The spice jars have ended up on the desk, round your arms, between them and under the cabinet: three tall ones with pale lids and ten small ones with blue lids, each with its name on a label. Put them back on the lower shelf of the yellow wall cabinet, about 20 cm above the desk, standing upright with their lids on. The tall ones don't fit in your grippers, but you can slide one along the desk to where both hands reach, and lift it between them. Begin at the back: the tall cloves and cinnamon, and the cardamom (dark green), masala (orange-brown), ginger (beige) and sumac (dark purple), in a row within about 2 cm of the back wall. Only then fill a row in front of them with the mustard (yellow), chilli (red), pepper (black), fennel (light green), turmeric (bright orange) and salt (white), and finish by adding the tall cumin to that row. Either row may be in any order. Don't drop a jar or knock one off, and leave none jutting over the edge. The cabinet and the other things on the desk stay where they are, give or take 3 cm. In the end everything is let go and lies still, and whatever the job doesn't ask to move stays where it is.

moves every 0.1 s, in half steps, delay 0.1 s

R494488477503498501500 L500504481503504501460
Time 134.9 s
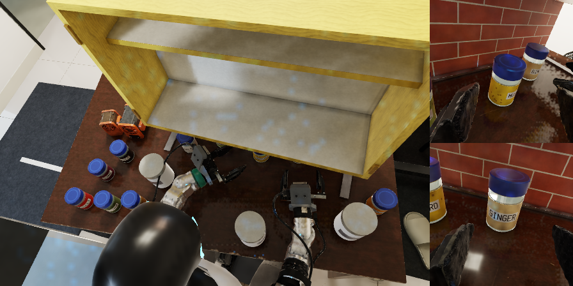C562 R530701321511505599599493490078e508681237 L486689332589502545545487412078e422683270

R488478455507496502500 L499508460505510502460
R481460441511494502500 L505504454510514503460
R481448439513496502500 L511496460512516504460
R481448441511496502500 L511498466510516505467
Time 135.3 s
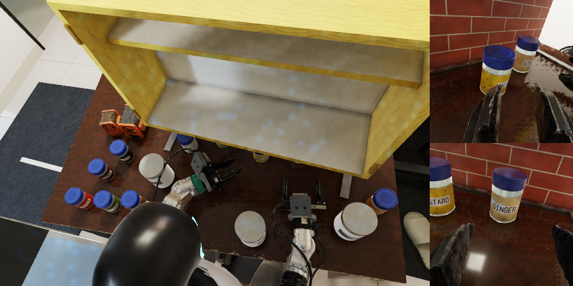C562 R529699312510503599599494490078e506681229 L486691326591503541541489409025e421684267

R485446440511496502500 L511500471508516506484
R489446438511496500500 L512500474506518506500
R491446433511498500500 L515500478506518506500
R495458455509498501500 L512498485506512504500
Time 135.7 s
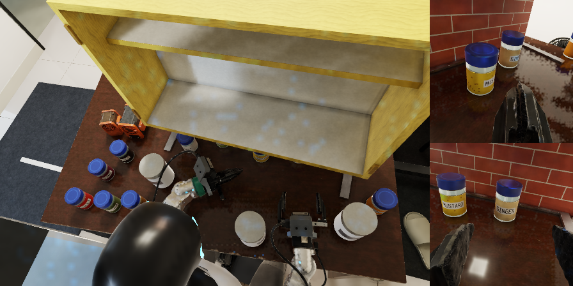C562 R526691300508498600600496492078e503679217 L488692321595504532532494406000e420683267

R505460454506502500500 L511500488504512505500
R512458443506502500500 L512502487504514505500
R516454426506504500500 L514504485505516507500
R512462451506504500500 L511504490504512505500
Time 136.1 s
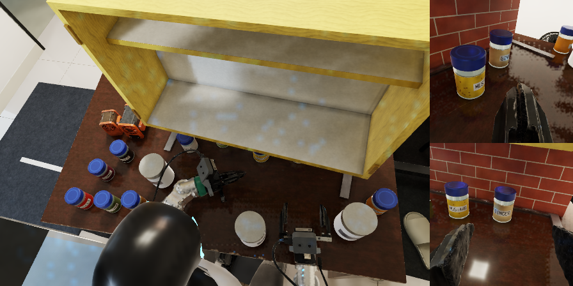C562 R526685291509496599600497491078e501675208 L490691319597506524525497403000e420683269

R521468450504506501500 L509504490505512507500
R527478439502508499500 L513504489505514507500
R536478422500510500500 L514504486505518509500
R528480446502508499500 L509506490502512506500
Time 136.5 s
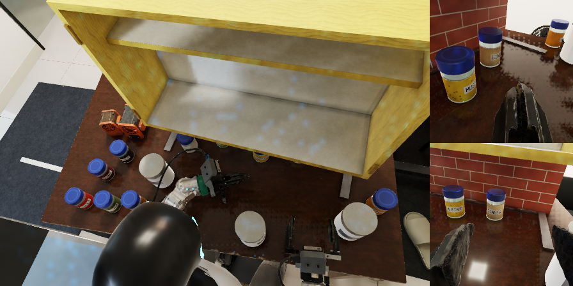C562 R530681281513495599599498487078e499670201 L492692317598509517517500401000e420683271

R530488447500510500500 L509506490503512508500
R536500439498512501500 L512506487503514508500
R544508421496516501500 L516504484503518509500
R534508441496512499500 L509504490503512508500
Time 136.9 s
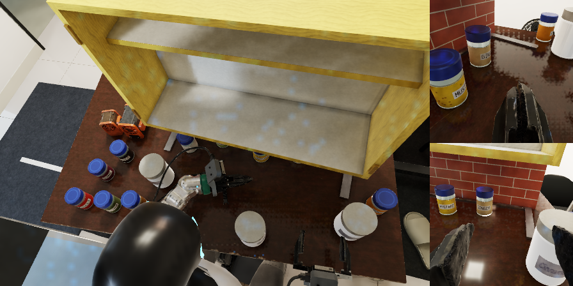C562 R534680272518495598598499482078e498666197 L495693314599512509508503400000e421682274

R536518445494512500500 L509506490503514508500
R539532442492514503500 L512506487505516507500
R546544431489520504500 L514506485505520509500
R534532446492516503500 L509504490505514507500
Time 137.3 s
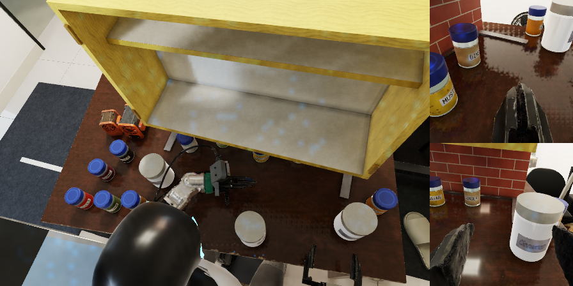C562 R540684263525498597597500475078e497665196 L497693312599516500499505400000e422681276

R534532475494512502500 L508502493505512507500
R535534498494508502500 L506504494504510505500
R537538504492508503500 L506502494502510506500
R532536499490508501500 L505502496502508506500
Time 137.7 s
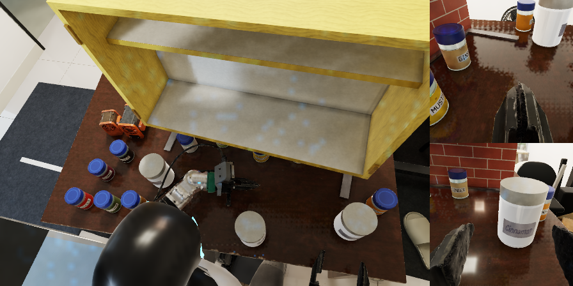C562 R545689261530499595595501470078e499667198 L499694310598519492491507401000e423680278

R528532496492508501500 L505500496503508503500
R521520493494506500500
R517514494494504500500
R512508498495502498500 L501496502
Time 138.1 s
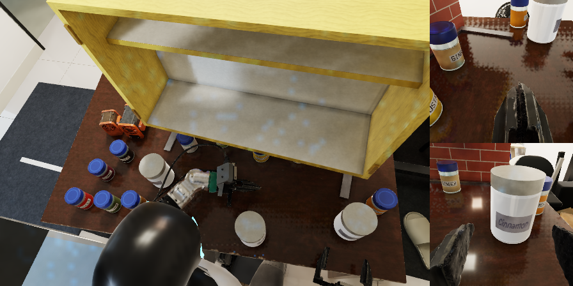C562 R548693263532501595595502468078e501670201 L500695308597521489487507401000e424680279

R514510504 L501494504503502501500
R515512501496504499500 L501496502
R515512501494504500500
R515512501494502500500 L502500499
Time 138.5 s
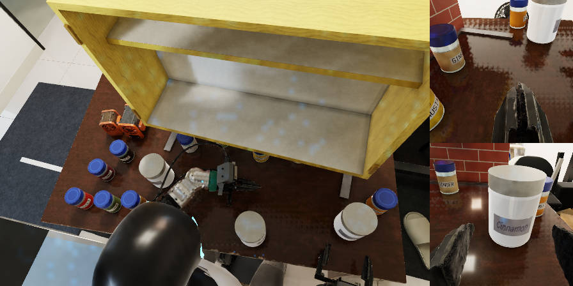C562 R550694265533501594594502467078e502671203 L500694309597522488486508401000e424680280

R512508498
R508506493
R505504490
R505504490
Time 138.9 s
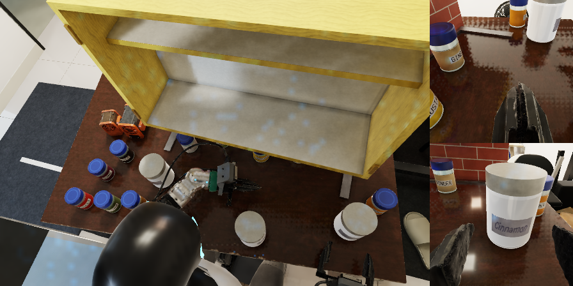C562 R551695266533502594594502467078e503671203 L500695309597522488486508401000e424680280

R505504490
R505502490
R505502490
R504502492
R503500497
hold
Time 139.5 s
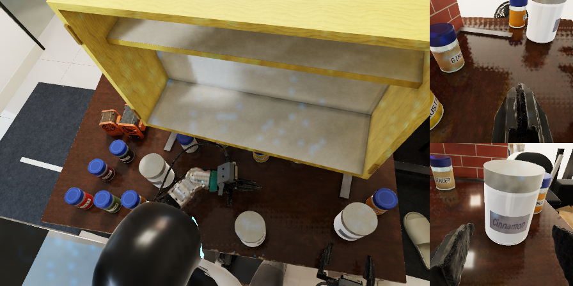C562 R551696265533503594594501467078e504671203 L500694309597522488486508401000e424680280

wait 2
R507506521 L499500498501502502500
R517512541 L501502497501504502500
R523518560 L502502495501506502500
R523522566 L502504495501506502500
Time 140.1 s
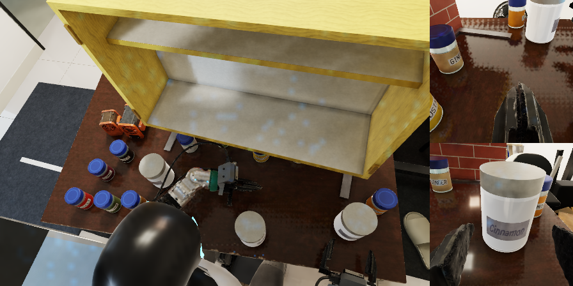C562 R553696270533502594594501467078e506673206 L500694308596523487484508402000e424680280

R519522559 L502506493501506504500
R516522552497500503500 L502504495501506504500
R513516542 L502504495501508504500
R511510537 L502506495501506504500
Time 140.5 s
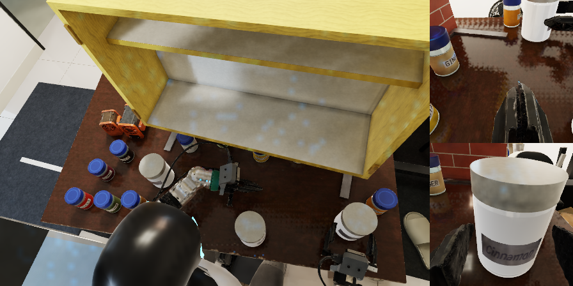C562 R557699279534503594594501466078e510676213 L501694307596524483480509402000e425679281

R509506531 L502506495501506504500
R507502532 L502504495
R504500522500500500487 L501504497
R501498515500500500487
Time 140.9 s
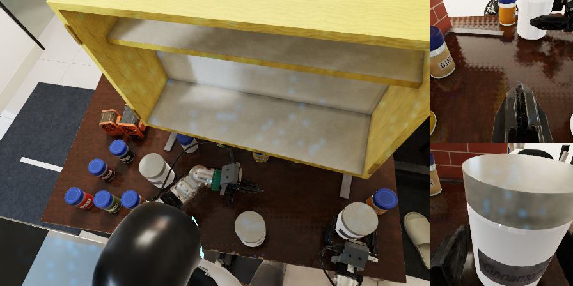C562 R558700284534504594594501466078e512677217 L502695306595526480477510403000e425679282

R499498509500498500488
R499498509
R499498509
R475498519501492502490 L507502495499506504500
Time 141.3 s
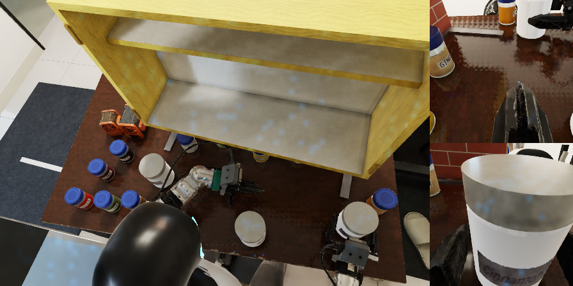C562 R559700284534505594594501466077e512677218 L502695306595526480477510403000e426679282

R451498530501484502490 L514502493500510506500
R427496539502476499490 L524504489501512508500
R417498542502474499490 L528508488499510509500
R430496535502478499490 L522508490499508509500
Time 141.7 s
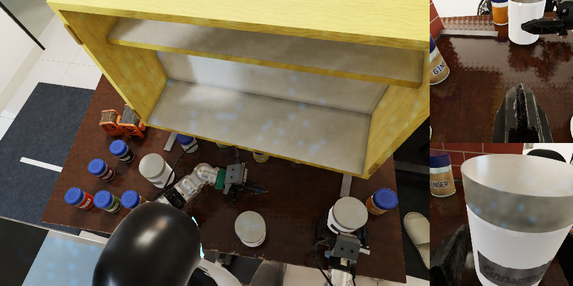C562 R552700289526505596596502474077e511677218 L505695305593528475471510405000e428678284

R429496533502478499490 L530508487497508510500
R423496535503478501490 L540506488497508510500
R430496531503480501490 L537506489496506508500
R436496529503482501490 L535510490496502508500
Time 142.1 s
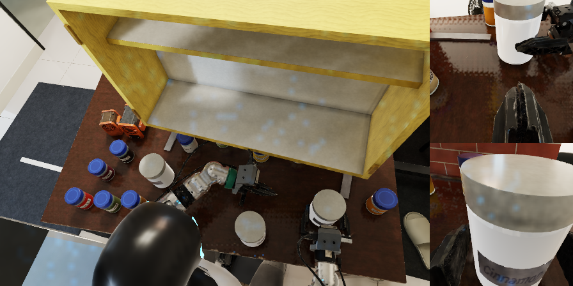C562 R540700294514505599599501485077e509678218 L511695303590532470466508406000e434676286

R437496526502482499490 L537508489496500508500
R439496526503482501490 L541504490496500508500
R445494524503484501490 L533504492498500507500
R464478513503484501490 L523488492495500504500
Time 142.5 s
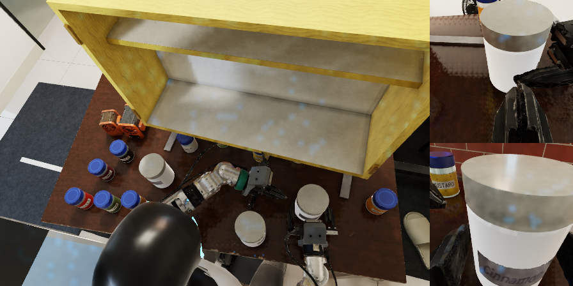C562 R532700298506505600600501494077e507678218 L517695300588534468464505407000e439675287

R475460507503484501490 L518470490493500498500
R485426495504480501490 L508434480490502491500
R490392489511478502490 L507402472488504483500
R488368489515476501490 L503382467486506479500
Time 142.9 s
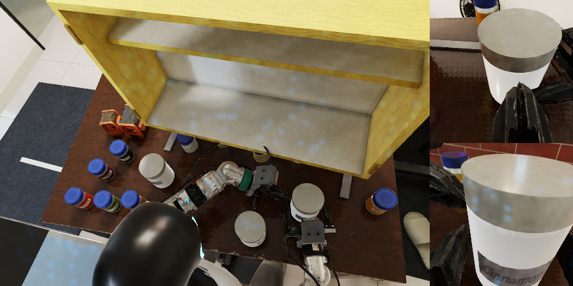C562 R529696296497509600600501503077e509676214 L520690299588533466463502407000e441674288

R484362491516476503490 L501378468486506477500
R483360493516476503490 L499376473488504477500
R483356495518476502490 L500372477489504476500
R483366500516480503490 L500380481493502479500
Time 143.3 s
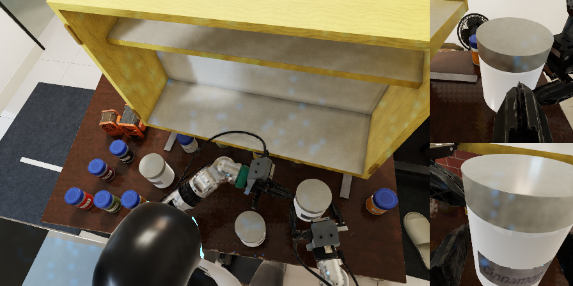C562 R529677294486506599599501514077e516670207 L520671294590520463462500408000e441673289

R481372500515482501490 L497388486493500479500
R479386505515484501490 L495400493493498481500
R479392507515484501490 L495408498494496483500
R482400521513488500490 L498416511495492485500
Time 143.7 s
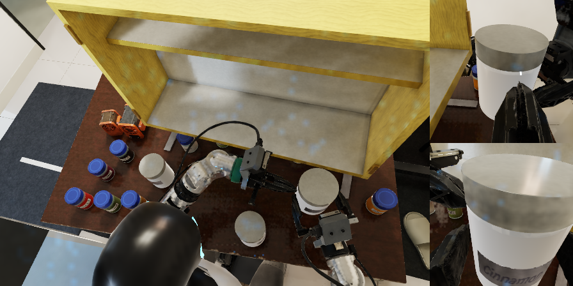C562 R529659294479502598598501521077e524664207 L519653294593510463463502407000e443670291

R485406531513490500490 L500420523495488485500
R488430532511494500490 L503444527496488489500
R490454525509496501490 L504468524495490493500
R490470520507496502490 L507484519497492497500
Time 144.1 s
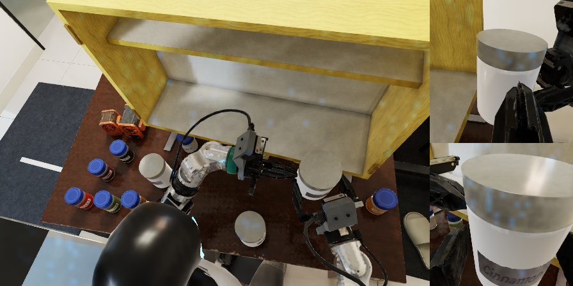C562 R529648300478499597597500522077e531661212 L519641298595502470470503405000e446667293

R491474518506496500490 L507488519497492499500
R491476516506496500490 L508490516497494499500
R490476514506496500490 L507490514497494499500
R490476514506494500490 L507490514499494498500
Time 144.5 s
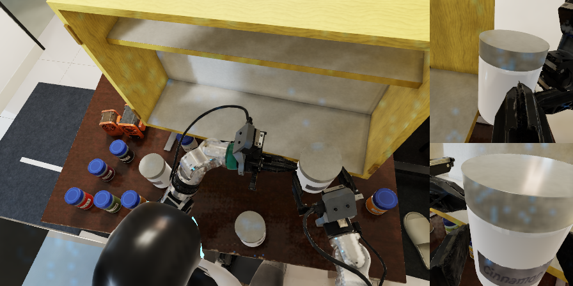C562 R529646303480500598598501520077e533660216 L519640302597501474474501403000e447666293

R490474514506494500490 L507490513499494498500
R488478508506494500490 L505492509
R488478502508494499490 L505494502
R487480500508494499490 L504494499
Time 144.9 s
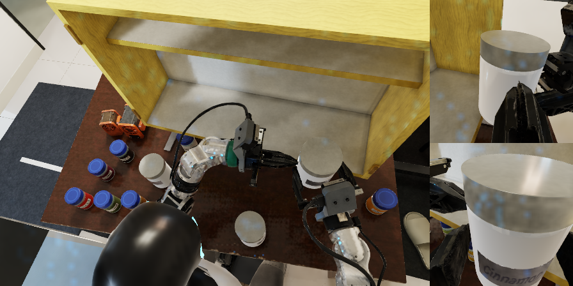C562 R529646305480500598598501520077e534660218 L520639304597500477477500403000e447666294

R487478498508492499490 L504494499
R487478498508492499490 L503494497
R487478498508492499490 L503494497
R487480498508492499490 L503496497
R487482498506494500490 L504498499
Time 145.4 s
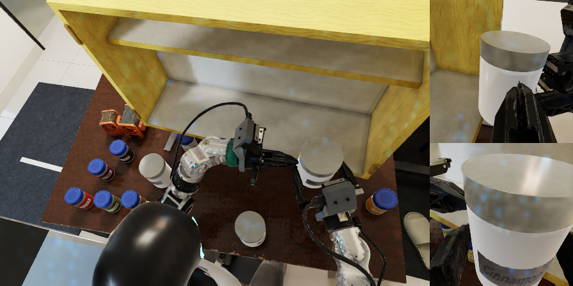C562 R530645305480500598598501520077e534660218 L520639304597499477477501403000e447666294

R487484500506494500490
R487484500506494500490
R487486498506494500490
R487488498504494499490
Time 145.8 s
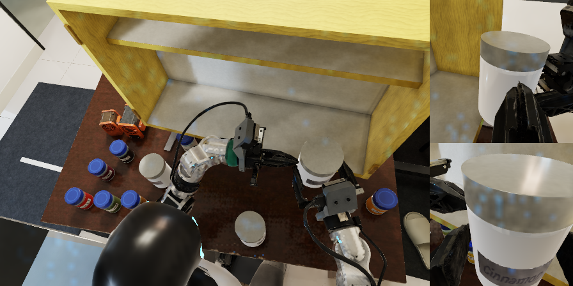C562 R530645305480499598598501520077e534660218 L520638304597499477477501403000e447665294

R487488498504494499490
R487488498504494499490
R487488498506494500490
R487488498506494500490
R487488498506494500490
R487488498504494499490
R487488498504494499490
R490488520504498499490 L505502521498492501500
R496488542504500501490 L509502543498484501500
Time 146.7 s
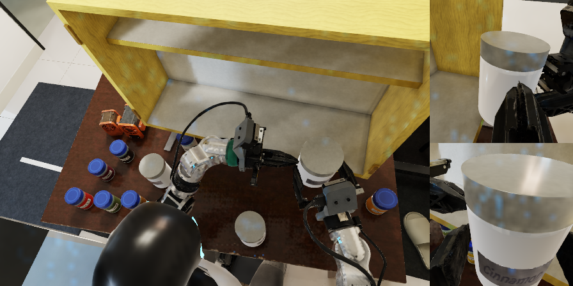C562 R530645305481499598598501519077e534660219 L520638304597499477477501403000e448665294

R497488565503504501490 L511502568498476501500
R500492572500508500490 L513504580497470503500
R497494565500508500490 L511504574496474501500
R494498566500508500490 L509506575494472502500
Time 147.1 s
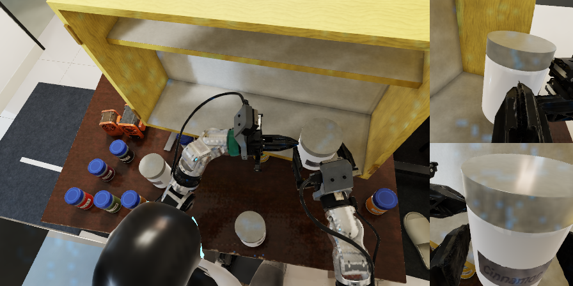C562 R531643316487499599599501513077e537660229 L521637315600497491491501400000e448663295

R494496572501510502490 L510504581496470501500
R490492567501508502490 L507502574497472503500
R490496567498508501490 L507506574497474503500
R489498572498510501490 L506506576499472503500
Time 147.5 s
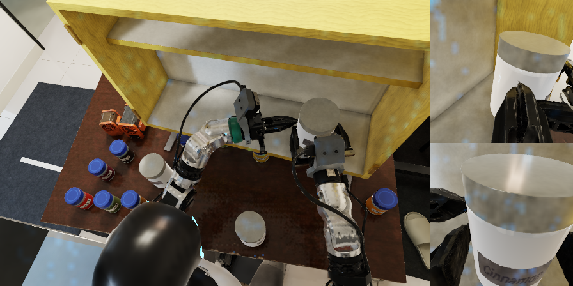C562 R532643328495500600600501505077e536660241 L522637329600498508508499400000e450660297

R489496570500508500490 L504506573498474501500
R489506570497510499490 L506514570499474503500
R492512568496510499490 L506522566497476503500
R494504549499508498490 L506516542499484503500
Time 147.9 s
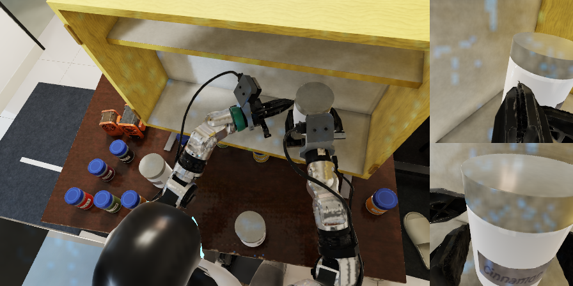C562 R532645339502504600600502498077e534660252 L522639343596500526526498404000e451657298

R495506534499506498490 L505518526498490501500
R496506525 L502518518500492500500
R495508523504504499490 L501520515502494499500
R495508517 L499520509503496501500
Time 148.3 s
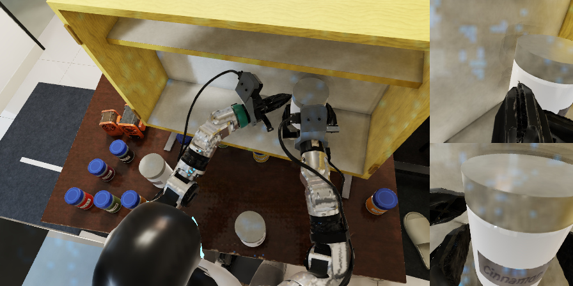C562 R531651345506508600600502494077e531660257 L522644349594502535535497406000e452656298

R495494510 L488512502
R496490506 L482508498
R498490505 L483502495
R501490504 L482496496
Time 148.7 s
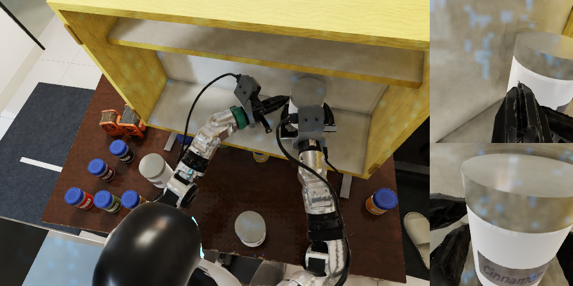C562 R531652346506506600600502494077e530660258 L521646350593502536536496407000e451657298

R501490504 L482498496
R501490504 L479500495
R503490503 L481498494
R503490501 L481496494
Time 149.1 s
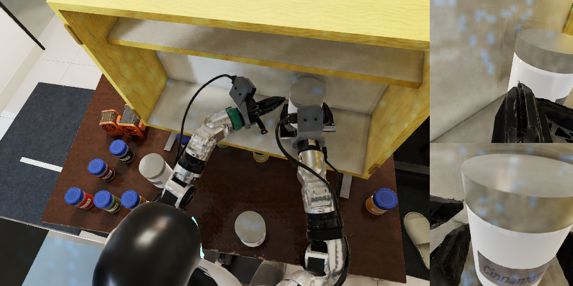C562 R530652346505506600600502494077e530660258 L518646349593502536536497407000e449659297

R503490501502502499514 L487496494
R503492501 L492498496
R500492500 L497498497
R499506498
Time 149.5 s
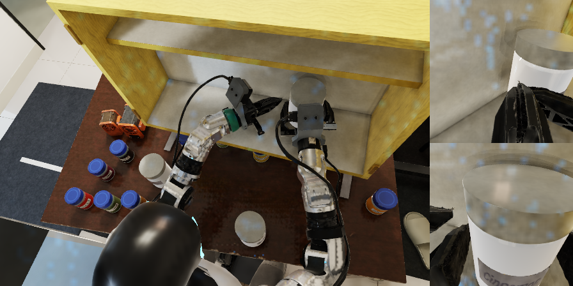C562 R531650347506504600600501494078e530660258 L516646349593502536536497407000e448660297

R499510498
R499510498
R500510500
R500508500
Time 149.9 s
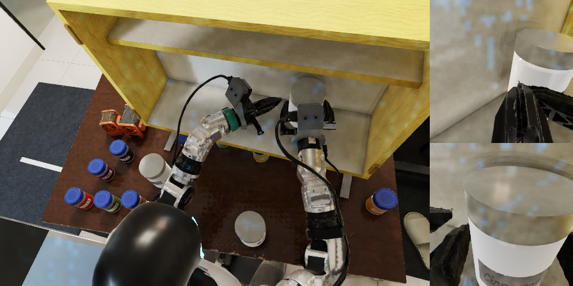C562 R531649347507504600600501493078e530660258 L516646349593502536536498407000e448660297

R500506500
R500506500
R500504500
hold
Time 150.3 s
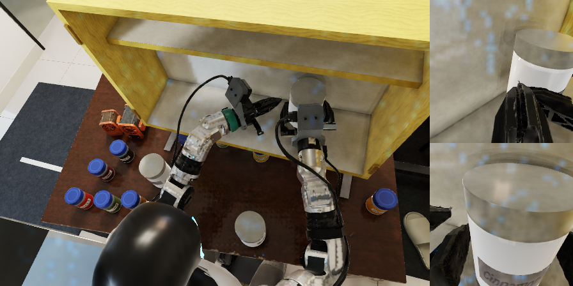C562 R531650347507505600600501493078e530660258 L516646348593502535536498407000e448661297

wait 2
R500502489 L486500496502498499500
R498502477 L474498492504496501500
R497496461500496500500 L466494487509492501500
R498484452 L464490483511488502500
R494480436506494500500 L461494480518480504500
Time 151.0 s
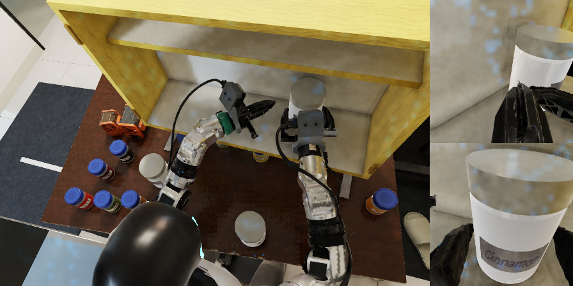C562 R531652342506507600600501494078e531662254 L511646347593502538538500407000e445664296

R489478426506492500500 L456496477524474507500
R491476444508492499500 L469494485519478506500
R485478452506490500500 L469496483521476505540
R485486450504488501500 L464506481524470507540
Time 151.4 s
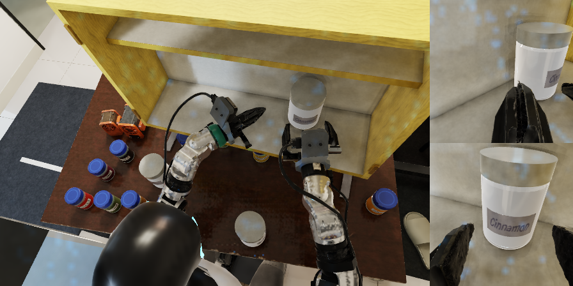C562 R529651332502505600600501498078e534663244 L505646343588499548548510413005e441671291

R479494446504484499500 L454512472530464506540
R472496451504482499500 L453506470532460506540
R466498457506480500460 L450506467533460503535
R463502460506478498460 L447506464532460499520
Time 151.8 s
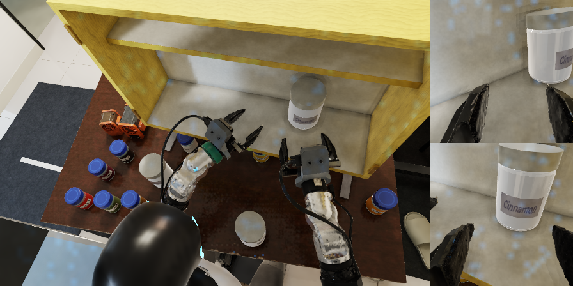C562 R526652323493506600600502507072e534664236 L497650338576496564563524426065e437678283

R460506465506478498460 L439510460531460498506
R459510468505478496460 L434508457530460496500
R471504478505486496466 L455500469522472496500
R471508483502486495483 L454502472519474493500
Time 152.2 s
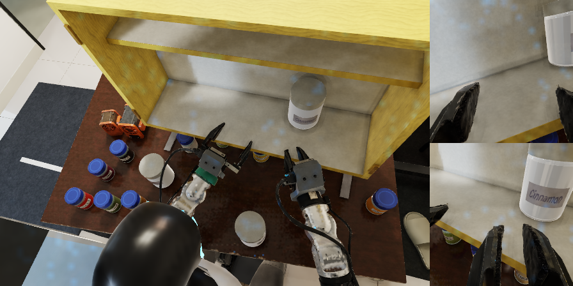C562 R519654317480504598598502520009e534665230 L487654332560485578578534447077e430684270

R469514483502484495500 L444512473514472493500
R466520482501484496500 L436520469513470493500
R467520484501486496500 L435516472512472492500
R463520485500486494500 L429518474510474492500
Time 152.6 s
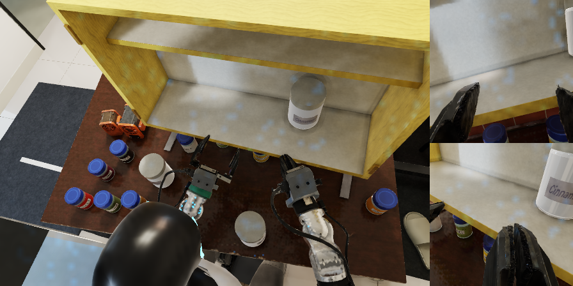C562 R514657315472504596596500528000e533665227 L477657327546478586586534462077e424685260

R463522485500486494500 L425524473507474491500
R473514490501490496500 L447516481506482494500
R475516494501490497500 L445516483504480494500
R471520495499488496500 L436524482500478494500
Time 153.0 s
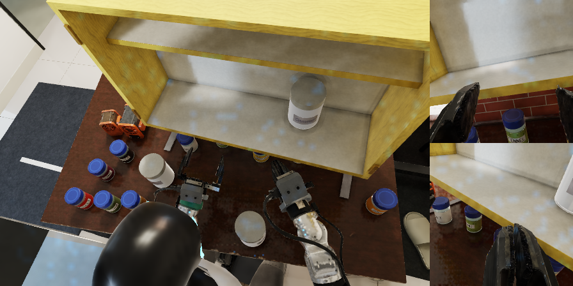C562 R509660313465505594594497535000e532666226 L467660323534474590592530474077e418683250

R467526497498488494500 L422532477495476493500
R478520497499492496500 L445522483498482494500
R478518499499492496500 L445522483495482491500
R475522502499492496500 L436526480492480490500
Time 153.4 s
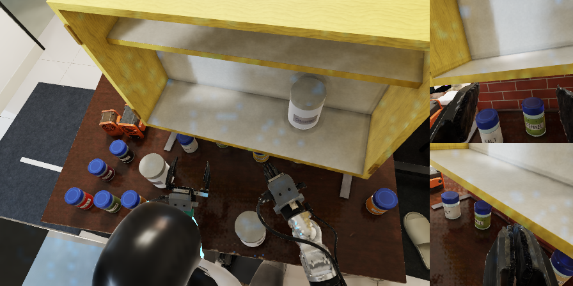C562 R504663313460506591591495541000e531667227 L456664320522473594595526485077e414680243

R468526505496490495500 L419534474487476488500
R478520504499494496500 L445522481493484492500
R476522504496492495500 L445522481490482489500
R471526508495492493500 L437528478485478488500
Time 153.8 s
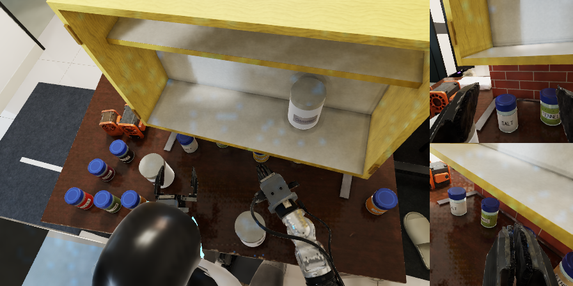C562 R500666314456508589589493545000e531668229 L445667317510476597598519495077e412677237

R469524509495490493500 L432530475483476487500
R465530510493490492500 L430528476483474483500
R463530511491492493500 L431528478481474483500
R471526508492494494500 L445526481485478486500
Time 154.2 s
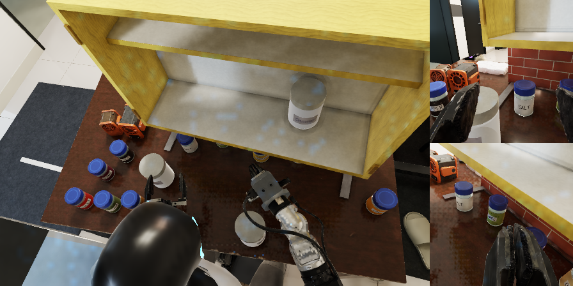C562 R494670316451512586586491550000e530669233 L435672314495486599599510506077e411673232

R474524509492494494500 L456526488485480488500
R476522511494494494500 L463530490485482488500
R474520511494494496500 L463534492484482491500
R479518507494496496500 L469532492485484495500
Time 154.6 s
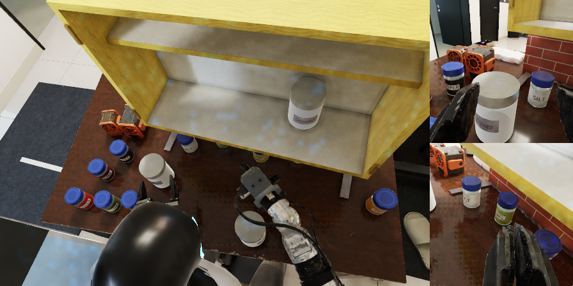C562 R489673318448517584583490554000e529670237 L428676313484494599599502516077e412672229

R485514505495498498500 L475530496487488498500
R489510504 L482530498489492500500
R491508503497498499500 L485528501490494501500
R491506503 L487526500492494501500
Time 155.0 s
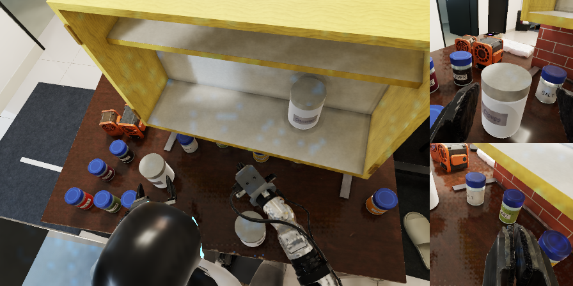C562 R487675319447519582582490556000e528670240 L425679313479499598598499521077e413672229

R492506503497498497500 L487524500492494501500
R490506501 L487526498492494501500
R494504500 L488522496492494503500
R496500499 L492516494494496502500
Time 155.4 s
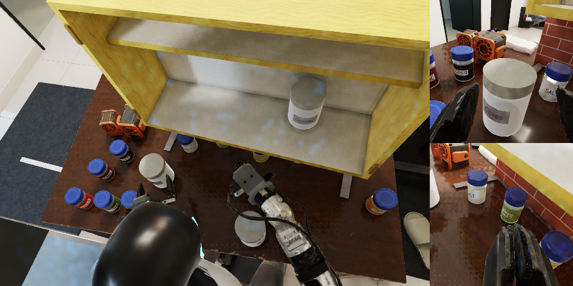C562 R485676319446522581582490557000e528670241 L424682315477501597597498523077e413673230

L493512492495496504500
L493510492495498504500
L493510492495498504500
L493510492495498504500
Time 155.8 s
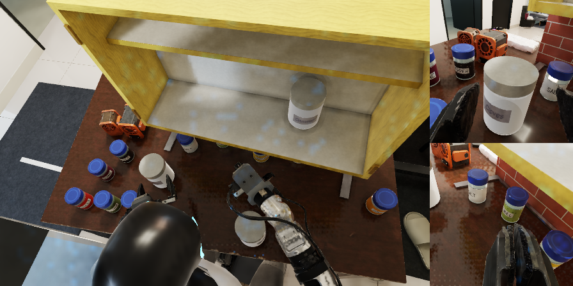C562 R485676319446522581582490557000e527670241 L424682315476502597597498524077e414674231

L495508493
L497506497
L499504498
L499500498
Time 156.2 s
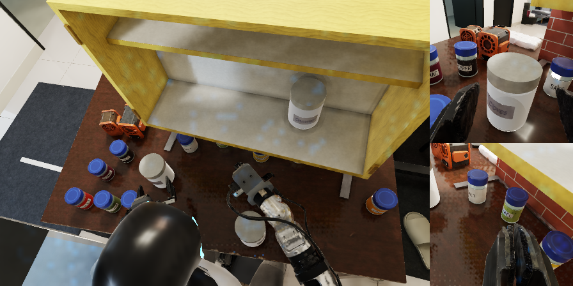C562 R485676319446522581582490557000e527670241 L423684314475504597597499525077e414673230

hold
hold
hold
hold
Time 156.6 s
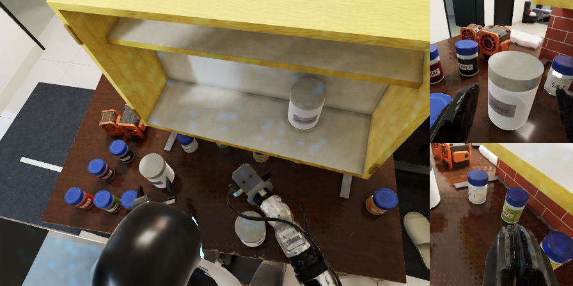C562 R485676319446522581582490557000e527670241 L423684314475504597597500525077e414673230

R495506504497498499500 L499520515
R492512507495498498500 L495542529497498499500
R489520510492498496500 L487564543
R489528510490498497500 L484570544493494498500
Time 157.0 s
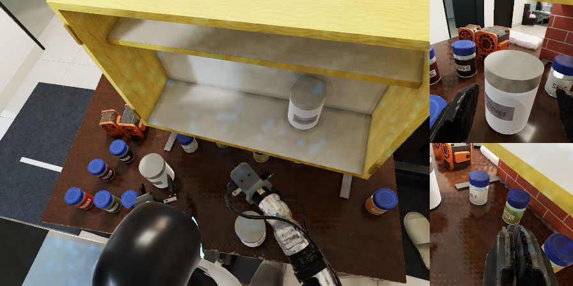C562 R484676320445522581581490558000e527671242 L423687317475503597597500525077e414676233

R489528510490496497500 L482566545495494498500
R489528510488496496500 L482560540495494498500
R489526510490496495500 L483544536
R489528510490498495500 L484534533
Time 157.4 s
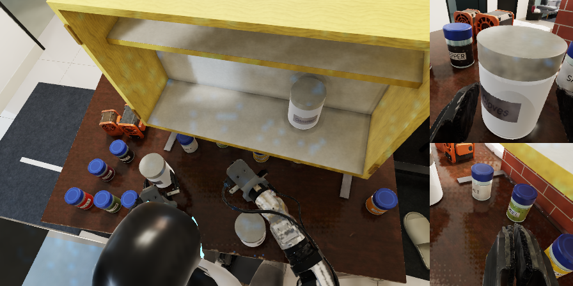C562 R481680322444527578580491560000e526671246 L421697324472506596596501528077e417680241

R489528510490498495500 L486518532
R489526510490498495500 L486510532500498500500
R494518506492498496500 L488504521502498499486
R499512503 L491504512500498500486
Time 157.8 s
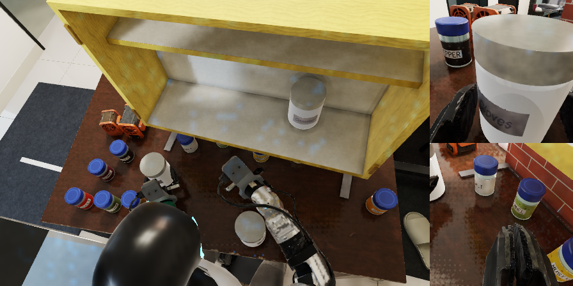C562 R479683324444532576578492562000e524671249 L419700329472506596596501528077e417682245

R502506499 L495502504499498498488
L495504504499498498488
L495502504499498498488
R495510504496498499500 L513502506499508498490
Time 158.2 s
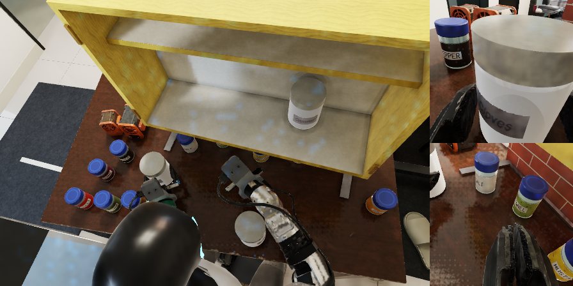C562 R479684324444534575578492562000e524671250 L419700330471506596596501529077e417682246

R488516508490498497500 L532502506497518499490
R476528511485496495500 L560502507497530499490
R469536509481496494500 L578502504499540498490
R464544506479496495500 L585502500499544498490
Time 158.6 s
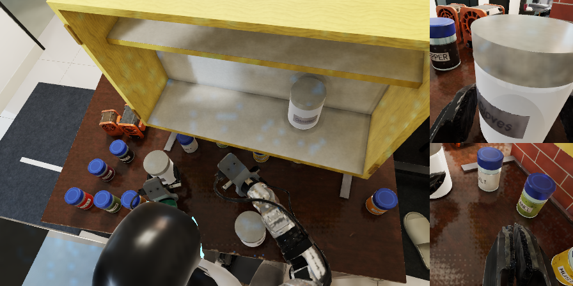C562 R476687325443538572577494564000e522670253 L424700331481506598598501519077e416682247

R462544505479496495500 L585502495499546498490
R458540502482496496500 L584502492499544498490
R453534500484498497500 L585500487497544499490
R455522499489500500500 L574502487497540499490
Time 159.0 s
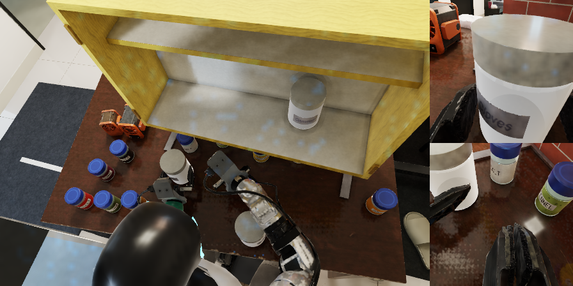C562 R468693326442547566575499567000e517671258 L437700331506506600600501494077e415682248

R458512500492500501500 L566500488497534499490
R467506503 L549502489499526498490
R471504502 L543500489499522498490
R487488494501500504500 L536486487500518500490
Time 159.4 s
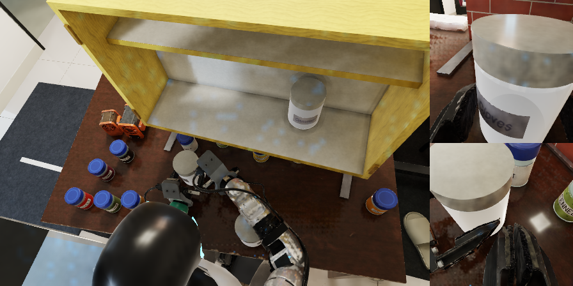C562 R461695326441550564574503567000e512671260 L447700329525507597597500475077e413681248

R500472487504500511500 L533472486502516499490
R526452472509498518500 L551454476503520497490
R547442460510500522500 L569438467507524491490
R552436454512498521500 L578432462509526490490
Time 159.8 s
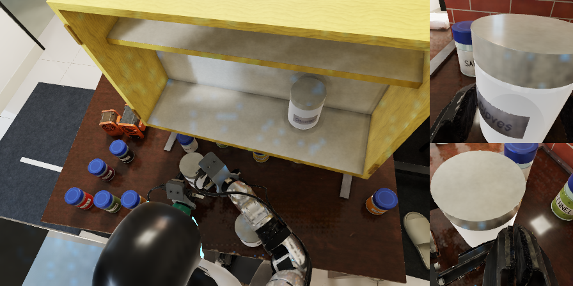C562 R464692324440546565575505566000e515672257 L453698326534509594594500466077e412681248

R550436455513498519500 L576434463510526492490
R545444459510498516500 L570440465508524493490
R552440454512498517500 L577434460507530491490
R563432450515498518500 L588428456507536489490
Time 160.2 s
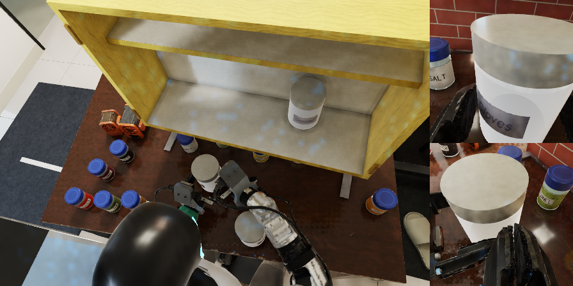C562 R475684316437538568575508565000e524672246 L465690320547507588588497453077e412680247

R575426448517502517500 L600420454509542488490
R576420452519502519500 L602416458509546490490
R569428456519504517500 L596426460508546493490
R563436463517504513500 L588438461506544494490
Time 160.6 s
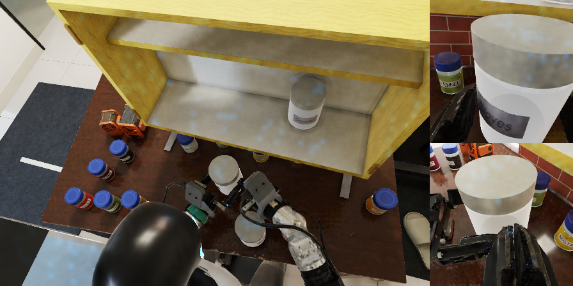C562 R489674307436527572576510564000e531668232 L480680314566503575576497435077e414682251

R549448472514504510500 L571454467504536492490
R551452471516504509500 L570454465502536493490
R555452470516504509500 L576454463502538495490
R548460475513504508500 L564458465501534496490
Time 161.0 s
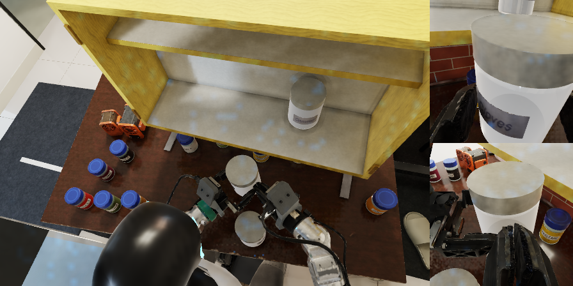C562 R499667301437519575578509562000e532664222 L492674310579502561561498421077e418684258

R548458475513504508500 L561456464500534494490
R551456471515506507500 L564450460500536494490
R553448471517508507500 L568440459502538493490
R548446473519506506500 L560438460502536493490
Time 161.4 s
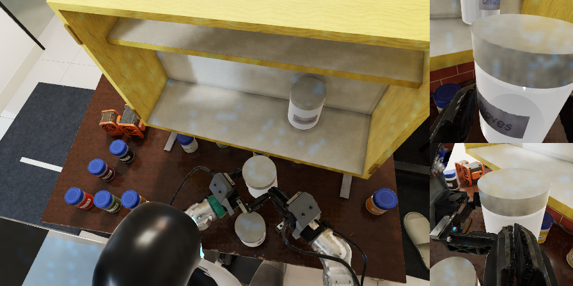C562 R507661296439511578579508561000e532661215 L503668306588502547547498412077e425684266

R541442477520506508500 L551434463502534493490
R538436480522506509500 L545430465502532495490
R528432490522506509500 L536424475502528495490
R522430496522506509500 L528422482504524492490
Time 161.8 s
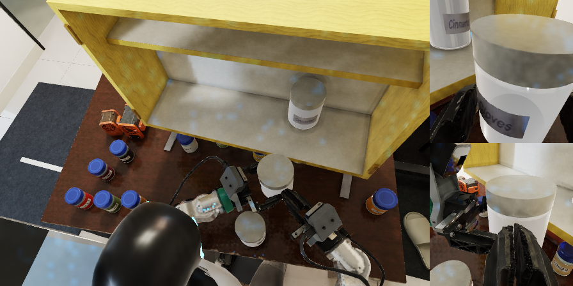C562 R513652292441500581581504559000e531660212 L511659303594502533533499406077e433682275

R514434514522508509500 L516426498504518492490
R508438529520508508500 L509430514504514494490
R505458532513508506500 L505448515502510495490
R503482527505506507500 L505466509501508496490
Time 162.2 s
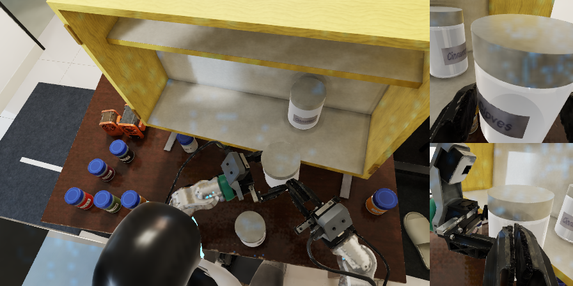C562 R515640295444486581582499557000e532661215 L513649306596500528528502404077e440678282

R505496521499506504500 L504476505501506496490
R507498519499504504500 L504474501502506495490
R506498517 L506472500502508495490
R506498517499504503500 L506472500502508495490
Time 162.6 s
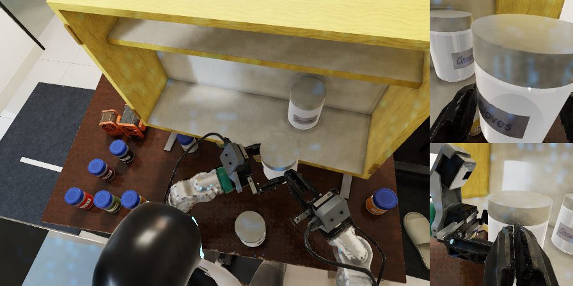C562 R514638299445483582583499556000e533661218 L512647310596501529529501404077e441676285

R506498517501506502500 L504472501502506495490
R505502513 L505474496504506494490
R507504508 L507478489504508494490
R508504504 L508478487504508494490
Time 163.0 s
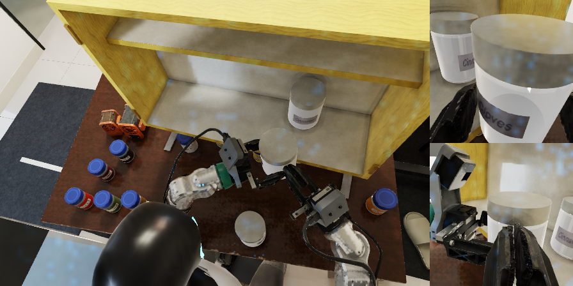C562 R514637301446482582584500555000e534662221 L512647312595502530530501405077e441675286

R507502502 L507476485504508492490
R507500502 L507474485504508492490
R507500502 L507474485504508492490
R507502502 L507478485504508492490
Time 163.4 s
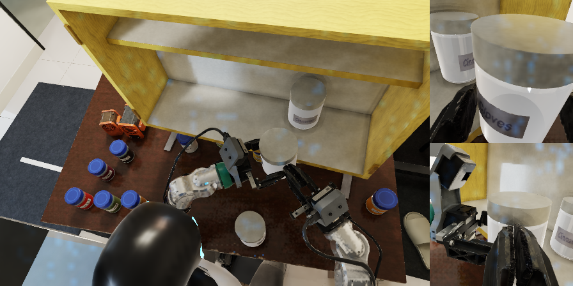C562 R514637301446481582584499554000e534662221 L512646312596502530530501404077e441675286

R505504502 L505482485502508495490
R503506501 L504484488502506495490
R503506501 L504490488501506496490
R501506502 L504494488
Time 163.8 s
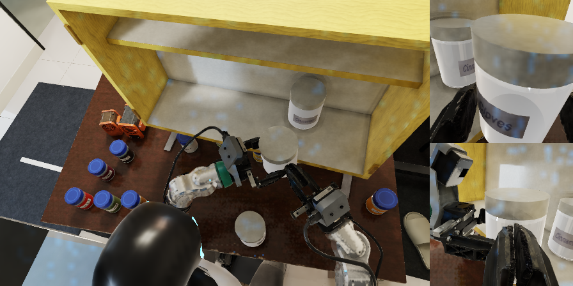C562 R515637301447481583584499554000e534662221 L512645312596500529529501404077e442675287

R501506502 L504494488
R500506500 L505494490
R500506500 L505496490
R500506500 L505496490
R500504500 L502494489
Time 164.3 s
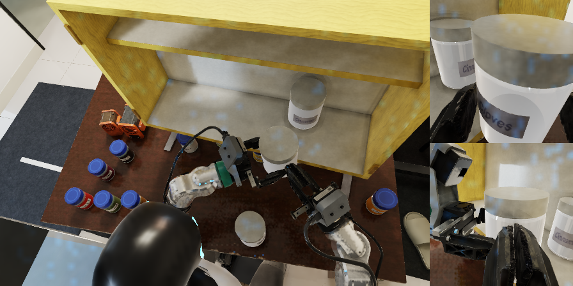C562 R515637301447481583584499554000e534662221 L513644312596500529529501404077e442675287

R500504500 L503496490
R500504500 L503496490
R500504500 L503496490
R500504500 L503496490
R500504500 L503496490
R500504500 L503496490
R495504527496504501500 L496496514500500500490
R491504552496508501500 L491494539501494502490
R485504573496512501500 L485494560499490504490
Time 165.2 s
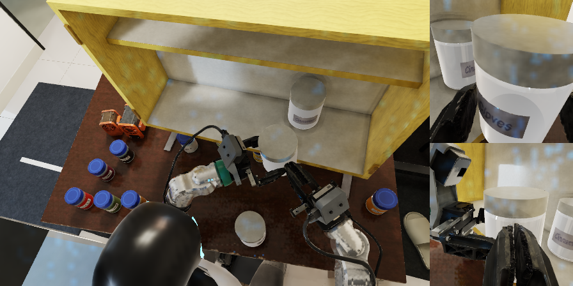C562 R515636303448481583585500553000e534662223 L512644314595499531531501405077e441674287

R484506580494514502500 L483498567498490505490
R484506576494514502500 L484498563497492503490
R482506576492514501500 L482498564499490503490
R481506579492516501500 L483496565499490504490
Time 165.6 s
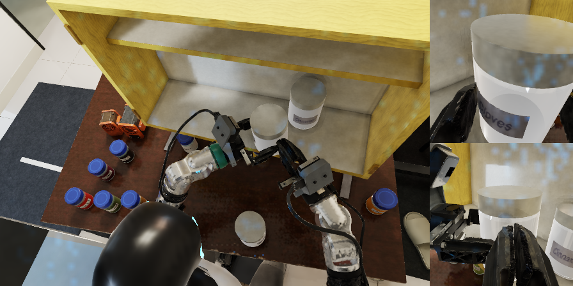C562 R512636316455482587589501546000e535663235 L508643327592501539539501408077e440671292

R482504574494516500500 L482494564499490504490
R484506576494518500500 L487498564497490503490
R486506579491520499500 L490498567498488501490
R487504579491520499500 L492496567499488503490
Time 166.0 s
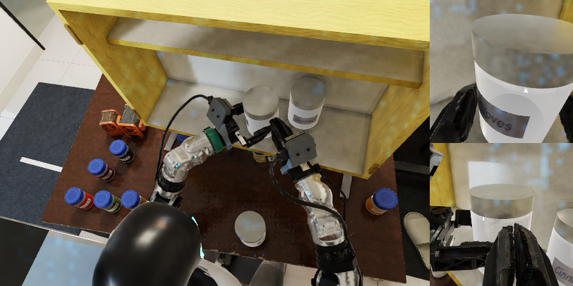C562 R510635330465485592593503536000e533662248 L504643339588504547547500412077e438668295

R493514577490522497500 L498504566499488503490
R496522578489524498500 L502512567497488503490
R492520560491518499500 L502510554499490503490
R491522541493512498500 L503516539501492502490
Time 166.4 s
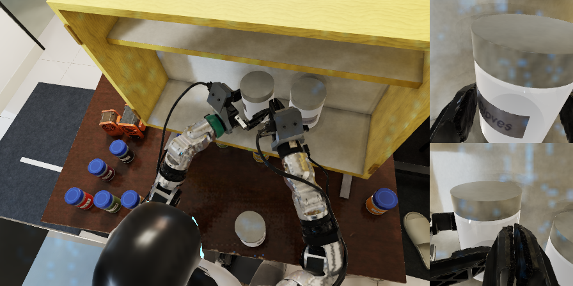C562 R511638343482491598598504519000e529661258 L503645351584507554554499416077e439664297

R493524528496508499500 L503520533501494502490
R489520517497506499500 L499520528503492501490
R486516509500502500500 L497522522501494502490
R487500492 L495508515504494501490
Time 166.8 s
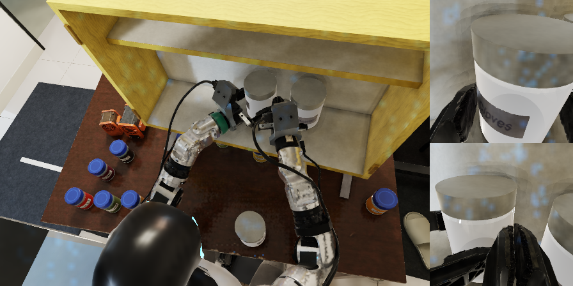C562 R514645348492497600600504508000e526661261 L505650355584508554555498416077e440664298

R486494484503494501500 L492504513503494501490
R485486482504492501500 L489500512503492503490
R486480484506494500500 L485500518503490503490
R486478484507494502500 L483500519501490504490
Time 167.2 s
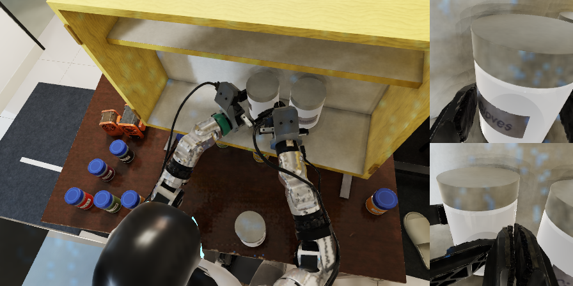C562 R515647346493499600600503507000e526663259 L507651354585507553553498415077e441664297

R487478481507494502500 L481498519501490504490
R491478482507494502500 L483500519501490504490
R494478483506496500500 L486498515501492502490
R492478488506496500500 L491498510501494502514
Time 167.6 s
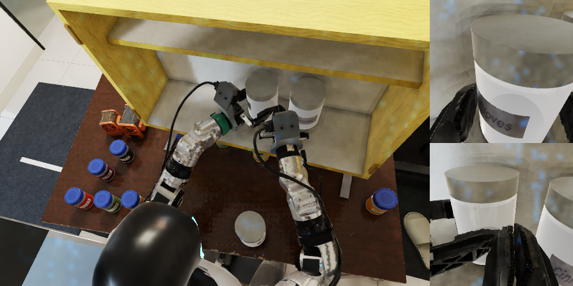C562 R514647343491499600600504509000e527663257 L506651355584507554555498416077e441664297

R491480493507496502500 L495498504
R490482497507498502500
R491480499507498502500
R491480499507496502500 L500510500
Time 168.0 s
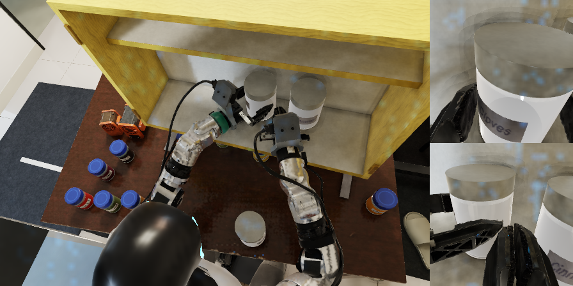C562 R514647342492499600600504508000e528664256 L505650356583506556556499417078e441664298

R489480500506496500500 L500510500
R491482499506496500500 L500510500
R494486500 L500508500
R498492501 L500508500
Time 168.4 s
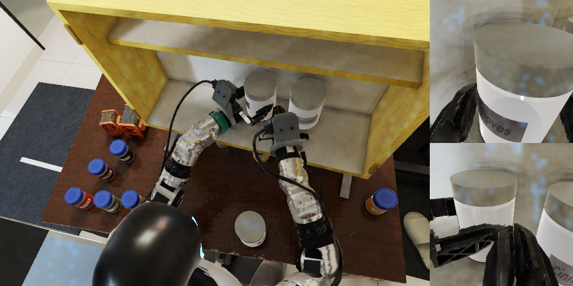C562 R513645342491497600599504510000e528664257 L505650356583507556556499417078e441664298

R498496501 L500506500
L500504500
L500504500
hold
hold
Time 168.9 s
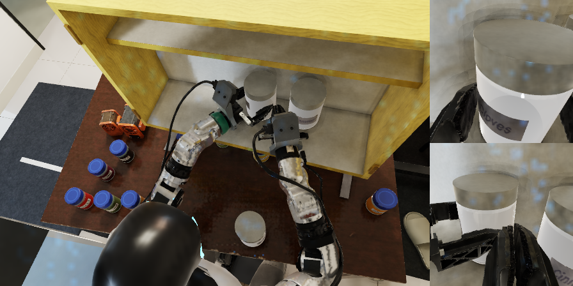C562 R513644342490496599599504510000e528664257 L505650356582507556556499417078e441664297

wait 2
R502498487 L490502495502498499500
R503498473503500501500 L481502488504498499500
R508500461 L467494478508496497500
R511500458504500501500 L460484470509494497500
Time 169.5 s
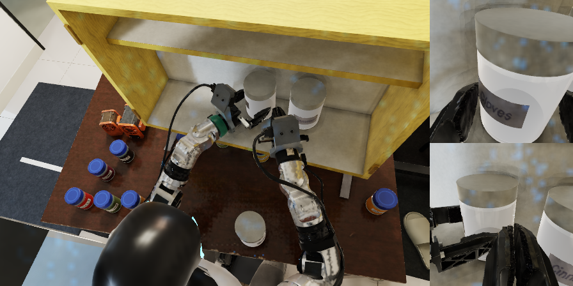C562 R513644339489495599599504511000e528664254 L503652355582508557557500418078e439666296

R515504452506500500500 L446480462513488495500
R518508449508502499500 L438476452516486492500
R513502464506500500500 L457476462514490493500
R513502466506502498540 L462478465519482493500
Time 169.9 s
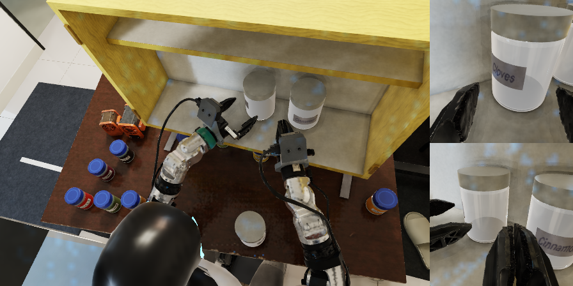C562 R515646332490492599599505510000e530667246 L493652349577503564564504423078e433673290

R520510461506502498540 L462490465521472495500
R525518455506504498540 L454498459524462496500
R525512457508504497540 L454492459528460494500
R524512460508504497536 L451494458528458494500
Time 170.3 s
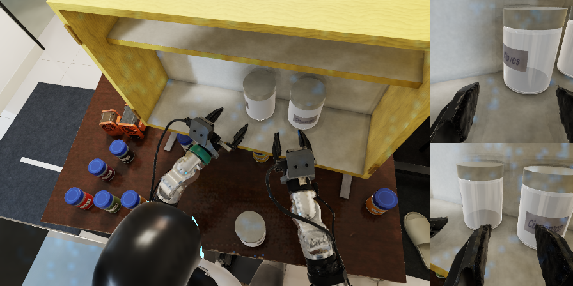C562 R518648325491490599599505509049e530669238 L486653343565496576576510436078e430679282

R524514460506504498522 L449498457528458494500
R525516462506504498507 L442502455525458493500
R525516462506504498500 L437504452523460492500
R518510472503504497500 L458498464516474492500
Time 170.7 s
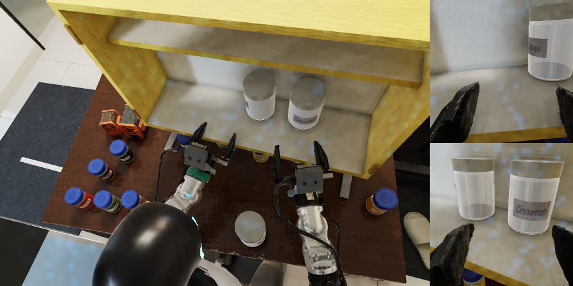C562 R522651318493486599600505507078e529670230 L475656336543485589590516460078e426684269

R515510476503504497500 L456500467514476493500
R514514474 L448510465511474494500
R517516471501504497500 L440518462509472495500
R517516471 L438516462509474495500
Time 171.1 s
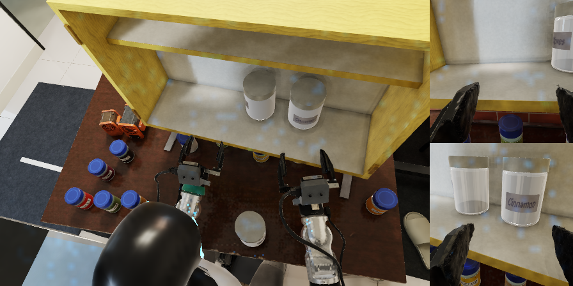C562 R525653314495484599600504506078e527670224 L466659331526478594596516477078e422685259

R517516471501504497500 L436518463507474495500
R517518469 L432524463503472497500
R514514478 L452518472503480497500
R514514478500504500500 L450518473501482496500
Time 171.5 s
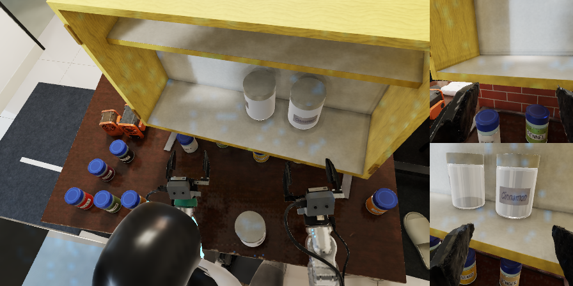C562 R528655309497482598600503504078e526670219 L454663325509475596599514494078e417683250

R513516476 L443524471499480496500
R515522471500506500500 L429530466496476495500
R511516477 L446520474499482496500
R511516477 L448518472499484496500
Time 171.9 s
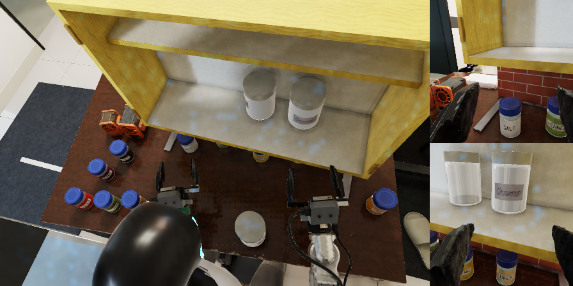C562 R529656306499481598600504502078e524670216 L444667321497476597599512506078e414680243

R512516474 L440524468496480495500
R515520469497504499500 L427532462492476494500
R511516477 L448522474494482494500
R510516475 L448524472493482492500
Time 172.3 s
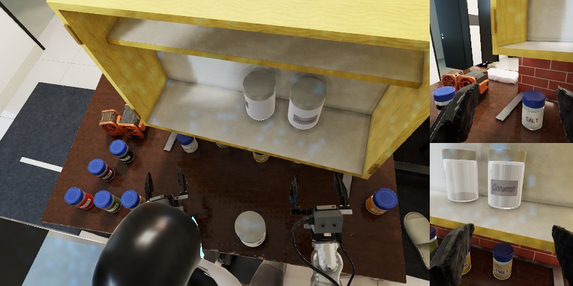C562 R531657302500480598600503501078e522669212 L434670316485477596598510518078e412677237

R512518473497504499500 L441530466490480491500
R513522466 L427538456488474489500
R510516475 L448526467490482491500
R510516473497504499500 L451530464490480491500
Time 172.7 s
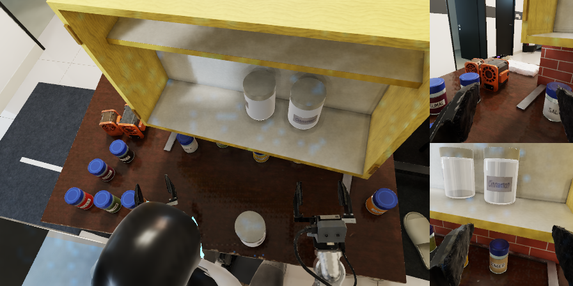C562 R533659298501479598600503499078e520669209 L424674311473482595596507529078e411673232

R510518469497506499500 L447536457488478489500
R511520466 L444540454486476490500
R510518469497504499500 L451540456488478489500
R509516471 L461538461488482489500
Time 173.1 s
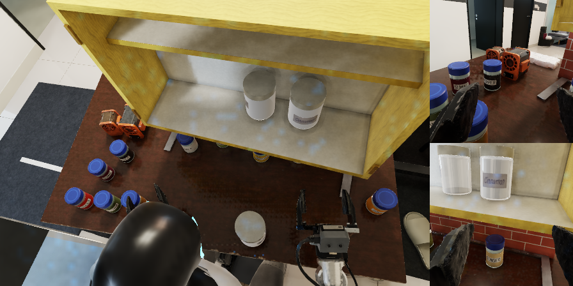C562 R534660293504479598600502497078e518668206 L416679305461489591592504540078e411670228

R510516473498504501500 L468536463488484491500
R507516476 L474530467489486493500
R507514483 L480522473492490494500
R505514483 L484522478492492496500
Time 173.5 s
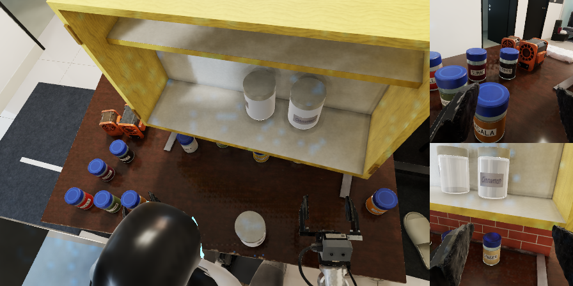C562 R536661290505477597600501496078e516667204 L411684301453494588588501547078e412669226

R505514485 L484522480492492496500
R503516484496504499500 L487522481493492498500
R503514484 L487520481493494498500
R503516484494504502500 L488520483493494498500
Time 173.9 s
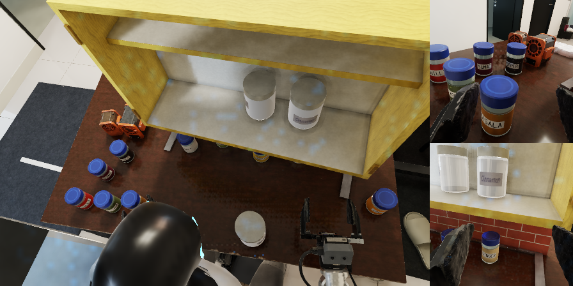C562 R536661289505476597600500495078e515667203 L410687299450497586586500550078e412669226

R504516486494502502500 L488520483493494498500
R504514488 L490516484495496498500
R503512490 L493512486
R501514491494502502500 L494508489
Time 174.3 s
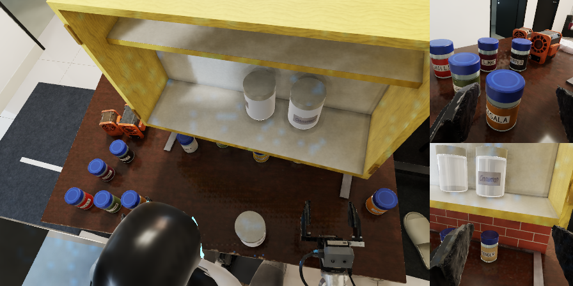C562 R536662288506476597600500494078e515667203 L408689298448498585585500552078e413669226

R501514491494502502500 L497506491
R500512494 L497506491
R501508496 L497506491
R499506498 L497504492
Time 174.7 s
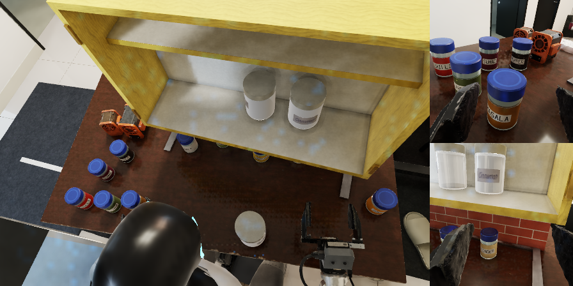C562 R537663287506478597600501494078e514667202 L408689297448498585585499552078e413669226

R499504498 L498504494
L499502496
hold
hold
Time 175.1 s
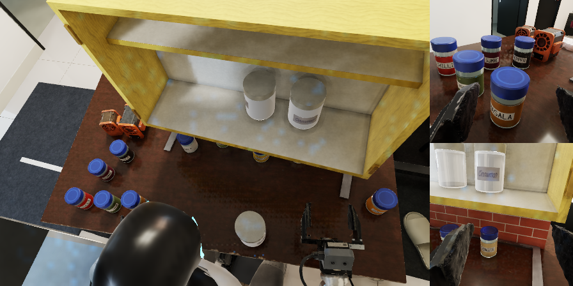C562 R537663286507479597600501493078e514666202 L408689296447499585585500553078e413669225

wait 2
L490520508498498501500
L481538517497496499500
L473552531
L466554537500494500500
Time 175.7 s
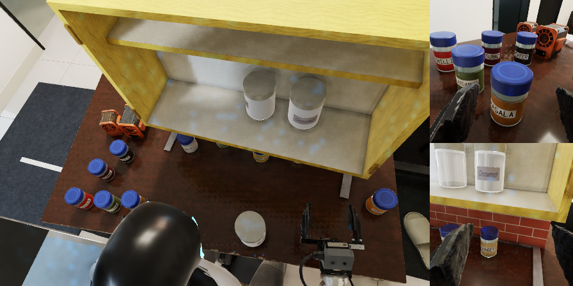C562 R537663286507479597600501493078e514666202 L406693298446501584584500554078e413671228

L468544537
L471534531
L473522526
L476518528
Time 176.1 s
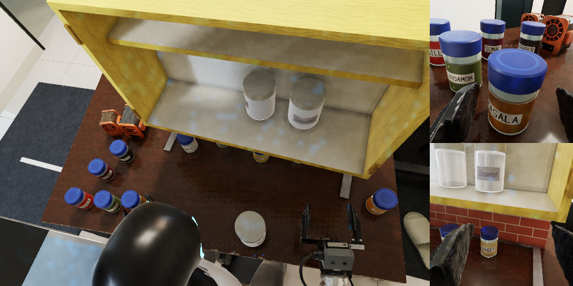C562 R537663286507479597600501493078e514666202 L402701304445501583583500555078e412676234

L483510519500498500460
L491504510500498500460
L495498504500500500470
L498498505501500502485
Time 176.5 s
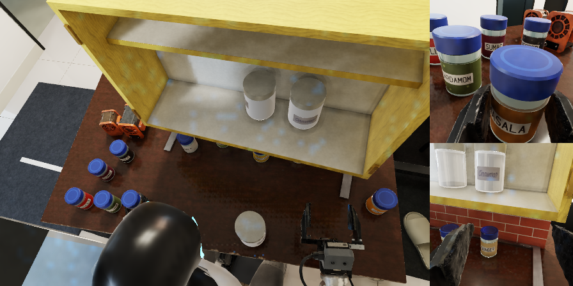C562 R537663286507479597600501493078e514666202 L400703307444502583583500556051e412677237

L498498505501500502485
L499498504501500502485
L505476509501498502490
L513454512501496502490
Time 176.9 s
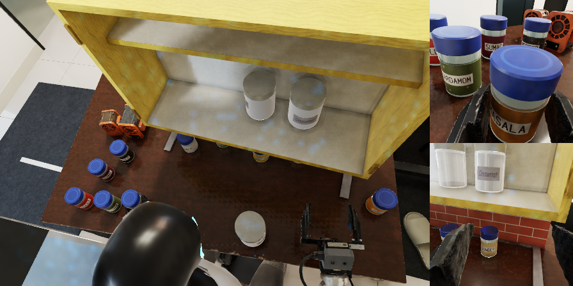C562 R537663286507479597600501493078e514666202 L400703307444502583583500556051e412677237

L533428533505496502490
L548416551508498504490
L554410564508498506490
L557408567508498506490
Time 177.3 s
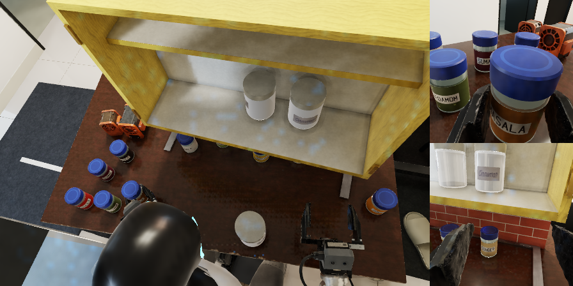C562 R537663286507479597600501493078e514666202 L404693312442501581581500558051e412677238

L556404567508498506490
L553402566508498506490
L547396562511498507490
L544392559512500509490
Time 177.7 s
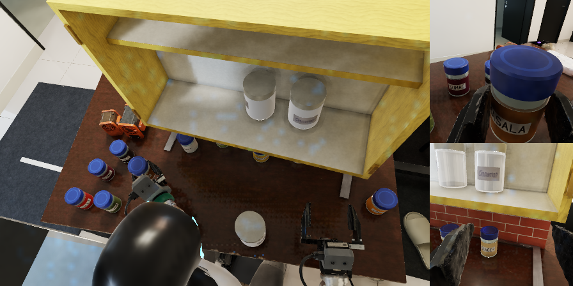C562 R537663286507479597600501493078e514666202 L414677325441497581581499558051e418683250

L542390553513502508490
L543388549513504506490
L553394547510508505490
L562400548508514504490
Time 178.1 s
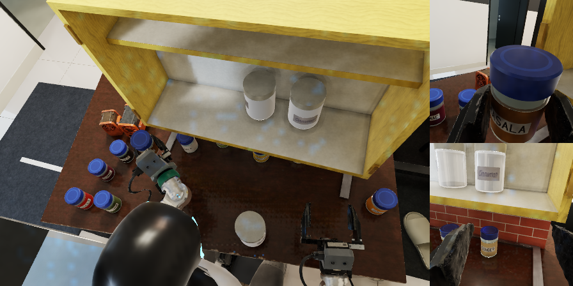C562 R537663286507479597600501493078e514666202 L423658336444489582583497556051e425684265

L542440530503512503490
L522474514501508502490
L507492502
L504488501
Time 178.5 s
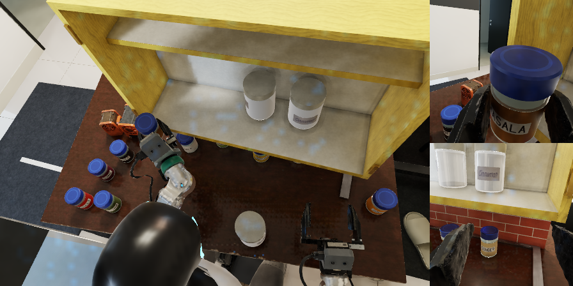C562 R537663286507479597600501493078e514666202 L429650341449487585586499552051e430682275

L504488501
L504488501
L504488501
L504490499
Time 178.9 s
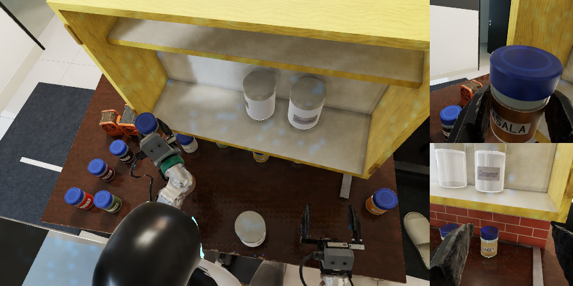C562 R537663286507479597600501493078e514666202 L429649341449487585586498551051e431682275

L502494499
hold
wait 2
L520496514497508499490
L538492531494518500490
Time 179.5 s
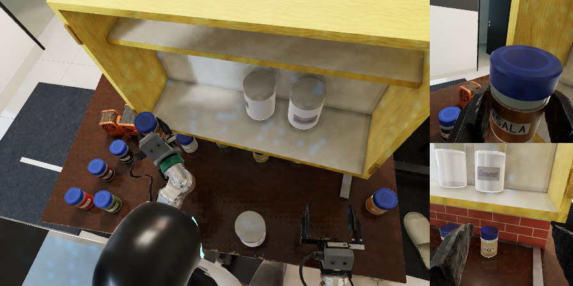C562 R537663286507479597600501493078e514666202 L430648341449486585586497551051e431682276

L560494545489526500490
L566502549485530501490
L558504543487526500490
L561506540488528502490
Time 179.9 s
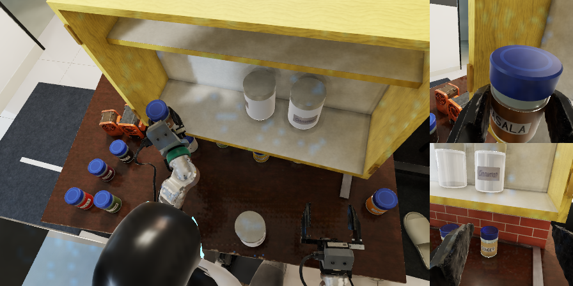C562 R537663286507479597600501493078e514666202 L439645348463488592593497537051e435679281

L568506542488532502490
L561506536488528502490
L563506535488530502490
L568506536490532501490
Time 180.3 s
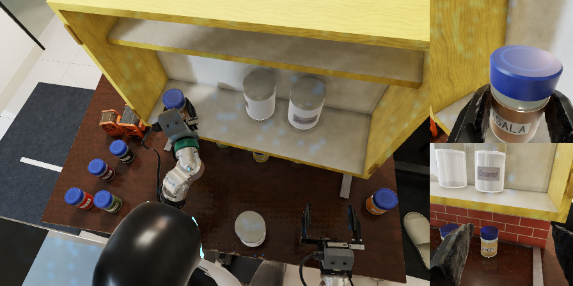C562 R537663286507479597600501493078e514666202 L450645354479493598598500521051e438676286

L561506529492528501490
L563506529494528500490
L569502529494530500490
L564500526496528499490
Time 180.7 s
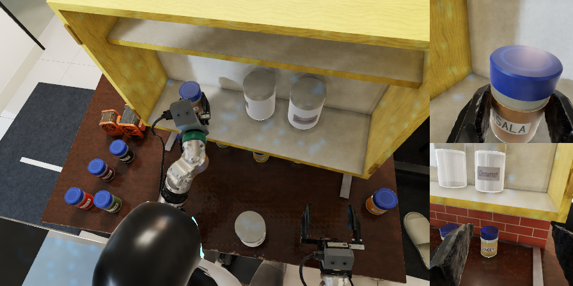C562 R537663286507479597600501493078e514666202 L461646359497498600600501503051e439674289

L566504524496528499490
L566508524496528499490
L567506523497528499490
L554512521497520499490
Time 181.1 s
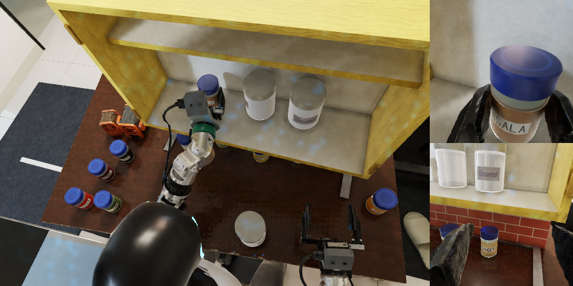C562 R537663286507479597600501493078e514666202 L473647363514500599599501486051e441671292

L542514517499514498490
L532514514499508498490
L527508512499506498490
L520504508
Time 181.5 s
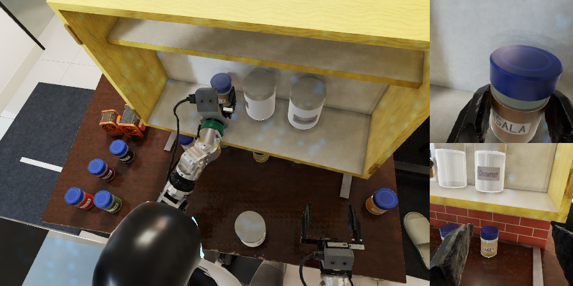C562 R537663286507479597600501493078e514666202 L480650366523503597597501477051e442669293

L513504506
L510504505
L506500504
L503502503
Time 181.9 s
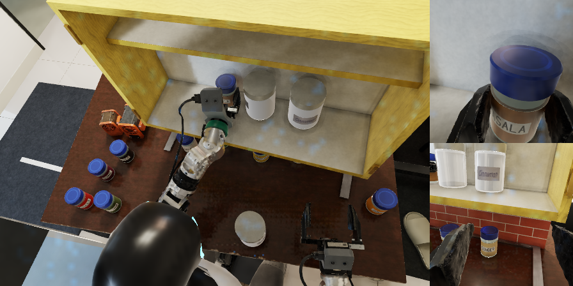C562 R537663286507479597600501493078e514666202 L483653367524503597597501476051e443669292

L501504502
L501506502
L500504500502502499514
L500504500500502500513
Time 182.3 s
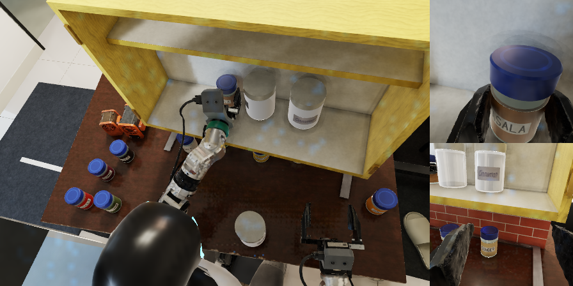C562 R537663286507479597600501493078e514666202 L483653367524502597597500476052e443669292

L498502501500500500510
hold
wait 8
L497498484
L492496467502498499500
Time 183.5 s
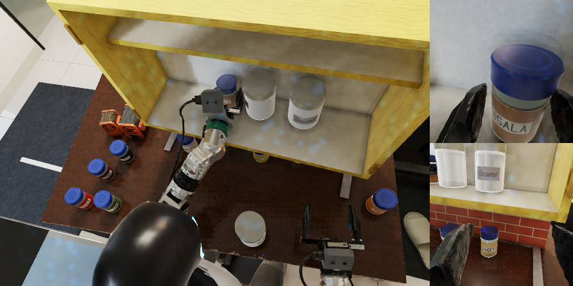C562 R537663286507479597600501493078e514666202 L483654367524502597597500476063e443670292

L487490445504496501505
L483484434508496499505
L466482434512490498500
L452482436515486499500
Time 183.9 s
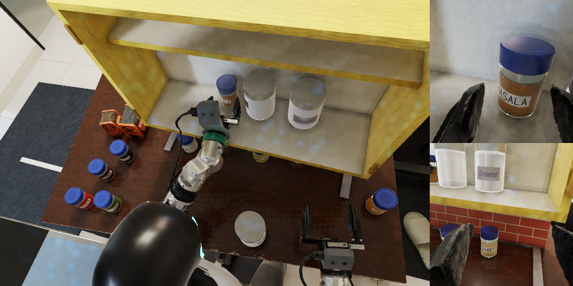C562 R537663286507479597600501493078e514666202 L479653358521499598598500479067e441674287

L457484449513486500500
L451490456513484500511
L439500460512478498511
L441504464512480498506
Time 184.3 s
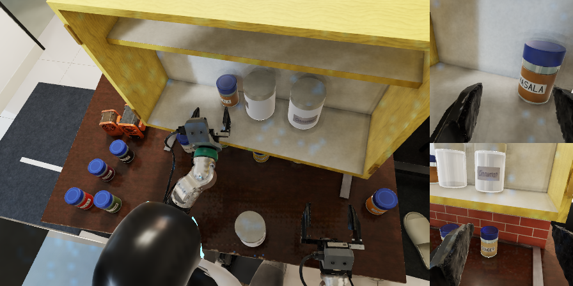C562 R537663286507479597600501493078e514666202 L470652350511492599599500489074e437679281

L439502464512478498500
L434508464512476498500
L429512461510474499500
L429514461510474499500
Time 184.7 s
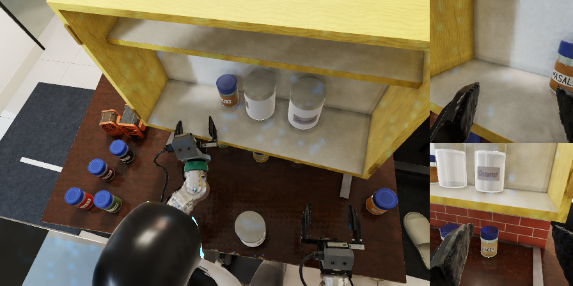C562 R537663286507479597600501493078e514666202 L458654344497487599600500503077e431683273

L429516461508476497500
L429518461508476497500
L452510472506484498500
L452514472504482499500
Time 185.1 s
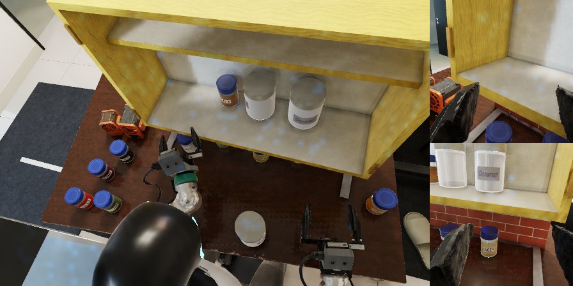C562 R537663286507479597600501493078e514666202 L446657337482483597598498518077e425685265

L444524469502480499500
L430532463500476500500
L451518475502482499500
L451520475499482498500
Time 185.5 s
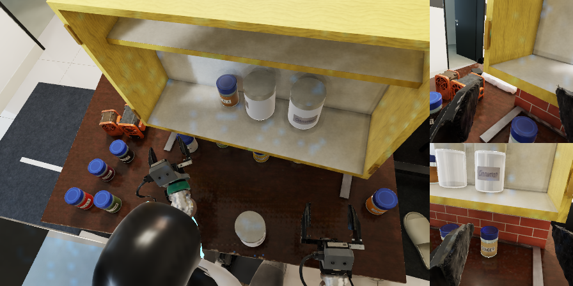C562 R537663286507479597600501493078e514666202 L436661332470482594595497530077e421685258

L444528469497480499500
L431540461494476500500
L452526472496484499500
L452526472496484499500
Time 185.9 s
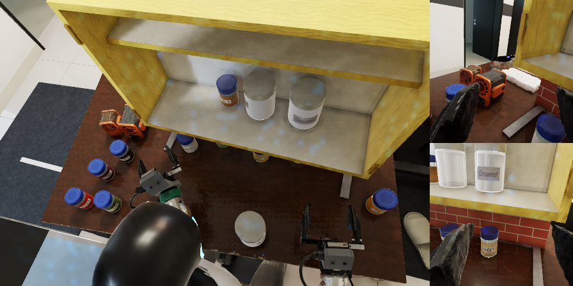C562 R537663286507479597600501493078e514666202 L427665327459484590591496541077e418683251

L444532469493482498500
L430540459491478499500
L452530472491484499500
L453532470490484497500
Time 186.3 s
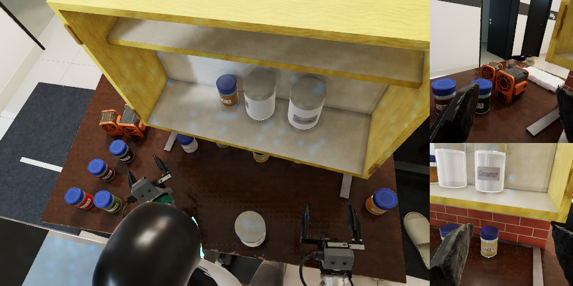C562 R537663286507479597600501493078e514666202 L417669322449486585586497551077e416681245

L447536464488480496500
L432544452488476496500
L450532467490484497500
L452532466490482497500
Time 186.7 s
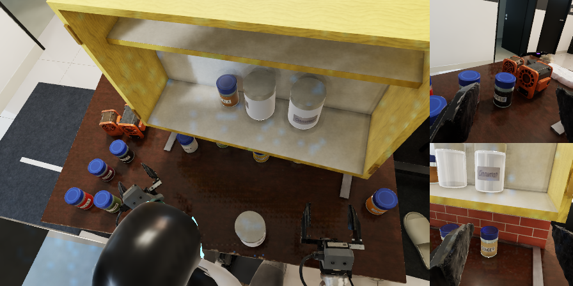C562 R537663286507479597600501493078e514666202 L409673316440490580580497560077e415679240

L446538460488480496500
L433546449486474496500
L453534462490482497500
L460536465490482497500
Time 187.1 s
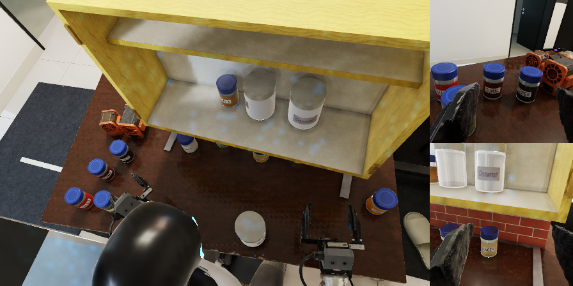C562 R537663286507479597600501493078e514666202 L400678310431495573573498569077e415677235

L462538465490484497500
L460542463490482497500
L463536466491484499500
L469530471491486499500
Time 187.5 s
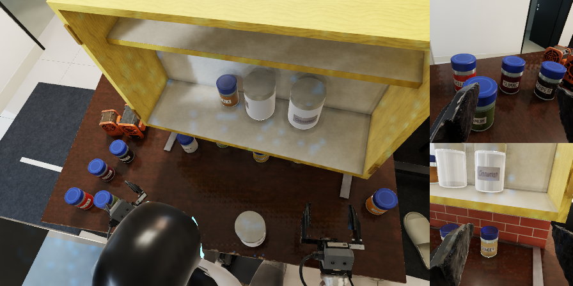C562 R537663286507479597600501493078e514666202 L395683306425498566566498575077e415676233

L477524476491490499500
L483522481493492498500
L483522483494494500500
L483524481494492500500
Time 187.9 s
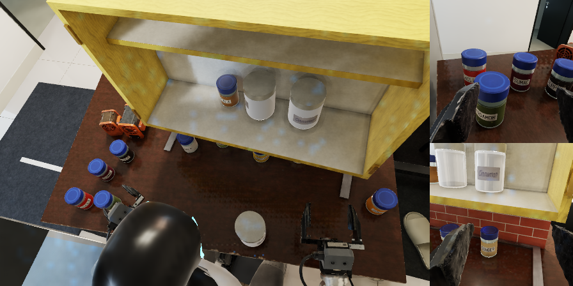C562 R537663286507479597600501493078e514666202 L392686303422499562562498578077e416676233

L483522483494492500500
L483522483494492500500
L483522483494494500500
L486518486494496500500
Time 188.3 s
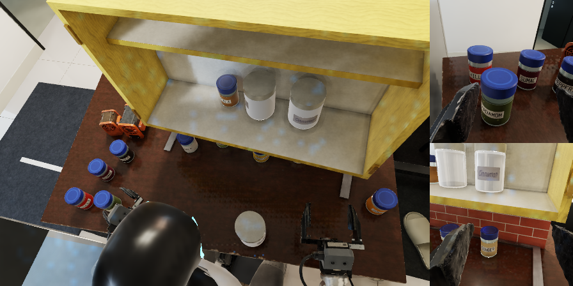C562 R537663286507479597600501493078e514666202 L391688302420500560560498580077e416676233

L492512488494498500500
L492510490494498500500
L494508489494498500500
L494510489494498500500
L494508489494498500500
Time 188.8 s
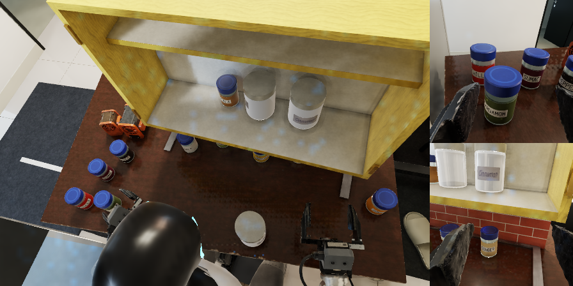C562 R537663286507479597600501493078e514666202 L390689301419500559559498581077e416676233

L495506493
L496506495
hold
hold
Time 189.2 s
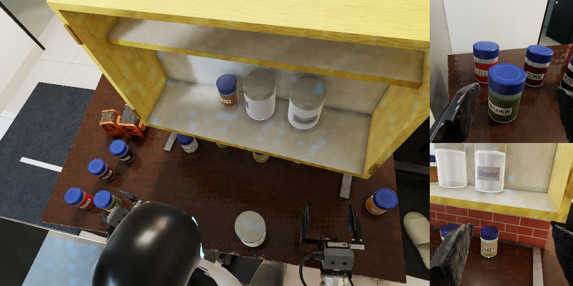C562 R537663286507479597600501493078e514666202 L389690301419502558558500581077e416676232

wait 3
L482520504
L467538508
L455550518500498500500
L451550524
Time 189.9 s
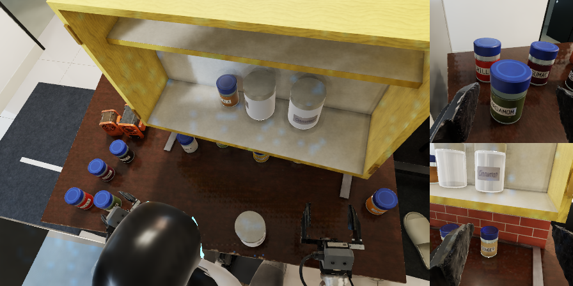C562 R537663286507479597600501493078e514666202 L386694301419502558558501581077e416677234

L454540527500496500500
L459532523
L465522521501496502500
L466518518
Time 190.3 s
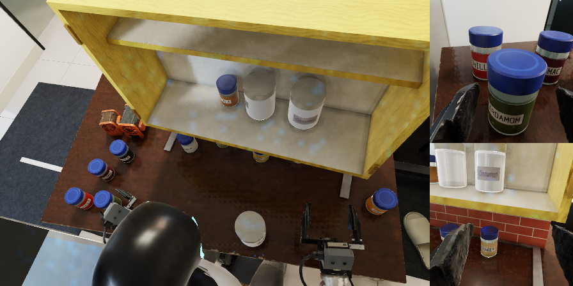C562 R537663286507479597600501493078e514666202 L379701306418502557557501582077e414679241

L477508512503498501460
L487502507502498499460
L497498503502500499471
L499498504500500500485
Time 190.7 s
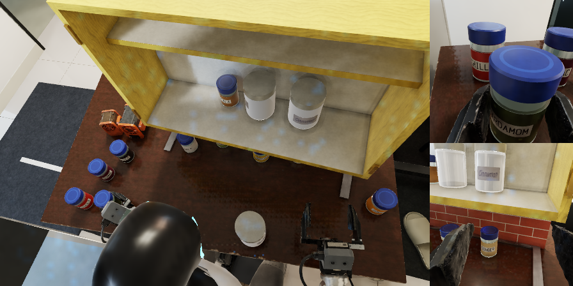C562 R537663286507479597600501493078e514666202 L376703307417502556556501583051e414680244

L500496506502500499485
L499496504502500499485
L513478508501502502490
L529460511
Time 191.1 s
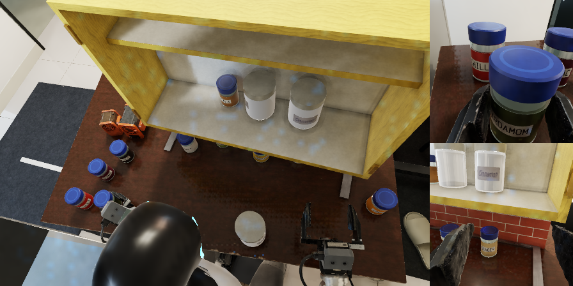C562 R537663286507479597600501493078e514666202 L376703307417502556556501583051e414680243

L561440527504510505490
L585428542506514506490
L597424553507518508490
L598424557505520509490
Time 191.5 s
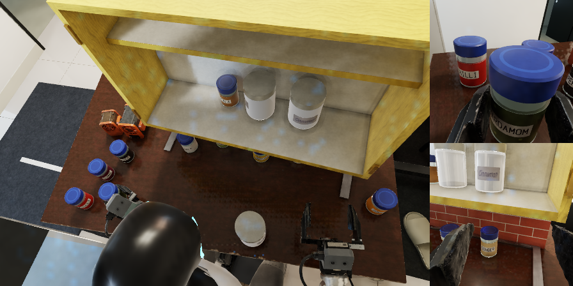C562 R537663286507479597600501493078e514666202 L385694312420501559559501580051e415680243

L596420562507522508490
L592418563506522506490
L583412562506522506490
L578408559506520506490
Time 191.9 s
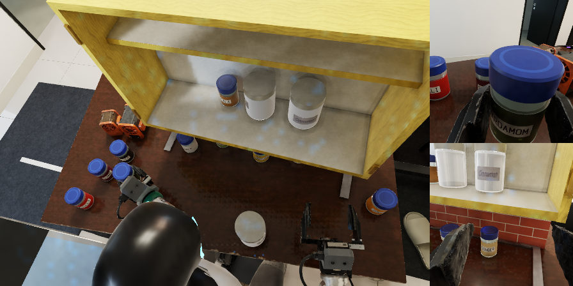C562 R537663286507479597600501493078e514666202 L401682323428497569569500572051e417683249

L572402555509520507490
L570398554511518507490
L567396546511518507490
L568396544510518505490
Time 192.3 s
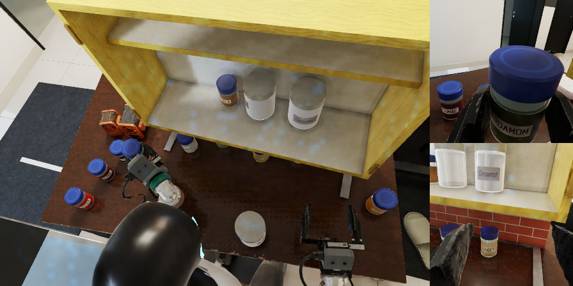C562 R537663286507479597600501493078e514666202 L413665334437492577577498563051e421684261

L575406544508524504490
L584414547505530502490
L560450532501522502490
L531476515498512501490
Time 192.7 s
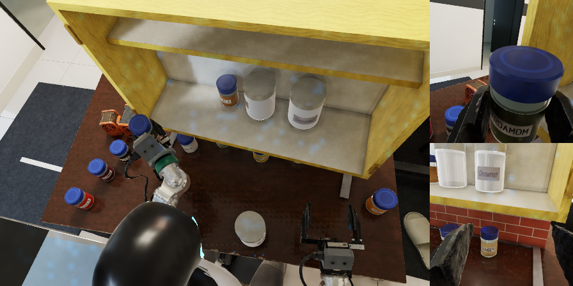C562 R537663286507479597600501493078e514666202 L426650342447487584585496553051e428682275

L511494502
L509490501
L506488500506502498490
L506488500506502498490
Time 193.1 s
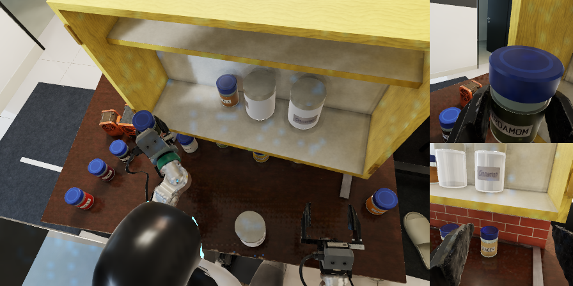C562 R537663286507479597600501493078e514666202 L427649343450489586586499550051e429682277

L506490500
L504492501
L502494499
hold
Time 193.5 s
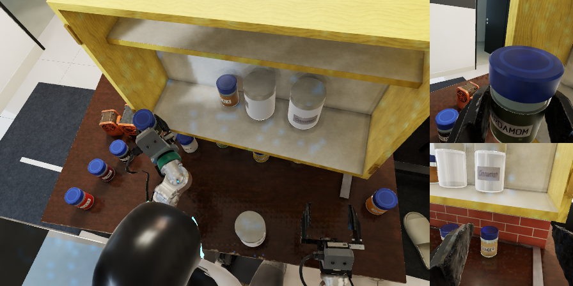C562 R537663286507479597600501493078e514666202 L428648343451488586587497549051e429681278

hold
hold
L515498518497508499490
L530496538494518500490
L546498558487528500490
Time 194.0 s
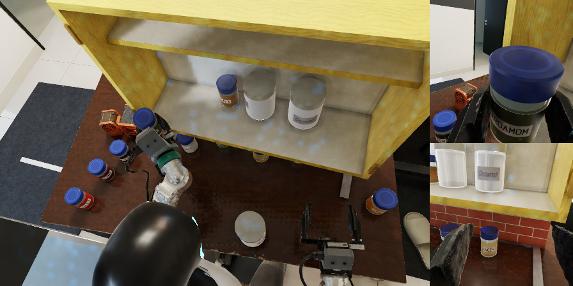C562 R537663286507479597600501493078e514666202 L429646344452487587588496548051e430681279

L555504565484534502490
L545506554485530501490
L547508556486532503490
L552506558487536500490
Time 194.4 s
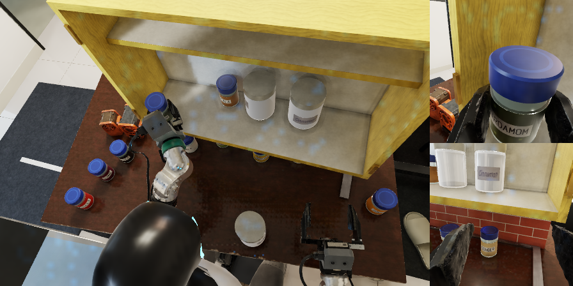C562 R537663286507479597600501493078e514666202 L438645354469492595595499531051e432677285

L544504548489528500490
L546508545489530500490
L553506549492536501490
L544502540494530500490
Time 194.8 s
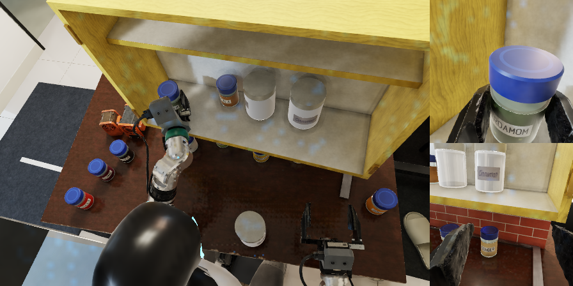C562 R537663286507479597600501493078e514666202 L446645362487497599599501513051e432674290

L547504538495528498490
L554506540495530498490
L550506540495528498490
L545514531497522499490
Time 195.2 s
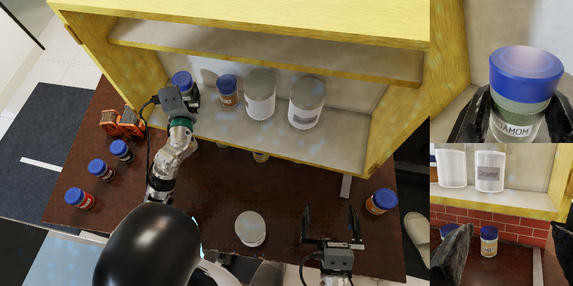C562 R537663286507479597600501493078e514666202 L455646369505500600600501495051e432671293

L538516523497514499490
L534512518499510498490
L526506514499506498490
L517508511
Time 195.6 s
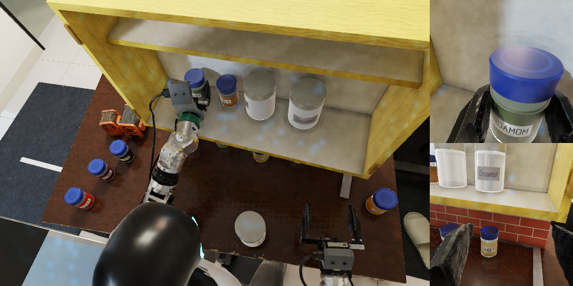C562 R537663286507479597600501493078e514666202 L462650373515503599599501485051e433669295

L512506509
L509506507503502497490
L506502504
L501502504
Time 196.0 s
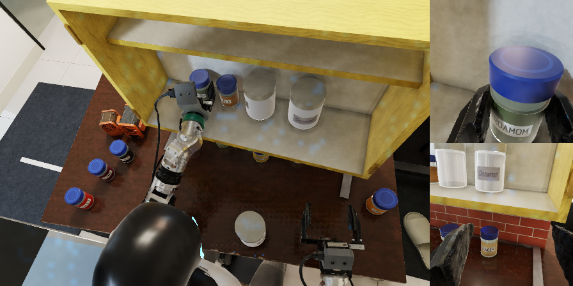C562 R537663286507479597600501493078e514666202 L465653374516503599599501484051e434669294

L499508503
L497512503
L499506503500500500514
L499504503500500500513
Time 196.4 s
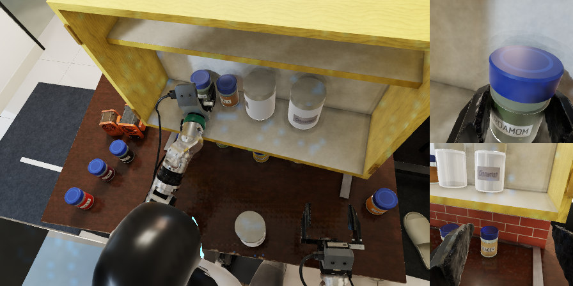C562 R537663286507479597600501493078e514666202 L465654374517501599599500483052e434670294

L498504501498500501510
L496502501
L496502501
L496502501
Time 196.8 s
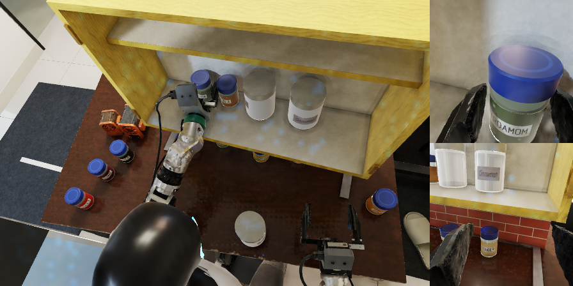C562 R537663286507479597600501493078e514666202 L465654374517501599599501483062e434670294

hold
hold
hold
hold
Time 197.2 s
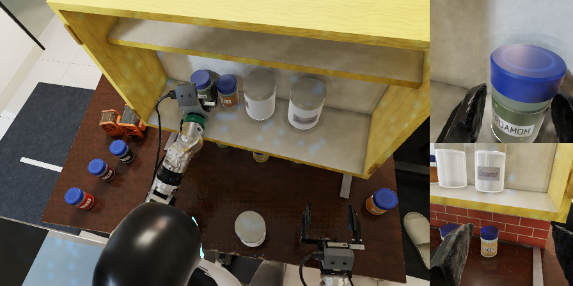C562 R537663286507479597600501493078e514666202 L465654374517502599599501483062e434670294

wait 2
L497498484501498497500
L495496468
L492492452503496497506
L493490445503496497506
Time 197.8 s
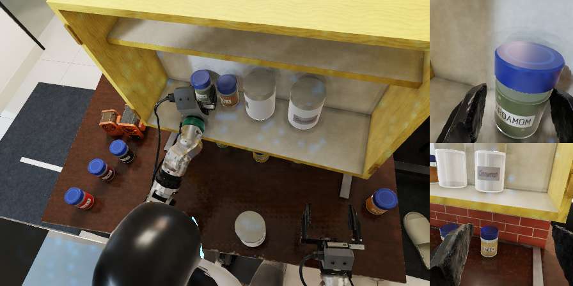C562 R537663286507479597600501493078e514666202 L464654371516501599599500484064e433672292

L483488440505492496500
L474486437507490495500
L455490438509484495500
L443494441511478494500
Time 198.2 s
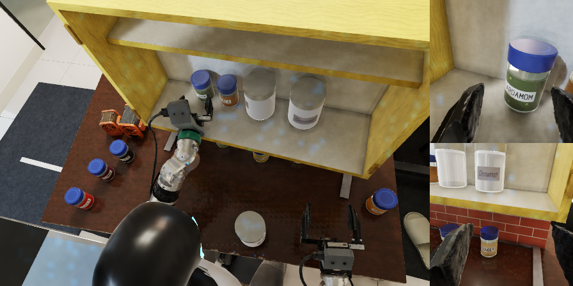C562 R537663286507479597600501493078e514666202 L459652361510498599599499490068e431676287

L459496461508484497500
L453500468508480497510
L440506468508474497510
L449508476506478498506
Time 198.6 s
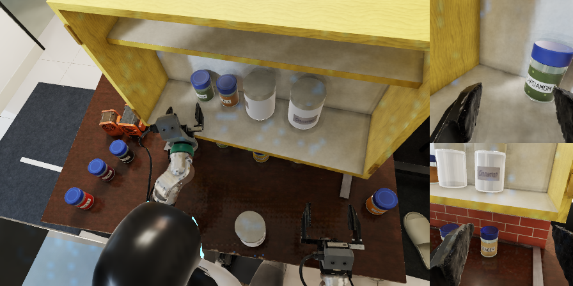C562 R537663286507479597600501493078e514666202 L451652354499494600600497500074e429680281

L445504477506476498500
L436510474505474496500
L424516470505470496500
L422514470507468495500
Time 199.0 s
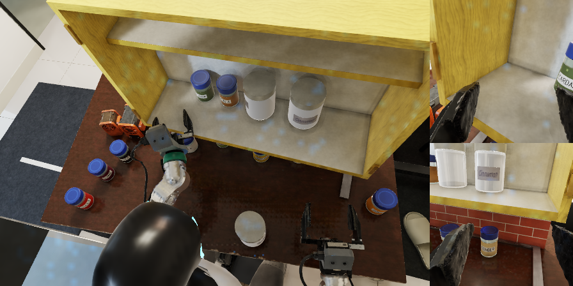C562 R537663286507479597600501493078e514666202 L441654350485491598599495514077e426682275

L419516469506468498500
L417518470504468499500
L418520467504468499500
L418522467501468497500
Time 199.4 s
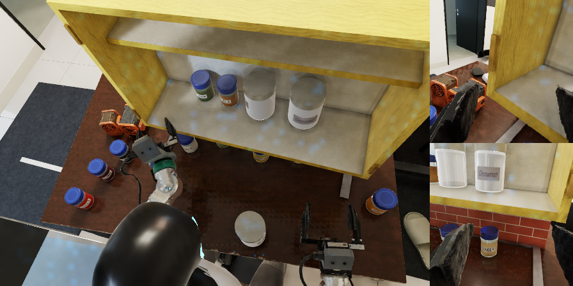C562 R537663286507479597600501493078e514666202 L427657345468489594595493532077e423684268

L418524465499468498500
L443516476500478500500
L445522475498478501500
L438530473496476501500
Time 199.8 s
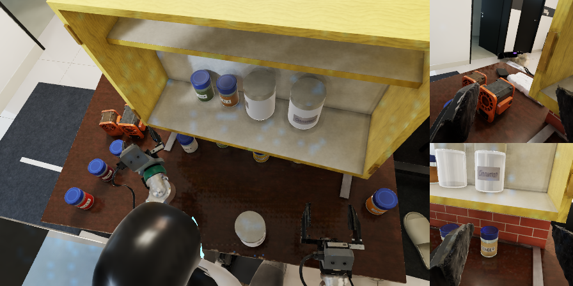C562 R537663286507479597600501493078e514666202 L416660340454489588589492546077e421684262

L425542467492470501500
L445532477494478500500
L447536476494478500500
L441542472490476501500
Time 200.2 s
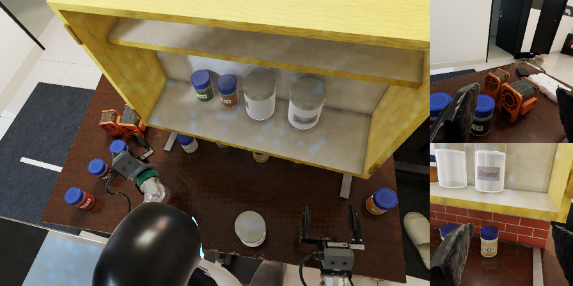C562 R537663286507479597600501493078e514666202 L406664336443492581582492557077e420684258

L429554466488472502500
L448538474492480503500
L450542473492482501500
L445548471490480501500
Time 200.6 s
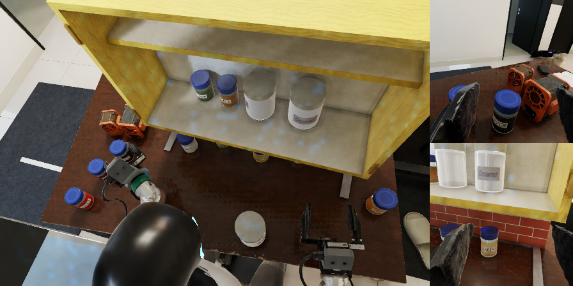C562 R537663286507479597600501493078e514666202 L397671332433495574574495567077e420684254

L435562466487476500500
L455546475492482501500
L461548480494486500500
L463548485494488500500
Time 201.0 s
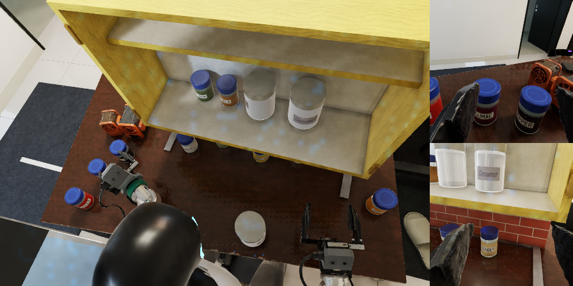C562 R537663286507479597600501493078e514666202 L388678328425498566566497575077e420684252

L461550484494488500500
L468544486493490498500
L474536488494492500500
L481528490496494499500
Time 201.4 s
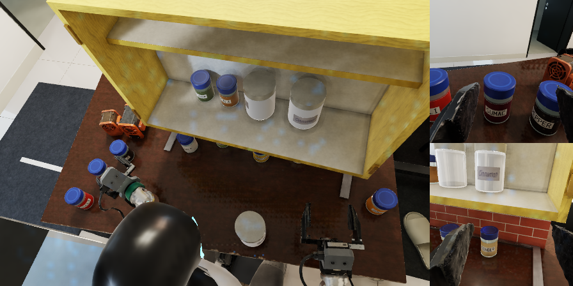C562 R537663286507479597600501493078e514666202 L383684327421499562562499579077e420684253

L485524493496496499500
L487522494
L487524494
L485522495496496501500
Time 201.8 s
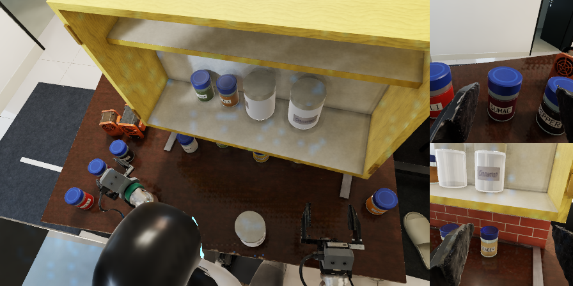C562 R537663286507479597600501493078e514666202 L381687326420500560560499580077e420684253

L485520495
L485520495
L489516493
L494510494
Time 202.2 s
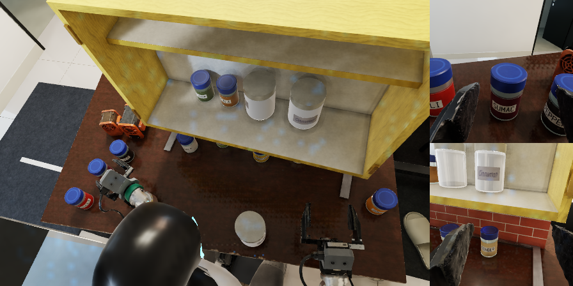C562 R537663286507479597600501493078e514666202 L379689326419500559559499581077e420684254

L496506495
L496506495
L496506495
L495506493
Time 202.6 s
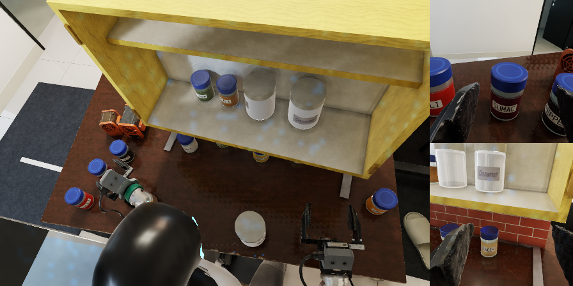C562 R537663286507479597600501493078e514666202 L379690326419500559559499581077e420684254

L496504495
L499504496
hold
hold
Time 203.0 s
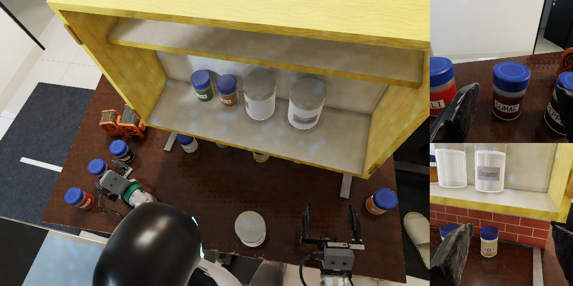C562 R537663286507479597600501493078e514666202 L379690326419501559559500581077e420684254

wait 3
L489516506
L477530514
L465542521497498499500
L457544522
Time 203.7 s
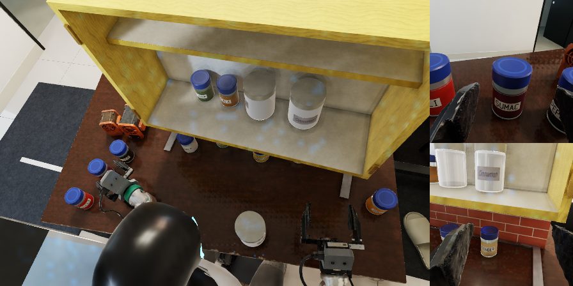C562 R537663286507479597600501493078e514666202 L377694328420501559559501580077e419684256

L457542522
L459538523
L465528521
L468520518
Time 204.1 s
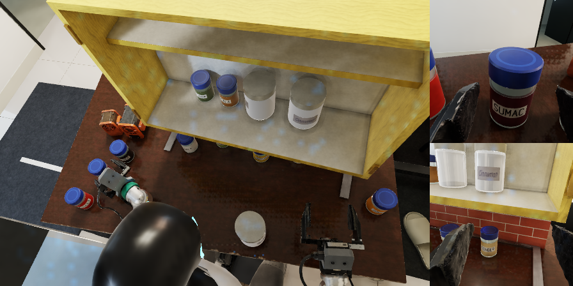C562 R537663286507479597600501493078e514666202 L370700332419502559559501581077e418683264

L471514514
L472510516
L480506509502498499460
L491502503502498499460
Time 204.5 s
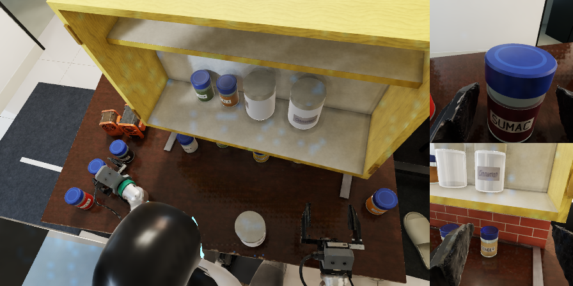C562 R537663286507479597600501493078e514666202 L366703335419502559559502581071e417682271

L498500501502500499471
L499496504502500499485
L499496504502500499485
L499496504500500500485
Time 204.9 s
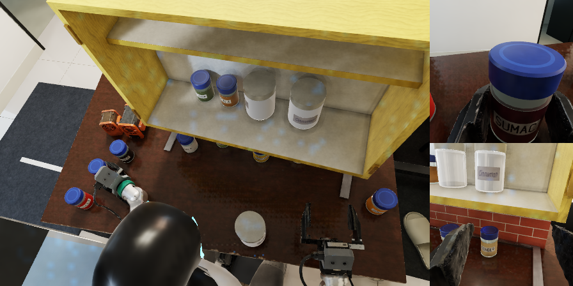C562 R537663286507479597600501493078e514666202 L365704335419502559559502581051e417682272

L506480498502496499490
L512464492502492499490
L524450483504488501490
L533442480506488500490
L546434480505492502490
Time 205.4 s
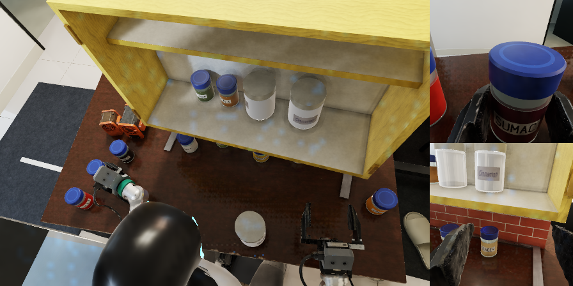C562 R537663286507479597600501493078e514666202 L367700332416504554554500584051e417683267

L552424484504496505490
L565412498504502505490
L574404506501506504490
L586402516501512504490
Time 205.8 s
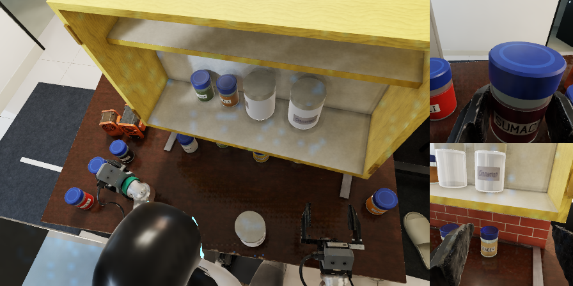C562 R537663286507479597600501493078e514666202 L376688330415503552552499586051e420684261

L594404520500516506490
L600408524502518506490
L603410523502520506490
L607414520502520506490
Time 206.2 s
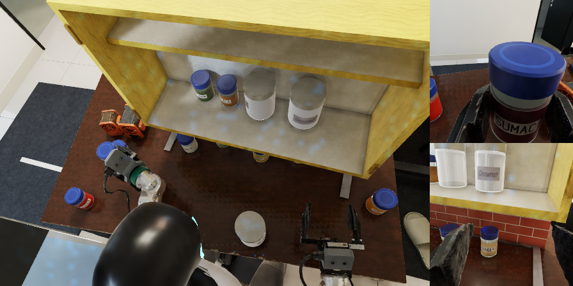C562 R537663286507479597600501493078e514666202 L392673334420502560560499580051e423685264

L607418515503522508490
L608422513505524507490
L610422512507526508490
L611426520506532506490
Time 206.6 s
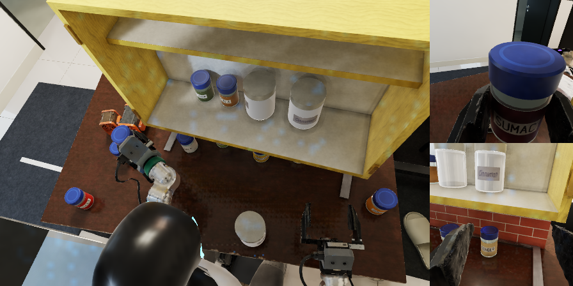C562 R537663286507479597600501493078e514666202 L411658338430498571571499570051e429683272

L607432528505536507490
L570458518501524504490
L535484509501512502490
L513498500
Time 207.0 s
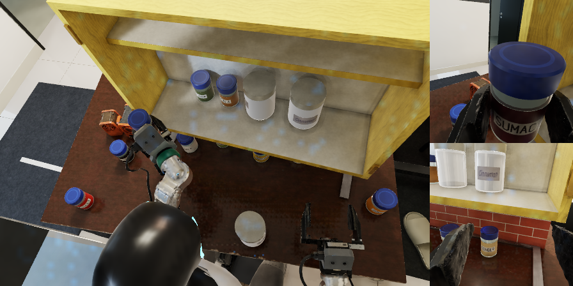C562 R537663286507479597600501493078e514666202 L425648342442493581581499558051e434681279

L508496499
L506498500
L506498500
L504496501
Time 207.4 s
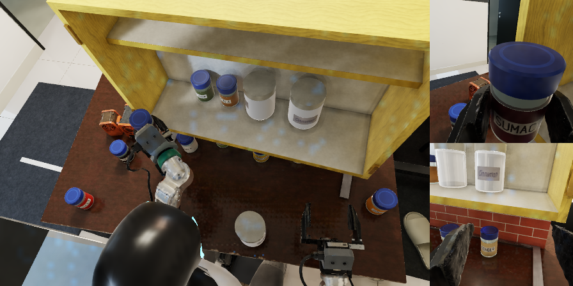C562 R537663286507479597600501493078e514666202 L426648342443494582582500557051e435681279

hold
hold
hold
hold
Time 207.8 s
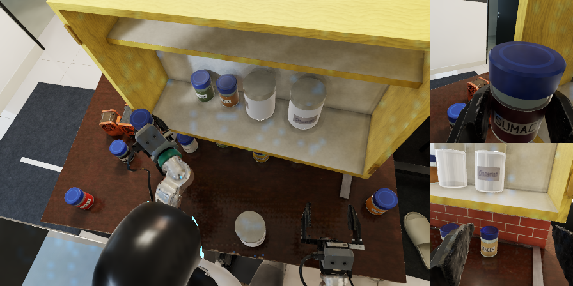C562 R537663286507479597600501493078e514666202 L427648342443493582582499557051e435680279

L514498514498510501490
L525498529496520499490
L543498549494532500490
L552500558492540501490
L551500567492544501490
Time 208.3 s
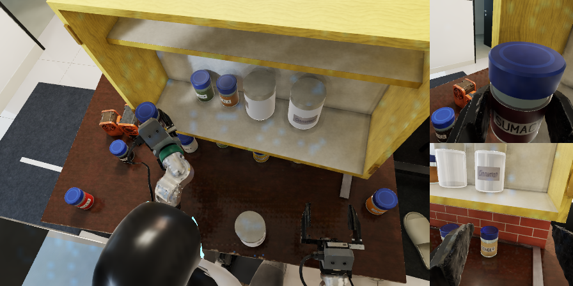C562 R537663286507479597600501493078e514666202 L432647348454494589589500546051e435679282

L548502570491546499490
L537504576493544498490
L532504580495544498490
L519502559499530496490
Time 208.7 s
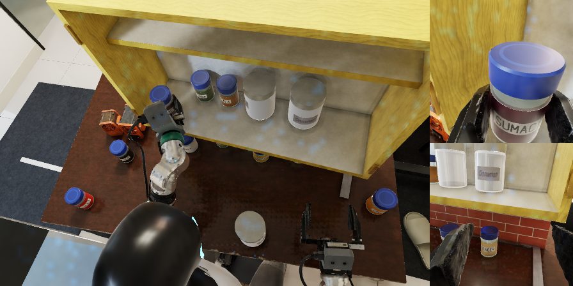C562 R537663286507479597600501493078e514666202 L440647360480498598598502520051e433676287

L512504559499524496490
L509504562499520496490
L504500564499516496490
L504506554499510496490
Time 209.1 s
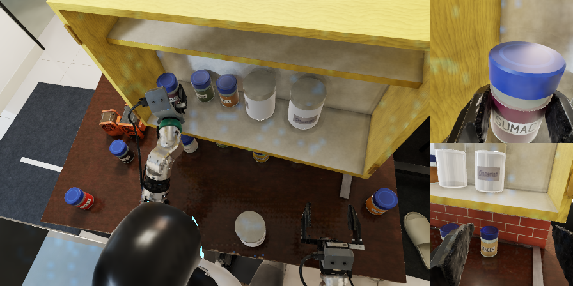C562 R537663286507479597600501493078e514666202 L443649371495501600600502505051e429672292

L503508544501506496490
L502506535
L499500528501502497490
L497498520
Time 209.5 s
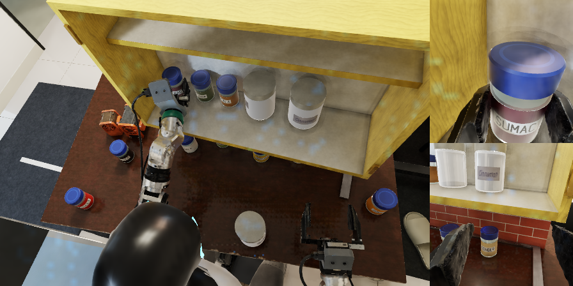C562 R537663286507479597600501493078e514666202 L445653379500504600600500500051e430669295

L496498514
L496498512
L498492507
L498496505
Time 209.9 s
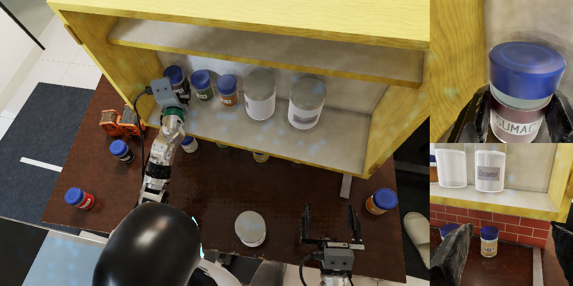C562 R537663286507479597600501493078e514666202 L445655381500504600600501500051e430668295

L497502503504502499490
L497506503
L496506501502500499514
L496506501498498501513
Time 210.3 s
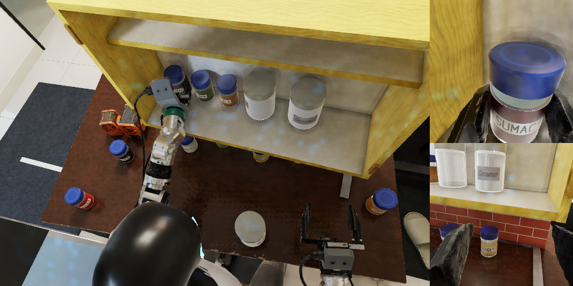C562 R537663286507479597600501493078e514666202 L445655382501502600600500499052e430669295

L496504499498498501510
L494500500
L494498500
L494498500
L494498500
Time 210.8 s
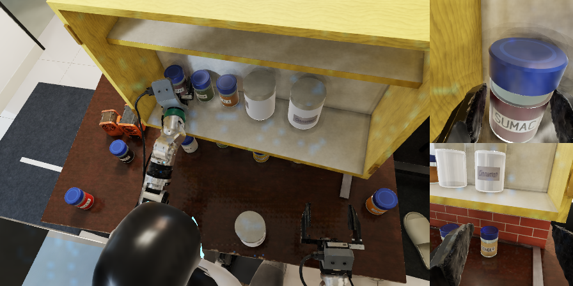C562 R537663286507479597600501493078e514666202 L446656382501503600600500499062e430669295

L496498499
L496498499
L498498501
hold
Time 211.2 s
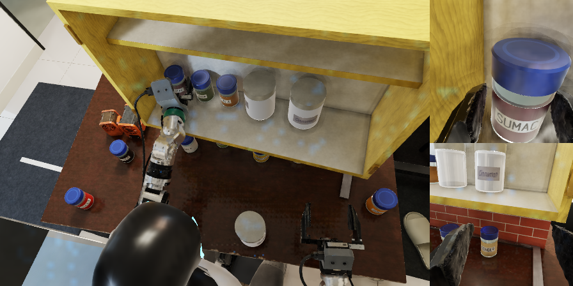C562 R537663286507479597600501493078e514666202 L445655382501503600600500499062e430669295

hold
R496510501497500499500 L499496479502502499506
R492520503 L500494458502502499506
R489532504493502498500 L498482435505504496500
R487538505493504498500 L499474424508508493500
R489528504495502498500 L500476441506506494500
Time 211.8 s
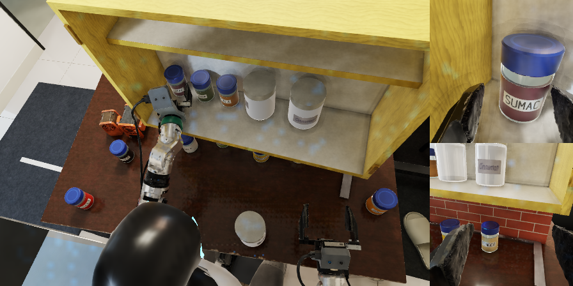C562 R535667287507481598600501493078e513667202 L443655374501501600600501499068e428673291

R488536508493504498500 L501480438510508492510
R485542512491504499500 L501488432511512490510
R481550513489504500500 L499492424513512489506
R479562520485504499500 L497498425518514485500
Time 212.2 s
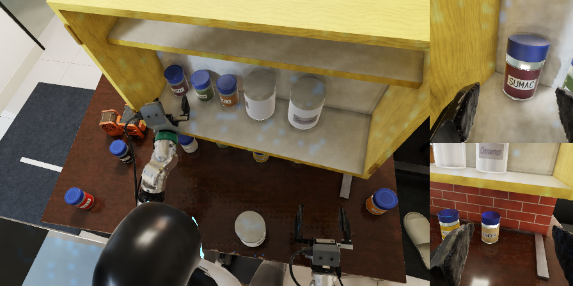C562 R533673288510486598599499490078e510669204 L442652363504495600600498496077e424678282

R478572527481506500500 L497510425520518484500
R478572529481506500500 L494512434520516484500
R479574531477506502500 L490510436519516489500
R480574534478508504500 L485518433519516493500
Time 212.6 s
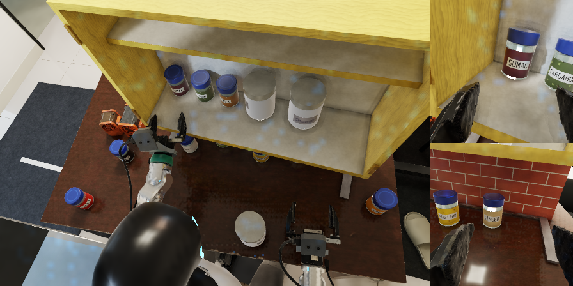C562 R531684292514495599599498486078e508673207 L440656351512486598599491487077e419683268

R482570534478506504500 L482520436516514497500
R483566542480504505500 L483516434515514499500
R484566550481504507500 L482518430511514502500
R482568557480504509500 L477522423510514505500
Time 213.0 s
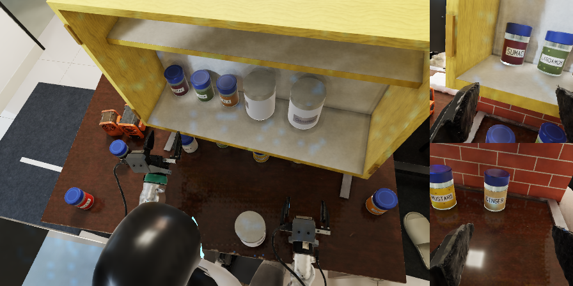C562 R529694299518506598598498482078e507677213 L437661339520479596597491478077e414683254

R484550538486502507500 L485510450509508501500
R489536540489500504500 L489504462507506502500
R491522548493500505500 L491510469
R492518556495500504500 L488516466499504504500
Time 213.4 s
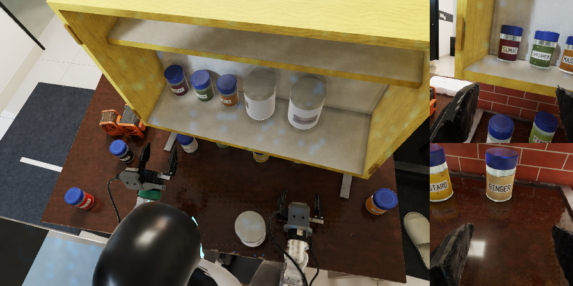C562 R528702307520514597598500480078e507680221 L435662331526474593596494472077e412680244

R491520546495498504500 L489510470
R492518537 L491508475
R490512527 L492510484
R491504522 L493506487500502500500
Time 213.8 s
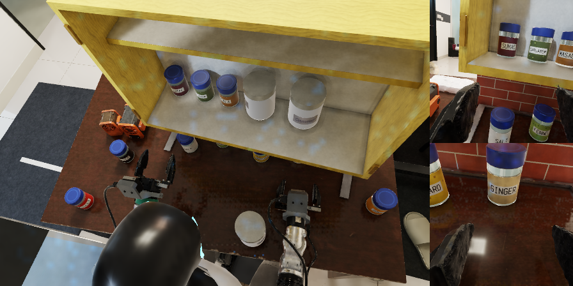C562 R528705313520517596598501479078e507681229 L434663327527474592595496470077e411678239

R492496524 L496508489
R492494526501498502500 L494512489
R492496526 L492514490
R494498525 L492514490
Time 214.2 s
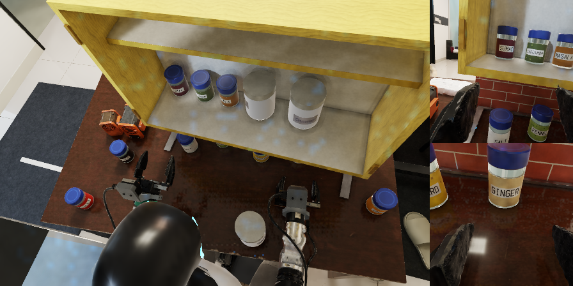C562 R528706316520518596598501479078e508681232 L434662325529472592595497469077e411677238

R494498525 L492514490494500502500
R492496520 L492512490
R490496514 L494510494
R491494510 L494508496
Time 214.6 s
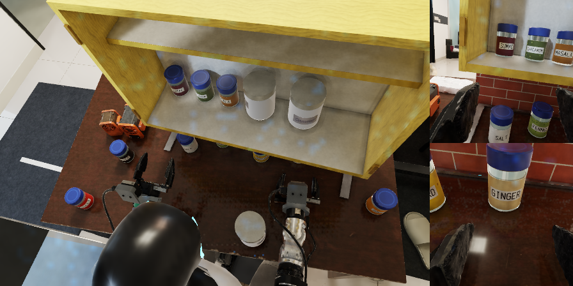C562 R528706319520519596598501479078e508681234 L434663324529473592595497469077e411677237

R491492512 L494508496
R491492512 L494508496
R491492512 L495506498
R492494507 L497502499
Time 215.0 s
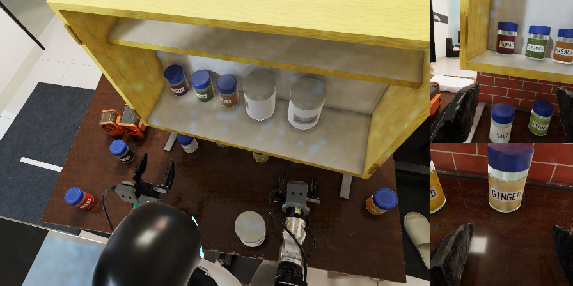C562 R528706319520519596598502479078e508681234 L433664324530474592595498469077e411676237

R493494505
R495496504
R497496503
hold
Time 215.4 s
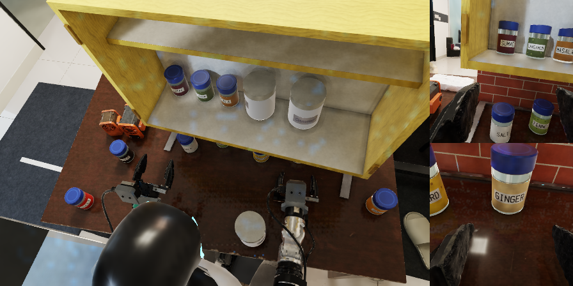C562 R527706320519518596598502480078e508681235 L433664324529475592595497469077e411676236

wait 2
R505498526
R509496550
R515502567
R519508567494504502500
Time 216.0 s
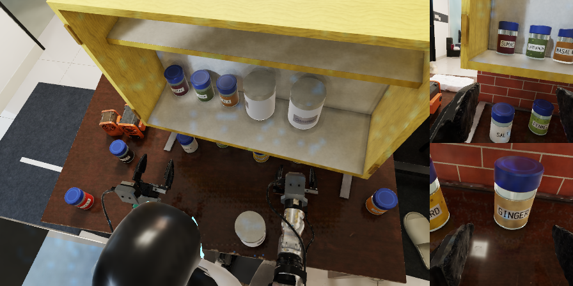C562 R528704326519516597598502481078e509680241 L433664324529474592595497469077e411676236

R517514555494504502500
R517514543494504502500
R515512531
R511504530
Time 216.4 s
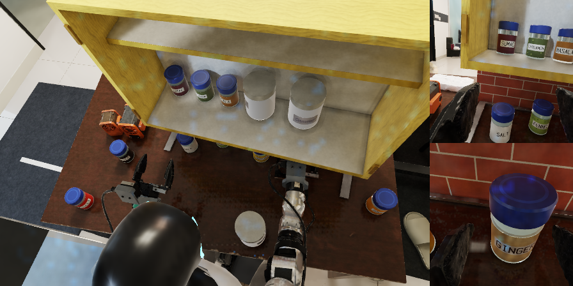C562 R530704337520518596598501479078e510676254 L433664324529474592595497469077e411676236

R506504517496500501460
R504506505498500501460
R502502499498500501471
R502502499499500498485
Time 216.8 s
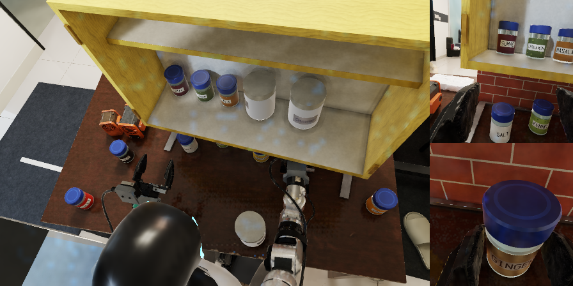C562 R531704340520518596598501479051e510673259 L433664324529474592595497469077e411676236

R501500502497500499485
R502502499499500498485
R498496482504498499490
R495490462510496499490
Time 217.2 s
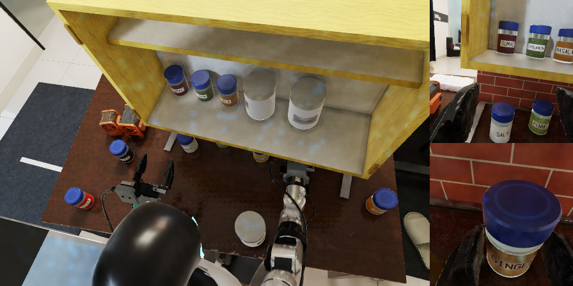C562 R531704340520518596598501479051e510674257 L433664324529474592595497469077e411676236

R493480443514492497490
R491474438516490497490
R493464432513490495490
R494456430512490498490
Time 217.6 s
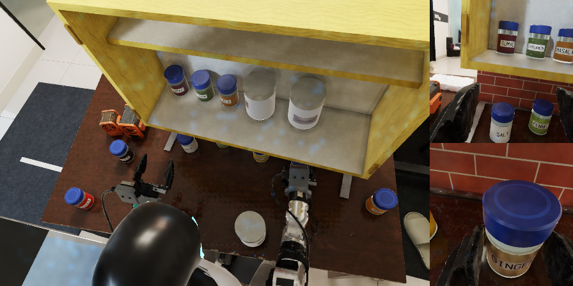C562 R531703329517513598598501482051e510679245 L433664324529474592595497469077e411676236

R499458454510492499490
R500452458508492499490
R505456447502492499490
R509462448500494500490
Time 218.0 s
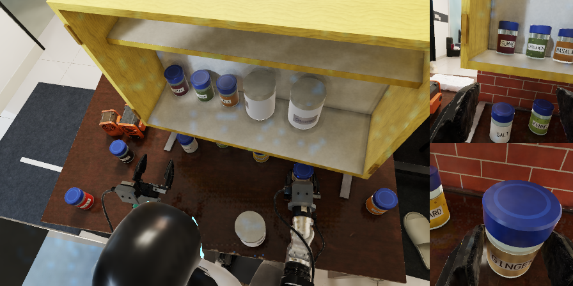C562 R530699318513511599599500487051e511680232 L433664324529474592595497469077e411676236

R512446443501492502490
R518436430499492503490
R528414416496490501490
R528392424497490503490
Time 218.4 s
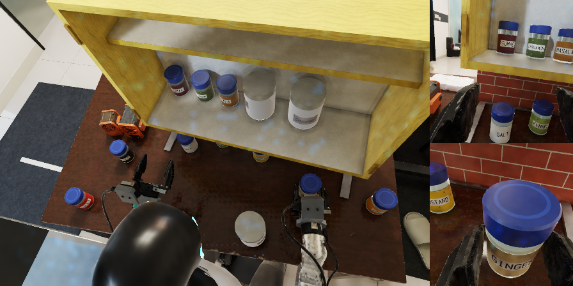C562 R533692306508516598600500492051e514676219 L433664324529474592595497469077e411676236

R530378441501492502490
R528372458503492501490
R526380476506496500490
R524390483506498500490
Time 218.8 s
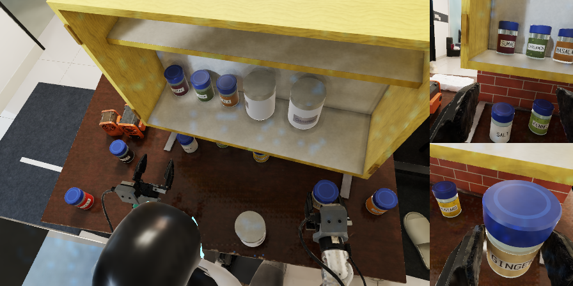C562 R537674297502518598600501498051e521668209 L433664324529474592595497469077e411676236

R520404491507502502490
R520412495506504500490
R518420509508506499490
R517424517508508497490
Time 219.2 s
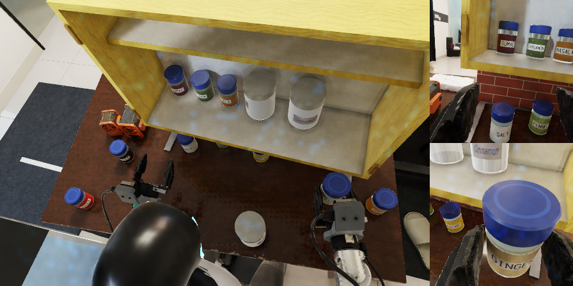C562 R540659296501515599600502499051e527663210 L433664324529474592595497469077e411676236

R514442527506512498490
R511458532504514499490
R509480520502512499490
R508494506500506500490
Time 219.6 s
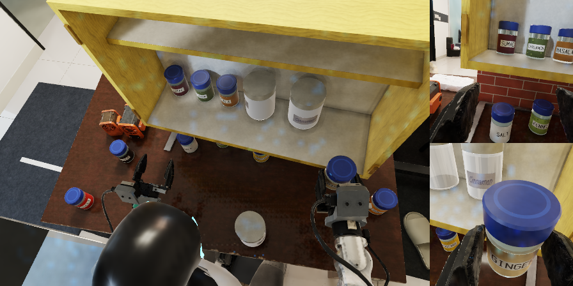C562 R540649302505511599600502495051e532661216 L433664324529474592595497469077e411676236

R511498496
R509494497
R509492497
R511492496
R509492497
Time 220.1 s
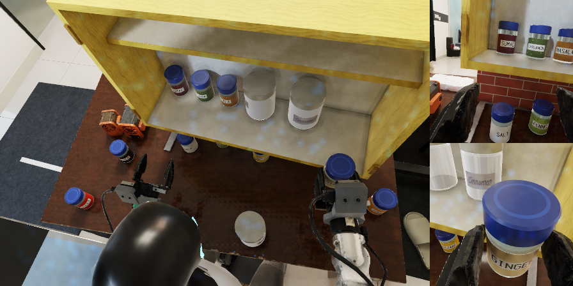C562 R540650302506512599600502493051e533661217 L433664324529474592595497469077e411676236

R508494497
R504496499
hold
hold
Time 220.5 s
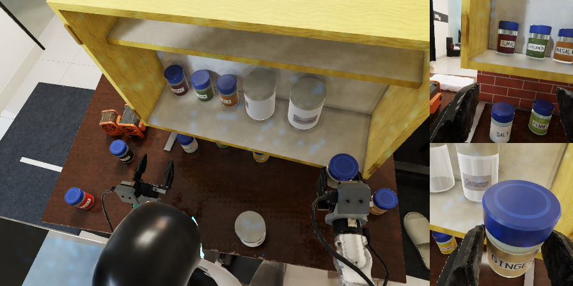C562 R542649302508511599600502492051e533661217 L433664324529474592595497469077e411676236

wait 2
R502498523498510501490
R503496544498518501490
R502500559496526501490
R504510558492528501490
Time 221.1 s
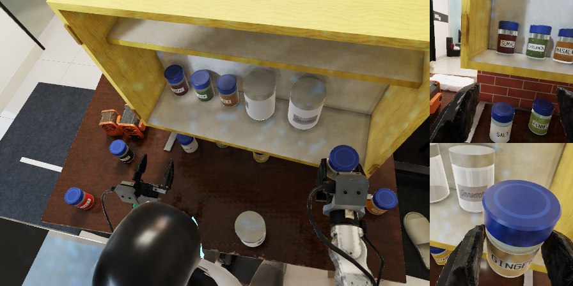C562 R542646307514509599599501486051e535661223 L433664324529474592595497469077e411676236

R505514556492530501490
R509516554490532501490
R513518550490532501490
R517516549492530501490
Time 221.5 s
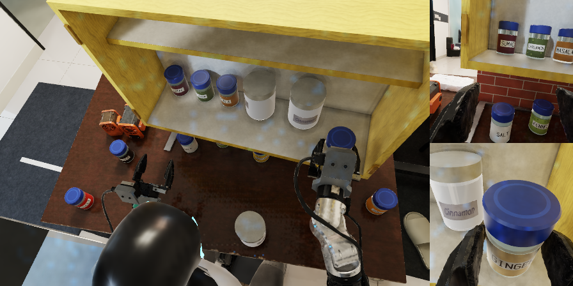C562 R543646317531511594595503468051e536662237 L433664324529474592595497469077e411676236

R527516548491528499490
R533510552493528498490
R538508553493522498490
R536508553493518498490
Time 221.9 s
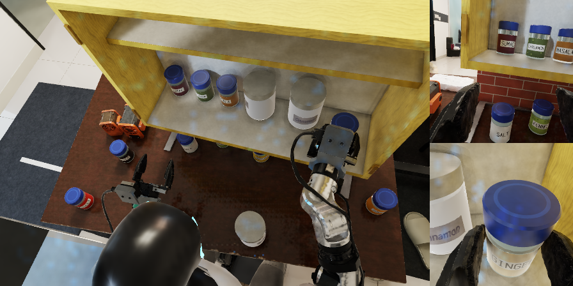C562 R547647326546515588588502453051e534661249 L433664324529474592595497469077e411676236

R535506551495512498490
R526506550497506499490
R516502535
R509502531499502498490
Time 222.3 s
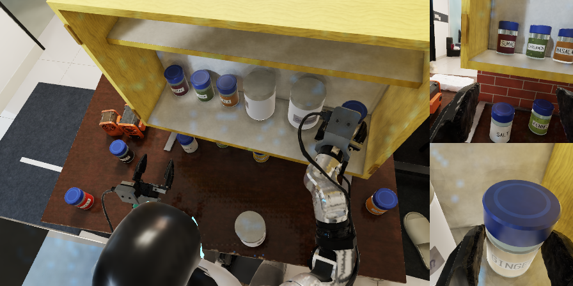C562 R554650333552519583584501446051e532658256 L433664324529474592595497469077e411676236

R504500530
R504498530
R502498525
R497496522
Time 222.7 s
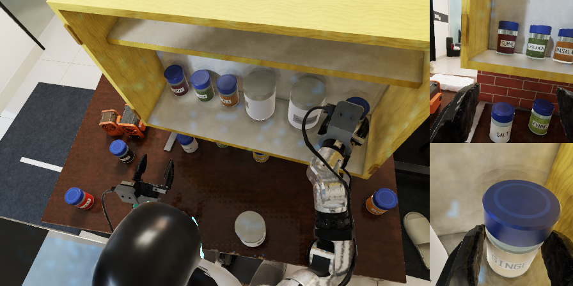C562 R557653337554521582583501445051e531657259 L433664324529474592595497469077e411676236

R494496519503498497490
R493492515
R490492514
R488496513
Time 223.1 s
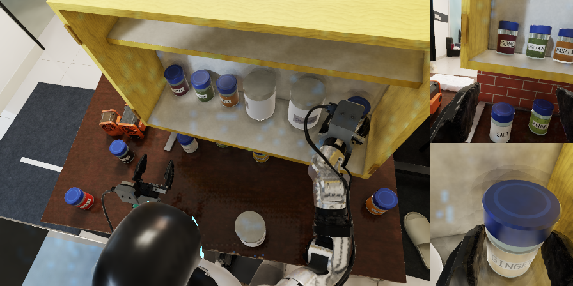C562 R558655339554521581583502444051e531657259 L433664324529474592595497469077e411676236

R488500513
R487500511499496498514
R488500508499496498513
R487498507497496499510
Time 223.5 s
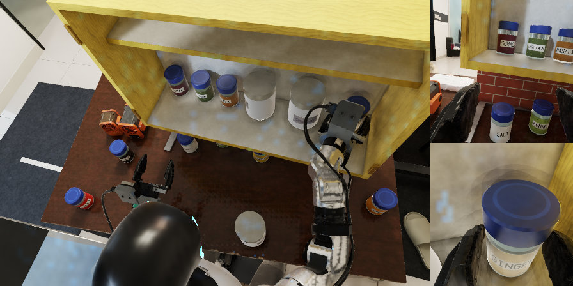C562 R558655339554519582583502444057e530657260 L433664324529474592595497469077e411676236

R486496507
R486496507
R486494509
R488492508
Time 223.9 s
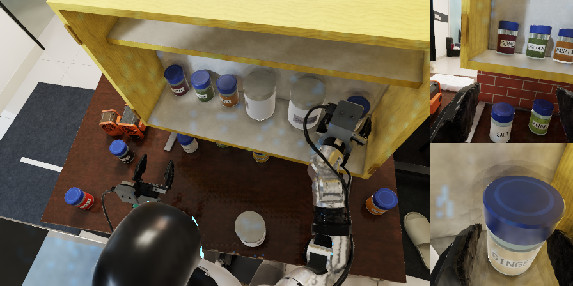C562 R558656339554520582583502445063e530657260 L433664324529474592595497469077e411676236

R493492505
R496496501
hold
hold
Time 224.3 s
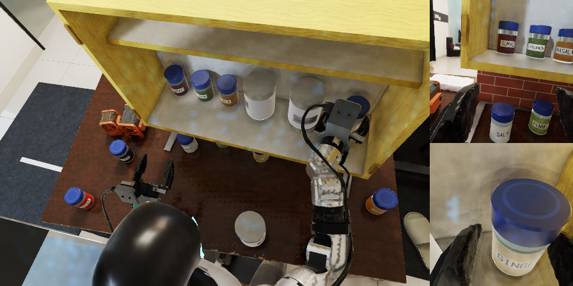C562 R557655340553520582584501446063e530657260 L433664324529474592595497469077e411676236

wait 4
R490498482500498500506
R477496466501496502506
R466494444499494504500
R460492434500492506500
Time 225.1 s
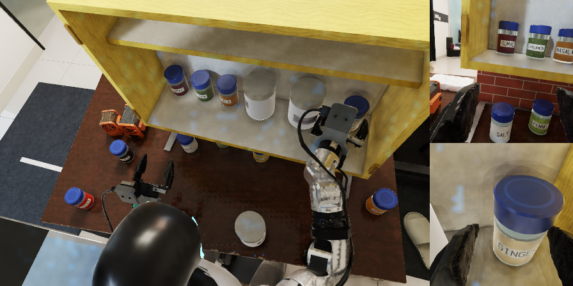C562 R554655337552519583585500447068e531659257 L433664324529474592595497469077e411676236

R466494444500492506500
R464496445499486509500
R462500439498482511500
R457502432496478512500
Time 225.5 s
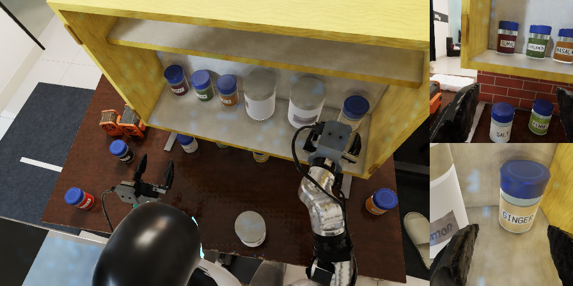C562 R547654327545522586588504453068e532663250 L433664324529474592595497469077e411676236

R454502429496474514510
R459504425497470516510
R473504448498478513506
R485504446496480514500
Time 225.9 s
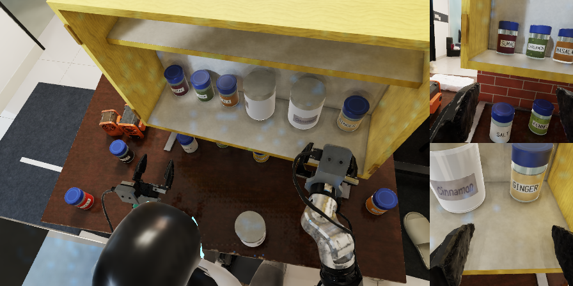C562 R540654315530526592594510466077e534664239 L433664324529474592595497469077e411676236

R494514434495480517500
R500516439494484513500
R512518445495490510500
R528526446494494508500
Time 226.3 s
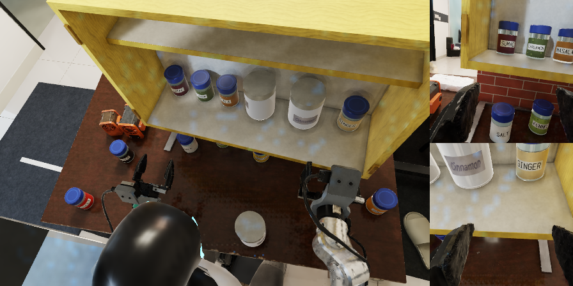C562 R539656305518530594596517476077e534664227 L433664324529474592595497469077e411676236

R531532451494500506500
R542530456496506501500
R551538457496510499500
R554540455495514498500
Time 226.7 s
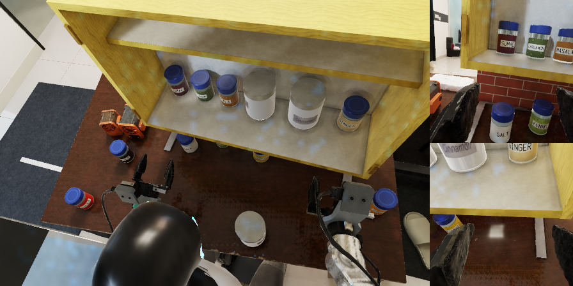C562 R543661298515533593595520478077e531664219 L433664324529474592595497469077e411676236

R559542456496516495500
R561546455495518493500
R561548455494518494500
R559550458495518491500
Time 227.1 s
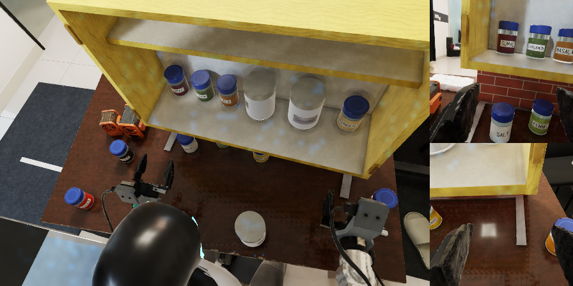C562 R551668291524534591594516470077e526665212 L433664324529474592595497469077e411676236

R560560460493518492500
R561566457492520490500
R546550467493514492500
R540550475493512492500
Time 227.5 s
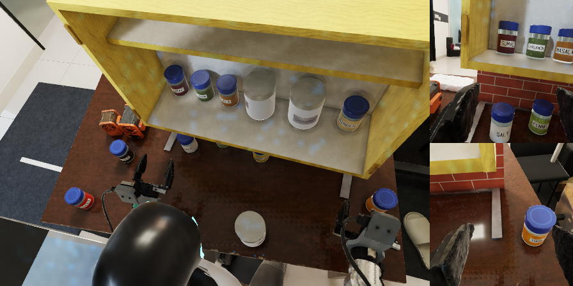C562 R561676286534533588591511460077e522667209 L433664324529474592595497469077e411676236

R539550484494510494500
R539554484492512494500
R535546485492510496500
R528540484492508496500
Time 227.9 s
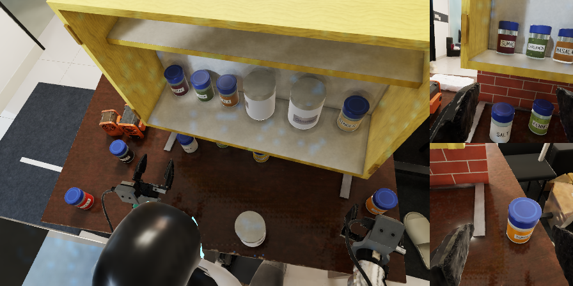C562 R567682285540533585589506455077e521668210 L433664324529474592595497469077e411676236

R520530484495506498500
R515528488496506499500
R513524493
R513524493
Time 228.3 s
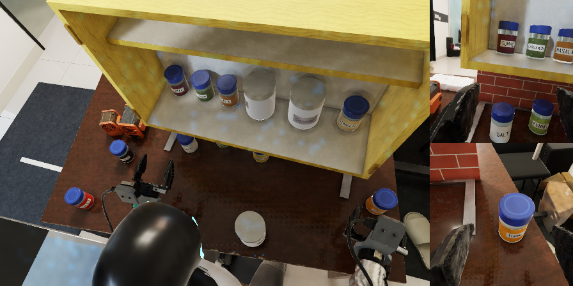C562 R569686285543533584588504453077e521669212 L433664324529474592595497469077e411676236

R513524493496504499500
R513524493496504499500
R513524493
R511522490
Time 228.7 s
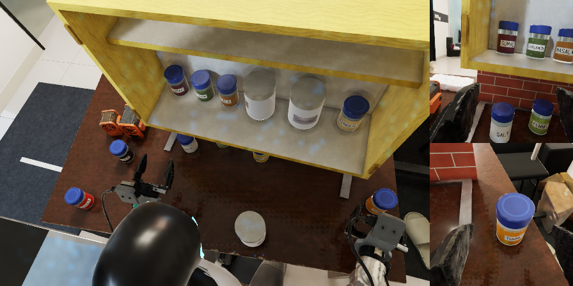C562 R571688287544533583588503452077e522670214 L433664324529474592595497469077e411676236

R506516487
R504512486
R502510487
R502510487
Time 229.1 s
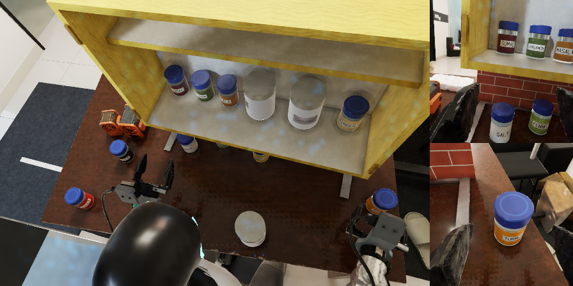C562 R572689287545533583588503452077e522670214 L433664324529474592595497469077e411676236

R502510487
R500508489
R502504493
R502502495
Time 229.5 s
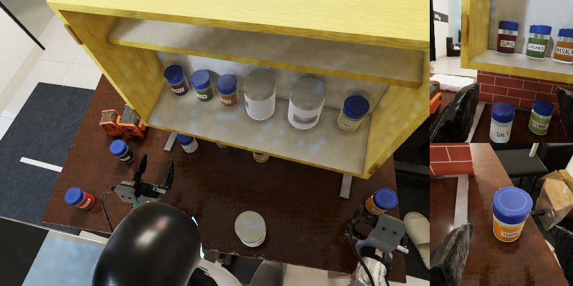C562 R572690286545534583587502451077e522670214 L433664324529474592595497469077e411676236

hold
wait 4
R510512518
R520526533
R525538546499500498500
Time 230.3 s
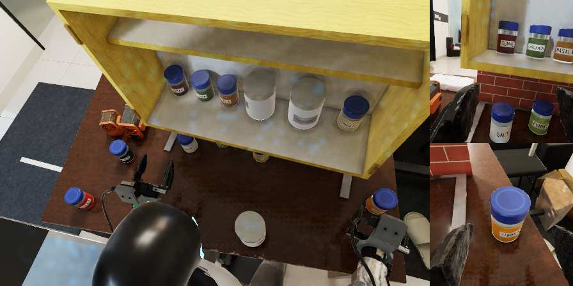C562 R573691287545534583587503451077e522671216 L433664324529474592595497469077e411676236

R525544546
R521540541
R516536535
R513528530496500501500
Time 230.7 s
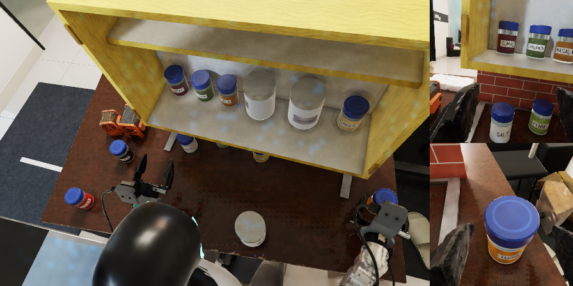C562 R578696294546533582587502450077e525672225 L433664324529474592595497469077e411676236

R509522531
R503514520498500501460
R498510511500500500460
R494504508500498500471
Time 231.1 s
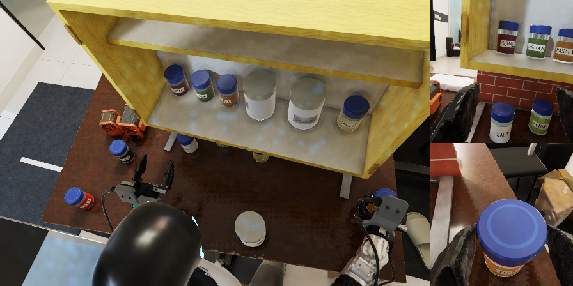C562 R581699298547534581586502449059e527672231 L433664324529474592595497469077e411676236

R494502508500498500483
R494502508500498500483
R493502509500498500483
R490478501499496503490
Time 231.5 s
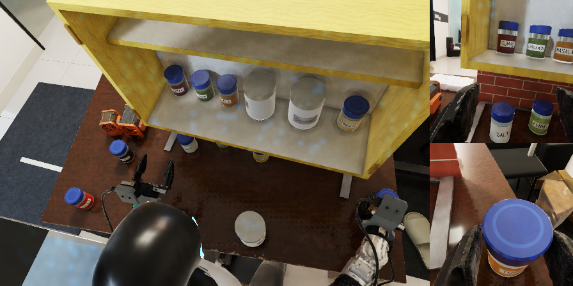C562 R581699298547534582586501450053e527672230 L433664324529474592595497469077e411676236

R488456496
R482424485499492503490
R481398481504492499490
R467382473504488499490
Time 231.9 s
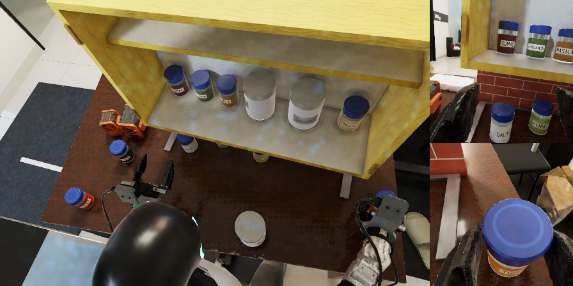C562 R578694295544538581588501452054e527670226 L433664324529474592595497469077e411676236

R455380469504488501490
R441374472504484499490
R433374479506482498490
R424380495508478497490
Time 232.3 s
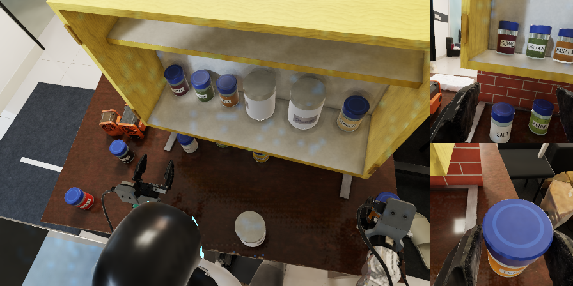C562 R570676290537539584591501459054e529665217 L433664324529474592595497469077e411676236

R420388507508476499490
R419402518509474497490
R421412522509474497490
R423424527509474497490
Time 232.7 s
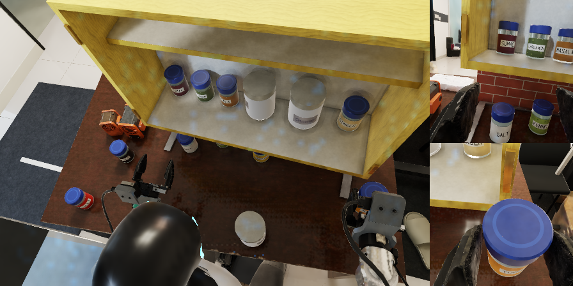C562 R557658292525535590596502473054e533661217 L433664324529474592595497469077e411676236

R423430534509472497490
R442452533508478497490
R463472528504486501490
R480488522501492502490
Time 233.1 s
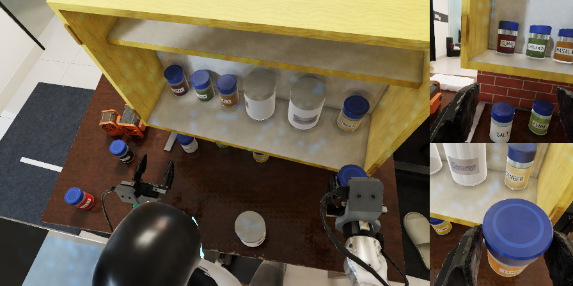C562 R545647298511529595599501488054e537658223 L433664324529474592595497469077e411676236

R488488519
R493490517503498501490
R495490515503496501490e508488504
R496490514e507488502
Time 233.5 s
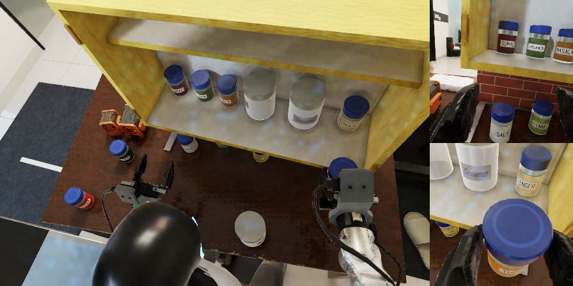C562 R541646301507530595600501492054e538657227 L433664324529474592595497469077e411676236

R495484515
R495486515505498502490
R499486509
R504488505
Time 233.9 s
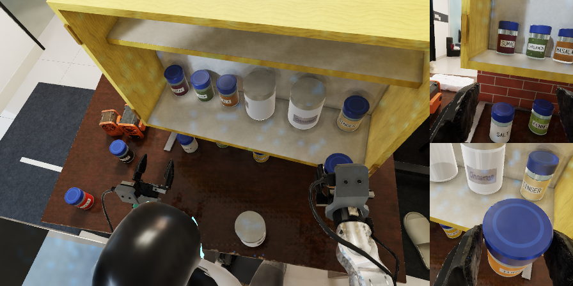C562 R540646303505530595600501495054e539655228 L433664324529474592595497469077e411676236

R505488502
R505488502
R507488502
R507488502
R504490501
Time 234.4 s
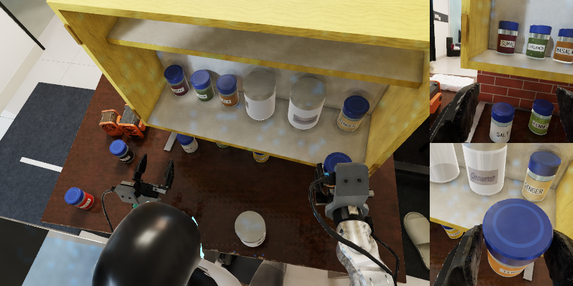C562 R539645304504530595600502495054e539655228 L433664324529474592595497469077e411676236

R503492501
R502496499
hold
hold
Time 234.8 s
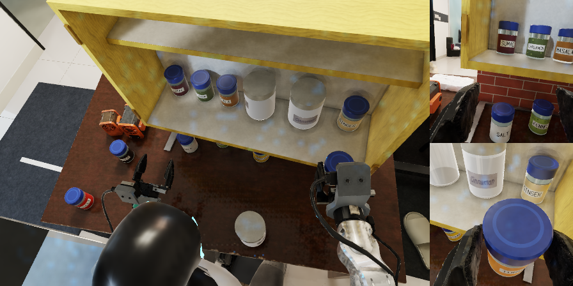C562 R540644304505528596600502495054e539655228 L433664324529474592595497469077e411676236

hold
hold
R492504524
R483504548498498501490
R474504571496498501490
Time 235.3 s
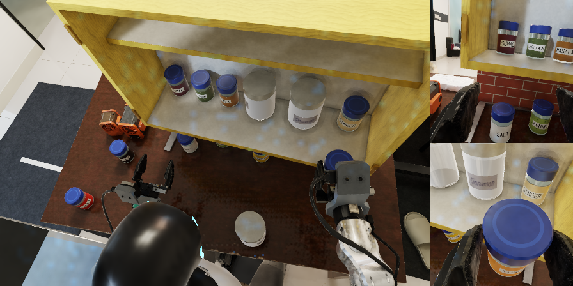C562 R539644306504527596600502495054e540655230 L433664324529474592595497469077e411676236

R472512578490498501490
R472512576490498501490
R476524564488500502490
R484530550490500501490
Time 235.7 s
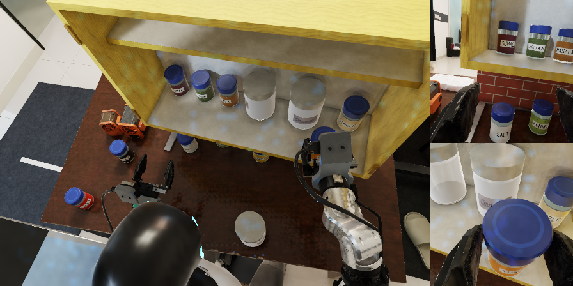C562 R534643319502529596600502497054e540652242 L433664324529474592595497469077e411676236

R487526541491500499490
R489516534
R488508521
R492508513
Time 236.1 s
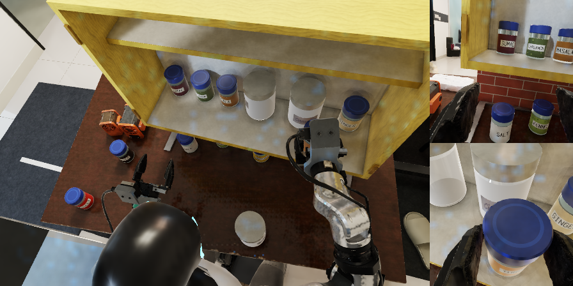C562 R532647325503534594600502496054e539652248 L433664324529474592595497469077e411676236

R495508510
R493510509
R494510506
R493508505
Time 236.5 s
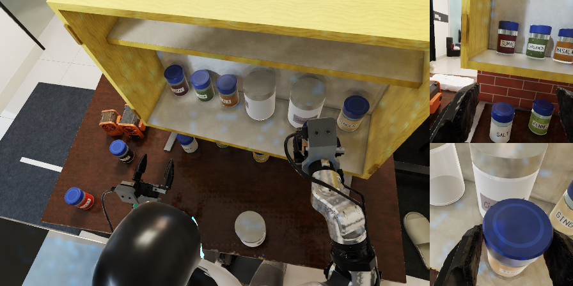C562 R532650326504535594600501496054e538653249 L433664324529474592595497469077e411676236

R493508505
R493510505
R492508503499498498514
R492506501497498499511
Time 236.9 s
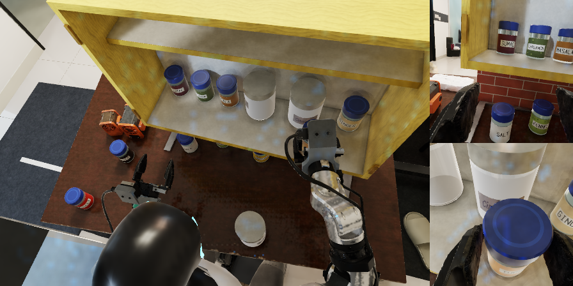C562 R532651327504533594600502495054e538654248 L433664324529474592595497469077e411676236

R491506499496498499508
R492502501
R492500501
R492498501
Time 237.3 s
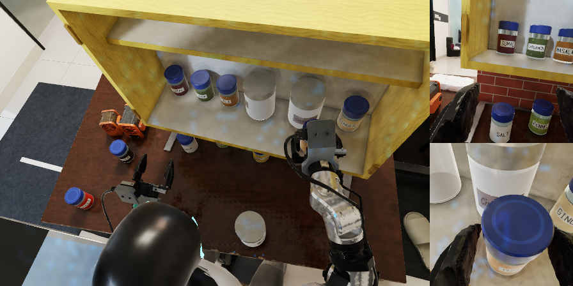C562 R532652327505534594600501495063e538654248 L433664324529474592595497469077e411676236

R494500500
R496500501
hold
hold
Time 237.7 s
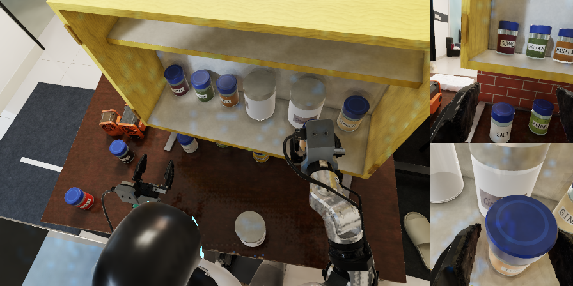C562 R532652327504534594600501495063e538655248 L433664324529474592595497469077e411676236

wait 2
R497498480503496501505
R497494461504494501505
R497492437509492501500
R495490425513490502500
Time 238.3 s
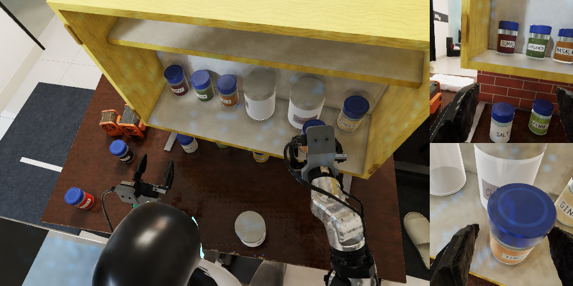C562 R532653323502534594600501497068e538656244 L433664324529474592595497469077e411676236

R496488442513492502500
R495490449513488502510
R496502446514484504510
R498520439512482504506
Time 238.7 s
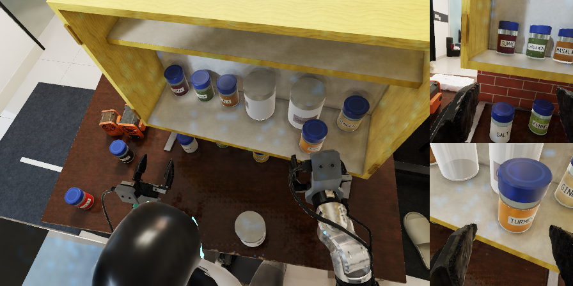C562 R530654312494530595600505505074e538658231 L433664324529474592595497469077e411676236

R498514446516482503500
R490528453513482500500
R485544457510482499500
R487536470507486495500
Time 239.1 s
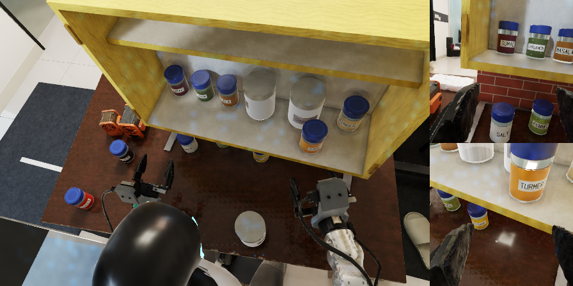C562 R529660302483524595598509516077e532662218 L433664324529474592595497469077e411676236

R483546489502488495500
R483564500499490496500
R482572502496492499500
R479578507495494498500
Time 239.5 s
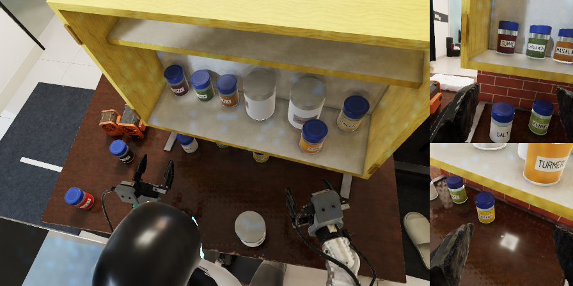C562 R526668300477522595597506523077e528665214 L433664324529474592595497469077e411676236

R477580512495494498500
R477574514495494498500
R474574518495492498500
R471576521497492497500
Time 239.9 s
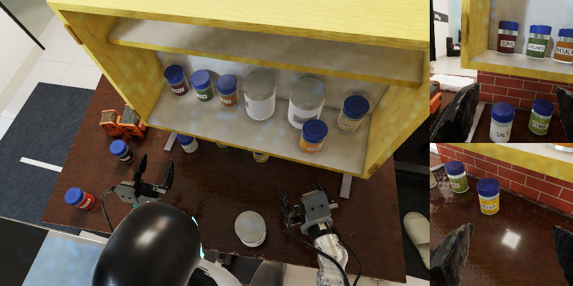C562 R523679303474523594597506525077e524669216 L433664324529474592595497469077e411676236

R471572521497494497500
R468570524497496497500
R464568530497494497500
R460570537497494497500
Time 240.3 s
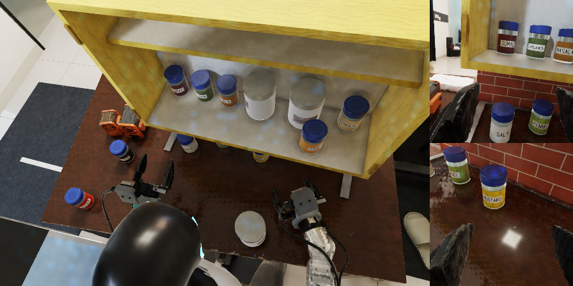C562 R518690309472523593596504528077e522673221 L433664324529474592595497469077e411676236

R473552520
R474544522
R475534526
R471532533
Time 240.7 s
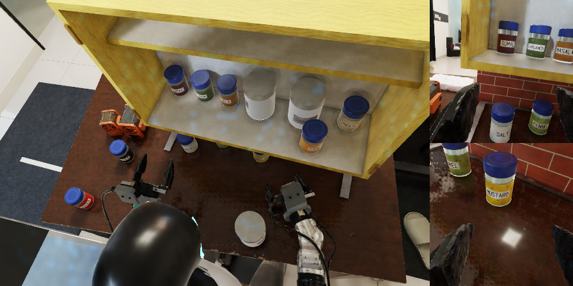C562 R514697315470525592595503530077e519676228 L433664324529474592595497469077e411676236

R476530523
R479526518499498498500
R484518510
R486514509
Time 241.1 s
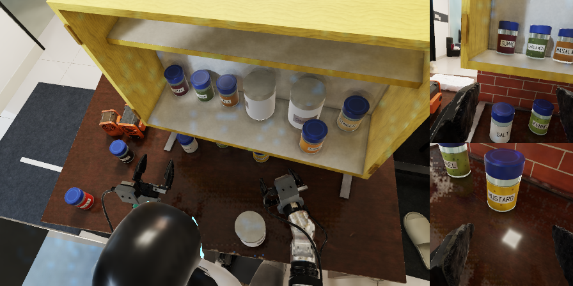C562 R511701320471525592595502530077e517678234 L433664324529474592595497469077e411676236

R486510509
R482510510
R484510510
R484510510
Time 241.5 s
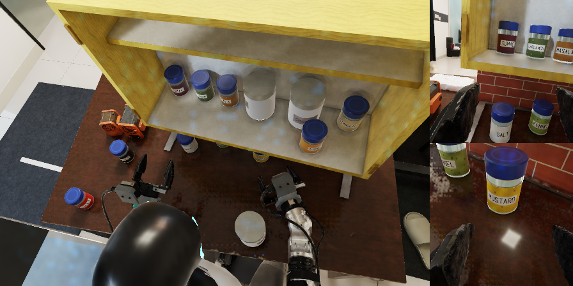C562 R510703322471525592595502530077e516678237 L433664324529474592595497469077e411676236

R484508510
R487506505
R489504500
R490502497
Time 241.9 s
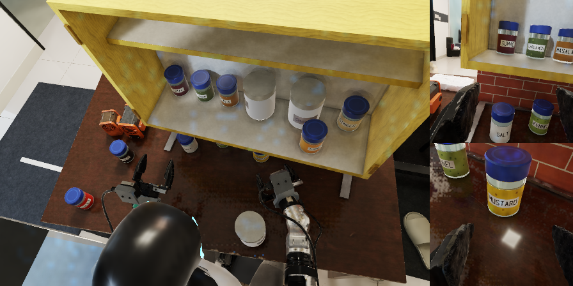C562 R509703324471525592595502530077e516678239 L433664324529474592595497469077e411676236

R490502497
R490502497
R490502497
R493502498
R495502498
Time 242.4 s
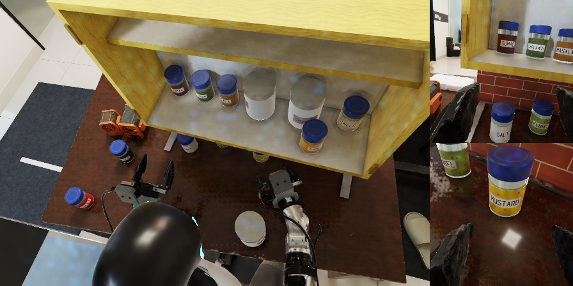C562 R508703324470525592595502530077e515678239 L433664324529474592595497469077e411676236

hold
hold
hold
hold
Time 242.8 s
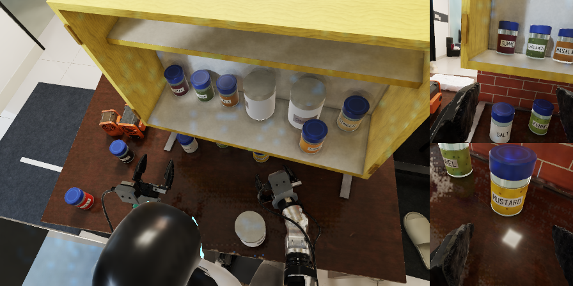C562 R508704324470525592595502530077e515678239 L433664324529474592595497469077e411676236

R492502524
R482504546
R478512565
R478518565
R484520557
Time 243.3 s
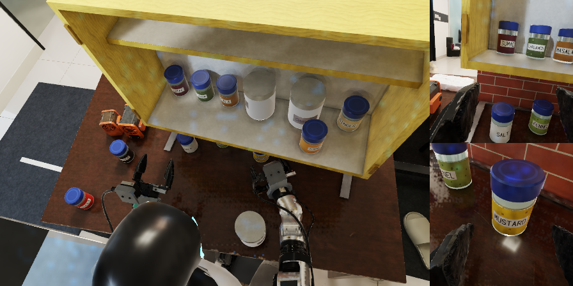C562 R504703333469523592595502531077e513677247 L433664324529474592595497469077e411676236

R491518546
R494514536495504498500
R494508532497504499500
R497504520497504499460
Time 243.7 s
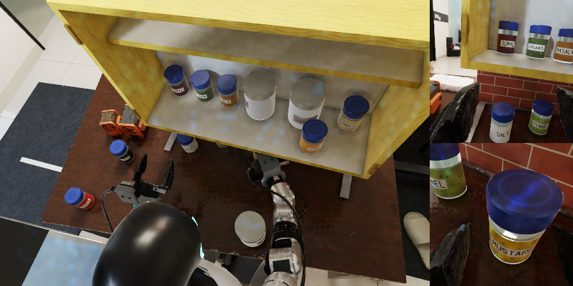C562 R501705341470525592595502530077e510674258 L433664324529474592595497469077e411676236

R501502508499502498460
R503500503499500498471
R501498502500498500485
R501498502500500500485
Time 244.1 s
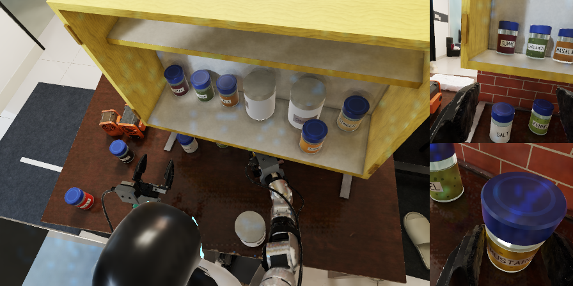C562 R501706343472525593596502529051e509672261 L433664324529474592595497469077e411676236

R501498502500500500485
R505494483504498501490
R509488465509498501490
R513478447513498502490
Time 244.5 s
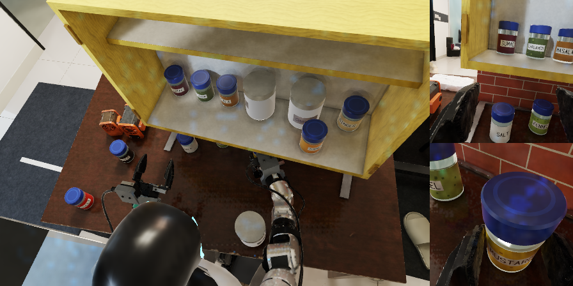C562 R502705341472524593596502529051e510673258 L433664324529474592595497469077e411676236

R511468441515496501490
R513460436513496502490
R519454434513498502490
R514458455511500502490
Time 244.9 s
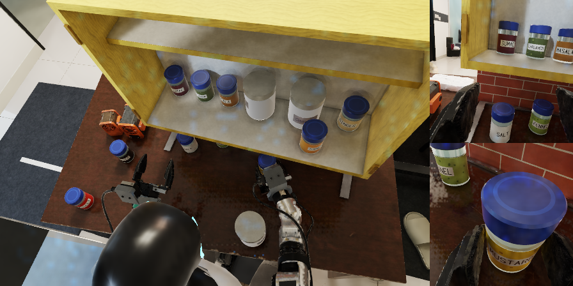C562 R506704328471521594596500529051e513678244 L433664324529474592595497469077e411676236

R521456459507500502490
R532456453503502501490
R539458448
R543444440499504503490
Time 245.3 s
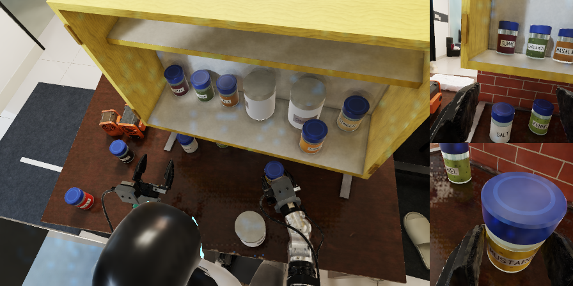C562 R510699319472520594596499529051e517678232 L433664324529474592595497469077e411676236

R554432430497508503490
R561414421495510504490
R560398428495512504490
R561384445497514503490
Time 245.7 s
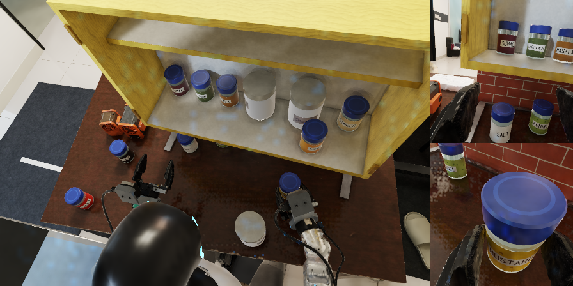C562 R520690306475525594597501525051e522672219 L433664324529474592595497469077e411676236

R564376458499516503490e527456463
R562378472503518503490e527462480
R560386477501520504490
R554392485503522501490
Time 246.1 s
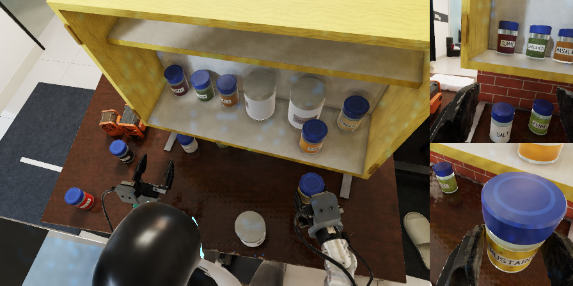C562 R530670299483526595599503517051e528664213 L433664324529474592595497469077e411676236

R552396492503526503490
R544414506505528502490
R541432513503530501490
R529462515500526500490
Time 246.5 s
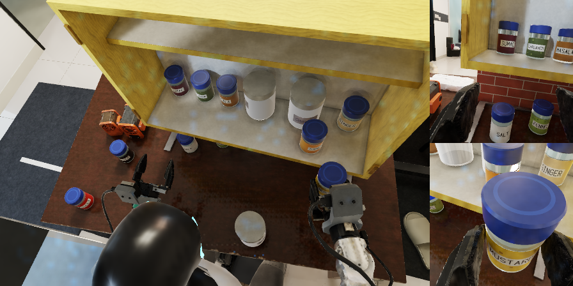C562 R537654300496524597600504503051e533659216 L433664324529474592595497469077e411676236

R523480511498522501490
R519492510498518501490
R516492509500516500490
R515494507500512500490
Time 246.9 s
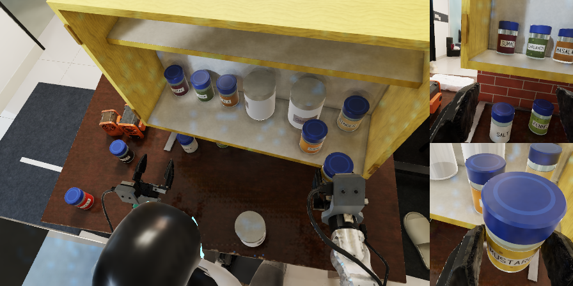C562 R539651302507525597600504492051e536658221 L433664324529474592595497469077e411676236

R513496502500508500490
R511496500
R514494497
R512494498
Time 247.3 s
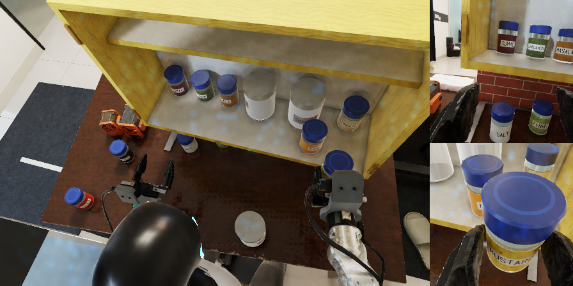C562 R539651303509525596599504489051e537658222 L433664324529474592595497469077e411676236

R514494497
R514494497
R512494498
R506494500
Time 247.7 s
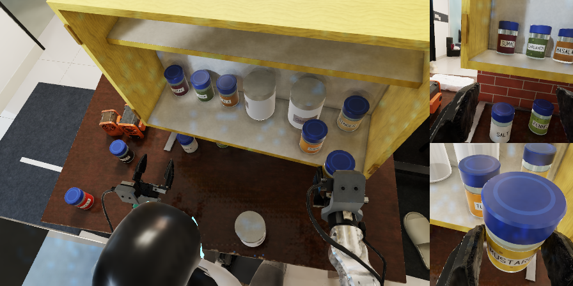C562 R540650303510525596599504488051e537658222 L433664324529474592595497469077e411676236

R504496499
hold
hold
hold
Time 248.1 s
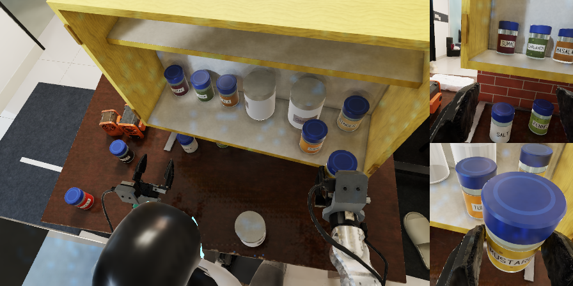C562 R541650303511525596599504487051e537658222 L433664324529474592595497469077e411676236

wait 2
R501502508498508501490
R503502516498514501490
R502504518496518499490
R503510514492518501490
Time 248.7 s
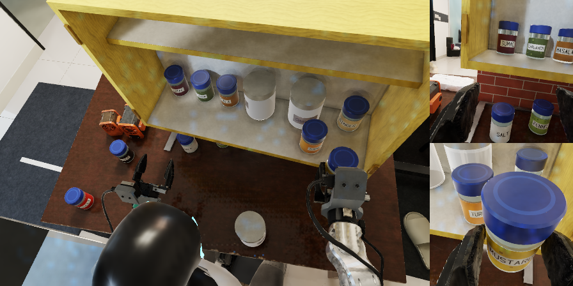C562 R542649305517524596598503482051e537658224 L433664324529474592595497469077e411676236

R503510509494518500490
R503510508496518499490
R510512516499520496490
R513508525501522496490
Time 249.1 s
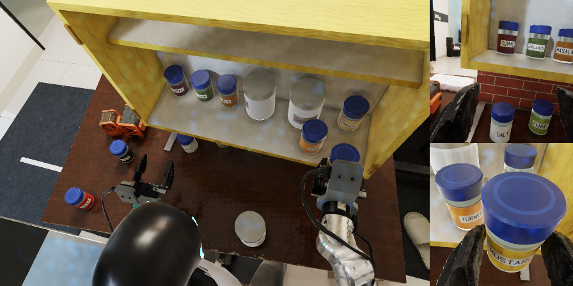C562 R543650306528526592596503470051e538658229 L433664324529474592595497469077e411676236

R520510533501520497490
R530512536499518498490
R525514536499512498490
R523512534499510498490
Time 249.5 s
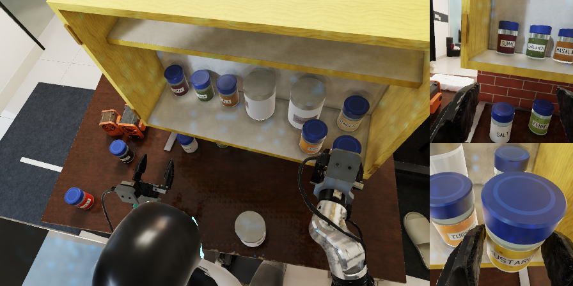C562 R546651312537526589592502461051e538659236 L433664324529474592595497469077e411676236

R516514533499506498490
R511512530
R506510523
R502508518499502498490
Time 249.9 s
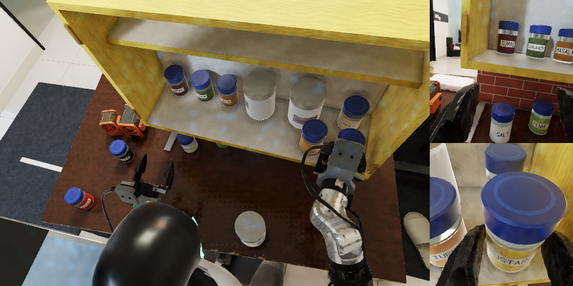C562 R549654317541526587590502457051e537660239 L433664324529474592595497469077e411676236

R501508515
R500506513
R499506509
R496508508
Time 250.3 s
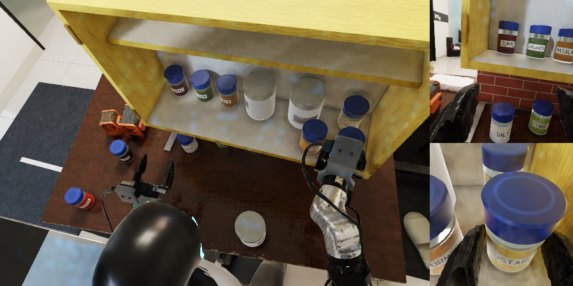C562 R550656319543527586590501456051e537660241 L433664324529474592595497469077e411676236

R494510506
R496506506502500499514
R495504504500498500513
R494504502499498498510
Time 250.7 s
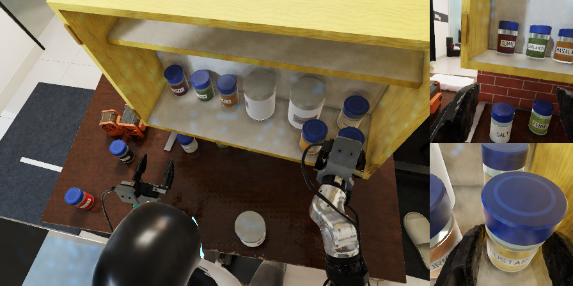C562 R550657319543526587589502455057e536661241 L433664324529474592595497469077e411676236

R494502502
R494500502
R492500503
R494500502
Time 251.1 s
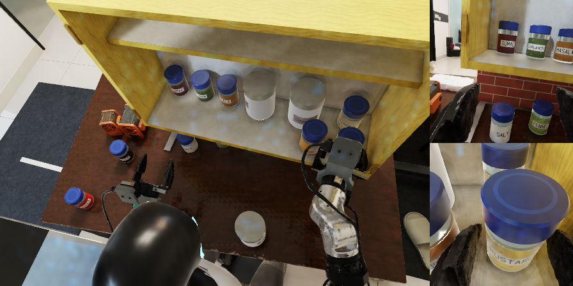C562 R550657319543526587589502455062e536661241 L433664324529474592595497469077e411676236

R494498502
R496498501
hold
hold
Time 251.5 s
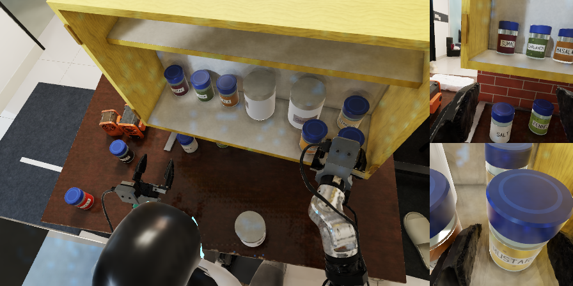C562 R550657319542526587590501456062e536661240 L433664324529474592595497469077e411676236

hold
R493498486499498503500 L486502509498492494500
R486496471499494504500 L473504520494484489500
R475494452500490506506 L454510533488474483500
R467492442501486508506 L444514541484468480500
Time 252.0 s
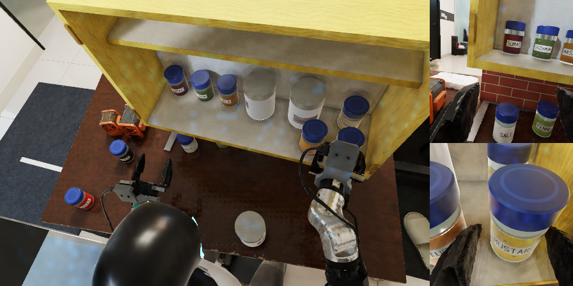C562 R548657316540527587591501458064e536662238 L430664326523475594596493475077e412677237

R461492444500480513500 L436514542484464480500
R459494451501476515500 L436514540484462480500
R468494463502476516500 L434516536483460483500
R476494473503476516500 L433516532484460484500
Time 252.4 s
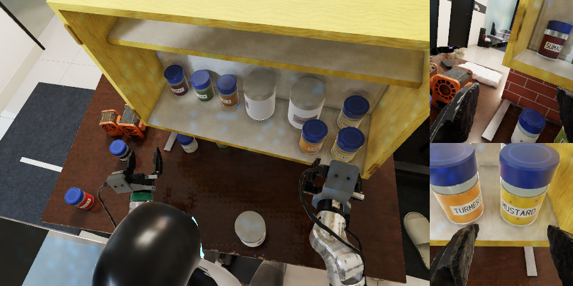C562 R542657307528530591594508468068e536661228 L420667332500482598598481497077e414680242

R483492481505478513510 L430514525483460489500
R486494486506478511510 L427512521484458491500
R492496488506482506506 L426512513483458493500
R497498491508484506500 L427510509483458495500
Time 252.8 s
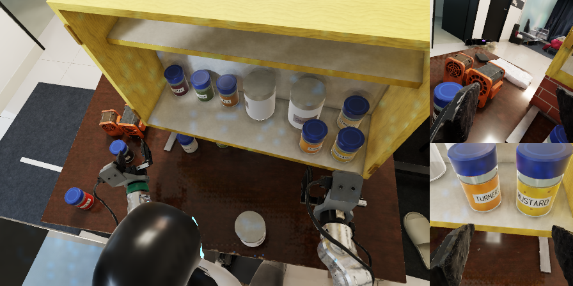C562 R538656304512529595597516483077e535661222 L408669337474493596594475523077e416682247

R505500490511490502500 L429510502484458497500
R507500491511490502500 L431506497485456501500
R509502488512492498500 L435506491486456503500
R509504488512492498500 L436506487485456505500
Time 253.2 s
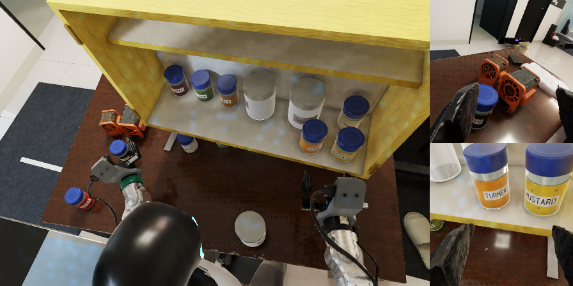C562 R537656303503523597598519492077e533662219 L396671337451502587584476548077e418684253

R510508486509494497500 L438506481486456507500
R510508486509494497500 L441506478484456510500
R509510484509494497500 L446506474487456511500
R507512483509494497500 L450506471487456511500
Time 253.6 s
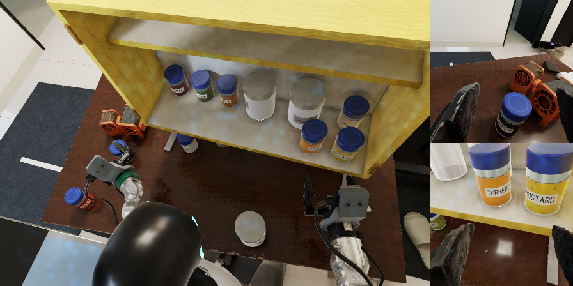C562 R538657301499516599599517499077e530664215 L386672333430507571570484570077e419684258

R505514479509494495500 L452508466489454512500
R503516478509494495500 L455512463489454512500
R501518474509494495500 L458516458489454512500
R499516473508494493500 L458516453491456512500
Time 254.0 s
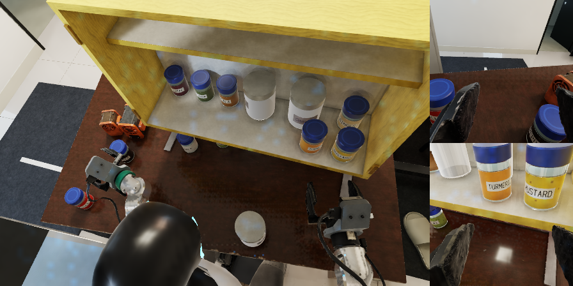C562 R538659297495510599599514503077e526665211 L378674327414506550550494586077e421685261

R497518467510494492500 L460526446493456511500
R494518466510492492500 L463532443495456510500
R498514475507496495500 L477522464498470507500
R497510480503496497500 L483524470500478506500
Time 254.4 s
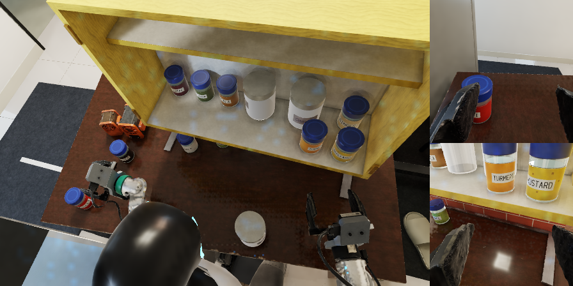C562 R538661293492504600599509508077e521666207 L372679318404504527527500596077e423685261

R495510480503496497500 L484526474501484504500
R496514478 L486530473501484504500
R497512480503498497500 L488524477499486504500
R498510484 L490520482499488504500
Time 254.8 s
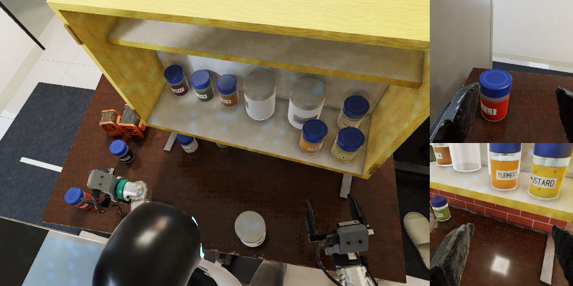C562 R537662290490502599599506510077e518667205 L369685312401502516516501599077e424685261

R498508488 L495512491499494503500
R499510490 L496510495501496502500
R499510490501498502500 L497508499
R498508488 L497510497501498502500
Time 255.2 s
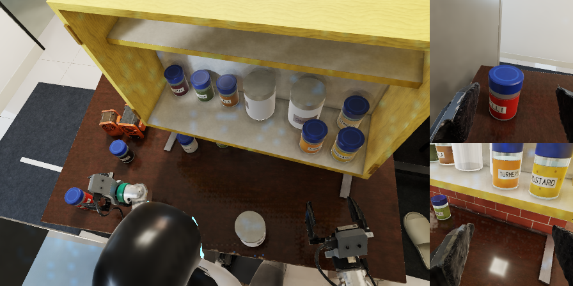C562 R537662289489500599599504511077e517667205 L367688310401502511511502599077e424685261

R500510487 L497510497
R498510488 L497510497501498502500
R500508489498500501500 L497512499
R501508491 L499506503
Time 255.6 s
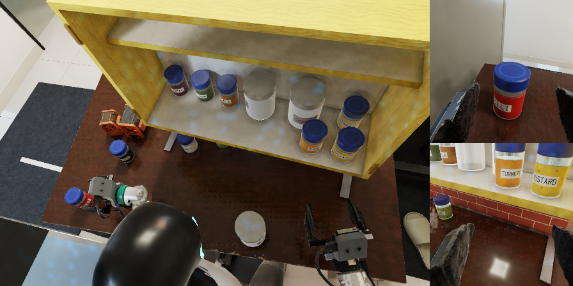C562 R536663288488499599599504512077e516667204 L366690308400502509509501600077e424685260

R502506493 L500500506
R502506493 L503496508
R502506493 L503496508
R501504496 L503496508
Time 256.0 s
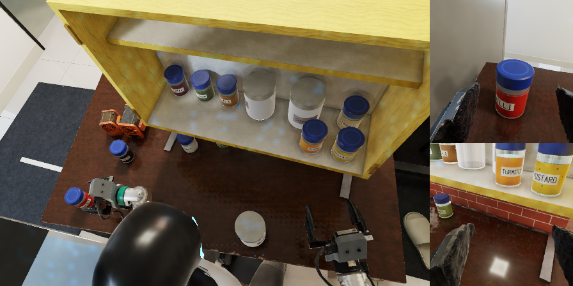C562 R536663287488500599599503512077e516667204 L366691308400502509509502600077e424685260

L503494508
L503496508
L502496506
L501498504
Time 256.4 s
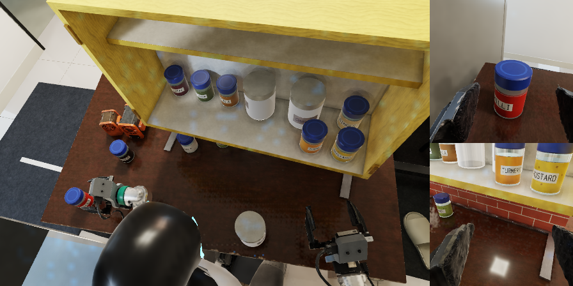C562 R536664287488500599599504512077e516667203 L366691308400502509509501600077e424685261

hold
hold
L483518500
L466538499
L448554497
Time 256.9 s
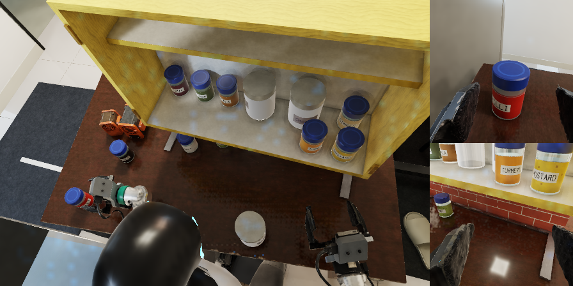C562 R536664287488500599599504512077e516667203 L365691309401500510510502599077e423685262

L440562493
L445552494501496496500
L451542494501496496500
L459530491
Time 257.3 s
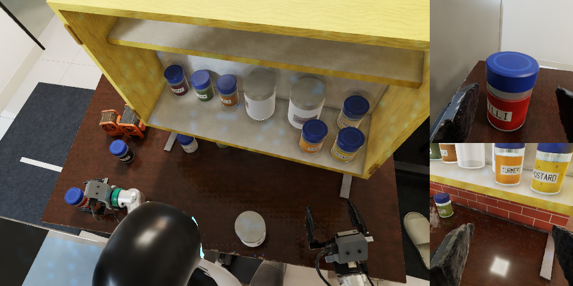C562 R536664287488500599599504512077e516667203 L356699310401499511511502599077e419683268

L461524491
L475518490499496496460
L487512492499496496460
L495508493501498496471
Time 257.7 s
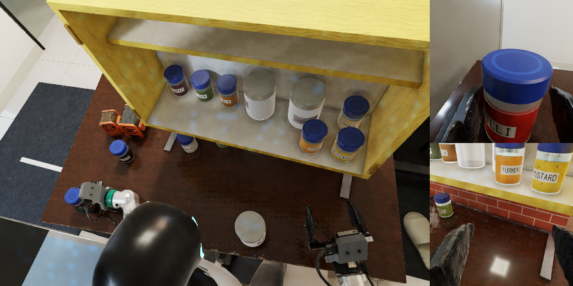C562 R536664287488500599599504512077e516667203 L350702310401500511511502599058e416681272

L497504497501498497485
L496504495501498497485
L498504494501498497485
L506486504
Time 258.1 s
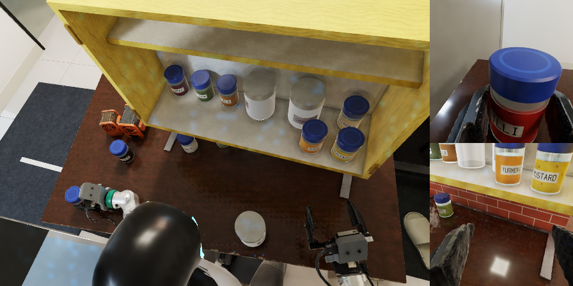C562 R536664287488500599599504512077e516667203 L350702310401500510510502599051e416681272

L515470512
L530448532501504497490
L543430549502510499490
L553418560503518501490
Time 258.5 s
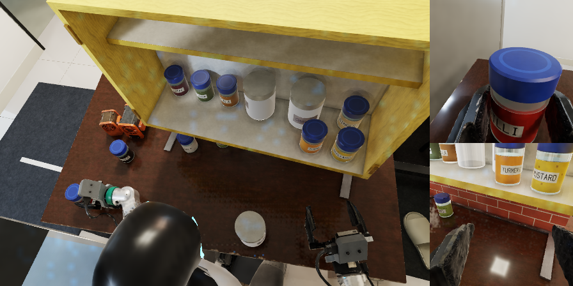C562 R536664287488500599599504512077e516667203 L353699312401504510510501599051e417682270

L558412562503522501490
L566406562501528504490
L574404559501532504490
L586408552501534504490
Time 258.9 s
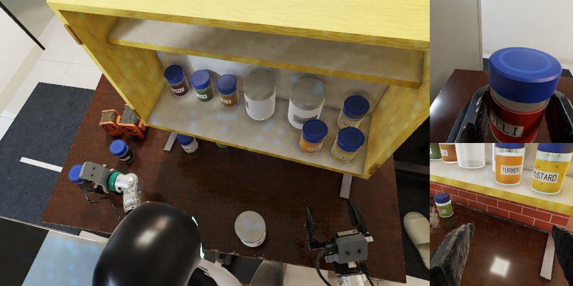C562 R536664287488500599599504512077e516667203 L363685323403505524524500597051e419683268

L593412548503534503490
L601420541503534503490
L607424539503534503490
L599438529504532505490
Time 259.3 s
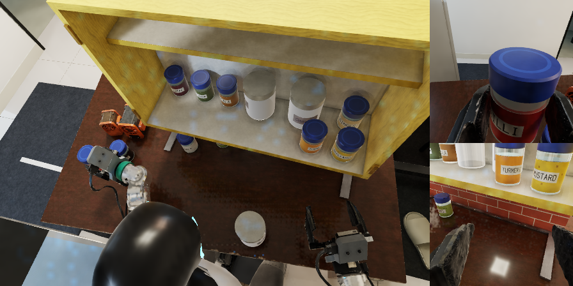C562 R536664287488500599599504512077e516667203 L378671331410503544544500590051e421683269

L590446521506528504490
L581454514506524504490
L581454514506522504490
L581456512506522506490
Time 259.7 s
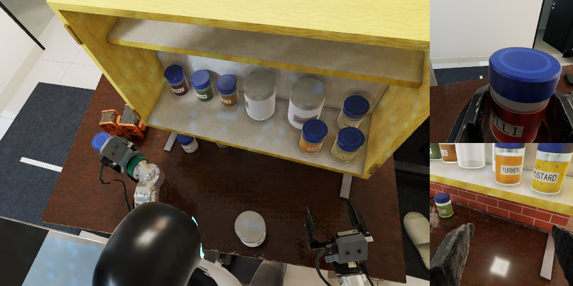C562 R536664287488500599599504512077e516667203 L394663336419501559559500581051e424683271

L580456510508522506490
L580458510508524506490
L582460511508524504490
L575464509508522504490
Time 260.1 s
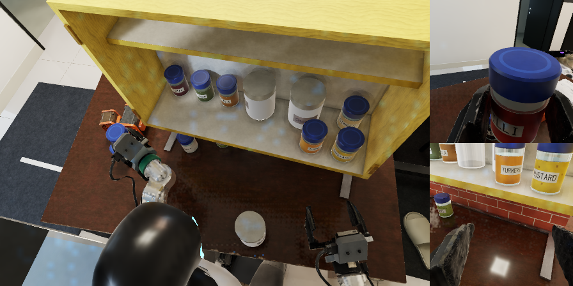C562 R536664287488500599599504512077e516667203 L407656338429497570570500571051e427683273

L555474506505514502490
L544478506504512501490
L540480505504512501490
L538480506504512501490
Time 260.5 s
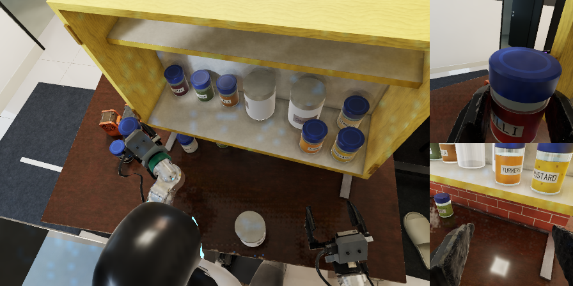C562 R536664287488500599599504512077e516667203 L417653340436495577577500564051e430682276

L534482505504510499490
L527482505504508499490
L523484505504506499490
L520486503504506499490
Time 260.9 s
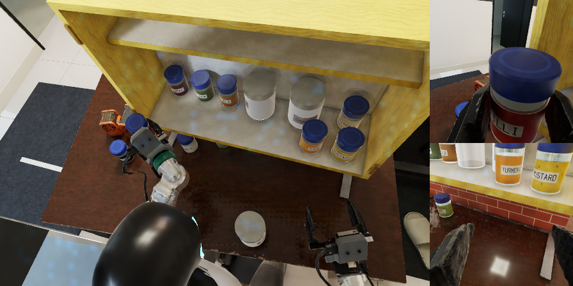C562 R536664287488500599599504512077e516667203 L422651341441494580581500559051e431681278

L520486503504506499490
L520488503504506499490
L520488503504506499490
L514490504504504499490
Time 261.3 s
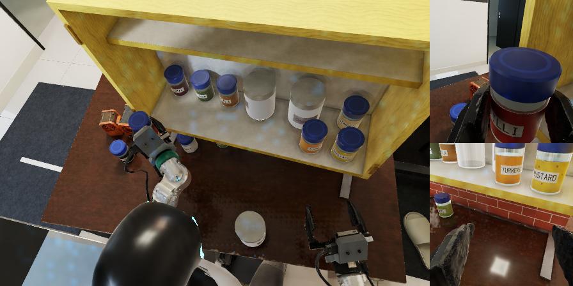C562 R536664287488500599599504512077e516667203 L425649342443493582582499557051e432681278

L509492501
L504494501
L504494501
L504494501
L504494501
L502494499
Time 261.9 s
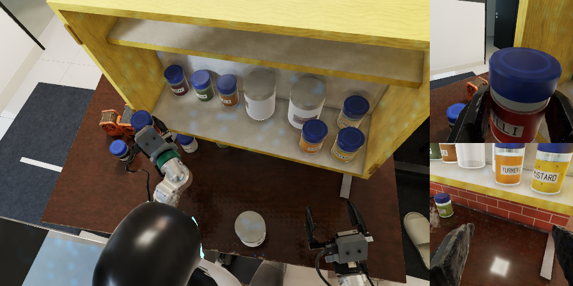C562 R536664287488500599599504512077e516667203 L426649342445493583583499555051e433681279

L502496499
hold
hold
hold
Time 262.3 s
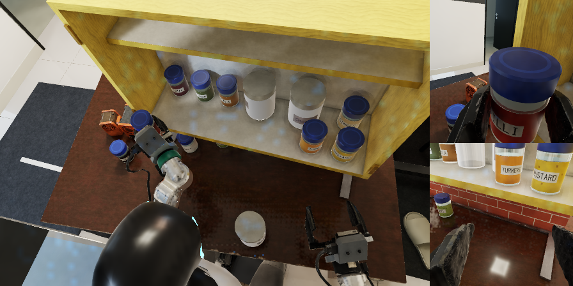C562 R536664287488500599599504512077e516667203 L426648342445492583583498555051e433681279

hold
L520498510497510499490
L542496517496520499490
L568496525494532500490
L582500528492540501490
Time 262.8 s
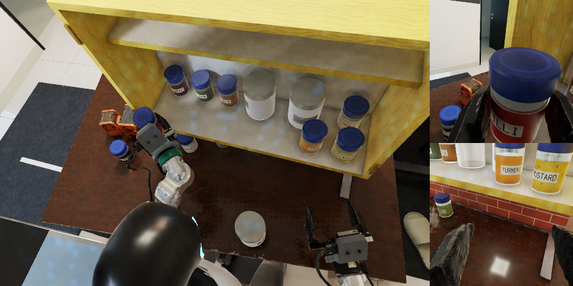C562 R536664287488500599599504512077e516667203 L430647344449492586586498551051e434680280

L569502522492534501490
L572502519492534503490
L580500516494536502490
L572500513494532500490
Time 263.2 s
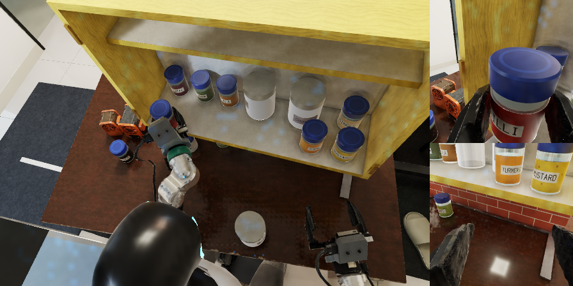C562 R536664287488500599599504512077e516667203 L442646348467495594594500533051e437678282

L575502508494534500490
L580500506494536502490
L571500503496532501490
L575502497496534501490
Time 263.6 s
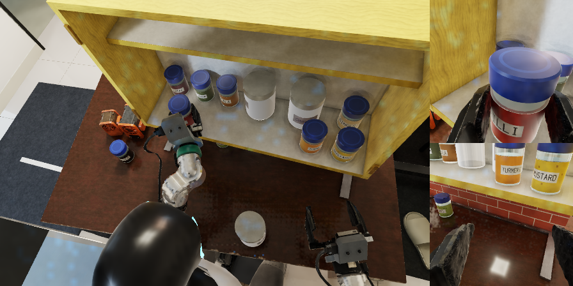C562 R536664287488500599599504512077e516667203 L455645349486497599599500514051e439677284

L581502495494536500490
L574500493496534499490
L576504488496534501490
L579506485496536501490
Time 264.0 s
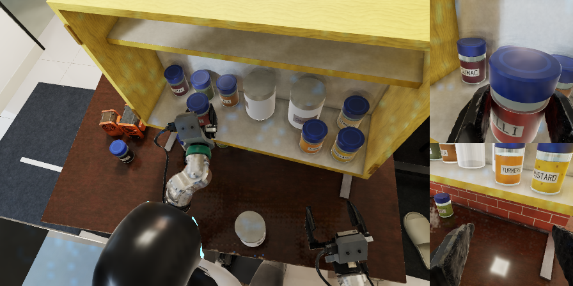C562 R536664287488500599599504512077e516667203 L467645349504499600600501496051e442676285

L575504484496532499490
L566508483497528499490
L553514483497522499490
L548516485497520499490
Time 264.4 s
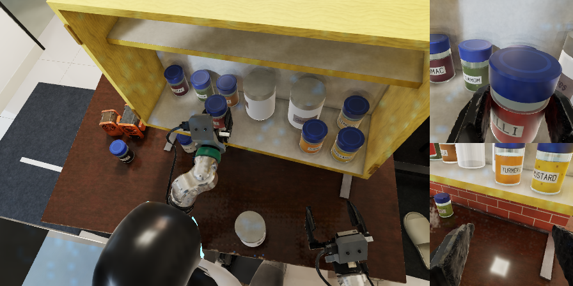C562 R536664287488500599599504512077e516667203 L478646347521500598598502479051e443675285

L540518486497516499490
L526512491497510497490
L517514494497508497490
L511516496497506497490
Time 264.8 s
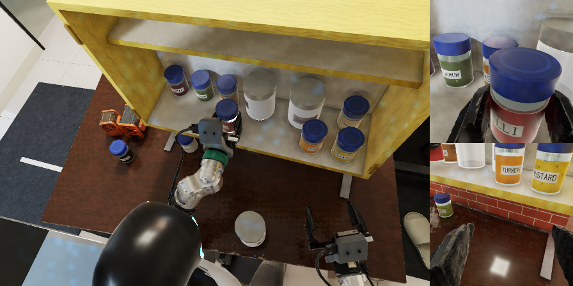C562 R536664287488500599599504512077e516667203 L484649345528501596596502472051e443676284

L509518495
L507514495
L504514499
L500514500
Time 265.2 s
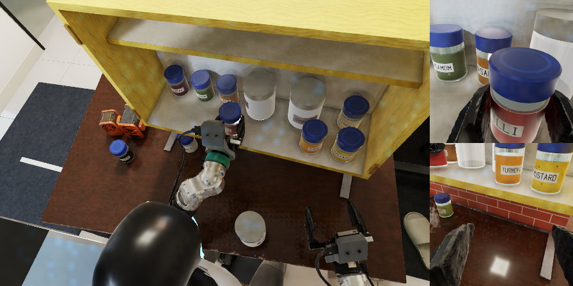C562 R536664287488500599599504512077e516667203 L485652344530502595595500470051e442677283

L498516501
L500508500500500500514
L500506500500500500513
L498506501498500501510
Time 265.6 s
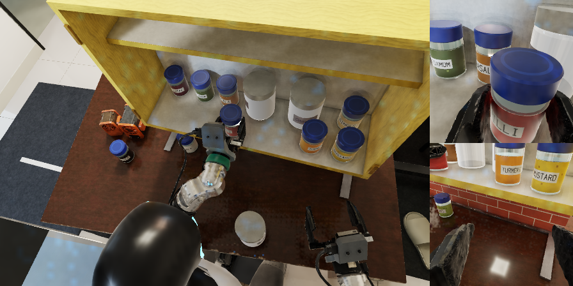C562 R536664287488500599599504512077e516667203 L485653344530501595595500470057e441678282

L498504501
L498506501
L498506501
L498506501
L498504501
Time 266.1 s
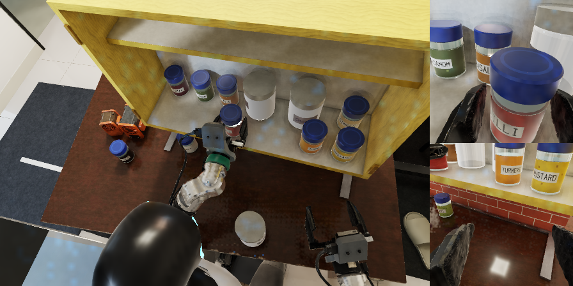C562 R536664287488500599599504512077e516667203 L485653344530501595595500470062e441678282

hold
hold
hold
hold
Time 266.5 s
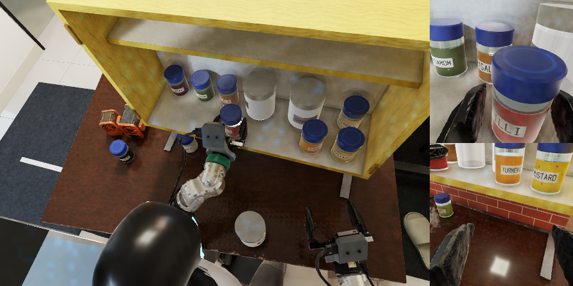C562 R536664287488500599599504512077e516667203 L485654344530502595595500470062e441678281

L495498485506502498500
L491494469509502497500
L492490458513504495506
L490482459513502495506
L485490457513498495500
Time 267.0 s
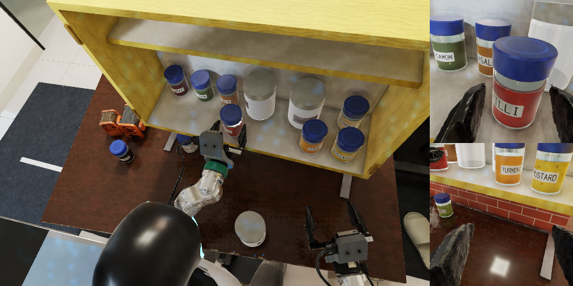C562 R536664287488500599599504512077e516667203 L484654339532499595595501468066e438680278

L481494452514496493500
L471502453514490491500
L465504455513486489500
L458506466511482490500
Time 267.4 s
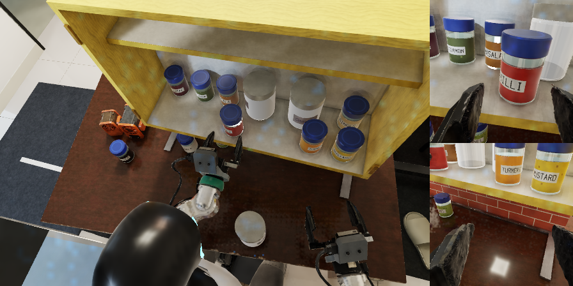C562 R536664287488500599599504512077e516667203 L480656332529493595596500471068e433683273

L455504475509480490500
L447500489509476490510
L441500495507472491510
L430496512506468492506
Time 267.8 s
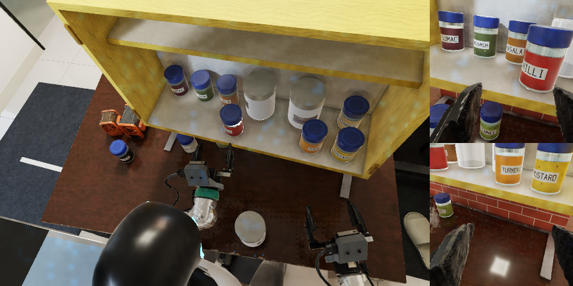C562 R536664287488500599599504512077e516667203 L472658328517488598598496483074e429685267

L423494527502464493500
L437494526501470496500
L436494529501472496500
L434492534499474498500
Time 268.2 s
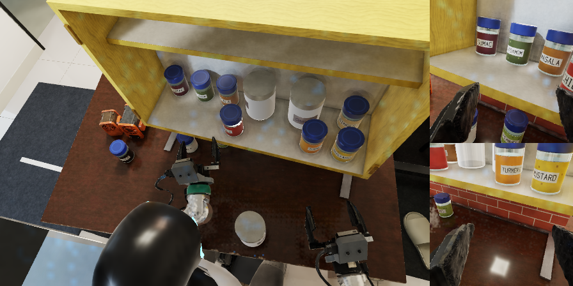C562 R536664287488500599599504512077e516667203 L461657332499486599600493500077e428685265

L421492541499472496500
L445496530497480497500
L443498524499482496500
L437498524499482496500
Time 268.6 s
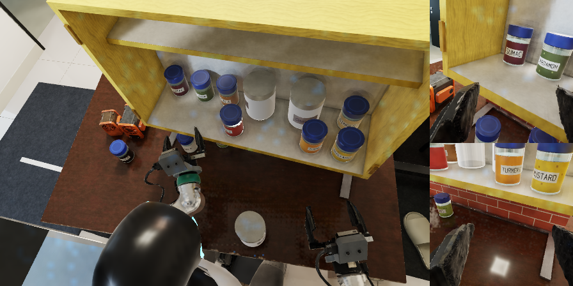C562 R536664287488500599599504512077e516667203 L449656337484487598598491515077e427685267

L421498528498480494500
L442500521498484494500
L439504513499486496500
L431508507499486496500
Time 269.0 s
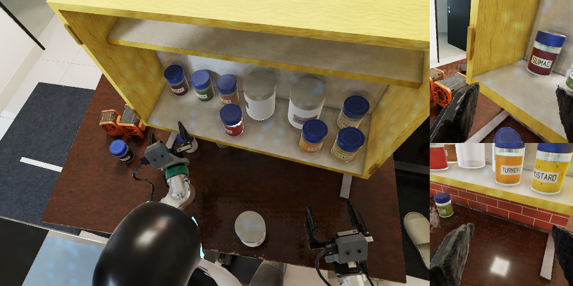C562 R536664287488500599599504512077e516667203 L438656341473488596596489525077e426684267

L416510508501482496500
L438504505502486495500
L437510497501488496500
L431522490497488497500
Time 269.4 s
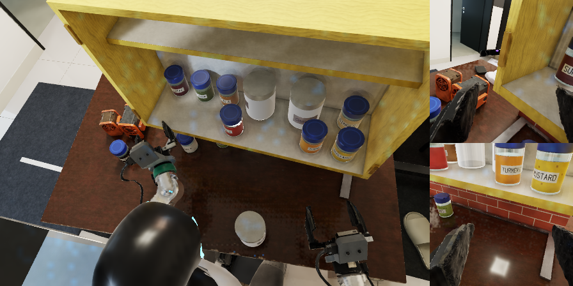C562 R536664287488500599599504512077e516667203 L427657342465489593593487534077e423684265

L419524486497484497500
L443510488501488497500
L447520487498490501500
L442536485494490502500
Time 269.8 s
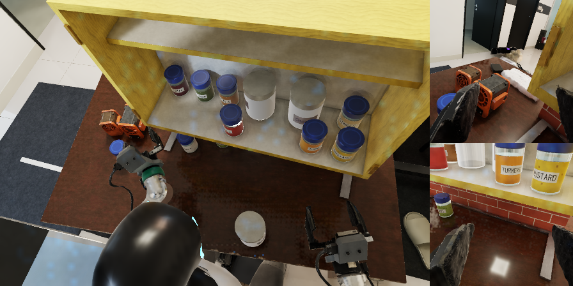C562 R536664287488500599599504512077e516667203 L416662340458492590590487541077e419684260

L430548482492486501500
L451532488496490499500
L456540490494490502500
L454554489491490503500
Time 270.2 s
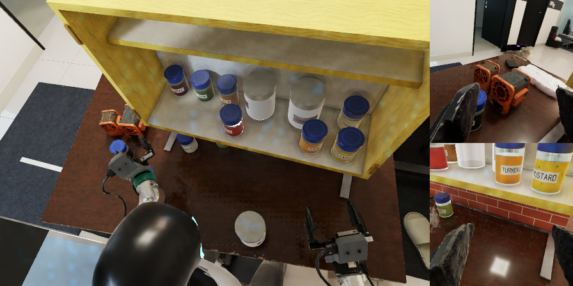C562 R536664287488500599599504512077e516667203 L406668338453495588588489546077e417684255

L444568486489488506500
L458546489493492505500
L463544496495494504500
L466542501496494506500
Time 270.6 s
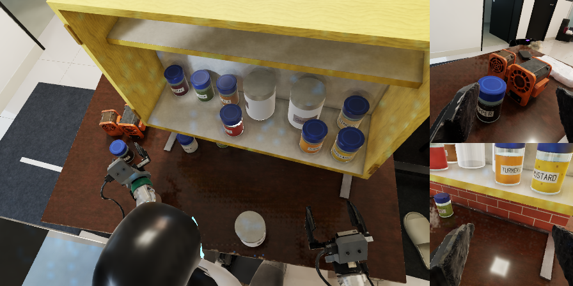C562 R536664287488500599599504512077e516667203 L400678337449500586586493551077e416683252

L466548501494494506500
L470540500494494506500
L477530500496496506500
L483518500498496505500
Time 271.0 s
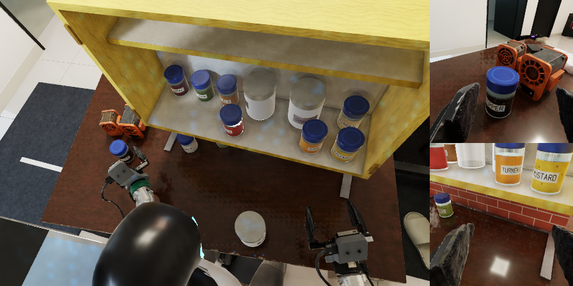C562 R536664287488500599599504512077e516667203 L395685337447502585585496553077e416683252

L485512501
L486510503
L486512503
L486512503
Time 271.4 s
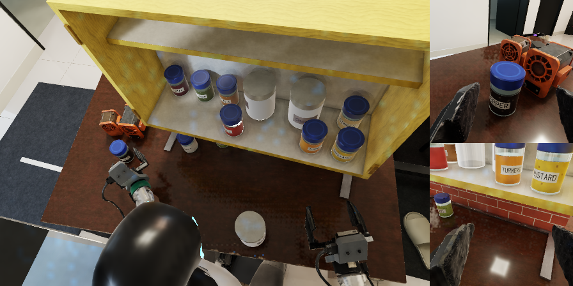C562 R536664287488500599599504512077e516667203 L394689338446503584584497554077e417683253

L486510503500498506500
L485510505498498507500
L488504502500498506500
L491500499
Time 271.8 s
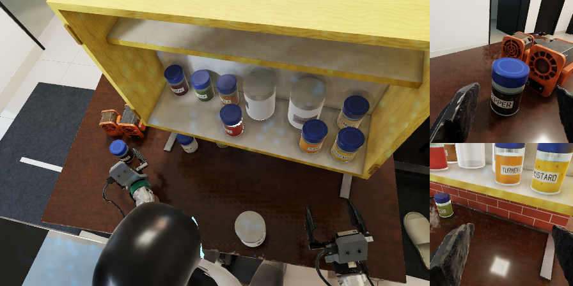C562 R536664287488500599599504512077e516667203 L392691339446503584584498554077e417683255

L493496498
L495498498
L496498499
L497496499
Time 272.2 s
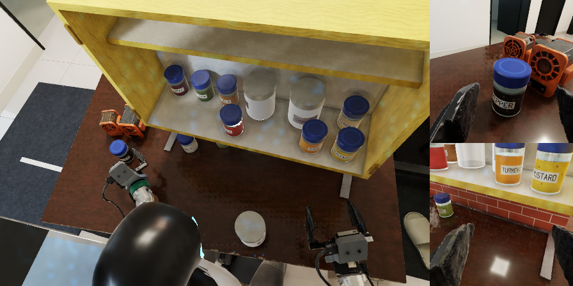C562 R536664287488500599599504512077e516667203 L392691339446502584584498554077e417683255

hold
hold
L491512510
L482528521498502501500
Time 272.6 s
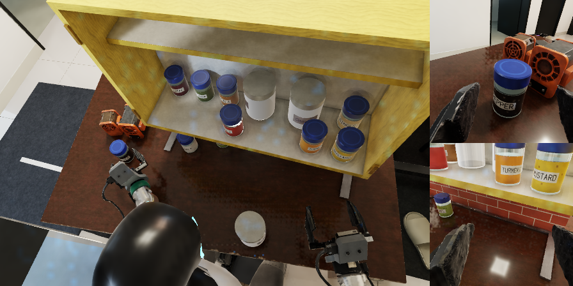C562 R536664287488500599599504512077e516667203 L391691339446501584584499555077e417683256

L475544532
L471550533
L471548531497500499500
L470544530
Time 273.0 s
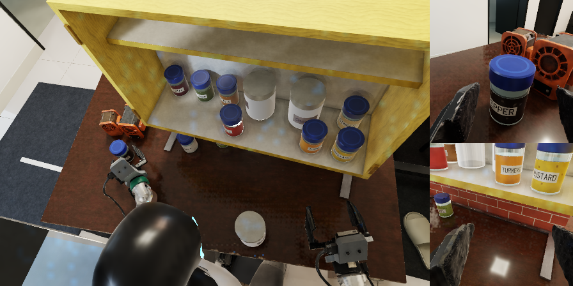C562 R536664287488500599599504512077e516667203 L388697345447501585585501553077e417683263

L473536526497500497500
L475530526
L478522523497502497500
L478516523
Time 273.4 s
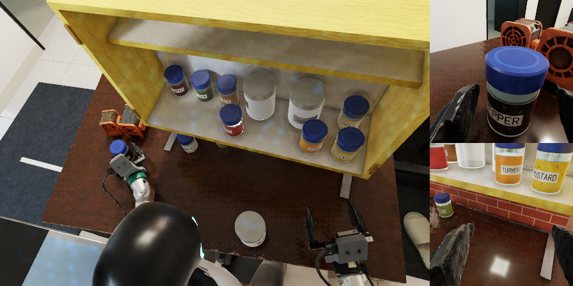C562 R536664287488500599599504512077e516667203 L384702350448502586586501552077e417682271

L485512512499500498460
L491508505501498497460
L497506499501498497471
L498502501499500498485
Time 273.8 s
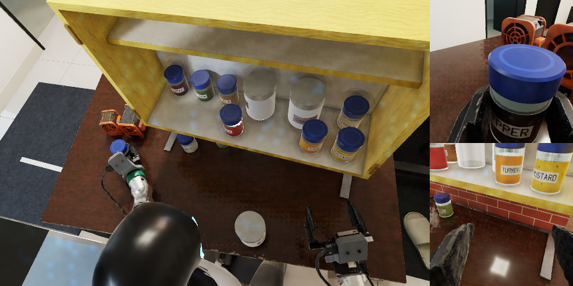C562 R536664287488500599599504512077e516667203 L382703352449502586586501551051e417680277

L499502503499500496485
L501502502499500496485
L505488496501498497490
L512472492503498501490
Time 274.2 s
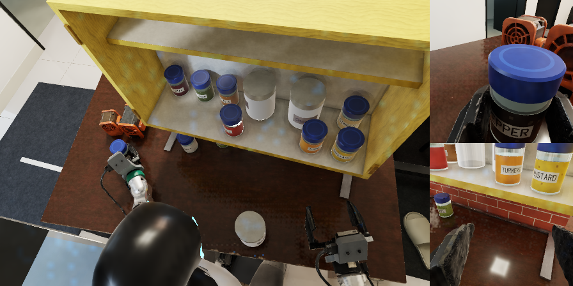C562 R536664287488500599599504512077e516667203 L382703352449502586586501551051e417680276

L531458485506498500490
L545446484509500501490
L561438481511504502490
L567428479512506504490
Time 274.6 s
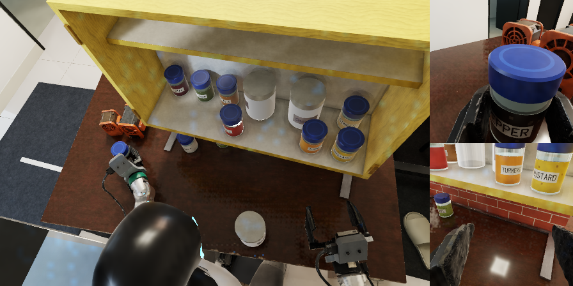C562 R536664287488500599599504512077e516667203 L386699348447503585585499553051e417683267

L574416474515510505490
L577408471515512505490
L580394470519516506490
L582388467522518507490
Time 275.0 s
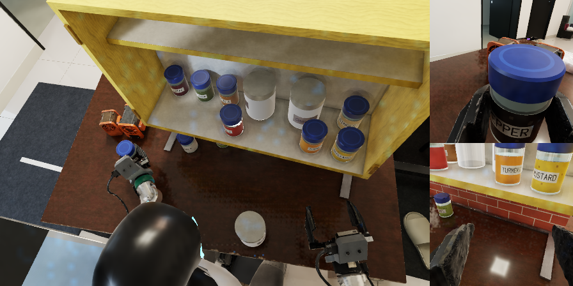C562 R536664287488500599599504512077e516667203 L398688343452497587587498548051e418684258

L576384469524518507490
L571386473524518507490
L562396478523518505490
L555410483521516505490
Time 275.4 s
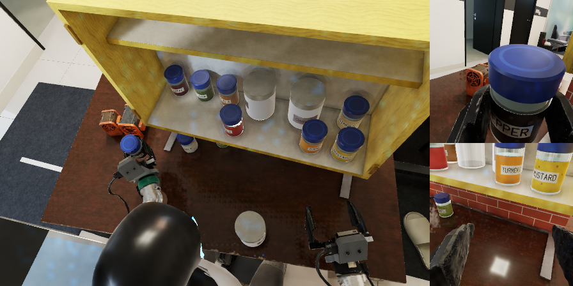C562 R536664287488500599599504512077e516667203 L411670339462485591592495538051e417684254

L550422491518516504490
L547426496518516504490
L551432505516518503490
L553438511514520504490
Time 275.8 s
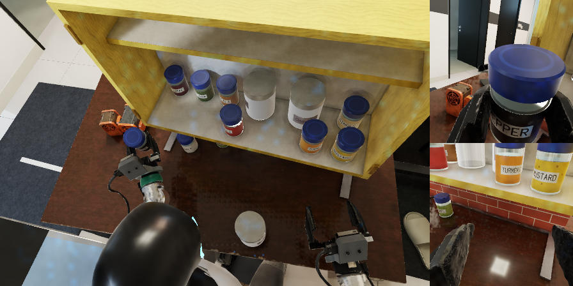C562 R536664287488500599599504512077e516667203 L420657339472476593596494528051e417684256

L543454514510516503490
L531472510505512502490
L522484509502508499490
L517486507502508499490
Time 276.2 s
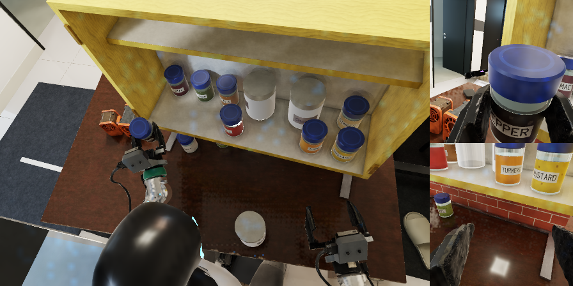C562 R536664287488500599599504512077e516667203 L426651341480471594598495519051e418684261

L515484505504508499490
L515486505502506499490
L513484506504506499490
L513488506
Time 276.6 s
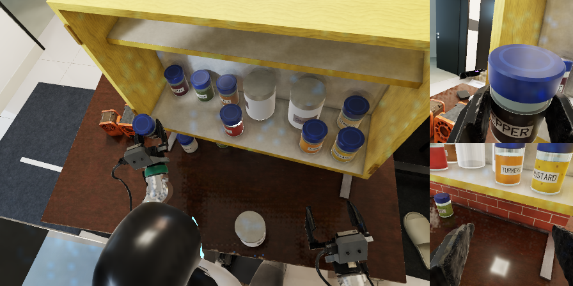C562 R536664287488500599599504512077e516667203 L429649343484471594599495515051e418684263

L507490502
L504494501
L502496499
L500494500
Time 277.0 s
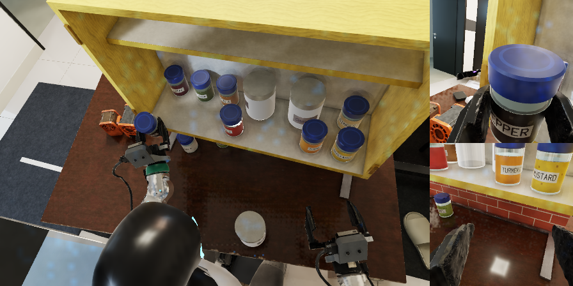C562 R536664287488500599599504512077e516667203 L430648344486471595599495513051e419684264

L499494498
L499494498
L499494498
L499494498
L499496498
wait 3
L515496514496510501490
L531496527491520503490
L550496540483532506490
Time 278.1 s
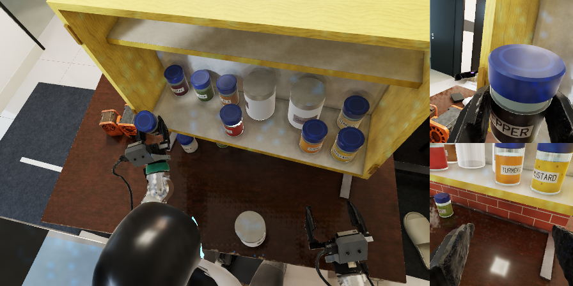C562 R536664287488500599599504512077e516667203 L432647345489470595599495510051e419683266

L558500545479538507490
L563504539478544510490
L559510536478544510490
L556514527478544510490
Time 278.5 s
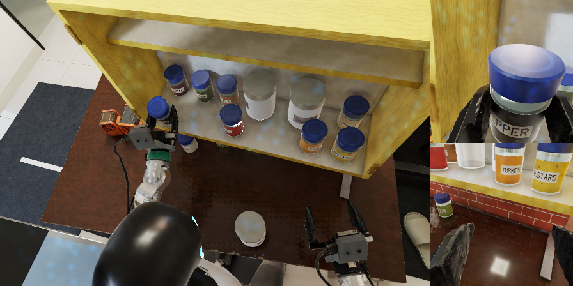C562 R536664287488500599599504512077e516667203 L442644351513478597599499487051e418681275

L552512522480544509490
L549510512482546509490
L546508509481546507490
L543506502483546506490
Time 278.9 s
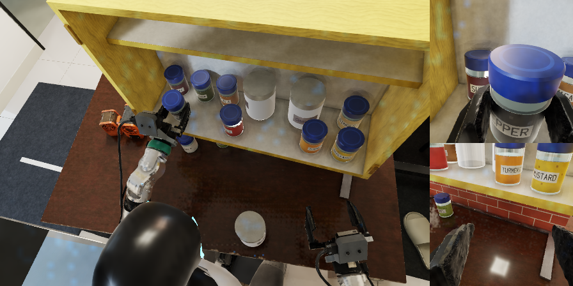C562 R536664287488500599599504512077e516667203 L452645354540489591592501460051e415676282

L542504498485544505490
L540504492489546504490
L537502491489546504490
L536506487491546503490
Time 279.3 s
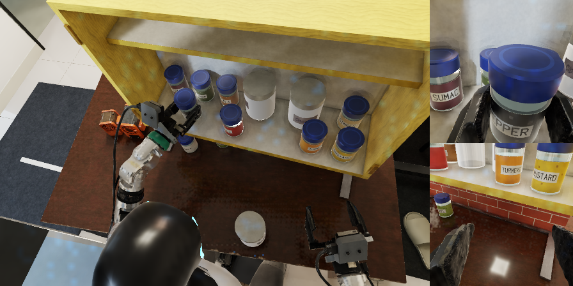C562 R536664287488500599599504512077e516667203 L461646353565497576576501435051e413672286

L536508483492546501490
L537516485494538500490
L535516490497526499490
L530514494500518500490
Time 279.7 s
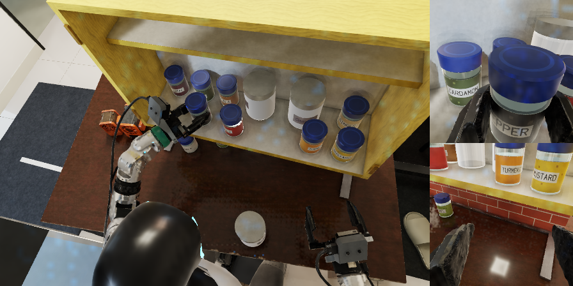C562 R536664287488500599599504512077e516667203 L468648349582501557557498418051e411669289

L516508498500510500490
L510508503
L506508506500502500490
L506508506
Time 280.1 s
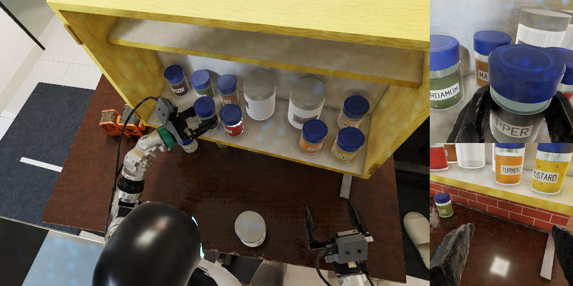C562 R536664287488500599599504512077e516667203 L473651348587502550550498413051e412669290

L503508508
L500506506
L496510508
L494514508
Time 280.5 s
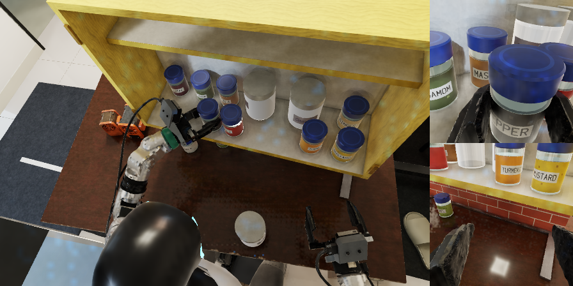C562 R536664287488500599599504512077e516667203 L474653347587502549549498413051e413670289

L493510509499498498514
L493504509499498498513
L493502509500498500510
L492504507
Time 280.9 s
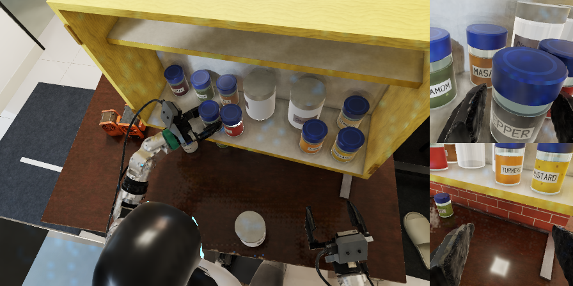C562 R536664287488500599599504512077e516667203 L474654348588501548548498412062e413670289

L492504507
L494502506
L494502506
L497502503
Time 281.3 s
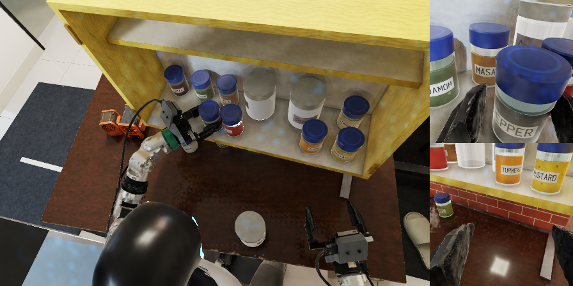C562 R536664287488500599599504512077e516667203 L474654348587501549549498413062e413670289

hold
hold
L480498490501500496506
L463496479499502490506
L450468471505504477500
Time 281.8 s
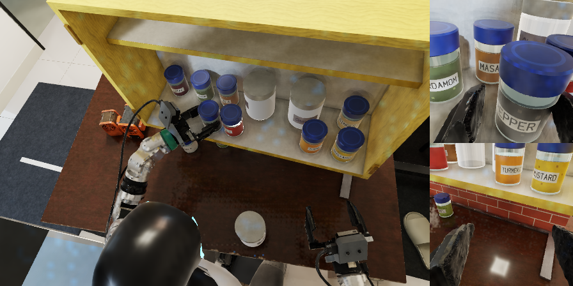C562 R536664287488500599599504512077e516667203 L471655348587502550550497414066e412671287

L448436467511508464500
L457418479516506456500
L468414488517504452500
L476432493517500452510
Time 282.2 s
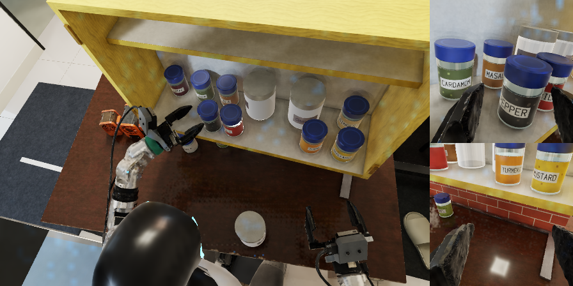C562 R536664287488500599599504512077e516667203 L463647345586483548548493412068e409673283

L474450499517496452510
L468484492518490455506
L459510487518484460500
L453538474517478477500
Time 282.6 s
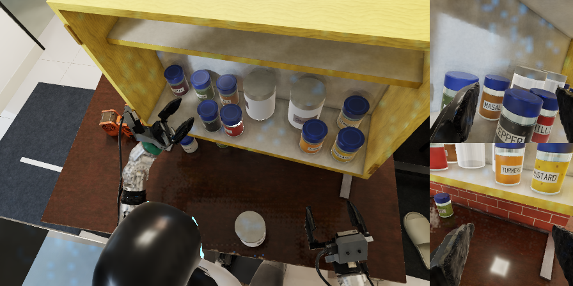C562 R536664287488500599599504512077e516667203 L458640344575455549548487413077e415678279

L455548467515476488500
L457554462512476498500
L475534471508486499500
L476538473506486504500
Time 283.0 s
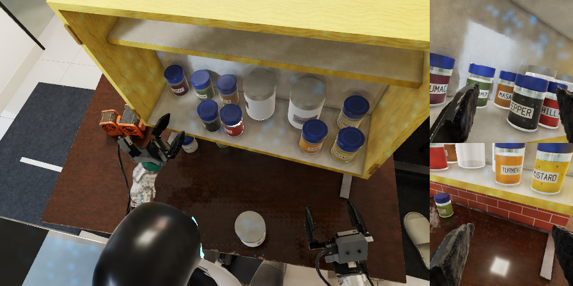C562 R536664287488500599599504512077e516667203 L449648339563446556560488421077e418683268

L475550471501484508500
L468568464498478511500
L481544475500486511500
L486550484496486514500
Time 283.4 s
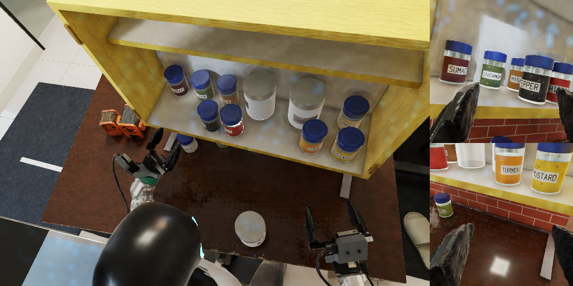C562 R536664287488500599599504512077e516667203 L443657335559449563569491428077e418684260

L486564490490484519500
L484568491487482517500
L487570500484482521500
L491576510479482520500
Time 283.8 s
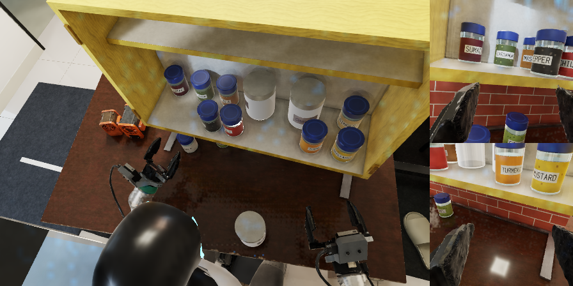C562 R536664287488500599599504512077e516667203 L439667334557458571577496436077e419684255

L493568509481486517500
L493572509478486516500
L490580508474486518500
L493574505476488517500
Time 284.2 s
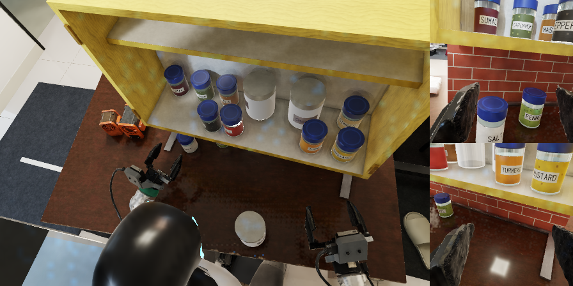C562 R536664287488500599599504512077e516667203 L437678336553473580583498444077e419684254

L492568501477490514500
L493562498481492511500
L493558498480492509500
L495552498481494507500
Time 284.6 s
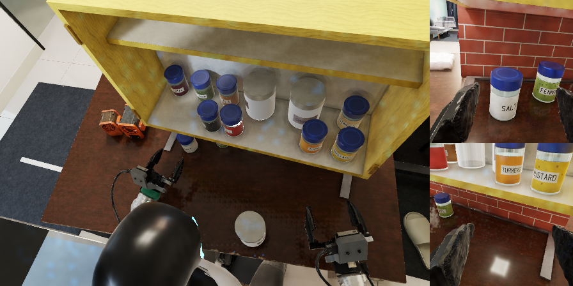C562 R536664287488500599599504512077e516667203 L434689337549487586587499450077e419684253

L497540497485496505500
L502534499489498504500
L505526502491500503500
L508522506492500503500
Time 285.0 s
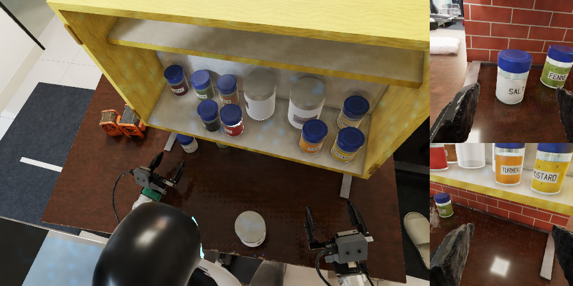C562 R536664287488500599599504512077e516667203 L433695338547495588588499453077e419684254

L508520506494500502500
L508520506494502500500
L508520506494502502500
L510512503
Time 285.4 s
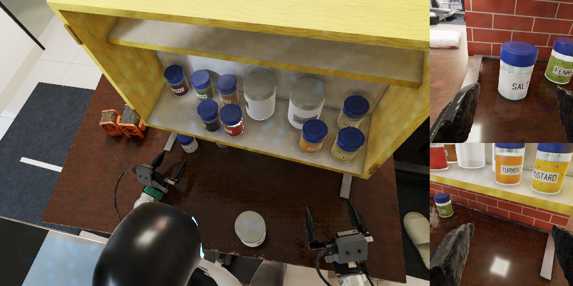C562 R536664287488500599599504512077e516667203 L433698340546498589589499454077e419684255

L510508499
L509504497
L509502497
L509502495
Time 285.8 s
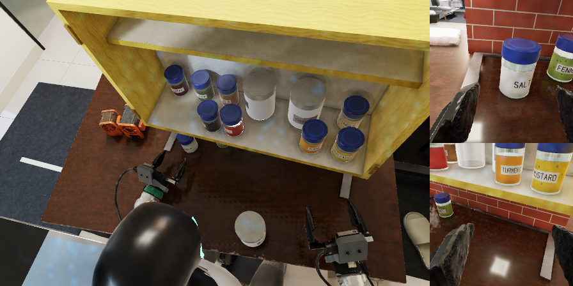C562 R536664287488500599599504512077e516667203 L433699340546500589589499454077e419684256

L509502495
L507502495
L503500497
hold
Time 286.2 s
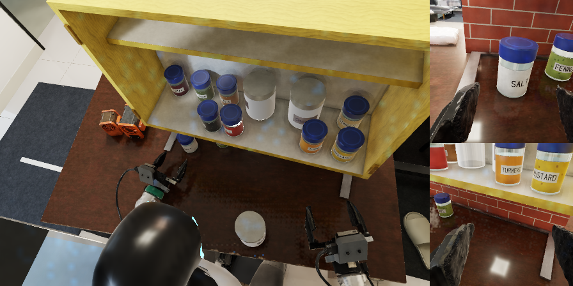C562 R536664287488500599599504512077e516667203 L434699340547500588588499453077e419684256

hold
hold
hold
L512504523
L525510546497500499500
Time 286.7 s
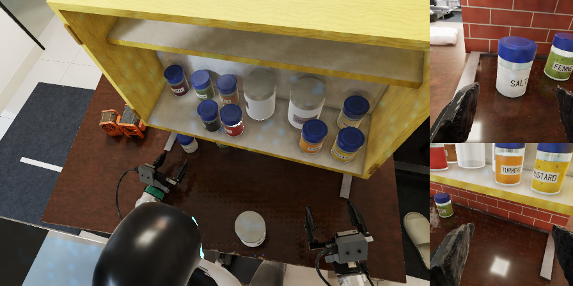C562 R536664287488500599599504512077e516667203 L434699340547500588588499453077e420684257

L535518564
L536528566492498503500
L531528557493498505500
L523526547495500504500
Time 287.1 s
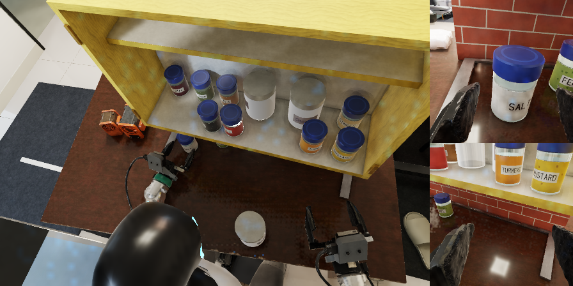C562 R536664287488500599599504512077e516667203 L440700351546500589589498454077e423684267

L517520536
L518514534
L511510519496498501460
L505504509498498501460
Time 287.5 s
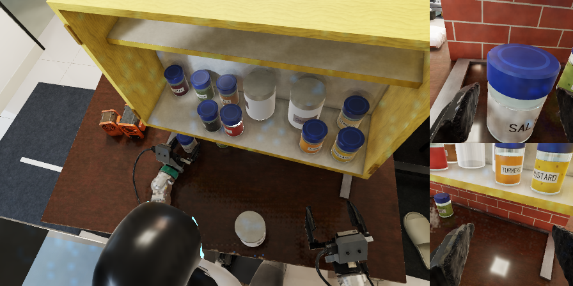C562 R536664287488500599599504512077e516667203 L444703357546502589589498454071e425682276

L501500504500500500471
L505498502500502500485
L505500502500502500485
L503498503500502500485
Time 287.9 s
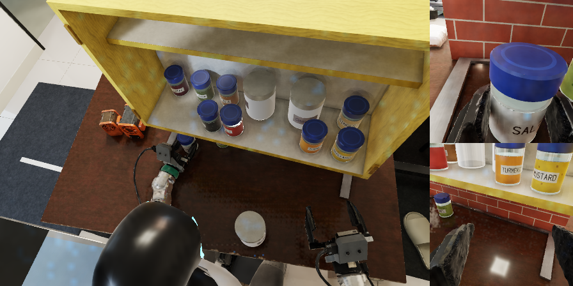C562 R536664287488500599599504512077e516667203 L444703358545502589589499455051e425682277

L507488491500508500490
L511476477501514502490
L530464460503522503490
L551454452504526501490
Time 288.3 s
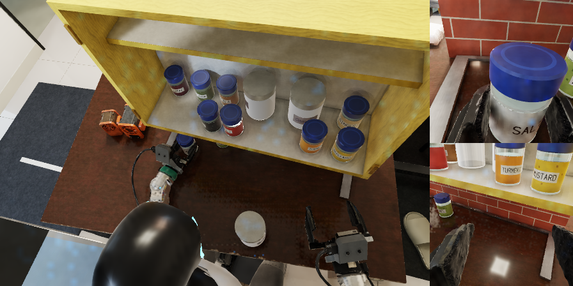C562 R536664287488500599599504512077e516667203 L444703355550505587587499450051e424683273

L549454464508522497490
L553458462506522498490
L555466457504522499490
L565468443502526499490
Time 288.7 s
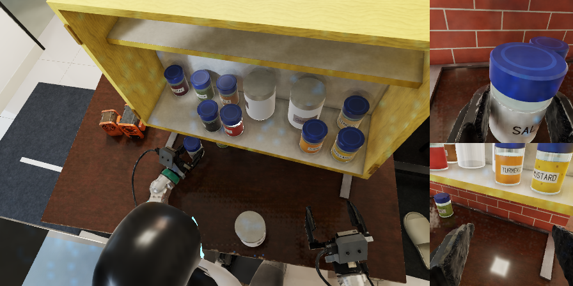C562 R536664287488500599599504512077e516667203 L452698347561505579579501439051e423684266

L546472463504518499490
L544472463504518501490
L550472455503520501490
L560468441501524502490
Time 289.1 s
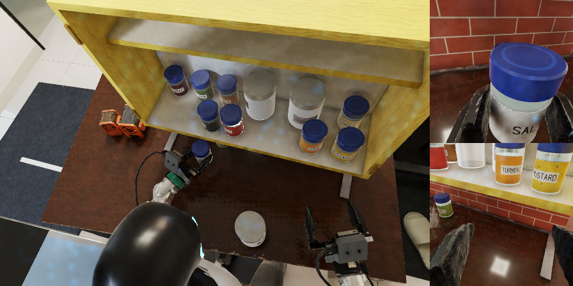C562 R536664287488500599599504512077e516667203 L460694340569505572572501431051e422685262

L545474459502518499490
L541468460502518499490
L543464453500522500490
L551456440500526500490
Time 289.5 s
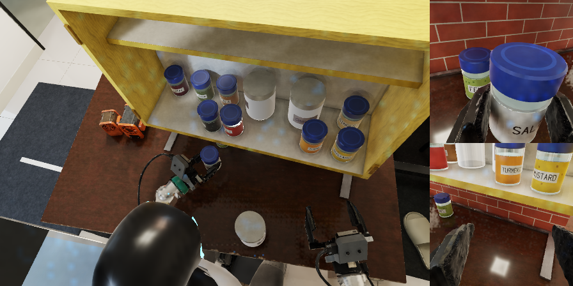C562 R536664287488500599599504512077e516667203 L468690333577506563563501423051e422685258

L536468458502518499490
L535456454499522498490
L538440444499530498490
L536416441498536494490
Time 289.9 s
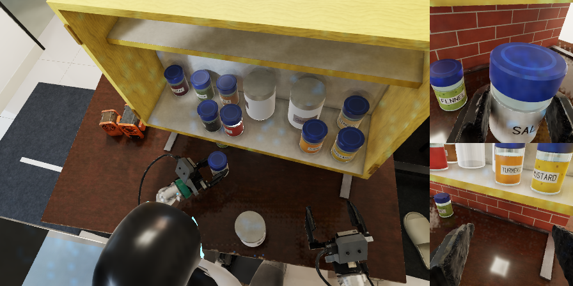C562 R536664287488500599599504512077e516667203 L475684325585507553553502415051e421684257

L528404446497538491490
L508394474498532488490
L491392493497528486490
L469398513497518486490
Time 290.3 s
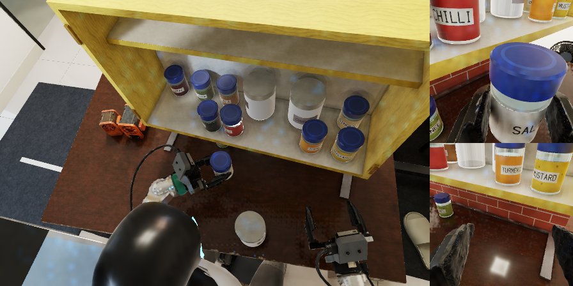C562 R536664287488500599599504512077e516667203 L479668319594504534534500406051e418683264

L455408524496510489490
L432418537497498491490
L417424542499492492490
L424448544497490492490
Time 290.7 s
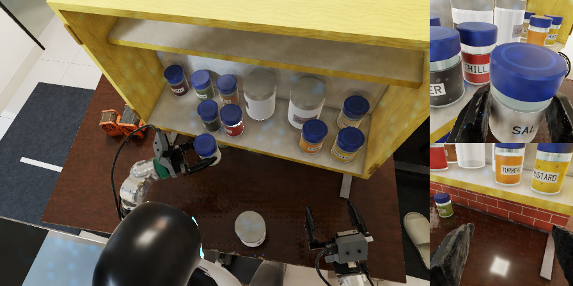C562 R536664287488500599599504512077e516667203 L471653323595500530530499405051e416679277

L445466536498490494490
L466480529498492494490
L473484524499494496490
L477484519
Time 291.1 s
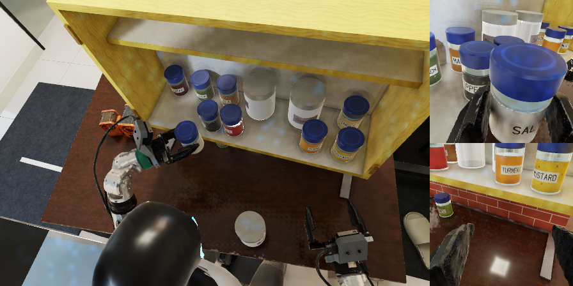C562 R536664287488500599599504512077e516667203 L462648329593499535535497407051e413676281

L480486516501496496490
L484486514
L486486514
L484486514501496497490
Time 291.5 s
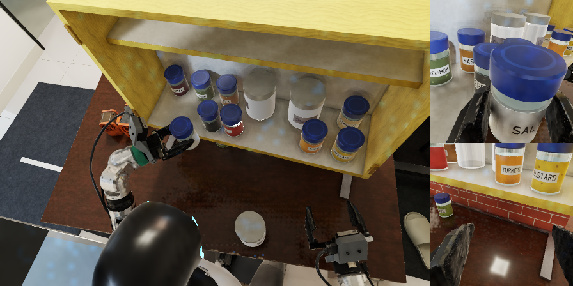C562 R536664287488500599599504512077e516667203 L459647332593499537537496407051e412675282

L484486514
L486488509
L491490505
L494492502
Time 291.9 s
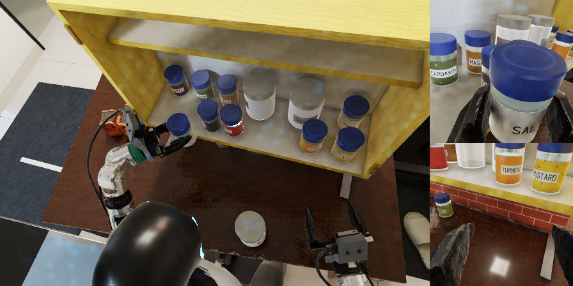C562 R536664287488500599599504512077e516667203 L458646334592499539539496408051e411674283

L494492502
L494492502
L494492502
L496492501
L500494500
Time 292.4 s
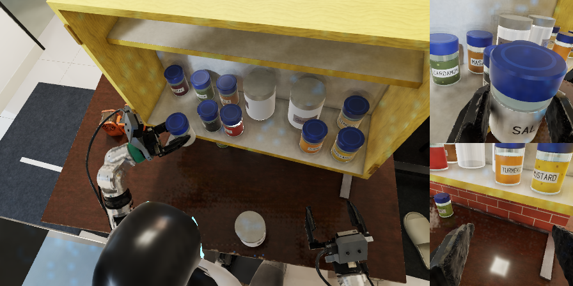C562 R536664287488500599599504512077e516667203 L457646334592499539539496408051e411673283

hold
hold
hold
hold
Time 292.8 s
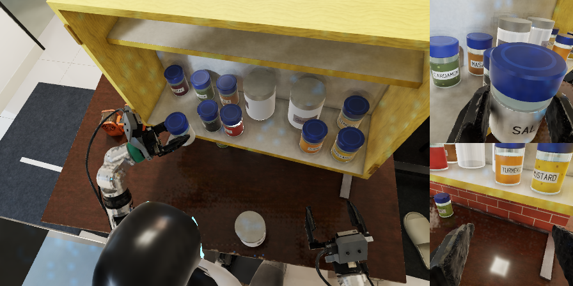C562 R536664287488500599599504512077e516667203 L457645334592498539539496408051e411673284

L488484521501492497490
L477470542501486497490
L478490563501484502490
L484524574496486508490
L492542573497488510490
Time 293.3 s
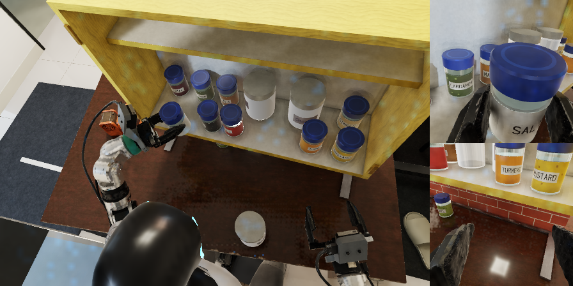C562 R536664287488500599599504512077e516667203 L455642341590496544543497410051e411670287

L505540557499492509490
L517534543500496506490
L521528531
L519524523
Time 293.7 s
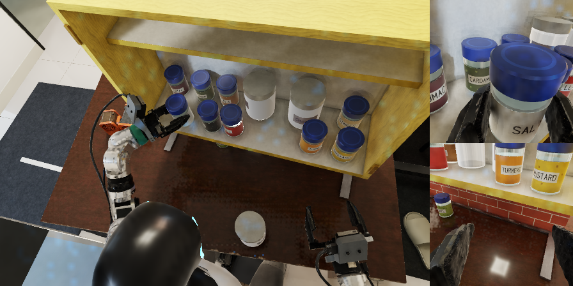C562 R536664287488500599599504512077e516667203 L456648350588500547547497412051e412669289

L514520516
L512518511
L513516506
L510510505
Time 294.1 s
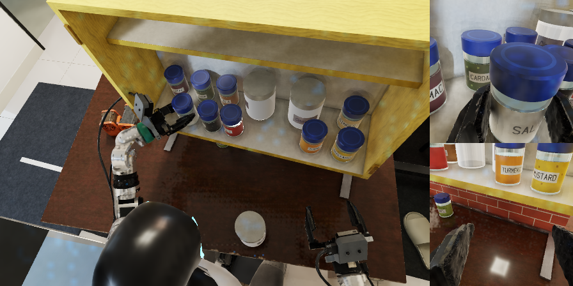C562 R536664287488500599599504512077e516667203 L458652353588501547547497412051e414670290

L506512504
L503514503
L503516501501500502490
L500512500499500503514
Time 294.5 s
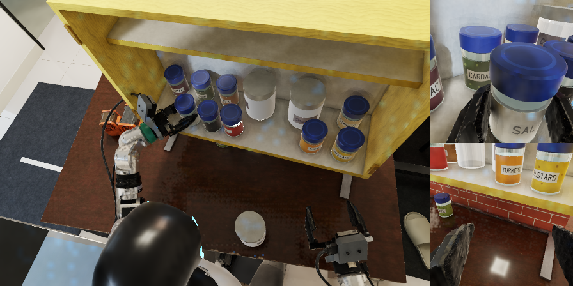C562 R536664287488500599599504512077e516667203 L459653353588500547547498412051e415670290

L500508500499500503513
L502506499498500501510
L502506499
L502506499
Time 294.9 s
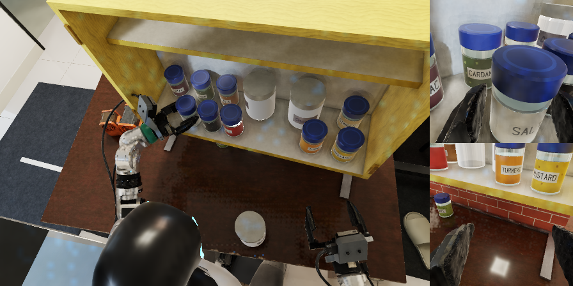C562 R536664287488500599599504512077e516667203 L459654353588500547547498412063e415671289

L500506500
L500506500
L500504500
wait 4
L484498491501496497505
L466496482502492495505
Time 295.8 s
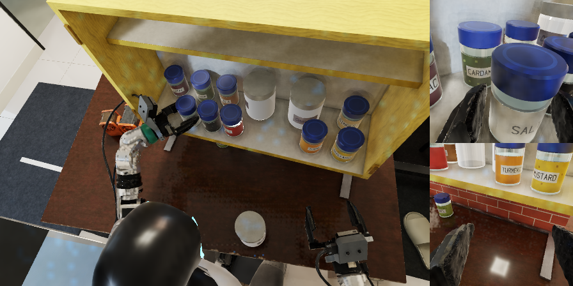C562 R536664287488500599599504512077e516667203 L459655353588501547547497412064e415671289

L447484470507486485500
L442470461512482474500
L451466464516480467500
L464464470520478466500
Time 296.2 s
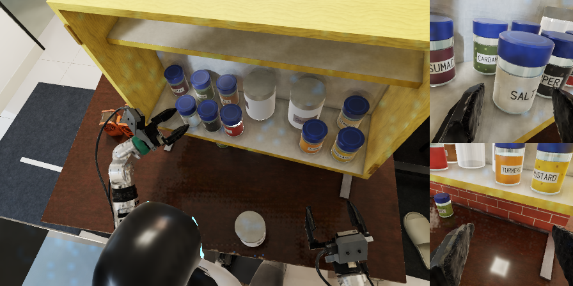C562 R536664287488500599599504512077e516667203 L450655348583493555554494416067e414676281

L479482459522478471511
L488502441522480477511
L497522431516488492506
L502530434514494504500
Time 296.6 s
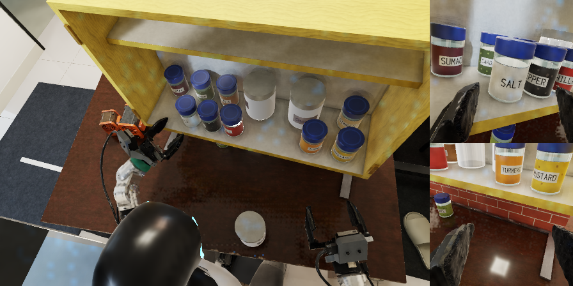C562 R536664287488500599599504512077e516667203 L446655340573475563563491423077e418683269

L507530447510500511500
L509544459505504515500
L508560468498504520500
L506562475495504517500
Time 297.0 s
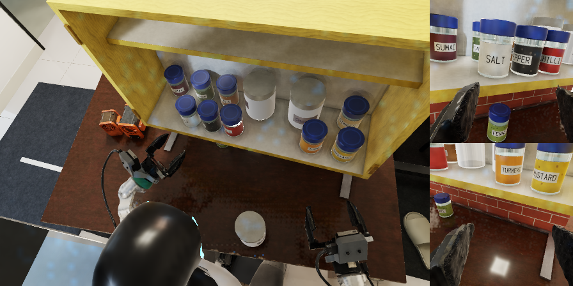C562 R536664287488500599599504512077e516667203 L446662331573476564565498424077e420684258

L506568492491502516500
L506576504489502517500
L505574509488502515500
L505576513488500515500
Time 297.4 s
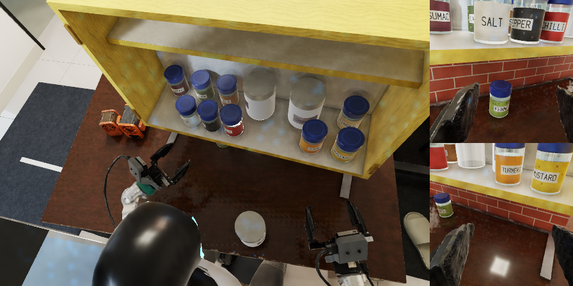C562 R536664287488500599599504512077e516667203 L447673330576487564565500424077e420684255

L503578516488498513500
L503574516488498513500
L509574520488498513500
L515576524488496513500
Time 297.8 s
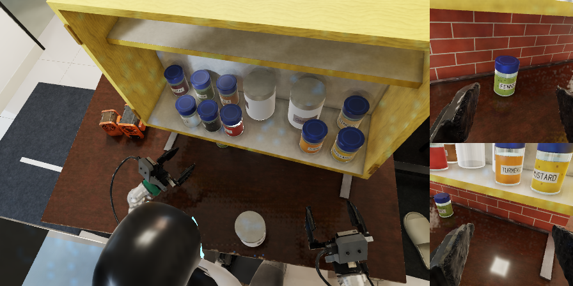C562 R536664287488500599599504512077e516667203 L447686333576497565565499424077e420684257

L516580528488494513500
L512556517491496510500
L521542518494496506500
L527532522495496504500
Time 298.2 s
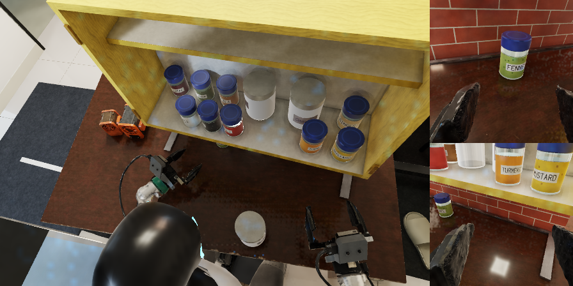C562 R536664287488500599599504512077e516667203 L449697338573506568568499427077e422685261

L533532527495498504500
L529530522494498502500
L524524515
L518516509
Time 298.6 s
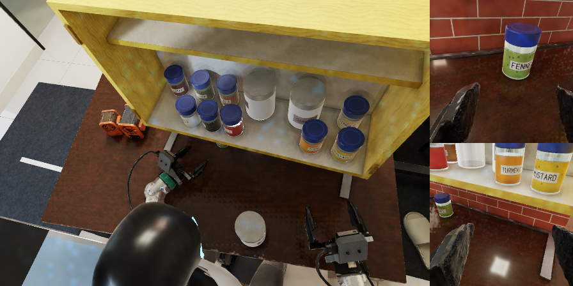C562 R536664287488500599599504512077e516667203 L453701342571509569570498428077e424685266

L517510507
L517508507499500503500
L520506508
L520506508
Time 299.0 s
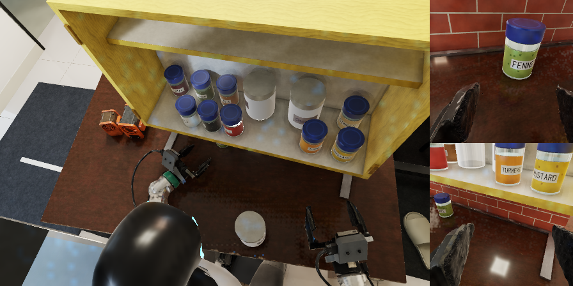C562 R536664287488500599599504512077e516667203 L455703344571510570571498429077e426684268

L520508510
L520506508
L514504504
L508502499
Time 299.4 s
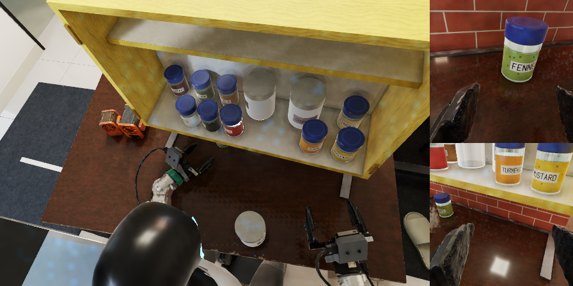C562 R536664287488500599599504512077e516667203 L457704346570511570571498429077e427684269

L508500497
L508498499
L508498499
L506498500
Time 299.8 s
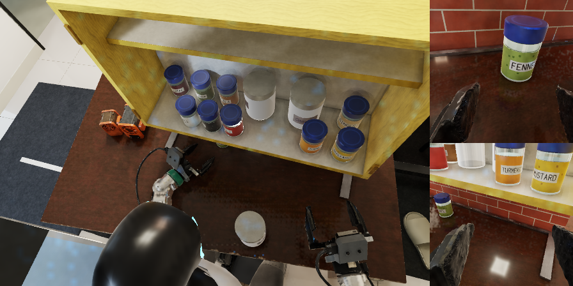C562 R536664287488500599599504512077e516667203 L458704346571511570571498429077e427684270

hold
hold
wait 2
L519502517498498501500
L540502535
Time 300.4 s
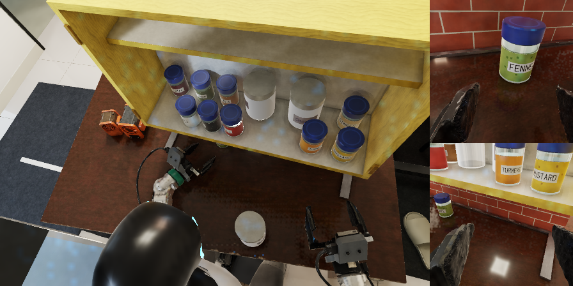C562 R536664287488500599599504512077e516667203 L459704346571511570570498429077e428684271

L556506546498496501500
L559512547496494501500
L548512540496494501500
L537512534496494501500
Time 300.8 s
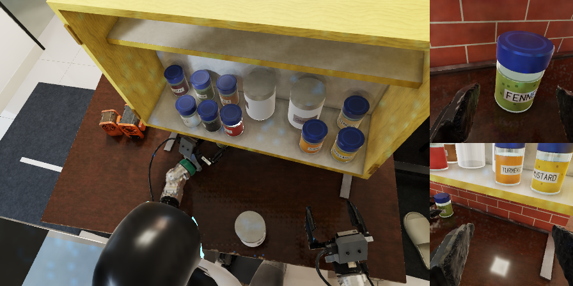C562 R536664287488500599599504512077e516667203 L468703355569510572572498431077e432681279

L527508529497496503500
L524504526497496503500
L513504512497498503460
L506504504499498503460
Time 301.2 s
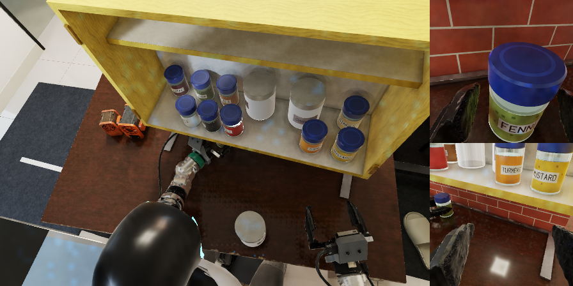C562 R536664287488500599599504512077e516667203 L473703360567512573574498433071e435676287

L501500502501498502471
L503500501500500500485
L502500499500500500485
L502500499500502500485
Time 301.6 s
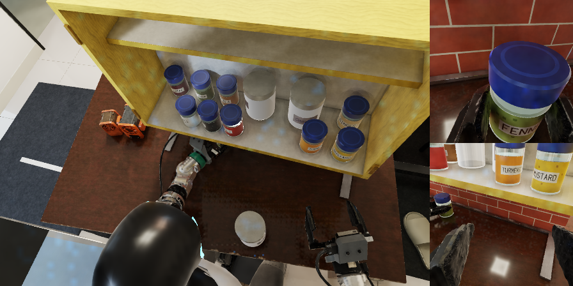C562 R536664287488500599599504512077e516667203 L474704360566513574575498434051e436676287

L488492485503506497490
L477486470507510495490
L464478453512512492490
L460470446513512489490
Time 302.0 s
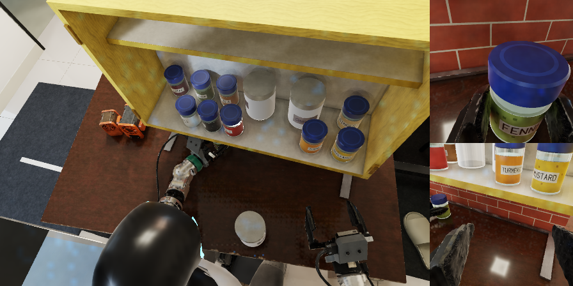C562 R536664287488500599599504512077e516667203 L471704356569511571572500431051e434679282

L462462439512514492490
L463456437511516496490
L477458459509512497490
L488456460506516500490
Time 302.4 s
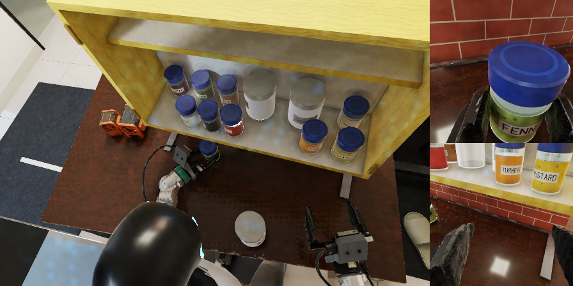C562 R536664287488500599599504512077e516667203 L464701345575507566566501425051e428684271

L492458452501518504490
L496452440496522508490
L507442440496522506490
L510430439493520505490
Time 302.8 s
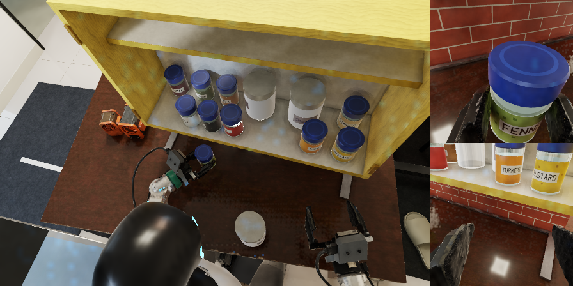C562 R536664287488500599599504512077e516667203 L462696337581511558558502418051e424685264

L510424437492520503490
L500406445494518496490
L493392450494516489490
L477380470496510478490
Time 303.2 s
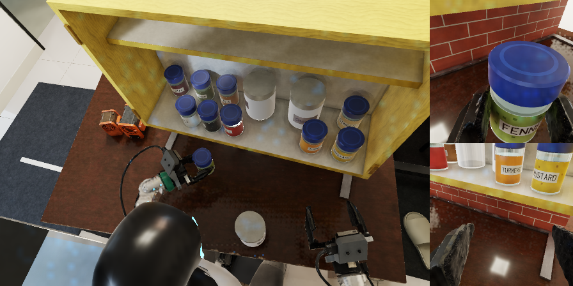C562 R536664287488500599599504512077e516667203 L464682328587515548548500413051e420684261

L465376485499506473490
L455382510503498471490
L450396522503492473490
L442414535503482480490
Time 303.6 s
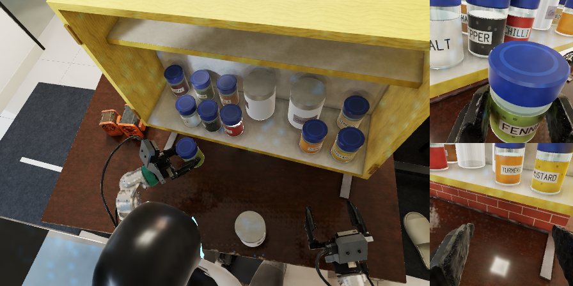C562 R536664287488500599599504512077e516667203 L458662327589502546546494412051e417683268

L434424542502476487490
L436448542501472497490
L446468534501474502490
L459486527499478503490
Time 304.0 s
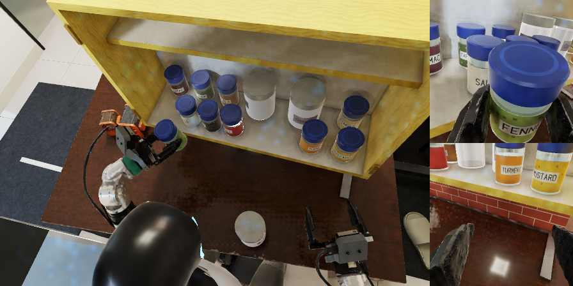C562 R536664287488500599599504512077e516667203 L449650334581496558558493419051e416680276

L469488520501484502490
L472490518501484502490
L477494519501486504490
L479496518501486504490
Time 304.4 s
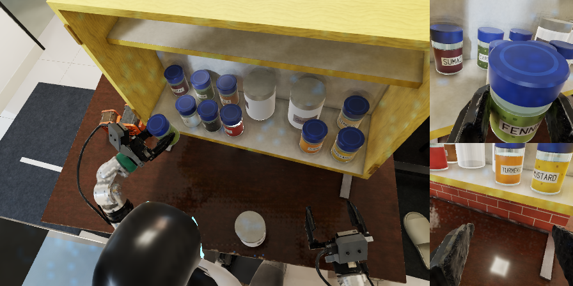C562 R536664287488500599599504512077e516667203 L444648337576498565564493424051e415678278

L480496516501488504490
L482498515501488504490
L482496515501488504490
L482498515499488503490
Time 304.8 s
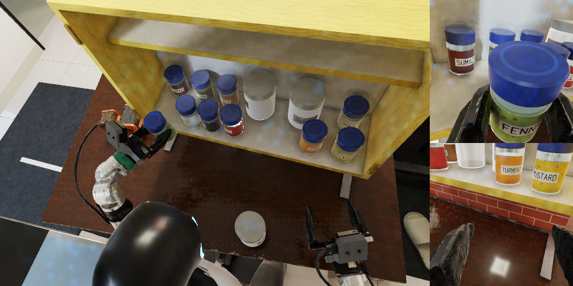C562 R536664287488500599599504512077e516667203 L442648340572499570569495428051e414678279

L488496508501492502490
L491498505
L494498502
L494496502
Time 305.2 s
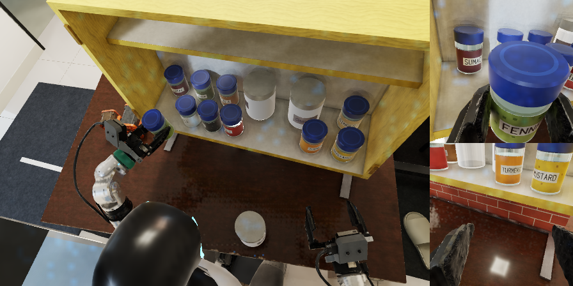C562 R536664287488500599599504512077e516667203 L441648341569500572572495431051e414678279

L494496502
L494496502
L496498501
L496498501
hold
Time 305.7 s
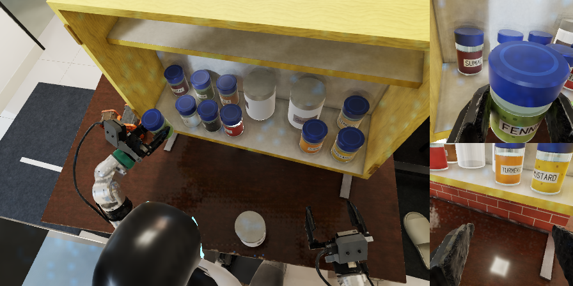C562 R536664287488500599599504512077e516667203 L440648341569500572572496431051e414677279

hold
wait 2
L493500511496496506490
L487496524493492509490
L488500526495486510490
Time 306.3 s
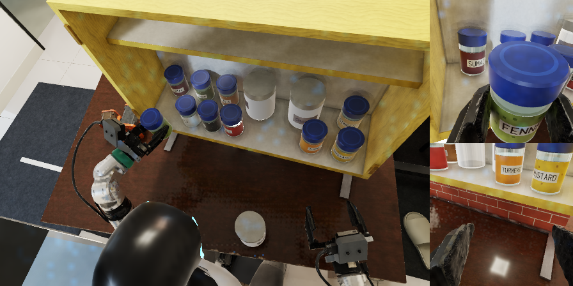C562 R536664287488500599599504512077e516667203 L439647342568501574574497432051e414677280

L492510520498480507490
L496512518502478506490
L498506520503478503490
L500502523503478503490
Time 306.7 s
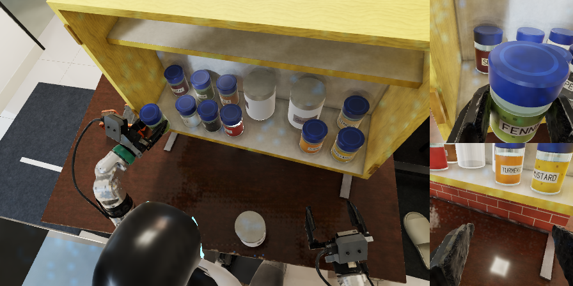C562 R536664287488500599599504512077e516667203 L437649346559505581581499441051e414676282

L502498523503480501490
L504496524503482501490
L504498524501482502490
L505502526499484503490
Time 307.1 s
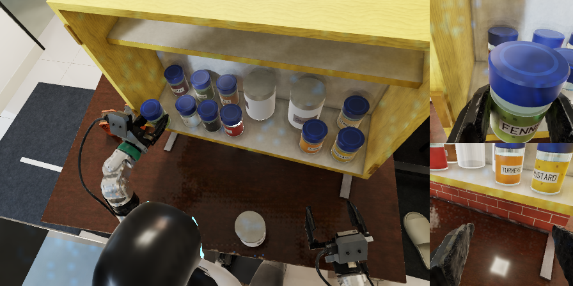C562 R536664287488500599599504512077e516667203 L437649351548505588588500452051e418677283

L505504526496484501490
L506506528496486499490
L507506527496486499490
L508510529494488502490
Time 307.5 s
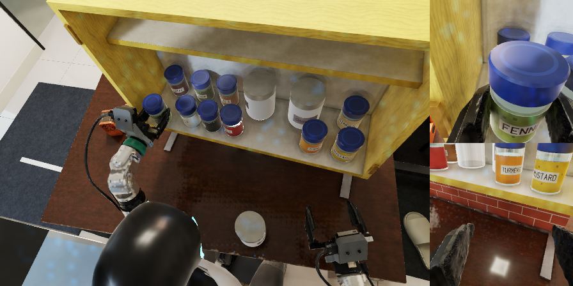C562 R536664287488500599599504512077e516667203 L437650355539507592592500461051e421676285

L510510528496488501490
L510506522496492501490
L510506516
L508506512500498500490
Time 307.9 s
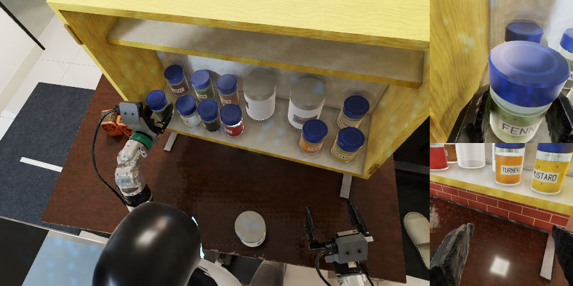C562 R536664287488500599599504512077e516667203 L438652359533511594594499467051e424676287

L507508513500496500490
L507504508
L508504504
L509504501
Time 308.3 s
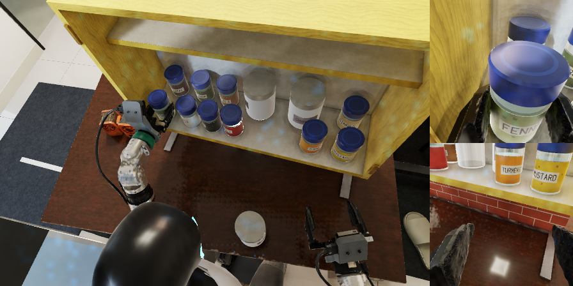C562 R536664287488500599599504512077e516667203 L437654361530513594595499469051e425676287

L507508502
L506504500501500502514
L506500500500500500513
L508502499500500500510
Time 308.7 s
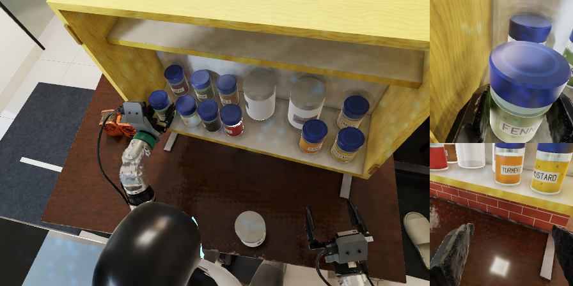C562 R536664287488500599599504512077e516667203 L437655361530512595595499470057e425677286

L508498499
L508498499
L506498498
L506498498
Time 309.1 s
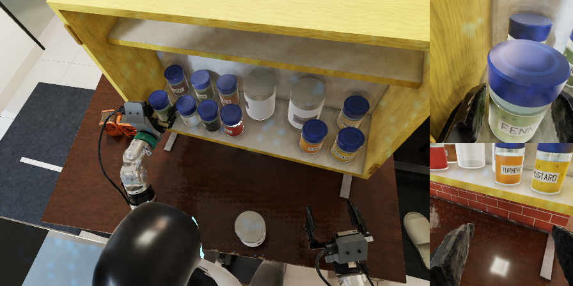C562 R536664287488500599599504512077e516667203 L438656361530512595595499470062e426677286

L504498499
hold
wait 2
R487506505501500497500 L495496480507504502506
R472514512502500493500 L490492461516506503506
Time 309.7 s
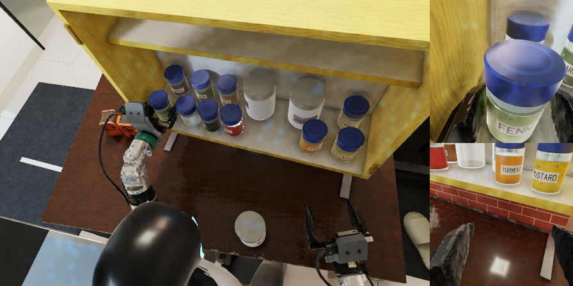C562 R536664287488500599599504512077e515667203 L438656361530512595595499470064e425677284

R453520517502500489500 L489498438525514504500
R441522519502498487500 L489500426531520504500
R435520514504498486500 L500506422533526510500
R434522511504496488500 L511508422534528513500
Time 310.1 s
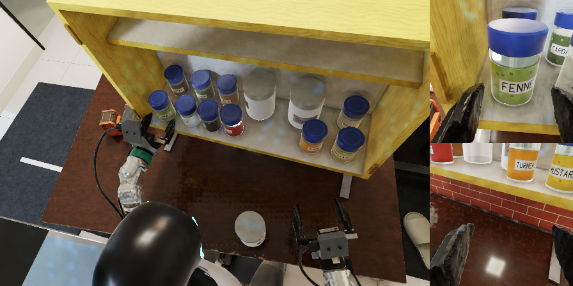C562 R529667289488500599599499512077e511669204 L436658351537503593593507463068e422682273

R432518501506496487500 L533512431530530519460
R432516492507496489500 L550514436524532521460
R446508491507496491500 L546514456515524518460
R451502488508494493500 L550522461510522516465
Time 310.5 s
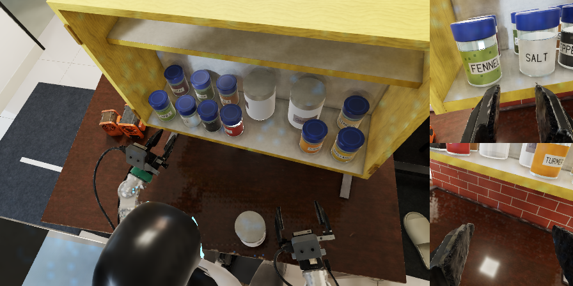C562 R519671289488498599599492512077e504670202 L441660339553493585584522450029e419684259

R451502481508494493500 L559526462506524517477
R452504477507494495500 L561530462506524517494
R453502470508492497500 L559532456504526518500
R456502465508490497500 L559536450503526516500
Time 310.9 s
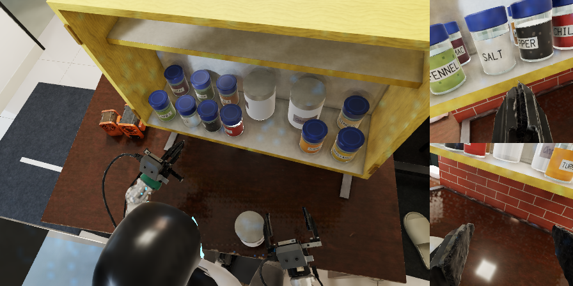C562 R512672285486495599598488514077e499668199 L452663333565494576573533440000e418684255

R458502458508492499500 L561538445503528514500
R469500473506494500500 L540528463501518510500
R474502469505492502500 L533526455500520506500
R476506462505490502500 L531530443499522504500
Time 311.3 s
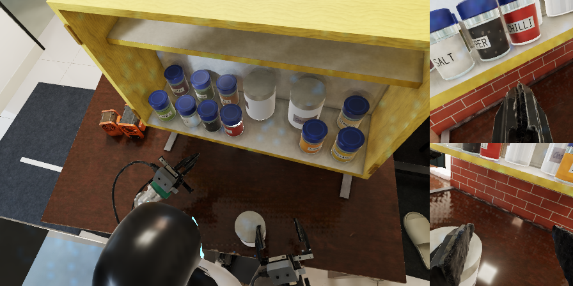C562 R507673279482493598598485517077e494665196 L461667325575497566562540432000e417683251

R474508450504490505500 L535536426499528504500
R481504464504494505500 L524524449501520502500
R485508463502492506500 L516518443498522501500
R487516456498490507500 L510518431495526498500
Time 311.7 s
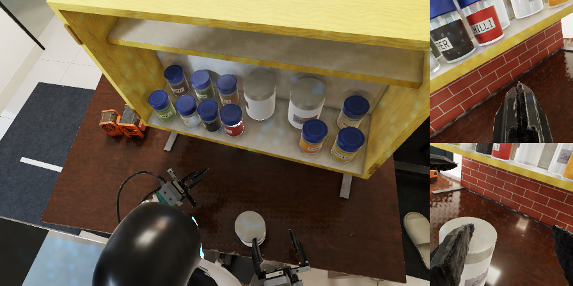C562 R504674272478491597597485521077e493661193 L466671315583497555551542425000e416682245

R488522447496490506500 L509522416492530496500
R490526446493490509500 L504512414489532493500
R492532448491488510500 L499508411487532492500
R494530453491490510500 L496504423487528492500
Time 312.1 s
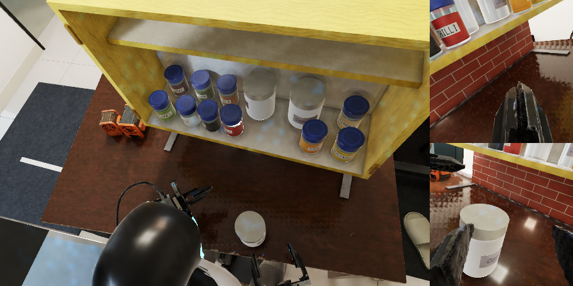C562 R503678264471494596595488528077e495658191 L468674302592499540537539416000e413678240

R494540460486490509500 L496502421481530490500
R492544467484490510500 L494506424478530491500
R494538477488492508500 L493506443478522493500
R490536495490494508500 L498516458480518497500
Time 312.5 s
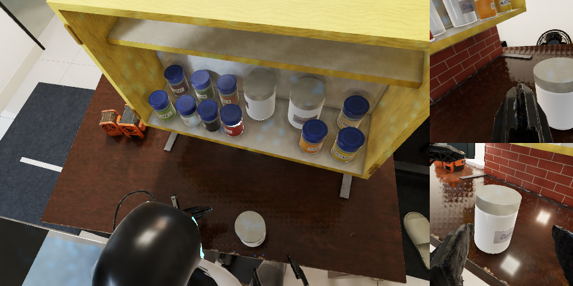C562 R503684258465499594594494535077e498658191 L468676289597499523522530407000e409674235

R484534508492496507500 L501526466478516499500
R481538511489494506500 L501532468477516500500
R480534509489494506500 L501528472479512501500
R482526510493496505500 L502524480483508500500
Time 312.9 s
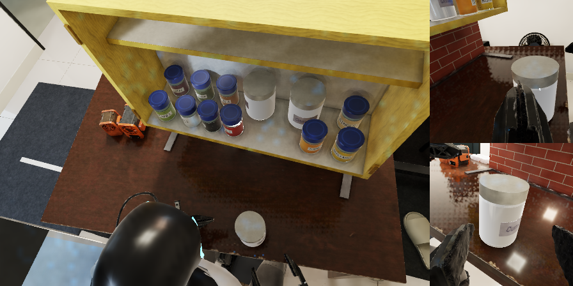C562 R501689259462502592592497538077e498661193 L469679284599500512512522403000e407674235

R484520510496498506500 L502520487487504500500
R485516512496500506500 L501520491488504502500
R486516509496498506500 L501518491490502501500
R484514510 L501520491490502501500
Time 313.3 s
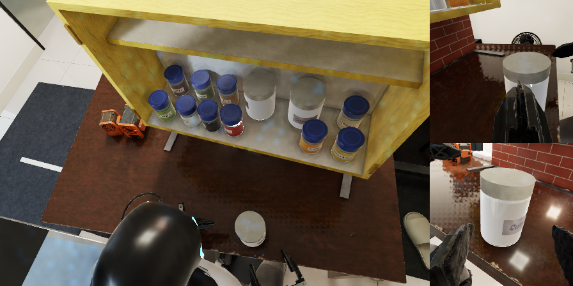C562 R500692262461503592592498539077e498663194 L470681282600500509509517402000e407674236

R485512512 L501522491490502501500
R487512507 L499516492492502503500
R490508501 L497510492494500502500
R491506499 L496506495494500502500
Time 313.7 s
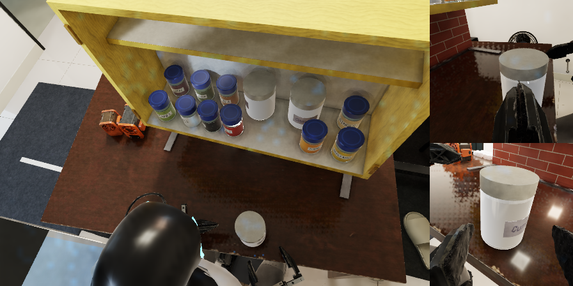C562 R499693264460503592592499540077e498664195 L471683282600501507507515401000e408674237

R491504499 L494506496494498500500
R491504499 L494506496494498500500
R491504499 L494506496
R493504498 L497504497
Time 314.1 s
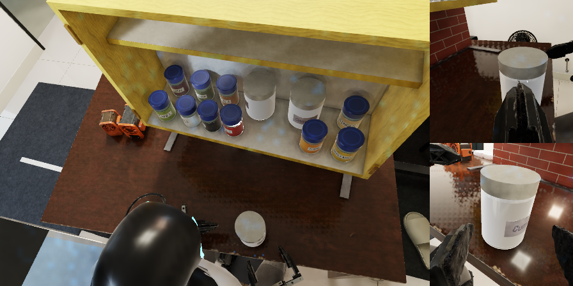C562 R499694264460503592592499540077e498664196 L471684281600501507507514401000e408674236

R497502497
hold
hold
hold
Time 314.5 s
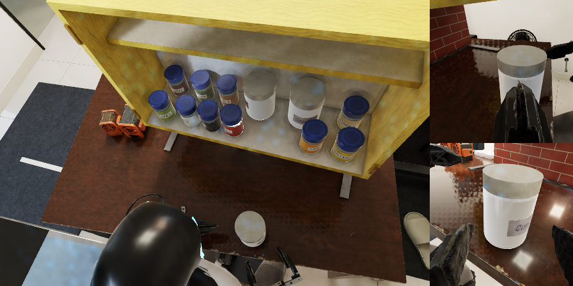C562 R498694263460503592592500540077e498665196 L470684281600502507507513401000e408674236

hold
R492508520 L508518499497502503500
R482516540 L516536497493504505500
R474522558 L527550493490510508500
R471524563 L532556489488512508500
R472522559497496499500 L533544492489512506500
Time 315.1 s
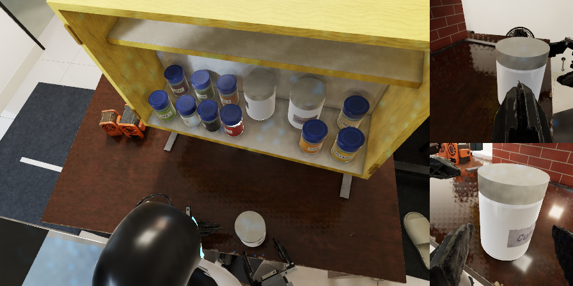C562 R495696271461502592592501539077e496668199 L473690281600503505505508400000e410676238

R474520552 L534532494491512503500
R478516540 L531516498492510503500
R480510534 L527508499494510502500
R483504529 L525506500494508502500
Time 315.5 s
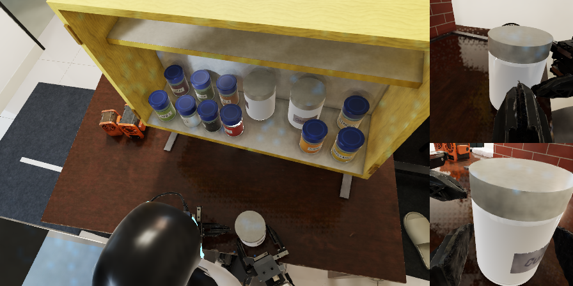C562 R492699279460504591592501540077e495673204 L478694281600505499499502400000e412679241

R485500529 L523504500496508499500
R488498521500498500487 L516504498498506501500
R492494513502498499487 L509502497
R496494508502498499488 L505502496
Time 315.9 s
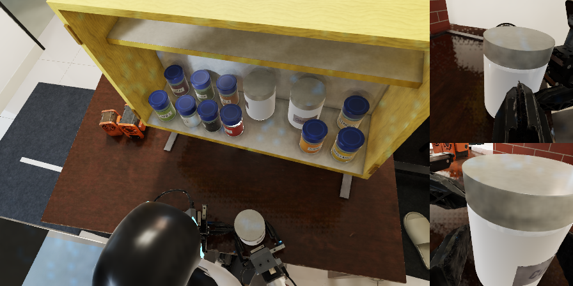C562 R490700282460505591592501540077e495674206 L481695281600504496496500400000e414680243

R496494506 L504502499
R496494506 L504500499
R498478507504494501490 L513484500499506498500
R503462508505488502490 L521468499497510492500
R515434512508482504490 L534442501497516486500
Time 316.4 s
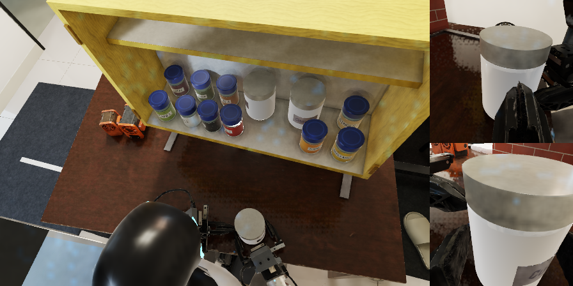C562 R491700283460506591591502540077e495674206 L482694281600505495495499400000e414681244

R521414516510478505490 L540422505495518480500
R528400524513478506490 L546408516495516480500
R530394530513478506490 L548402521493514481500
R529392534513478506490 L547398526493510481500
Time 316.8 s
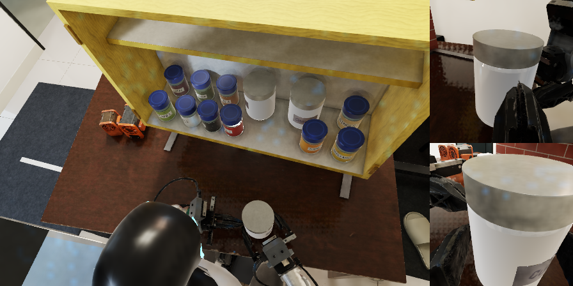C562 R497688286452504588588502548077e503673206 L488683283599497485485499401000e417683251

R526392533510480505490 L545398526496508482500
R520390533510482503490 L538398531497504486500
R515388535508484504490 L532400536500502487500
R506388536507486502490 L522398539500496489500
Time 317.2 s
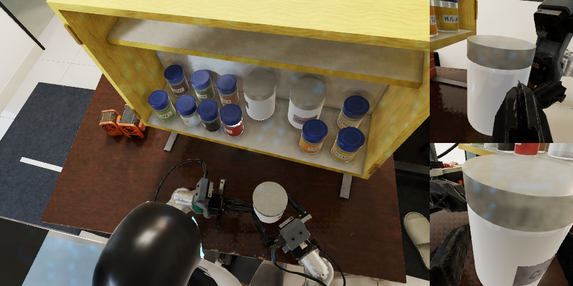C562 R504672293446501584584502554077e515672211 L496666288597488480480500402000e424685262

R503388537507488502490 L517400543500492489500
R495388540509492501490 L511402549502486493500
R492390543509494501490 L505404557502482495500
R486404551506502500490 L498418573500472500500
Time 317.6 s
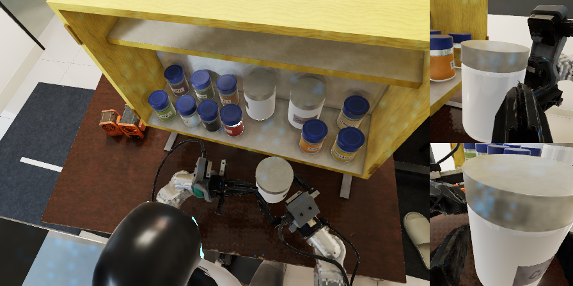C562 R506655302445499583583501555077e526670221 L498649295597483483483503401000e431682274

R483418561504510501490 L494432585499464503500
R484448538504506501490 L493462564497472503500
R485470512 L496484537496484501500
R485482495506494500490 L500496517498492501500
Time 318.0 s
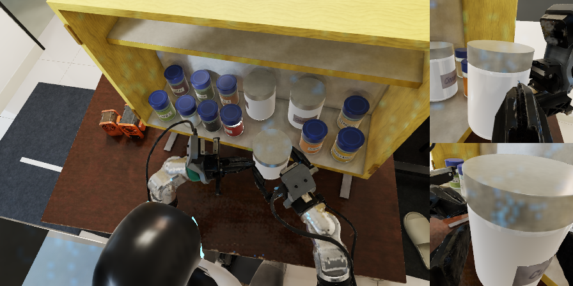C562 R506646311451500587587501549077e531668234 L498639305599484496496503400000e436678284

R485476495508492499490 L499492515501492497500
R487476494508492499490 L500492513502494499500
R487478494509492501490 L500492513502494499500
R487478494509492501490 L500494513
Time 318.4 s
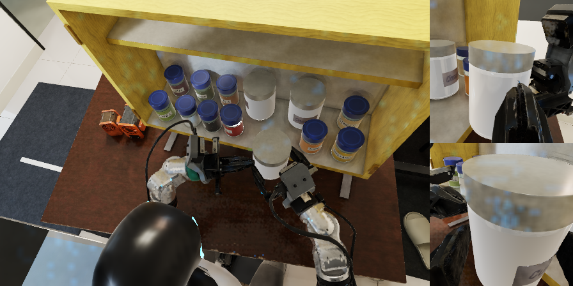C562 R506646312452501588588502548077e531667234 L498639305599484497497503400000e436678284

R487478494508492499490 L500494513
R487478494508492499490 L500494513
R487478494508492499490 L500492513
R487478494508492499490 L500494513
R487482494506492500490 L500496511
R487482494506492500490 L501496510
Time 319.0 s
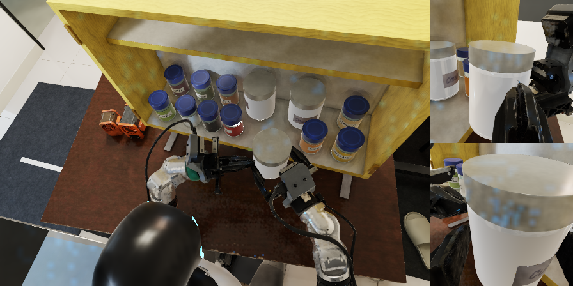C562 R506645312452500587587502548077e532667234 L498638305599484497497503400000e436678284

R487482494506492500490 L501496510
R487484494506492500490 L501496510
R487484494506492500490 L501498510
R487484494506492500490 L501498510
R487484494506492500490 L501498510
R487484494506492500490 L501498510
R487484494506492500490 L501498510
R487484494506492500490 L501498510
R487484494506492500490 L501498510
R488478513506502500490 L499492534498486501500
R489472534506510498490 L498484556497474503500
R488468549504520499490 L495480576498464505500
R487474553501526497490 L495486582496460508500
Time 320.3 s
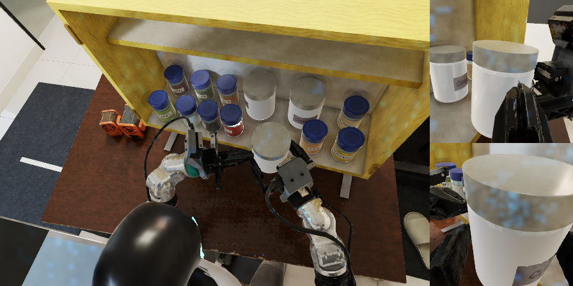C562 R506643316457499590590500543077e531667239 L497636310599484504505504400000e437676286

R487480547501526497490 L495490576496460508500
R486484539501524497490 L496494567496462508500
R488490532501522497490 L497500558499462509500
R488492527503522497490 L500504549501464510500
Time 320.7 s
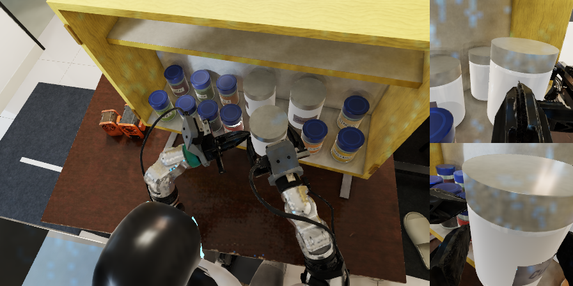C562 R506641324475500597597499525077e529667249 L496634322595488527528503404000e439674289

R494498525501522497490 L506508536502470512500
R499500526502524499490 L512510528502474512500
R506506528500522500490 L519514525501476515500
R515512531500522500490 L526518525501478515500
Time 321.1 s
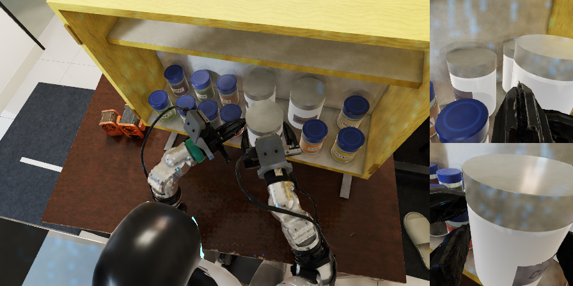C562 R505642328487502599599499513077e525668254 L495637331587494549549506413000e441673290

R520514531498518501490 L528520524499482515500
R522510533501518502490 L525518523500484513500
R520506527501514502490 L521514518501486510500
R517506524503512501490 L517514513501488510500
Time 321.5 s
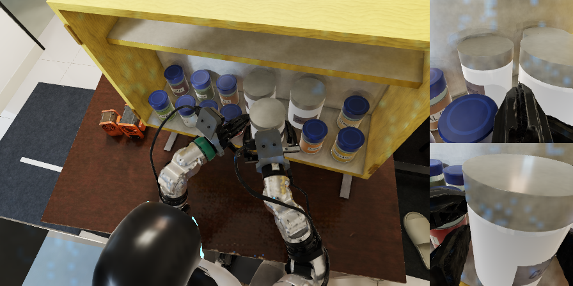C562 R507648332496506600600500504077e522669255 L497642337579503561561509421000e443672289

R512504517504508501490 L513512506503490508500
R511504513504508501490 L510512503503490508500
R507498508504506501490 L499506496502494506500
R505490507504504501490 L489498493
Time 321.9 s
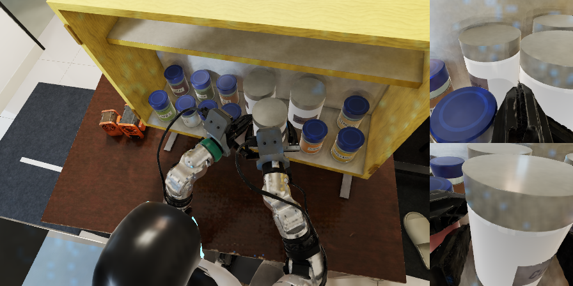C562 R508651334500508600600501500077e521670255 L498645339574508567566512426000e444672289

R506486504506504500490 L487494492
R510486503506504500490 L490492489
R512484504506506498490 L492492488
R514484504506508498490 L489492487
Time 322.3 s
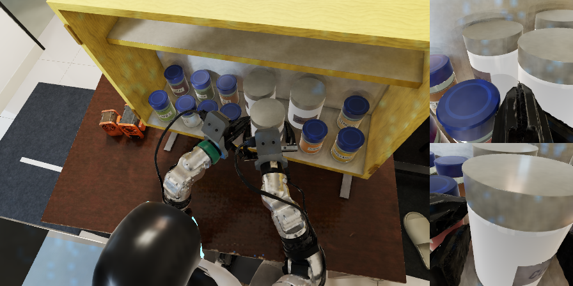C562 R507651335498508600600502502077e521670255 L496646337573509568566513426000e444673288

R514488504504508499490 L487492488
R511492502 L487492488
R507494502502502499514 L493492492
R503496501 L498492494
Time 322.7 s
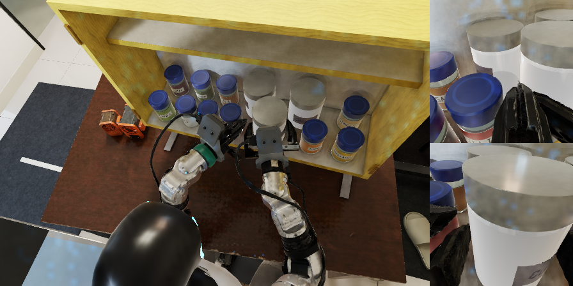C562 R508650335500506600600501499077e520670256 L494645336573508568567513427000e443673288

L501492497
R500504500 L501494497
R502510499 L501492497
R500510500 L501492497
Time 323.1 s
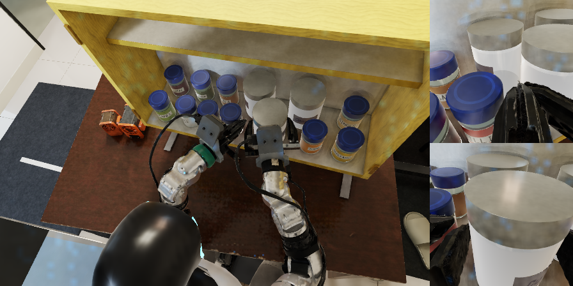C562 R508648335501504600600502499078e521670256 L493646336573509568567513427000e443673288

R500508500 L501492497
R500508500 L502494499
R500506500 L502496499
R500504500
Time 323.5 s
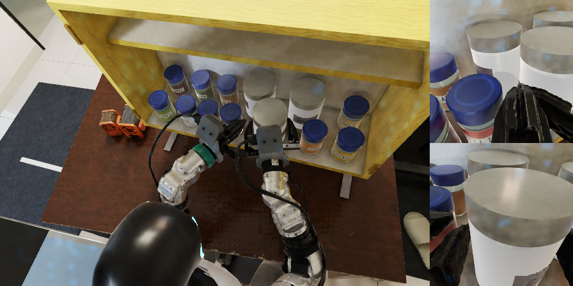C562 R508649335501505600600501499078e521670256 L493645335573508567566514426000e443673288

R500504500
hold
R500502489504498501500 L493498492505506496500
R499500479509496501500 L484496484510512492500
R497494463515494501500 L486478484517516488500
R495484455519492500500 L495460485520518484500
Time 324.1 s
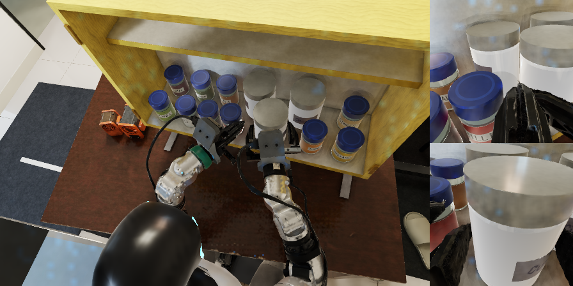C562 R509651333500504600600502500078e521671252 L492645334576504564563515424000e440675287

R493482439526488501500 L496450489528520482500
R489480427530484502500 L491454493529520481500
R485486427535482503500 L481470490532514482540
R481488435535480503500 L476484481534510482540
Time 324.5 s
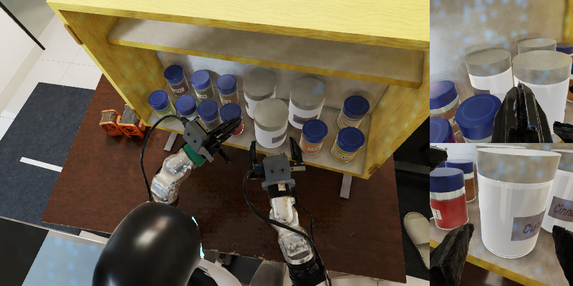C562 R509653322494494600600503506078e522674239 L491637332583487554556521420005e435677286

R491494446533482503500 L466508470532504482540
R506498451528486501500 L458520464529500481540
R523498456522492501500 L449532463517496483535
R532494457518496498500 L447536464509496484520
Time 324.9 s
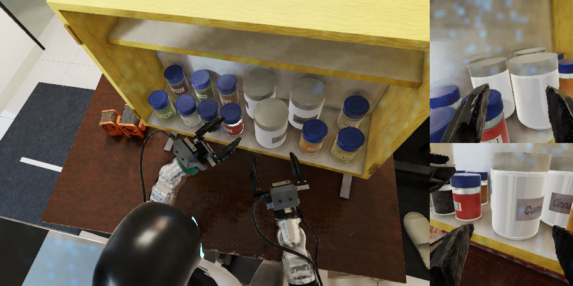C562 R509654313486479597599504516078e520675225 L485640327583471548555527421065e427682275

R534494458516498498500 L444540467504496486506
R532494459515498499500 L443536471497496486500
R527494463511500500500 L447534481490496489500
R523494469509500501500 L452528489488496489500
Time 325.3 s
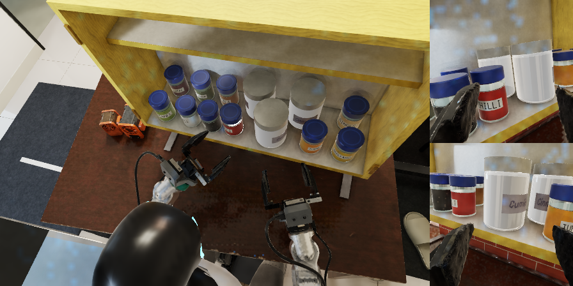C562 R514655306484472595599501517078e519674218 L476648322579465551560523423077e422685261

R519494474509500501500 L461522491488496491500
R515496478506500500500 L468518492491496493500
R511496483 L477516495492496496500
R508498487 L479512495494498496500
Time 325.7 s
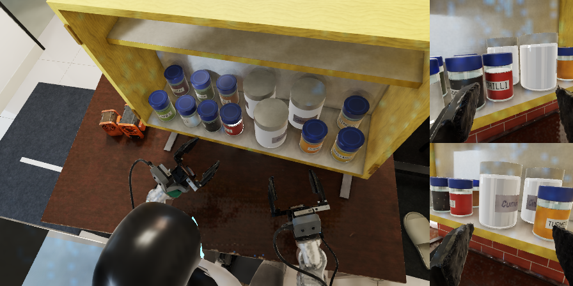C562 R517655302484469594599500516078e518673215 L470652321576465555562516423077e420684255

R506498487503500501500 L481514494492498496500
R508498487 L481514494492498496500
R508498487504502501500 L482514496492496496500
R508498487 L481512494492496496500
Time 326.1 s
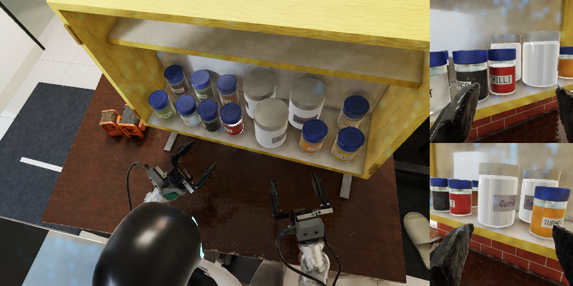C562 R518655301484468594599500516078e518672213 L467653320575465556563512424077e419684252

R508500487 L481512494490496497500
R505500490 L485510495493498498500
R504498492 L492504496
R501498496 L497504497
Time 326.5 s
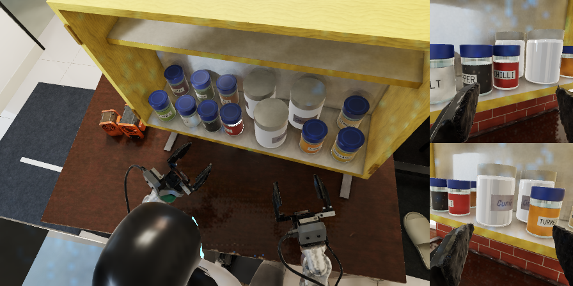C562 R519655299485467593599499516078e518672212 L465654320573466559565509424077e418683250

R501498496 L497504497
R501498496 L497506497
R501498496 L497504497
R499498496 L497502497
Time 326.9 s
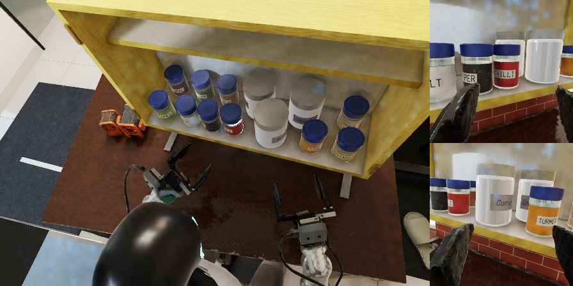C562 R520655299485467593599500515078e518672212 L464655320573466559565508424077e418683249

R499498496
hold
hold
hold
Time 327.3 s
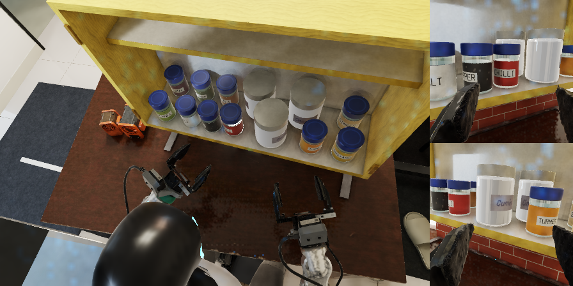C562 R520655299485467593599500516078e517672212 L464655319573466559565508424077e418683249

hold
hold
hold
hold
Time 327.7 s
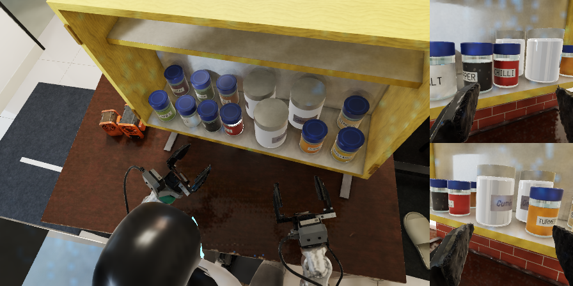C562 R520655299485467593599500516078e517672212 L464655319573466559565508424077e418683249

hold
hold
hold
hold
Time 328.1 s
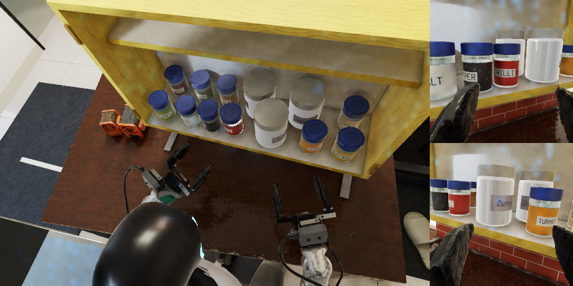C562 R520655299485467593599500516078e517672212 L464655319573466559565508424077e418683249

hold
hold
hold
hold
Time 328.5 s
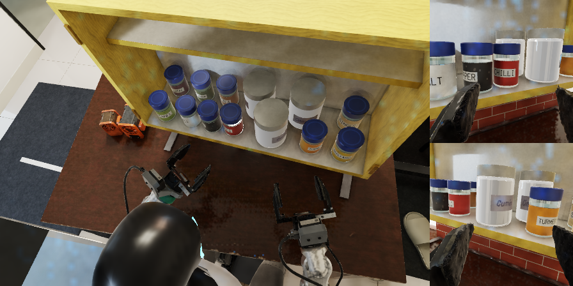C562 R520655299485467593599500516078e517672212 L464655319573466559565508424077e418683249

done
